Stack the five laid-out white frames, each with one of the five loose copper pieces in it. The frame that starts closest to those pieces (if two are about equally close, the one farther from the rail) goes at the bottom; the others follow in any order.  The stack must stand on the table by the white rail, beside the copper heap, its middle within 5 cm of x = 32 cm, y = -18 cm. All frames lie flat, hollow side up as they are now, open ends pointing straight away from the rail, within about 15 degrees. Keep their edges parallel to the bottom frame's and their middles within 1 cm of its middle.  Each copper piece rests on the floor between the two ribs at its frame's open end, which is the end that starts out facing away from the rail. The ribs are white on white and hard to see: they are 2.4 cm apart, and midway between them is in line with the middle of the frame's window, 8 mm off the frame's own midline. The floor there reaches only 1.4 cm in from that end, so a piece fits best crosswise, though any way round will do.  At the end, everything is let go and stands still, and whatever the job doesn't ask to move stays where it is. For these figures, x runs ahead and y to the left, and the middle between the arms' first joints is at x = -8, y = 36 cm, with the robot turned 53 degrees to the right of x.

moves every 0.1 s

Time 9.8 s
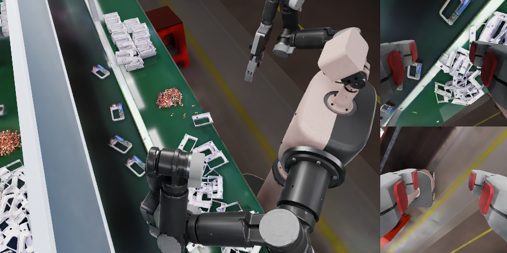C554 R579741506497600498547504588104e612689515 L482740323501600499548500588105e491686293

R496500496498505500500
R492501492496510500500
R482501482490520499500e503491505
R474501474486529498500e503491505
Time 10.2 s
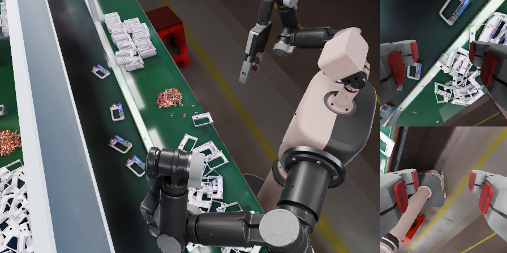C554 R573742499496599487566512575105e612688515 L482740323501600499548500588105e491686293

R472501472484534497500
R469502468482536498500
R466501466482538498500
R467502466482538498500
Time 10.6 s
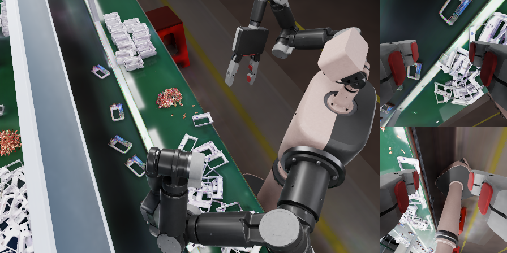C554 R559741486486593466594523524106e611691513 L482740323501600499548500588105e491686293

R467502465482537498500
R467502465481537498500
R467502465481537499500
R468503465482537499500
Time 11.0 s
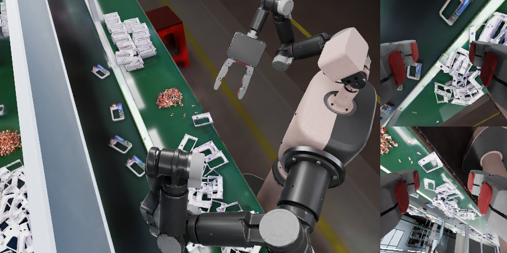C554 R544742471465582456591519463105e612705505 L482740323501600499548500588105e491686293

R470503467483534498500
R472502468484531498500
R477502474487526499500
R483501478490520500500
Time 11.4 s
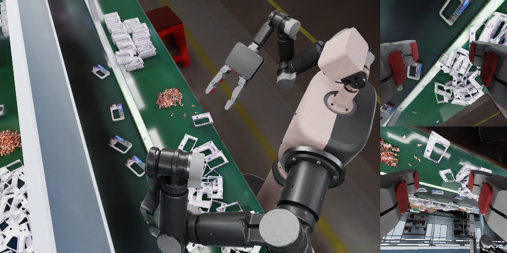C554 R533742460447574458566505425105e612718490 L482740323501600499548500588105e491686293

R489501485493513499500
R493499489495508500500
R497499495498504501500e476494445
R499498494e488495472
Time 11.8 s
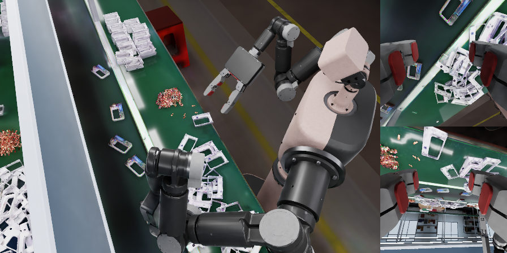C554 R531743456444572460559501419105e604719470 L482740323501600499548500588105e491686293

R499498497
Re502502504
Re503502505
hold
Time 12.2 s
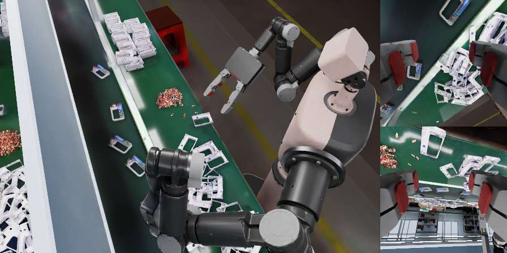C554 R531743456444572459559500419105e603719468 L482740323501600499548500588105e491686293

hold
hold
hold
hold
hold
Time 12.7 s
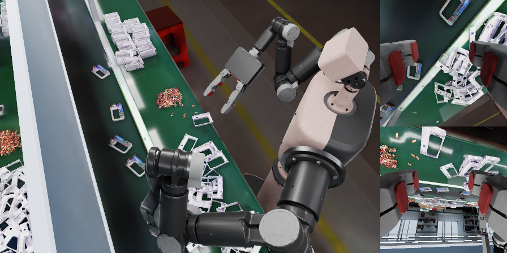C554 R531743456444572459559500419106e603719468 L482740323501600499548500588105e491686293

hold
hold
hold
hold
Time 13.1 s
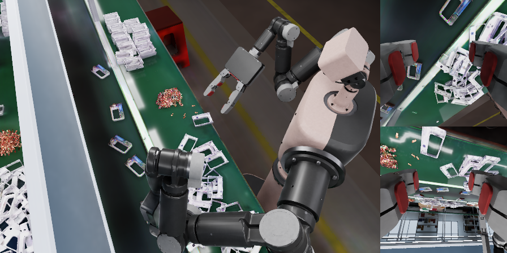C554 R531743456444572459559500419105e603719468 L482740323501600499548500588105e491686293

hold
hold
hold
hold
hold
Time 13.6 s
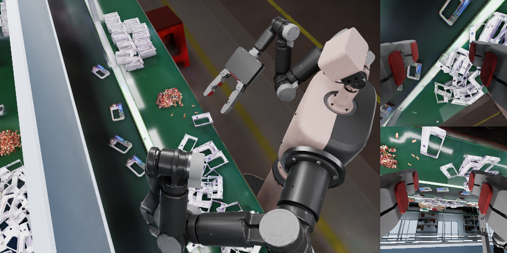C554 R531743456444572459559500419105e603719468 L482740323501600499548500588105e491686293

hold
hold
hold
hold
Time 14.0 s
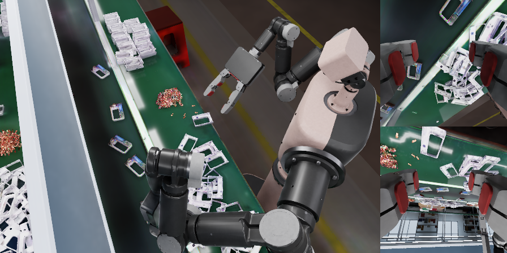C554 R531743456444572459559500419106e603719468 L482740323501600499548500588105e491686293

hold
hold
hold
hold
hold
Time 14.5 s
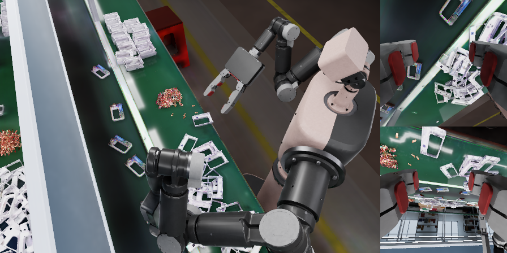C554 R531743456444572459559500419105e603719468 L482740323501600499548500588105e491686293

hold
hold
hold
hold
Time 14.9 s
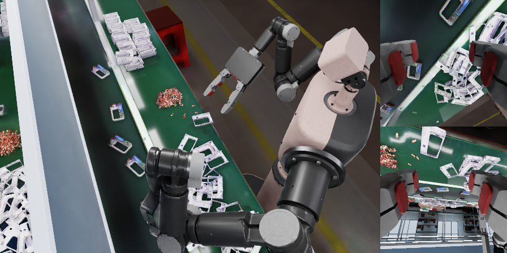C554 R531743456444572459559500419105e603719468 L482740323501600499548500588105e491686293

hold
hold
hold
hold
hold
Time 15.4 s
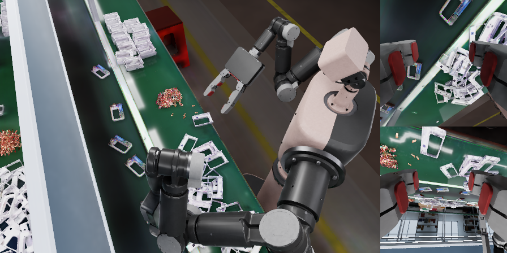C554 R531743456444572459559500419105e603719468 L482740323501600499548500588105e491686293

hold
hold
hold
hold
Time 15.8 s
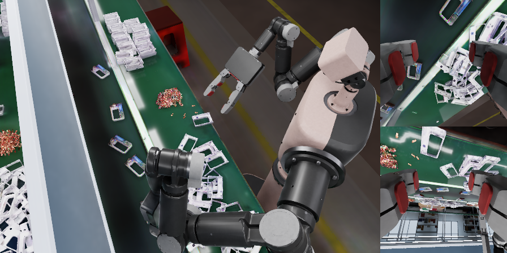C554 R531743456444572459559500419106e603719468 L482740323501600499548500588105e491686293

hold
hold
hold
hold
hold
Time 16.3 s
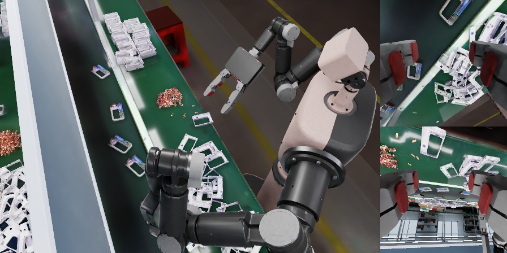C554 R531743456444572459559500419105e603719468 L482740323501600499548500588105e491686293

hold
hold
hold
hold
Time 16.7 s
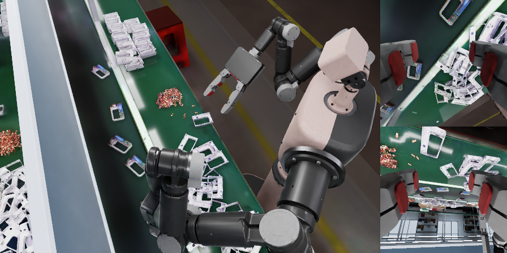C554 R531743456444572459559500419105e603719468 L482740323501600499548500588105e491686293

hold
hold
hold
hold
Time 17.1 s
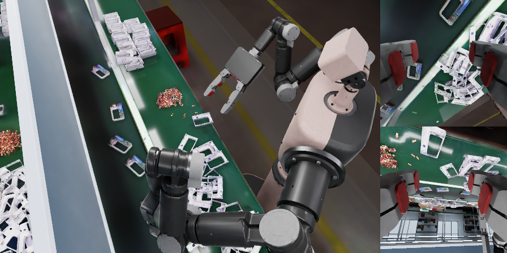C554 R531743456444572459559500419105e603719468 L482740323501600499548500588105e491686293

hold
hold
hold
R496506501500503500494
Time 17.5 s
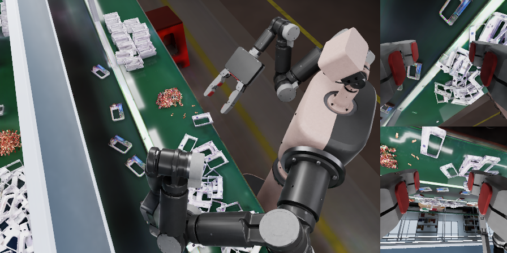C554 R530743456443572460558500418098e604720468 L482740323501600499548500588105e491686293

R492512503500505500495
R483526506499510500485e523523494
R475539511499515500477e534531492
R475546512499517499480
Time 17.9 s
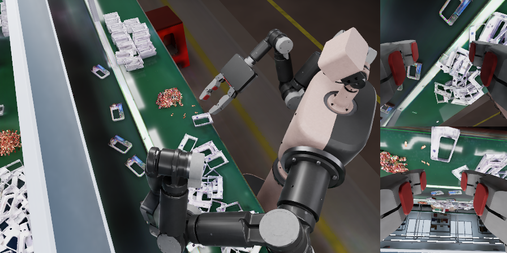C554 R522752460437571469545501411077e611727464 L482740323501600499548500588105e491686293

R475546511499517499479
R481539508499513500484e529517490
R487532506499509500492e525514500
R496523505500505499521
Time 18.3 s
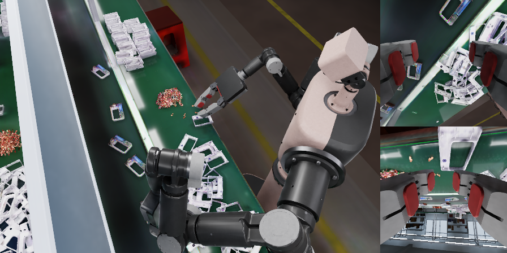C554 R513767464431570481526499403043e623734459 L482740323501600499548500588105e491686293

R502514502
R502508501500500500509e510505510
R502505501e509504514
R502503501
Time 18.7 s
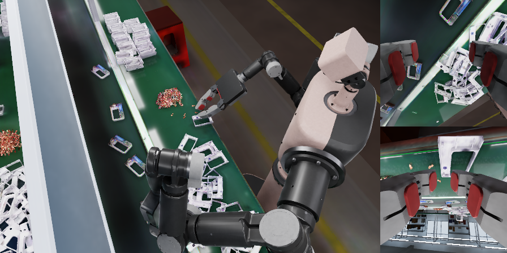C554 R514772465432571482524499403039e627736461 L482740323501600499548500588105e491686293

R501501500500500500508
hold
hold
R500499500500500500508
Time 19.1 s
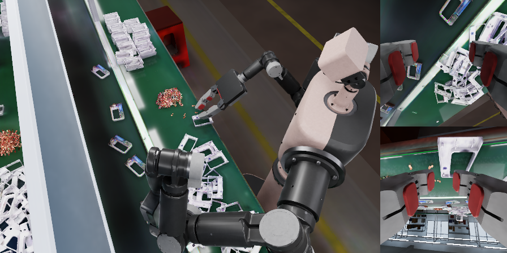C554 R514772465432571482524499403042e627736461 L482740323501600499548500588105e491686293

hold
hold
R500500500500500500508
hold
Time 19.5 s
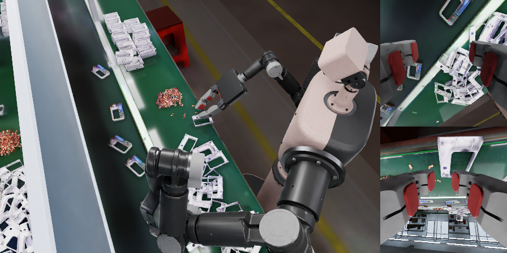C554 R514772465431571482524499403040e627736461 L482740323501600499548500588105e491686293

hold
R500500500500500500508
hold
hold
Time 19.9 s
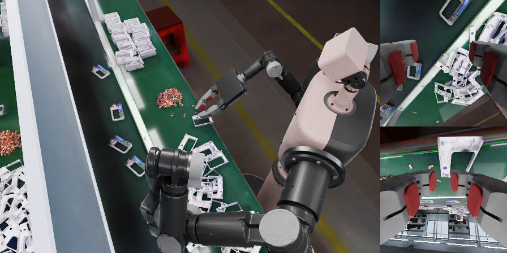C554 R514772465431571482524499403039e627736461 L482740323501600499548500588105e491686293

R500500501500500500508
hold
hold
R500500500500500500508
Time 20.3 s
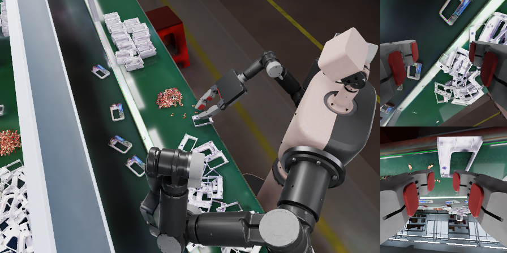C554 R514772465432571482524499403042e627736461 L482740323501600499548500588105e491686293

hold
hold
R500500500500500500508
hold
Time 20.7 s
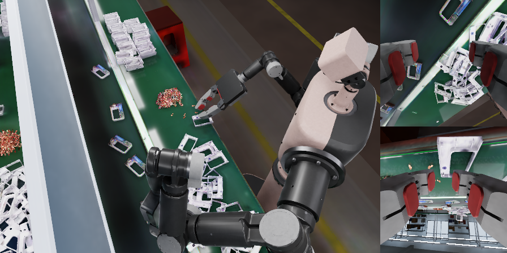C554 R514772465432571482524499403037e627736461 L482740323501600499548500588105e491686293

hold
R500500500500500500508
hold
hold
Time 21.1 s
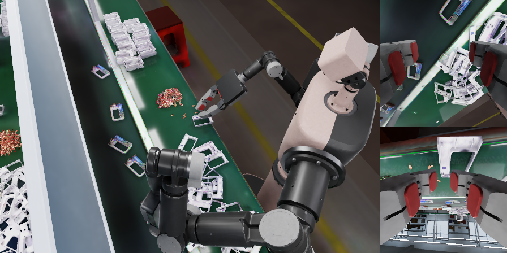C554 R514772465432571482524499403038e627736461 L482740323501600499548500588105e491686293

R500500500500500500508
hold
hold
R500501500500500500508
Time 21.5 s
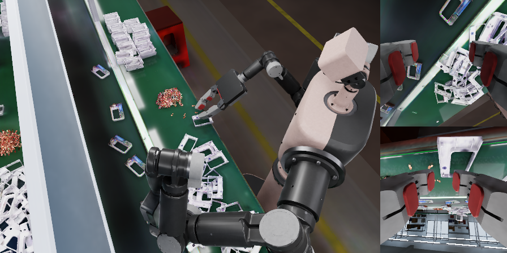C554 R514772465432571482524499403042e627736461 L482740323501600499548500588105e491686293

hold
hold
R500500500500500500508
R500500500
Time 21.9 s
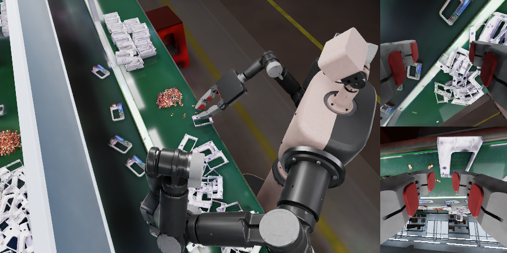C554 R514772465432571482524499403037e627736461 L482740323501600499548500588105e491686293

hold
R500500500500500500508
hold
hold
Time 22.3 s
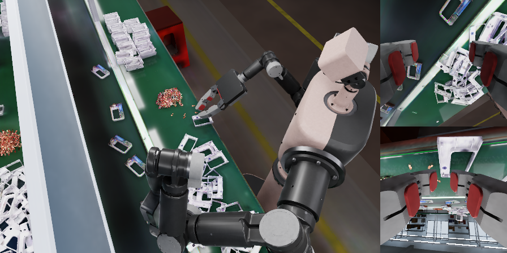C554 R514772465432571482524499403038e627736461 L482740323501600499548500588105e491686293

R500500500500500500508
hold
hold
R500500499500500500508
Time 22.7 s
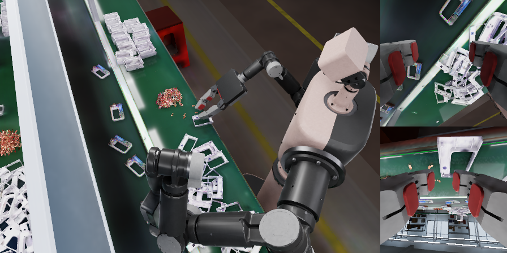C554 R514772465432571482524499403043e627736461 L482740323501600499548500588105e491686293

hold
hold
R500503500500500500508
R501507500
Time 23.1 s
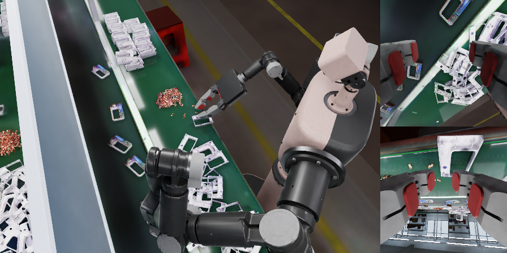C554 R513772465431570482524499403041e627736461 L482740323501600499548500588105e491686293

R502511500
R502514500500500499508
R502510500e508503505
R501506500e508503506
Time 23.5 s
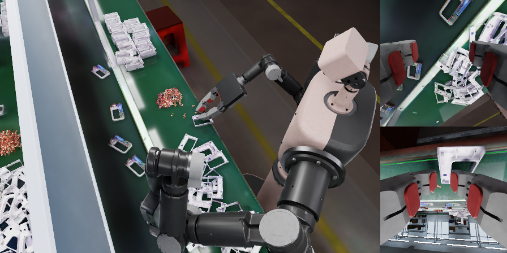C554 R514777465432571482524498403038e630737462 L482740323501600499548500588105e491686293

R500504500501500500495
R500502500500500500487
R500501500500500500491
R500501500500500500494
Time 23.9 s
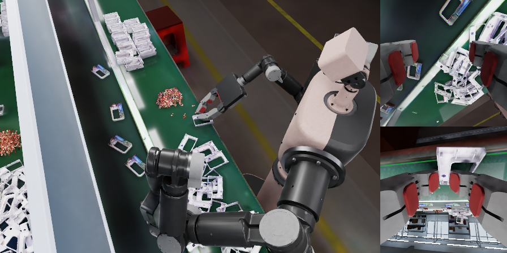C554 R514777465432571482524498403022e631737462 L482740323501600499548500588105e491686293

R500501500500500500505
hold
R501497500
R500493499
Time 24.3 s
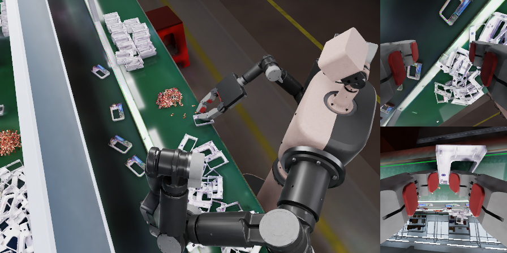C554 R515777465432571482524498403021e631737462 L482740323501600499548500588105e491686293

R500488500
R500485500
R499488500
R499492500
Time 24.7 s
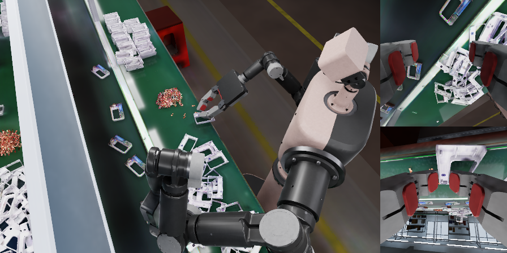C554 R515773465432571482524499403021e629737463 L482740323501600499548500588105e491686293

R499497500
Re502501504
Re503501504
hold
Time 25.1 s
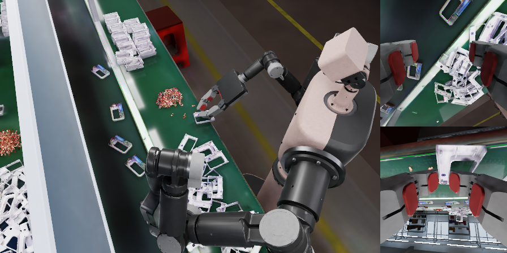C554 R515772465432571482524498403021e628736464 L482740323501600499548500588105e491686293

hold
hold
R494499499
R487498498
R471497495500499500500
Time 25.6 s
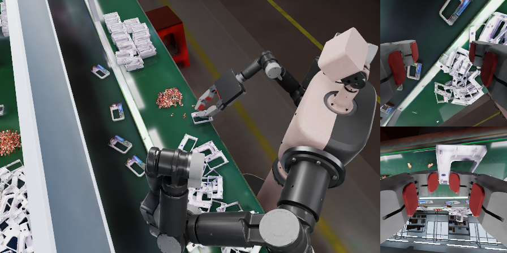C554 R510772464432571482525499403021e625735465 L482740323501600499548500588105e491686293

R458496493500498500500
R448496491500498500500
R442497490500498500500
R441499490500498501500e463470517
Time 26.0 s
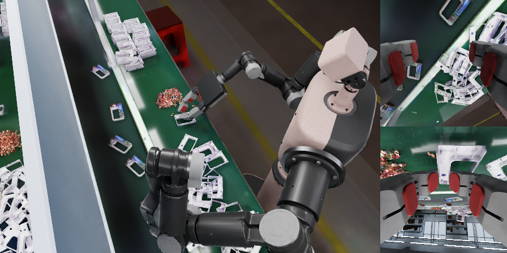C554 R491771460433571480527499404021e612727467 L482740323501600499548500588105e491686293

R441501491e463465518
R448504494501498499500
R452503494
R464506496
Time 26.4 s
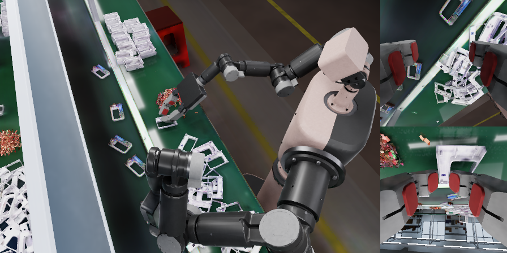C554 R466772456433571478529499404021e596710473 L482740323501600499548500588105e491686293

R476510498
R489511501e491483507
R499510502e499497509
R501507504
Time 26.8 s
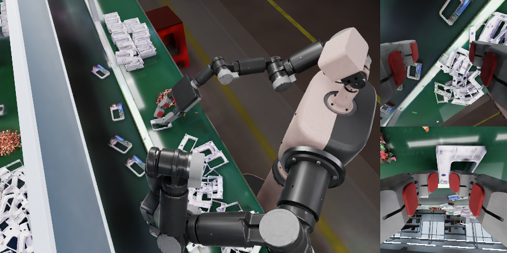C554 R462776456433571478530499405021e592703474 L482740323501600499548500588105e491686293

R501504502
R501502501
hold
hold
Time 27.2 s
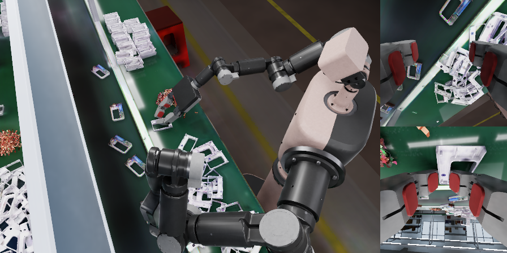C554 R462777456433571478529498404021e592703474 L482740323501600499548500588105e491686293

hold
R500499501500500500510
R500499500500500500510
R500497500500500500510
R501494500500500500513
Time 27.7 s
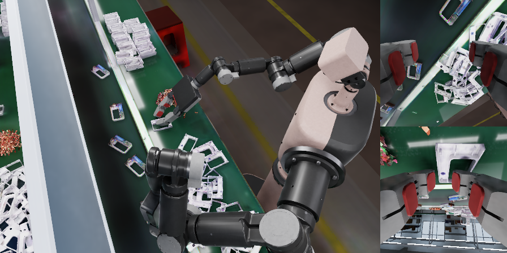C554 R462776456433571478530499404032e592703475 L482740323501600499548500588105e491686293

R504489502e505505510
R507486503500500500509e507508513
R508490504
R507492502
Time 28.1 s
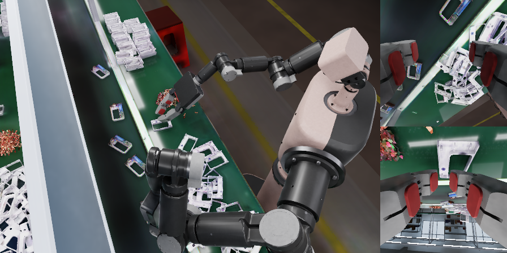C554 R464771457433571478530499404029e594705478 L482740323501600499548500588105e491686293

R504496501500500500509
hold
hold
R500500500500500500508
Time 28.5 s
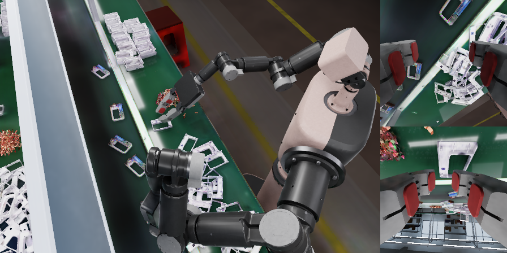C554 R465770457433571478530499404039e595706478 L482740323501600499548500588105e491686293

hold
hold
R500500501500500500509
hold
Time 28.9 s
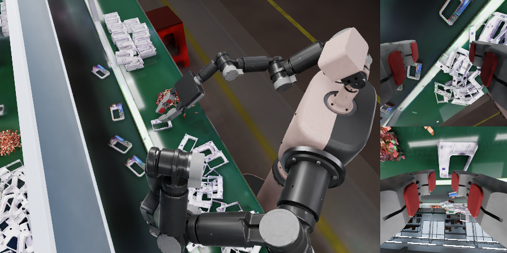C554 R465770457433571478530499404038e595706478 L482740323501600499548500588105e491686293

hold
R500500500500500500509
hold
hold
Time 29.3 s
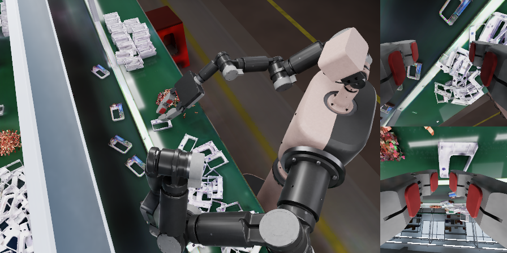C554 R465770457433571478530499404034e595706478 L482740323501600499548500588105e491686293

R500500500500500500508
hold
hold
R500500500500500500509
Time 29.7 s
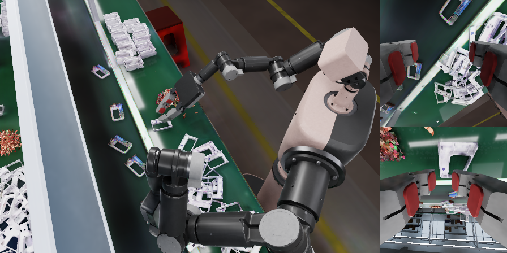C554 R465770457433571478530499404038e595706478 L482740323501600499548500588105e491686293

hold
hold
R500500500500500500509
hold
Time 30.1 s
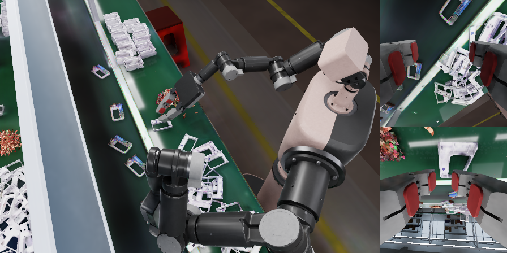C554 R465770457433571478530499404033e595706478 L482740323501600499548500588105e491686293

hold
R500500500500500500509
hold
hold
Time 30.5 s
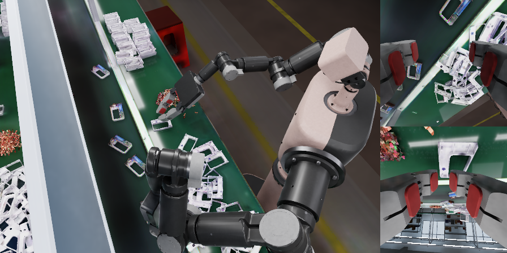C554 R465770457433571478530499404034e595706478 L482740323501600499548500588105e491686293

R500500500500500500508
hold
hold
R500500500500500500509
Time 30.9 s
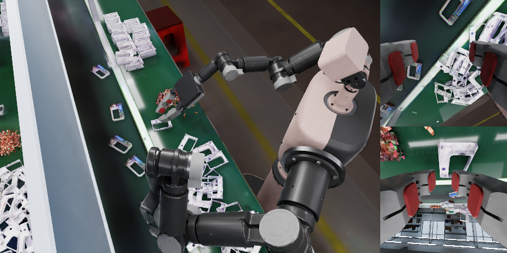C554 R465770457433571478530499404039e595706478 L482740323501600499548500588105e491686293

hold
hold
R500500500500500500509
hold
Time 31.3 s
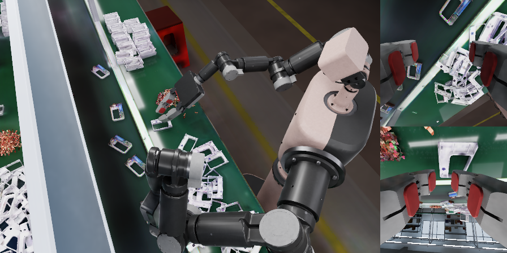C554 R465770457433571478530499404038e595706478 L482740323501600499548500588105e491686293

hold
R500500500500500500509
hold
hold
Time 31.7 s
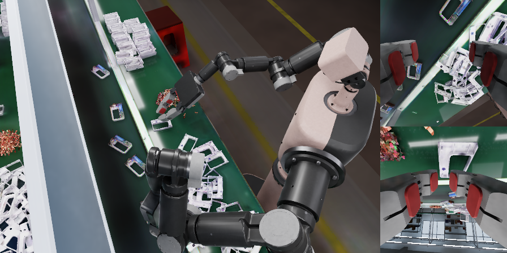C554 R465770457433571478530499404034e595706478 L482740323501600499548500588105e491686293

R500500500500500500508
hold
hold
R500500500500500500509
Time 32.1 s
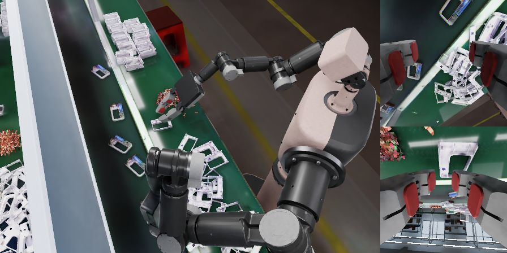C554 R465770457433571478530499404038e595706478 L482740323501600499548500588105e491686293

hold
hold
R500500500500500500509
hold
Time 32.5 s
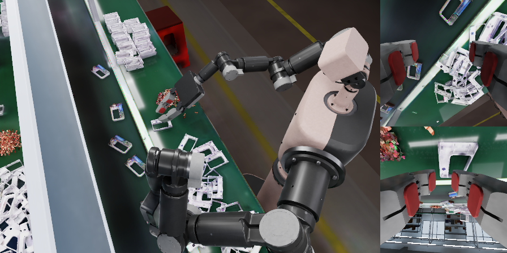C554 R465770457433571478529499404033e595706478 L482740323501600499548500588105e491686293

hold
R500500500500500500508
hold
hold
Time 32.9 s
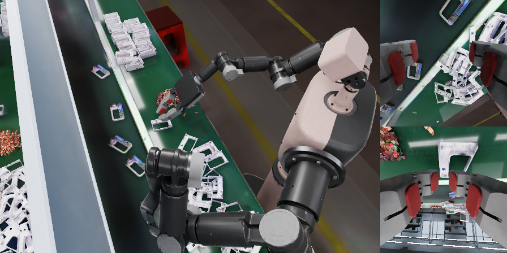C554 R465770457433571478529499404033e595706479 L482740323501600499548500588105e491686293

R500500500500500500509
R505500504501498498485
R509500508501497497488
R516499516503496493506
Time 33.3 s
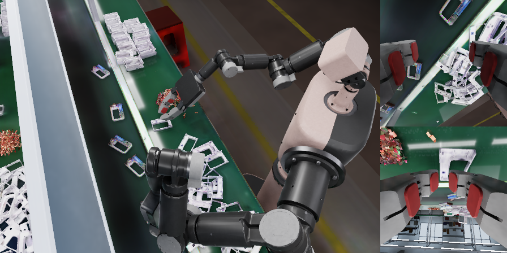C554 R467771458435573477532499405024e594705480 L482740323501600499548500588105e491686293

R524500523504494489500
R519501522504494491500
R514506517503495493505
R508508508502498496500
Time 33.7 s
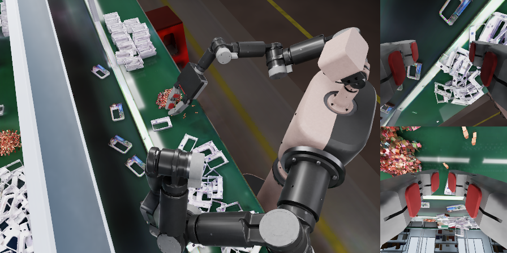C554 R477774468448583477540499408021e590692484 L482740323501600499548500588105e491686293

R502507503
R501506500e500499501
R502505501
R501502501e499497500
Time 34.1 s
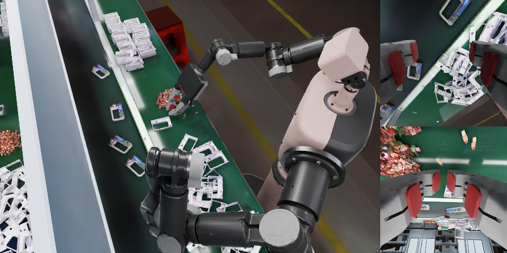C554 R477775468449583477540499408021e590692484 L482740323501600499548500588105e491686293

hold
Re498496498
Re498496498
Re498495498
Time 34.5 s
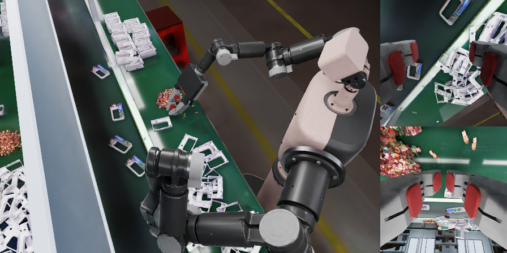C554 R477775468449583477540500408021e590693485 L482740323501600499548500588105e491686293

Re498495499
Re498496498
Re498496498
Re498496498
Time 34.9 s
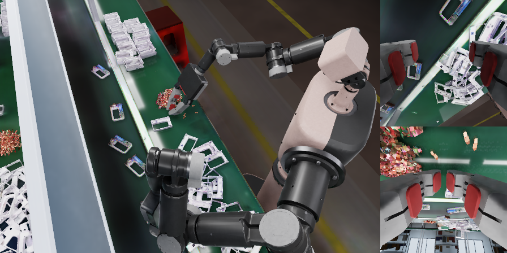C554 R477776468449583477540500408022e590693485 L482740323501600499548500588105e491686293

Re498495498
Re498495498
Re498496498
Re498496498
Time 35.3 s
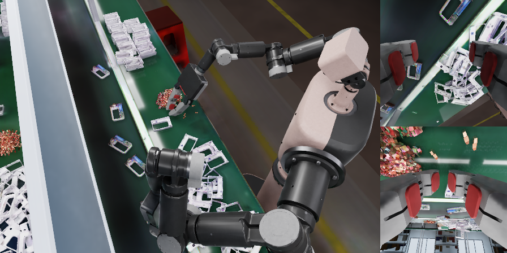C554 R477776468449583477540500408024e590693485 L482740323501600499548500588105e491686293

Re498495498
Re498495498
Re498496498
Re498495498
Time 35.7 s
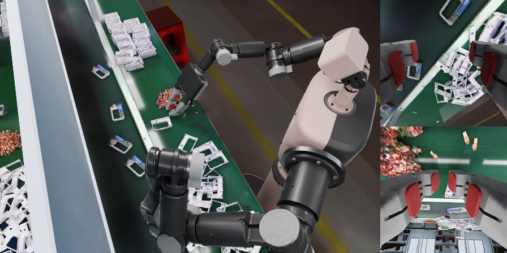C554 R477776468449583477540500408023e590693485 L482740323501600499548500588105e491686293

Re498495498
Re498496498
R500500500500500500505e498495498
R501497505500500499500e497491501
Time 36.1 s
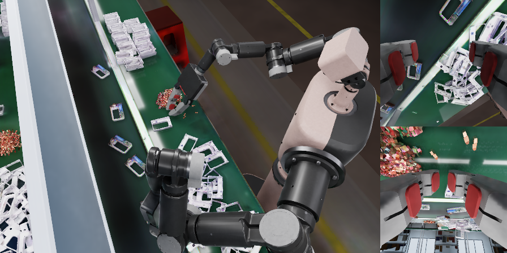C554 R477776468449583477540500408024e590693485 L482740323501600499548500588105e491686293

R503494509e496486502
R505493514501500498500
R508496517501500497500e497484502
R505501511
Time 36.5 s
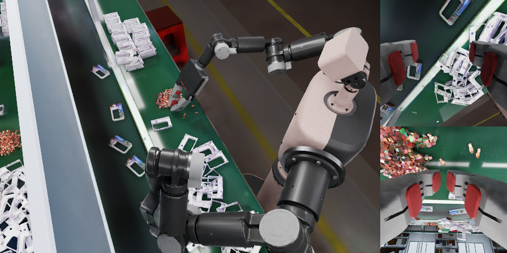C554 R479774474451585478540499408020e590688486 L482740323501600499548500588105e491686293

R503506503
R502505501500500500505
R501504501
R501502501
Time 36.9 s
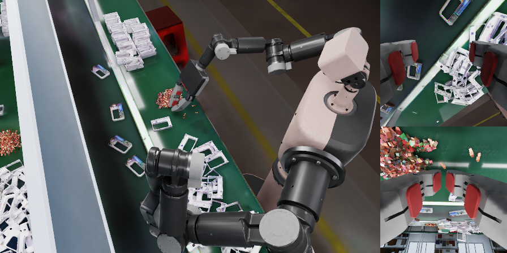C554 R480775474452585478540499408021e590689487 L482740323501600499548500588105e491686293

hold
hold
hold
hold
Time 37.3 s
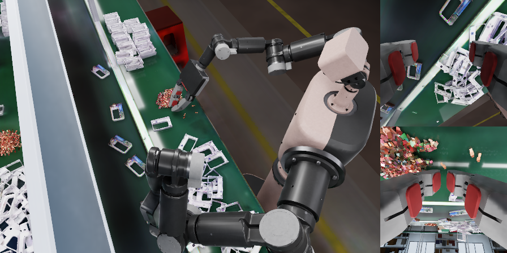C554 R480775474451585478540499408020e590689487 L482740323501600499548500588105e491686293

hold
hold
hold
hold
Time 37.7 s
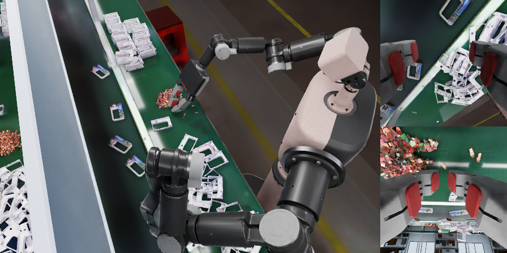C554 R480775474451585478540499408024e590689487 L482740323501600499548500588105e491686293

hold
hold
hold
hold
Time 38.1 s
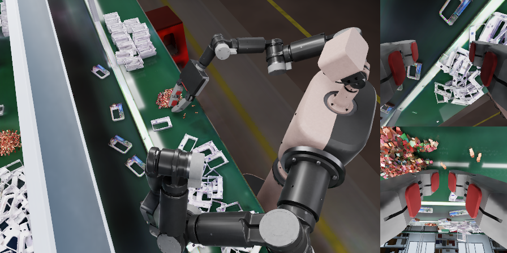C554 R480775474451585478540499408024e590689487 L482740323501600499548500588105e491686293

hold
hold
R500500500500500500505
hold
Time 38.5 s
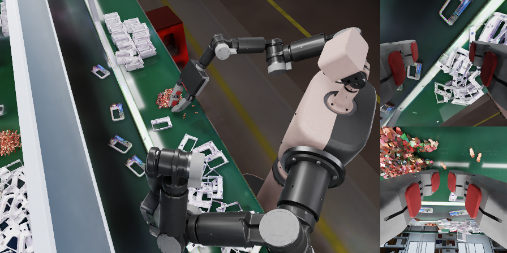C554 R480775474451585478540499408021e590689487 L482740323501600499548500588105e491686293

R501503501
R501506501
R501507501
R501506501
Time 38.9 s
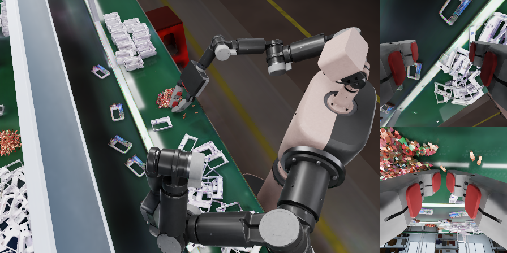C554 R481777474451585478540499408020e590690487 L482740323501600499548500588105e491686293

R501504500500500500495
R500503500
R500502500500500500496
R501502500500500500493
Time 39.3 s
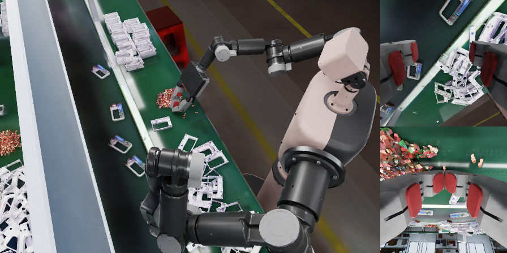C554 R481779475451584478540499408008e591691487 L482740323501600499548500588105e491686293

R500502501500500500508
R500501501
R501501500500500500505
R500500500
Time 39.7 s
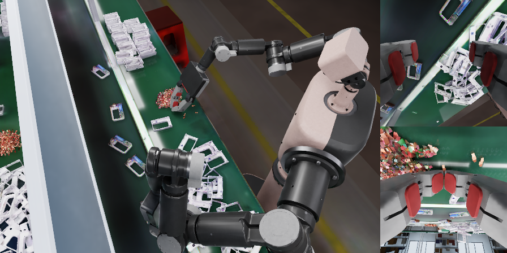C554 R480779474451584478540499408008e591691487 L482740323501600499548500588105e491686293

R500500500500500500505
hold
hold
hold
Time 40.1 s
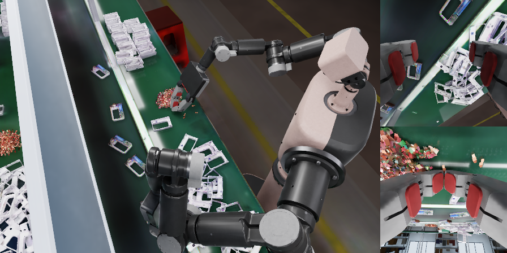C554 R480779475451584478540499408008e591691487 L482740323501600499548500588105e491686293

R500498500500500500517
R499495500500500499517
R500495500500500499506
R501495501e502502502
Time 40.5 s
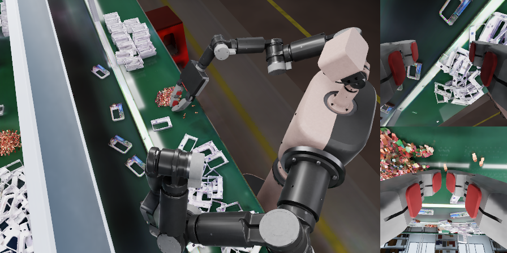C554 R480777475452585478540499408021e590689487 L482740323501600499548500588105e491686293

R501499501500500501505
R501503501
R502505501
R501503501
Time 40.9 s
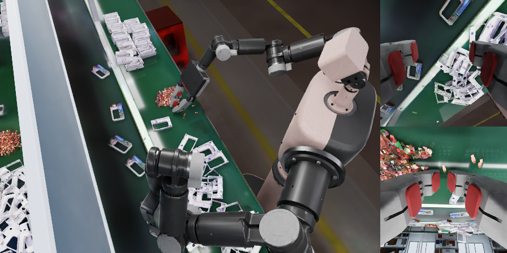C554 R481778475451584478540499408022e591691487 L482740323501600499548500588105e491686293

R501502500500500500496
R501502500500500499494
R501502500500500499496
R500502501500500500493
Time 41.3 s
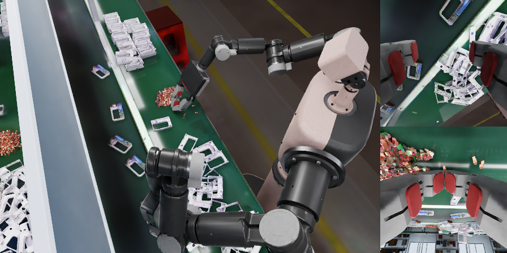C554 R481778476452585478540499408008e591691487 L482740323501600499548500588105e491686293

R500502500500500500508
hold
R500501500500500500505
hold
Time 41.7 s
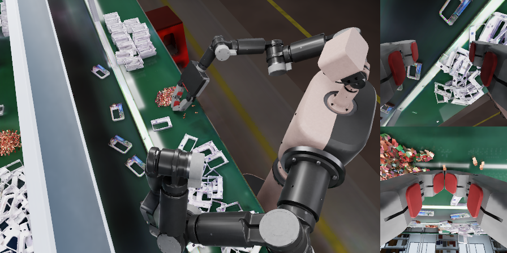C554 R481779476452585478539499408007e591691487 L482740323501600499548500588105e491686293

R501500500500500500505
hold
hold
hold
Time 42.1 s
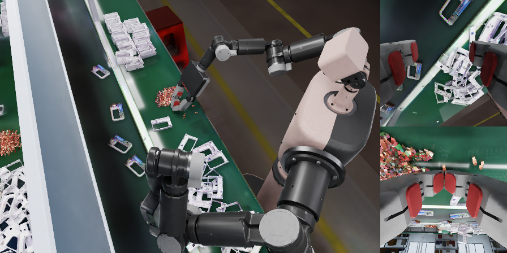C554 R481779476451585478540499408009e591691487 L482740323501600499548500588105e491686293

hold
R499498500500500500516
R499496500500500500516
R500494501500500500506
R501494501
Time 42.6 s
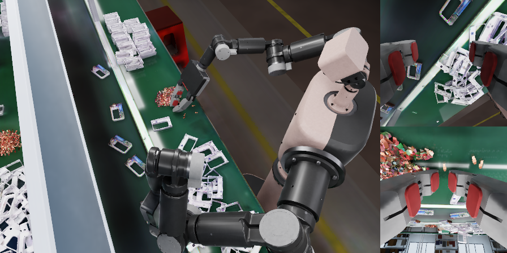C554 R481777476452585478540499408024e591691488 L482740323501600499548500588105e491686293

R501498501
R502502501
R502504500
R501503500
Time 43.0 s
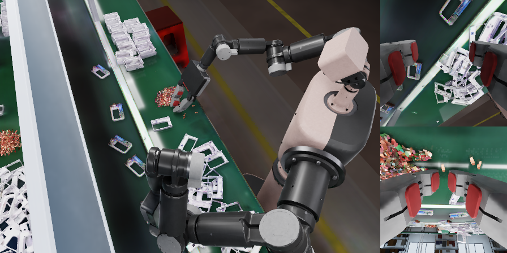C554 R482778475452585478540499408022e591692488 L482740323501600499548500588105e491686293

R500502500500500500493
R500501501500500500495
R501502500
R501503500500500500493
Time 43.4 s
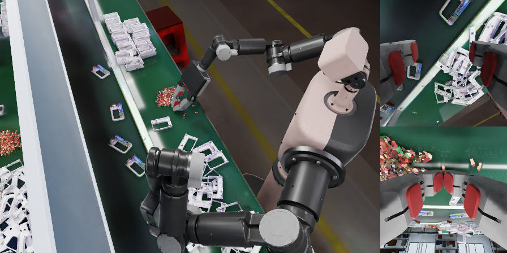C554 R482778476452585478540499408012e592692488 L482740323501600499548500588105e491686293

R500502500500500500495
R500502500500500500505
hold
hold
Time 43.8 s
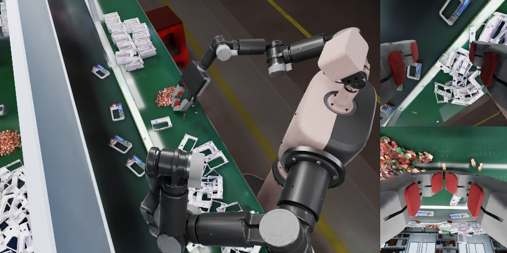C554 R482779476452585478540499408008e592693488 L482740323501600499548500588105e491686293

R500500500
R500500500
hold
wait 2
R500496500
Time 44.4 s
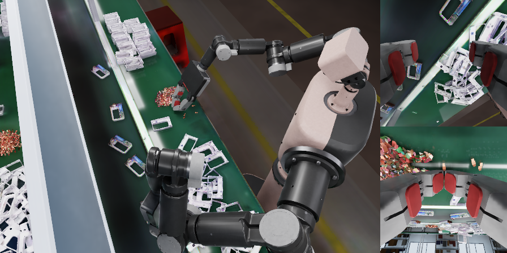C554 R482779476452585478540499408008e591692488 L482740323501600499548500588105e491686293

R500492500
R497488499
R494486498
R495489498
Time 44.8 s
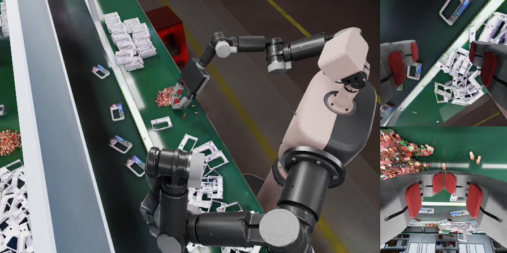C554 R481775476452585478540499408008e590689488 L482740323501600499548500588105e491686293

R497493498
R498497499
hold
hold
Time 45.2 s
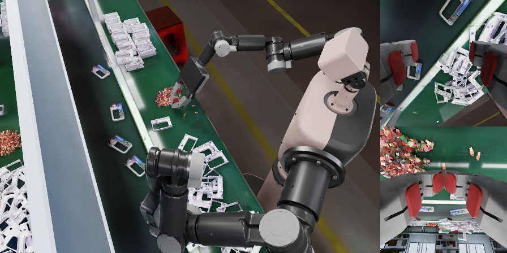C554 R481773475452585478540499408008e590687487 L482740323501600499548500588105e491686293

hold
hold
R497503500499500502516
R494506500499500504516
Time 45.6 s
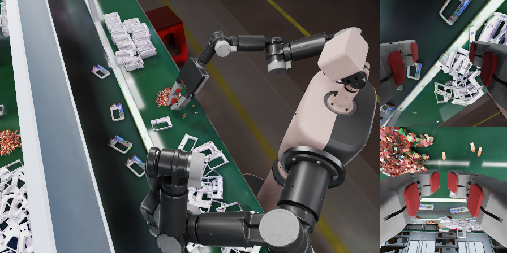C554 R479773474450584477540499408021e590688487 L482740323501600499548500588105e491686293

R498508500499500502505
R501507501
R501505501
R501503501
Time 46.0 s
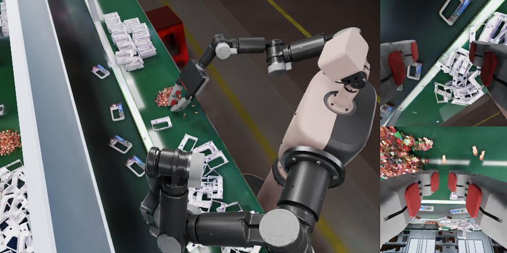C554 R479775475449583477540499408024e591691488 L482740323501600499548500588105e491686293

R501502501
hold
hold
hold
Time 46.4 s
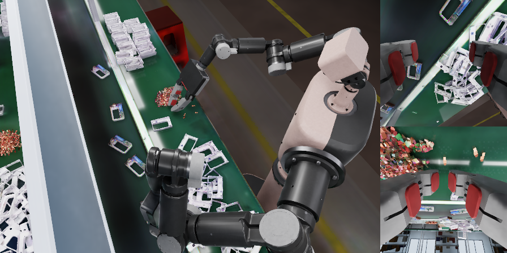C554 R479776475449583477540499408024e591691488 L482740323501600499548500588105e491686293

hold
hold
hold
hold
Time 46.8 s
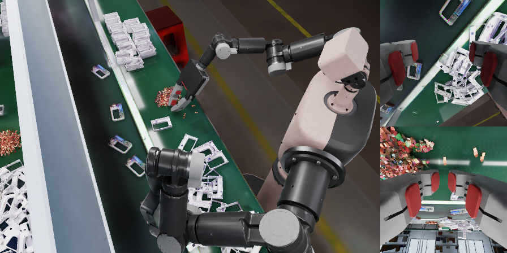C554 R479776475449583477540499408022e591691488 L482740323501600499548500588105e491686293

hold
hold
hold
hold
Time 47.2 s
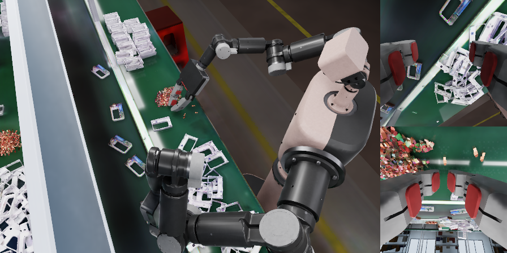C554 R479776475449583477540499408023e591691488 L482740323501600499548500588105e491686293

hold
R500500500500500500505
hold
R501499500501502499500
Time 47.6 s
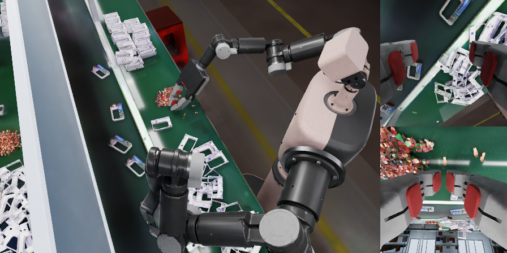C554 R479775475449583477539499408021e591690488 L482740323501600499548500588105e491686293

R503498501502503497500
R505497501502504494500e491484491
R506495502503507493500
R503497501502505495500
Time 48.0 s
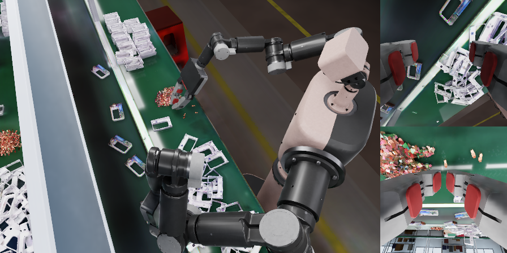C554 R481774477454587483533499406019e589686485 L482740323501600499548500588105e491686293

R502503500e497493495
R502503502e501503501
R501502501
R501502501
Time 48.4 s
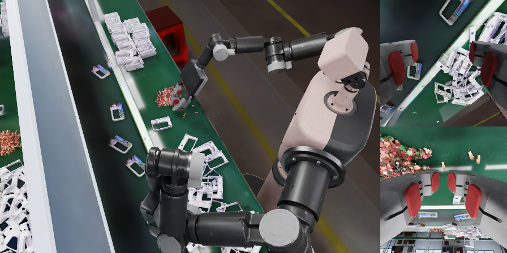C554 R482776476455588483533499405024e588685484 L482740323501600499548500588105e491686293

hold
hold
hold
hold
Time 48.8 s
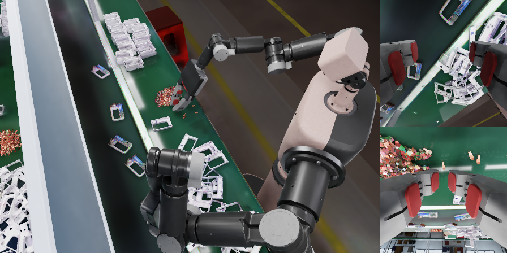C554 R482776476455588483532499405024e588685484 L482740323501600499548500588105e491686293

hold
hold
hold
hold
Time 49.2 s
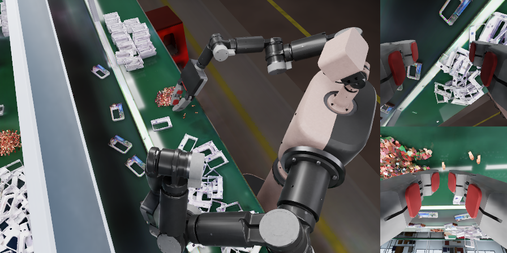C554 R482776476455588483532499405022e588685484 L482740323501600499548500588105e491686293

hold
hold
hold
hold
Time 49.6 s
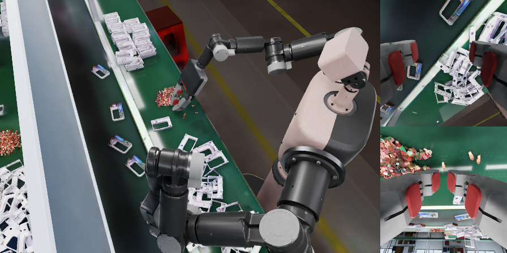C554 R482776476455588484532499405021e588685484 L482740323501600499548500588105e491686293

R501502501
R502505502
R502506501
R501506501
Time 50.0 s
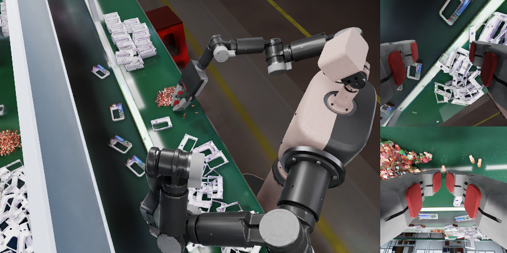C554 R482777476455588484532499405020e588687484 L482740323501600499548500588105e491686293

R501504500501500500496
R501502500
R500502500500500500496
R500502500500500500493
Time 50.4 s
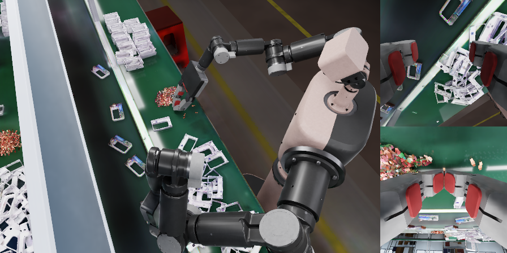C554 R483779477456588484532499405009e589688484 L482740323501600499548500588105e491686293

R501502500500500500505
R501502500
hold
hold
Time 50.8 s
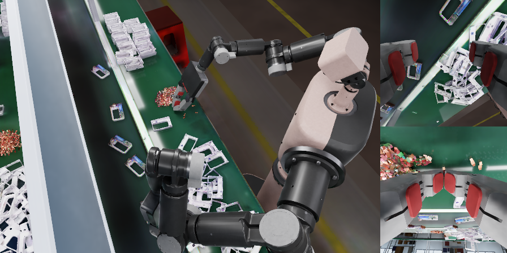C554 R483779476455588484532499405009e589689484 L482740323501600499548500588105e491686293

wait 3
R499496500
R499493500
R497488499
R495486498
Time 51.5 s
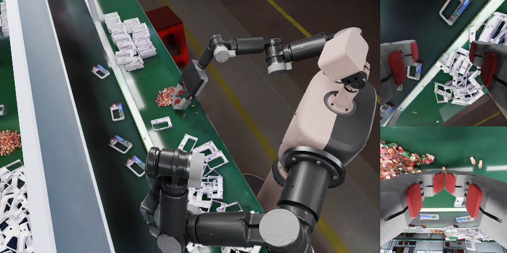C554 R483776477456588485532499405009e588686484 L482740323501600499548500588105e491686293

R495489498
R496493499
R498497499
hold
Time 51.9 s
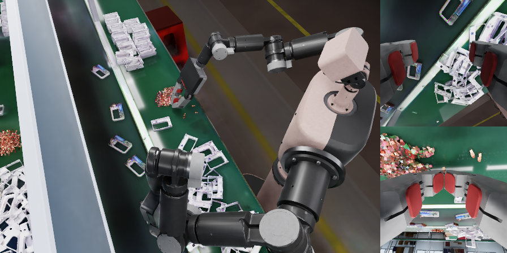C554 R481774477456588485531499405009e587682482 L482740323501600499548500588105e491686293

hold
hold
R499499496
R498499493499500501500
R494499484499500503500e506524504
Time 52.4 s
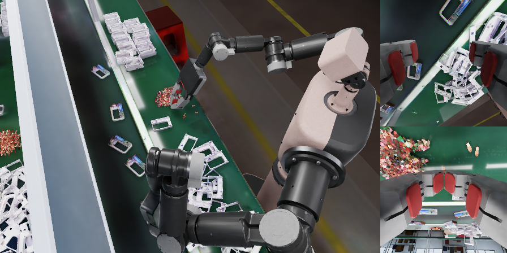C554 R480773474455588484532499405009e587683482 L482740323501600499548500588105e491686293

R492500476499501504500
R490500469498501506500
R489499465498500506500
R491500468498500505500
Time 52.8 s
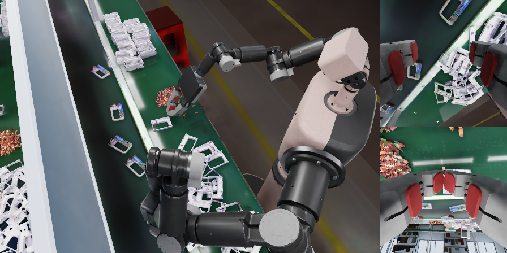C554 R476773463448584483530499405009e590695481 L482740323501600499548500588105e491686293

R491499472498500505500
R493500477498500504500
R496502482499500503500
R499504491
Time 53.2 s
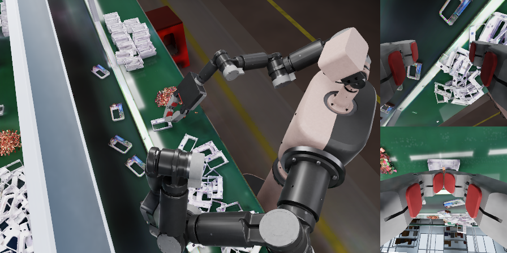C554 R473773454443580482530499405009e591701478 L482740323501600499548500588105e491686293

R501506497e502502505
R501505501e502500507
R502504503
hold
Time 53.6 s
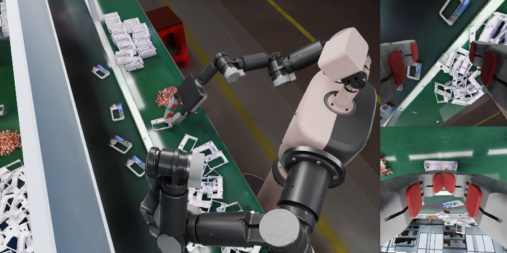C554 R473774453443580481530499405009e592702480 L482740323501600499548500588105e491686293

hold
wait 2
R501502501
R502505502
R502506501
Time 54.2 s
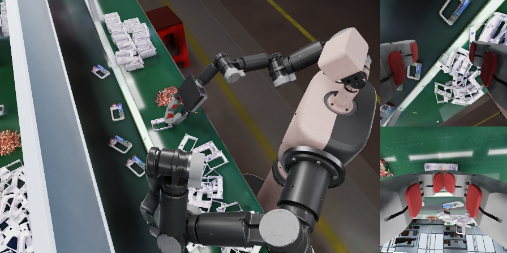C554 R474775453443580481530499405009e593702480 L482740323501600499548500588105e491686293

R502505500
R501503500
hold
hold
hold
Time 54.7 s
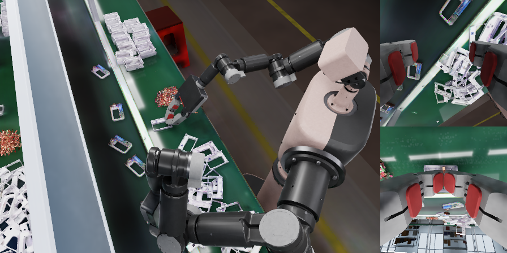C554 R474776453443580481530499405009e593703480 L482740323501600499548500588105e491686293

R500499500500500500507
R500499500500500500507
R500498500
R500497500500500500505
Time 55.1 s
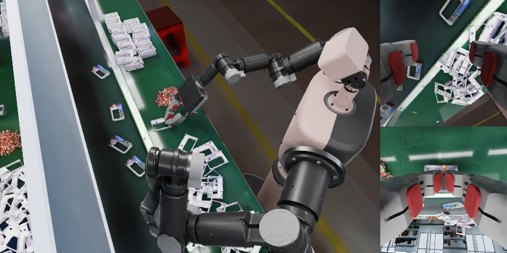C554 R474776453443580481530499405016e593703480 L482740323501600499548500588105e491686293

R500494500
R500492500
R500492500500501500508
R500494500500501500510
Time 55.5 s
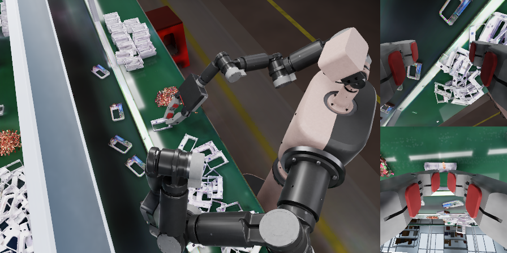C554 R474774453443580481530499404021e593703480 L482740323501600499548500588105e491686293

R500496500
hold
hold
hold
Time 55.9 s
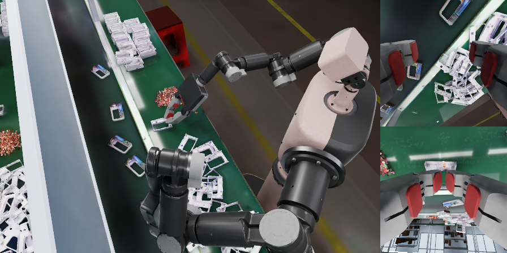C554 R474773453443580481530499404018e593702480 L482740323501600499548500588105e491686293

R500500500500500500505
hold
hold
hold
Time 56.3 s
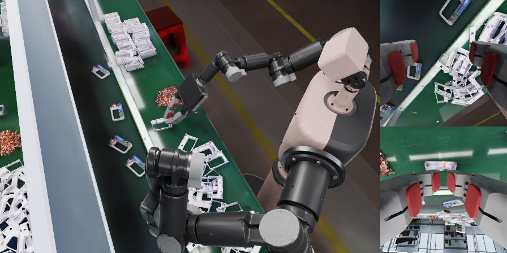C554 R474773453443580481530499404023e593702480 L482740323501600499548500588105e491686293

hold
hold
hold
R500500500500500500505
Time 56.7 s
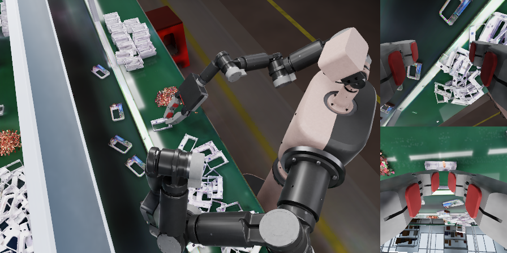C554 R474773453443580481530499404024e593702480 L482740323501600499548500588105e491686293

hold
hold
hold
hold
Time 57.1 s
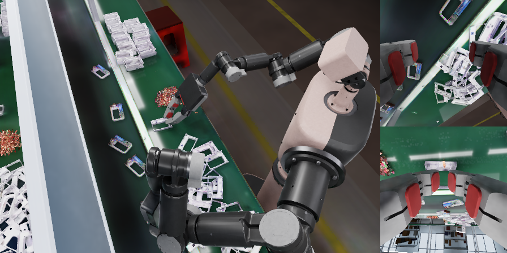C554 R474773453443580481530499404022e593702480 L482740323501600499548500588105e491686293

hold
hold
hold
hold
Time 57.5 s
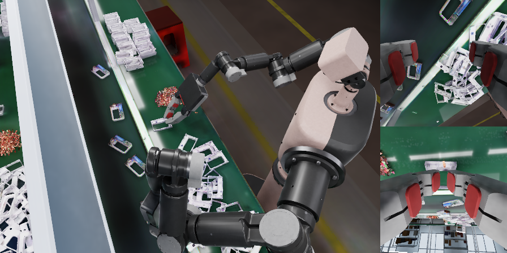C554 R474773453443580481530499404020e593702480 L482740323501600499548500588105e491686293

hold
R500500500500500500505
hold
hold
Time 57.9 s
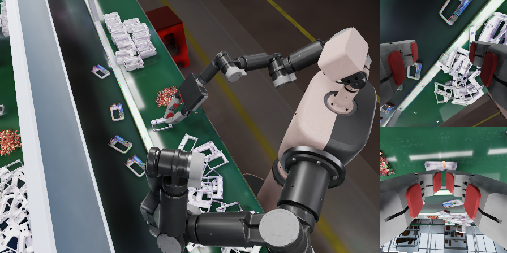C554 R474773453443580481530499404019e593702480 L482740323501600499548500588105e491686293

hold
hold
hold
hold
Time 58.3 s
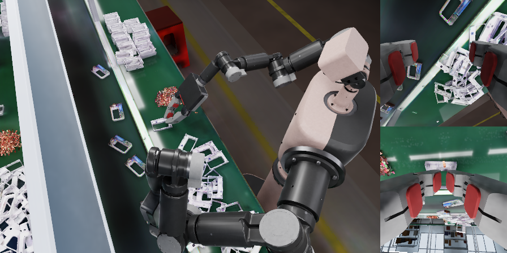C554 R474773453443580481530499404022e593702480 L482740323501600499548500588105e491686293

R500500500500500500505
hold
hold
hold
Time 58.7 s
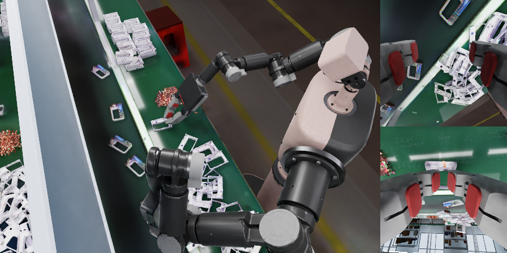C554 R474773453443580481530499404023e593702480 L482740323501600499548500588105e491686293

hold
hold
hold
hold
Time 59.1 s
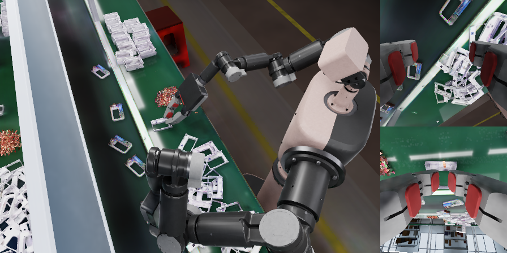C554 R474773453443580481529499404023e593702480 L482740323501600499548500588105e491686293

hold
hold
R500500500500500500505
hold
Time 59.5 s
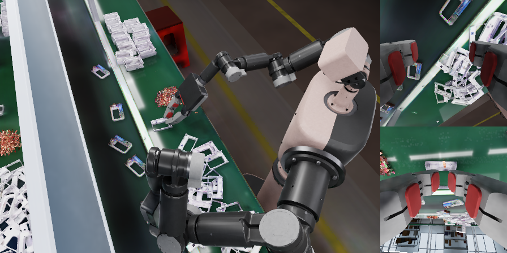C554 R474773453443580481529499404022e593702480 L482740323501600499548500588105e491686293

hold
hold
hold
hold
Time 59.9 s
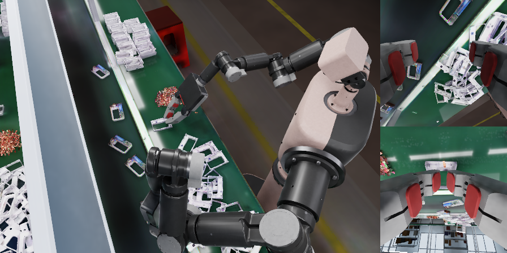C554 R474773453443580481529499404020e593702480 L482740323501600499548500588105e491686293

hold
hold
hold
hold
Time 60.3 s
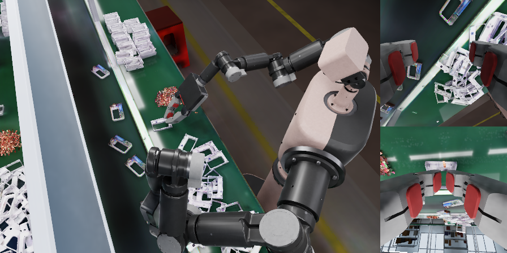C554 R474773453443580481529499404019e593702480 L482740323501600499548500588105e491686293

hold
hold
hold
hold
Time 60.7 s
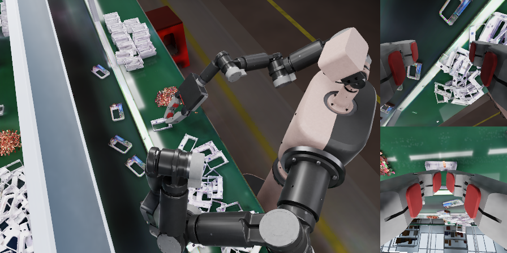C554 R474773453443580481529499404020e593702480 L482740323501600499548500588105e491686293

hold
hold
hold
hold
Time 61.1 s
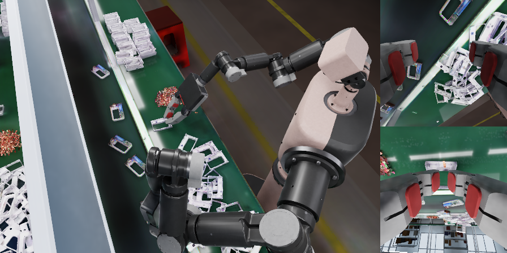C554 R474773453443580481529499404024e593703481 L482740323501600499548500588105e491686293

R505500494499496501500
R510500488499493501500
R521499474498484502509
R529497461497475504512
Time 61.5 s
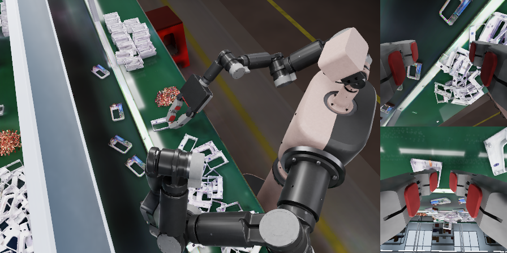C554 R480772444445577469547498412027e595705484 L482740323501600499548500588105e491686293

R528495458496472505508
R523492457496470505514
R517493466496475504505
R514494473497481503512
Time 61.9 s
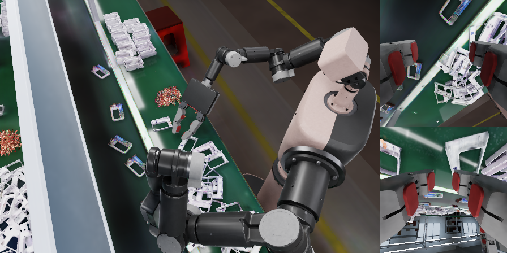C554 R491770428458572445578499438038e595701487 L482740323501600499548500588105e491686293

R509501485498490502500
R505507496499497500505
R503507500
R502504501
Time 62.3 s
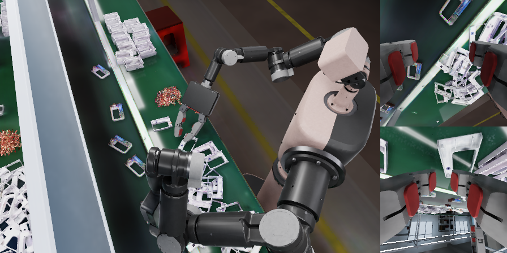C554 R492772426460571442582498442035e594700486 L482740323501600499548500588105e491686293

hold
hold
hold
R500500500500500500505
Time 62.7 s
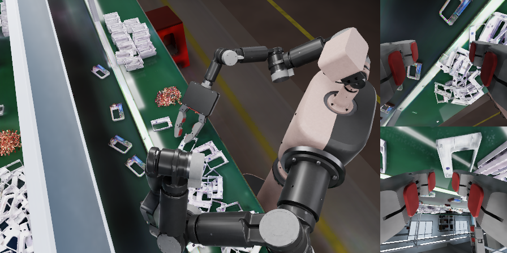C554 R493772426461571442582498443041e594700486 L482740323501600499548500588105e491686293

hold
hold
hold
hold
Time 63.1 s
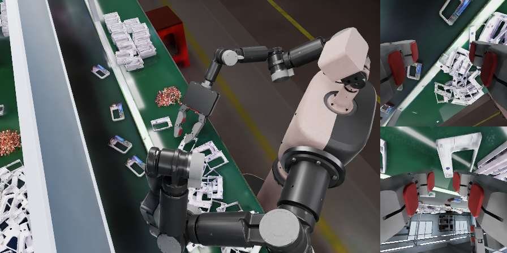C554 R493772426461571442582498443043e594700486 L482740323501600499548500588105e491686293

hold
hold
hold
hold
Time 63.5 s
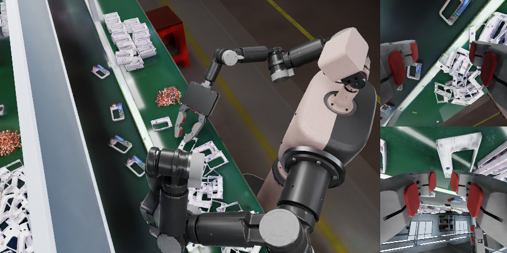C554 R493772426461571442582498443038e594700486 L482740323501600499548500588105e491686293

hold
hold
R501504498
R503507497500499501500
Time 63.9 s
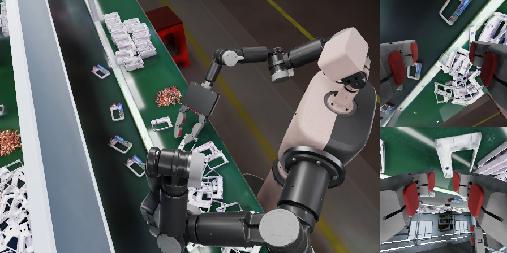C554 R493772425460571441582499443042e594701486 L482740323501600499548500588105e491686293

R503511497
R502513498
R501510499
R501507500
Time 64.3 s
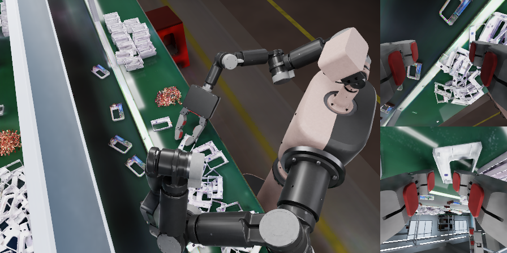C554 R493776425460571441582499443043e595703486 L482740323501600499548500588105e491686293

R500504500500500500486
R500502499500500500492
R500502499
R500501500500500499493
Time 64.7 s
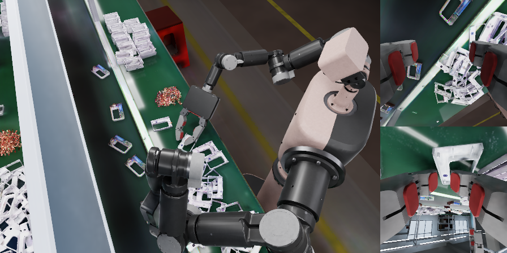C554 R493776424460570441582499443023e595703486 L482740323501600499548500588105e491686293

hold
R500500500500500500505
hold
hold
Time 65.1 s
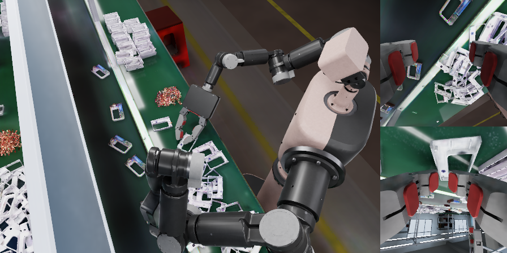C554 R493775424459570441582500443021e595703486 L482740323501600499548500588105e491686293

hold
hold
R500497500
R500494500500500499500
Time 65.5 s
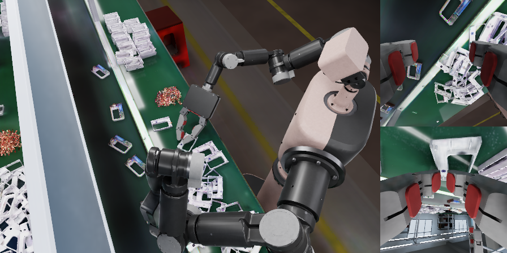C554 R493775424460570441582499443020e595703486 L482740323501600499548500588105e491686293

R500492500
R500490500
R500493500
R500495500
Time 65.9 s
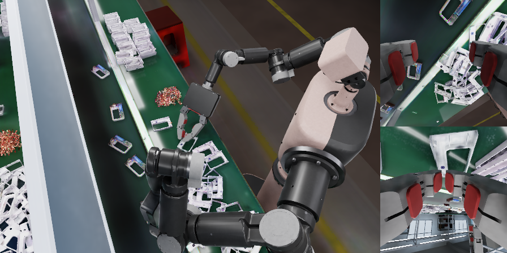C554 R494772424460570441582498443018e595702486 L482740323501600499548500588105e491686293

R500497500
hold
hold
hold
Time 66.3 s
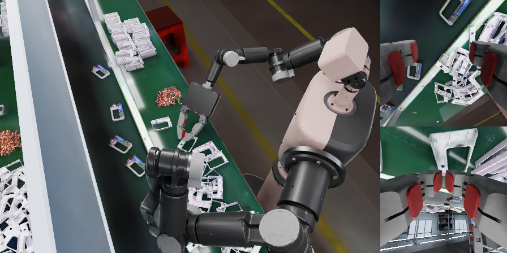C554 R494772424460570441582498443017e595701487 L482740323501600499548500588105e491686293

R500500499500500500505
hold
hold
hold
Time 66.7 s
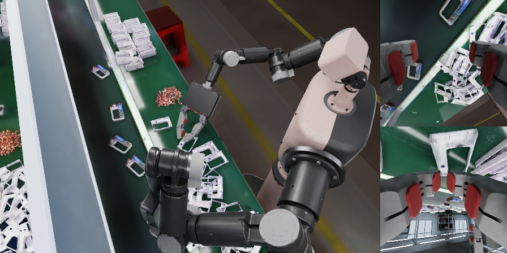C554 R494772424460570441582498443021e595701487 L482740323501600499548500588105e491686293

hold
hold
hold
R500500500500500500505
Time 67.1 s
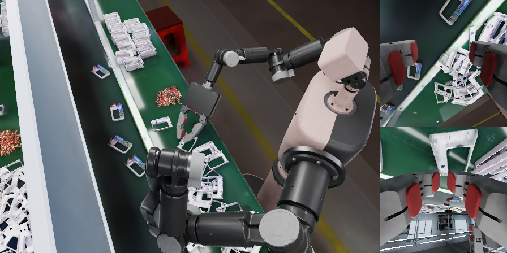C554 R494772424460570441582498443022e595701487 L482740323501600499548500588105e491686293

hold
hold
hold
hold
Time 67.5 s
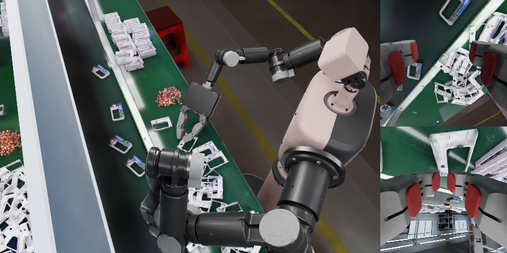C554 R494772424460570441582499443022e595701487 L482740323501600499548500588105e491686293

hold
hold
R500500500500500500505
hold
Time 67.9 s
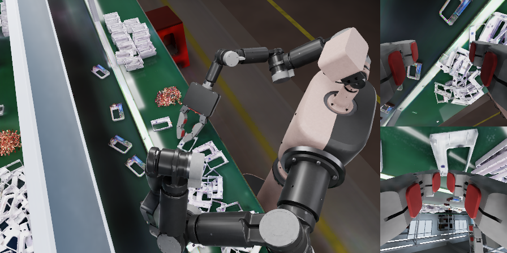C554 R494772424460570441582499443019e595701487 L482740323501600499548500588105e491686293

hold
hold
hold
hold
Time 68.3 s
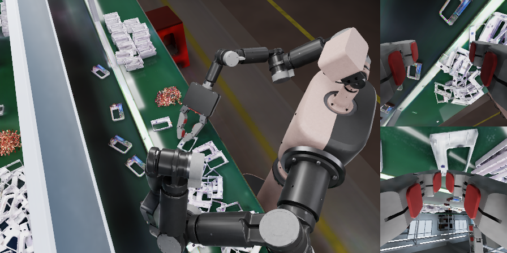C554 R494772424460570441582499443018e595701487 L482740323501600499548500588105e491686293

hold
R500500500500500500505
hold
hold
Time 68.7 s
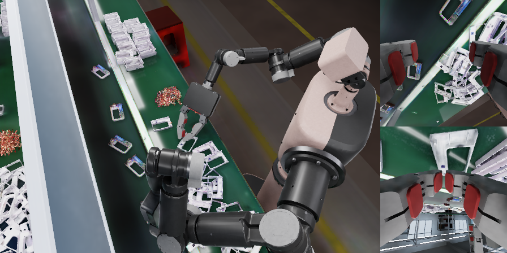C554 R494772424460570441582499443019e595701487 L482740323501600499548500588105e491686293

hold
hold
hold
hold
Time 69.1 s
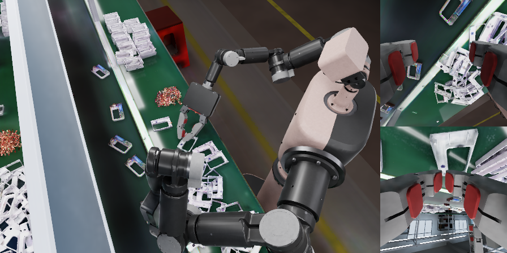C554 R494772424460570441582499443019e595701487 L482740323501600499548500588105e491686293

R500500500500500500505
R498498500500500500514
R496496499500500500515
R497498499501500500510
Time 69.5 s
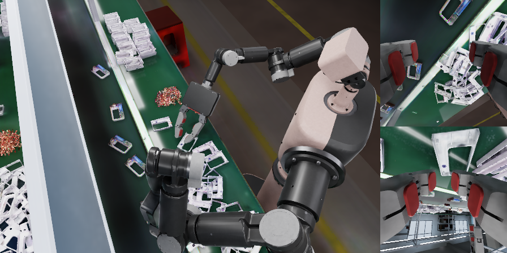C554 R493771425461571441582499443039e594700486 L482740323501600499548500588105e491686293

R499501499501499500508
R500503501
R501503502499500500507
hold
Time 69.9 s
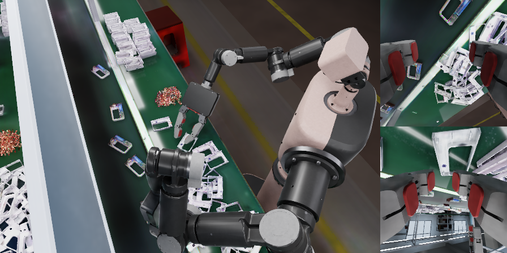C554 R493772424461571441583499444037e593699486 L482740323501600499548500588105e491686293

hold
R500500500501500500508
hold
hold
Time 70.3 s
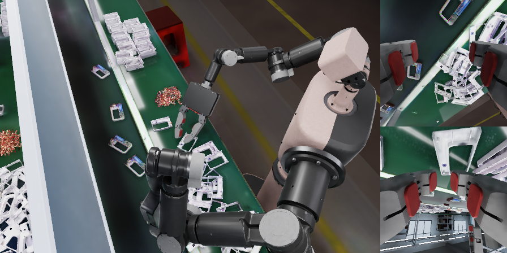C554 R493771424461571441583499444038e593700486 L482740323501600499548500588105e491686293

R500500500500500500508
hold
hold
R500500500500500500507
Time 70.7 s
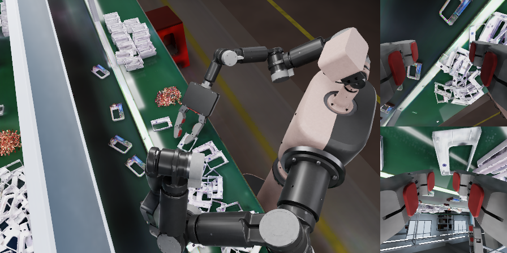C554 R493771424461571441583499444043e593700486 L482740323501600499548500588106e491686293

hold
hold
R500500500500500500505
hold
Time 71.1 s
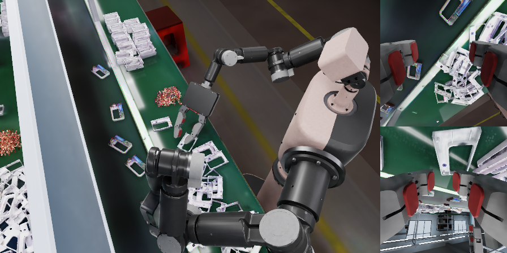C554 R493771424461571441583499444039e594700486 L482740323501600499548500588106e491686293

hold
R500500500500500500505
R500502501500502500500
R501504503500503500500
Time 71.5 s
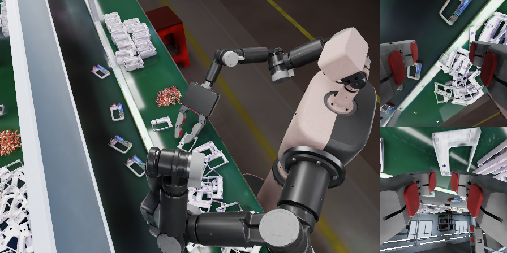C554 R493772425460571442582499442038e594701486 L482740323501600499548500588106e491686293

R502508504500503500500
R502510504500503500500
R502511502
R501510501
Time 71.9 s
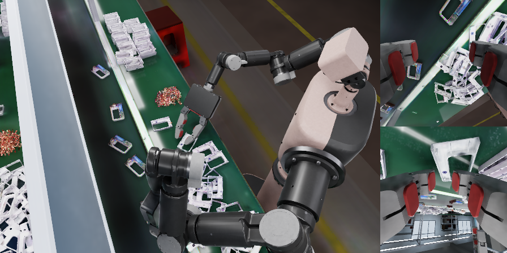C554 R493776426458571443580499440042e597705487 L482740323501600499548500588106e491686293

R500507500
R501505500
R500502500500500500492
R500502500500500500487
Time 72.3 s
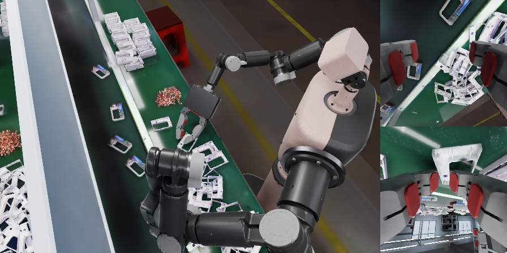C554 R493777427458571443579499439025e597706487 L482740323501600499548500588106e491686293

R501504500500500500496
hold
hold
hold
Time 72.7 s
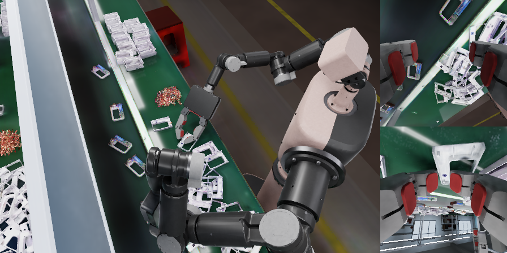C554 R493777426457570443579499439020e598706487 L482740323501600499548500588106e491686293

R500497500500500500506
R501493500
R500488500
R500485501
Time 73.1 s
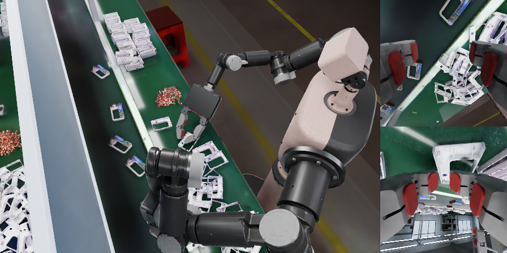C554 R494775426458570443580499440021e598706487 L482740323501600499548500588106e491686293

R500489501
R500494501
R500497500
hold
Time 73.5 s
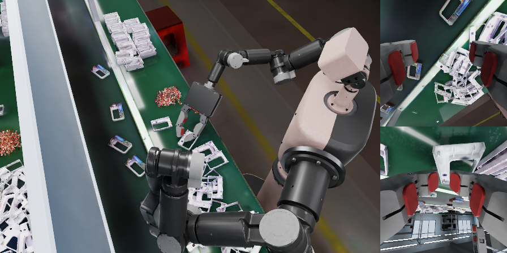C554 R494772426458570443580499440021e597705488 L482740323501600499548500588106e491686293

hold
hold
R495498505500505500500
R490496509500509500500
R479494519500518500500
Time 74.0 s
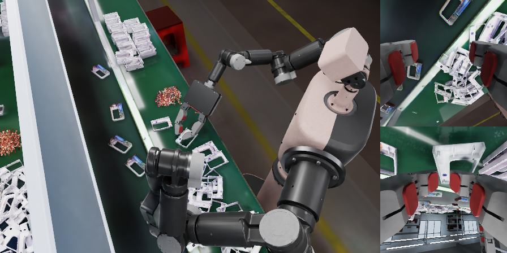C554 R490770430452571448572499431021e599707488 L482740323501600499548500588106e491686293

R469491528500527500500
R462493535500528500500
R457497539500527500500
R458501538501523500500
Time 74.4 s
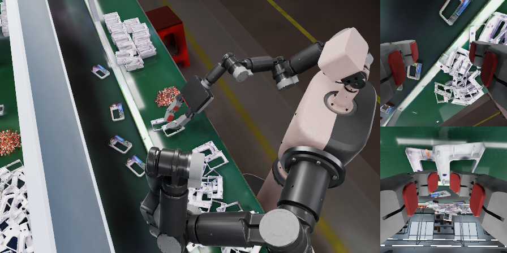C554 R476769444437571469542498409021e599711484 L482740323501600499548500588106e491686293

R461503534501519501500
R470508526500514500500
R480512520500510500500
R491511511500505500500
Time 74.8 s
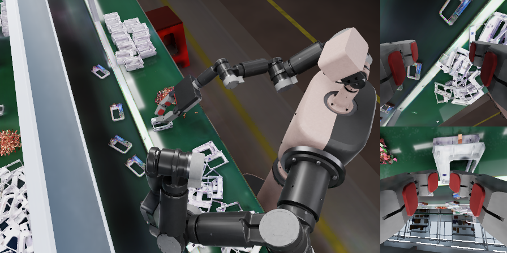C554 R462773457431571485520499402021e594706477 L482740323501600499548500588106e491686293

R499511504
R501507502
R502505502
R501502501
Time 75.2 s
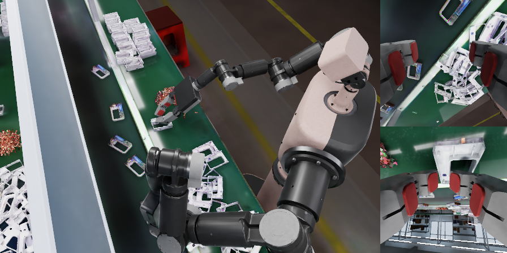C554 R462775457431571485519499402021e594706476 L482740323501600499548500588106e491686293

hold
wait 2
R500500500500500500510
R500499500500500500510
R500496500500500500510
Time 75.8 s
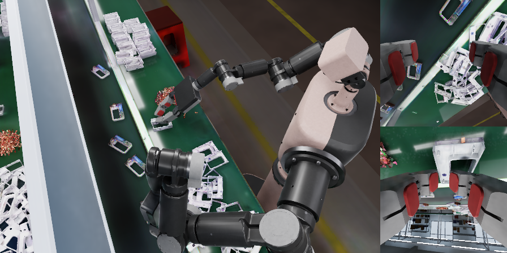C554 R462774457431571485520499402023e594706476 L482740323501600499548500588106e491686293

R501493500500500500513
R504490501
R507487502500500500508
R507489501
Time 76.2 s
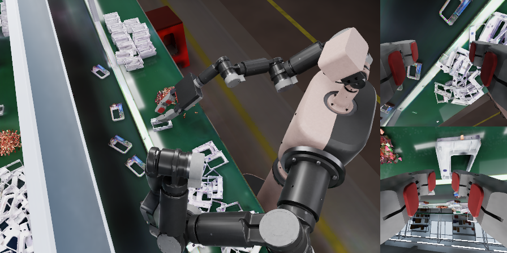C554 R464770458431571485520499402033e595707478 L482740323501600499548500588106e491686293

R507492501e505503510
R504496501500500500508e503501508
R501499501
hold
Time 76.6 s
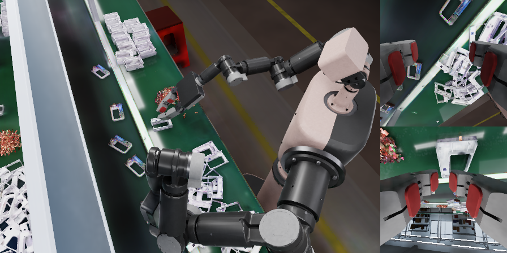C554 R465768458431571485520499402033e596708480 L482740323501600499548500588106e491686293

R500500500500500500509
hold
hold
R500499500500500500509
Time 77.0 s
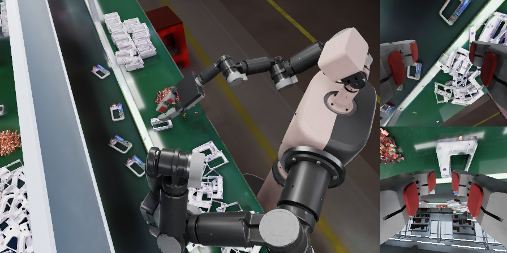C554 R465768458431571485520499402039e596708480 L482740323501600499548500588106e491686293

hold
hold
R500500500500500500508
hold
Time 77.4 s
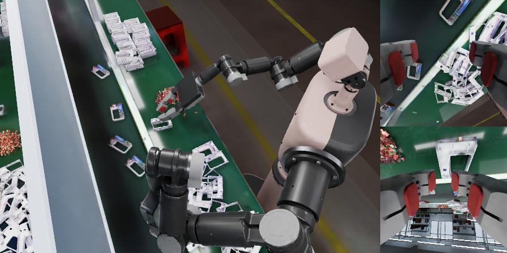C554 R465768458431571485520499402033e596708480 L482740323501600499548500588106e491686293

hold
R500500500500500500509
hold
hold
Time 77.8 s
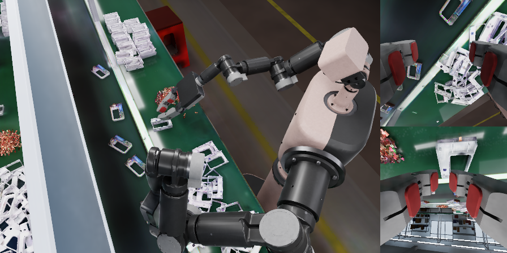C554 R465768458431571485520499402034e596708480 L482740323501600499548500588106e491686293

R500500500500500500509
hold
hold
R500500500500500500508
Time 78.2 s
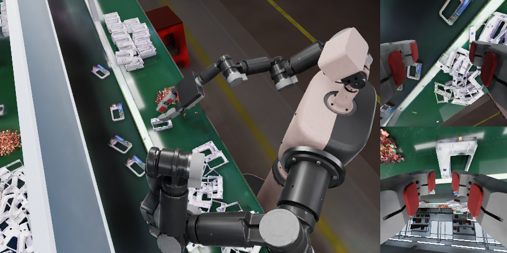C554 R465768458431571485520499402038e596708480 L482740323501600499548500588106e491686293

hold
hold
R500500500500500500509
hold
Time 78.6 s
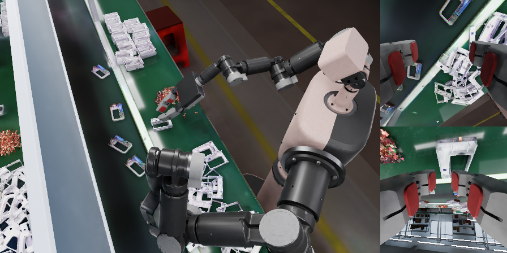C554 R465768458431571485520499402033e596708480 L482740323501600499548500588106e491686293

hold
R500500500500500500509
hold
hold
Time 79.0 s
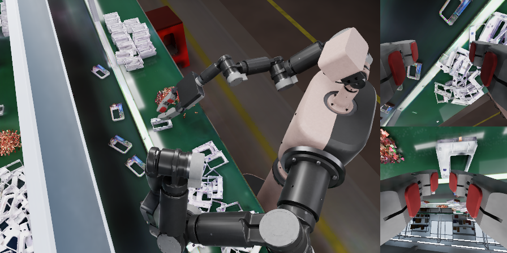C554 R465768458431571485520499402028e596708480 L482740323501600499548500588106e491686293

R500500500500500500509
hold
hold
R500500500500500500508
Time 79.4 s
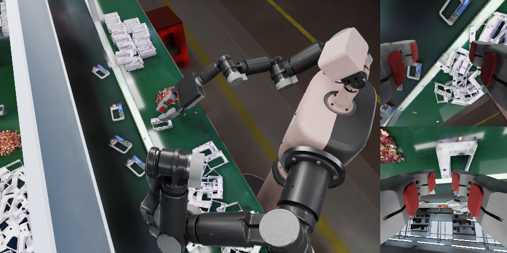C554 R465768458431571485520499402039e596708480 L482740323501600499548500588106e491686293

hold
hold
R500501500500500500509
hold
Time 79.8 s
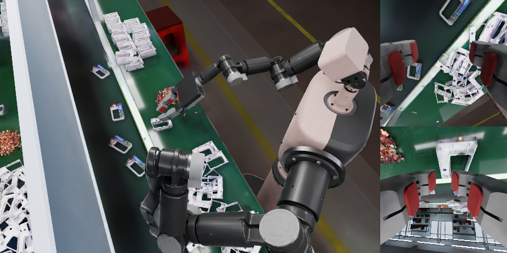C554 R465768458431571485520499402037e596708480 L482740323501600499548500588106e491686293

hold
R500500500500500500509
hold
hold
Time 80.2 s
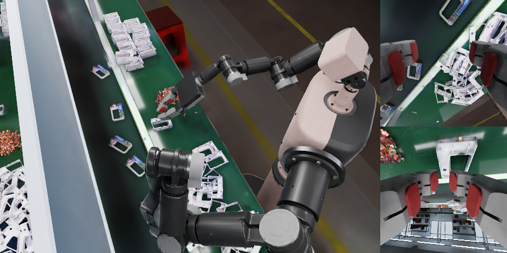C554 R465768458431571485520499402033e596708480 L482740323501600499548500588106e491686293

R500500500500500500509
hold
hold
R500500500500500500509
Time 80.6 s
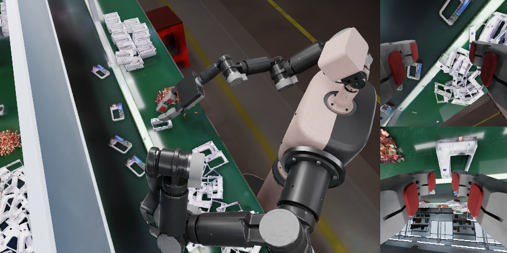C554 R465768458431571485520499402039e596708480 L482740323501600499548500588106e491686293

hold
R506500504500501499487
R512500508500502497494
R525500518501504494516
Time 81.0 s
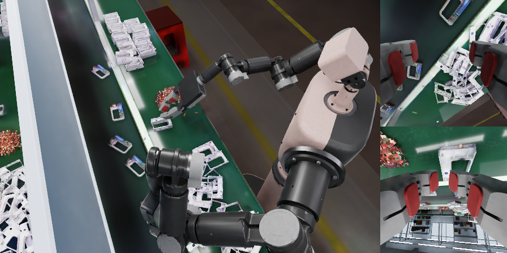C554 R470769461433573487517499402021e597708482 L482740323501600499548500588106e491686293

R536500526501506491500
R543502531501508489500
R547504534501509487500
R544504533501508488500
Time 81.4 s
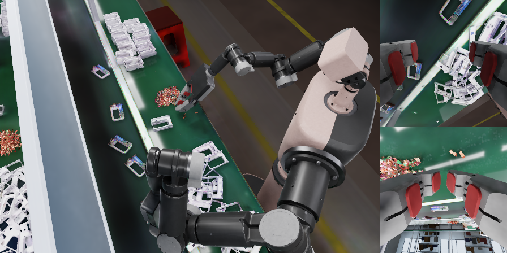C554 R487771472445583494507498400021e599709486 L482740323501600499548500588106e491686293

R540503530501507489500
R532506523501505492505
R524507518501504494500e503504500
R513508510501502497500e503506497
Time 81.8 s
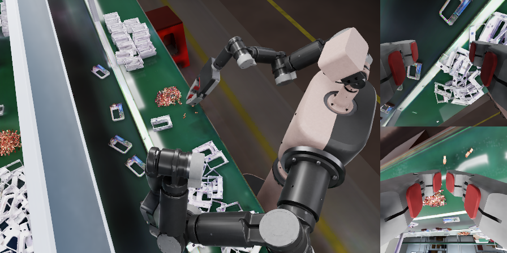C554 R501773484456590501497500400021e600708489 L482740323501600499548500588106e491686293

R505509502
R503508501
R502505501
R501502501
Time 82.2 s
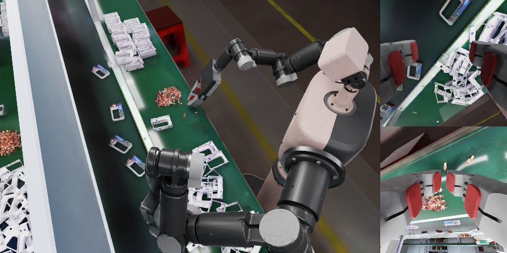C554 R502776484456590501497499400019e601710489 L482740323501600499548500588106e491686293

R501500500500500500505
hold
hold
hold
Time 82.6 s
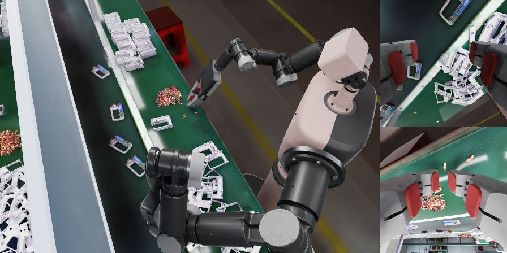C554 R502776484456590500497499400024e601710489 L482740323501600499548500588106e491686293

hold
hold
hold
hold
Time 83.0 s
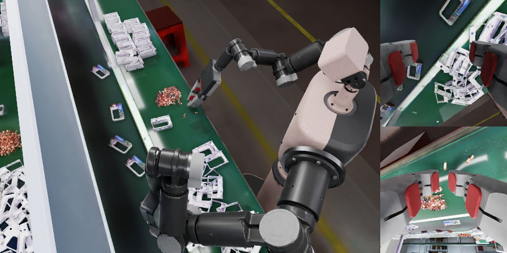C554 R502776484456590500497499400024e601710489 L482740323501600499548500588106e491686293

hold
hold
R501503500
R502506500
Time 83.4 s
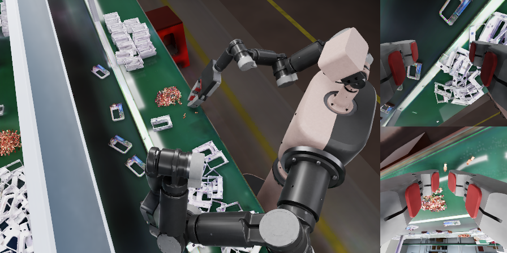C554 R502776484456590501497499400024e602710489 L482740323501600499548500588106e491686293

R502507499
R502506499
R501504499499500500496
R500502500499500500493
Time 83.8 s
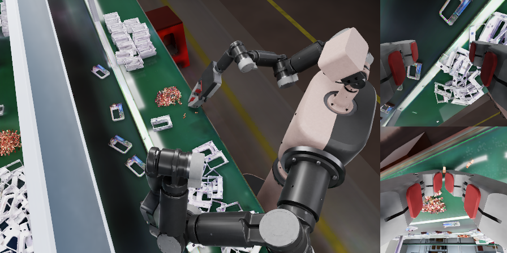C554 R503778483456590500498499400015e603712489 L482740323501600499548500588106e491686293

R500502500500500500494
R501502500
R501502500500500500505
hold
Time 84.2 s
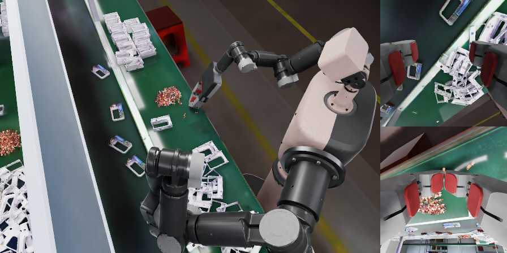C554 R503779483456590500497499400007e603712489 L482740323501600499548500588106e491686293

hold
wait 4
R500497500
R500493500
R496489500
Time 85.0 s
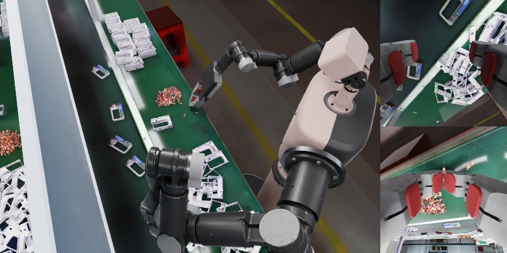C554 R503778484456590500498499400008e603712489 L482740323501600499548500588106e491686293

R494486500
R495489500
R496493500
R498497500
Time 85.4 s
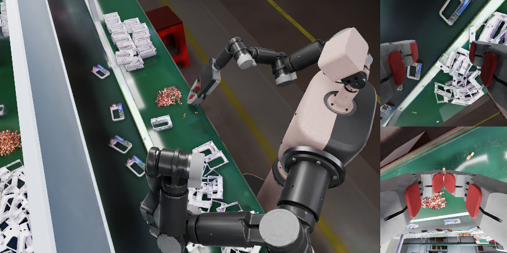C554 R501774484456590500497499400008e600709489 L482740323501600499548500588106e491686293

hold
hold
hold
R498499497
R496498494500499502500
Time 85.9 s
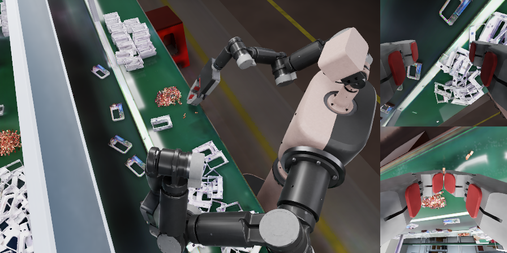C554 R501773483456590500498499400008e600709488 L482740323501600499548500588106e491686293

R490497488500498505500
R485496483500497507500
R479495477500496509500
R475494472499496510500
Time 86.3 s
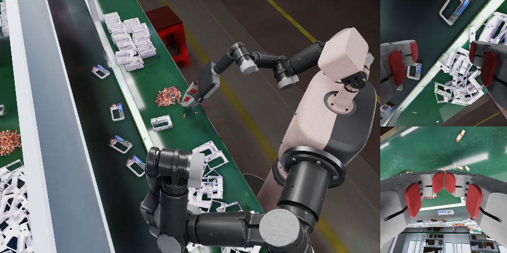C554 R494771477447585499502500400008e602712487 L482740323501600499548500588106e491686293

R474495469499496510500
R474496468500497510500
R475498470500498508500
R476500472499498507500
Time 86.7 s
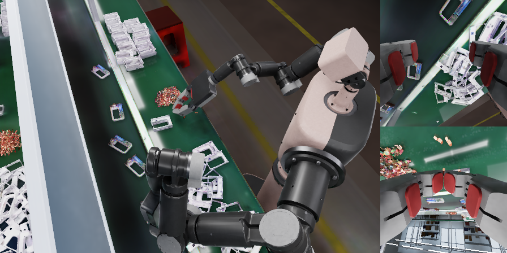C554 R481769463434575495507499400008e603717481 L482740323501600499548500588106e491686293

R479500477499499506500
R483501480499499505500
R486502484500499504500
R490503488500500503500e501505487
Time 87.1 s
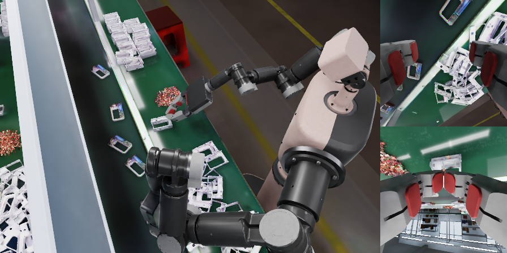C554 R475769456430571494508499400008e602718476 L482740323501600499548500588106e491686293

R496504493e503505491
R500505497
R501505501
R501504501
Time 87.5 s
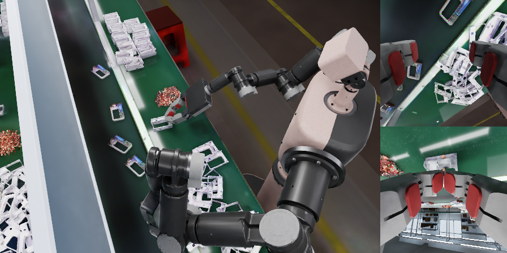C554 R474771453428570493508499400008e603719474 L482740323501600499548500588106e491686293

R501502501
hold
hold
hold
R502503500
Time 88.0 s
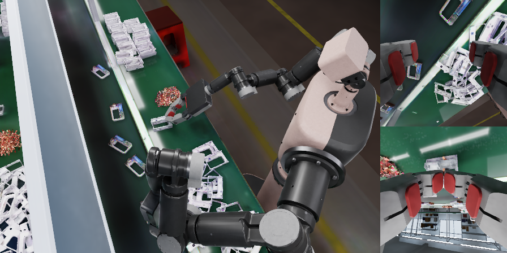C554 R474771454429570493508499400008e603719474 L482740323501600499548500588106e491686293

R503505500
R503506500
R502505500
R501503500
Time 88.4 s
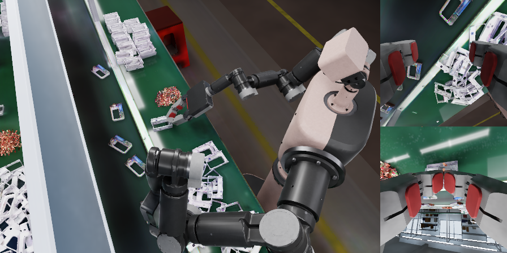C554 R475774454429570493508499400008e605721474 L482740323501600499548500588106e491686293

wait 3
R500499501
R500498501
R500498500500500500509
R500499500500500500509
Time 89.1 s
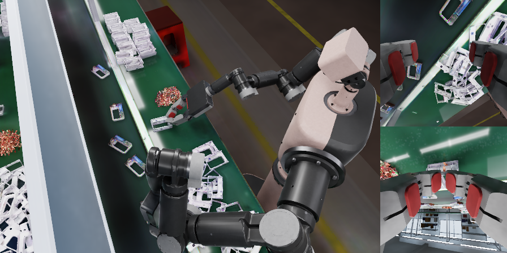C554 R475773454428570493508499400013e605721474 L482740323501600499548500588106e491686293

R500498500
R500497500
R500494500
R500493500
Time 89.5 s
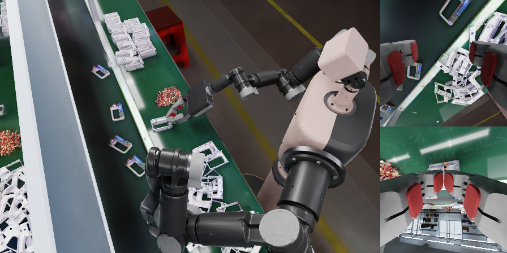C554 R475773454429570494508499400013e605721474 L482740323501600499548500588106e491686293

R499492500500500501509
R499493500500500500512
R500497500
hold
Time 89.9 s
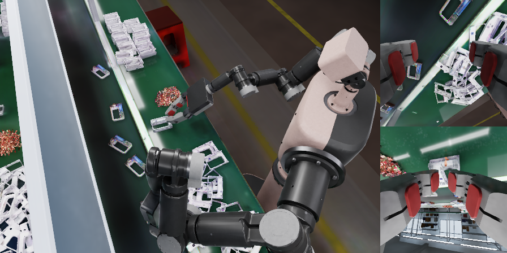C554 R475770454429570494508499400023e604720475 L482740323501600499548500588106e491686293

hold
hold
R500499500500500501505
hold
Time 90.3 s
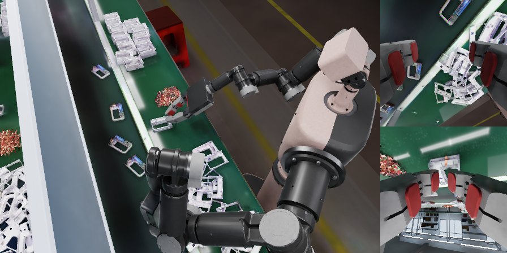C554 R475769454428569494508499400021e604720474 L482740323501600499548500588106e491686293

hold
hold
hold
hold
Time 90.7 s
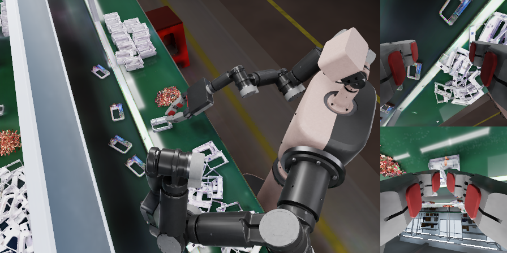C554 R475769454428569494508499400020e604720474 L482740323501600499548500588106e491686293

hold
R500500500500500500505
hold
hold
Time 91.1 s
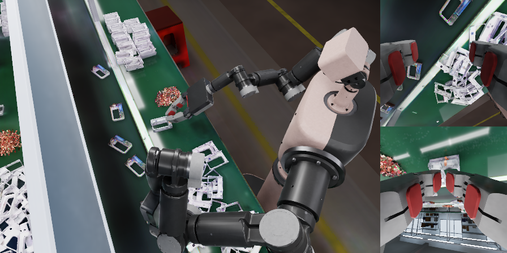C554 R475769454428569494508499400021e604720474 L482740323501600499548500588106e491686293

hold
hold
hold
hold
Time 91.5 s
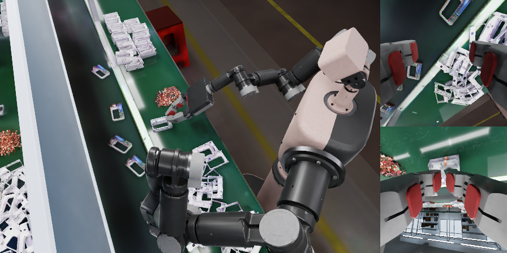C554 R475769454428569494508499400022e604720474 L482740323501600499548500588106e491686293

R500500500500500500505
hold
hold
hold
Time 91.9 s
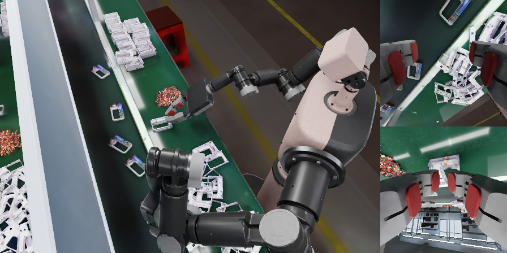C554 R475769454428569494508499400024e604720474 L482740323501600499548500588106e491686293

hold
hold
hold
hold
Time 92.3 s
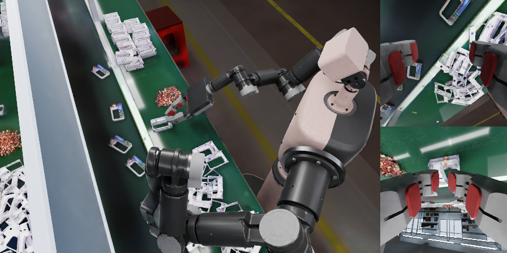C554 R475769454428569494508499400023e604720474 L482740323501600499548500588106e491686293

hold
hold
R500500500500500500505
hold
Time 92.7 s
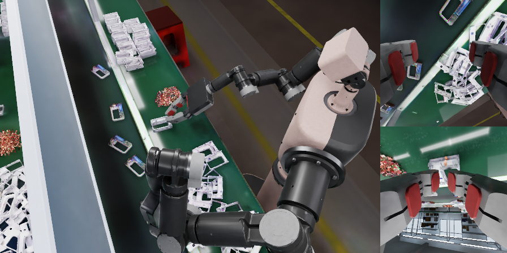C554 R475769454428569494508499400021e604720474 L482740323501600499548500588106e491686293

hold
hold
hold
hold
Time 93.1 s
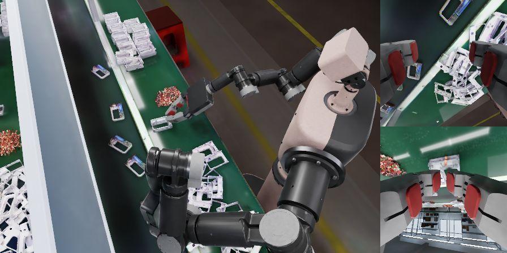C554 R475769454428569494508499400020e604720474 L482740323501600499548500588106e491686293

hold
hold
hold
hold
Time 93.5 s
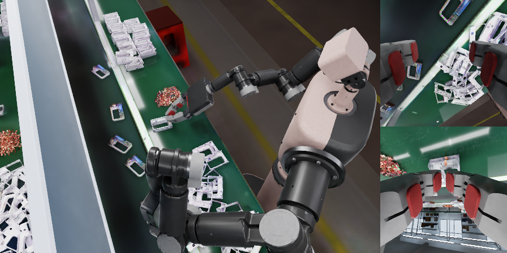C554 R475769454428569494508499400018e604720474 L482740323501600499548500588106e491686293

R500500500500500500505
hold
hold
hold
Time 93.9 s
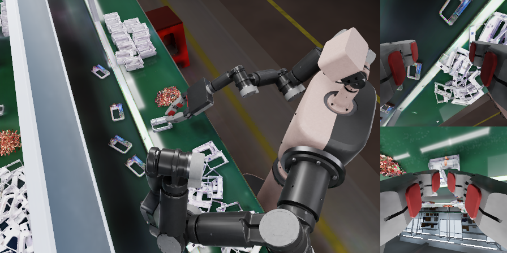C554 R475769454428569494508499400022e604720474 L482740323501600499548500588106e491686293

hold
hold
hold
hold
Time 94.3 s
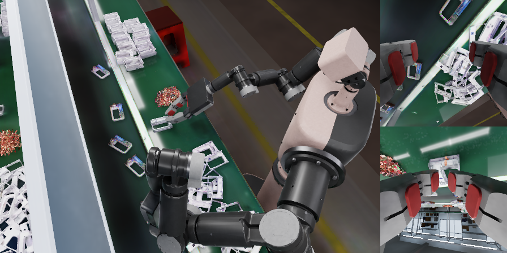C554 R475769454428569494508499400025e604720474 L482740323501600499548500588106e491686293

hold
hold
hold
hold
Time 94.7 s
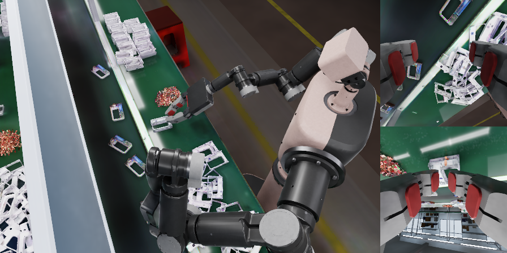C554 R475769454428569494508499400024e604720474 L482740323501600499548500588106e491686293

hold
hold
R500500500500500500505
hold
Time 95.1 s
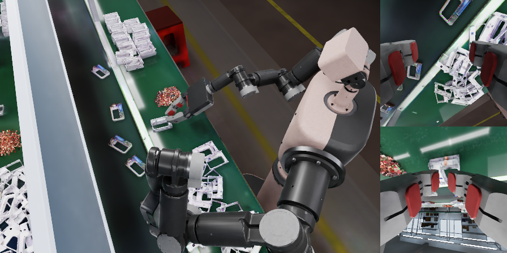C554 R475769454428569494508499400021e604720474 L482740323501600499548500588106e491686293

hold
R505500495500498500505
R510500491500497499500
R520500480500494499505
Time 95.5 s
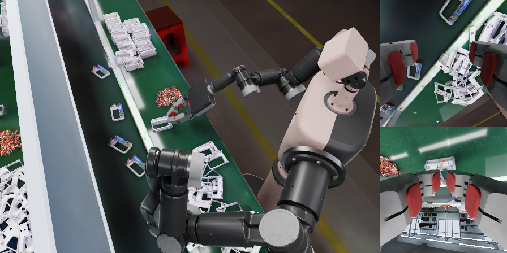C554 R477769452429569492510499401021e605721475 L482740323501600499548500588106e491686293

R529499470500492500507
R537499462500491500500e520520485
R540497458500490499506e520520478
R540495455499491499516
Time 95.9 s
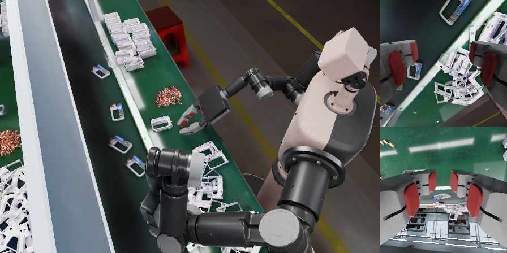C554 R494768435431570482525499403035e613729470 L482740323501600499548500588106e491686293

R540494456499491500500
R538496459500491500506
R534496464500492499508e515510473
R527498472500494499500e515509470
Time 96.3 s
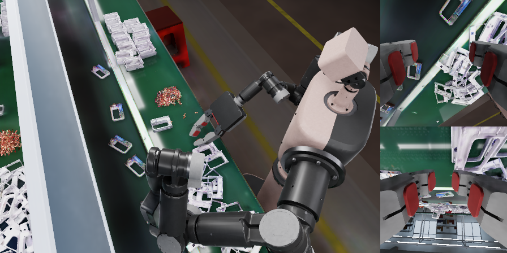C554 R508766419434571474537500407037e619733463 L482740323501600499548500588106e491686293

R521499477498496500500
R513505489499497500507
R506508498e511505488
R503507501e509503485
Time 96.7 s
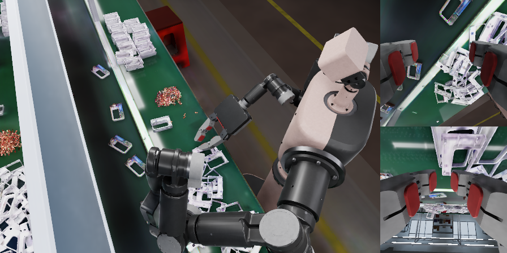C554 R513768416435571471540499408035e623735458 L482740323501600499548500588106e491686293

R502504500500501500505
R501502501
hold
hold
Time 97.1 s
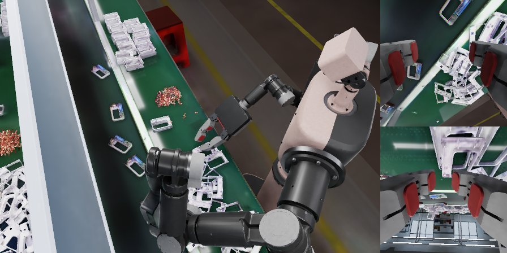C554 R514769416435571472539499408041e625736456 L482740323501600499548500588106e491686293

hold
hold
hold
R500500500500500500505
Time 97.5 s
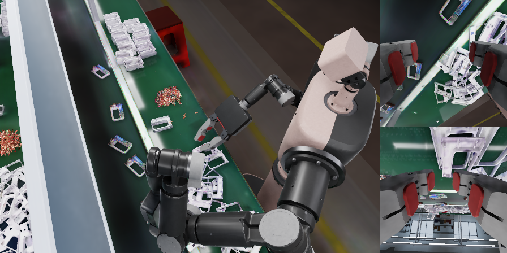C554 R514769416435571472539499408040e625736456 L482740323501600499548500588106e491686293

hold
hold
R500500500500500500507
hold
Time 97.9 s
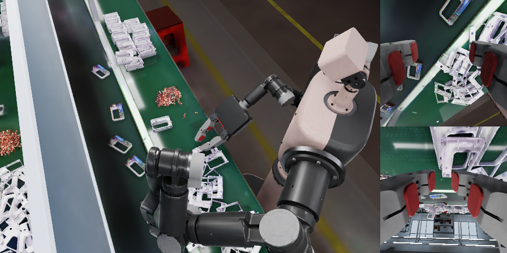C554 R514769416435571472539499408037e625736456 L482740323501600499548500588106e491686293

R501502499
R502503498500499500506
R502504498
R502505498e505501491
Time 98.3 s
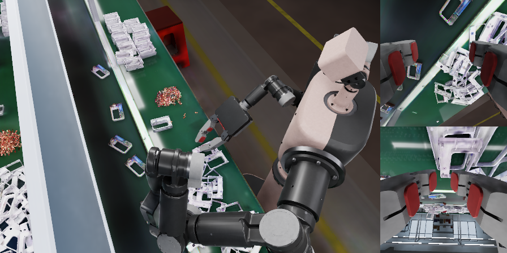C554 R514770415435570471540499408039e626736456 L482740323501600499548500588106e491686293

R502505498500499500508e505501489
R501505498
R500504500
R501504500500500500508
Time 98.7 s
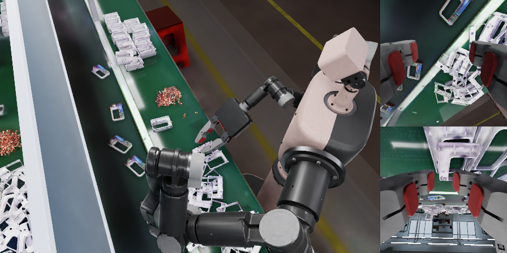C554 R515772414435570470541499409041e628737453 L482740323501600499548500588106e491686293

R501504500
R500505500e503500493
R500504500500500500508e503500492
R501503499
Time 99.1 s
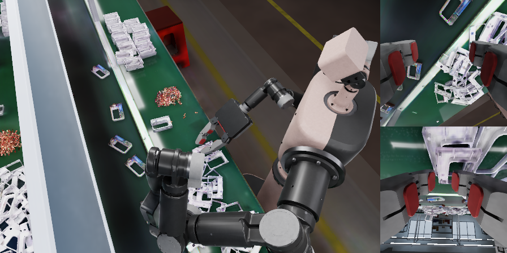C554 R515774414436571470541499409040e629737452 L482740323501600499548500588106e491686293

R500502500500500500490
R500502500
hold
R500501500500500499492
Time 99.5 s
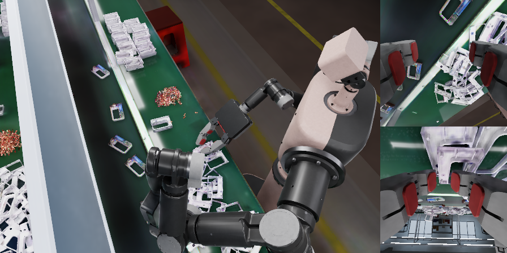C554 R515774414436571470541499409025e630737452 L482740323501600499548500588106e491686293

R500501500500500500493
hold
R500497500
R500493500
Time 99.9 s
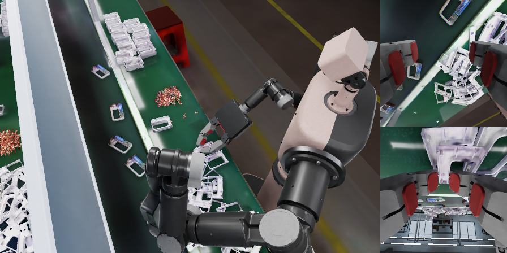C554 R515774414436571471541499409021e630737452 L482740323501600499548500588106e491686293

R500488500e493496493
R499485500
R499488499
R499492499
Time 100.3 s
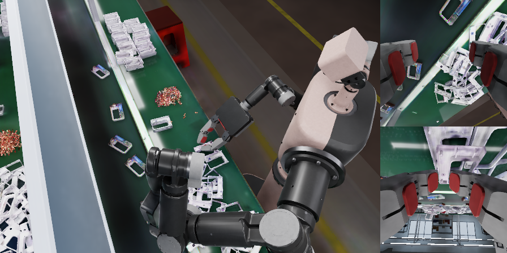C554 R515770414436571470541499409021e627736450 L482740323501600499548500588106e491686293

R500497500
hold
hold
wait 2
R494499504
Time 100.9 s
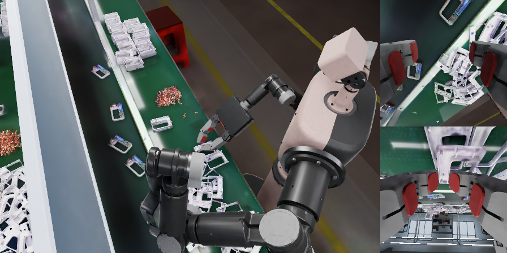C554 R515769414436571470541499409021e626736450 L482740323501600499548500588106e491686293

R489498508500501500500
R476495518501503502500
R465493526501504503500
R457492533501505503500
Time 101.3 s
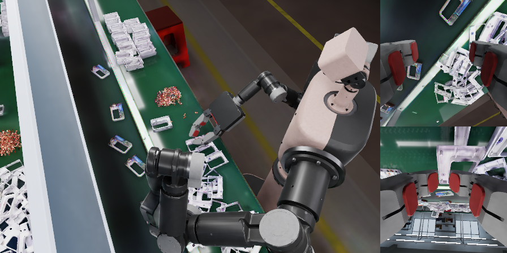C554 R504767423433569474537501407021e621733453 L482740323501600499548500588106e491686293

R453492536501506504500e476489526
R452496537501505504500e476487532
R452501538502504503500
R451501539501504502500
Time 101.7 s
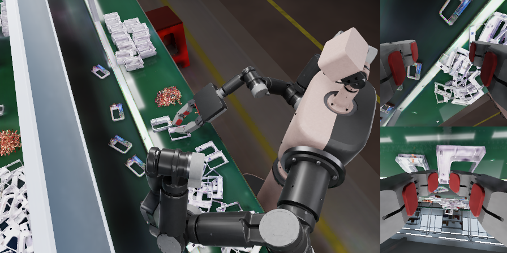C554 R483766438428566480530503405021e611727463 L482740323501600499548500588106e491686293

R452502538501503502500e473476526
R456502535501503502500e476475526
R460504533501503501500
R471507525
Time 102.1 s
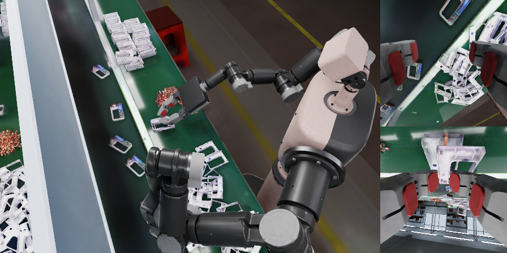C554 R465767452425564483526505404021e601718471 L482740323501600499548500588106e491686293

R481511519501502501500
R491511510
R500512504e501499509
R502507502e502500511
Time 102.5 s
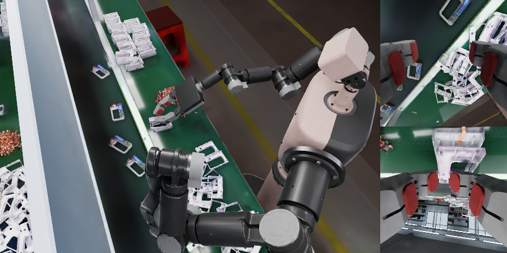C554 R461770455424563484525505403021e600715473 L482740323501600499548500588106e491686293

R502506504
R501502502
hold
hold
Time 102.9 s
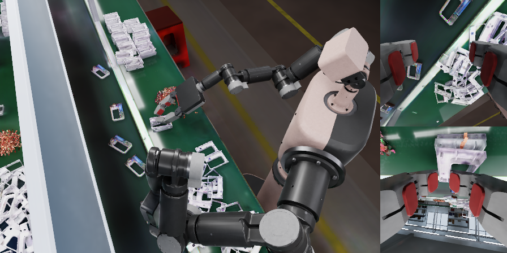C554 R462771456424563484524505403021e600715475 L482740323501600499548500588106e491686293

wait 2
R500500500500500500510
R500499500500500500510
R500496500500500500510
R501494500500500500513
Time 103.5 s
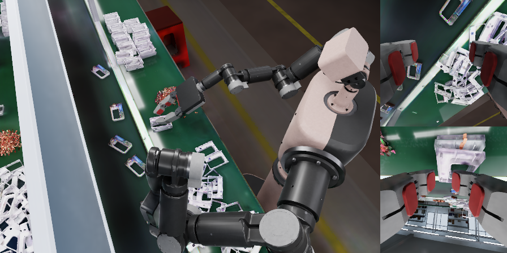C554 R462771456424563484525505403033e600716475 L482740323501600499548500588106e491686293

R504490501
R506486501499500500508e503500510
R507488501e503501510
R507492503
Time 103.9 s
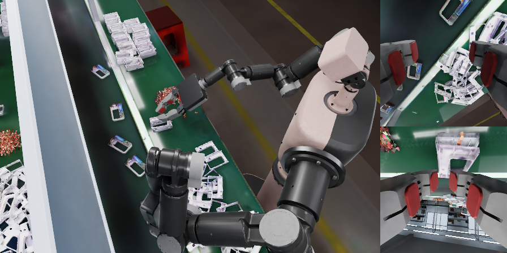C554 R465766456424563484525505403033e601716478 L482740323501600499548500588106e491686293

R504496501500500500509
hold
hold
R500499500500500500509
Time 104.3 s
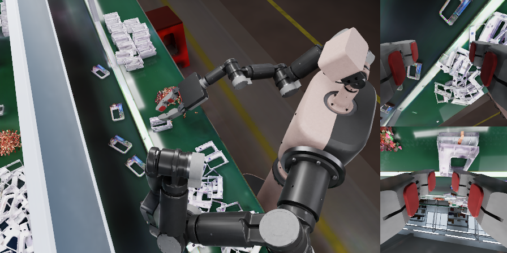C554 R465765456424563484525505403039e602716478 L482740323501600499548500588106e491686293

hold
hold
R500500500500500500508
hold
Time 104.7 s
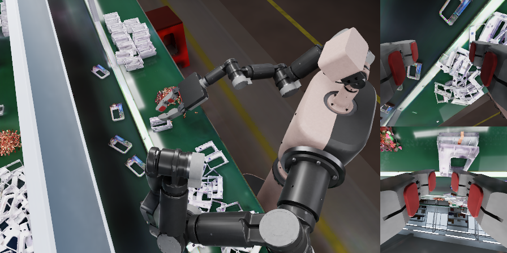C554 R465765456424563484525505403033e602716478 L482740323501600499548500588106e491686293

hold
R500500500500500500509
hold
hold
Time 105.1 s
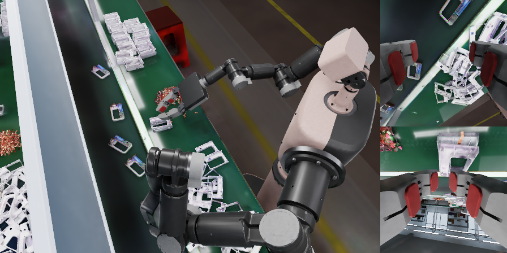C554 R465765456424563484525505403034e602716478 L482740323501600499548500588106e491686293

R500500500500500500508
hold
hold
R500500500500500500509
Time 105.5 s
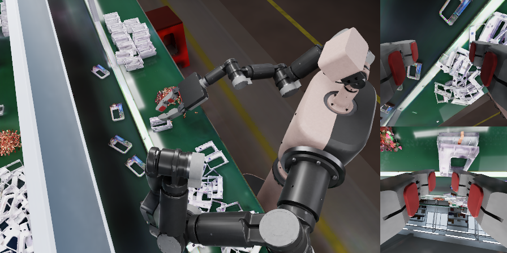C554 R465765456424563484525505403038e602716478 L482740323501600499548500588106e491686293

hold
hold
R500500500500500500509
hold
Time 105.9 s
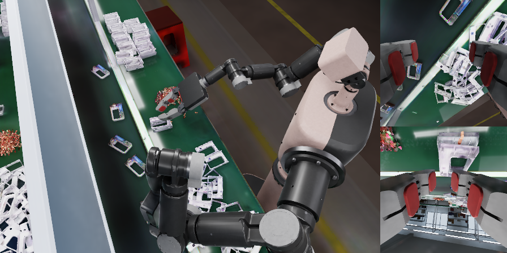C554 R465765456424563484525505403033e602716478 L482740323501600499548500588106e491686293

hold
R500500500500500500509
hold
hold
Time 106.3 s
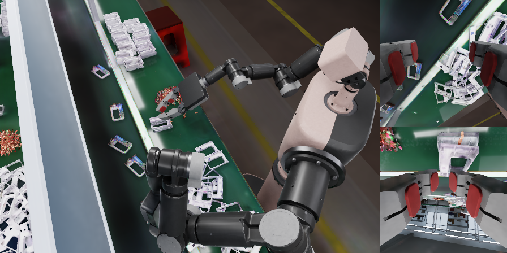C554 R465765456424563484525505403028e602716478 L482740323501600499548500588106e491686293

R500500500500500500509
hold
hold
R500500500500500500508
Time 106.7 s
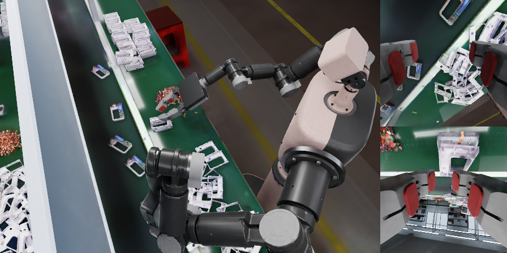C554 R465765456424563484525505403039e602716478 L482740323501600499548500588106e491686293

hold
hold
R500500500500500500509
hold
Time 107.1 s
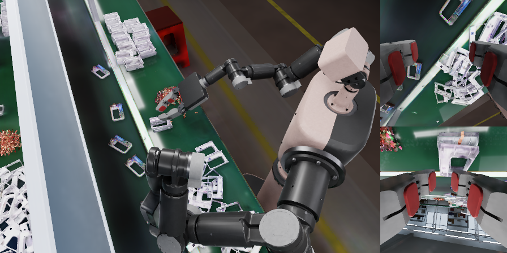C554 R465765456424563484525505403032e602716478 L482740323501600499548500588106e491686293

hold
R500500500500500500509
hold
hold
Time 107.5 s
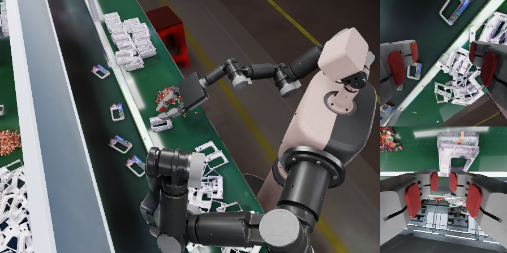C554 R465765456424563484525505403034e602716478 L482740323501600499548500588106e491686293

R500500500500500500509
hold
hold
R500500500500500500509
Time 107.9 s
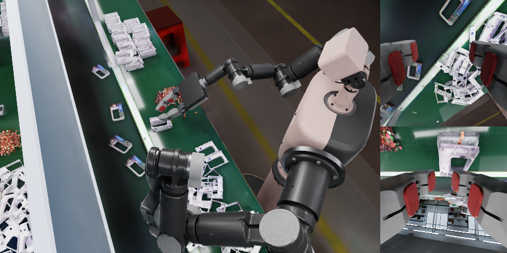C554 R465765456424563484525505403039e602716478 L482740323501600499548500588106e491686293

hold
hold
R500500500500500500508
hold
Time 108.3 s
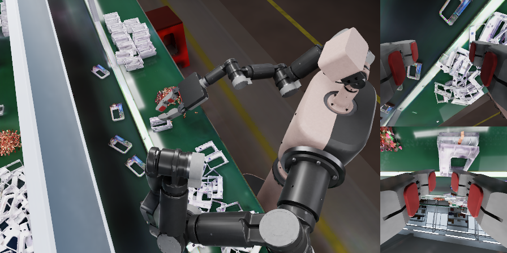C554 R465765456424563484525505403033e602716478 L482740323501600499548500588106e491686293

hold
R500500500500500500509
hold
hold
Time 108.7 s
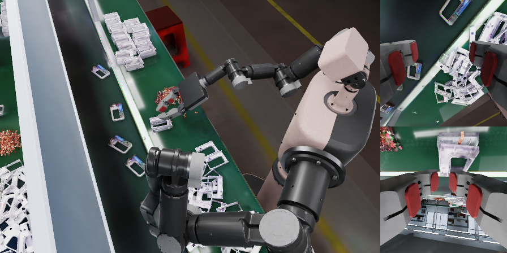C554 R465765456424563484525505403028e602716478 L482740323501600499548500588106e491686293

R500500500500500500509
hold
hold
R500500500500500500509
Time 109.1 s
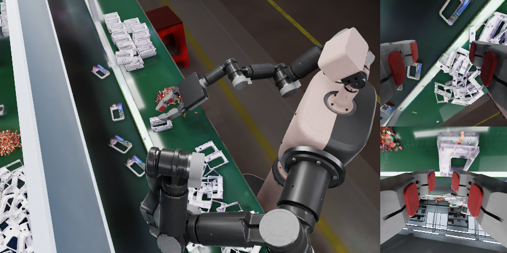C554 R465765456424563484525505403039e602716478 L482740323501600499548500588106e491686293

hold
hold
R500500500500500500508
hold
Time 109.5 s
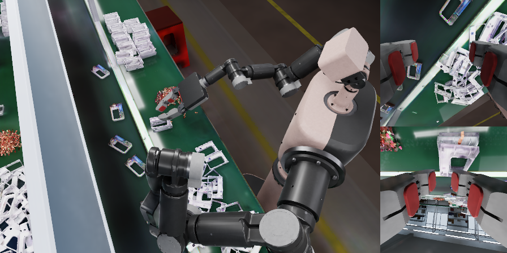C554 R465765456424563484525505403033e602716478 L482740323501600499548500588106e491686293

hold
R500500500500500500509
hold
hold
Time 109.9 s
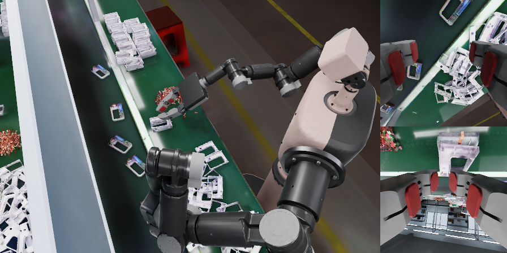C554 R465765456424563484525505403034e602716478 L482740323501600499548500588106e491686293

R500500500500500500509
hold
hold
R500500500500500500509
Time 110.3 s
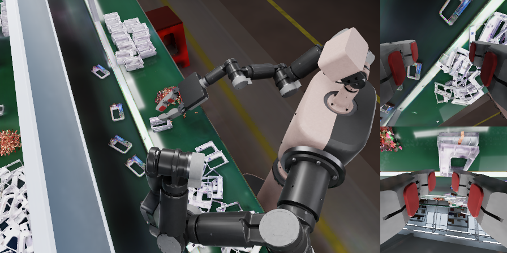C554 R465765456424563484525505403039e602716478 L482740323501600499548500588106e491686293

hold
hold
R500500500500500500508
hold
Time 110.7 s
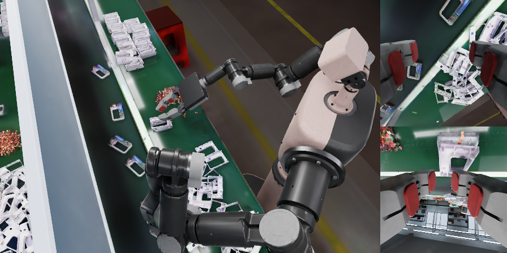C554 R465765456424563484525505403038e602716478 L482740323501600499548500588106e491686293

hold
R500500500500500500509
hold
hold
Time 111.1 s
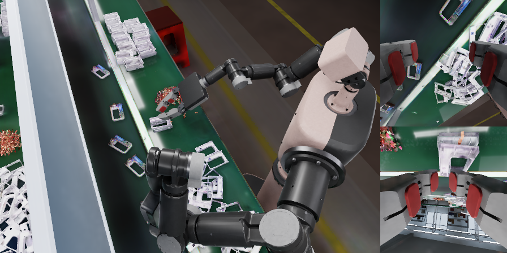C554 R465765456424563484525505403034e602716478 L482740323501600499548500588106e491686293

R500500500500500500509
hold
hold
R500500500500500500509
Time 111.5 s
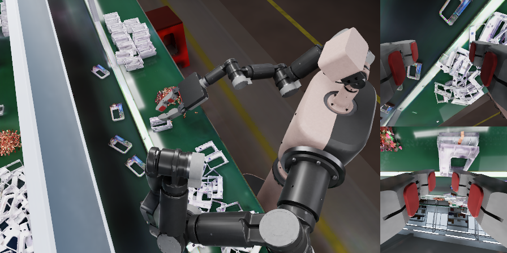C554 R465765456424563484525505403039e602716478 L482740323501600499548500588106e491686293

hold
hold
R500500500500500500508
hold
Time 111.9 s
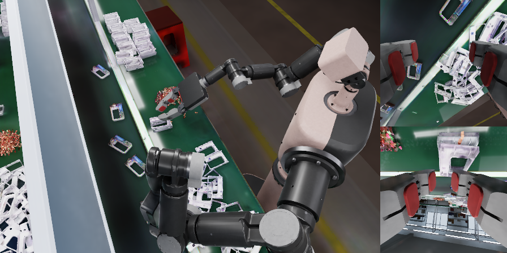C554 R465765456424563484525505403033e602716478 L482740323501600499548500588106e491686293

hold
R500500500500500500509
hold
hold
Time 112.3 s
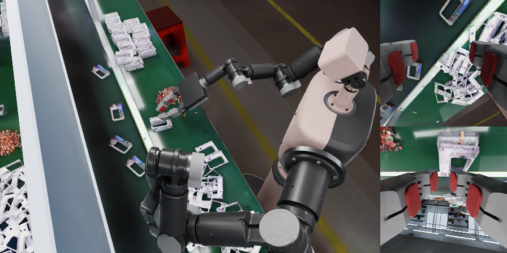C554 R465765456424563484525505403034e602716478 L482740323501600499548500588106e491686293

R500500500500500500508
hold
hold
R500500500500500500509
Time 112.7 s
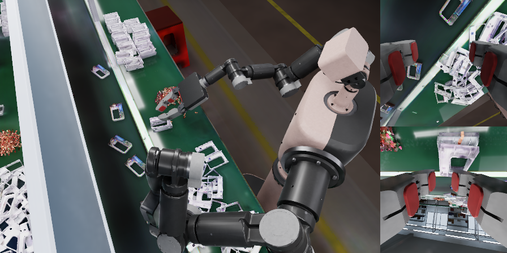C554 R465765456424563484525505403038e602716478 L482740323501600499548500588106e491686293

hold
hold
R500500500500500500509
hold
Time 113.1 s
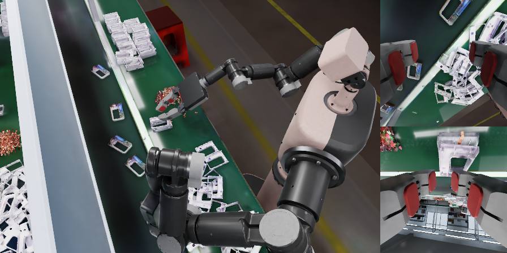C554 R465765456424563484525505403033e602716478 L482740323501600499548500588106e491686293

hold
R500500500500500500509
hold
hold
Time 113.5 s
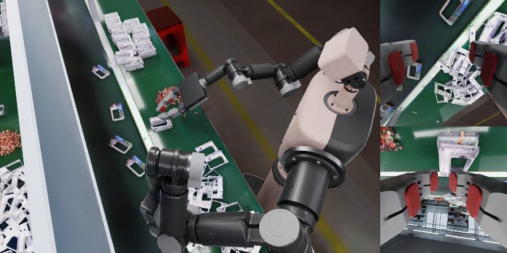C554 R465765456424563484525505403028e602716478 L482740323501600499548500588106e491686293

R500500500500500500509
hold
hold
R500500500500500500508
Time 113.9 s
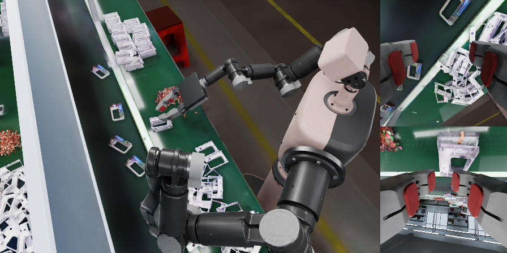C554 R465765456424563484525505403039e602716478 L482740323501600499548500588106e491686293

R496501499
R493502498499500500500
R487503497498500499509
R481503495497501498500
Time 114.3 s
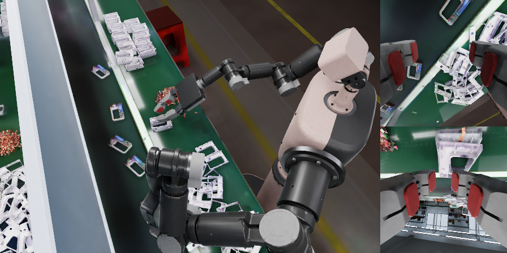C554 R462767455425564483524502403032e599713477 L482740323501600499548500588106e491686293

R480503495497501499500
R482503495497500499509
R490506498
R495506499
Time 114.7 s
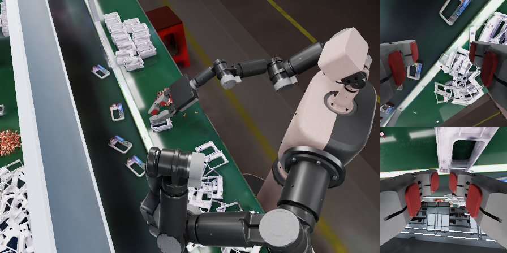C554 R455768454426564481524499403027e593705475 L482740323501600499548500588106e491686293

R499506499499500500509
R500505500e500499506
R500503501e500499506
R501502502501500500509
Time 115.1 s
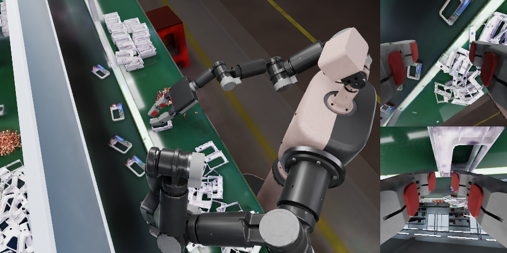C554 R455771453426564480524498403038e593704476 L482740323501600499548500588106e491686293

hold
hold
R500500500500500500509
hold
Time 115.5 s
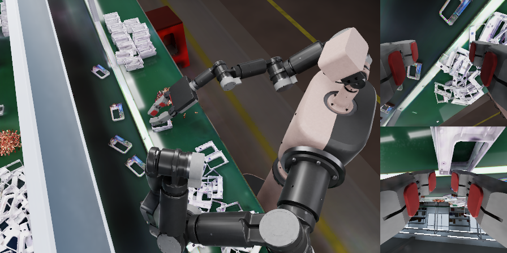C554 R455770453426564480524499403033e593704476 L482740323501600499548500588106e491686293

hold
R500500500500500500509
hold
hold
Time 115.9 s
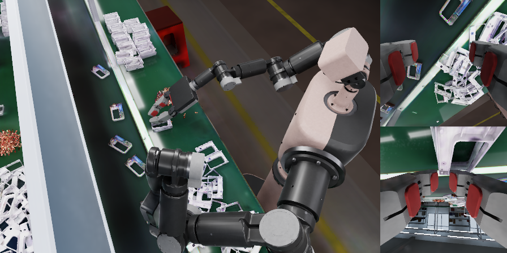C554 R455770453426564480524499403034e593704476 L482740323501600499548500588106e491686293

R500500500500500500509
hold
hold
R500501500500500500508
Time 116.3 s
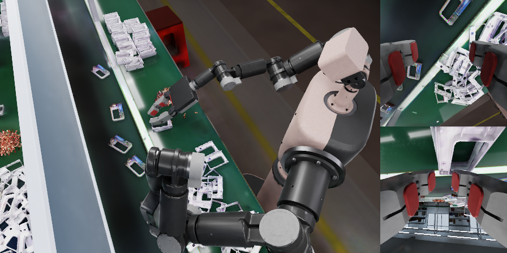C554 R455770453426564480524499403039e593704476 L482740323501600499548500588106e491686293

hold
hold
R500500500500500500509
hold
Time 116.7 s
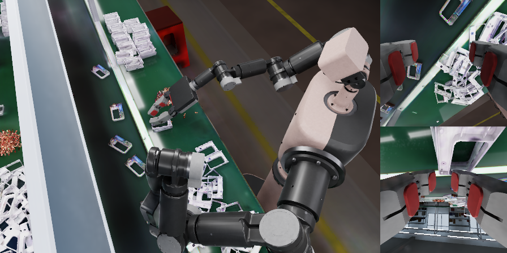C554 R455770453426564480524499403038e593704476 L482740323501600499548500588106e491686293

hold
R500500500500500500509
hold
hold
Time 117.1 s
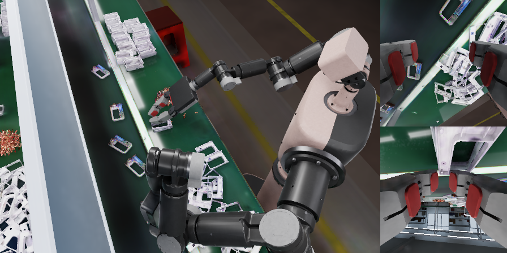C554 R455770453426564480524499403034e593704476 L482740323501600499548500588106e491686293

R500500500500500500509
hold
hold
R500500500500500500508
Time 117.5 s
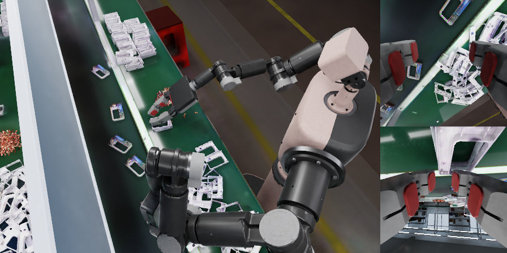C554 R455770453426564480524499403039e593704476 L482740323501600499548500588106e491686293

hold
hold
R500500500500500500509
hold
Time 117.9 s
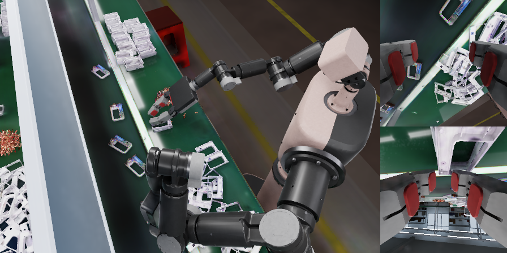C554 R455770453426564480524499403037e593704476 L482740323501600499548500588106e491686293

hold
R500500500500500500509
hold
hold
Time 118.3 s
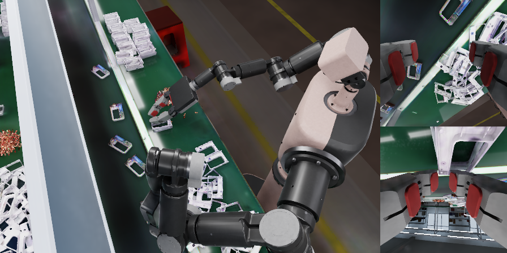C554 R455770453426564480524499403033e593704476 L482740323501600499548500588106e491686293

R500500500500500500509
hold
hold
R500500500500500500509
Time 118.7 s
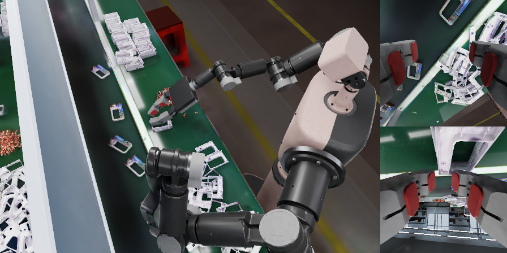C554 R455770453426564480524499403039e593704476 L482740323501600499548500588106e491686293

hold
hold
R500500500500500500508
hold
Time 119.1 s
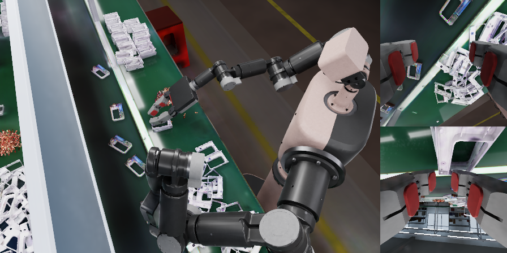C554 R455770453426564480524499403032e593704476 L482740323501600499548500588106e491686293

hold
R500500500500500500510
hold
hold
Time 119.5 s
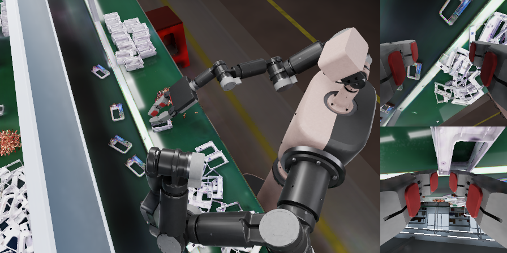C554 R455770453426564480524499403029e593704476 L482740323501600499548500588106e491686293

R500500500500500500508
hold
hold
R500500500500500500509
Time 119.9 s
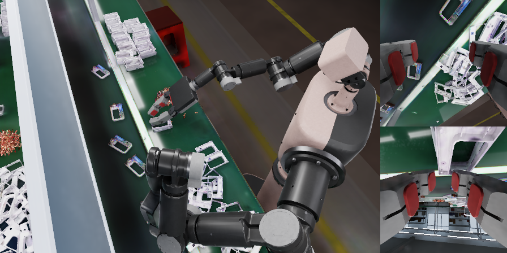C554 R455770453426564480524499403038e593704476 L482740323501600499548500588106e491686293

hold
hold
R500500500500500500509
hold
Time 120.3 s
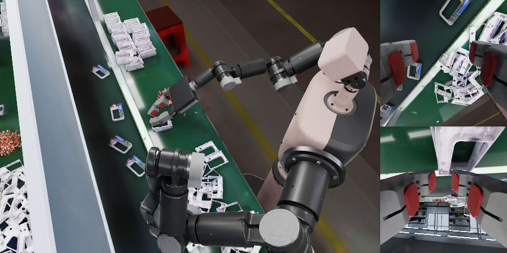C554 R455770453426564480524499403038e593704476 L482740323501600499548500588106e491686293

hold
R500500500500500500509
hold
hold
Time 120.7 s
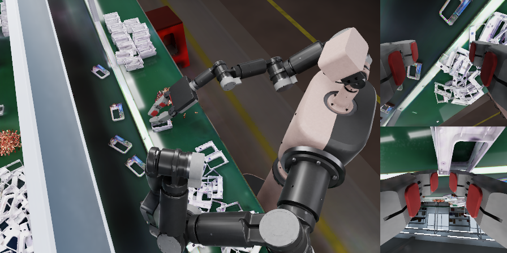C554 R455770453426564480524499403034e593704476 L482740323501600499548500588106e491686293

R500500500500500500508
hold
hold
R500500500500500500509
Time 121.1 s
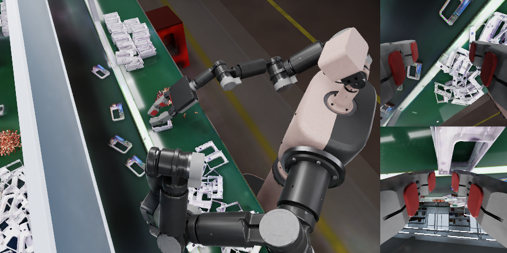C554 R455770453426564480524499403038e593704476 L482740323501600499548500588106e491686293

hold
hold
R500500500500500500509
hold
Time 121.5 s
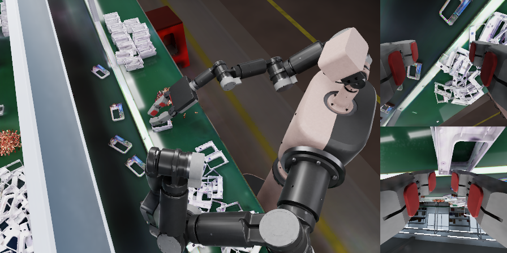C554 R455770453426564480524499403038e593704476 L482740323501600499548500588106e491686293

hold
R500500500500500500509
hold
hold
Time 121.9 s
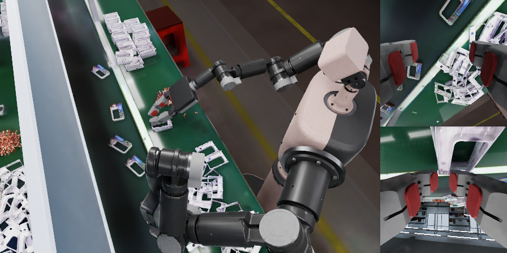C554 R455770453426564480524499403034e593704476 L482740323501600499548500588106e491686293

R500500500500500500508
hold
hold
R500500500500500500509
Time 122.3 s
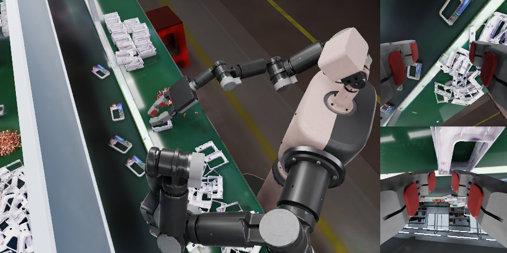C554 R455770453426564480524499403038e593704476 L482740323501600499548500588106e491686293

hold
hold
R500500500500500500509
hold
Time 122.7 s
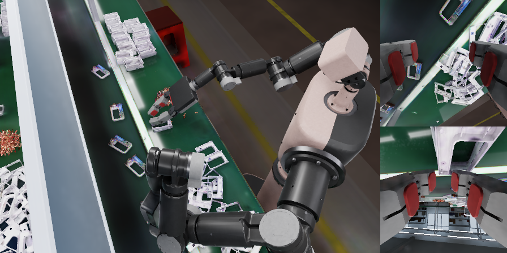C554 R455770453426564480524499403038e593704476 L482740323501600499548500588106e491686293

hold
R502502498500500500509
R503503497
R502502496
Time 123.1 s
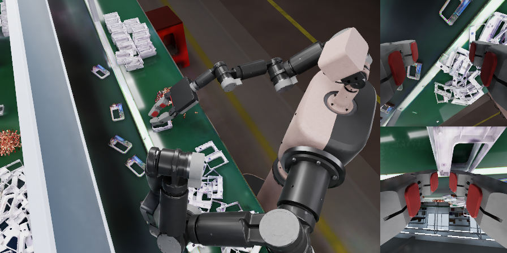C554 R456771453426564480524499403034e593706476 L482740323501600499548500588106e491686293

R501501497500500500508
R501500497
R501500498
R500500498500500500509e499497505
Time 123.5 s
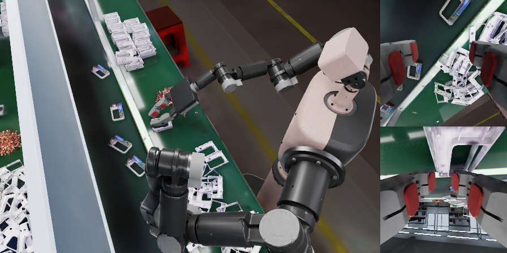C554 R456771451426564480524498403038e594706476 L482740323501600499548500588106e491686293

Re499496506
hold
R500500500500500500510
R500499501
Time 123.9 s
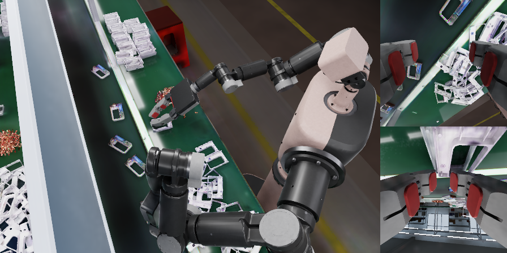C554 R456771451426564480524498403034e594706477 L482740323501600499548500588106e491686293

R500499503
R501495503500500500506
R502490502
R512488504501499498500
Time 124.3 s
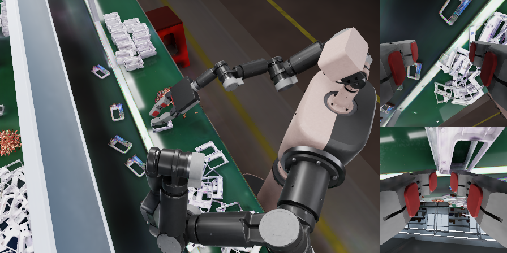C554 R458769452426565480525499403036e594706479 L482740323501600499548500588106e491686293

R523488506501498496506
R523490506501498496500
R521494506501499497500
R514497504501499498506
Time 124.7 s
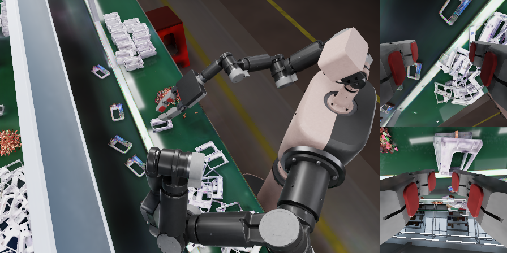C554 R466765455430568480527499404036e597707484 L482740323501600499548500588106e491686293

R509499502
R504499500
R501500499500500499506
hold
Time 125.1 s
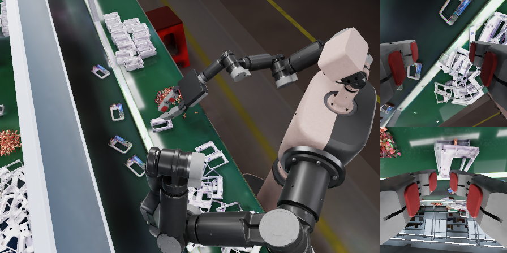C554 R468765456431569480527499404033e598708485 L482740323501600499548500588106e491686293

hold
R500500499500500500507
hold
hold
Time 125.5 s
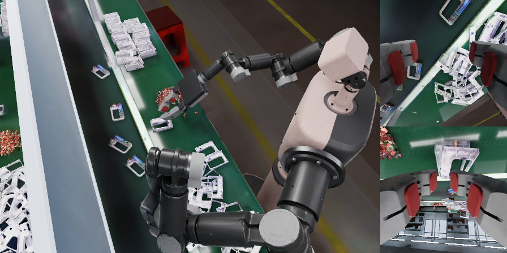C554 R468765456431570480527499404036e598708485 L482740323501600499548500588106e491686293

R500500500500500500507
hold
hold
R500500500500500500506
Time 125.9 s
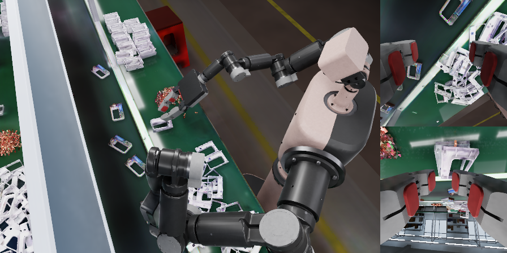C554 R468765456431570480527499404039e598708485 L482740323501600499548500588106e491686293

hold
hold
R500500500500500500506
hold
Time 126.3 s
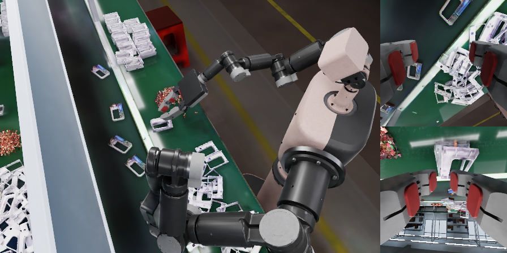C554 R468765456431570480527499404034e598708485 L482740323501600499548500588106e491686293

hold
R500500500500500500506
hold
hold
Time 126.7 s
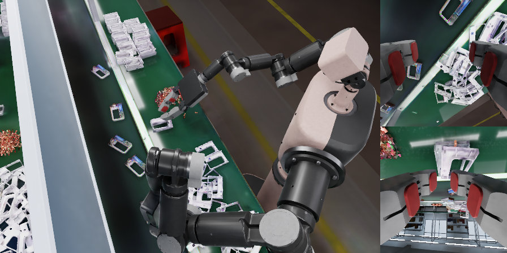C554 R468765456431570480527499404034e598708485 L482740323501600499548500588106e491686293

R500500500500500500506
hold
hold
R500500500500500500506
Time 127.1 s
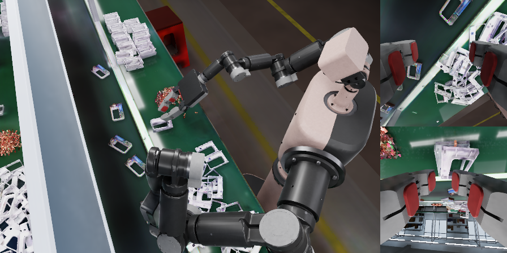C554 R468765456431570480527499404039e598708485 L482740323501600499548500588106e491686293

hold
hold
R500500500500500500506
hold
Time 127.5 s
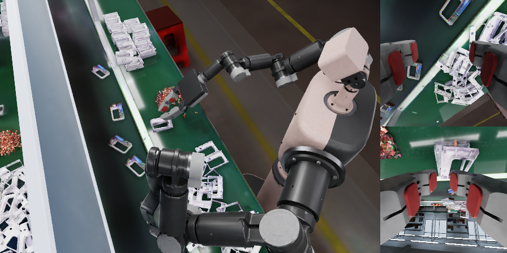C554 R468765456431570480527499404033e598708485 L482740323501600499548500588106e491686293

hold
R500500500500500500507
hold
hold
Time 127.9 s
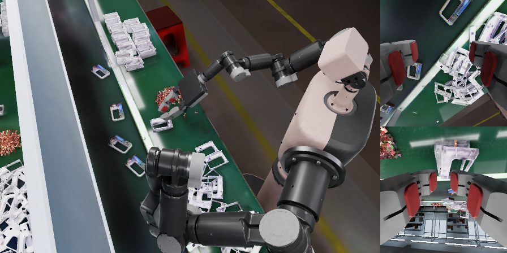C554 R468765456431570480527499404036e598708485 L482740323501600499548500588106e491686293

R500500500500500500507
hold
hold
R500500500500500500505
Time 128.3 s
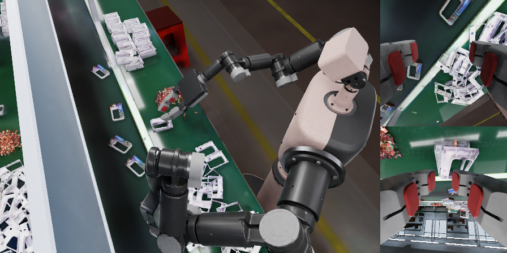C554 R468765456431570480527499404036e598708485 L482740323501600499548500588106e491686293

hold
hold
R500500500500500500505
hold
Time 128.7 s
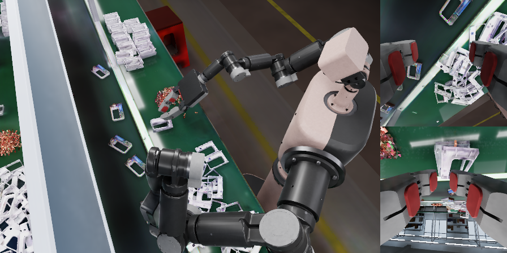C554 R468765456431570480527499404034e598708485 L482740323501600499548500588106e491686293

hold
hold
hold
R500500500500500500505
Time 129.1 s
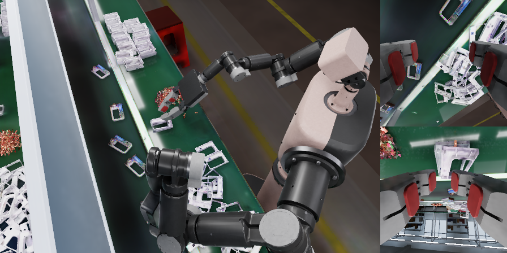C554 R468765456431570480527499404036e598708485 L482740323501600499548500588106e491686293

hold
hold
R500500500500500500505
hold
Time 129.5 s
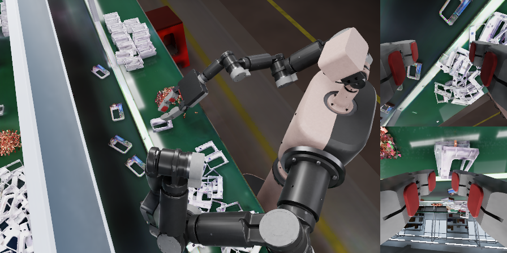C554 R468765456431570480527499404035e598708485 L482740323501600499548500588106e491686293

hold
R500500500500500500505
hold
hold
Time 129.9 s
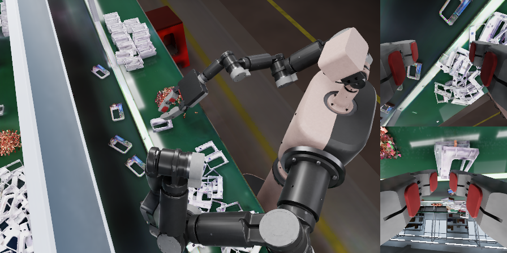C554 R468765456431570480527499404034e598708485 L482740323501600499548500588106e491686293

R500499500500500500505
hold
hold
R500500500500500500505
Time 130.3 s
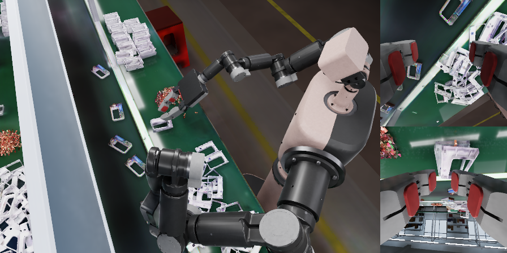C554 R468765456431570480527499404038e598708485 L482740323501600499548500588106e491686293

hold
hold
R500500500500500500505
hold
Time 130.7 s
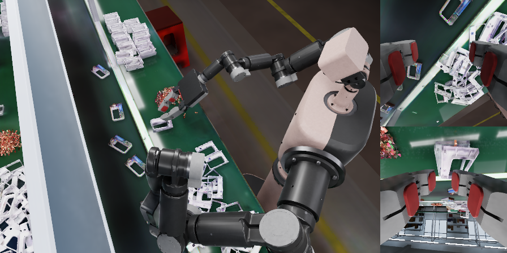C554 R468765456431570480527499404035e598708485 L482740323501600499548500588106e491686293

hold
R500500500500500500505
hold
hold
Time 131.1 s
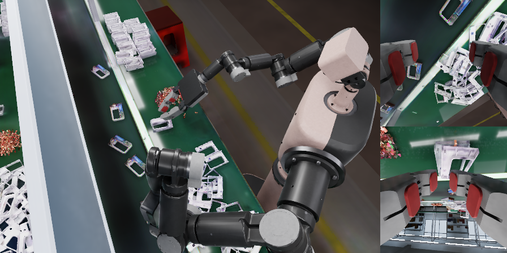C554 R468765456431570480527499404034e598708485 L482740323501600499548500588106e491686293

R500500500500500500505
hold
hold
R500500500500500500505
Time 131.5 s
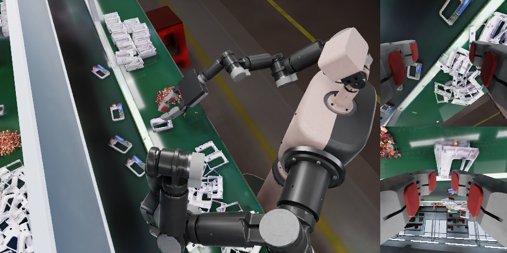C554 R468765456431570480527499404038e598708485 L482740323501600499548500588106e491686293

hold
hold
R500500500500500500505
hold
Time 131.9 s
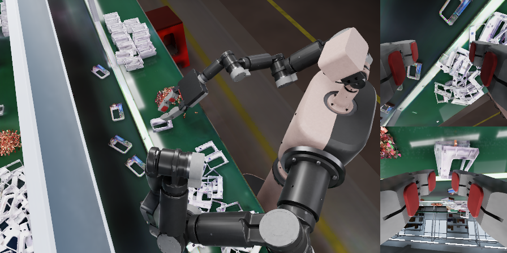C554 R468765456431570480527499404035e598708485 L482740323501600499548500588106e491686293

hold
R500500500500500500505
hold
hold
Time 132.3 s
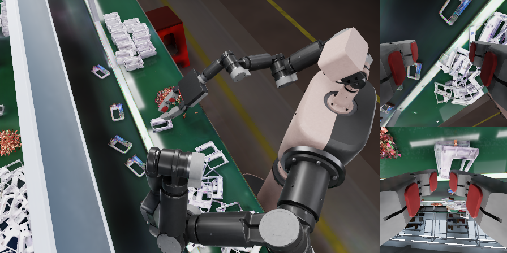C554 R468765456431570480527499404034e598707485 L482740323501600499548500588106e491686293

R500500499500499500505
hold
hold
R500500500500500500505
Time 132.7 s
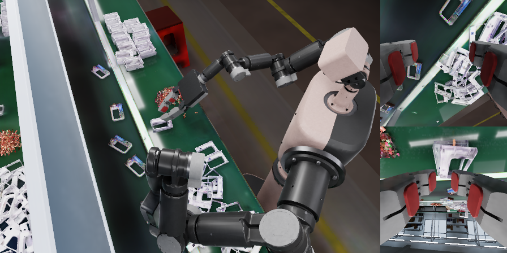C554 R468765455431570480527499404038e597707485 L482740323501600499548500588106e491686293

hold
hold
R500500500500500500505
hold
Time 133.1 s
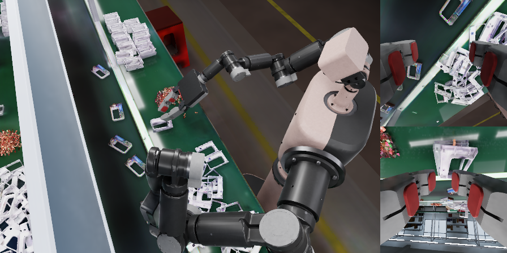C554 R468765455431570480527499404035e597707485 L482740323501600499548500588106e491686293

hold
R500500500500500500505
hold
hold
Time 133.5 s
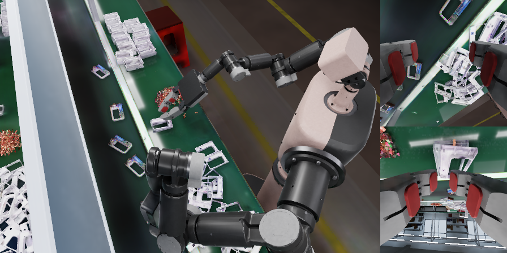C554 R468765455431570480527499404034e597707485 L482740323501600499548500588106e491686293

R500500500500500500505
hold
hold
R500500500500500500505
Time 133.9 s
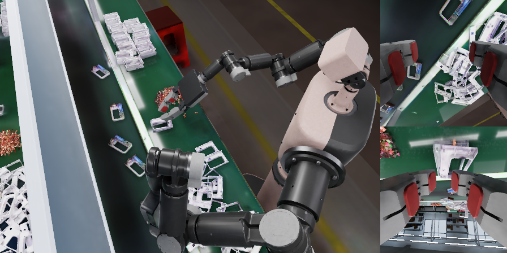C554 R468765455431570480527499404038e597707485 L482740323501600499548500588106e491686293

hold
hold
R500500500500500500505
hold
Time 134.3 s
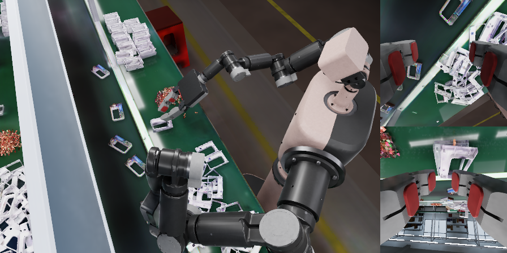C554 R468765455431570480527499404039e597707485 L482740323501600499548500588106e491686293

hold
R500500500500500500505
hold
hold
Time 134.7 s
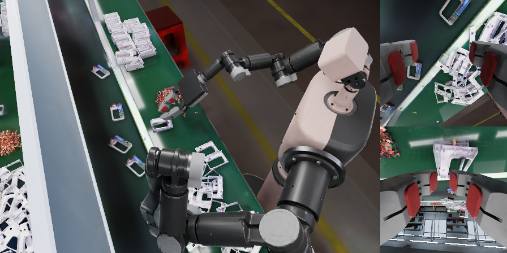C554 R468765455431570480527499404034e597707485 L482740323501600499548500588106e491686293

R500500500500500500505
hold
hold
R500500500500500500505
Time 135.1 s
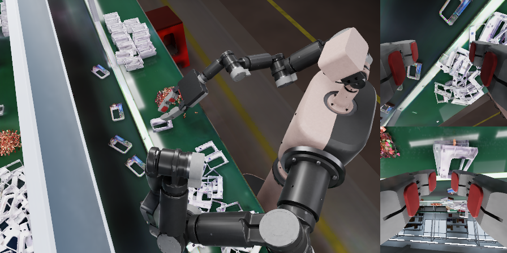C554 R468765455431570480527499404038e597707485 L482740323501600499548500588106e491686293

hold
hold
R500500500500500500505
hold
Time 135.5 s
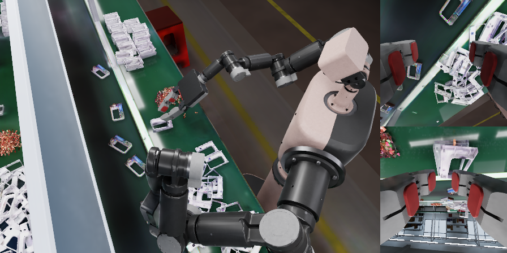C554 R468765455431570480527499404039e597707485 L482740323501600499548500588106e491686293

hold
R500500500500500500505
hold
hold
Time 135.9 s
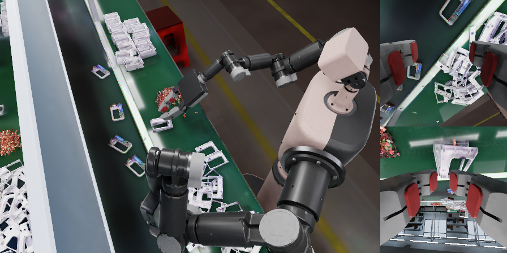C554 R468765455431570480527499404034e597707485 L482740323501600499548500588106e491686293

R500500500500500500505
hold
hold
R500500500500500500505
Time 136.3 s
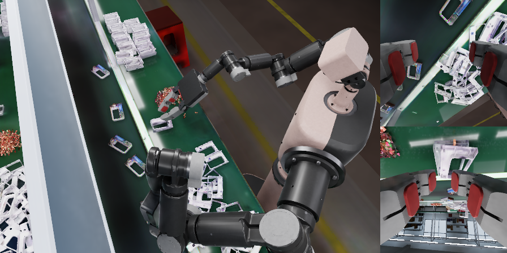C554 R468765455431570480527499404038e597707485 L482740323501600499548500588106e491686293

hold
hold
R500500500500500500505
hold
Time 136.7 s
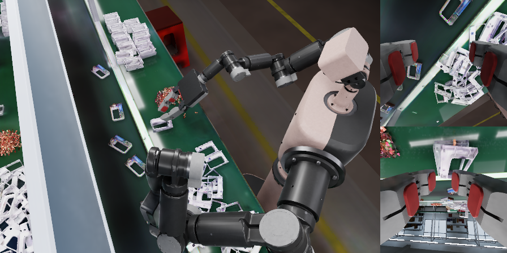C554 R468765455431570480527499404035e597707485 L482740323501600499548500588106e491686293

hold
R500500500499500500505
hold
hold
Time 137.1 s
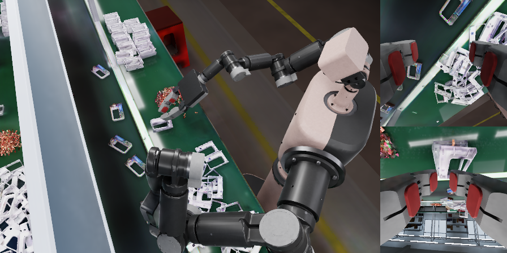C554 R468765455432570479527498404030e597707485 L482740323501600499548500588106e491686293

R500499500500500500505
hold
hold
R500500500500500500506
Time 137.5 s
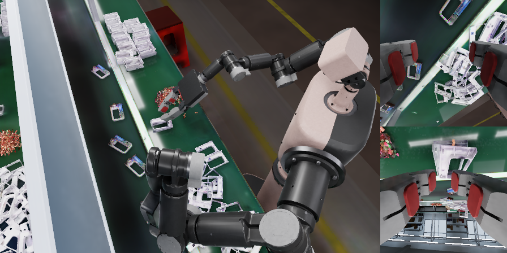C554 R468765455432570479527498404038e597707485 L482740323501600499548500588106e491686293

hold
hold
R500500500500500500505
hold
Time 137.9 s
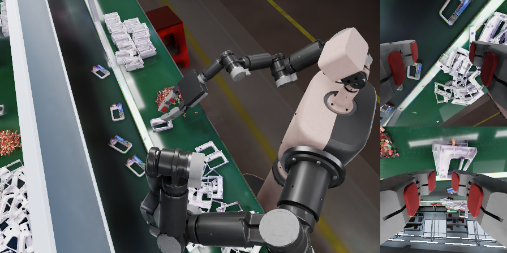C554 R468765455432570479527498404033e597707485 L482740323501600499548500588106e491686293

hold
R500500500500500500507
hold
hold
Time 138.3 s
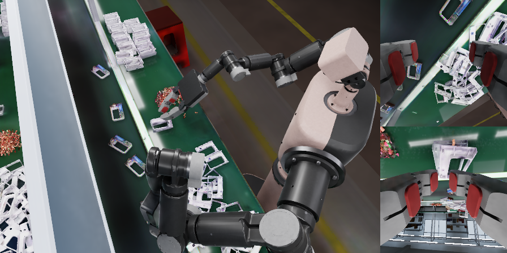C554 R468765455432570479527498404034e597707485 L482740323501600499548500588106e491686293

R500500500500500500507
hold
hold
R500500500500500500506
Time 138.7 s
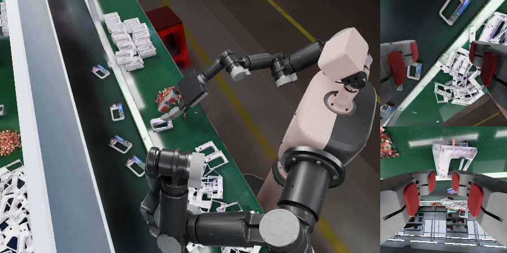C554 R468765455432570479527498404039e597707485 L482740323501600499548500588106e491686293

hold
R493500497500503500500
R486501495500506500509
R487501493500505501505
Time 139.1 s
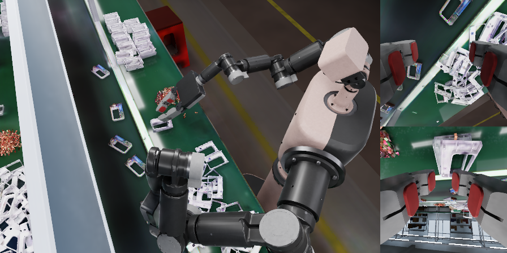C554 R465765455430570483522498402038e596707482 L482740323501600499548500588106e491686293

R491503495500504500500
R497504498500502500506
R500503500
hold
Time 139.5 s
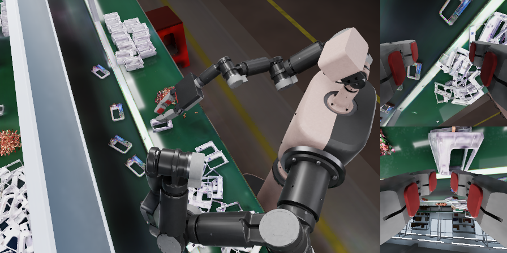C554 R463766454430569485519498402038e595706479 L482740323501600499548500588106e491686293

R500501501500500500505
hold
hold
R500500500500500500505
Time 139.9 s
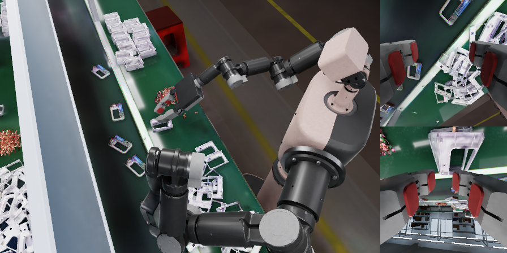C554 R463766454429569485519498402040e595707479 L482740323501600499548500588106e491686293

hold
hold
hold
hold
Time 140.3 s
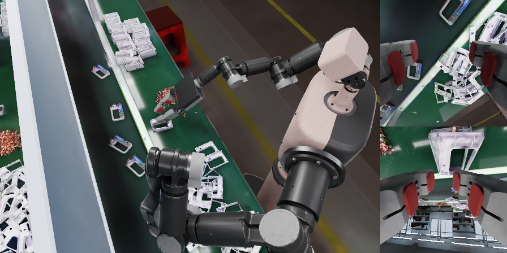C554 R463766454429569485519498402040e595707479 L482740323501600499548500588106e491686293

hold
hold
hold
hold
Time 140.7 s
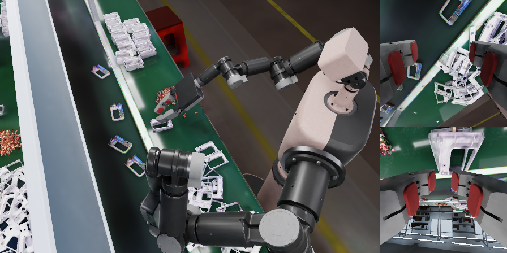C554 R463766454429569485519498402038e595707479 L482740323501600499548500588106e491686293

hold
R500500500500500500506
hold
hold
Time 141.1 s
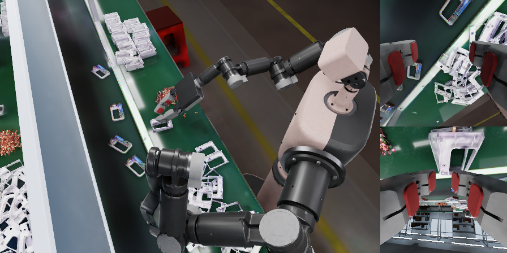C554 R463766454429569485519498402040e595707479 L482740323501600499548500588106e491686293

R500500500500500500506
hold
hold
R500500500500500500507
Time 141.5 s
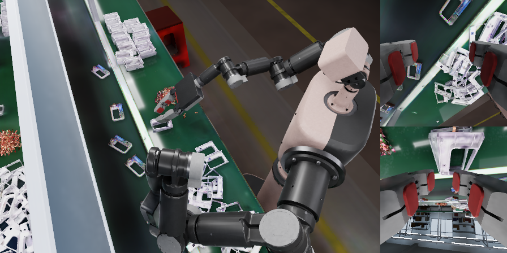C554 R463766454429569485519498402040e595707479 L482740323501600499548500588106e491686293

hold
hold
R500500500500500500506
hold
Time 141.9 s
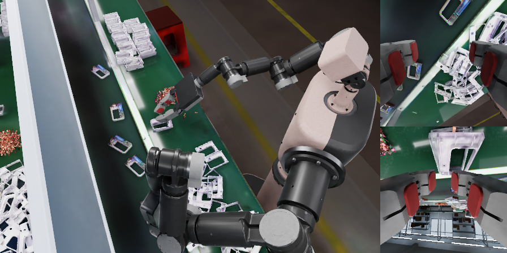C554 R463766454429569485519498402037e595707479 L482740323501600499548500588106e491686293

hold
R500500500500500500506
hold
hold
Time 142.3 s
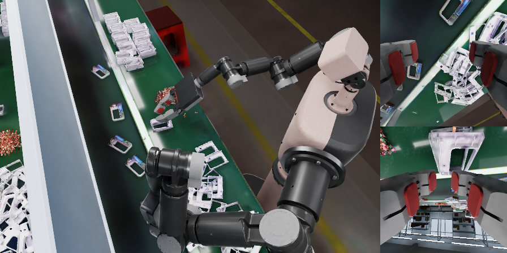C554 R463766454429569485519498402040e595707479 L482740323501600499548500588106e491686293

R500499500500500500507
hold
hold
R500500500500500500507
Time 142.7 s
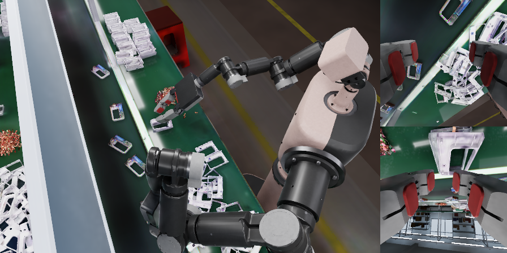C554 R463766454429569485519498402040e595707479 L482740323501600499548500588106e491686293

hold
hold
R500500500500500500507
hold
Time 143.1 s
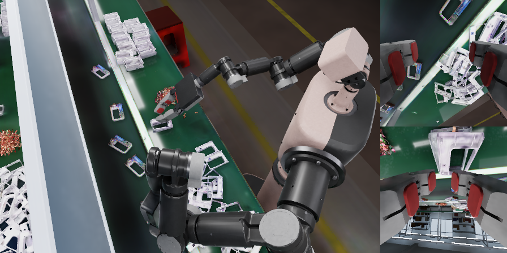C554 R463766454429569485519498402037e595707479 L482740323501600499548500588106e491686293

hold
R500500500500500500507
hold
hold
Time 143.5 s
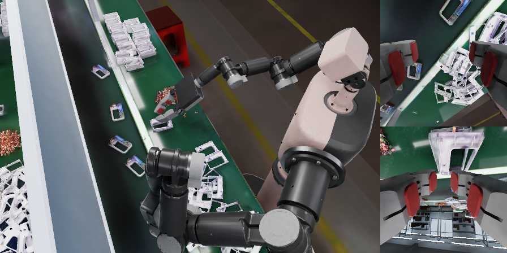C554 R463766454429569485519498402039e595707479 L482740323501600499548500588106e491686293

R500500500500500500508
hold
hold
R500500500500500500509
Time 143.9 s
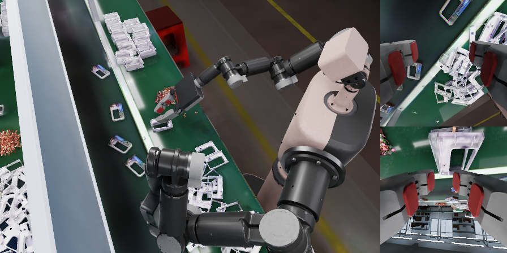C554 R463766454429569485519498402041e595707479 L482740323501600499548500588106e491686293

hold
hold
R500500500500500500508
hold
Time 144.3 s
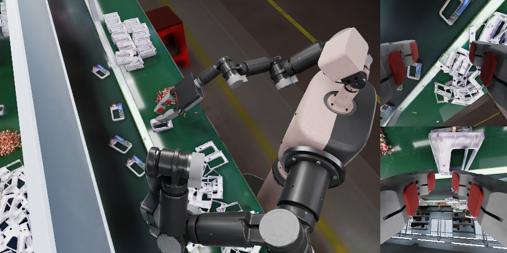C554 R463766454429569485519498402037e595707479 L482740323501600499548500588106e491686293

hold
R500500500500500500508
hold
hold
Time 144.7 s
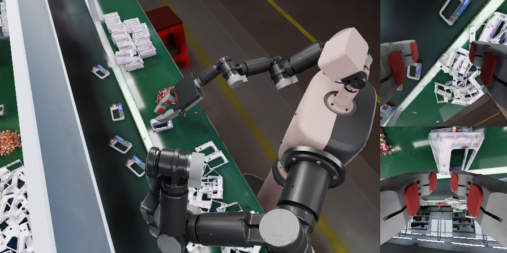C554 R463766454429569485519498402034e595707479 L482740323501600499548500588106e491686293

R500500500500500500509
hold
hold
R500500500500500500507
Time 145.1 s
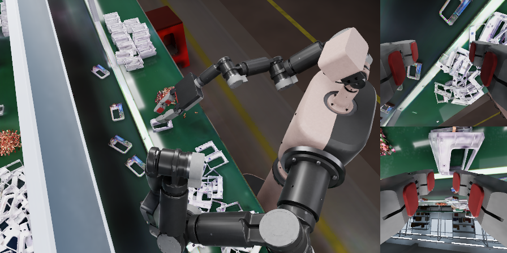C554 R463766454429569485519498402044e595707479 L482740323501600499548500588106e491686293

hold
hold
R500500500500500500509
R502504500
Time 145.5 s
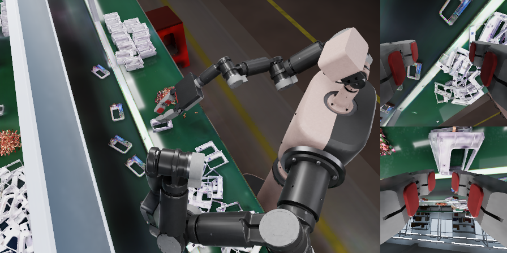C554 R463766454429569485519498402036e595707479 L482740323501600499548500588106e491686293

R503507499
R504511500500500500508
R504512500
R503510500
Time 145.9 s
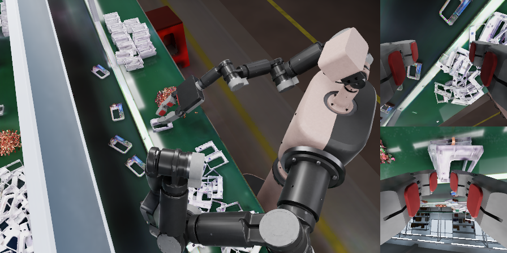C554 R465770454430569485519499402032e596709479 L482740323501600499548500588106e491686293

R501507500500500500508
R500504500500500500487
R500502500500500500489
R500501500500500500496
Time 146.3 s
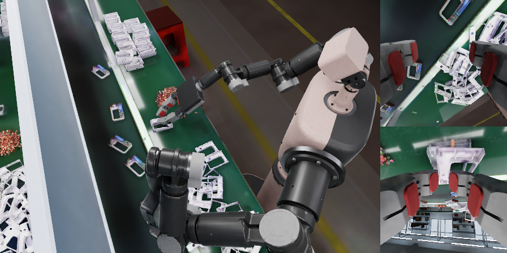C554 R465772454429569485520498402023e597710479 L482740323501600499548500588106e491686293

hold
R500501500500500500505
hold
R500498500500500500505
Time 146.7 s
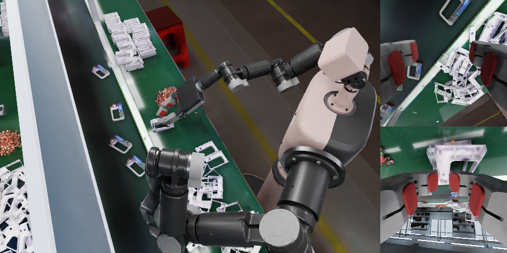C554 R465772454429569485519498402021e597710479 L482740323501600499548500588106e491686293

R500495500
R500492500
R500490500
R500492500
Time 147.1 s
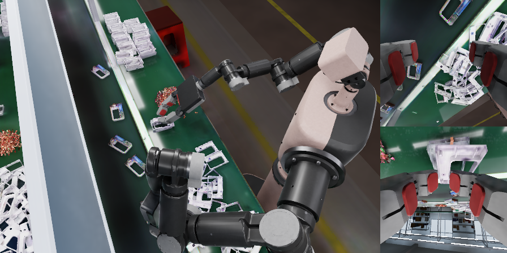C554 R465769454430569485520498402020e597709480 L482740323501600499548500588106e491686293

R500496500
hold
hold
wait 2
R496501500500498500500
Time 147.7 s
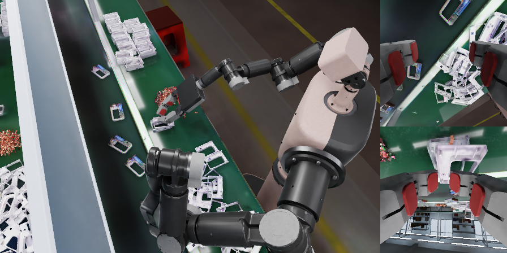C554 R465769453430569484520498402020e596708480 L482740323501600499548500588106e491686293

R493502501500496500500
R490504503500494499500
R488505503500493500500
R492504503500496500500
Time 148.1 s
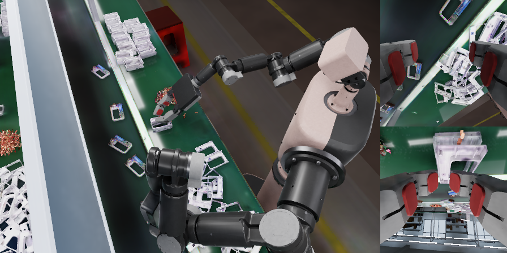C554 R461771455432570479528498404021e593702481 L482740323501600499548500588106e491686293

R499505502
R501504501
R501503501
R501502501
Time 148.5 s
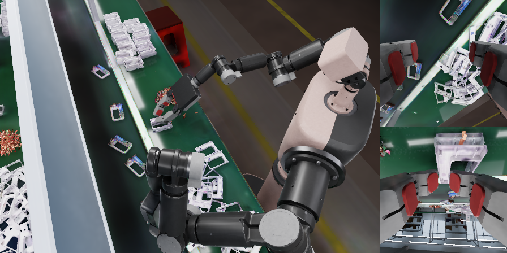C554 R461772455432570478529498404021e592701481 L482740323501600499548500588106e491686293

hold
hold
hold
R500500500500500500511
R499499500500500500511
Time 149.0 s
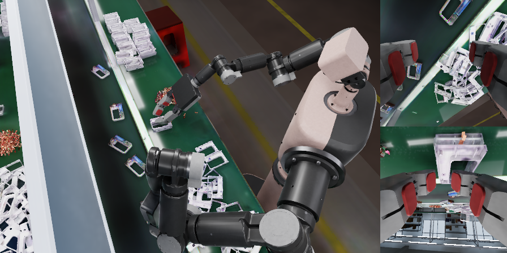C554 R461772455432570478529498404026e592701481 L482740323501600499548500588106e491686293

R500496500500500500513
R501493501500500500517
R504489501
R507487502500500500505
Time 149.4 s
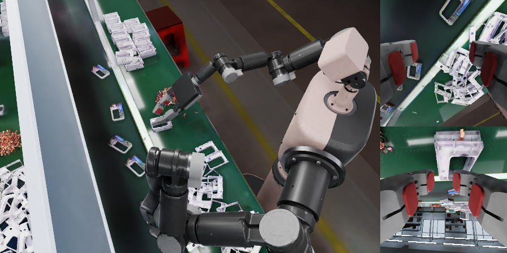C554 R462768455432570478529498404040e593702482 L482740323501600499548500588106e491686293

R507489502
R507493503
R504496502500500500508
hold
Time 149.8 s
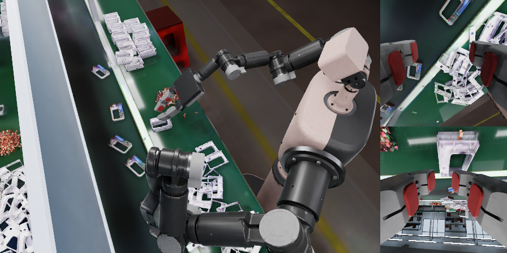C554 R464765456431569478529498404040e595703485 L482740323501600499548500588106e491686293

hold
R499500499500500500509
hold
hold
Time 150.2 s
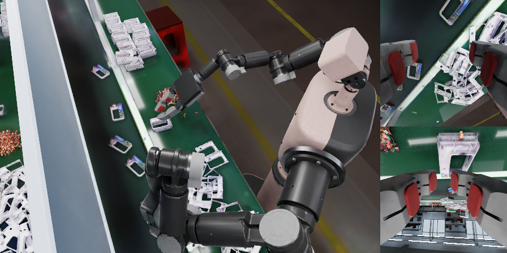C554 R464765456432570478529498404039e595703485 L482740323501600499548500588106e491686293

R500500500500500500508
hold
hold
R500500500500500500508
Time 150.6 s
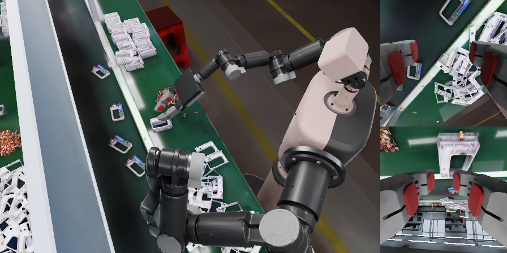C554 R464765456432570478529499404043e595703485 L482740323501600499548500588106e491686293

hold
hold
R500500500500500500508
hold
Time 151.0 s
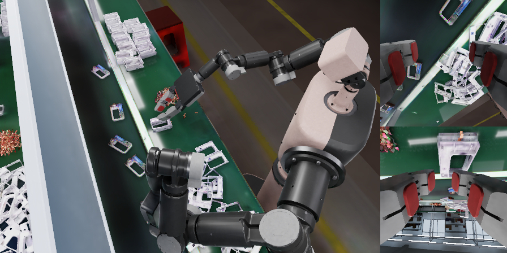C554 R464765456432570478529499404040e595703485 L482740323501600499548500588106e491686293

hold
R500500500500500500508
hold
hold
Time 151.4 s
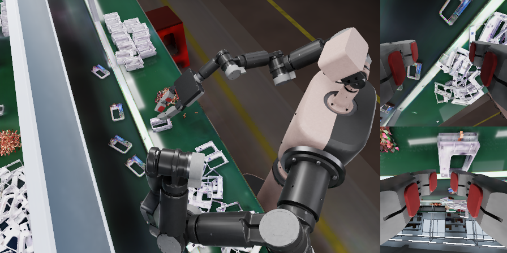C554 R464765456432570478529499404034e595703485 L482740323501600499548500588106e491686293

R500500500500500500509
hold
hold
R500500500500500500508
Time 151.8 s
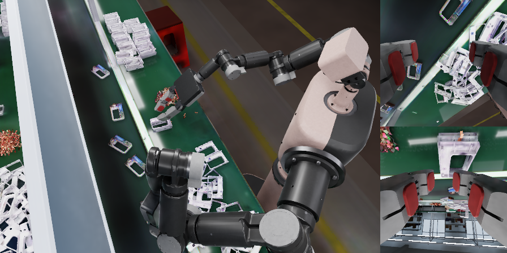C554 R464765456432570478529499404043e595703485 L482740323501600499548500588106e491686293

hold
hold
R500500500500500500508
hold
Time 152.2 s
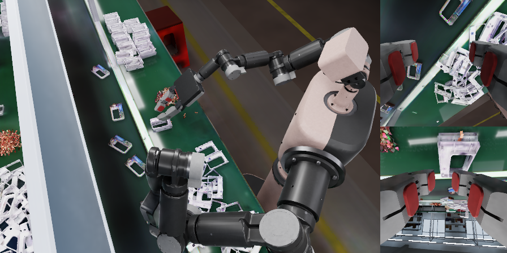C554 R464765456432570478529499404040e595703485 L482740323501600499548500588106e491686293

hold
R500500500500500500508
hold
hold
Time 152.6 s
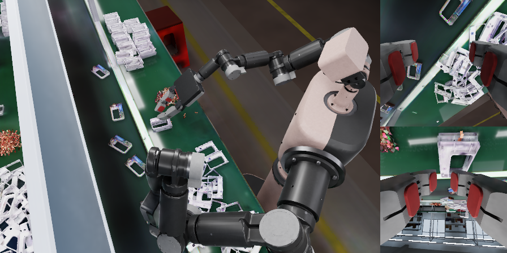C554 R464765456432570478529499404034e595703485 L482740323501600499548500588106e491686293

R500500500500500500507
hold
hold
R500500500500500500506
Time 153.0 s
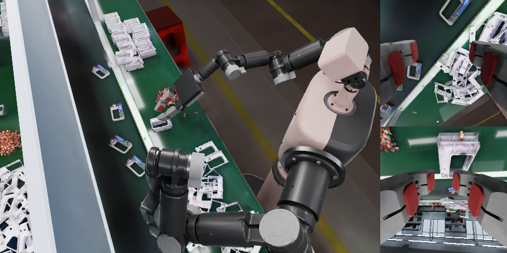C554 R464765456432570478529499404042e595703485 L482740323501600499548500588106e491686293

hold
hold
R500500500500500500506
hold
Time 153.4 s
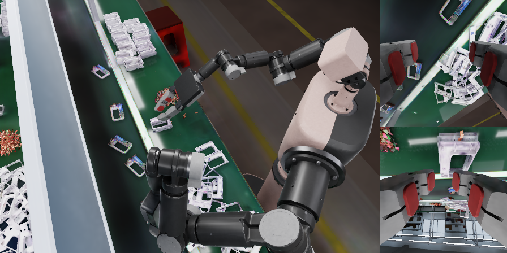C554 R464765456432570478529499404042e595703485 L482740323501600499548500588106e491686293

hold
R500500500500500500506
hold
hold
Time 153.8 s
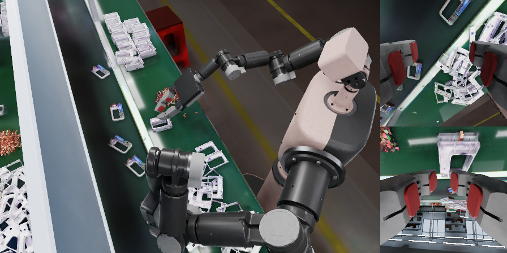C554 R464765456432570478529499404038e595703485 L482740323501600499548500588106e491686293

R500500500500500500506
hold
hold
hold
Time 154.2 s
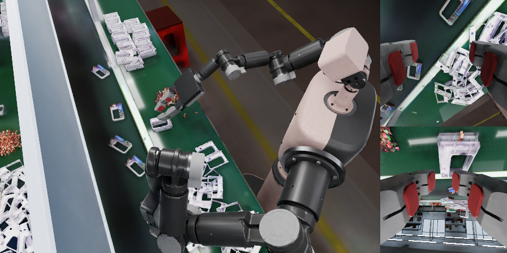C554 R464765456432570478529499404042e595703485 L482740323501600499548500588106e491686293

hold
hold
hold
R500500500500500500505
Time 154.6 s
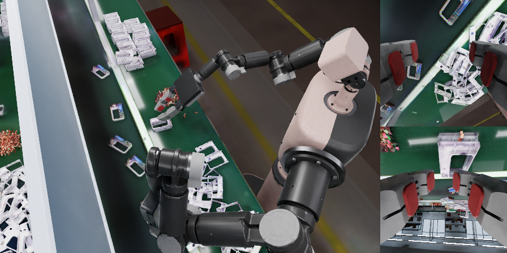C554 R464765456432570478529499404041e595703485 L482740323501600499548500588106e491686293

hold
hold
R500500500500500500507
hold
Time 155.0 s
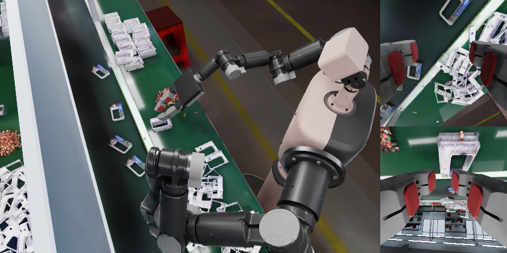C554 R464765456432570478529499404037e595703485 L482740323501600499548500588106e491686293

hold
R500500500500500500507
hold
hold
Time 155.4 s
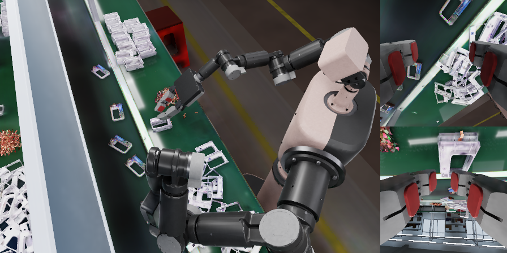C554 R464765456432570478529499404035e595703485 L482740323501600499548500588106e491686293

R500500500500500500508
hold
hold
R500500500500500500508
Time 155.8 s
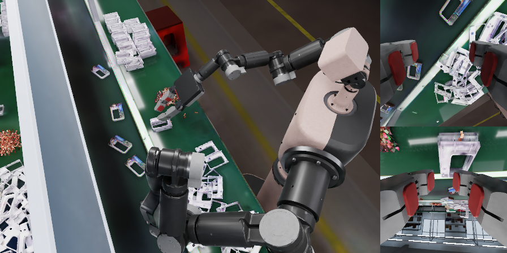C554 R464765456432570478529499404044e595703485 L482740323501600499548500588106e491686293

hold
hold
R500500500500500500508
hold
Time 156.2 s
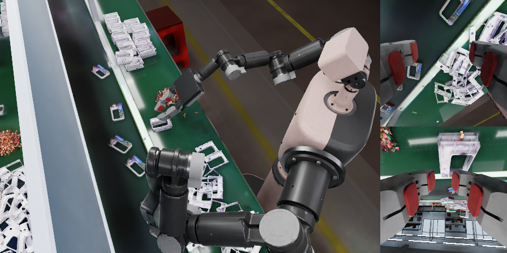C554 R464765456432570478529499404038e595703485 L482740323501600499548500588106e491686293

hold
R500500500500500500508
hold
hold
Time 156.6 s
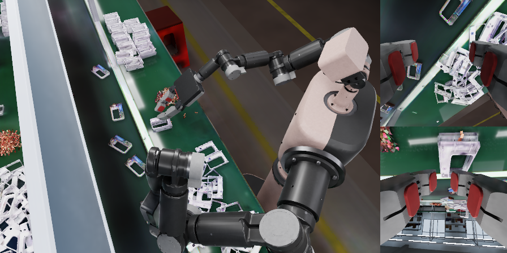C554 R464765456432570478529499404039e595703485 L482740323501600499548500588106e491686293

R500500500500500500508
R507500503500502499481
R514500505500504497484
R529502510501509493507
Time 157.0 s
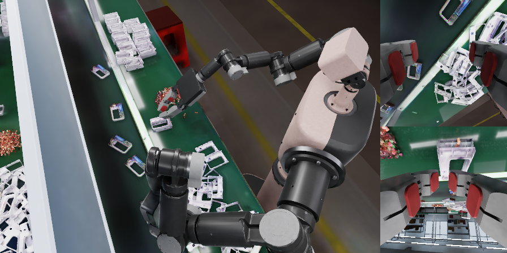C554 R467765457432571480526498403024e596705485 L482740323501600499548500588106e491686293

R542502515501514490500
R550505518501517488500
R555509519501519487500
R551509517501517488500e501511483
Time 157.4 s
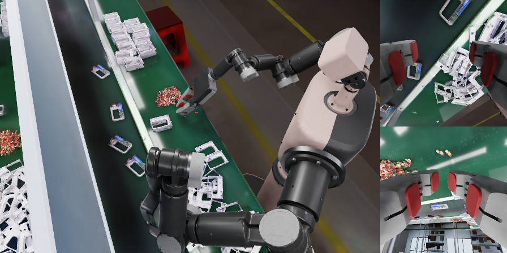C554 R491769467446584500497497400022e598710484 L482740323501600499548500588106e491686293

R546509514501515489500e499508480
R536510510500512491500
R527510508500509493500
R516510505500505497500
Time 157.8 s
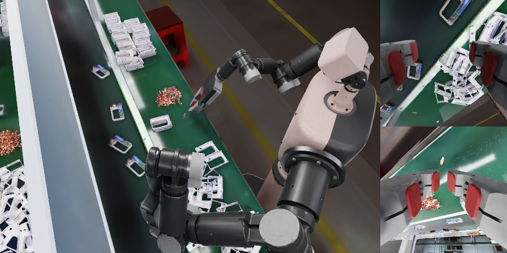C554 R505773471457590508480499402020e598712479 L482740323501600499548500588106e491686293

R506510501
R503508501
R502504502
hold
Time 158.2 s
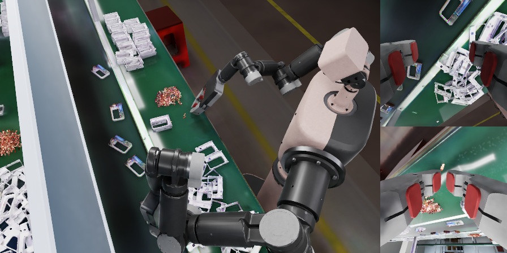C554 R506776471457590508480499402020e600714479 L482740323501600499548500588106e491686293

Re500502495
Re500502495
hold
hold
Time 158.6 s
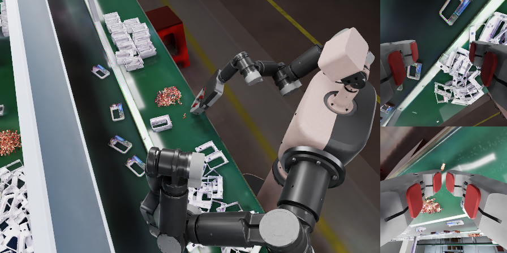C554 R506776472457590508480499402021e600715478 L482740323501600499548500588106e491686293

hold
hold
hold
hold
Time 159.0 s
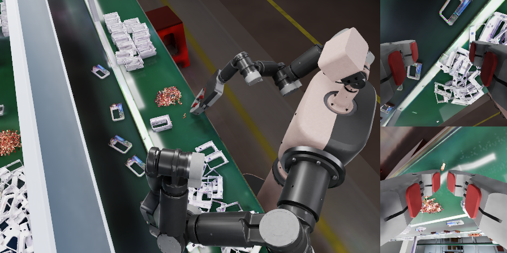C554 R506776472457590508480499402023e600715478 L482740323501600499548500588106e491686293

R501503500
R502506500
R502507501
R501506500500500500505
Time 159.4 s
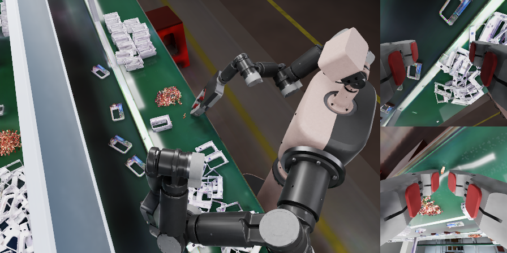C554 R507778472457590508479499402024e601716478 L482740323501600499548500588106e491686293

R501504500500500500494
R500502500500500500493
R500502500500500500495
R501502500
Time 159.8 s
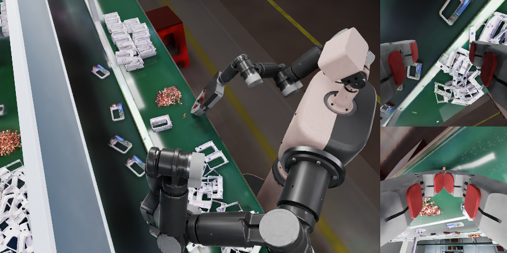C554 R507779471457590508480499402008e602716478 L482740323501600499548500588106e491686293

R501502500500500499506
Re500502494
Re501503494
hold
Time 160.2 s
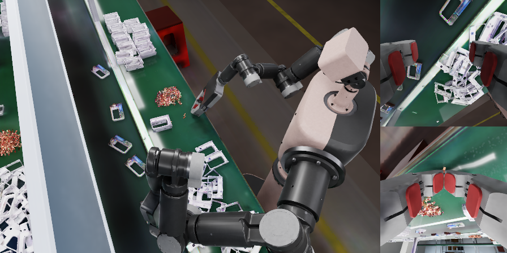C554 R507779472457590508480499402009e601717477 L482740323501600499548500588106e491686293

hold
hold
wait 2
R500497500
R499493500
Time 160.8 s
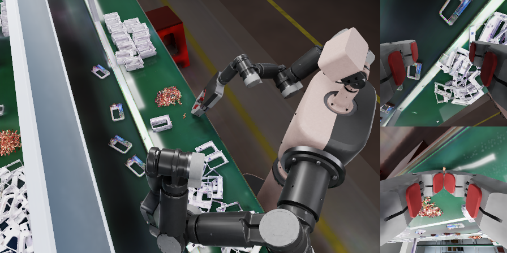C554 R507779472457590508480499402009e601717477 L482740323501600499548500588106e491686293

R497489500
R494486501
R495489501
R497493501
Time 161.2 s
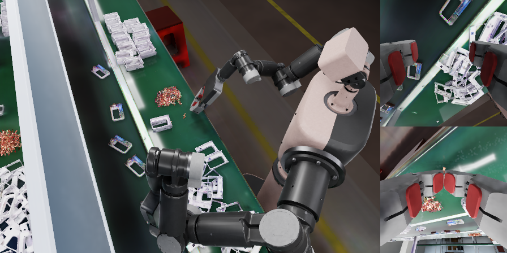C554 R505774472457590508479499402009e599714476 L482740323501600499548500588106e491686293

R498497500
hold
hold
hold
R497498498500498502500
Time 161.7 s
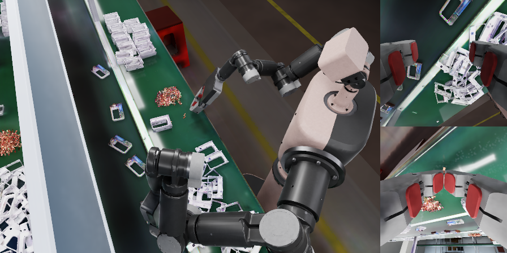C554 R505773472457590508480499402009e599713477 L482740323501600499548500588106e491686293

R493497496501496503500
R484493489501492506500
R477491485500489508500
R470490481500488511500
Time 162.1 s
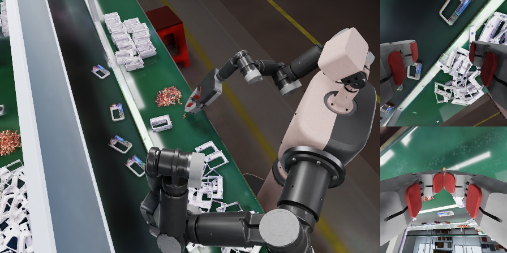C554 R497770467447585502493498400009e600715478 L482740323501600499548500588106e491686293

R465489479501486513500
R465492478500489511500
R465495479500493510500
R469498481500496508500
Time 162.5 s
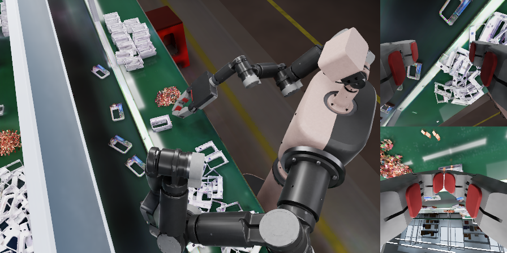C554 R481766458434575494507499400009e602717478 L482740323501600499548500588106e491686293

R474500483499498506500
R479501486499499505500e499503487
R483502489500499504500e500504488
R492504494
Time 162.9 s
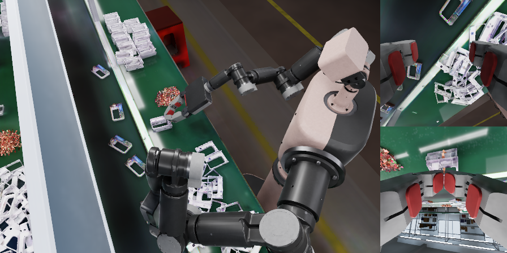C554 R473767452429570492510499400009e601717474 L482740323501600499548500588106e491686293

R499506499
R501505501
R502504501
R501502501
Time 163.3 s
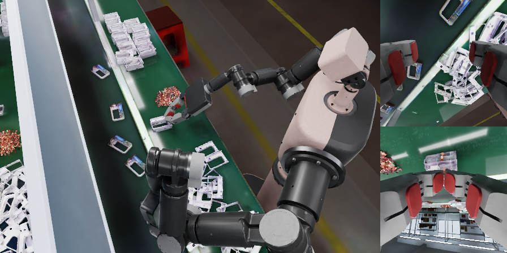C554 R473769452429570492510499400009e602718474 L482740323501600499548500588106e491686293

hold
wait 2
R501502501
R502504502
R502505502
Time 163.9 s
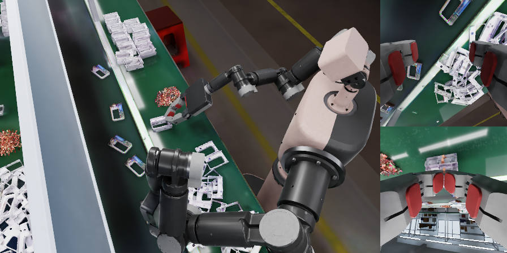C554 R474770453429570492510499400009e602719474 L482740323501600499548500588106e491686293

R501504501
R500502500
hold
hold
hold
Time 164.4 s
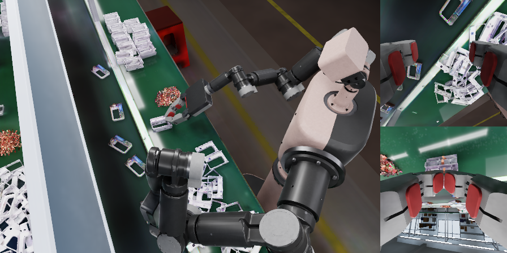C554 R474770453429570492510499401009e603719474 L482740323501600499548500588106e491686293

R500500500500500501508
R500499500500500501508
R501499500
R500496500500500500505
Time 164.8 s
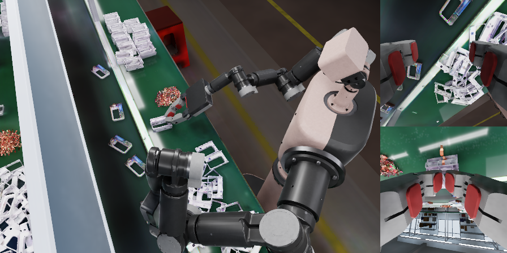C554 R474770453429570492510499400016e603719474 L482740323501600499548500588106e491686293

R500494500
R500493500
R499493500500500501508
R499493500500500500510
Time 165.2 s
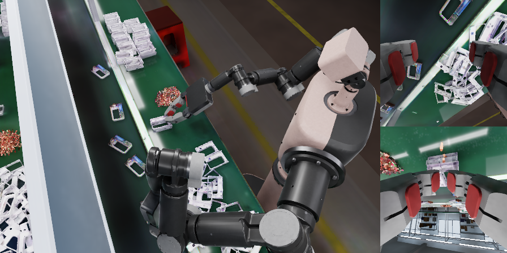C554 R474768453429570492510499400021e603719475 L482740323501600499548500588106e491686293

R500496500
R500498500
hold
hold
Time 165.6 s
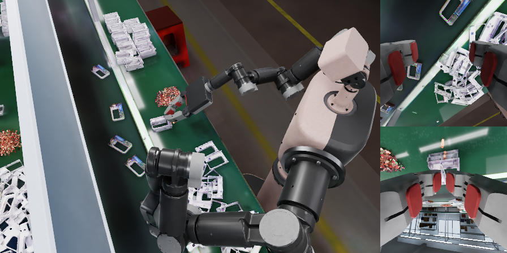C554 R474767453429570492510499400020e602718475 L482740323501600499548500588106e491686293

hold
hold
hold
hold
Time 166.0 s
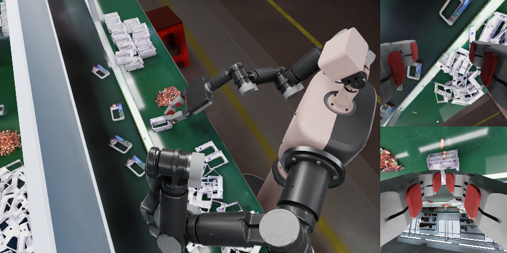C554 R474767453429570492510499400019e602718475 L482740323501600499548500588106e491686293

R500500500500500501505
hold
hold
hold
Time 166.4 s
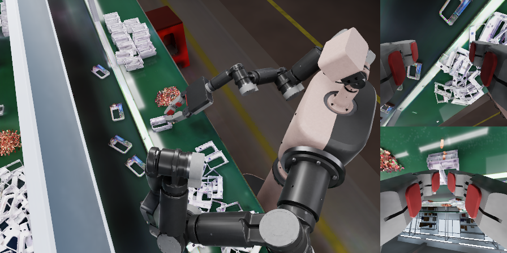C554 R474767453428569492510499400024e603719475 L482740323501600499548500588106e491686293

hold
hold
hold
hold
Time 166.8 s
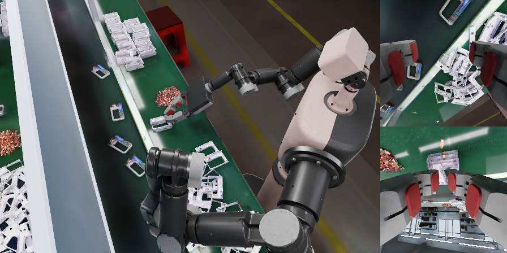C554 R474767453428569492510499400024e603719475 L482740323501600499548500588106e491686293

hold
hold
hold
hold
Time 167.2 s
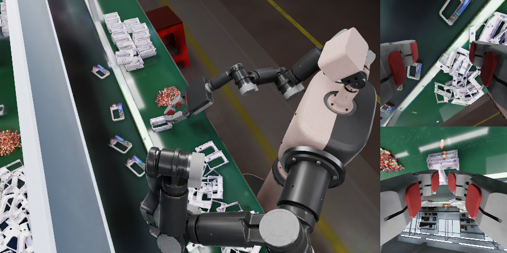C554 R474767453428569492510499400023e603719475 L482740323501600499548500588106e491686293

hold
hold
R500500500500500500505
hold
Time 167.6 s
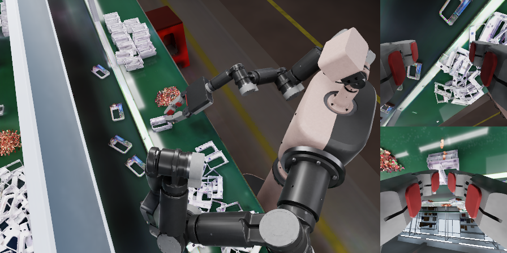C554 R474767453428569492510499400024e603719475 L482740323501600499548500588106e491686293

hold
hold
hold
hold
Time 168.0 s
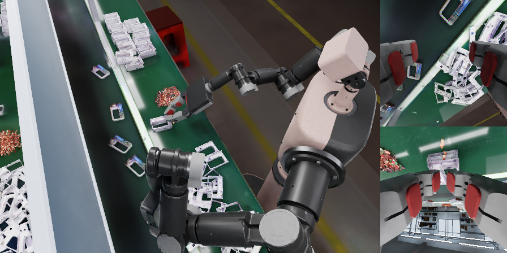C554 R474767453428569492510499400020e603719475 L482740323501600499548500588106e491686293

hold
R500500500500500500505
hold
hold
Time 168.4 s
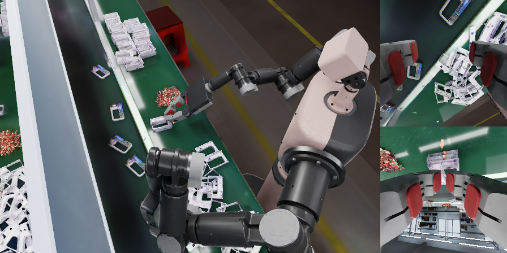C554 R474767453428569492510499400021e603719475 L482740323501600499548500588106e491686293

hold
hold
hold
hold
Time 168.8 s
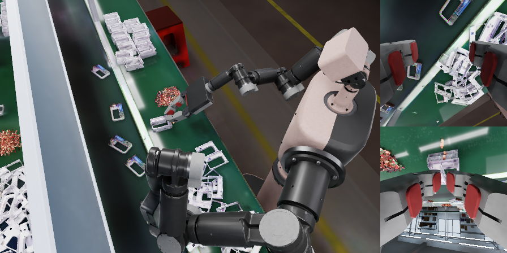C554 R474767453428569492510499400022e603719475 L482740323501600499548500588106e491686293

hold
hold
hold
hold
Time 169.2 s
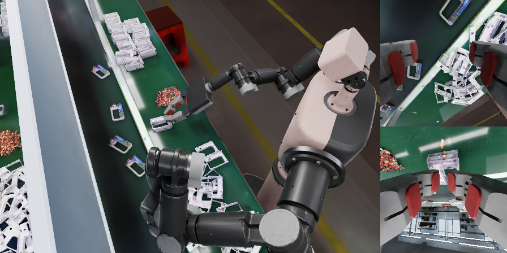C554 R474767453428569492510499400024e603719475 L482740323501600499548500588106e491686293

hold
hold
hold
hold
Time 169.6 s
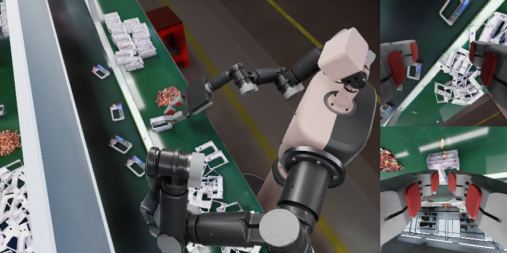C554 R474767453428569492510499400024e603719475 L482740323501600499548500588106e491686293

hold
hold
hold
hold
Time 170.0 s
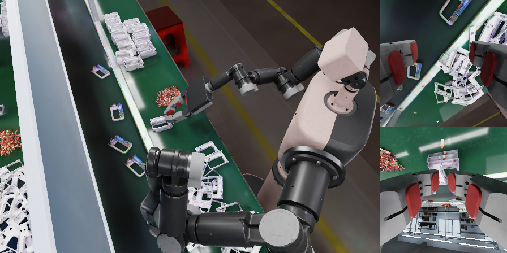C554 R474767453428569492510499400022e603719475 L482740323501600499548500588106e491686293

hold
hold
hold
hold
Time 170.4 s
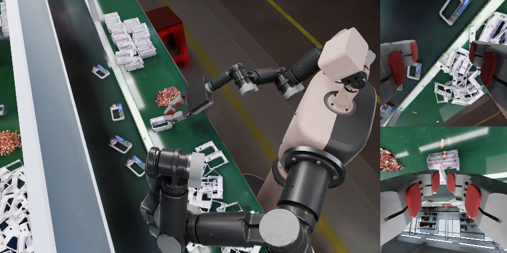C554 R474767453428569492510499400023e603719475 L482740323501600499548500588106e491686293

hold
R500500500500500500505
hold
hold
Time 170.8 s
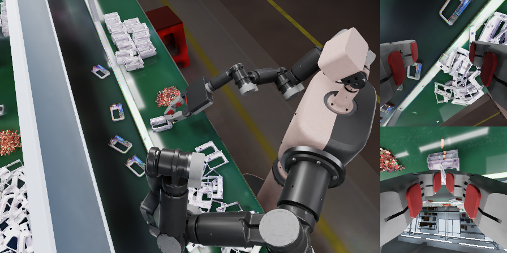C554 R474767453428569492510499400021e603719475 L482740323501600499548500588106e491686293

hold
hold
hold
hold
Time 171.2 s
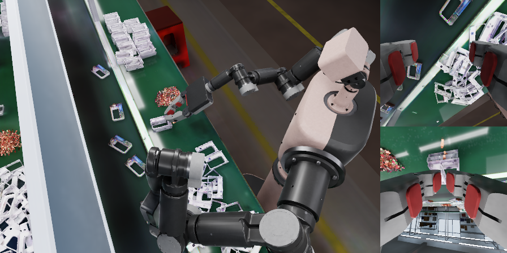C554 R474767453428569492510499400022e603719475 L482740323501600499548500588106e491686293

hold
hold
hold
hold
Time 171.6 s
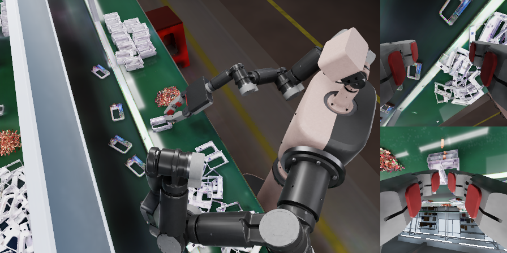C554 R474767453428569492510499400024e603719475 L482740323501600499548500588106e491686293

hold
R506500501499497503500
R512500501498494506500
R524504504497490512491
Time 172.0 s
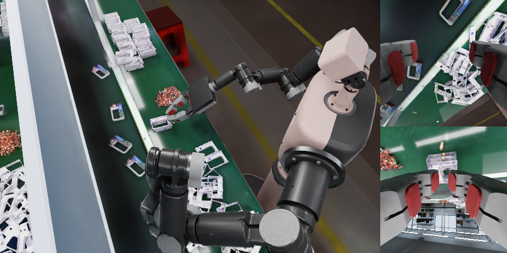C554 R477766453423563485517498402018e610723479 L482740323501600499548500588106e491686293

R532504505496486517487
R520517504497488513500
R502524501498492510500
R496520498499496505500e509504500
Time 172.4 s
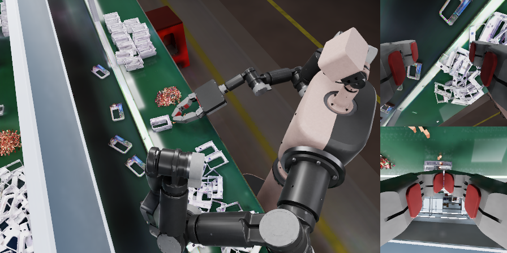C554 R482770453417547471532499405010e628731490 L482740323501600499548500588106e491686293

R499516501
R500508500
R501505501
R501502501
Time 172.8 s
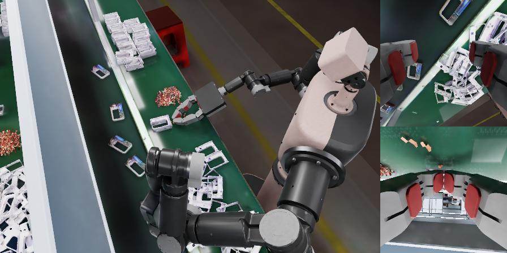C554 R482775453417547471533499406011e629731488 L482740323501600499548500588106e491686293

hold
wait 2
R499502499
R499503499
R499504500
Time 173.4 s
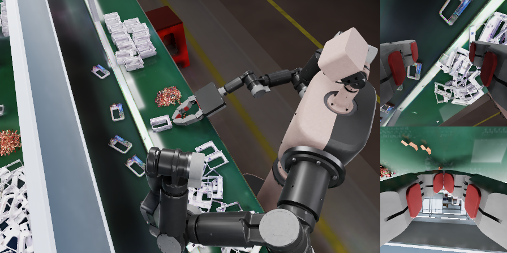C554 R482776453417547471533499406011e629731488 L482740323501600499548500588106e491686293

R499504500
R500504500
R500503500
R501502500
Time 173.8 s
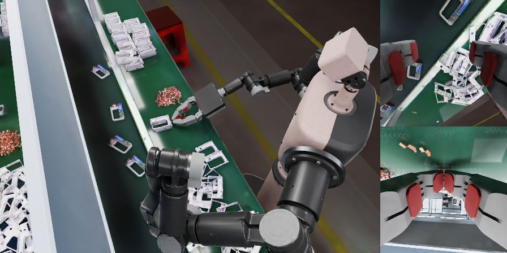C554 R482776453416546470533499406011e629732488 L482740323501600499548500588106e491686293

R503501501
R506500502
R508500502
R509501503
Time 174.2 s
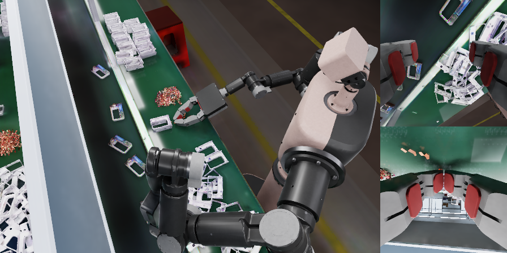C554 R484776453416546470533499406011e631732489 L482740323501600499548500588106e491686293

R509501504
R508501504
R507501503
R504500501
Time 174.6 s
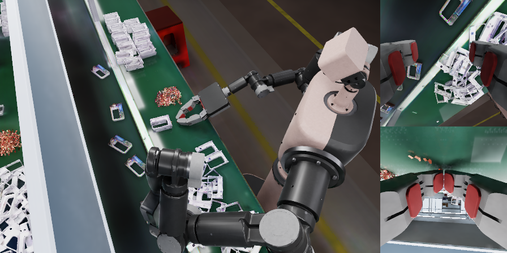C554 R487776455416546470533499406011e634732490 L482740323501600499548500588106e491686293

R503501501
R502495501500500498500
R501489500501500495500
R499487500505500488508e467487502
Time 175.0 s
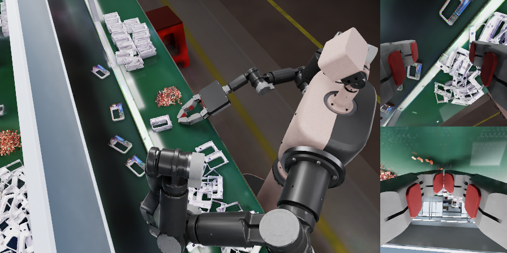C554 R489776456421554472532498405013e630730491 L482740323501600499548500588106e491686293

R498486500507500481508e445473502
R496483498506500482506
R496485499506500485509
R497490500505500490500
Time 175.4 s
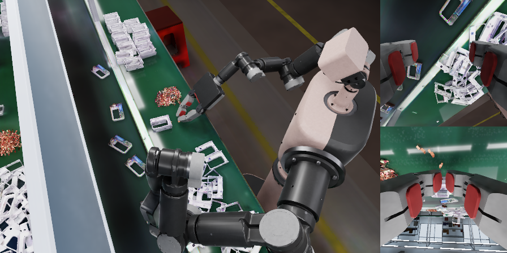C554 R488771456436574478532499405020e610718492 L482740323501600499548500588106e491686293

R497492500503499495506
R499497500
hold
hold
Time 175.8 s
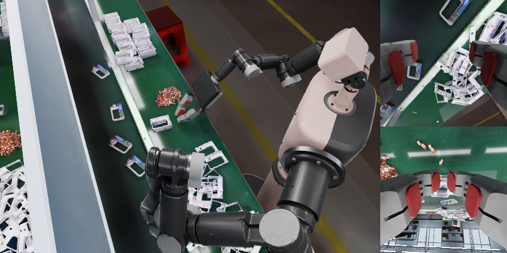C554 R488770455439576478532499405023e606714491 L482740323501600499548500588106e491686293

hold
hold
hold
R500500500500500500505
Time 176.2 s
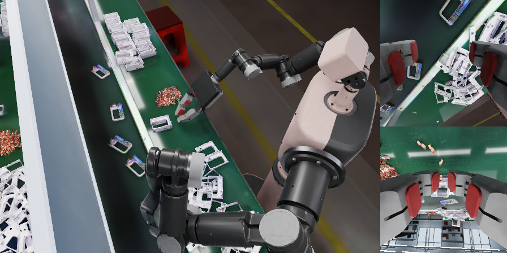C554 R488770455439576478532499405023e606714491 L482740323501600499548500588106e491686293

R499500500
hold
hold
hold
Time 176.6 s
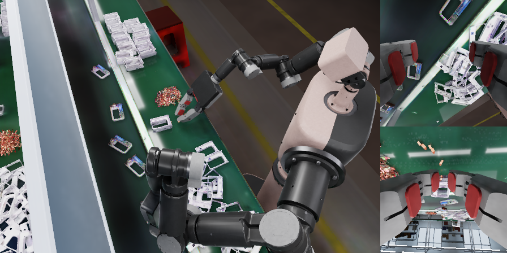C554 R488771455439576478532499405022e606714491 L482740323501600499548500588106e491686293

hold
hold
R500500500500500500505
hold
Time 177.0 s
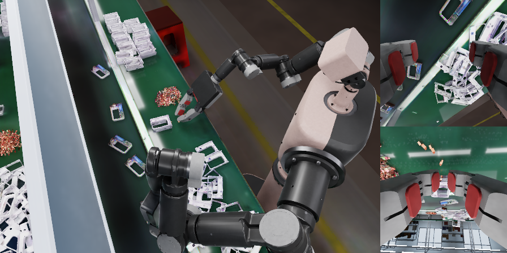C554 R488771455439576478532499405021e606714491 L482740323501600499548500588106e491686293

hold
hold
hold
hold
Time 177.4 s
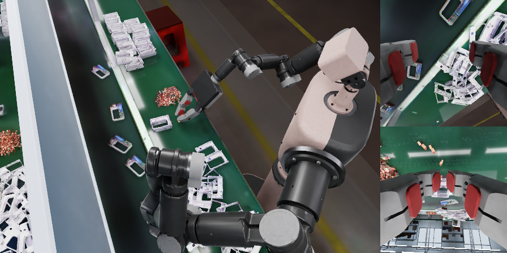C554 R488771455439576478532499405020e606714491 L482740323501600499548500588106e491686293

hold
R500500500500500500505
hold
hold
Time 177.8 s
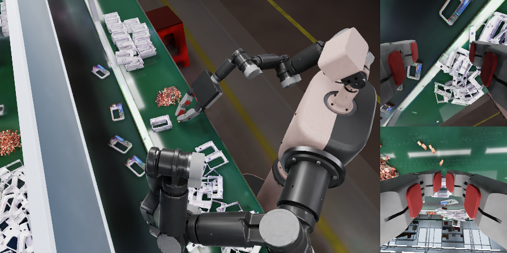C554 R488771455439576478532499405021e606714491 L482740323501600499548500588106e491686293

hold
hold
hold
hold
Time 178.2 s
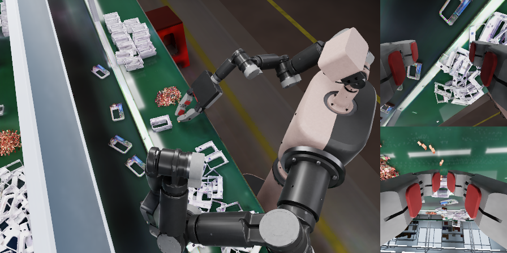C554 R488771455439576478532499405023e606714491 L482740323501600499548500588106e491686293

hold
hold
hold
R500499500500500500505
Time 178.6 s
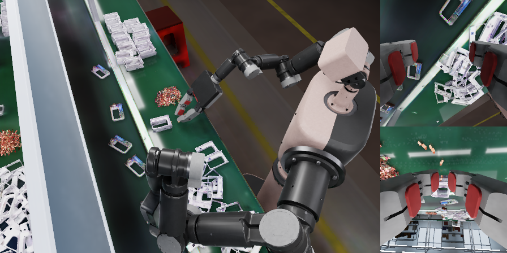C554 R488771455439576478532499405024e606714491 L482740323501600499548500588106e491686293

hold
hold
hold
hold
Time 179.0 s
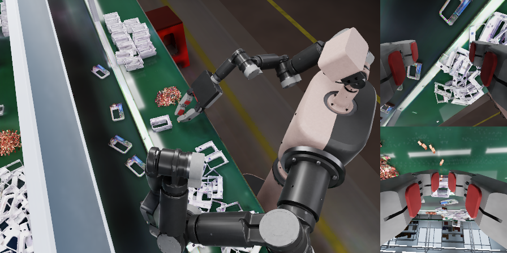C554 R488771455439576478532499405024e606714491 L482740323501600499548500588106e491686293

hold
hold
hold
hold
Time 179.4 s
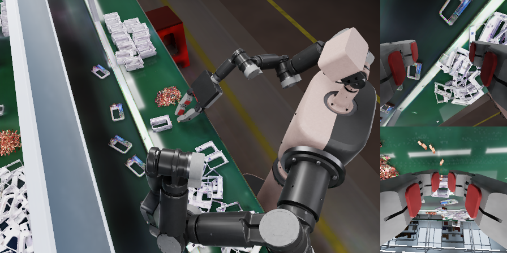C554 R488770455439576478532499405024e606714491 L482740323501600499548500588106e491686293

hold
hold
R499502501500503498500
R498503501501506495500
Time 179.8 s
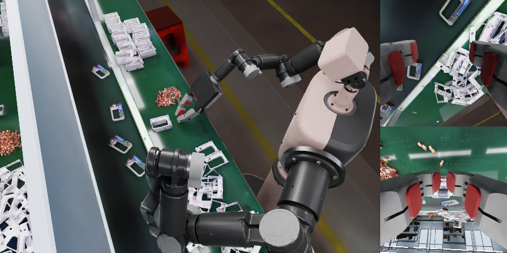C554 R488771456441578480529498404020e603712489 L482740323501600499548500588106e491686293

R495505501502510490500
R492505502503514487500
R491503501503513488500
R493503500502511490500
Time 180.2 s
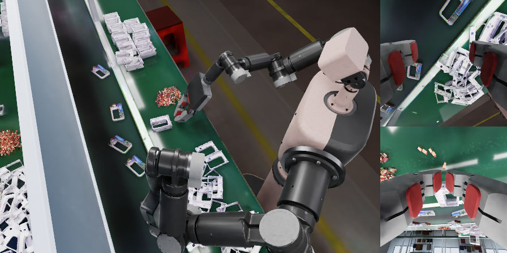C554 R486774457453588494511499401021e592701479 L482740323501600499548500588106e491686293

R497504500501507494500e485478480
R499504499501503498500
R500505501
R501504502
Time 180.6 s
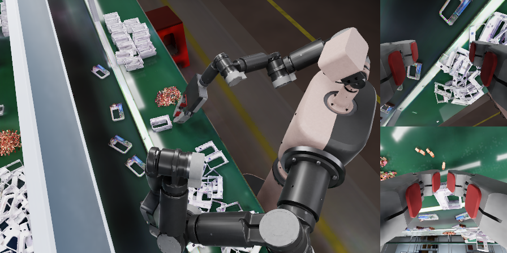C554 R485775457456590496506499400023e588696474 L482740323501600499548500588106e491686293

R501502501
hold
hold
hold
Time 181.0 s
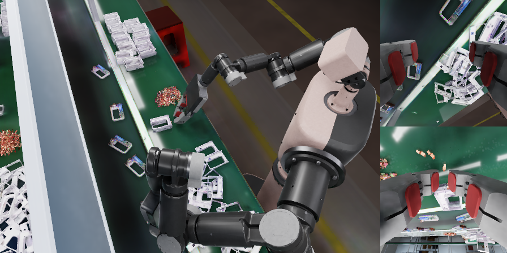C554 R485776457456590497506499400024e588697474 L482740323501600499548500588106e491686293

hold
hold
hold
hold
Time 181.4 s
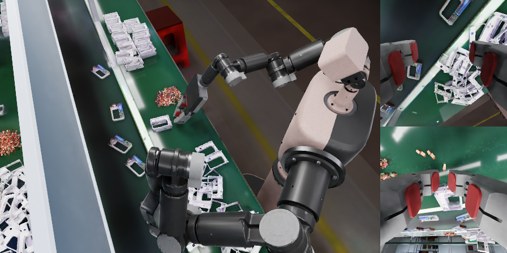C554 R485776457456590497506499400024e588697474 L482740323501600499548500588106e491686293

hold
hold
hold
hold
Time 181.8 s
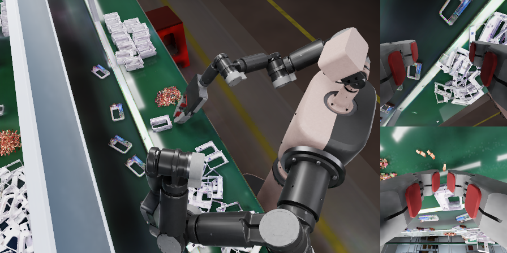C554 R485776457456590497506499400020e588697474 L482740323501600499548500588106e491686293

R501503500
R501506500500500499505
R501506500
R501505500
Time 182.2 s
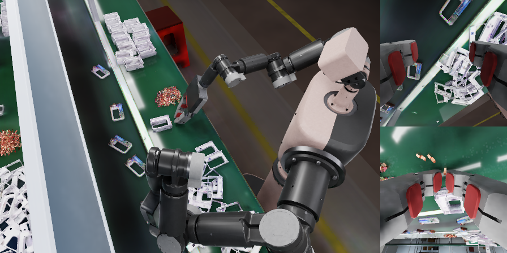C554 R486778457457590497505499400021e588697474 L482740323501600499548500588106e491686293

R500503500500500500496
R500502500500500500495
R500502500500500500492
R501503500500500500494
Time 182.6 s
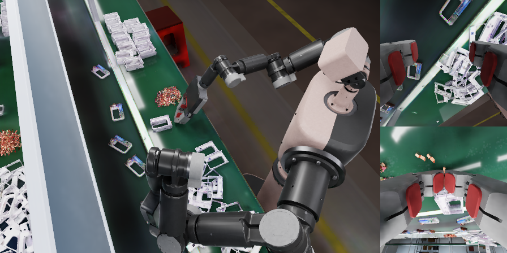C554 R486779457457590497505499400009e589697474 L482740323501600499548500588106e491686293

R501502500500500500506
R500502500
hold
hold
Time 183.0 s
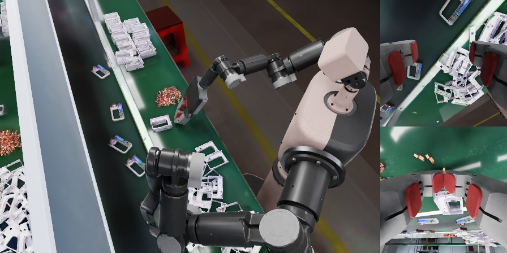C554 R485779457456590497506499400008e589698474 L482740323501600499548500588106e491686293

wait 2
R501495501
R500490500
R499483500
R500479500
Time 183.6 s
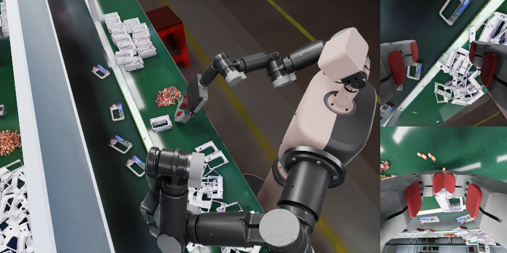C554 R486775457457590497506499400009e588696474 L482740323501600499548500588106e491686293

R499483500
R499490499
R500495500
hold
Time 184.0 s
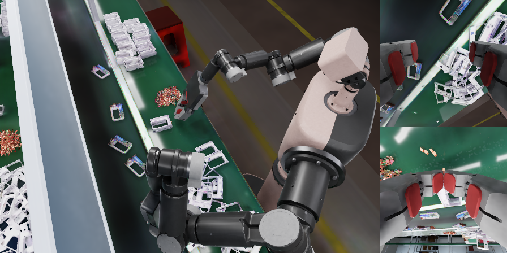C554 R486771457457590497506499400009e588694474 L482740323501600499548500588106e491686293

hold
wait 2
R500496500
R501492500
R492488497500499503500
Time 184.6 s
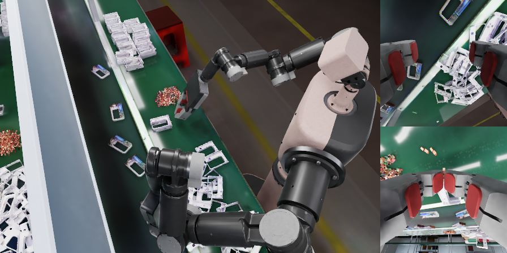C554 R486770457457590497506499400009e587694475 L482740323501600499548500588106e491686293

R483486494500498505500
R477494492499498506500
R473501490499498507500
R478504492500498506500
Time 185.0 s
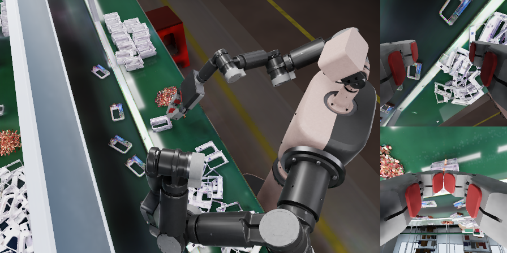C554 R475766454448585494509499400009e587693473 L482740323501600499548500588106e491686293

R484506493500499504500
R492507497
R499506499
R501504501e502503506
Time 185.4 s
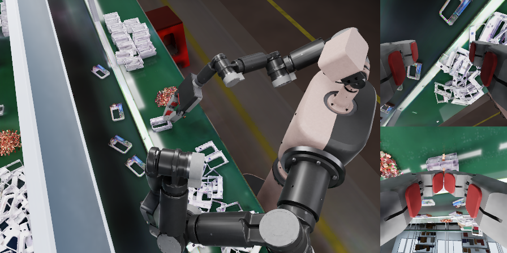C554 R473768453446584494509499400009e587694472 L482740323501600499548500588106e491686293

R502504501e502503507
R501502502
hold
hold
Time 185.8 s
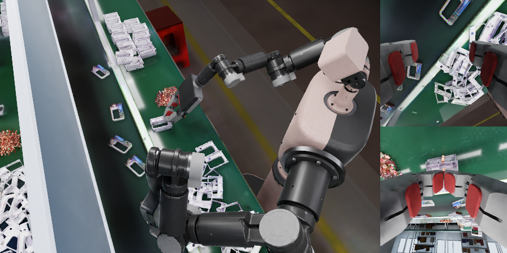C554 R473769452446584494510499400009e587694473 L482740323501600499548500588106e491686293

hold
R501503500
R502505500
R503506500
R502505500
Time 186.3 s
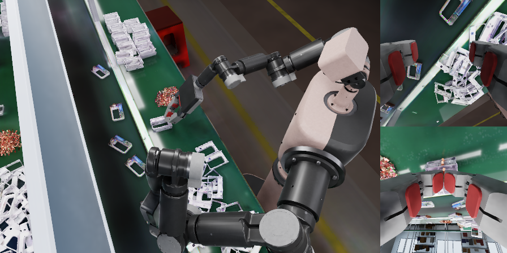C554 R474771452446584494510499400009e588695473 L482740323501600499548500588106e491686293

R501503500
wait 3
R500499500
R500498500
R500498500500500501508
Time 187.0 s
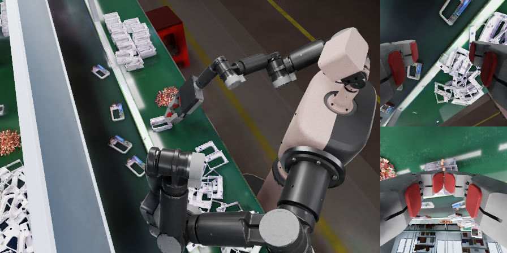C554 R474771452445583494510499400012e588696473 L482740323501600499548500588106e491686293

R500499500500500500508
R500499500
R500497500500500500505
R500495500
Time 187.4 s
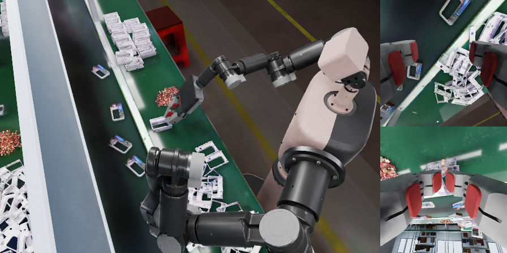C554 R474771452446584494510499400015e588696474 L482740323501600499548500588106e491686293

R500493500
R500493500500500500508
R500493500500500500511
R500496500
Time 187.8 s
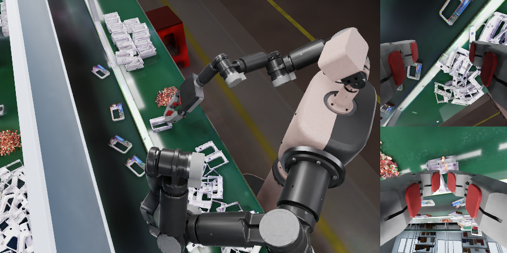C554 R474768453446584494510499400022e588695474 L482740323501600499548500588106e491686293

hold
hold
hold
R500500500500500500505
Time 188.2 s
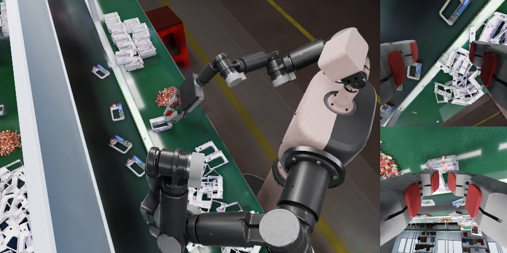C554 R474768453446584494510499400024e587695474 L482740323501600499548500588106e491686293

hold
hold
hold
hold
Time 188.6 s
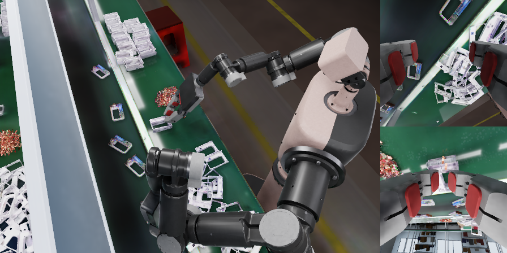C554 R474768453446584494510499400024e587695474 L482740323501600499548500588106e491686293

hold
hold
R500500500500500500505
hold
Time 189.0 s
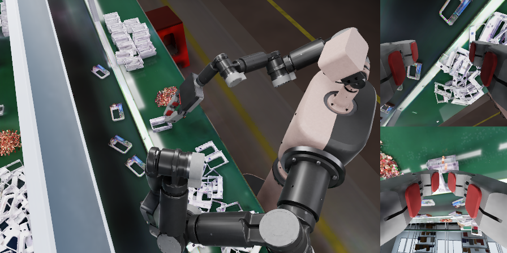C554 R474768453446584494510499400022e587695474 L482740323501600499548500588106e491686293

hold
hold
hold
hold
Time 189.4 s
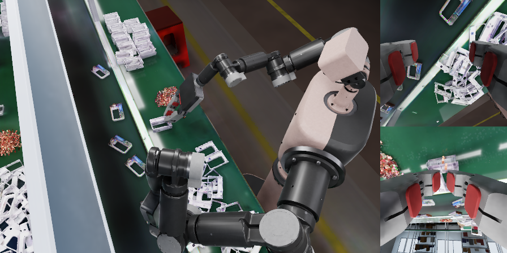C554 R474768453446584494510499400020e587695474 L482740323501600499548500588106e491686293

hold
hold
hold
hold
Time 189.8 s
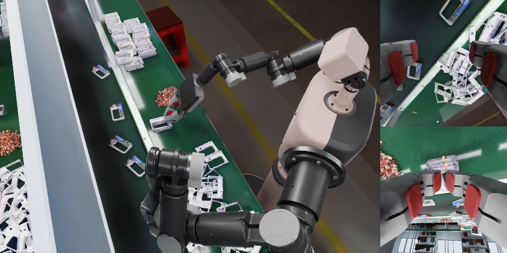C554 R474768453446584494510499400019e587695474 L482740323501600499548500588106e491686293

hold
hold
hold
hold
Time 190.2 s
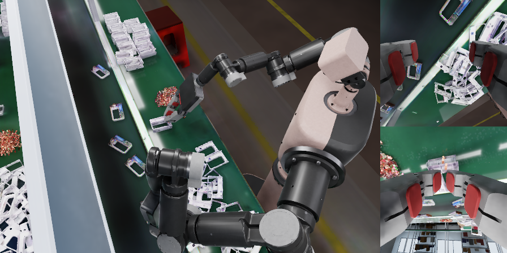C554 R474768453446584494510499400022e587695474 L482740323501600499548500588106e491686293

R500500500500500500505
hold
hold
hold
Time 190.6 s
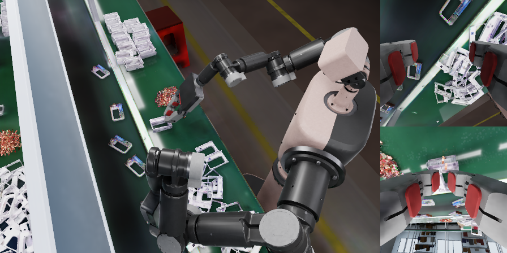C554 R474768453446584494510499400023e587695474 L482740323501600499548500588106e491686293

hold
hold
hold
hold
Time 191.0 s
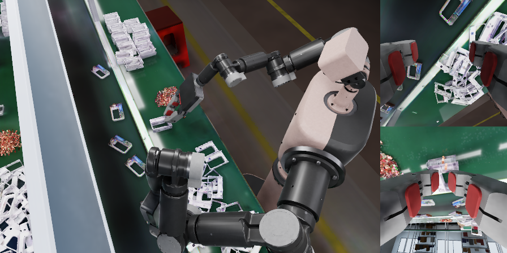C554 R474768453446584494510499400024e587695474 L482740323501600499548500588106e491686293

hold
hold
hold
hold
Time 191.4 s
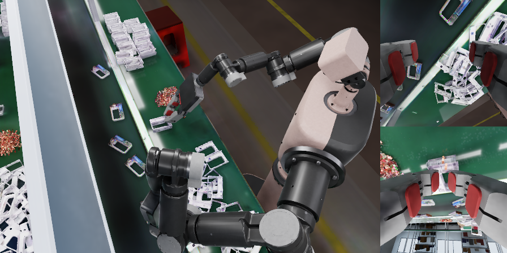C554 R474768453446584494510499400022e587695474 L482740323501600499548500588106e491686293

hold
hold
hold
hold
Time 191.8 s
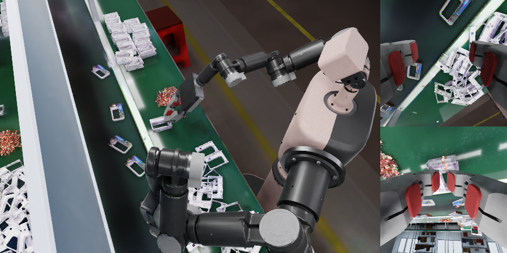C554 R474768453446584494510499400020e587695474 L482740323501600499548500588106e491686293

hold
R500500500500500500505
hold
hold
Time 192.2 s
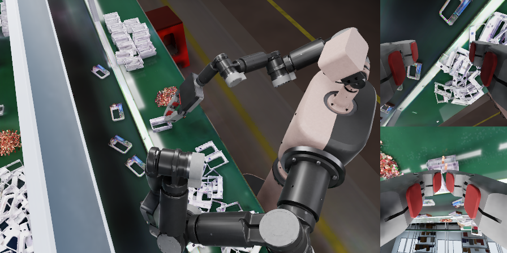C554 R474768453446584494510499400019e587695474 L482740323501600499548500588106e491686293

hold
hold
hold
hold
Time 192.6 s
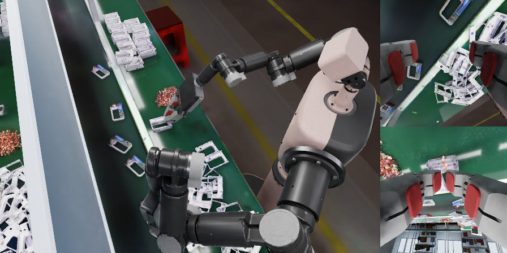C554 R474768453446584494510499400022e587695474 L482740323501600499548500588106e491686293

R500500500500500500505
hold
hold
R500499500500500500505
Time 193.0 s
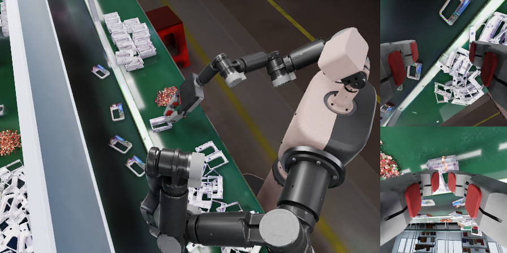C554 R474768453446584494510499400024e587695474 L482740323501600499548500588106e491686293

R500500500
hold
hold
hold
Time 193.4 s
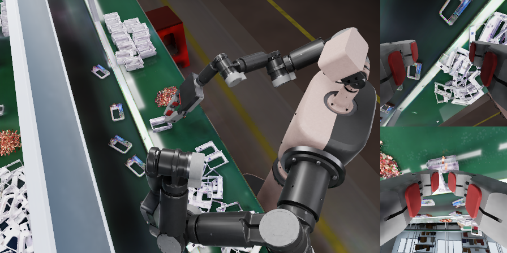C554 R474768453446584494509499400023e587695474 L482740323501600499548500588106e491686293

hold
hold
hold
hold
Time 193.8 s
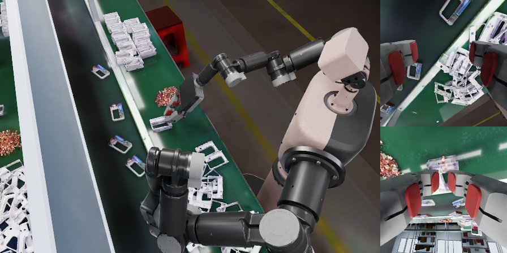C554 R474768453446584494509499400024e587695474 L482740323501600499548500588106e491686293

hold
hold
hold
hold
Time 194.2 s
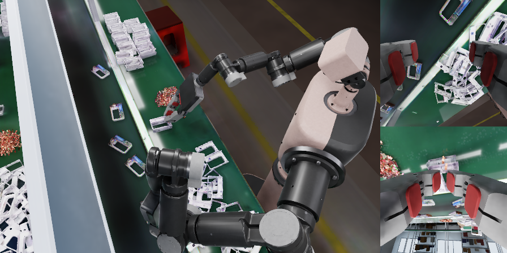C554 R474768453446584494509499400021e587695474 L482740323501600499548500588106e491686293

hold
hold
hold
hold
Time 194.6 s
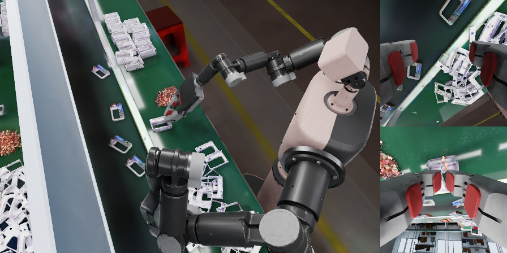C554 R474768453446584494509499400019e587695474 L482740323501600499548500588106e491686293

R505499496500498501506
R510499492499496502500
R523502482499493503505
R534502474499491505508
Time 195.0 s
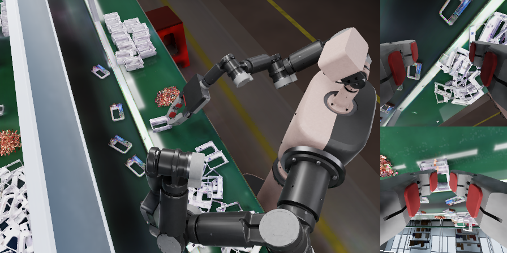C554 R480766447442581489518499402028e593704478 L482740323501600499548500588106e491686293

R542503467498490506500e534551502
R546504463498489505506e537550493
R547503459497489505515
R547502461497490506500
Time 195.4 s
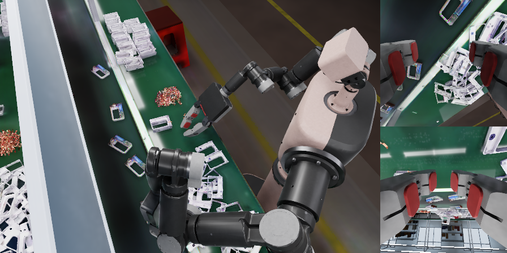C554 R499767431438575477533498406032e607722477 L482740323501600499548500588106e491686293

R543504465498491505506e538534483
R539504468499491504510e536530475
R531503474498493503500
R525505481498495502500
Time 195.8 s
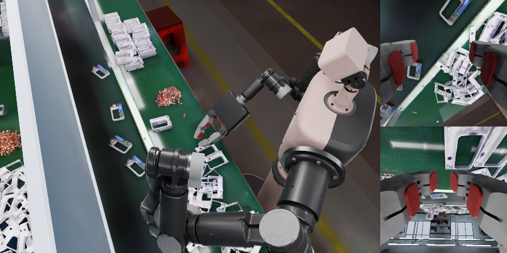C554 R514769419437571469544499410036e621733472 L482740323501600499548500588106e491686293

R515508491499497501511e521513481
R507509497e517510475
R503506500
R503505501500500500507
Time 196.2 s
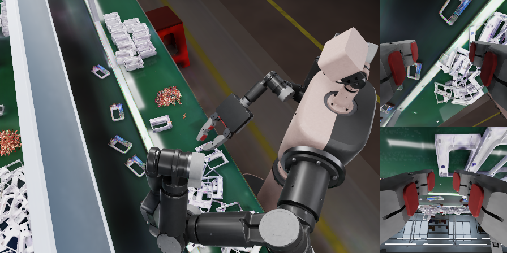C554 R517772418437571467545499411042e627737466 L482740323501600499548500588106e491686293

R501502501e504502489
Re502501488
R500500499499501500508
hold
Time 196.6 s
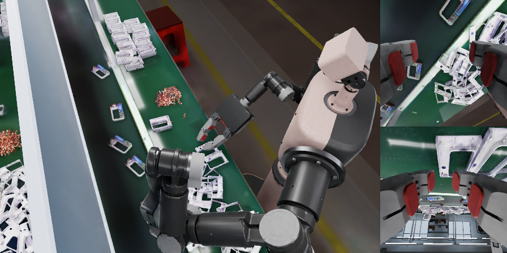C554 R517772418437570467545499411041e628737464 L482740323501600499548500588106e491686293

hold
R500500500500500500508
hold
hold
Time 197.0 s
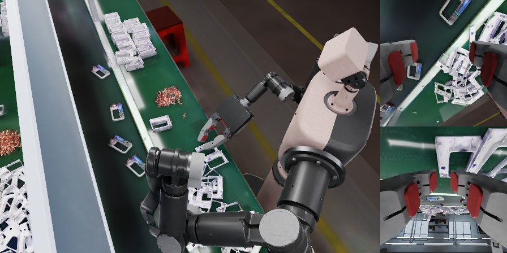C554 R517772418437570467545499411038e628737463 L482740323501600499548500588106e491686293

R500500500500500500508
hold
hold
R500500500500500500509
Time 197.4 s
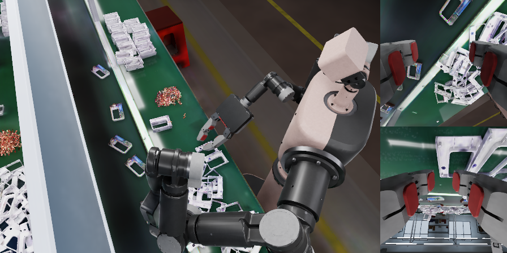C554 R517772418437570467545499411042e628737463 L482740323501600499548500588106e491686293

hold
hold
R500500500500500500507
hold
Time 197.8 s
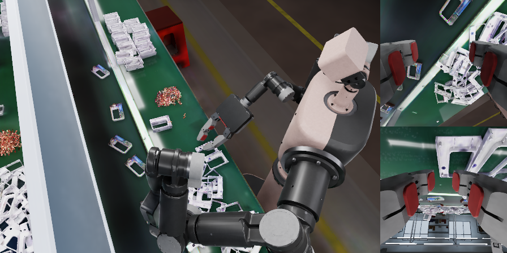C554 R517772418437570467545499411038e628737463 L482740323501600499548500588106e491686293

hold
R500500500500500500507
hold
hold
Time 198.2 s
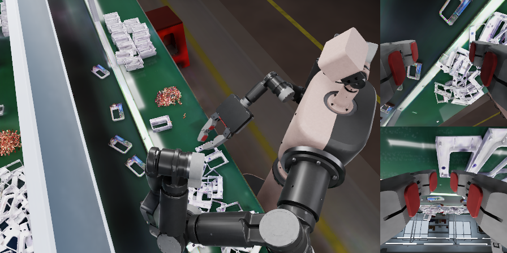C554 R517772418437570467545499411033e628737463 L482740323501600499548500588106e491686293

R500500500500500500506
hold
R501502500
R501504500500500499506
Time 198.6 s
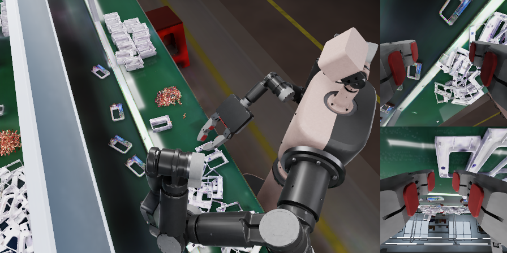C554 R517772418437570467545499411042e629737463 L482740323501600499548500588106e491686293

R501506501e505502485
R501506501e508503481
R502506499499501500506
R502506500
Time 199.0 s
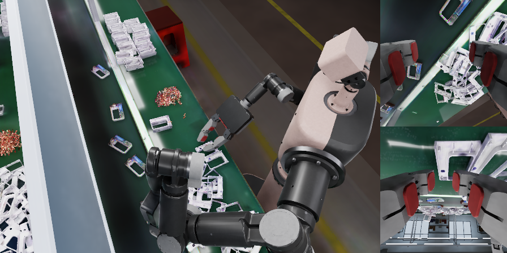C554 R517774418437570467545498411042e630738459 L482740323501600499548500588106e491686293

R501506500
R500506501500500500506e504501489
R500504501e504500487
R501503499
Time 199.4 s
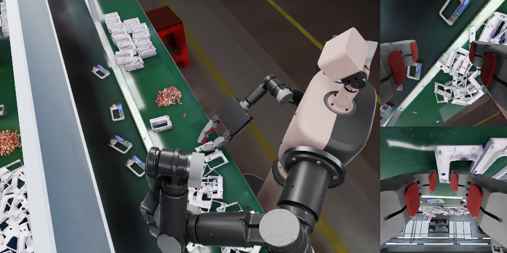C554 R518776419437570467545498411038e633738456 L482740323501600499548500588106e491686293

R501503499500500500494
R500502500501500500489
R500501500500500500489
R500501500500500500495
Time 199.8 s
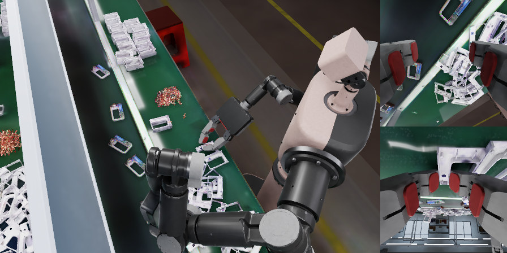C554 R518777419437570467545499411021e633739455 L482740323501600499548500588106e491686293

R500501500500500500505
Re500499493
R500497500e498499492
R500493499
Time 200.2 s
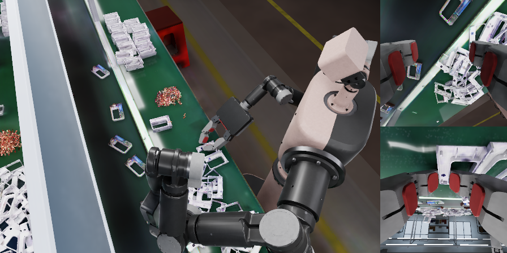C554 R518777419437571467545499411021e633738454 L482740323501600499548500588106e491686293

R500489500
R500485500
R499488500
R499493500
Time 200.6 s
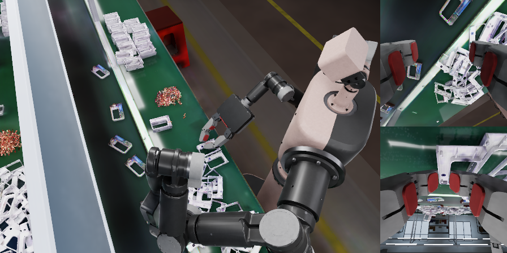C554 R518773419437571467545499411021e631738453 L482740323501600499548500588106e491686293

R500497501
hold
hold
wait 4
R494498503
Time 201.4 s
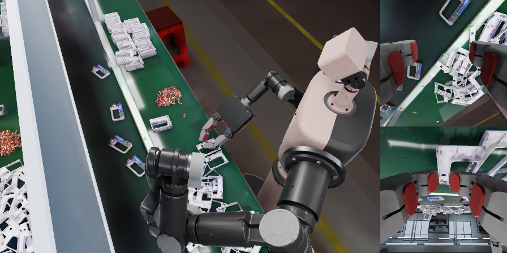C554 R518772419437571467545498411021e629737453 L482740323501600499548500588106e491686293

R489496507
R475490516500502500500
R464485522500504500500
R455481527500505500500
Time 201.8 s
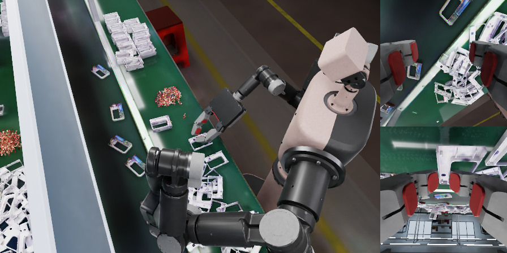C554 R506768426436571470542498409021e619732456 L482740323501600499548500588106e491686293

R450481530500505500500e460476530
R447487532501504501500e463474537
R447495536502503500500
R448500534500503500500
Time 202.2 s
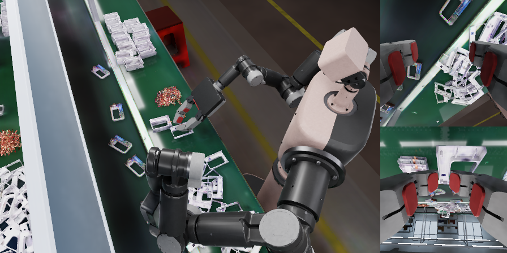C554 R484764439435571473536498407021e604721468 L482740323501600499548500588106e491686293

R448501534500503500500
R453503531500503500500e472460523
R456501528e474456520
R469508525501502499500
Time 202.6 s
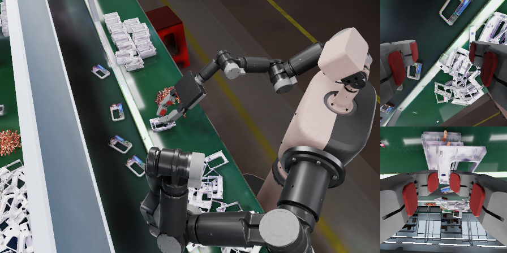C554 R465765451433570475533498406021e594706475 L482740323501600499548500588106e491686293

R479510518
R491511508
R499510505
R501507502e503504508
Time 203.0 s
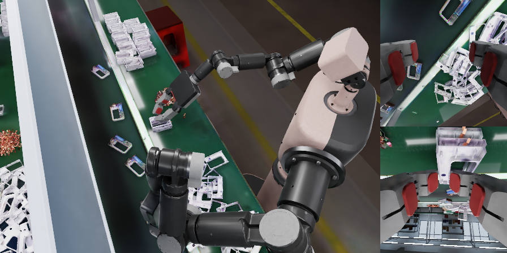C554 R461768454434571476532498405021e590699475 L482740323501600499548500588106e491686293

R501504502e503503509
R501502503
hold
hold
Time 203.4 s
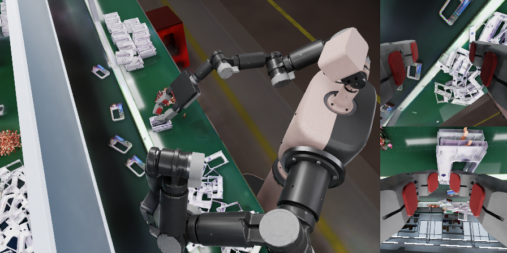C554 R461769455433571476532499405021e590699477 L482740323501600499548500588106e491686293

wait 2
R500500500500500500512
R500500500500500500512
R501496500500500500513
R501493500500500500519
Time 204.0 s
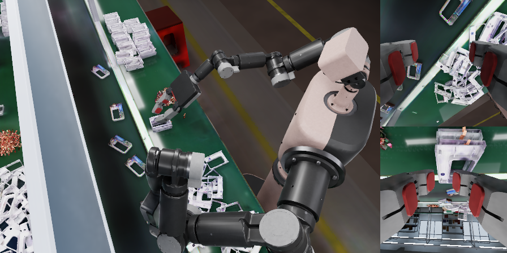C554 R461768455433571476533498405040e591699477 L482740323501600499548500588106e491686293

R504490501
R507487502
R507489503e506507512
R506492503e506505512
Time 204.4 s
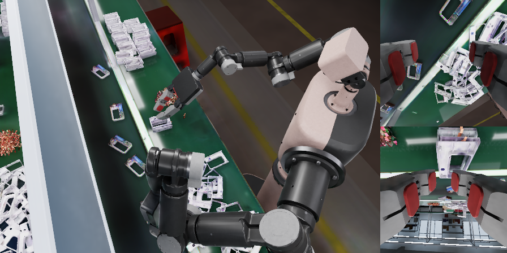C554 R463763455433570476532498405036e592701480 L482740323501600499548500588106e491686293

R504497503501500500507
hold
hold
R500500500500500500509
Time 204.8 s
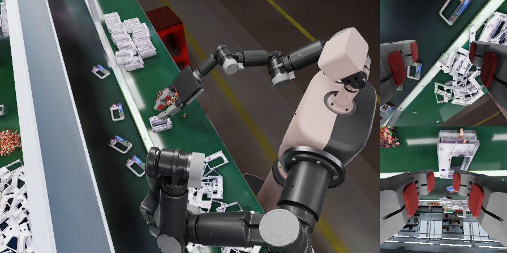C554 R464763456433571476532499405042e593702481 L482740323501600499548500588106e491686293

hold
hold
R500500500500500500508
hold
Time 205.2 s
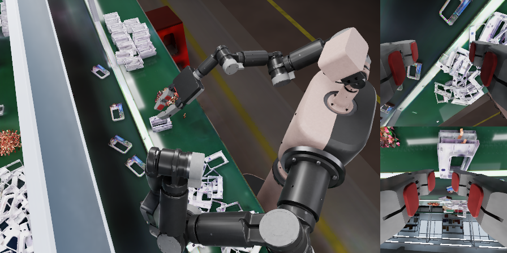C554 R464763456433571476532499405037e593702481 L482740323501600499548500588106e491686293

hold
R500500500500500500508
hold
hold
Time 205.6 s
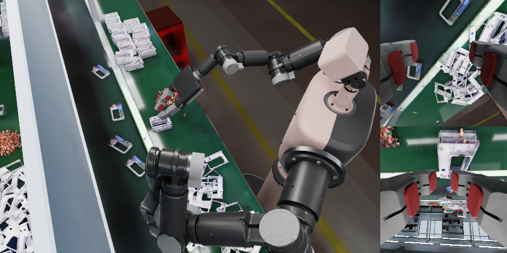C554 R464763456433571476532499405039e593702481 L482740323501600499548500588106e491686293

R500500500500500500508
hold
hold
R500500500500500500508
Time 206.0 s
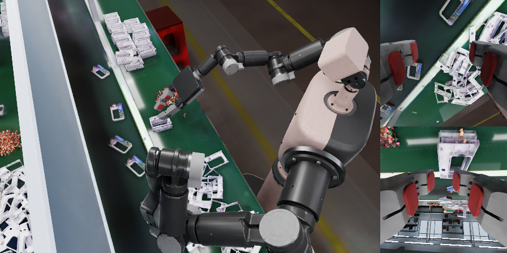C554 R464763456433571476532499405043e593702481 L482740323501600499548500588106e491686293

hold
hold
R500500500500500500509
hold
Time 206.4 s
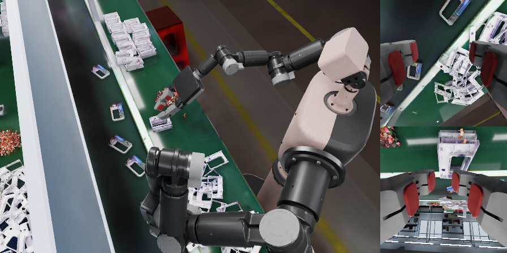C554 R464763456433571476532499405040e593702481 L482740323501600499548500588106e491686293

hold
R500500500500500500509
hold
hold
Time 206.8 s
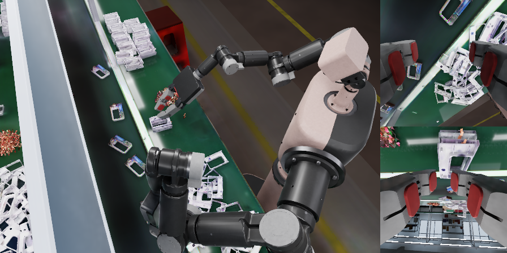C554 R464763456433571476532499405039e593702481 L482740323501600499548500588106e491686293

R500500500500500500508
hold
hold
R500500500500500500508
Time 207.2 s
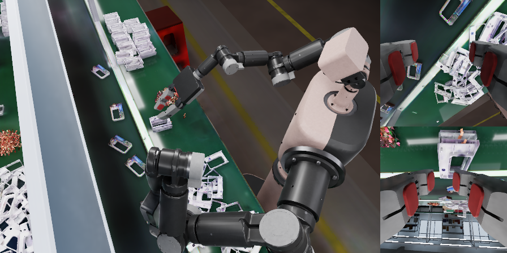C554 R464763456433571476532499405042e593702481 L482740323501600499548500588106e491686293

hold
hold
R500500500500500500509
hold
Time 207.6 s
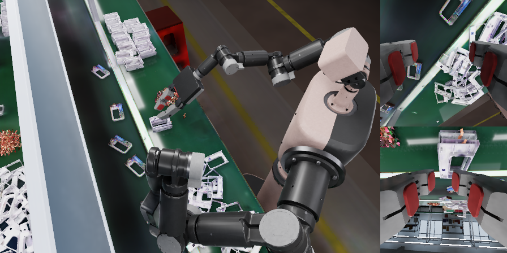C554 R464763456433571476532499405040e593702481 L482740323501600499548500588106e491686293

hold
R500500499500500500507
hold
hold
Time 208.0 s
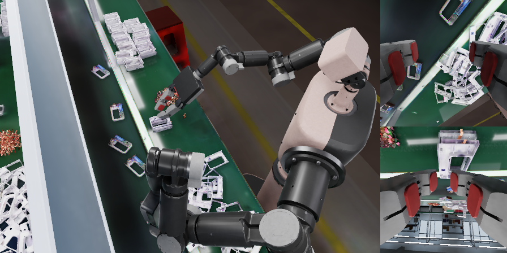C554 R464763456433571476532499405032e593702481 L482740323501600499548500588106e491686293

R500500501500500500509
hold
hold
R500500499500500500508
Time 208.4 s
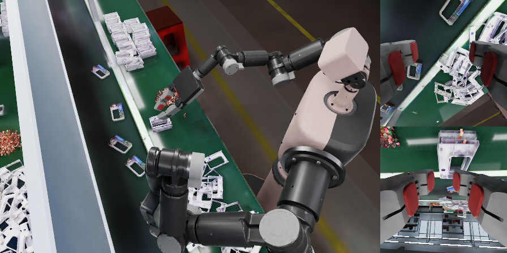C554 R464763456433571476532499405043e593702481 L482740323501600499548500588106e491686293

hold
hold
R500500500500500500508
hold
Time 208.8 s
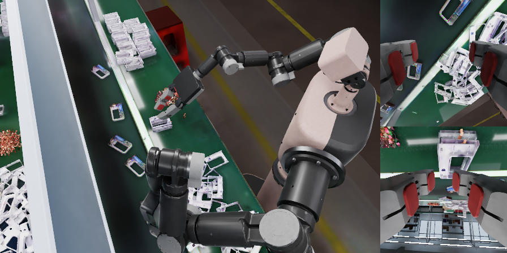C554 R464763456433571476532499405042e593702481 L482740323501600499548500588106e491686293

hold
R500500500500500500508
hold
hold
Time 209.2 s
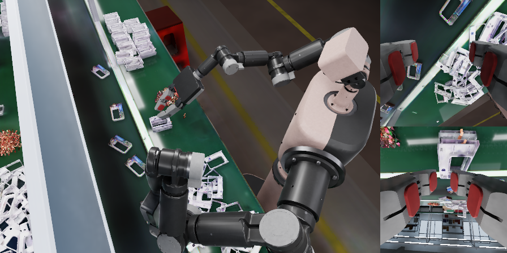C554 R464763456433571477532499405038e593702481 L482740323501600499548500588106e491686293

R500500500500500500508
hold
hold
R500500500500500500507
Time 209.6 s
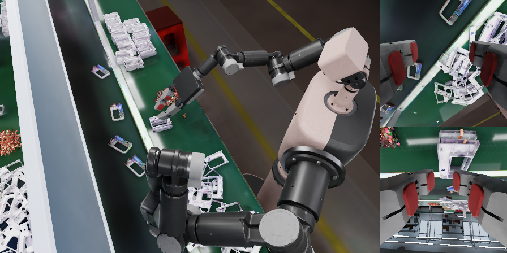C554 R464763456433571477532499405043e593702481 L482740323501600499548500588106e491686293

hold
hold
R500500500500500500507
hold
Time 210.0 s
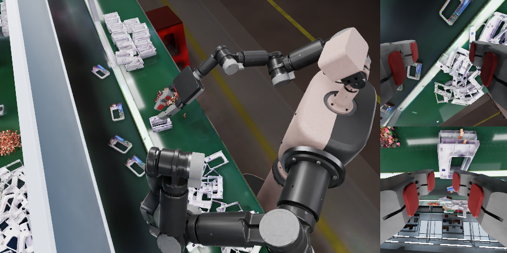C554 R464763456433571477532499405038e593702481 L482740323501600499548500588106e491686293

hold
R500500500500500500506
hold
hold
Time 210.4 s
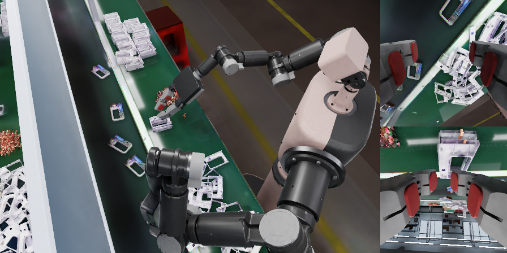C554 R464763456433571477532499405038e593702481 L482740323501600499548500588106e491686293

R500500500500500500506
hold
hold
R500500500500500500506
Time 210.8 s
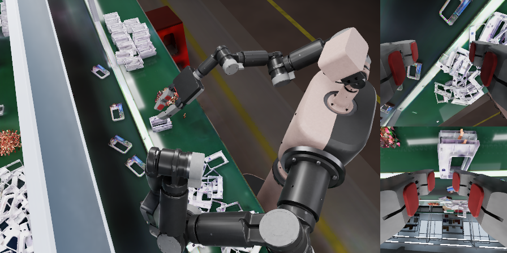C554 R464763456433571477532499405043e593702481 L482740323501600499548500588106e491686293

hold
hold
R500500500500500500505
hold
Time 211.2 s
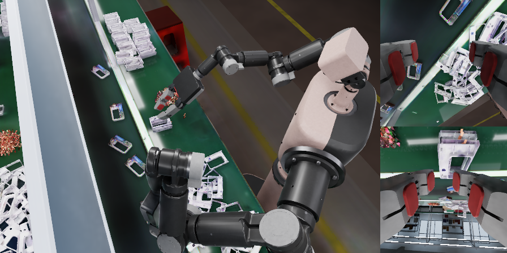C554 R464763456433571477532499405040e593702481 L482740323501600499548500588106e491686293

hold
hold
hold
hold
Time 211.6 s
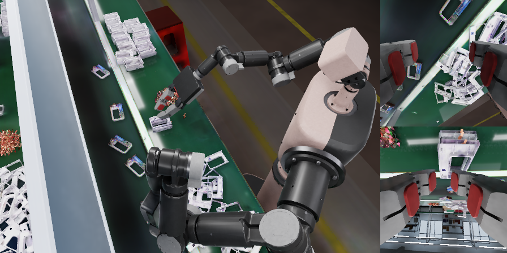C554 R464763456433571477532499405036e593702481 L482740323501600499548500588106e491686293

hold
hold
hold
hold
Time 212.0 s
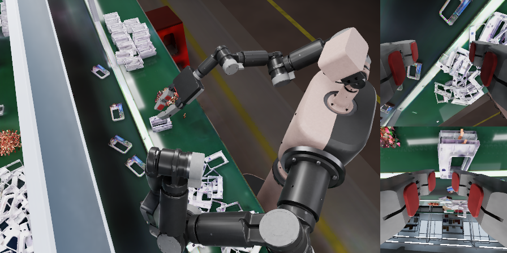C554 R464763456433571477532499405039e593702481 L482740323501600499548500588106e491686293

hold
hold
hold
R500500500500500500506
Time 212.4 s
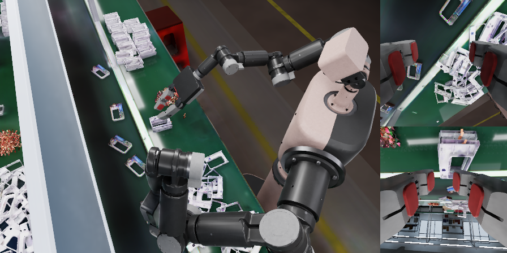C554 R464763456433571477532499405044e593702481 L482740323501600499548500588106e491686293

hold
R506500501501498498485
R513500503502497496489
R527501507504493492516
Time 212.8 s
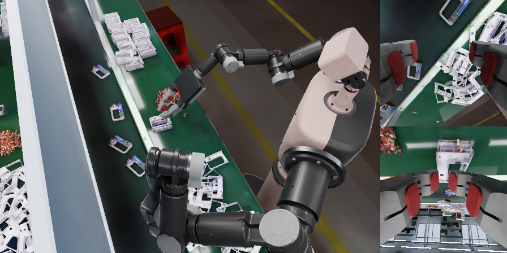C554 R470764456439575475536499407022e592699482 L482740323501600499548500588106e491686293

R540504509506489488500
R540511510507488487500
R538518508507488486500
R530520506506491489500
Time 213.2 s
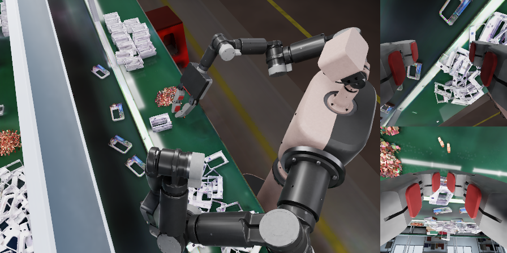C554 R486770461458587475551500414020e589690485 L482740323501600499548500588106e491686293

R521517504504494493500
R512514503502497496505
R505510502
R502506501
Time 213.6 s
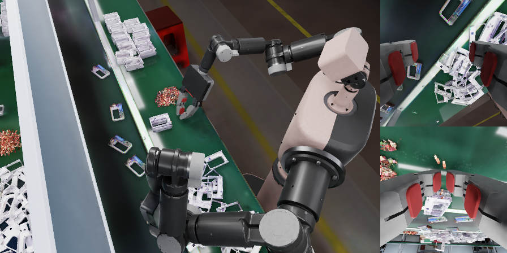C554 R491775461464590475555499416019e588687484 L482740323501600499548500588106e491686293

R502504501
R501502501
hold
hold
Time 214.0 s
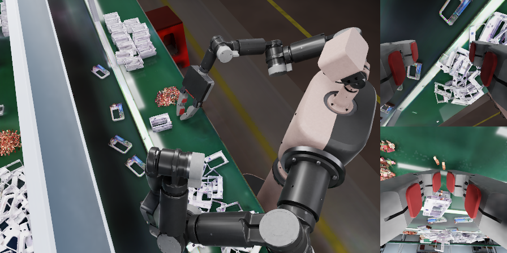C554 R491776461464590475555499417022e589688484 L482740323501600499548500588106e491686293

hold
hold
hold
R500500500500500500505
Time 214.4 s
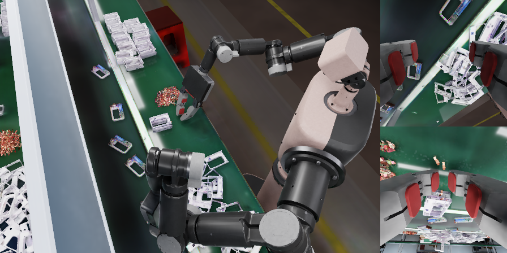C554 R491776461464590475555499417024e589688484 L482740323501600499548500588106e491686293

hold
hold
hold
hold
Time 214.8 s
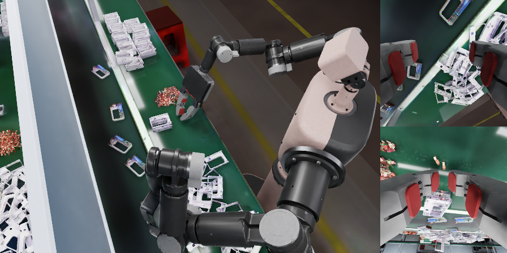C554 R491776461464590475555499417023e589689484 L482740323501600499548500588106e491686293

R501502501
R502505501
R502506501
R502506501
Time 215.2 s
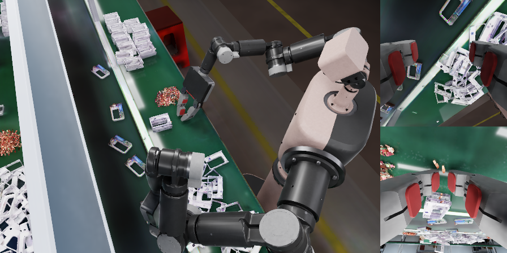C554 R492778461464590475555499417024e589690484 L482740323501600499548500588106e491686293

R501504501500500500494
R500502500
R500502500500500500496
R501503500500500500493
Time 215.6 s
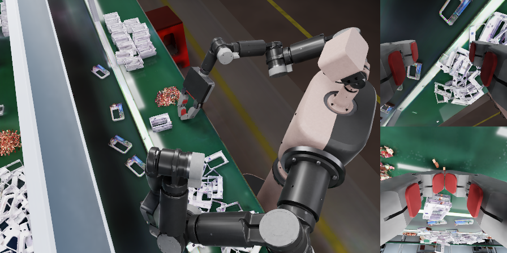C554 R492779462464590475555499417007e589691485 L482740323501600499548500588106e491686293

R501502500500500500509
hold
R500501500500500500505
hold
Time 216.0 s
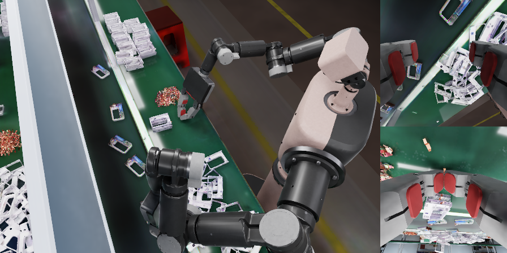C554 R491779461463590475555499417009e590691485 L482740323501600499548500588106e491686293

hold
hold
hold
R499498500500500500515
R499495500500500500515
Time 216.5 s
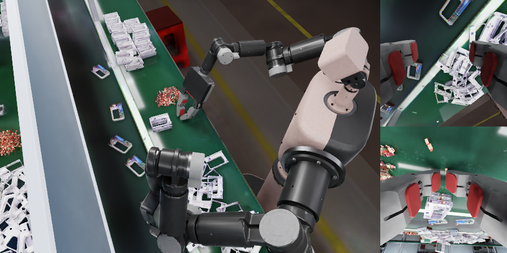C554 R491778462463590475555500416018e589691485 L482740323501600499548500588106e491686293

R498494499500500500506
R498495498
R499498500
R500502501
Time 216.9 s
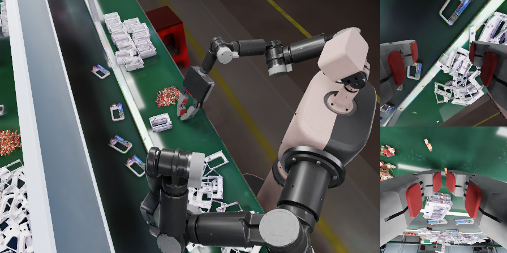C554 R491778462464590475555499416020e589690484 L482740323501600499548500588106e491686293

R501503501
R501503501
R500502500500500501494
hold
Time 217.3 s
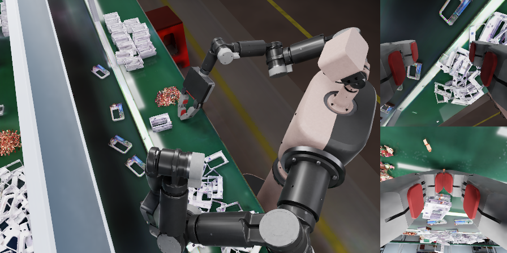C554 R492778462464590475555499417013e590691485 L482740323501600499548500588106e491686293

R501503500500500500496
R500502500500500500493
R500502500500500500508
R500501500500500500506
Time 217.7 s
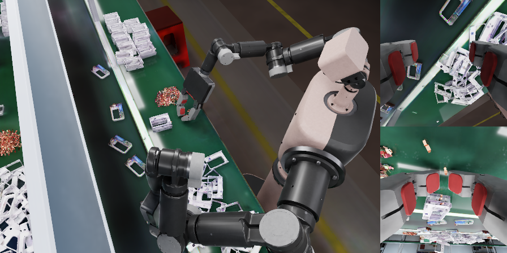C554 R492779462463590475555499417010e590692485 L482740323501600499548500588106e491686293

hold
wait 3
R500497500
R500493500
R497489499
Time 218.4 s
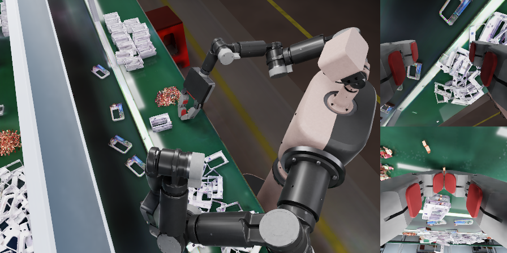C554 R492779461464590475555499417008e590692485 L482740323501600499548500588106e491686293

R495486497
R496489498
R497492498
R499497499
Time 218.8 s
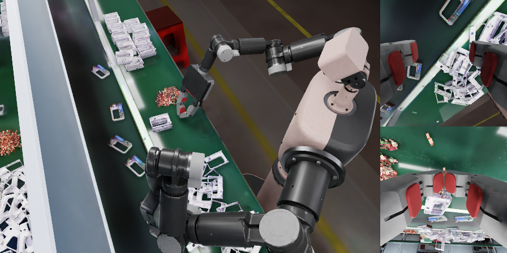C554 R490774461463590476555500417008e589688484 L482740323501600499548500588106e491686293

R499499500
Re499495499
hold
hold
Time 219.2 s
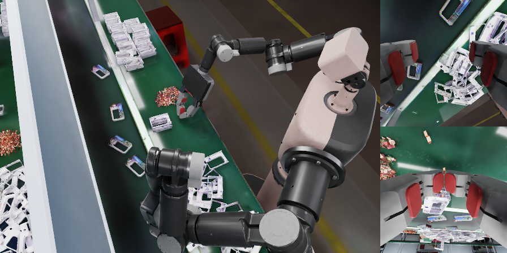C554 R491774460464590475555499417008e588687484 L482740323501600499548500588106e491686293

R499496499499501500500
R497492498
R493484497499504502500
R490476495499507503500e502505504
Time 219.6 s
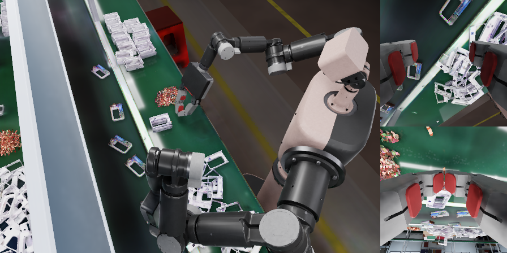C554 R488768460461589476551499414008e588687484 L482740323501600499548500588106e491686293

R479480490497509506500
R471487486496510508500
R472495485497509507500
R475499485497508506500
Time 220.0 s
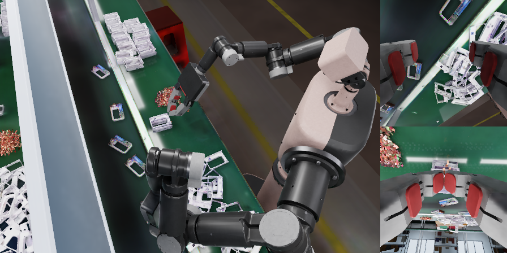C554 R478764456450584478540500408008e589691483 L482740323501600499548500588106e491686293

R480502488497506505500
R485505491498504504500
R493506495499502502500
R500506498
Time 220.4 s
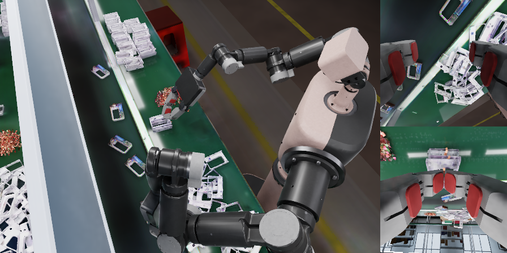C554 R472765452444580479533499406008e589695480 L482740323501600499548500588106e491686293

R502505500
R502504501
R501502501e500498505
Re500496505
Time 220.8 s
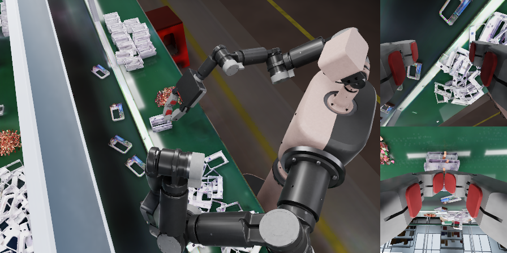C554 R473767452444580479533498406008e590696480 L482740323501600499548500588106e491686293

hold
hold
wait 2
R500502500
R501504500
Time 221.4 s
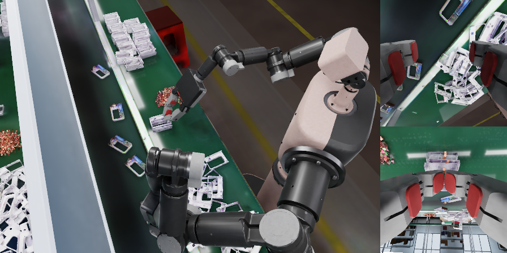C554 R473767452444580479534499406008e590696481 L482740323501600499548500588106e491686293

R501504500
R500503500
hold
hold
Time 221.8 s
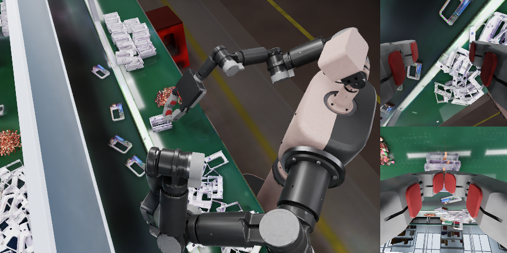C554 R472768452444580479533499406008e590696481 L482740323501600499548500588106e491686293

hold
hold
R501501500
R502502500
R502501500
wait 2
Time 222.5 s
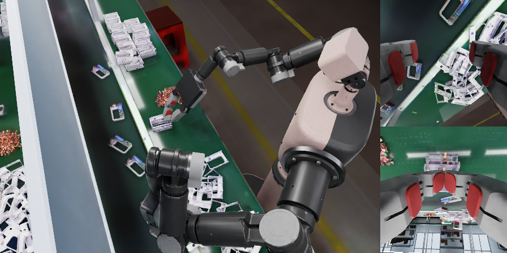C554 R473768452444580479534499406008e590697481 L482740323501600499548500588106e491686293

hold
R500501500
R501502500500501500500
hold
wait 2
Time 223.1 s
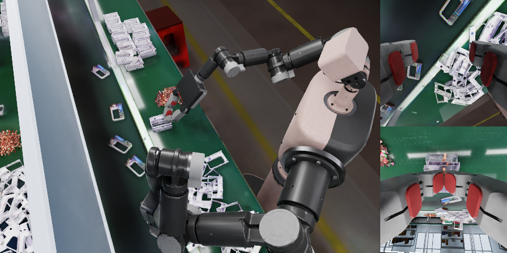C554 R473768452443580479533499406008e591697481 L482740323501600499548500588106e491686293

hold
R500500501501500500508
R500499501500500500508
R500498500
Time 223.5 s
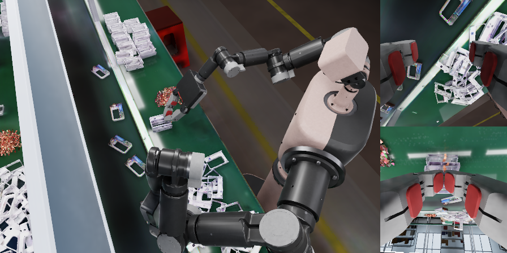C554 R473768452443580479533499406014e591697481 L482740323501600499548500588106e491686293

R500497500500500500505
R500494500
R500492500
R499492500500500500510
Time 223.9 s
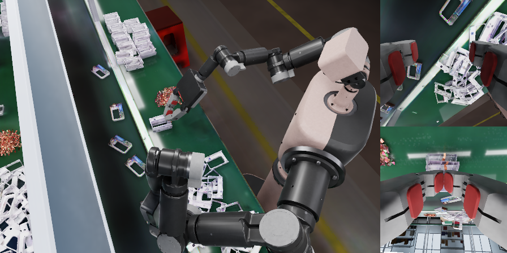C554 R474767452444580479533499406013e590697482 L482740323501600499548500588106e491686293

R500494500500500500511
R500496500
hold
hold
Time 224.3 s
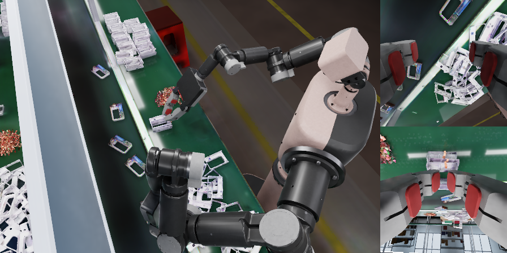C554 R473765452444580479533499406020e590696482 L482740323501600499548500588106e491686293

hold
R500500501501500500505
hold
hold
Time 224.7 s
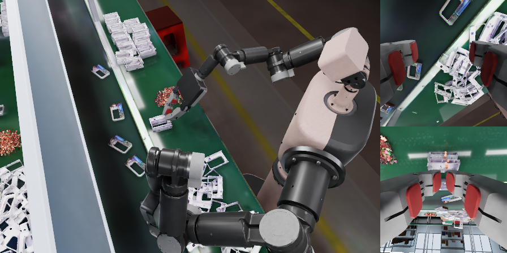C554 R473766453444580480533499406020e590696482 L482740323501600499548500588106e491686293

hold
hold
hold
hold
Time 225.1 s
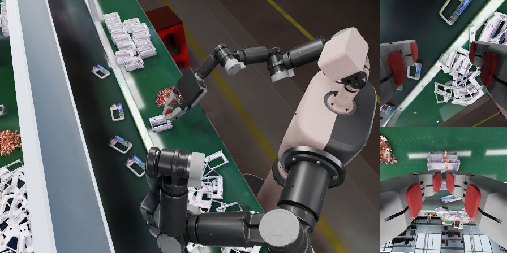C554 R473766453444580480533499406019e590696482 L482740323501600499548500588106e491686293

R500500499500500500505
hold
hold
hold
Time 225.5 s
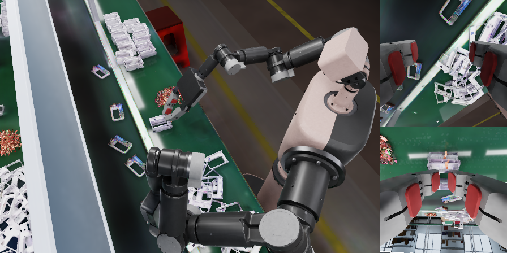C554 R473766453444580480533499405024e590696482 L482740323501600499548500588106e491686293

hold
hold
hold
hold
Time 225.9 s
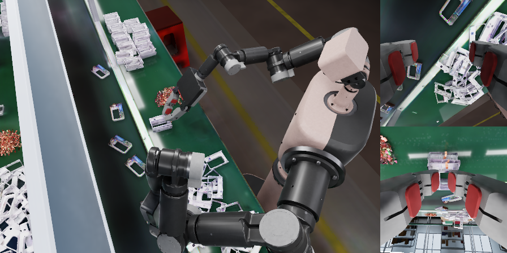C554 R473766453444580480533499405023e590696482 L482740323501600499548500588106e491686293

hold
hold
R500500500500500500505
hold
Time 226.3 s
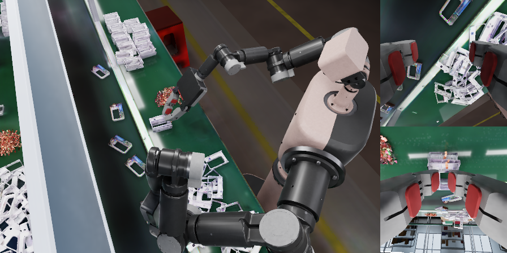C554 R473766453444580480533499405022e590696482 L482740323501600499548500588106e491686293

hold
hold
hold
hold
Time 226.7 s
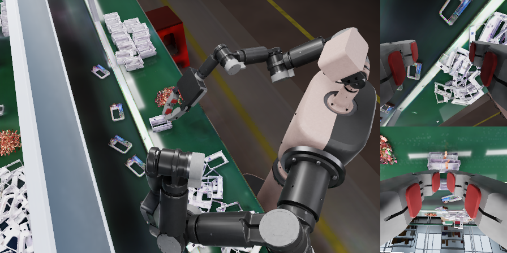C554 R473766453444580480533499405020e590696482 L482740323501600499548500588106e491686293

hold
R500500501500500500505
hold
hold
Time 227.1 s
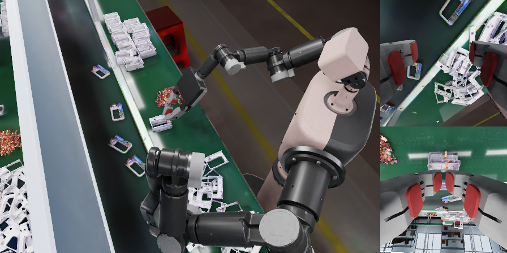C554 R473766453444580480533499405021e590696482 L482740323501600499548500588106e491686293

R500500500500500500505
hold
hold
hold
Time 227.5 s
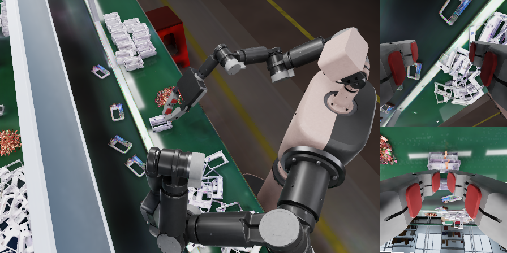C554 R473766453444580480533499405022e590696482 L482740323501600499548500588106e491686293

hold
hold
hold
hold
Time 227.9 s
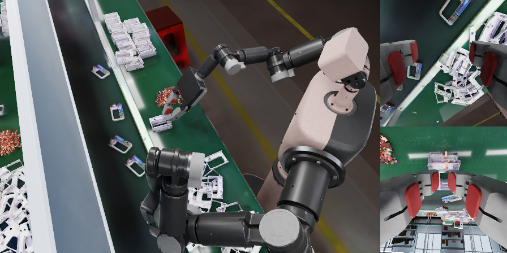C554 R473766453444580480533499405024e590696482 L482740323501600499548500588106e491686293

hold
hold
hold
hold
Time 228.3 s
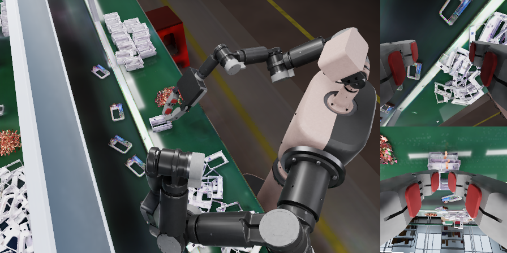C554 R473766453444580480533499405025e590696482 L482740323501600499548500588106e491686293

hold
hold
hold
hold
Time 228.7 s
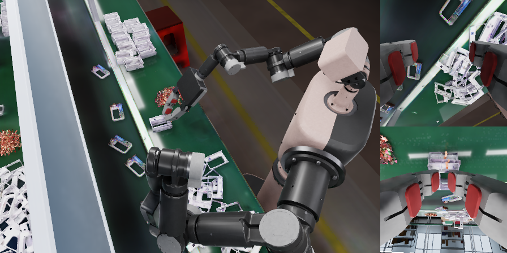C554 R473766453444580480533499405021e590696482 L482740323501600499548500588106e491686293

hold
hold
hold
hold
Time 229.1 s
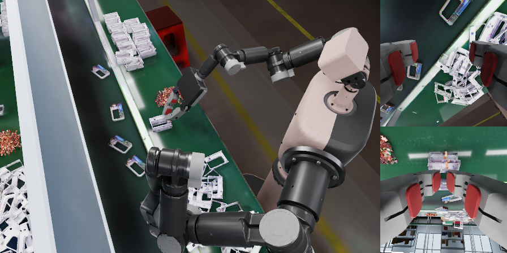C554 R473766453444580480533499405021e590696482 L482740323501600499548500588106e491686293

hold
hold
hold
hold
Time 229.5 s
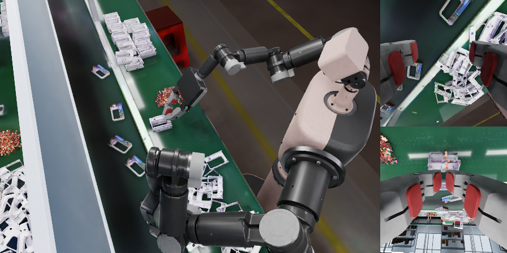C554 R473766453444580480533499405021e590696482 L482740323501600499548500588106e491686293

hold
hold
hold
hold
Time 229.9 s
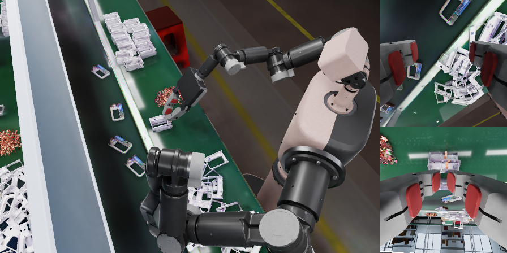C554 R473766453444580480533499405023e590696482 L482740323501600499548500588106e491686293

hold
hold
hold
hold
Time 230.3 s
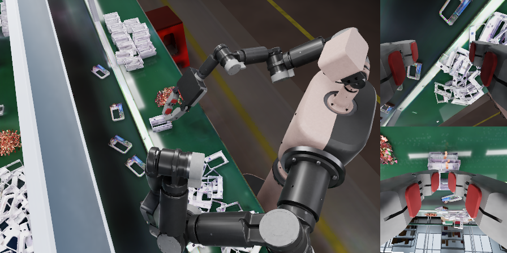C554 R473766453444580480533499405024e590696482 L482740323501600499548500588106e491686293

hold
hold
hold
hold
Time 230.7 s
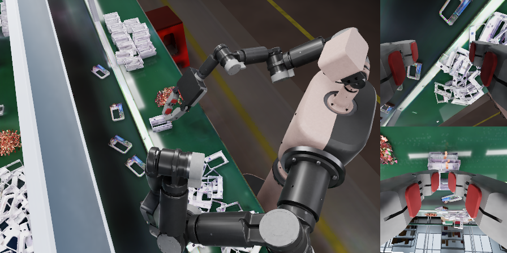C554 R473766453444580480533499405023e590696482 L482740323501600499548500588106e491686293

hold
hold
hold
hold
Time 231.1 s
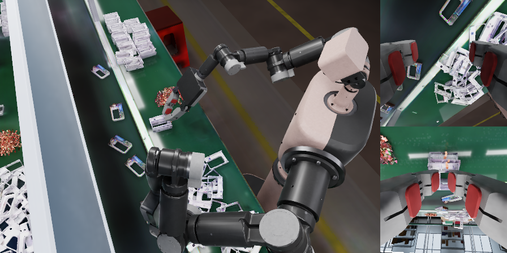C554 R473766453444580480533499405024e590696482 L482740323501600499548500588106e491686293

hold
R505500495499499500505
R511500490499498501500
R523501480499495502505
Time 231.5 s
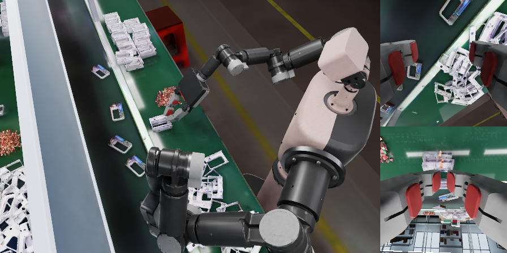C554 R475764450443579478534499406021e592698483 L482740323501600499548500588106e491686293

R534502471499493503507
R542503463498493503500
R546505459498494503505
R547505458498494503514e529542484
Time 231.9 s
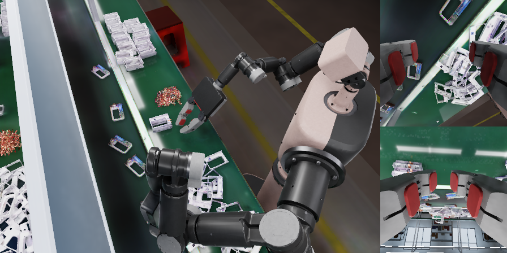C554 R494766434442576471544499410032e603715485 L482740323501600499548500588106e491686293

R547504457498494503500e529540475
R546503455497494503506
R547503455498494502511
R544505461499495502500e530527468
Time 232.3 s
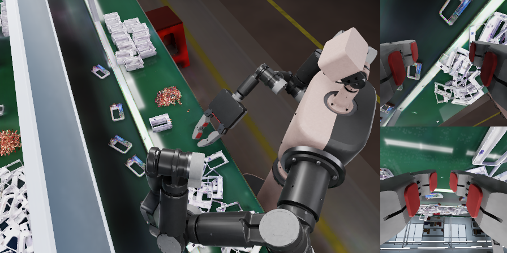C554 R513767417442573464552500414034e615729476 L482740323501600499548500588106e491686293

R540503463498495502507e532526461
R533504469497496501508
R525505477499496501500
R515508489500498500506e524510460
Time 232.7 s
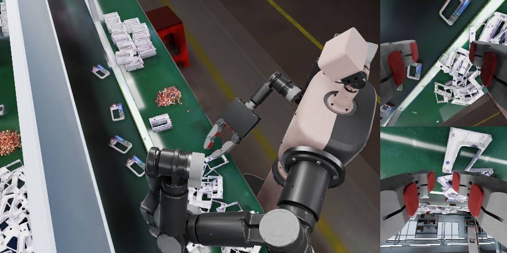C554 R525769407442571460557500418041e626737463 L482740323501600499548500588106e491686293

R508508495e519506473
R503506500
R502504501
R501502501500500500505e506501492
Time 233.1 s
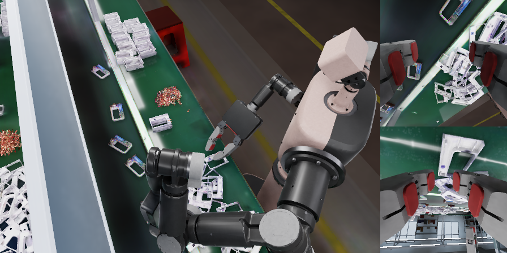C554 R527771405443571459557499418043e631738456 L482740323501600499548500588106e491686293

Re505501491
hold
R500500500500500500506
hold
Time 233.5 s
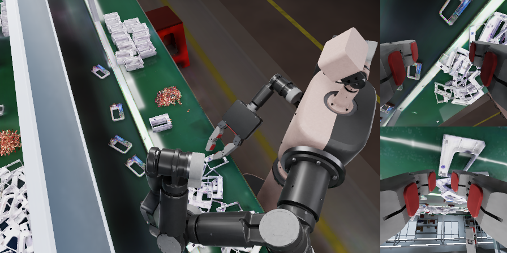C554 R527771405443571459557499418037e631738454 L482740323501600499548500588106e491686293

hold
R500500500500500500506
hold
hold
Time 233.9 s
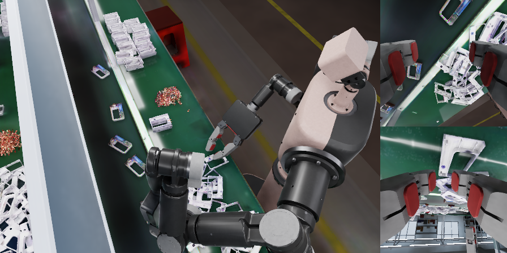C554 R527771405443571459557499418040e631738454 L482740323501600499548500588106e491686293

R500500500500500500506
hold
hold
R500500500500500500507
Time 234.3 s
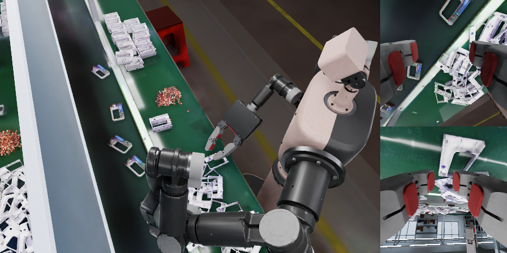C554 R527771405443571459557499418040e631738454 L482740323501600499548500588106e491686293

hold
hold
R500500500500500500507
hold
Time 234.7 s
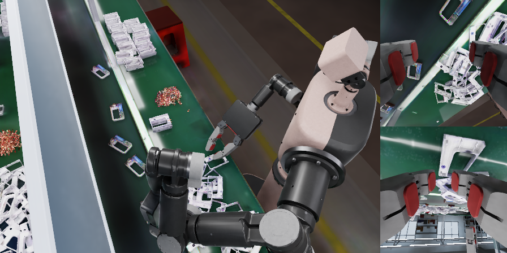C554 R527771405443571459557499418037e631738454 L482740323501600499548500588106e491686293

hold
R500500500500500500508
hold
hold
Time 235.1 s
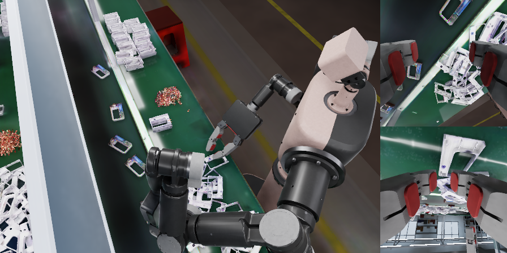C554 R527771405443571459557499418034e631738454 L482740323501600499548500588106e491686293

R500500500500500500509
hold
hold
R500500500500500500508
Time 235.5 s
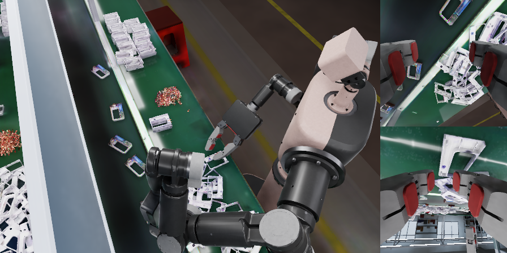C554 R527771405442571460557499418042e631738454 L482740323501600499548500588106e491686293

hold
hold
R500500500500500500508
hold
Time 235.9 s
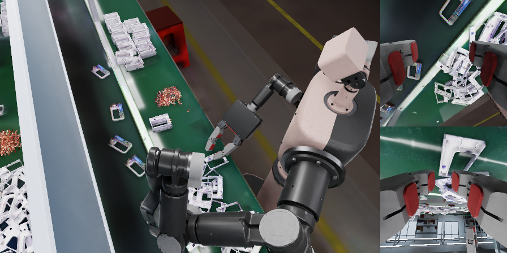C554 R527771405442571460557499418037e631738454 L482740323501600499548500588106e491686293

hold
R500500500500500500508
hold
hold
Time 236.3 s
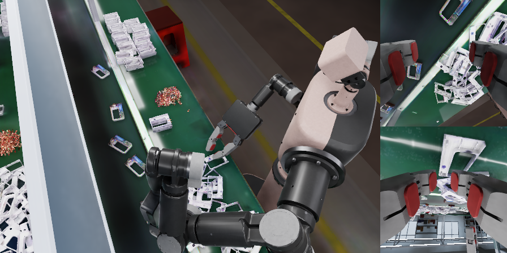C554 R527771405442571460557499418039e631738454 L482740323501600499548500588106e491686293

R500500500500500500508
hold
hold
R500500500500500500509
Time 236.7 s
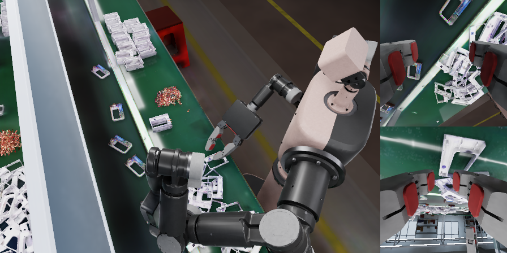C554 R527771405442571460557499418043e631738454 L482740323501600499548500588106e491686293

hold
hold
R500500500500500500508
hold
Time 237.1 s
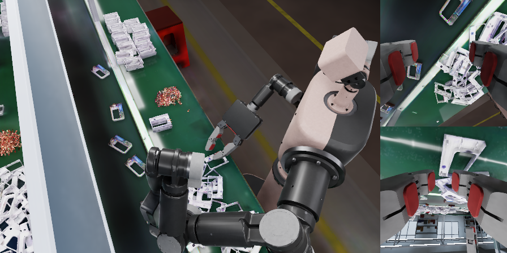C554 R527771405442571460557499418037e631738454 L482740323501600499548500588106e491686293

hold
R500500500500500500508
R501502500
R501504500
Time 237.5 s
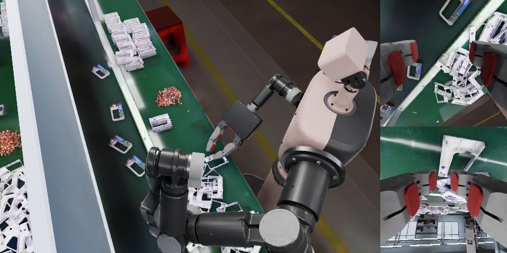C554 R527772405443571459557499418038e632738453 L482740323501600499548500588106e491686293

R502506499500500500509
R502506499e510501488
R502506500e510501486
R502505499499501500508
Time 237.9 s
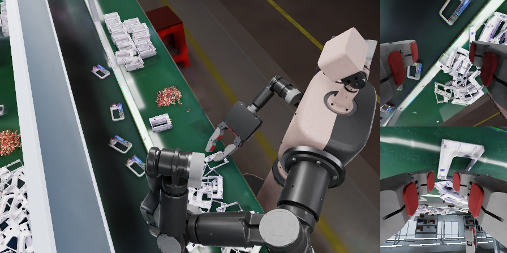C554 R528774405442571459557499418042e635738450 L482740323501600499548500588106e491686293

R502505499
R502505499
R501505500500500500508
R501505500
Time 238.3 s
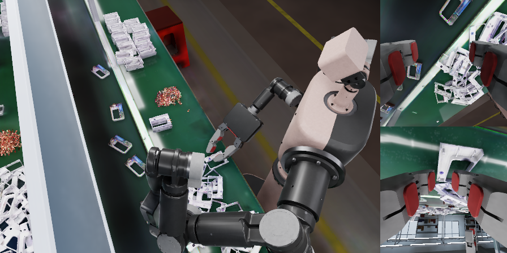C554 R528775405442570459556499417037e637739450 L482740323501600499548500588106e491686293

R501504500e503499491
R501503500500500500508e503499490
R500502499499500500486
R500502500500500500489
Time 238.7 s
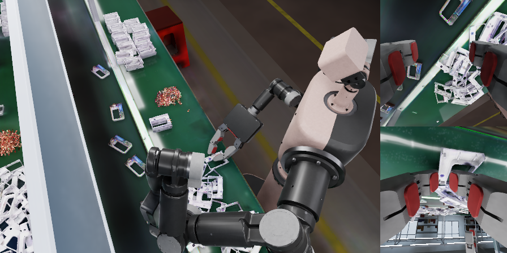C554 R528777405442570459556499417024e638739448 L482740323501600499548500588106e491686293

R499501501500500500496
R499501502
R499501502500500500505
R499500501500500500505
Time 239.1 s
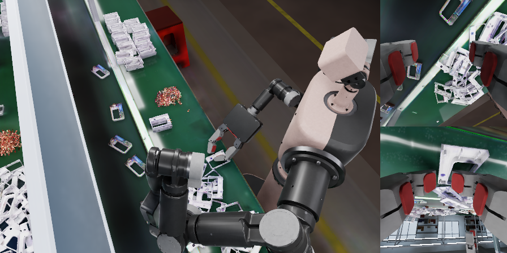C554 R528777405442570459556498417021e638739448 L482740323501600499548500588106e491686293

R500496500
R500493500
R500489501e492497493
R499485500e489496493
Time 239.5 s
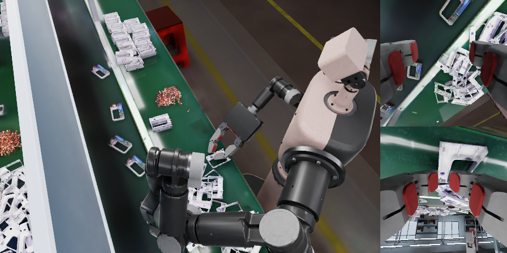C554 R529775406442571459557499418021e637738447 L482740323501600499548500588106e491686293

R499488499
R499492499
R500496500
hold
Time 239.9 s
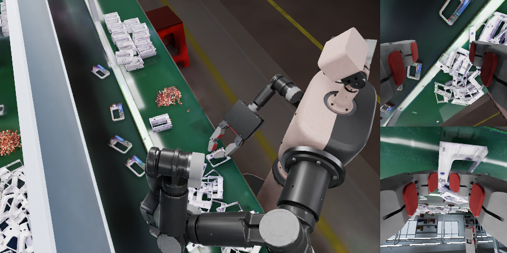C554 R529772406442571459557499418021e634738446 L482740323501600499548500588106e491686293

hold
hold
R494498504
R489495508500502499500
R475488518500503500500
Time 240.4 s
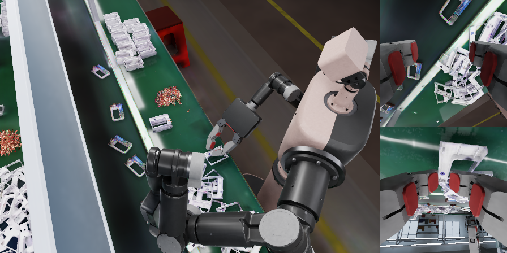C554 R525770408442571460555498417021e630736448 L482740323501600499548500588106e491686293

R463482524500504500500
R455478531501505500500e458484524
R451476533500505501500e457481532
R449481538501505501500
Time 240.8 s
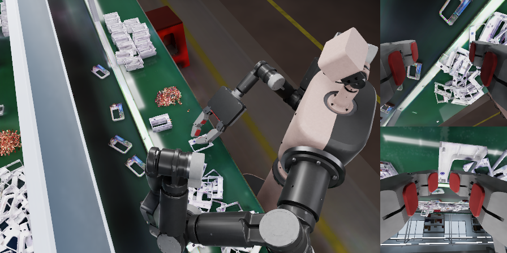C554 R506762421439571464549498413021e614729456 L482740323501600499548500588106e491686293

R449486537501505500500
R448493536500504500500e469474535
R447499537500503500500e473472540
R448503543501504500500
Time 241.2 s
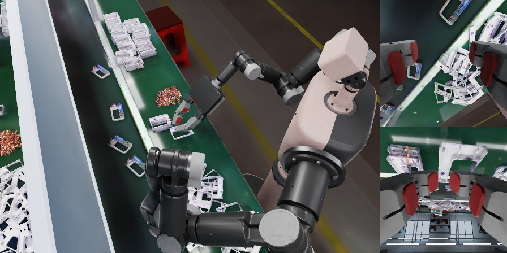C554 R484760436437571467545498410021e601717468 L482740323501600499548500588106e491686293

R449502539501504500500
R453502535500503500500
R456501533500503500500e475449520
R467505526e480454515
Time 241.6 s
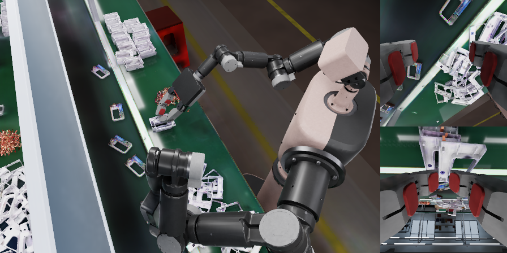C554 R464761449436570470541498409021e591700475 L482740323501600499548500588106e491686293

R478510523
R490511512
R498508506
R501506502
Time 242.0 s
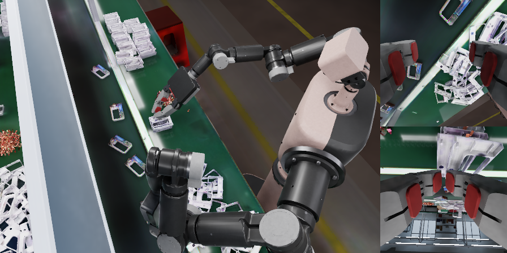C554 R460765454435570471540499408020e587690477 L482740323501600499548500588106e491686293

R502504502
R501502501e503506505
Re502504504
hold
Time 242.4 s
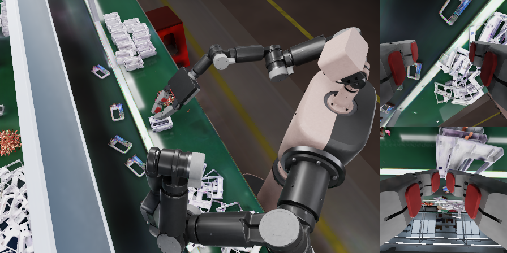C554 R460765454435570470540499409021e588690478 L482740323501600499548500588106e491686293

hold
hold
hold
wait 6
R500498500
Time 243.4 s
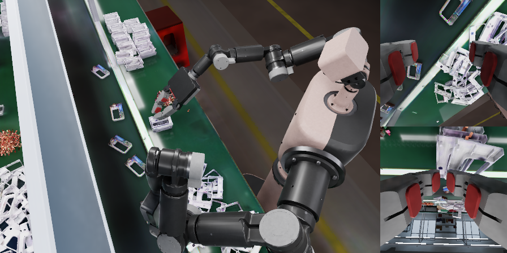C554 R460765454435570471540499409021e588690478 L482740323501600499548500588106e491686293

R500496500
R500492500
R500490500
R502488496500506501509
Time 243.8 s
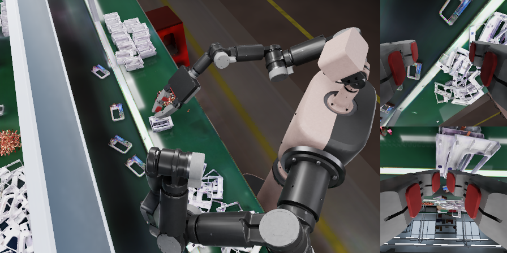C554 R461763454436571470540499409021e588691478 L482740323501600499548500588106e491686293

R504488493500511501509
R507494489500511501512e513533497
R506497489500512502516e511526495
R505501492500508501500
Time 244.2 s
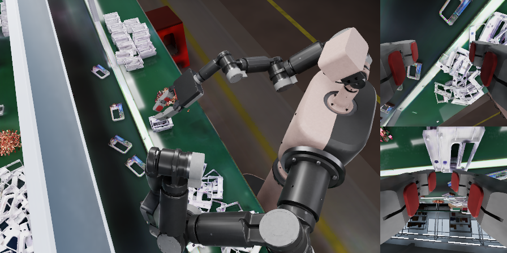C554 R463760451430570483522499402039e593705476 L482740323501600499548500588106e491686293

R505505495500504500507
R502503499
R502503500
R501501501500500500507e501499507
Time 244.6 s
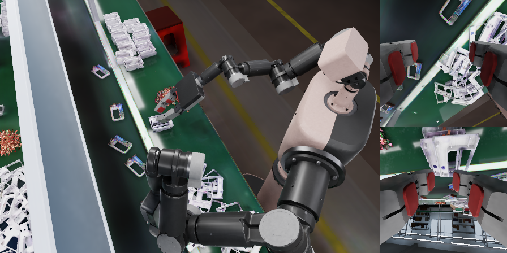C554 R464761451430570485519499402043e594708474 L482740323501600499548500588106e491686293

Re500498507
hold
R499499500500500500508
hold
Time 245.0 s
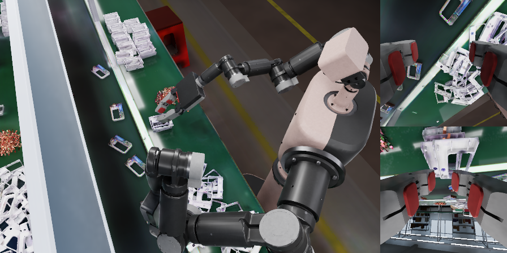C554 R465762451430570485519499402039e594707476 L482740323501600499548500588106e491686293

hold
R500500500500500500508
hold
hold
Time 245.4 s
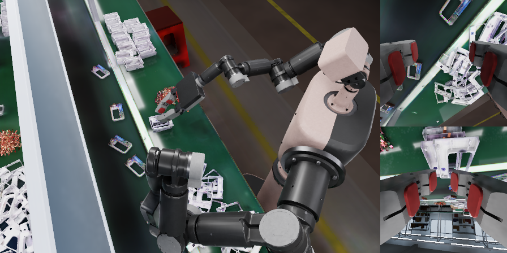C554 R465762451430570485519499402039e594707476 L482740323501600499548500588106e491686293

R500500500500500500508
hold
hold
R500500500500500500509
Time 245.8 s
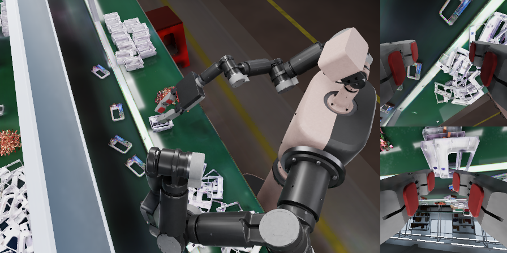C554 R465762451430570485519499402043e594707476 L482740323501600499548500588106e491686293

hold
hold
R500500500500500500508
hold
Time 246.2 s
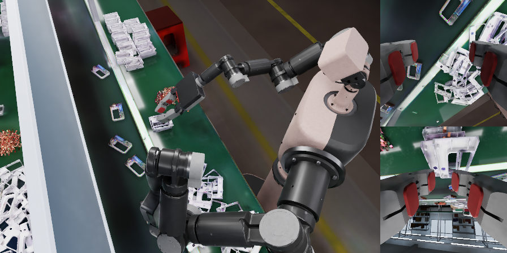C554 R465762451430570485519499402037e594707476 L482740323501600499548500588106e491686293

hold
R500500500500500500509
hold
hold
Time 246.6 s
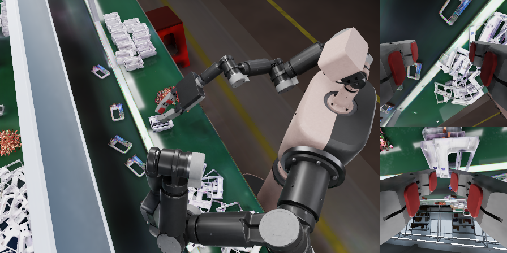C554 R465762451430570485519499402039e594707476 L482740323501600499548500588106e491686293

R500500500500500500508
hold
hold
R500500500500500500508
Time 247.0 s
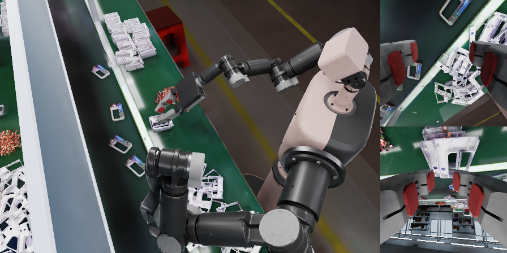C554 R465762451430570485519499402043e594707476 L482740323501600499548500588106e491686293

hold
hold
R500500500500500500508
hold
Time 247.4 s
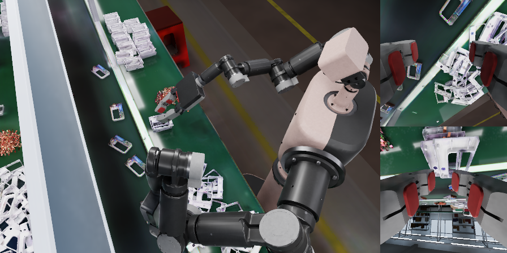C554 R465762451430570485519499402040e594707476 L482740323501600499548500588106e491686293

hold
R500500500500500500508
hold
hold
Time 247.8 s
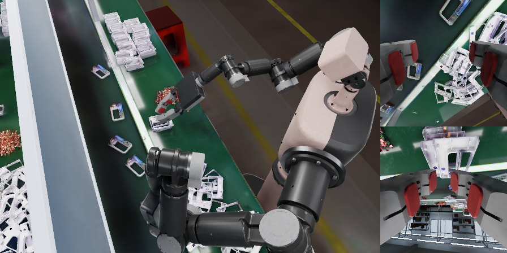C554 R465762451430570485519499402034e594707476 L482740323501600499548500588106e491686293

R500500500500500500508
hold
hold
R500500500500500500509
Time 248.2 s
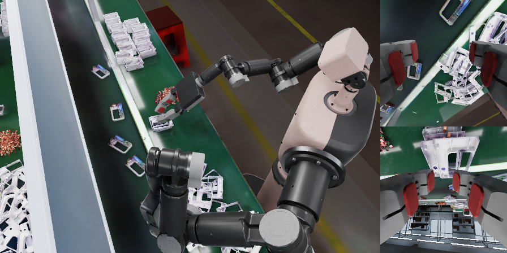C554 R465762451430570485519499402041e594707476 L482740323501600499548500588106e491686293

hold
hold
R500500500500500500508
hold
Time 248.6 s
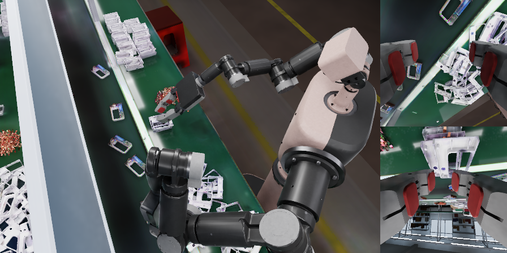C554 R465762451430570485519499402037e594707476 L482740323501600499548500588106e491686293

hold
R500500500500500500509
hold
hold
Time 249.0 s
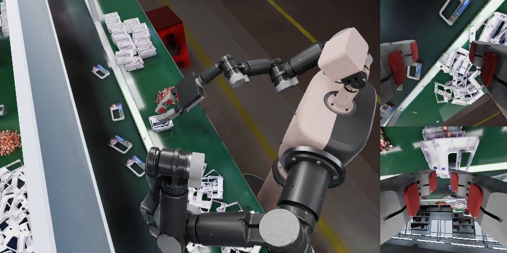C554 R465762451430570485519499402039e594707476 L482740323501600499548500588106e491686293

R500500500500500500508
hold
hold
R500500500500500500508
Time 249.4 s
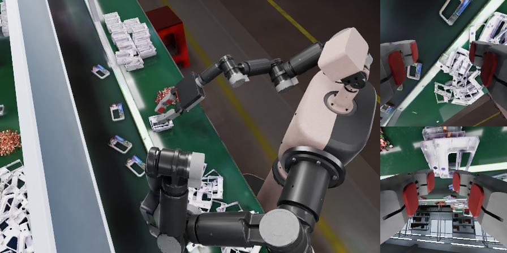C554 R465762451430570485519499402043e594707476 L482740323501600499548500588106e491686293

hold
hold
R500500500500500500507
hold
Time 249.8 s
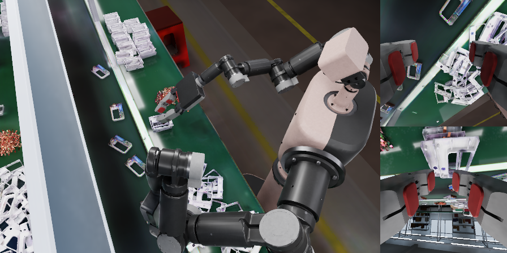C554 R465762451430570485519499402037e594707476 L482740323501600499548500588106e491686293

hold
R500500500500500500508
hold
hold
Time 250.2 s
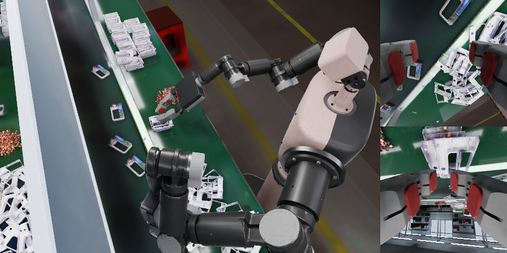C554 R465762451430570485519499402038e594707476 L482740323501600499548500588106e491686293

R500500500500500500508
hold
hold
R500500500500500500508
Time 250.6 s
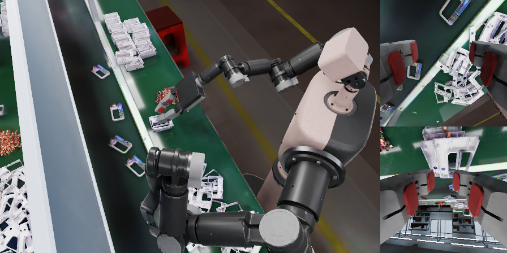C554 R465762451430570485519499402042e594707476 L482740323501600499548500588106e491686293

hold
hold
R500500500500500500508
hold
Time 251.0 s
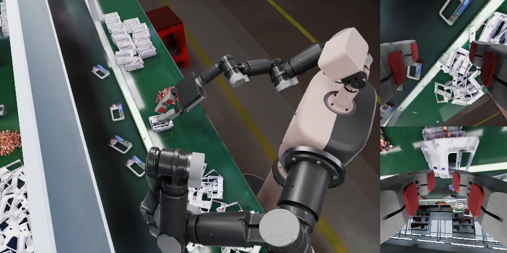C554 R465762451430570485519499402038e594707476 L482740323501600499548500588106e491686293

hold
R500500500500500500508
hold
hold
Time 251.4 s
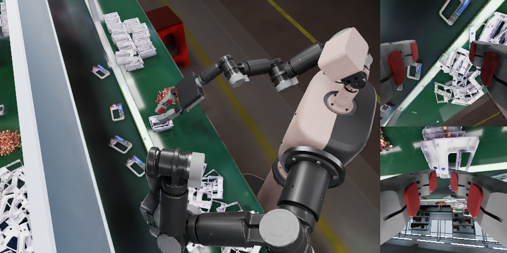C554 R465762451430570485519499402039e594707476 L482740323501600499548500588106e491686293

R500500500500500500507
hold
hold
R500500500500500500506
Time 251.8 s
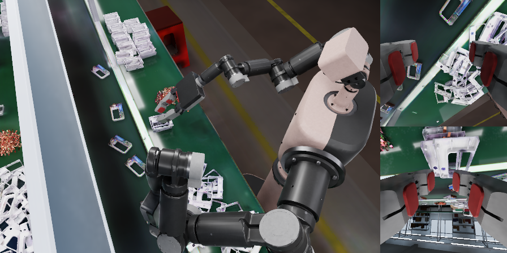C554 R465762451430570485519499402043e594707476 L482740323501600499548500588106e491686293

hold
hold
R500500500500500500505
hold
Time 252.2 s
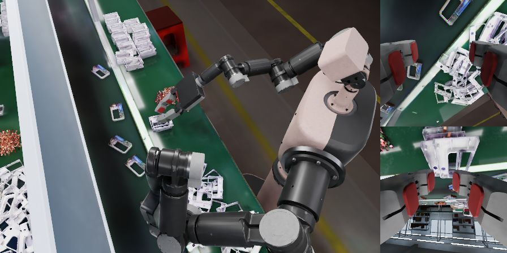C554 R465762451430570485519499402042e594707476 L482740323501600499548500588106e491686293

hold
R500500500500500500506
hold
hold
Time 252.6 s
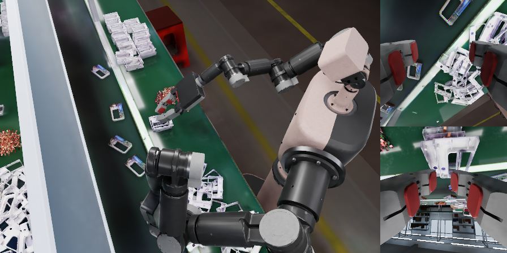C554 R465762451430570485519499402035e594707476 L482740323501600499548500588106e491686293

R500500500500500500505
hold
hold
hold
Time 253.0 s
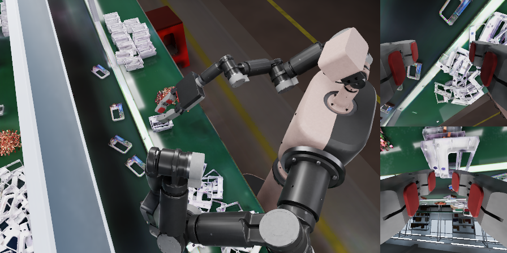C554 R465762451430570485519499402041e594707476 L482740323501600499548500588106e491686293

hold
R500503500500498500500
R501506500500496500500
R501509501500496500506
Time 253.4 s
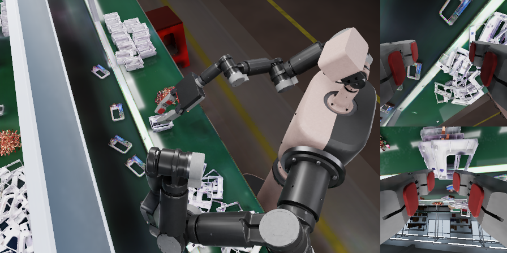C554 R465763450431570483522499403043e594707477 L482740323501600499548500588106e491686293

R501511501500496500500
R500508501
R500506501500499500506
R500503500500500500486
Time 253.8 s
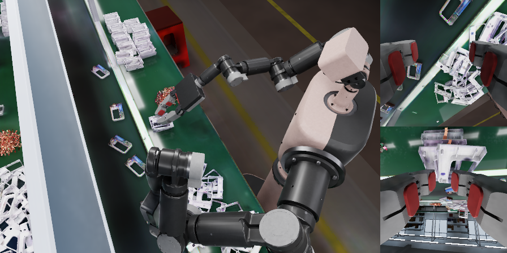C554 R465766450431570480526499403031e595707479 L482740323501600499548500588106e491686293

R500502501500500500490
Re501499505
R500501500500500500496
R501501500500500500492
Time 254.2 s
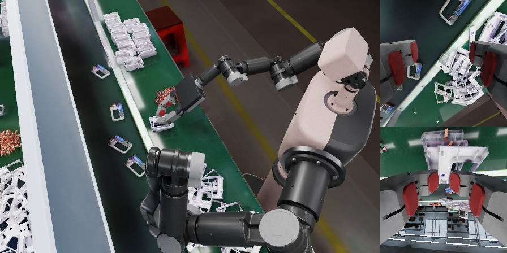C554 R465767450431569480526498403021e595707479 L482740323501600499548500588106e491686293

R500501500
R500499500
R500496500
R500494500
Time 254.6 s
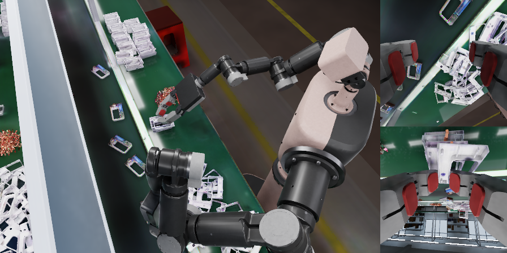C554 R465766451431570480526498403021e595707480 L482740323501600499548500588106e491686293

R500492500
R500494500
R500496500
hold
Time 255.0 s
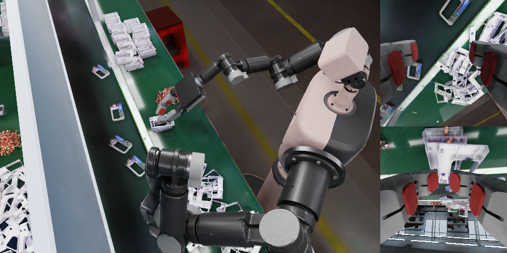C554 R465764451431570480526499404021e595706480 L482740323501600499548500588106e491686293

hold
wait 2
R498500501
R496500503500498500500
R492501506500496500500
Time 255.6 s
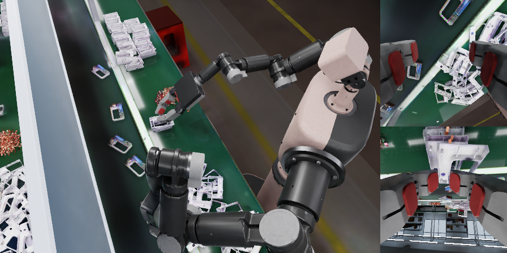C554 R464764451431570479527498404021e594705480 L482740323501600499548500588106e491686293

R488500508500495500500
R490502508500496500500
R493503506500497500500
R498505503
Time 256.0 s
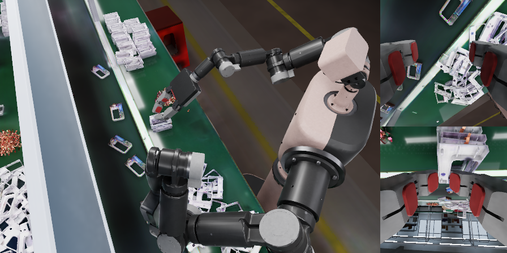C554 R461766455433570475533499406021e591697481 L482740323501600499548500588106e491686293

R500503501
R501503500
R501504501
R500502501
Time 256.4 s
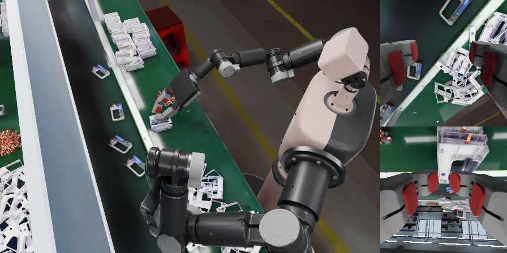C554 R460766454433570475534499406021e590697481 L482740323501600499548500588106e491686293

hold
hold
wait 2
R500500500500500500512
R500500500500500500512
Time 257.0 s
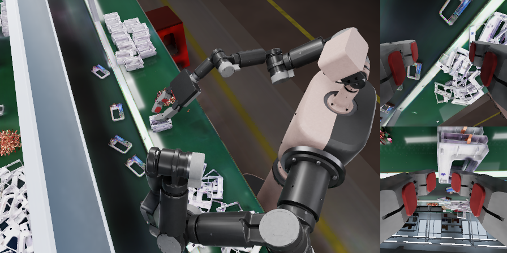C554 R461766455433570475534499406029e591697481 L482740323501600499548500588106e491686293

R501496500500500500513
R501493501500500500519
R504490502
R508487503
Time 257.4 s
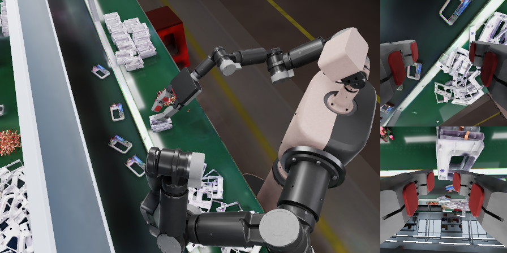C554 R462763455433570475534498406040e591698483 L482740323501600499548500588106e491686293

R511488504
R513492505
R508497504500500500507
R502500502
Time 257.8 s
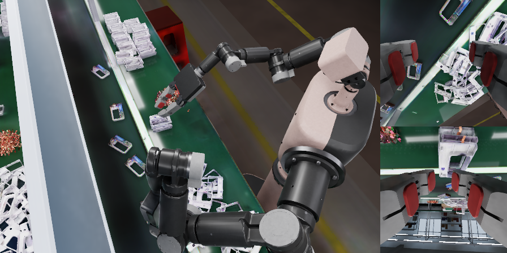C554 R465759456433569475534499406037e594701486 L482740323501600499548500588106e491686293

hold
R500500500500500500508
hold
hold
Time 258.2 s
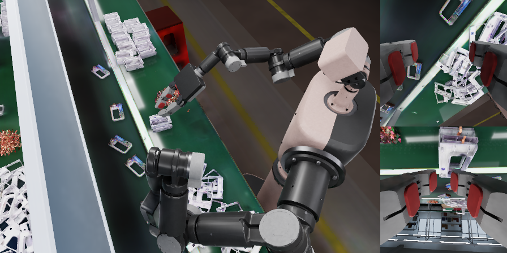C554 R465759456433569475534499406038e594701486 L482740323501600499548500588106e491686293

R500500500500500500509
hold
hold
R500500500500500500508
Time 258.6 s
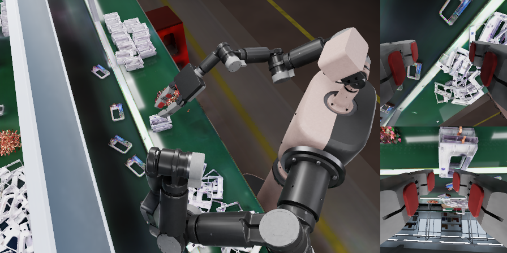C554 R465759456433569475534499406041e594701486 L482740323501600499548500588106e491686293

hold
hold
R500500500500500500509
hold
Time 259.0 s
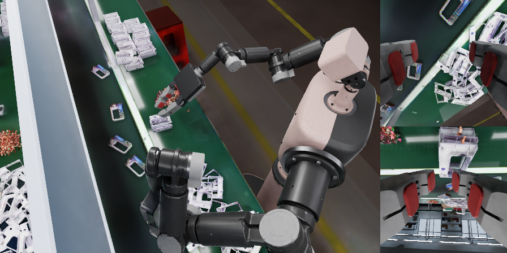C554 R465759456433569475534499406040e594701486 L482740323501600499548500588106e491686293

hold
R500500500500500500508
hold
hold
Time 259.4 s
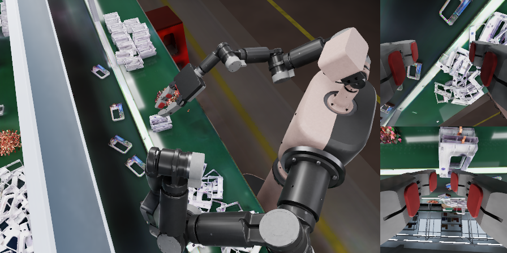C554 R465759456433569475534499406034e594701486 L482740323501600499548500588106e491686293

R500500500500500500507
hold
hold
R500500500500500500507
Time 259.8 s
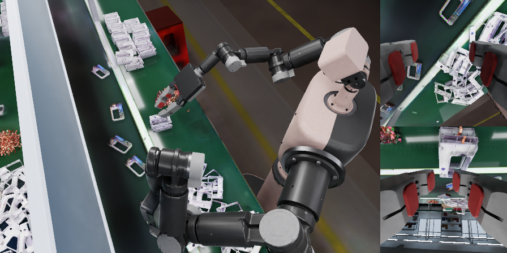C554 R465759456433569475534499406042e594701486 L482740323501600499548500588106e491686293

hold
hold
R500500500500500500506
hold
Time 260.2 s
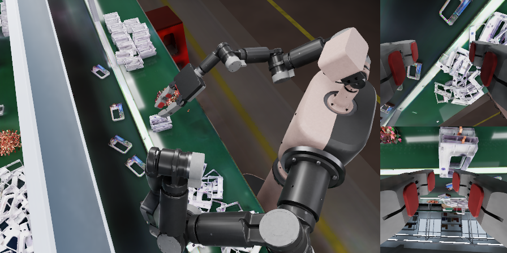C554 R465759456433569475534499406038e594701486 L482740323501600499548500588106e491686293

hold
R500500500500500500506
hold
hold
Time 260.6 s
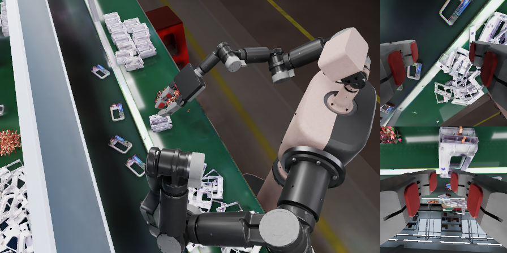C554 R465759456433569475534499406038e594701486 L482740323501600499548500588106e491686293

R500500500500500500506
hold
hold
R500500500500500500506
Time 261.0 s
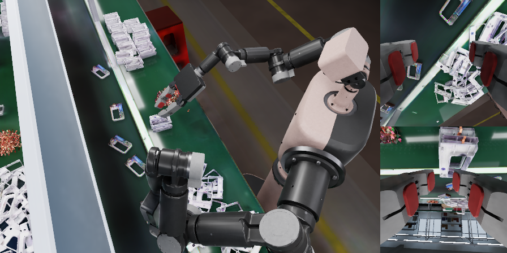C554 R465759456433569475534499406043e594701486 L482740323501600499548500588106e491686293

hold
hold
R500500500500500500506
hold
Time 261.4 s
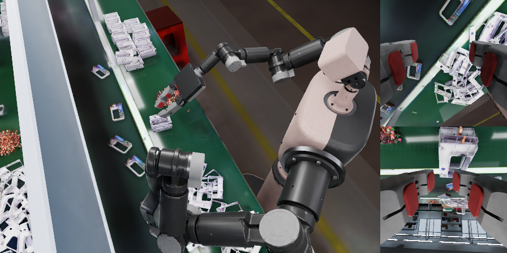C554 R465759456433569475534499406043e594701486 L482740323501600499548500588106e491686293

hold
hold
hold
hold
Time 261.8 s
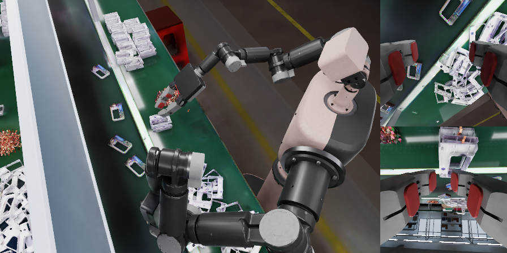C554 R465759456433569475534499406038e594701486 L482740323501600499548500588106e491686293

hold
hold
hold
hold
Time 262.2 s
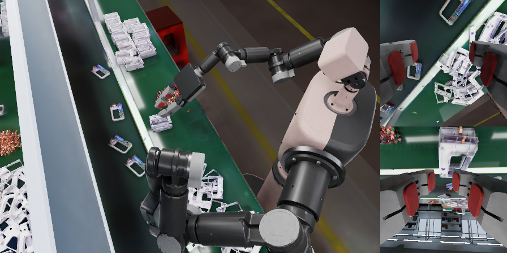C554 R465759456433569475534499406042e594701486 L482740323501600499548500588106e491686293

hold
hold
hold
hold
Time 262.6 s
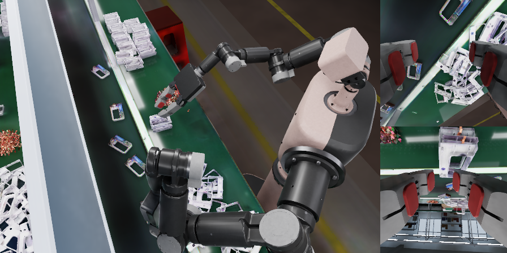C554 R465759456433569475534499406039e594701486 L482740323501600499548500588106e491686293

hold
hold
hold
hold
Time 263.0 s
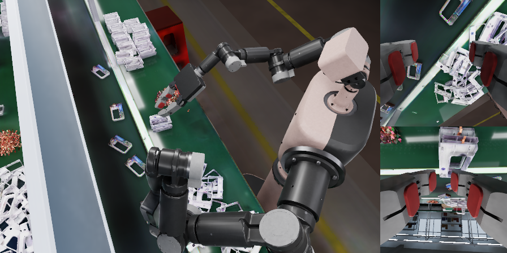C554 R465759456433569475534499406038e594701486 L482740323501600499548500588106e491686293

hold
hold
hold
hold
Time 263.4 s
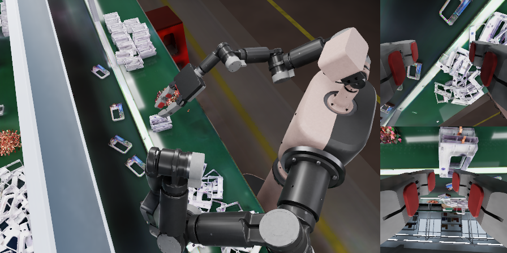C554 R465759456433569475534499406042e594701486 L482740323501600499548500588106e491686293

hold
hold
hold
hold
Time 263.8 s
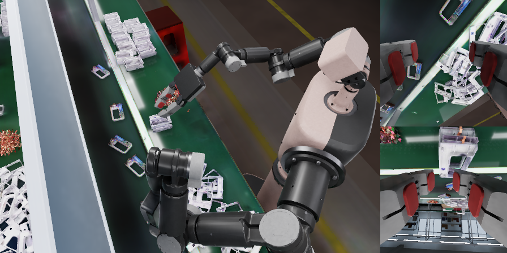C554 R465759456433569475534499406039e594701486 L482740323501600499548500588106e491686293

hold
hold
hold
hold
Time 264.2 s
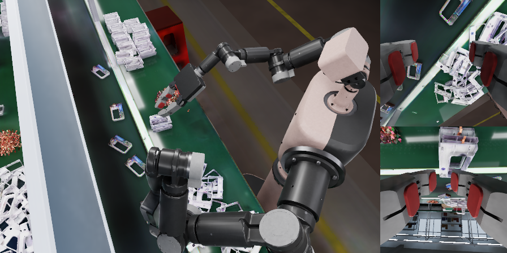C554 R465759456433569475534499406038e594701486 L482740323501600499548500588106e491686293

hold
hold
hold
hold
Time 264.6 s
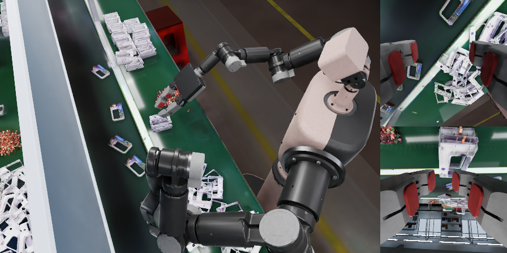C554 R465759456433569475534499406042e594701486 L482740323501600499548500588106e491686293

hold
hold
hold
hold
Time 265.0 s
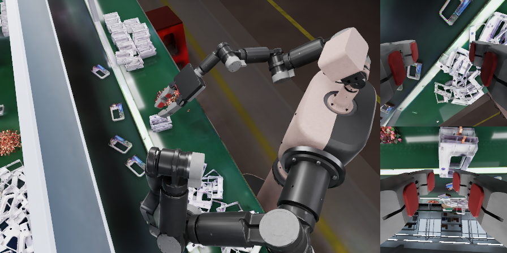C554 R465759456433569475534499406039e594701486 L482740323501600499548500588106e491686293

hold
hold
hold
hold
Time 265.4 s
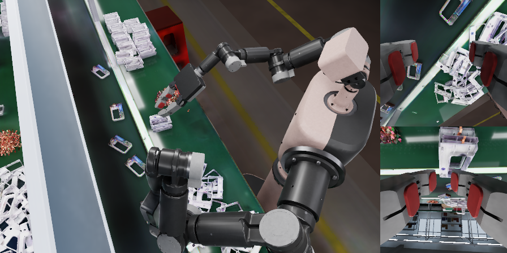C554 R465759456433569475534499406038e594701486 L482740323501600499548500588106e491686293

hold
R507500502501498498485
R514500505502496496481
R528504512505493491500
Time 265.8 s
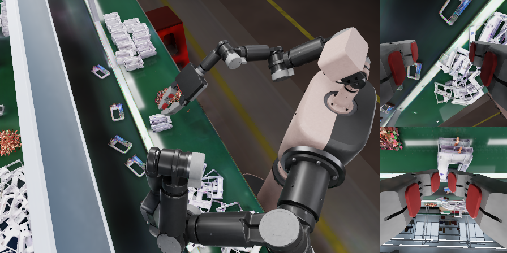C554 R469761457436572474537498407023e594700487 L482740323501600499548500588106e491686293

R541508516508490486500
R540516517508489486500
R536524515507489486500
R528525512505492489500
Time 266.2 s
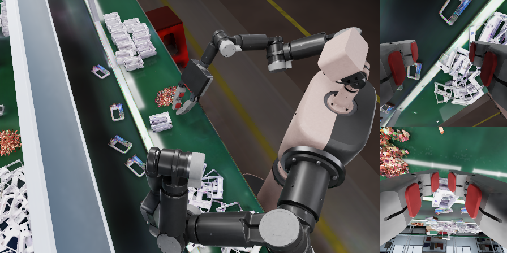C554 R487770465459587474552499415023e590687489 L482740323501600499548500588106e491686293

R520520508504495493500
R512516504502498496500
R505512502500500499505
R503507501
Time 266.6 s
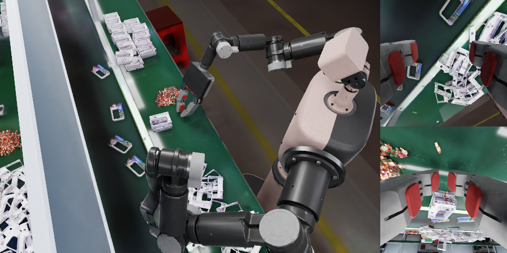C554 R491775466464590475555499416021e589686487 L482740323501600499548500588106e491686293

R503505501
hold
hold
hold
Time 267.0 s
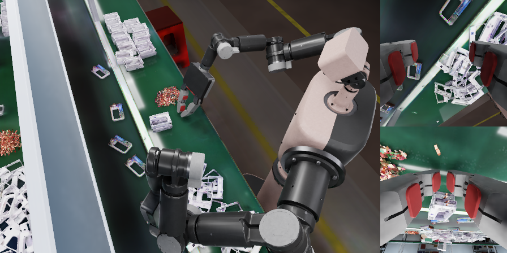C554 R492776466463590475555499416020e590687488 L482740323501600499548500588106e491686293

hold
R499500500500500500505
hold
hold
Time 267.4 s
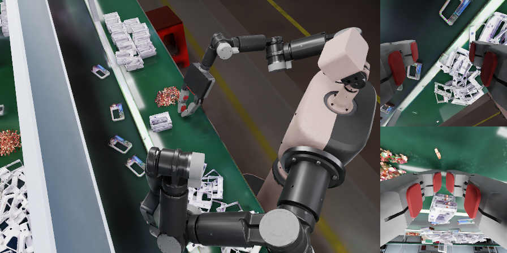C554 R492777467464590475554499416021e590687488 L482740323501600499548500588106e491686293

hold
hold
hold
hold
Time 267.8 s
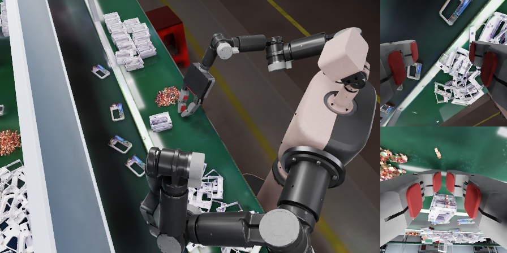C554 R492777466464590475554499416022e590687488 L482740323501600499548500588106e491686293

R500500500500500500505
hold
hold
hold
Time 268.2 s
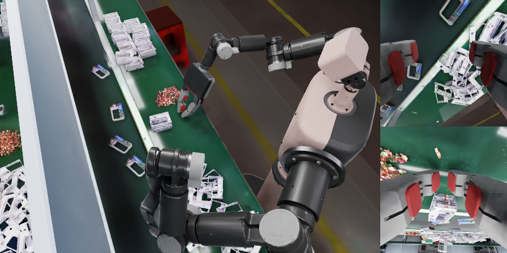C554 R492777467464590475554499416023e590687488 L482740323501600499548500588106e491686293

hold
hold
hold
hold
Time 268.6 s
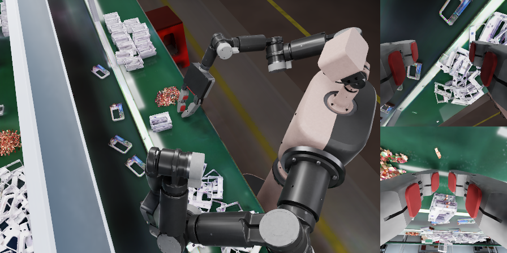C554 R492777467464590475554499416024e590687488 L482740323501600499548500588106e491686293

hold
hold
hold
hold
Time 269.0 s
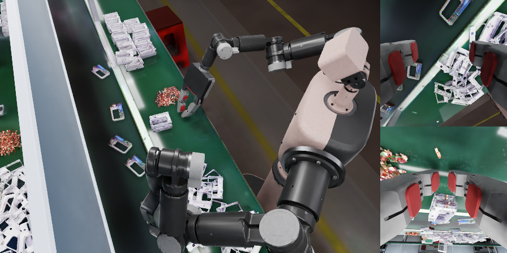C554 R492777467464590475554499416022e590687488 L482740323501600499548500588106e491686293

hold
hold
hold
hold
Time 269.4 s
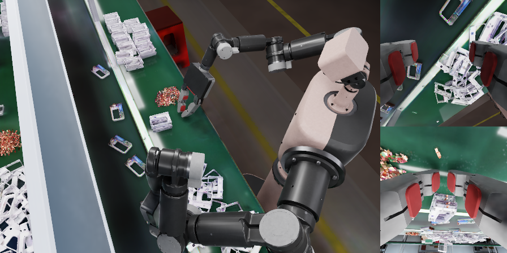C554 R492777467464590475554499416023e590687488 L482740323501600499548500588106e491686293

hold
R502496504
R504493508
R507494513
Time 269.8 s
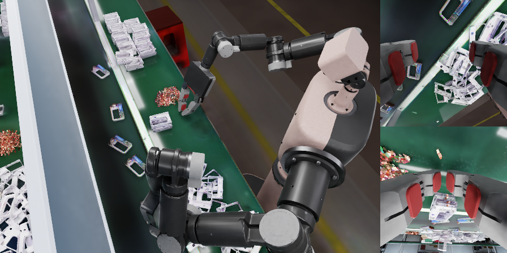C554 R493775468464590475555499417020e591687490 L482740323501600499548500588106e491686293

R509496515
R506502510
R504506504
R503506501
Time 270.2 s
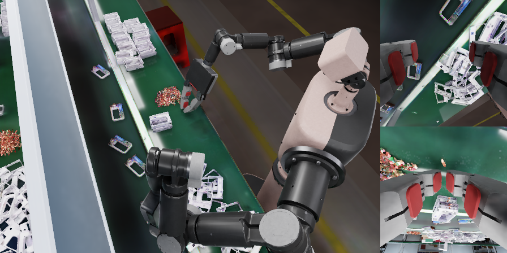C554 R495775471464590475555499417019e593689493 L482740323501600499548500588106e491686293

R501504501501500500505
R501502501
hold
hold
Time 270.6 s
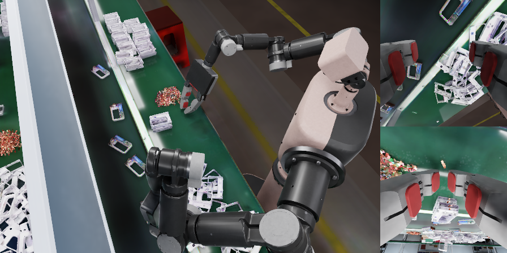C554 R496776472463590476555500417024e593690493 L482740323501600499548500588106e491686293

hold
hold
hold
hold
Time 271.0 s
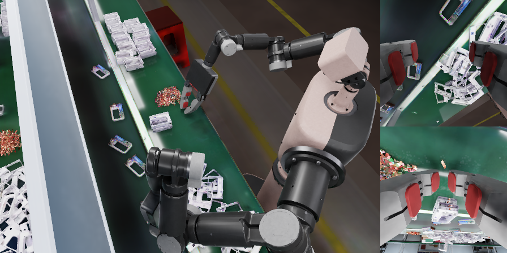C554 R496776472463590476555500416024e593690493 L482740323501600499548500588106e491686293

hold
hold
R502503501500500500505
R503505502
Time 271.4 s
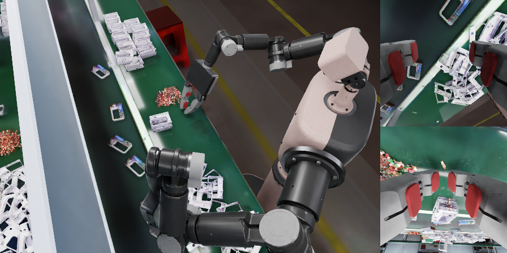C554 R496776472463590476555500416022e594691494 L482740323501600499548500588106e491686293

R503506502
R502506502
R502504501499499500496
R501502500499499500493
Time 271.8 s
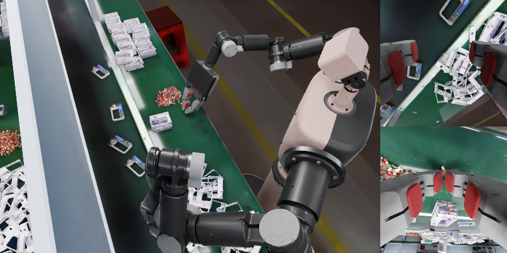C554 R497778472464590475556499417014e594692494 L482740323501600499548500588106e491686293

R500502501500500500494
R500503500
R500502500500500500505
hold
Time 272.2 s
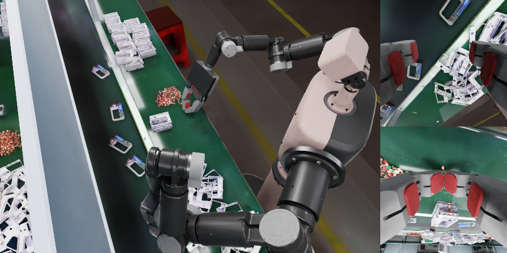C554 R497779473464590475555499417005e595692494 L482740323501600499548500588106e491686293

R500501500500500500507
hold
hold
hold
hold
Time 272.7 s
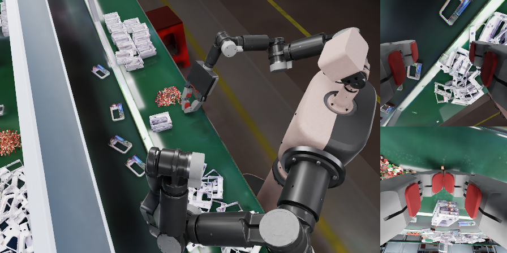C554 R496779473463589475555499417009e595692494 L482740323501600499548500588106e491686293

R500498500500500500515
R500495500500500500515
R500494500500500500506
R500495500
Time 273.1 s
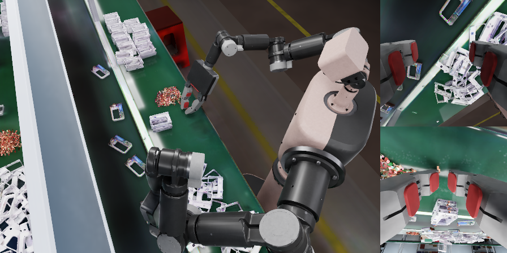C554 R497778472464590475556499417023e594692495 L482740323501600499548500588106e491686293

R500498501
R500502501
R501503501
R501502501500501500505
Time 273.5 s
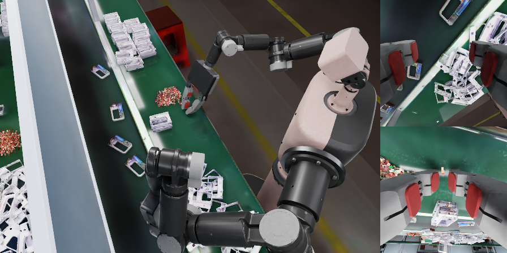C554 R497778473464590475555499417023e595692495 L482740323501600499548500588106e491686293

R500502500500500500494
R500501500500500500494
R500502500500500500496
R500502500500500500493
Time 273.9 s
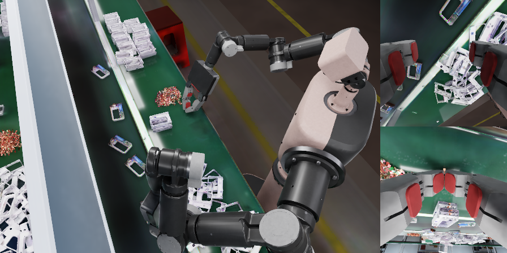C554 R497779473464590475555499417008e595693495 L482740323501600499548500588106e491686293

R500501500500500500508
R500501500
R499501499500500500505
R500500500
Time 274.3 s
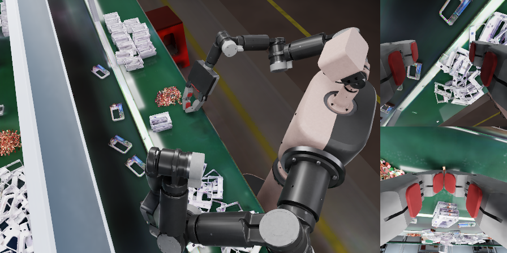C554 R497779473464590475555499417009e595693495 L482740323501600499548500588106e491686293

R500500500
hold
hold
hold
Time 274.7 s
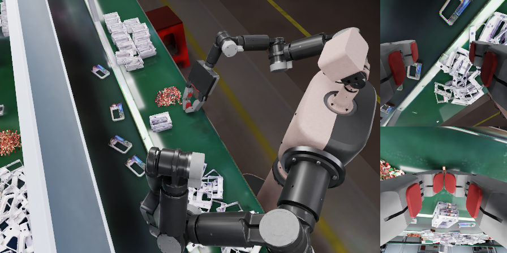C554 R498779473464590475555499417009e595692495 L482740323501600499548500588106e491686293

R499496500
R499492500
R497488498
R495486496
R495489497
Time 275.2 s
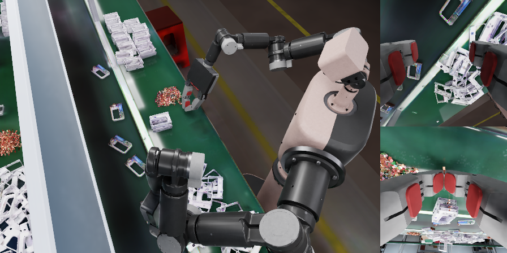C554 R497775473464590475555499417009e594690494 L482740323501600499548500588106e491686293

R497493498
R499496499
hold
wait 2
R497497498499502501500
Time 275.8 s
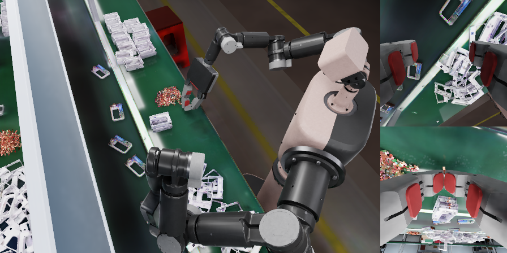C554 R496774472464590475555499417009e593689494 L482740323501600499548500588106e491686293

R495495496499503502500
R490489491499505503500
R486484487498508504500
R479480480497510507500
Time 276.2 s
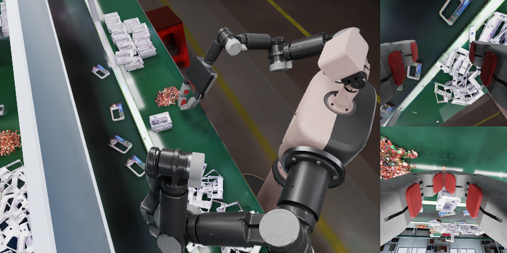C554 R492768469458588477547499412009e594692494 L482740323501600499548500588106e491686293

R475479476496511508500
R473485474496509507500
R471490474497507507500
R474495477498504506500
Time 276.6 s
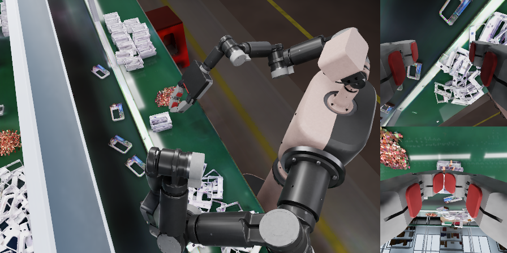C554 R480761459445581479534499406009e594697489 L482740323501600499548500588106e491686293

R478499479498502505500
R483501484498502504500
R487503487499502503500
R494505493
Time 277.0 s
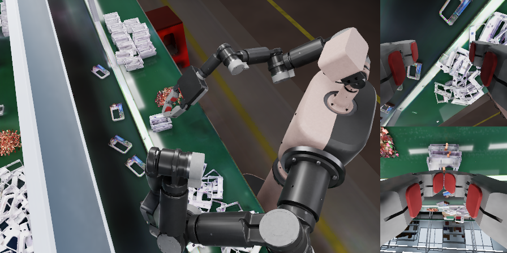C554 R472762453439577480531499405009e592699484 L482740323501600499548500588106e491686293

R500505497
R502504501
R502504501
R501502501
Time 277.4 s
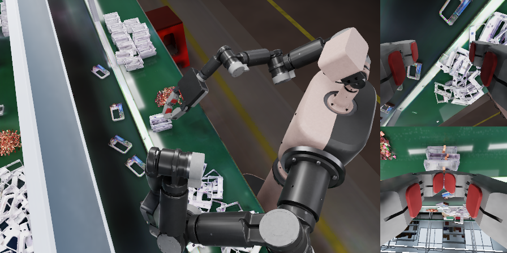C554 R472764452439577479531499405009e593700483 L482740323501600499548500588106e491686293

hold
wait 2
R501502500
R503504501
R503505501
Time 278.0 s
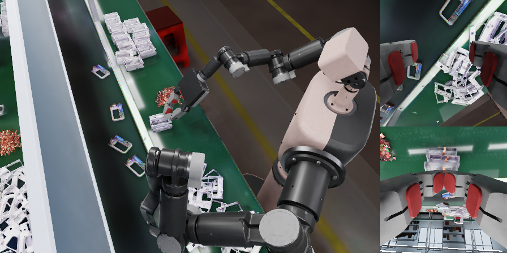C554 R473765452439577479531499405009e593701484 L482740323501600499548500588106e491686293

R502504500
R501502500
hold
hold
hold
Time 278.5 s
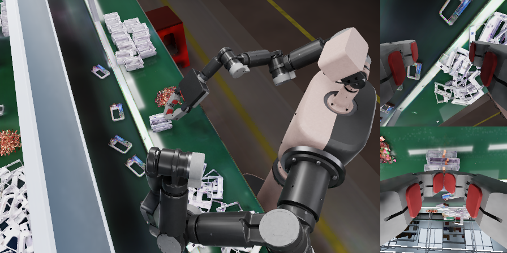C554 R473765452439577479531499405009e594702484 L482740323501600499548500588106e491686293

R500500500499500500508
R500500500500500500508
R500498500
R499496500500500500505
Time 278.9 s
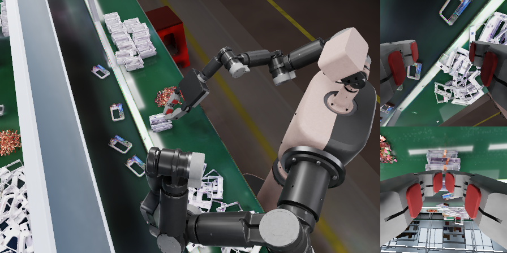C554 R473765452439577480531499405015e594702484 L482740323501600499548500588106e491686293

R500495500
R500493500
R500493499500500500508
R500493500500500500509
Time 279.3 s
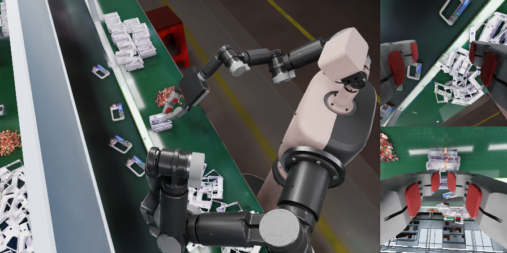C554 R474763453440577480531499405021e593701484 L482740323501600499548500588106e491686293

R500497500
hold
hold
hold
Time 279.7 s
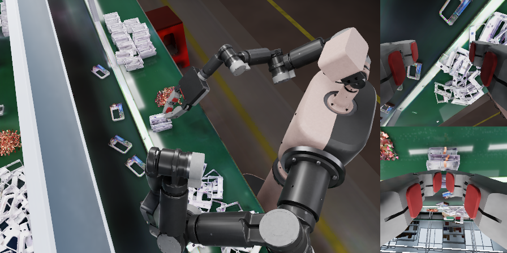C554 R474762452439577480531499405018e593700485 L482740323501600499548500588106e491686293

R500499500499500500505
hold
hold
hold
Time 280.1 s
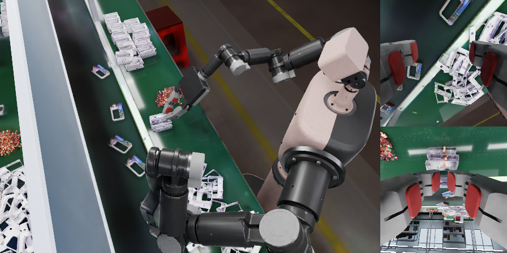C554 R474762452440577479531498405023e593700485 L482740323501600499548500588106e491686293

hold
hold
hold
R500500500500500500505
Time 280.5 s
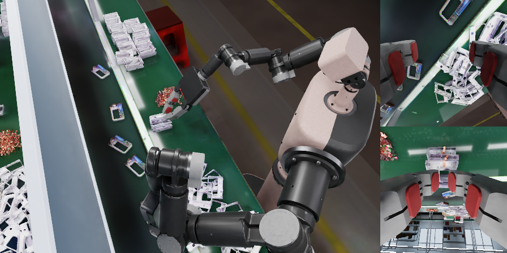C554 R474762452440577479531498405024e593700485 L482740323501600499548500588106e491686293

hold
hold
hold
hold
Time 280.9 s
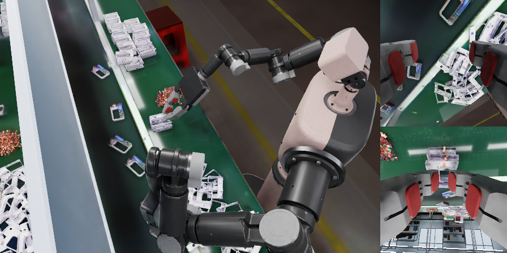C554 R474762452440577479531498405025e593700485 L482740323501600499548500588106e491686293

hold
hold
hold
hold
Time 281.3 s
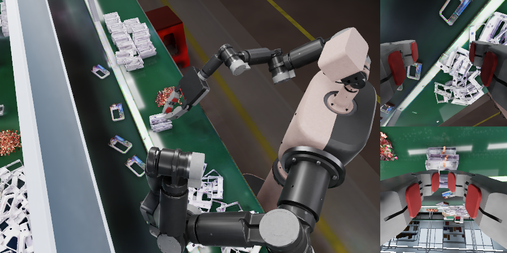C554 R474762452440577479531498405021e593700485 L482740323501600499548500588106e491686293

hold
hold
hold
hold
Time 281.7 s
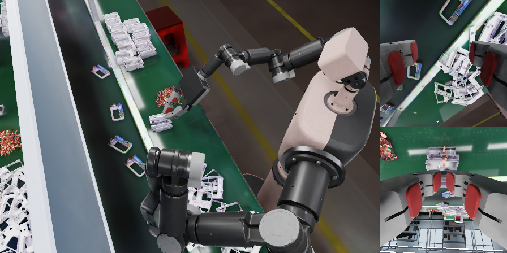C554 R474762452440577479531498405021e593700485 L482740323501600499548500588106e491686293

hold
hold
hold
hold
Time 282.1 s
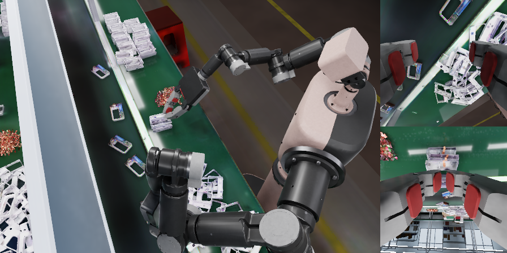C554 R474762452440577479531498405019e593700485 L482740323501600499548500588106e491686293

hold
hold
hold
hold
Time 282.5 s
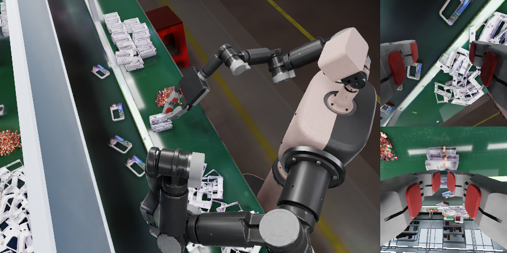C554 R474762452440577479531498405021e593700485 L482740323501600499548500588106e491686293

hold
hold
hold
hold
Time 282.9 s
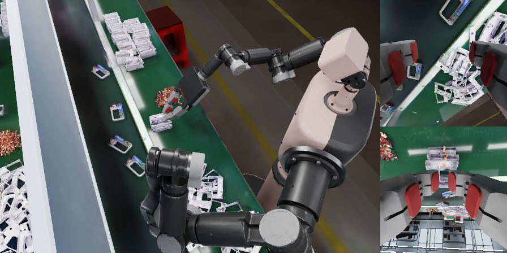C554 R474762452440577479531498405024e593700485 L482740323501600499548500588106e491686293

hold
hold
hold
hold
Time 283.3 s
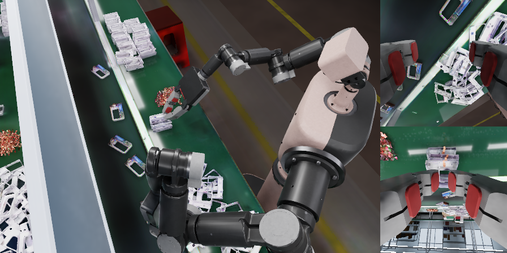C554 R474762452440577479531498405023e593700485 L482740323501600499548500588106e491686293

hold
hold
R500500500500500500505
hold
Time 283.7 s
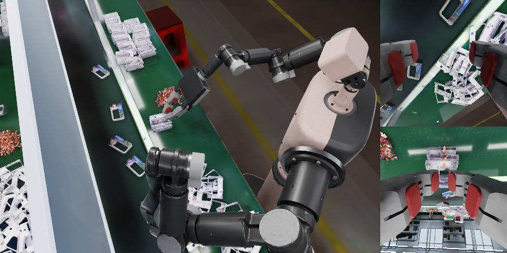C554 R474762452440577479531498405022e593700485 L482740323501600499548500588106e491686293

hold
hold
hold
hold
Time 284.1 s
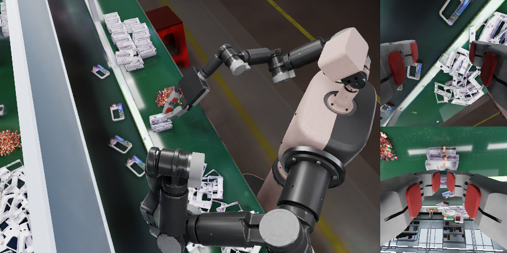C554 R474762452440577479531498405021e593700485 L482740323501600499548500588106e491686293

hold
hold
R505496502500500500513
R509493504500500501515
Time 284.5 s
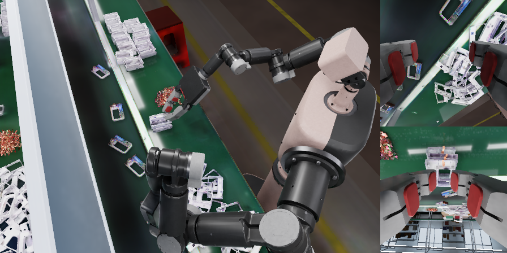C554 R475760452439576479531499405035e594701486 L482740323501600499548500588106e491686293

R519486509500500501540
R528481513500500500540
R526480513500500500538
R522483511500500500525
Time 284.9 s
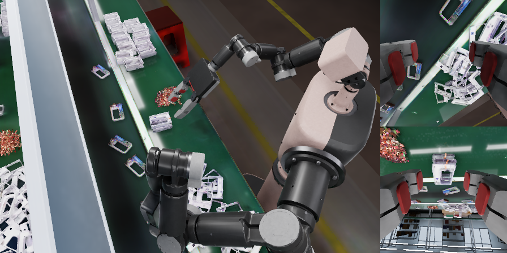C554 R484754456439576479531499405089e598704492 L482740323501600499548500588106e491686293

R514489507500500500517
R509494504500500500508
R504498502
hold
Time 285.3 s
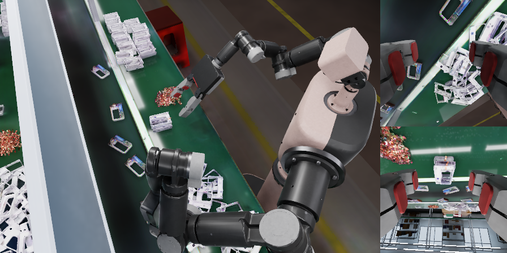C554 R488750458439576479531499405106e600704495 L482740323501600499548500588106e491686293

hold
hold
hold
hold
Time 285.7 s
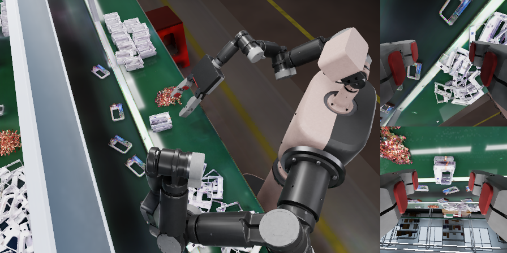C554 R488750458439576479531499405106e600704495 L482740323501600499548500588106e491686293

hold
hold
hold
hold
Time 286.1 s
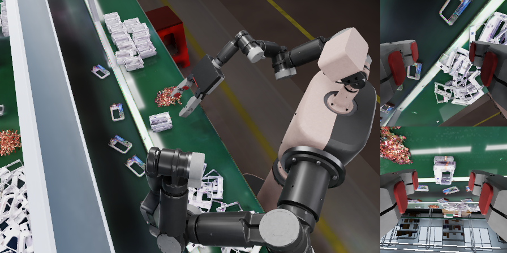C554 R488750458439576479531499405106e600704495 L482740323501600499548500588106e491686293

hold
hold
hold
hold
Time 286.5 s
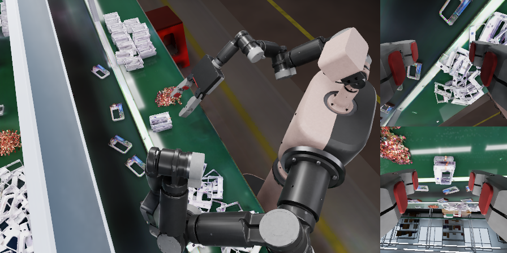C554 R488750458439576479531499405106e600704495 L482740323501600499548500588106e491686293

done
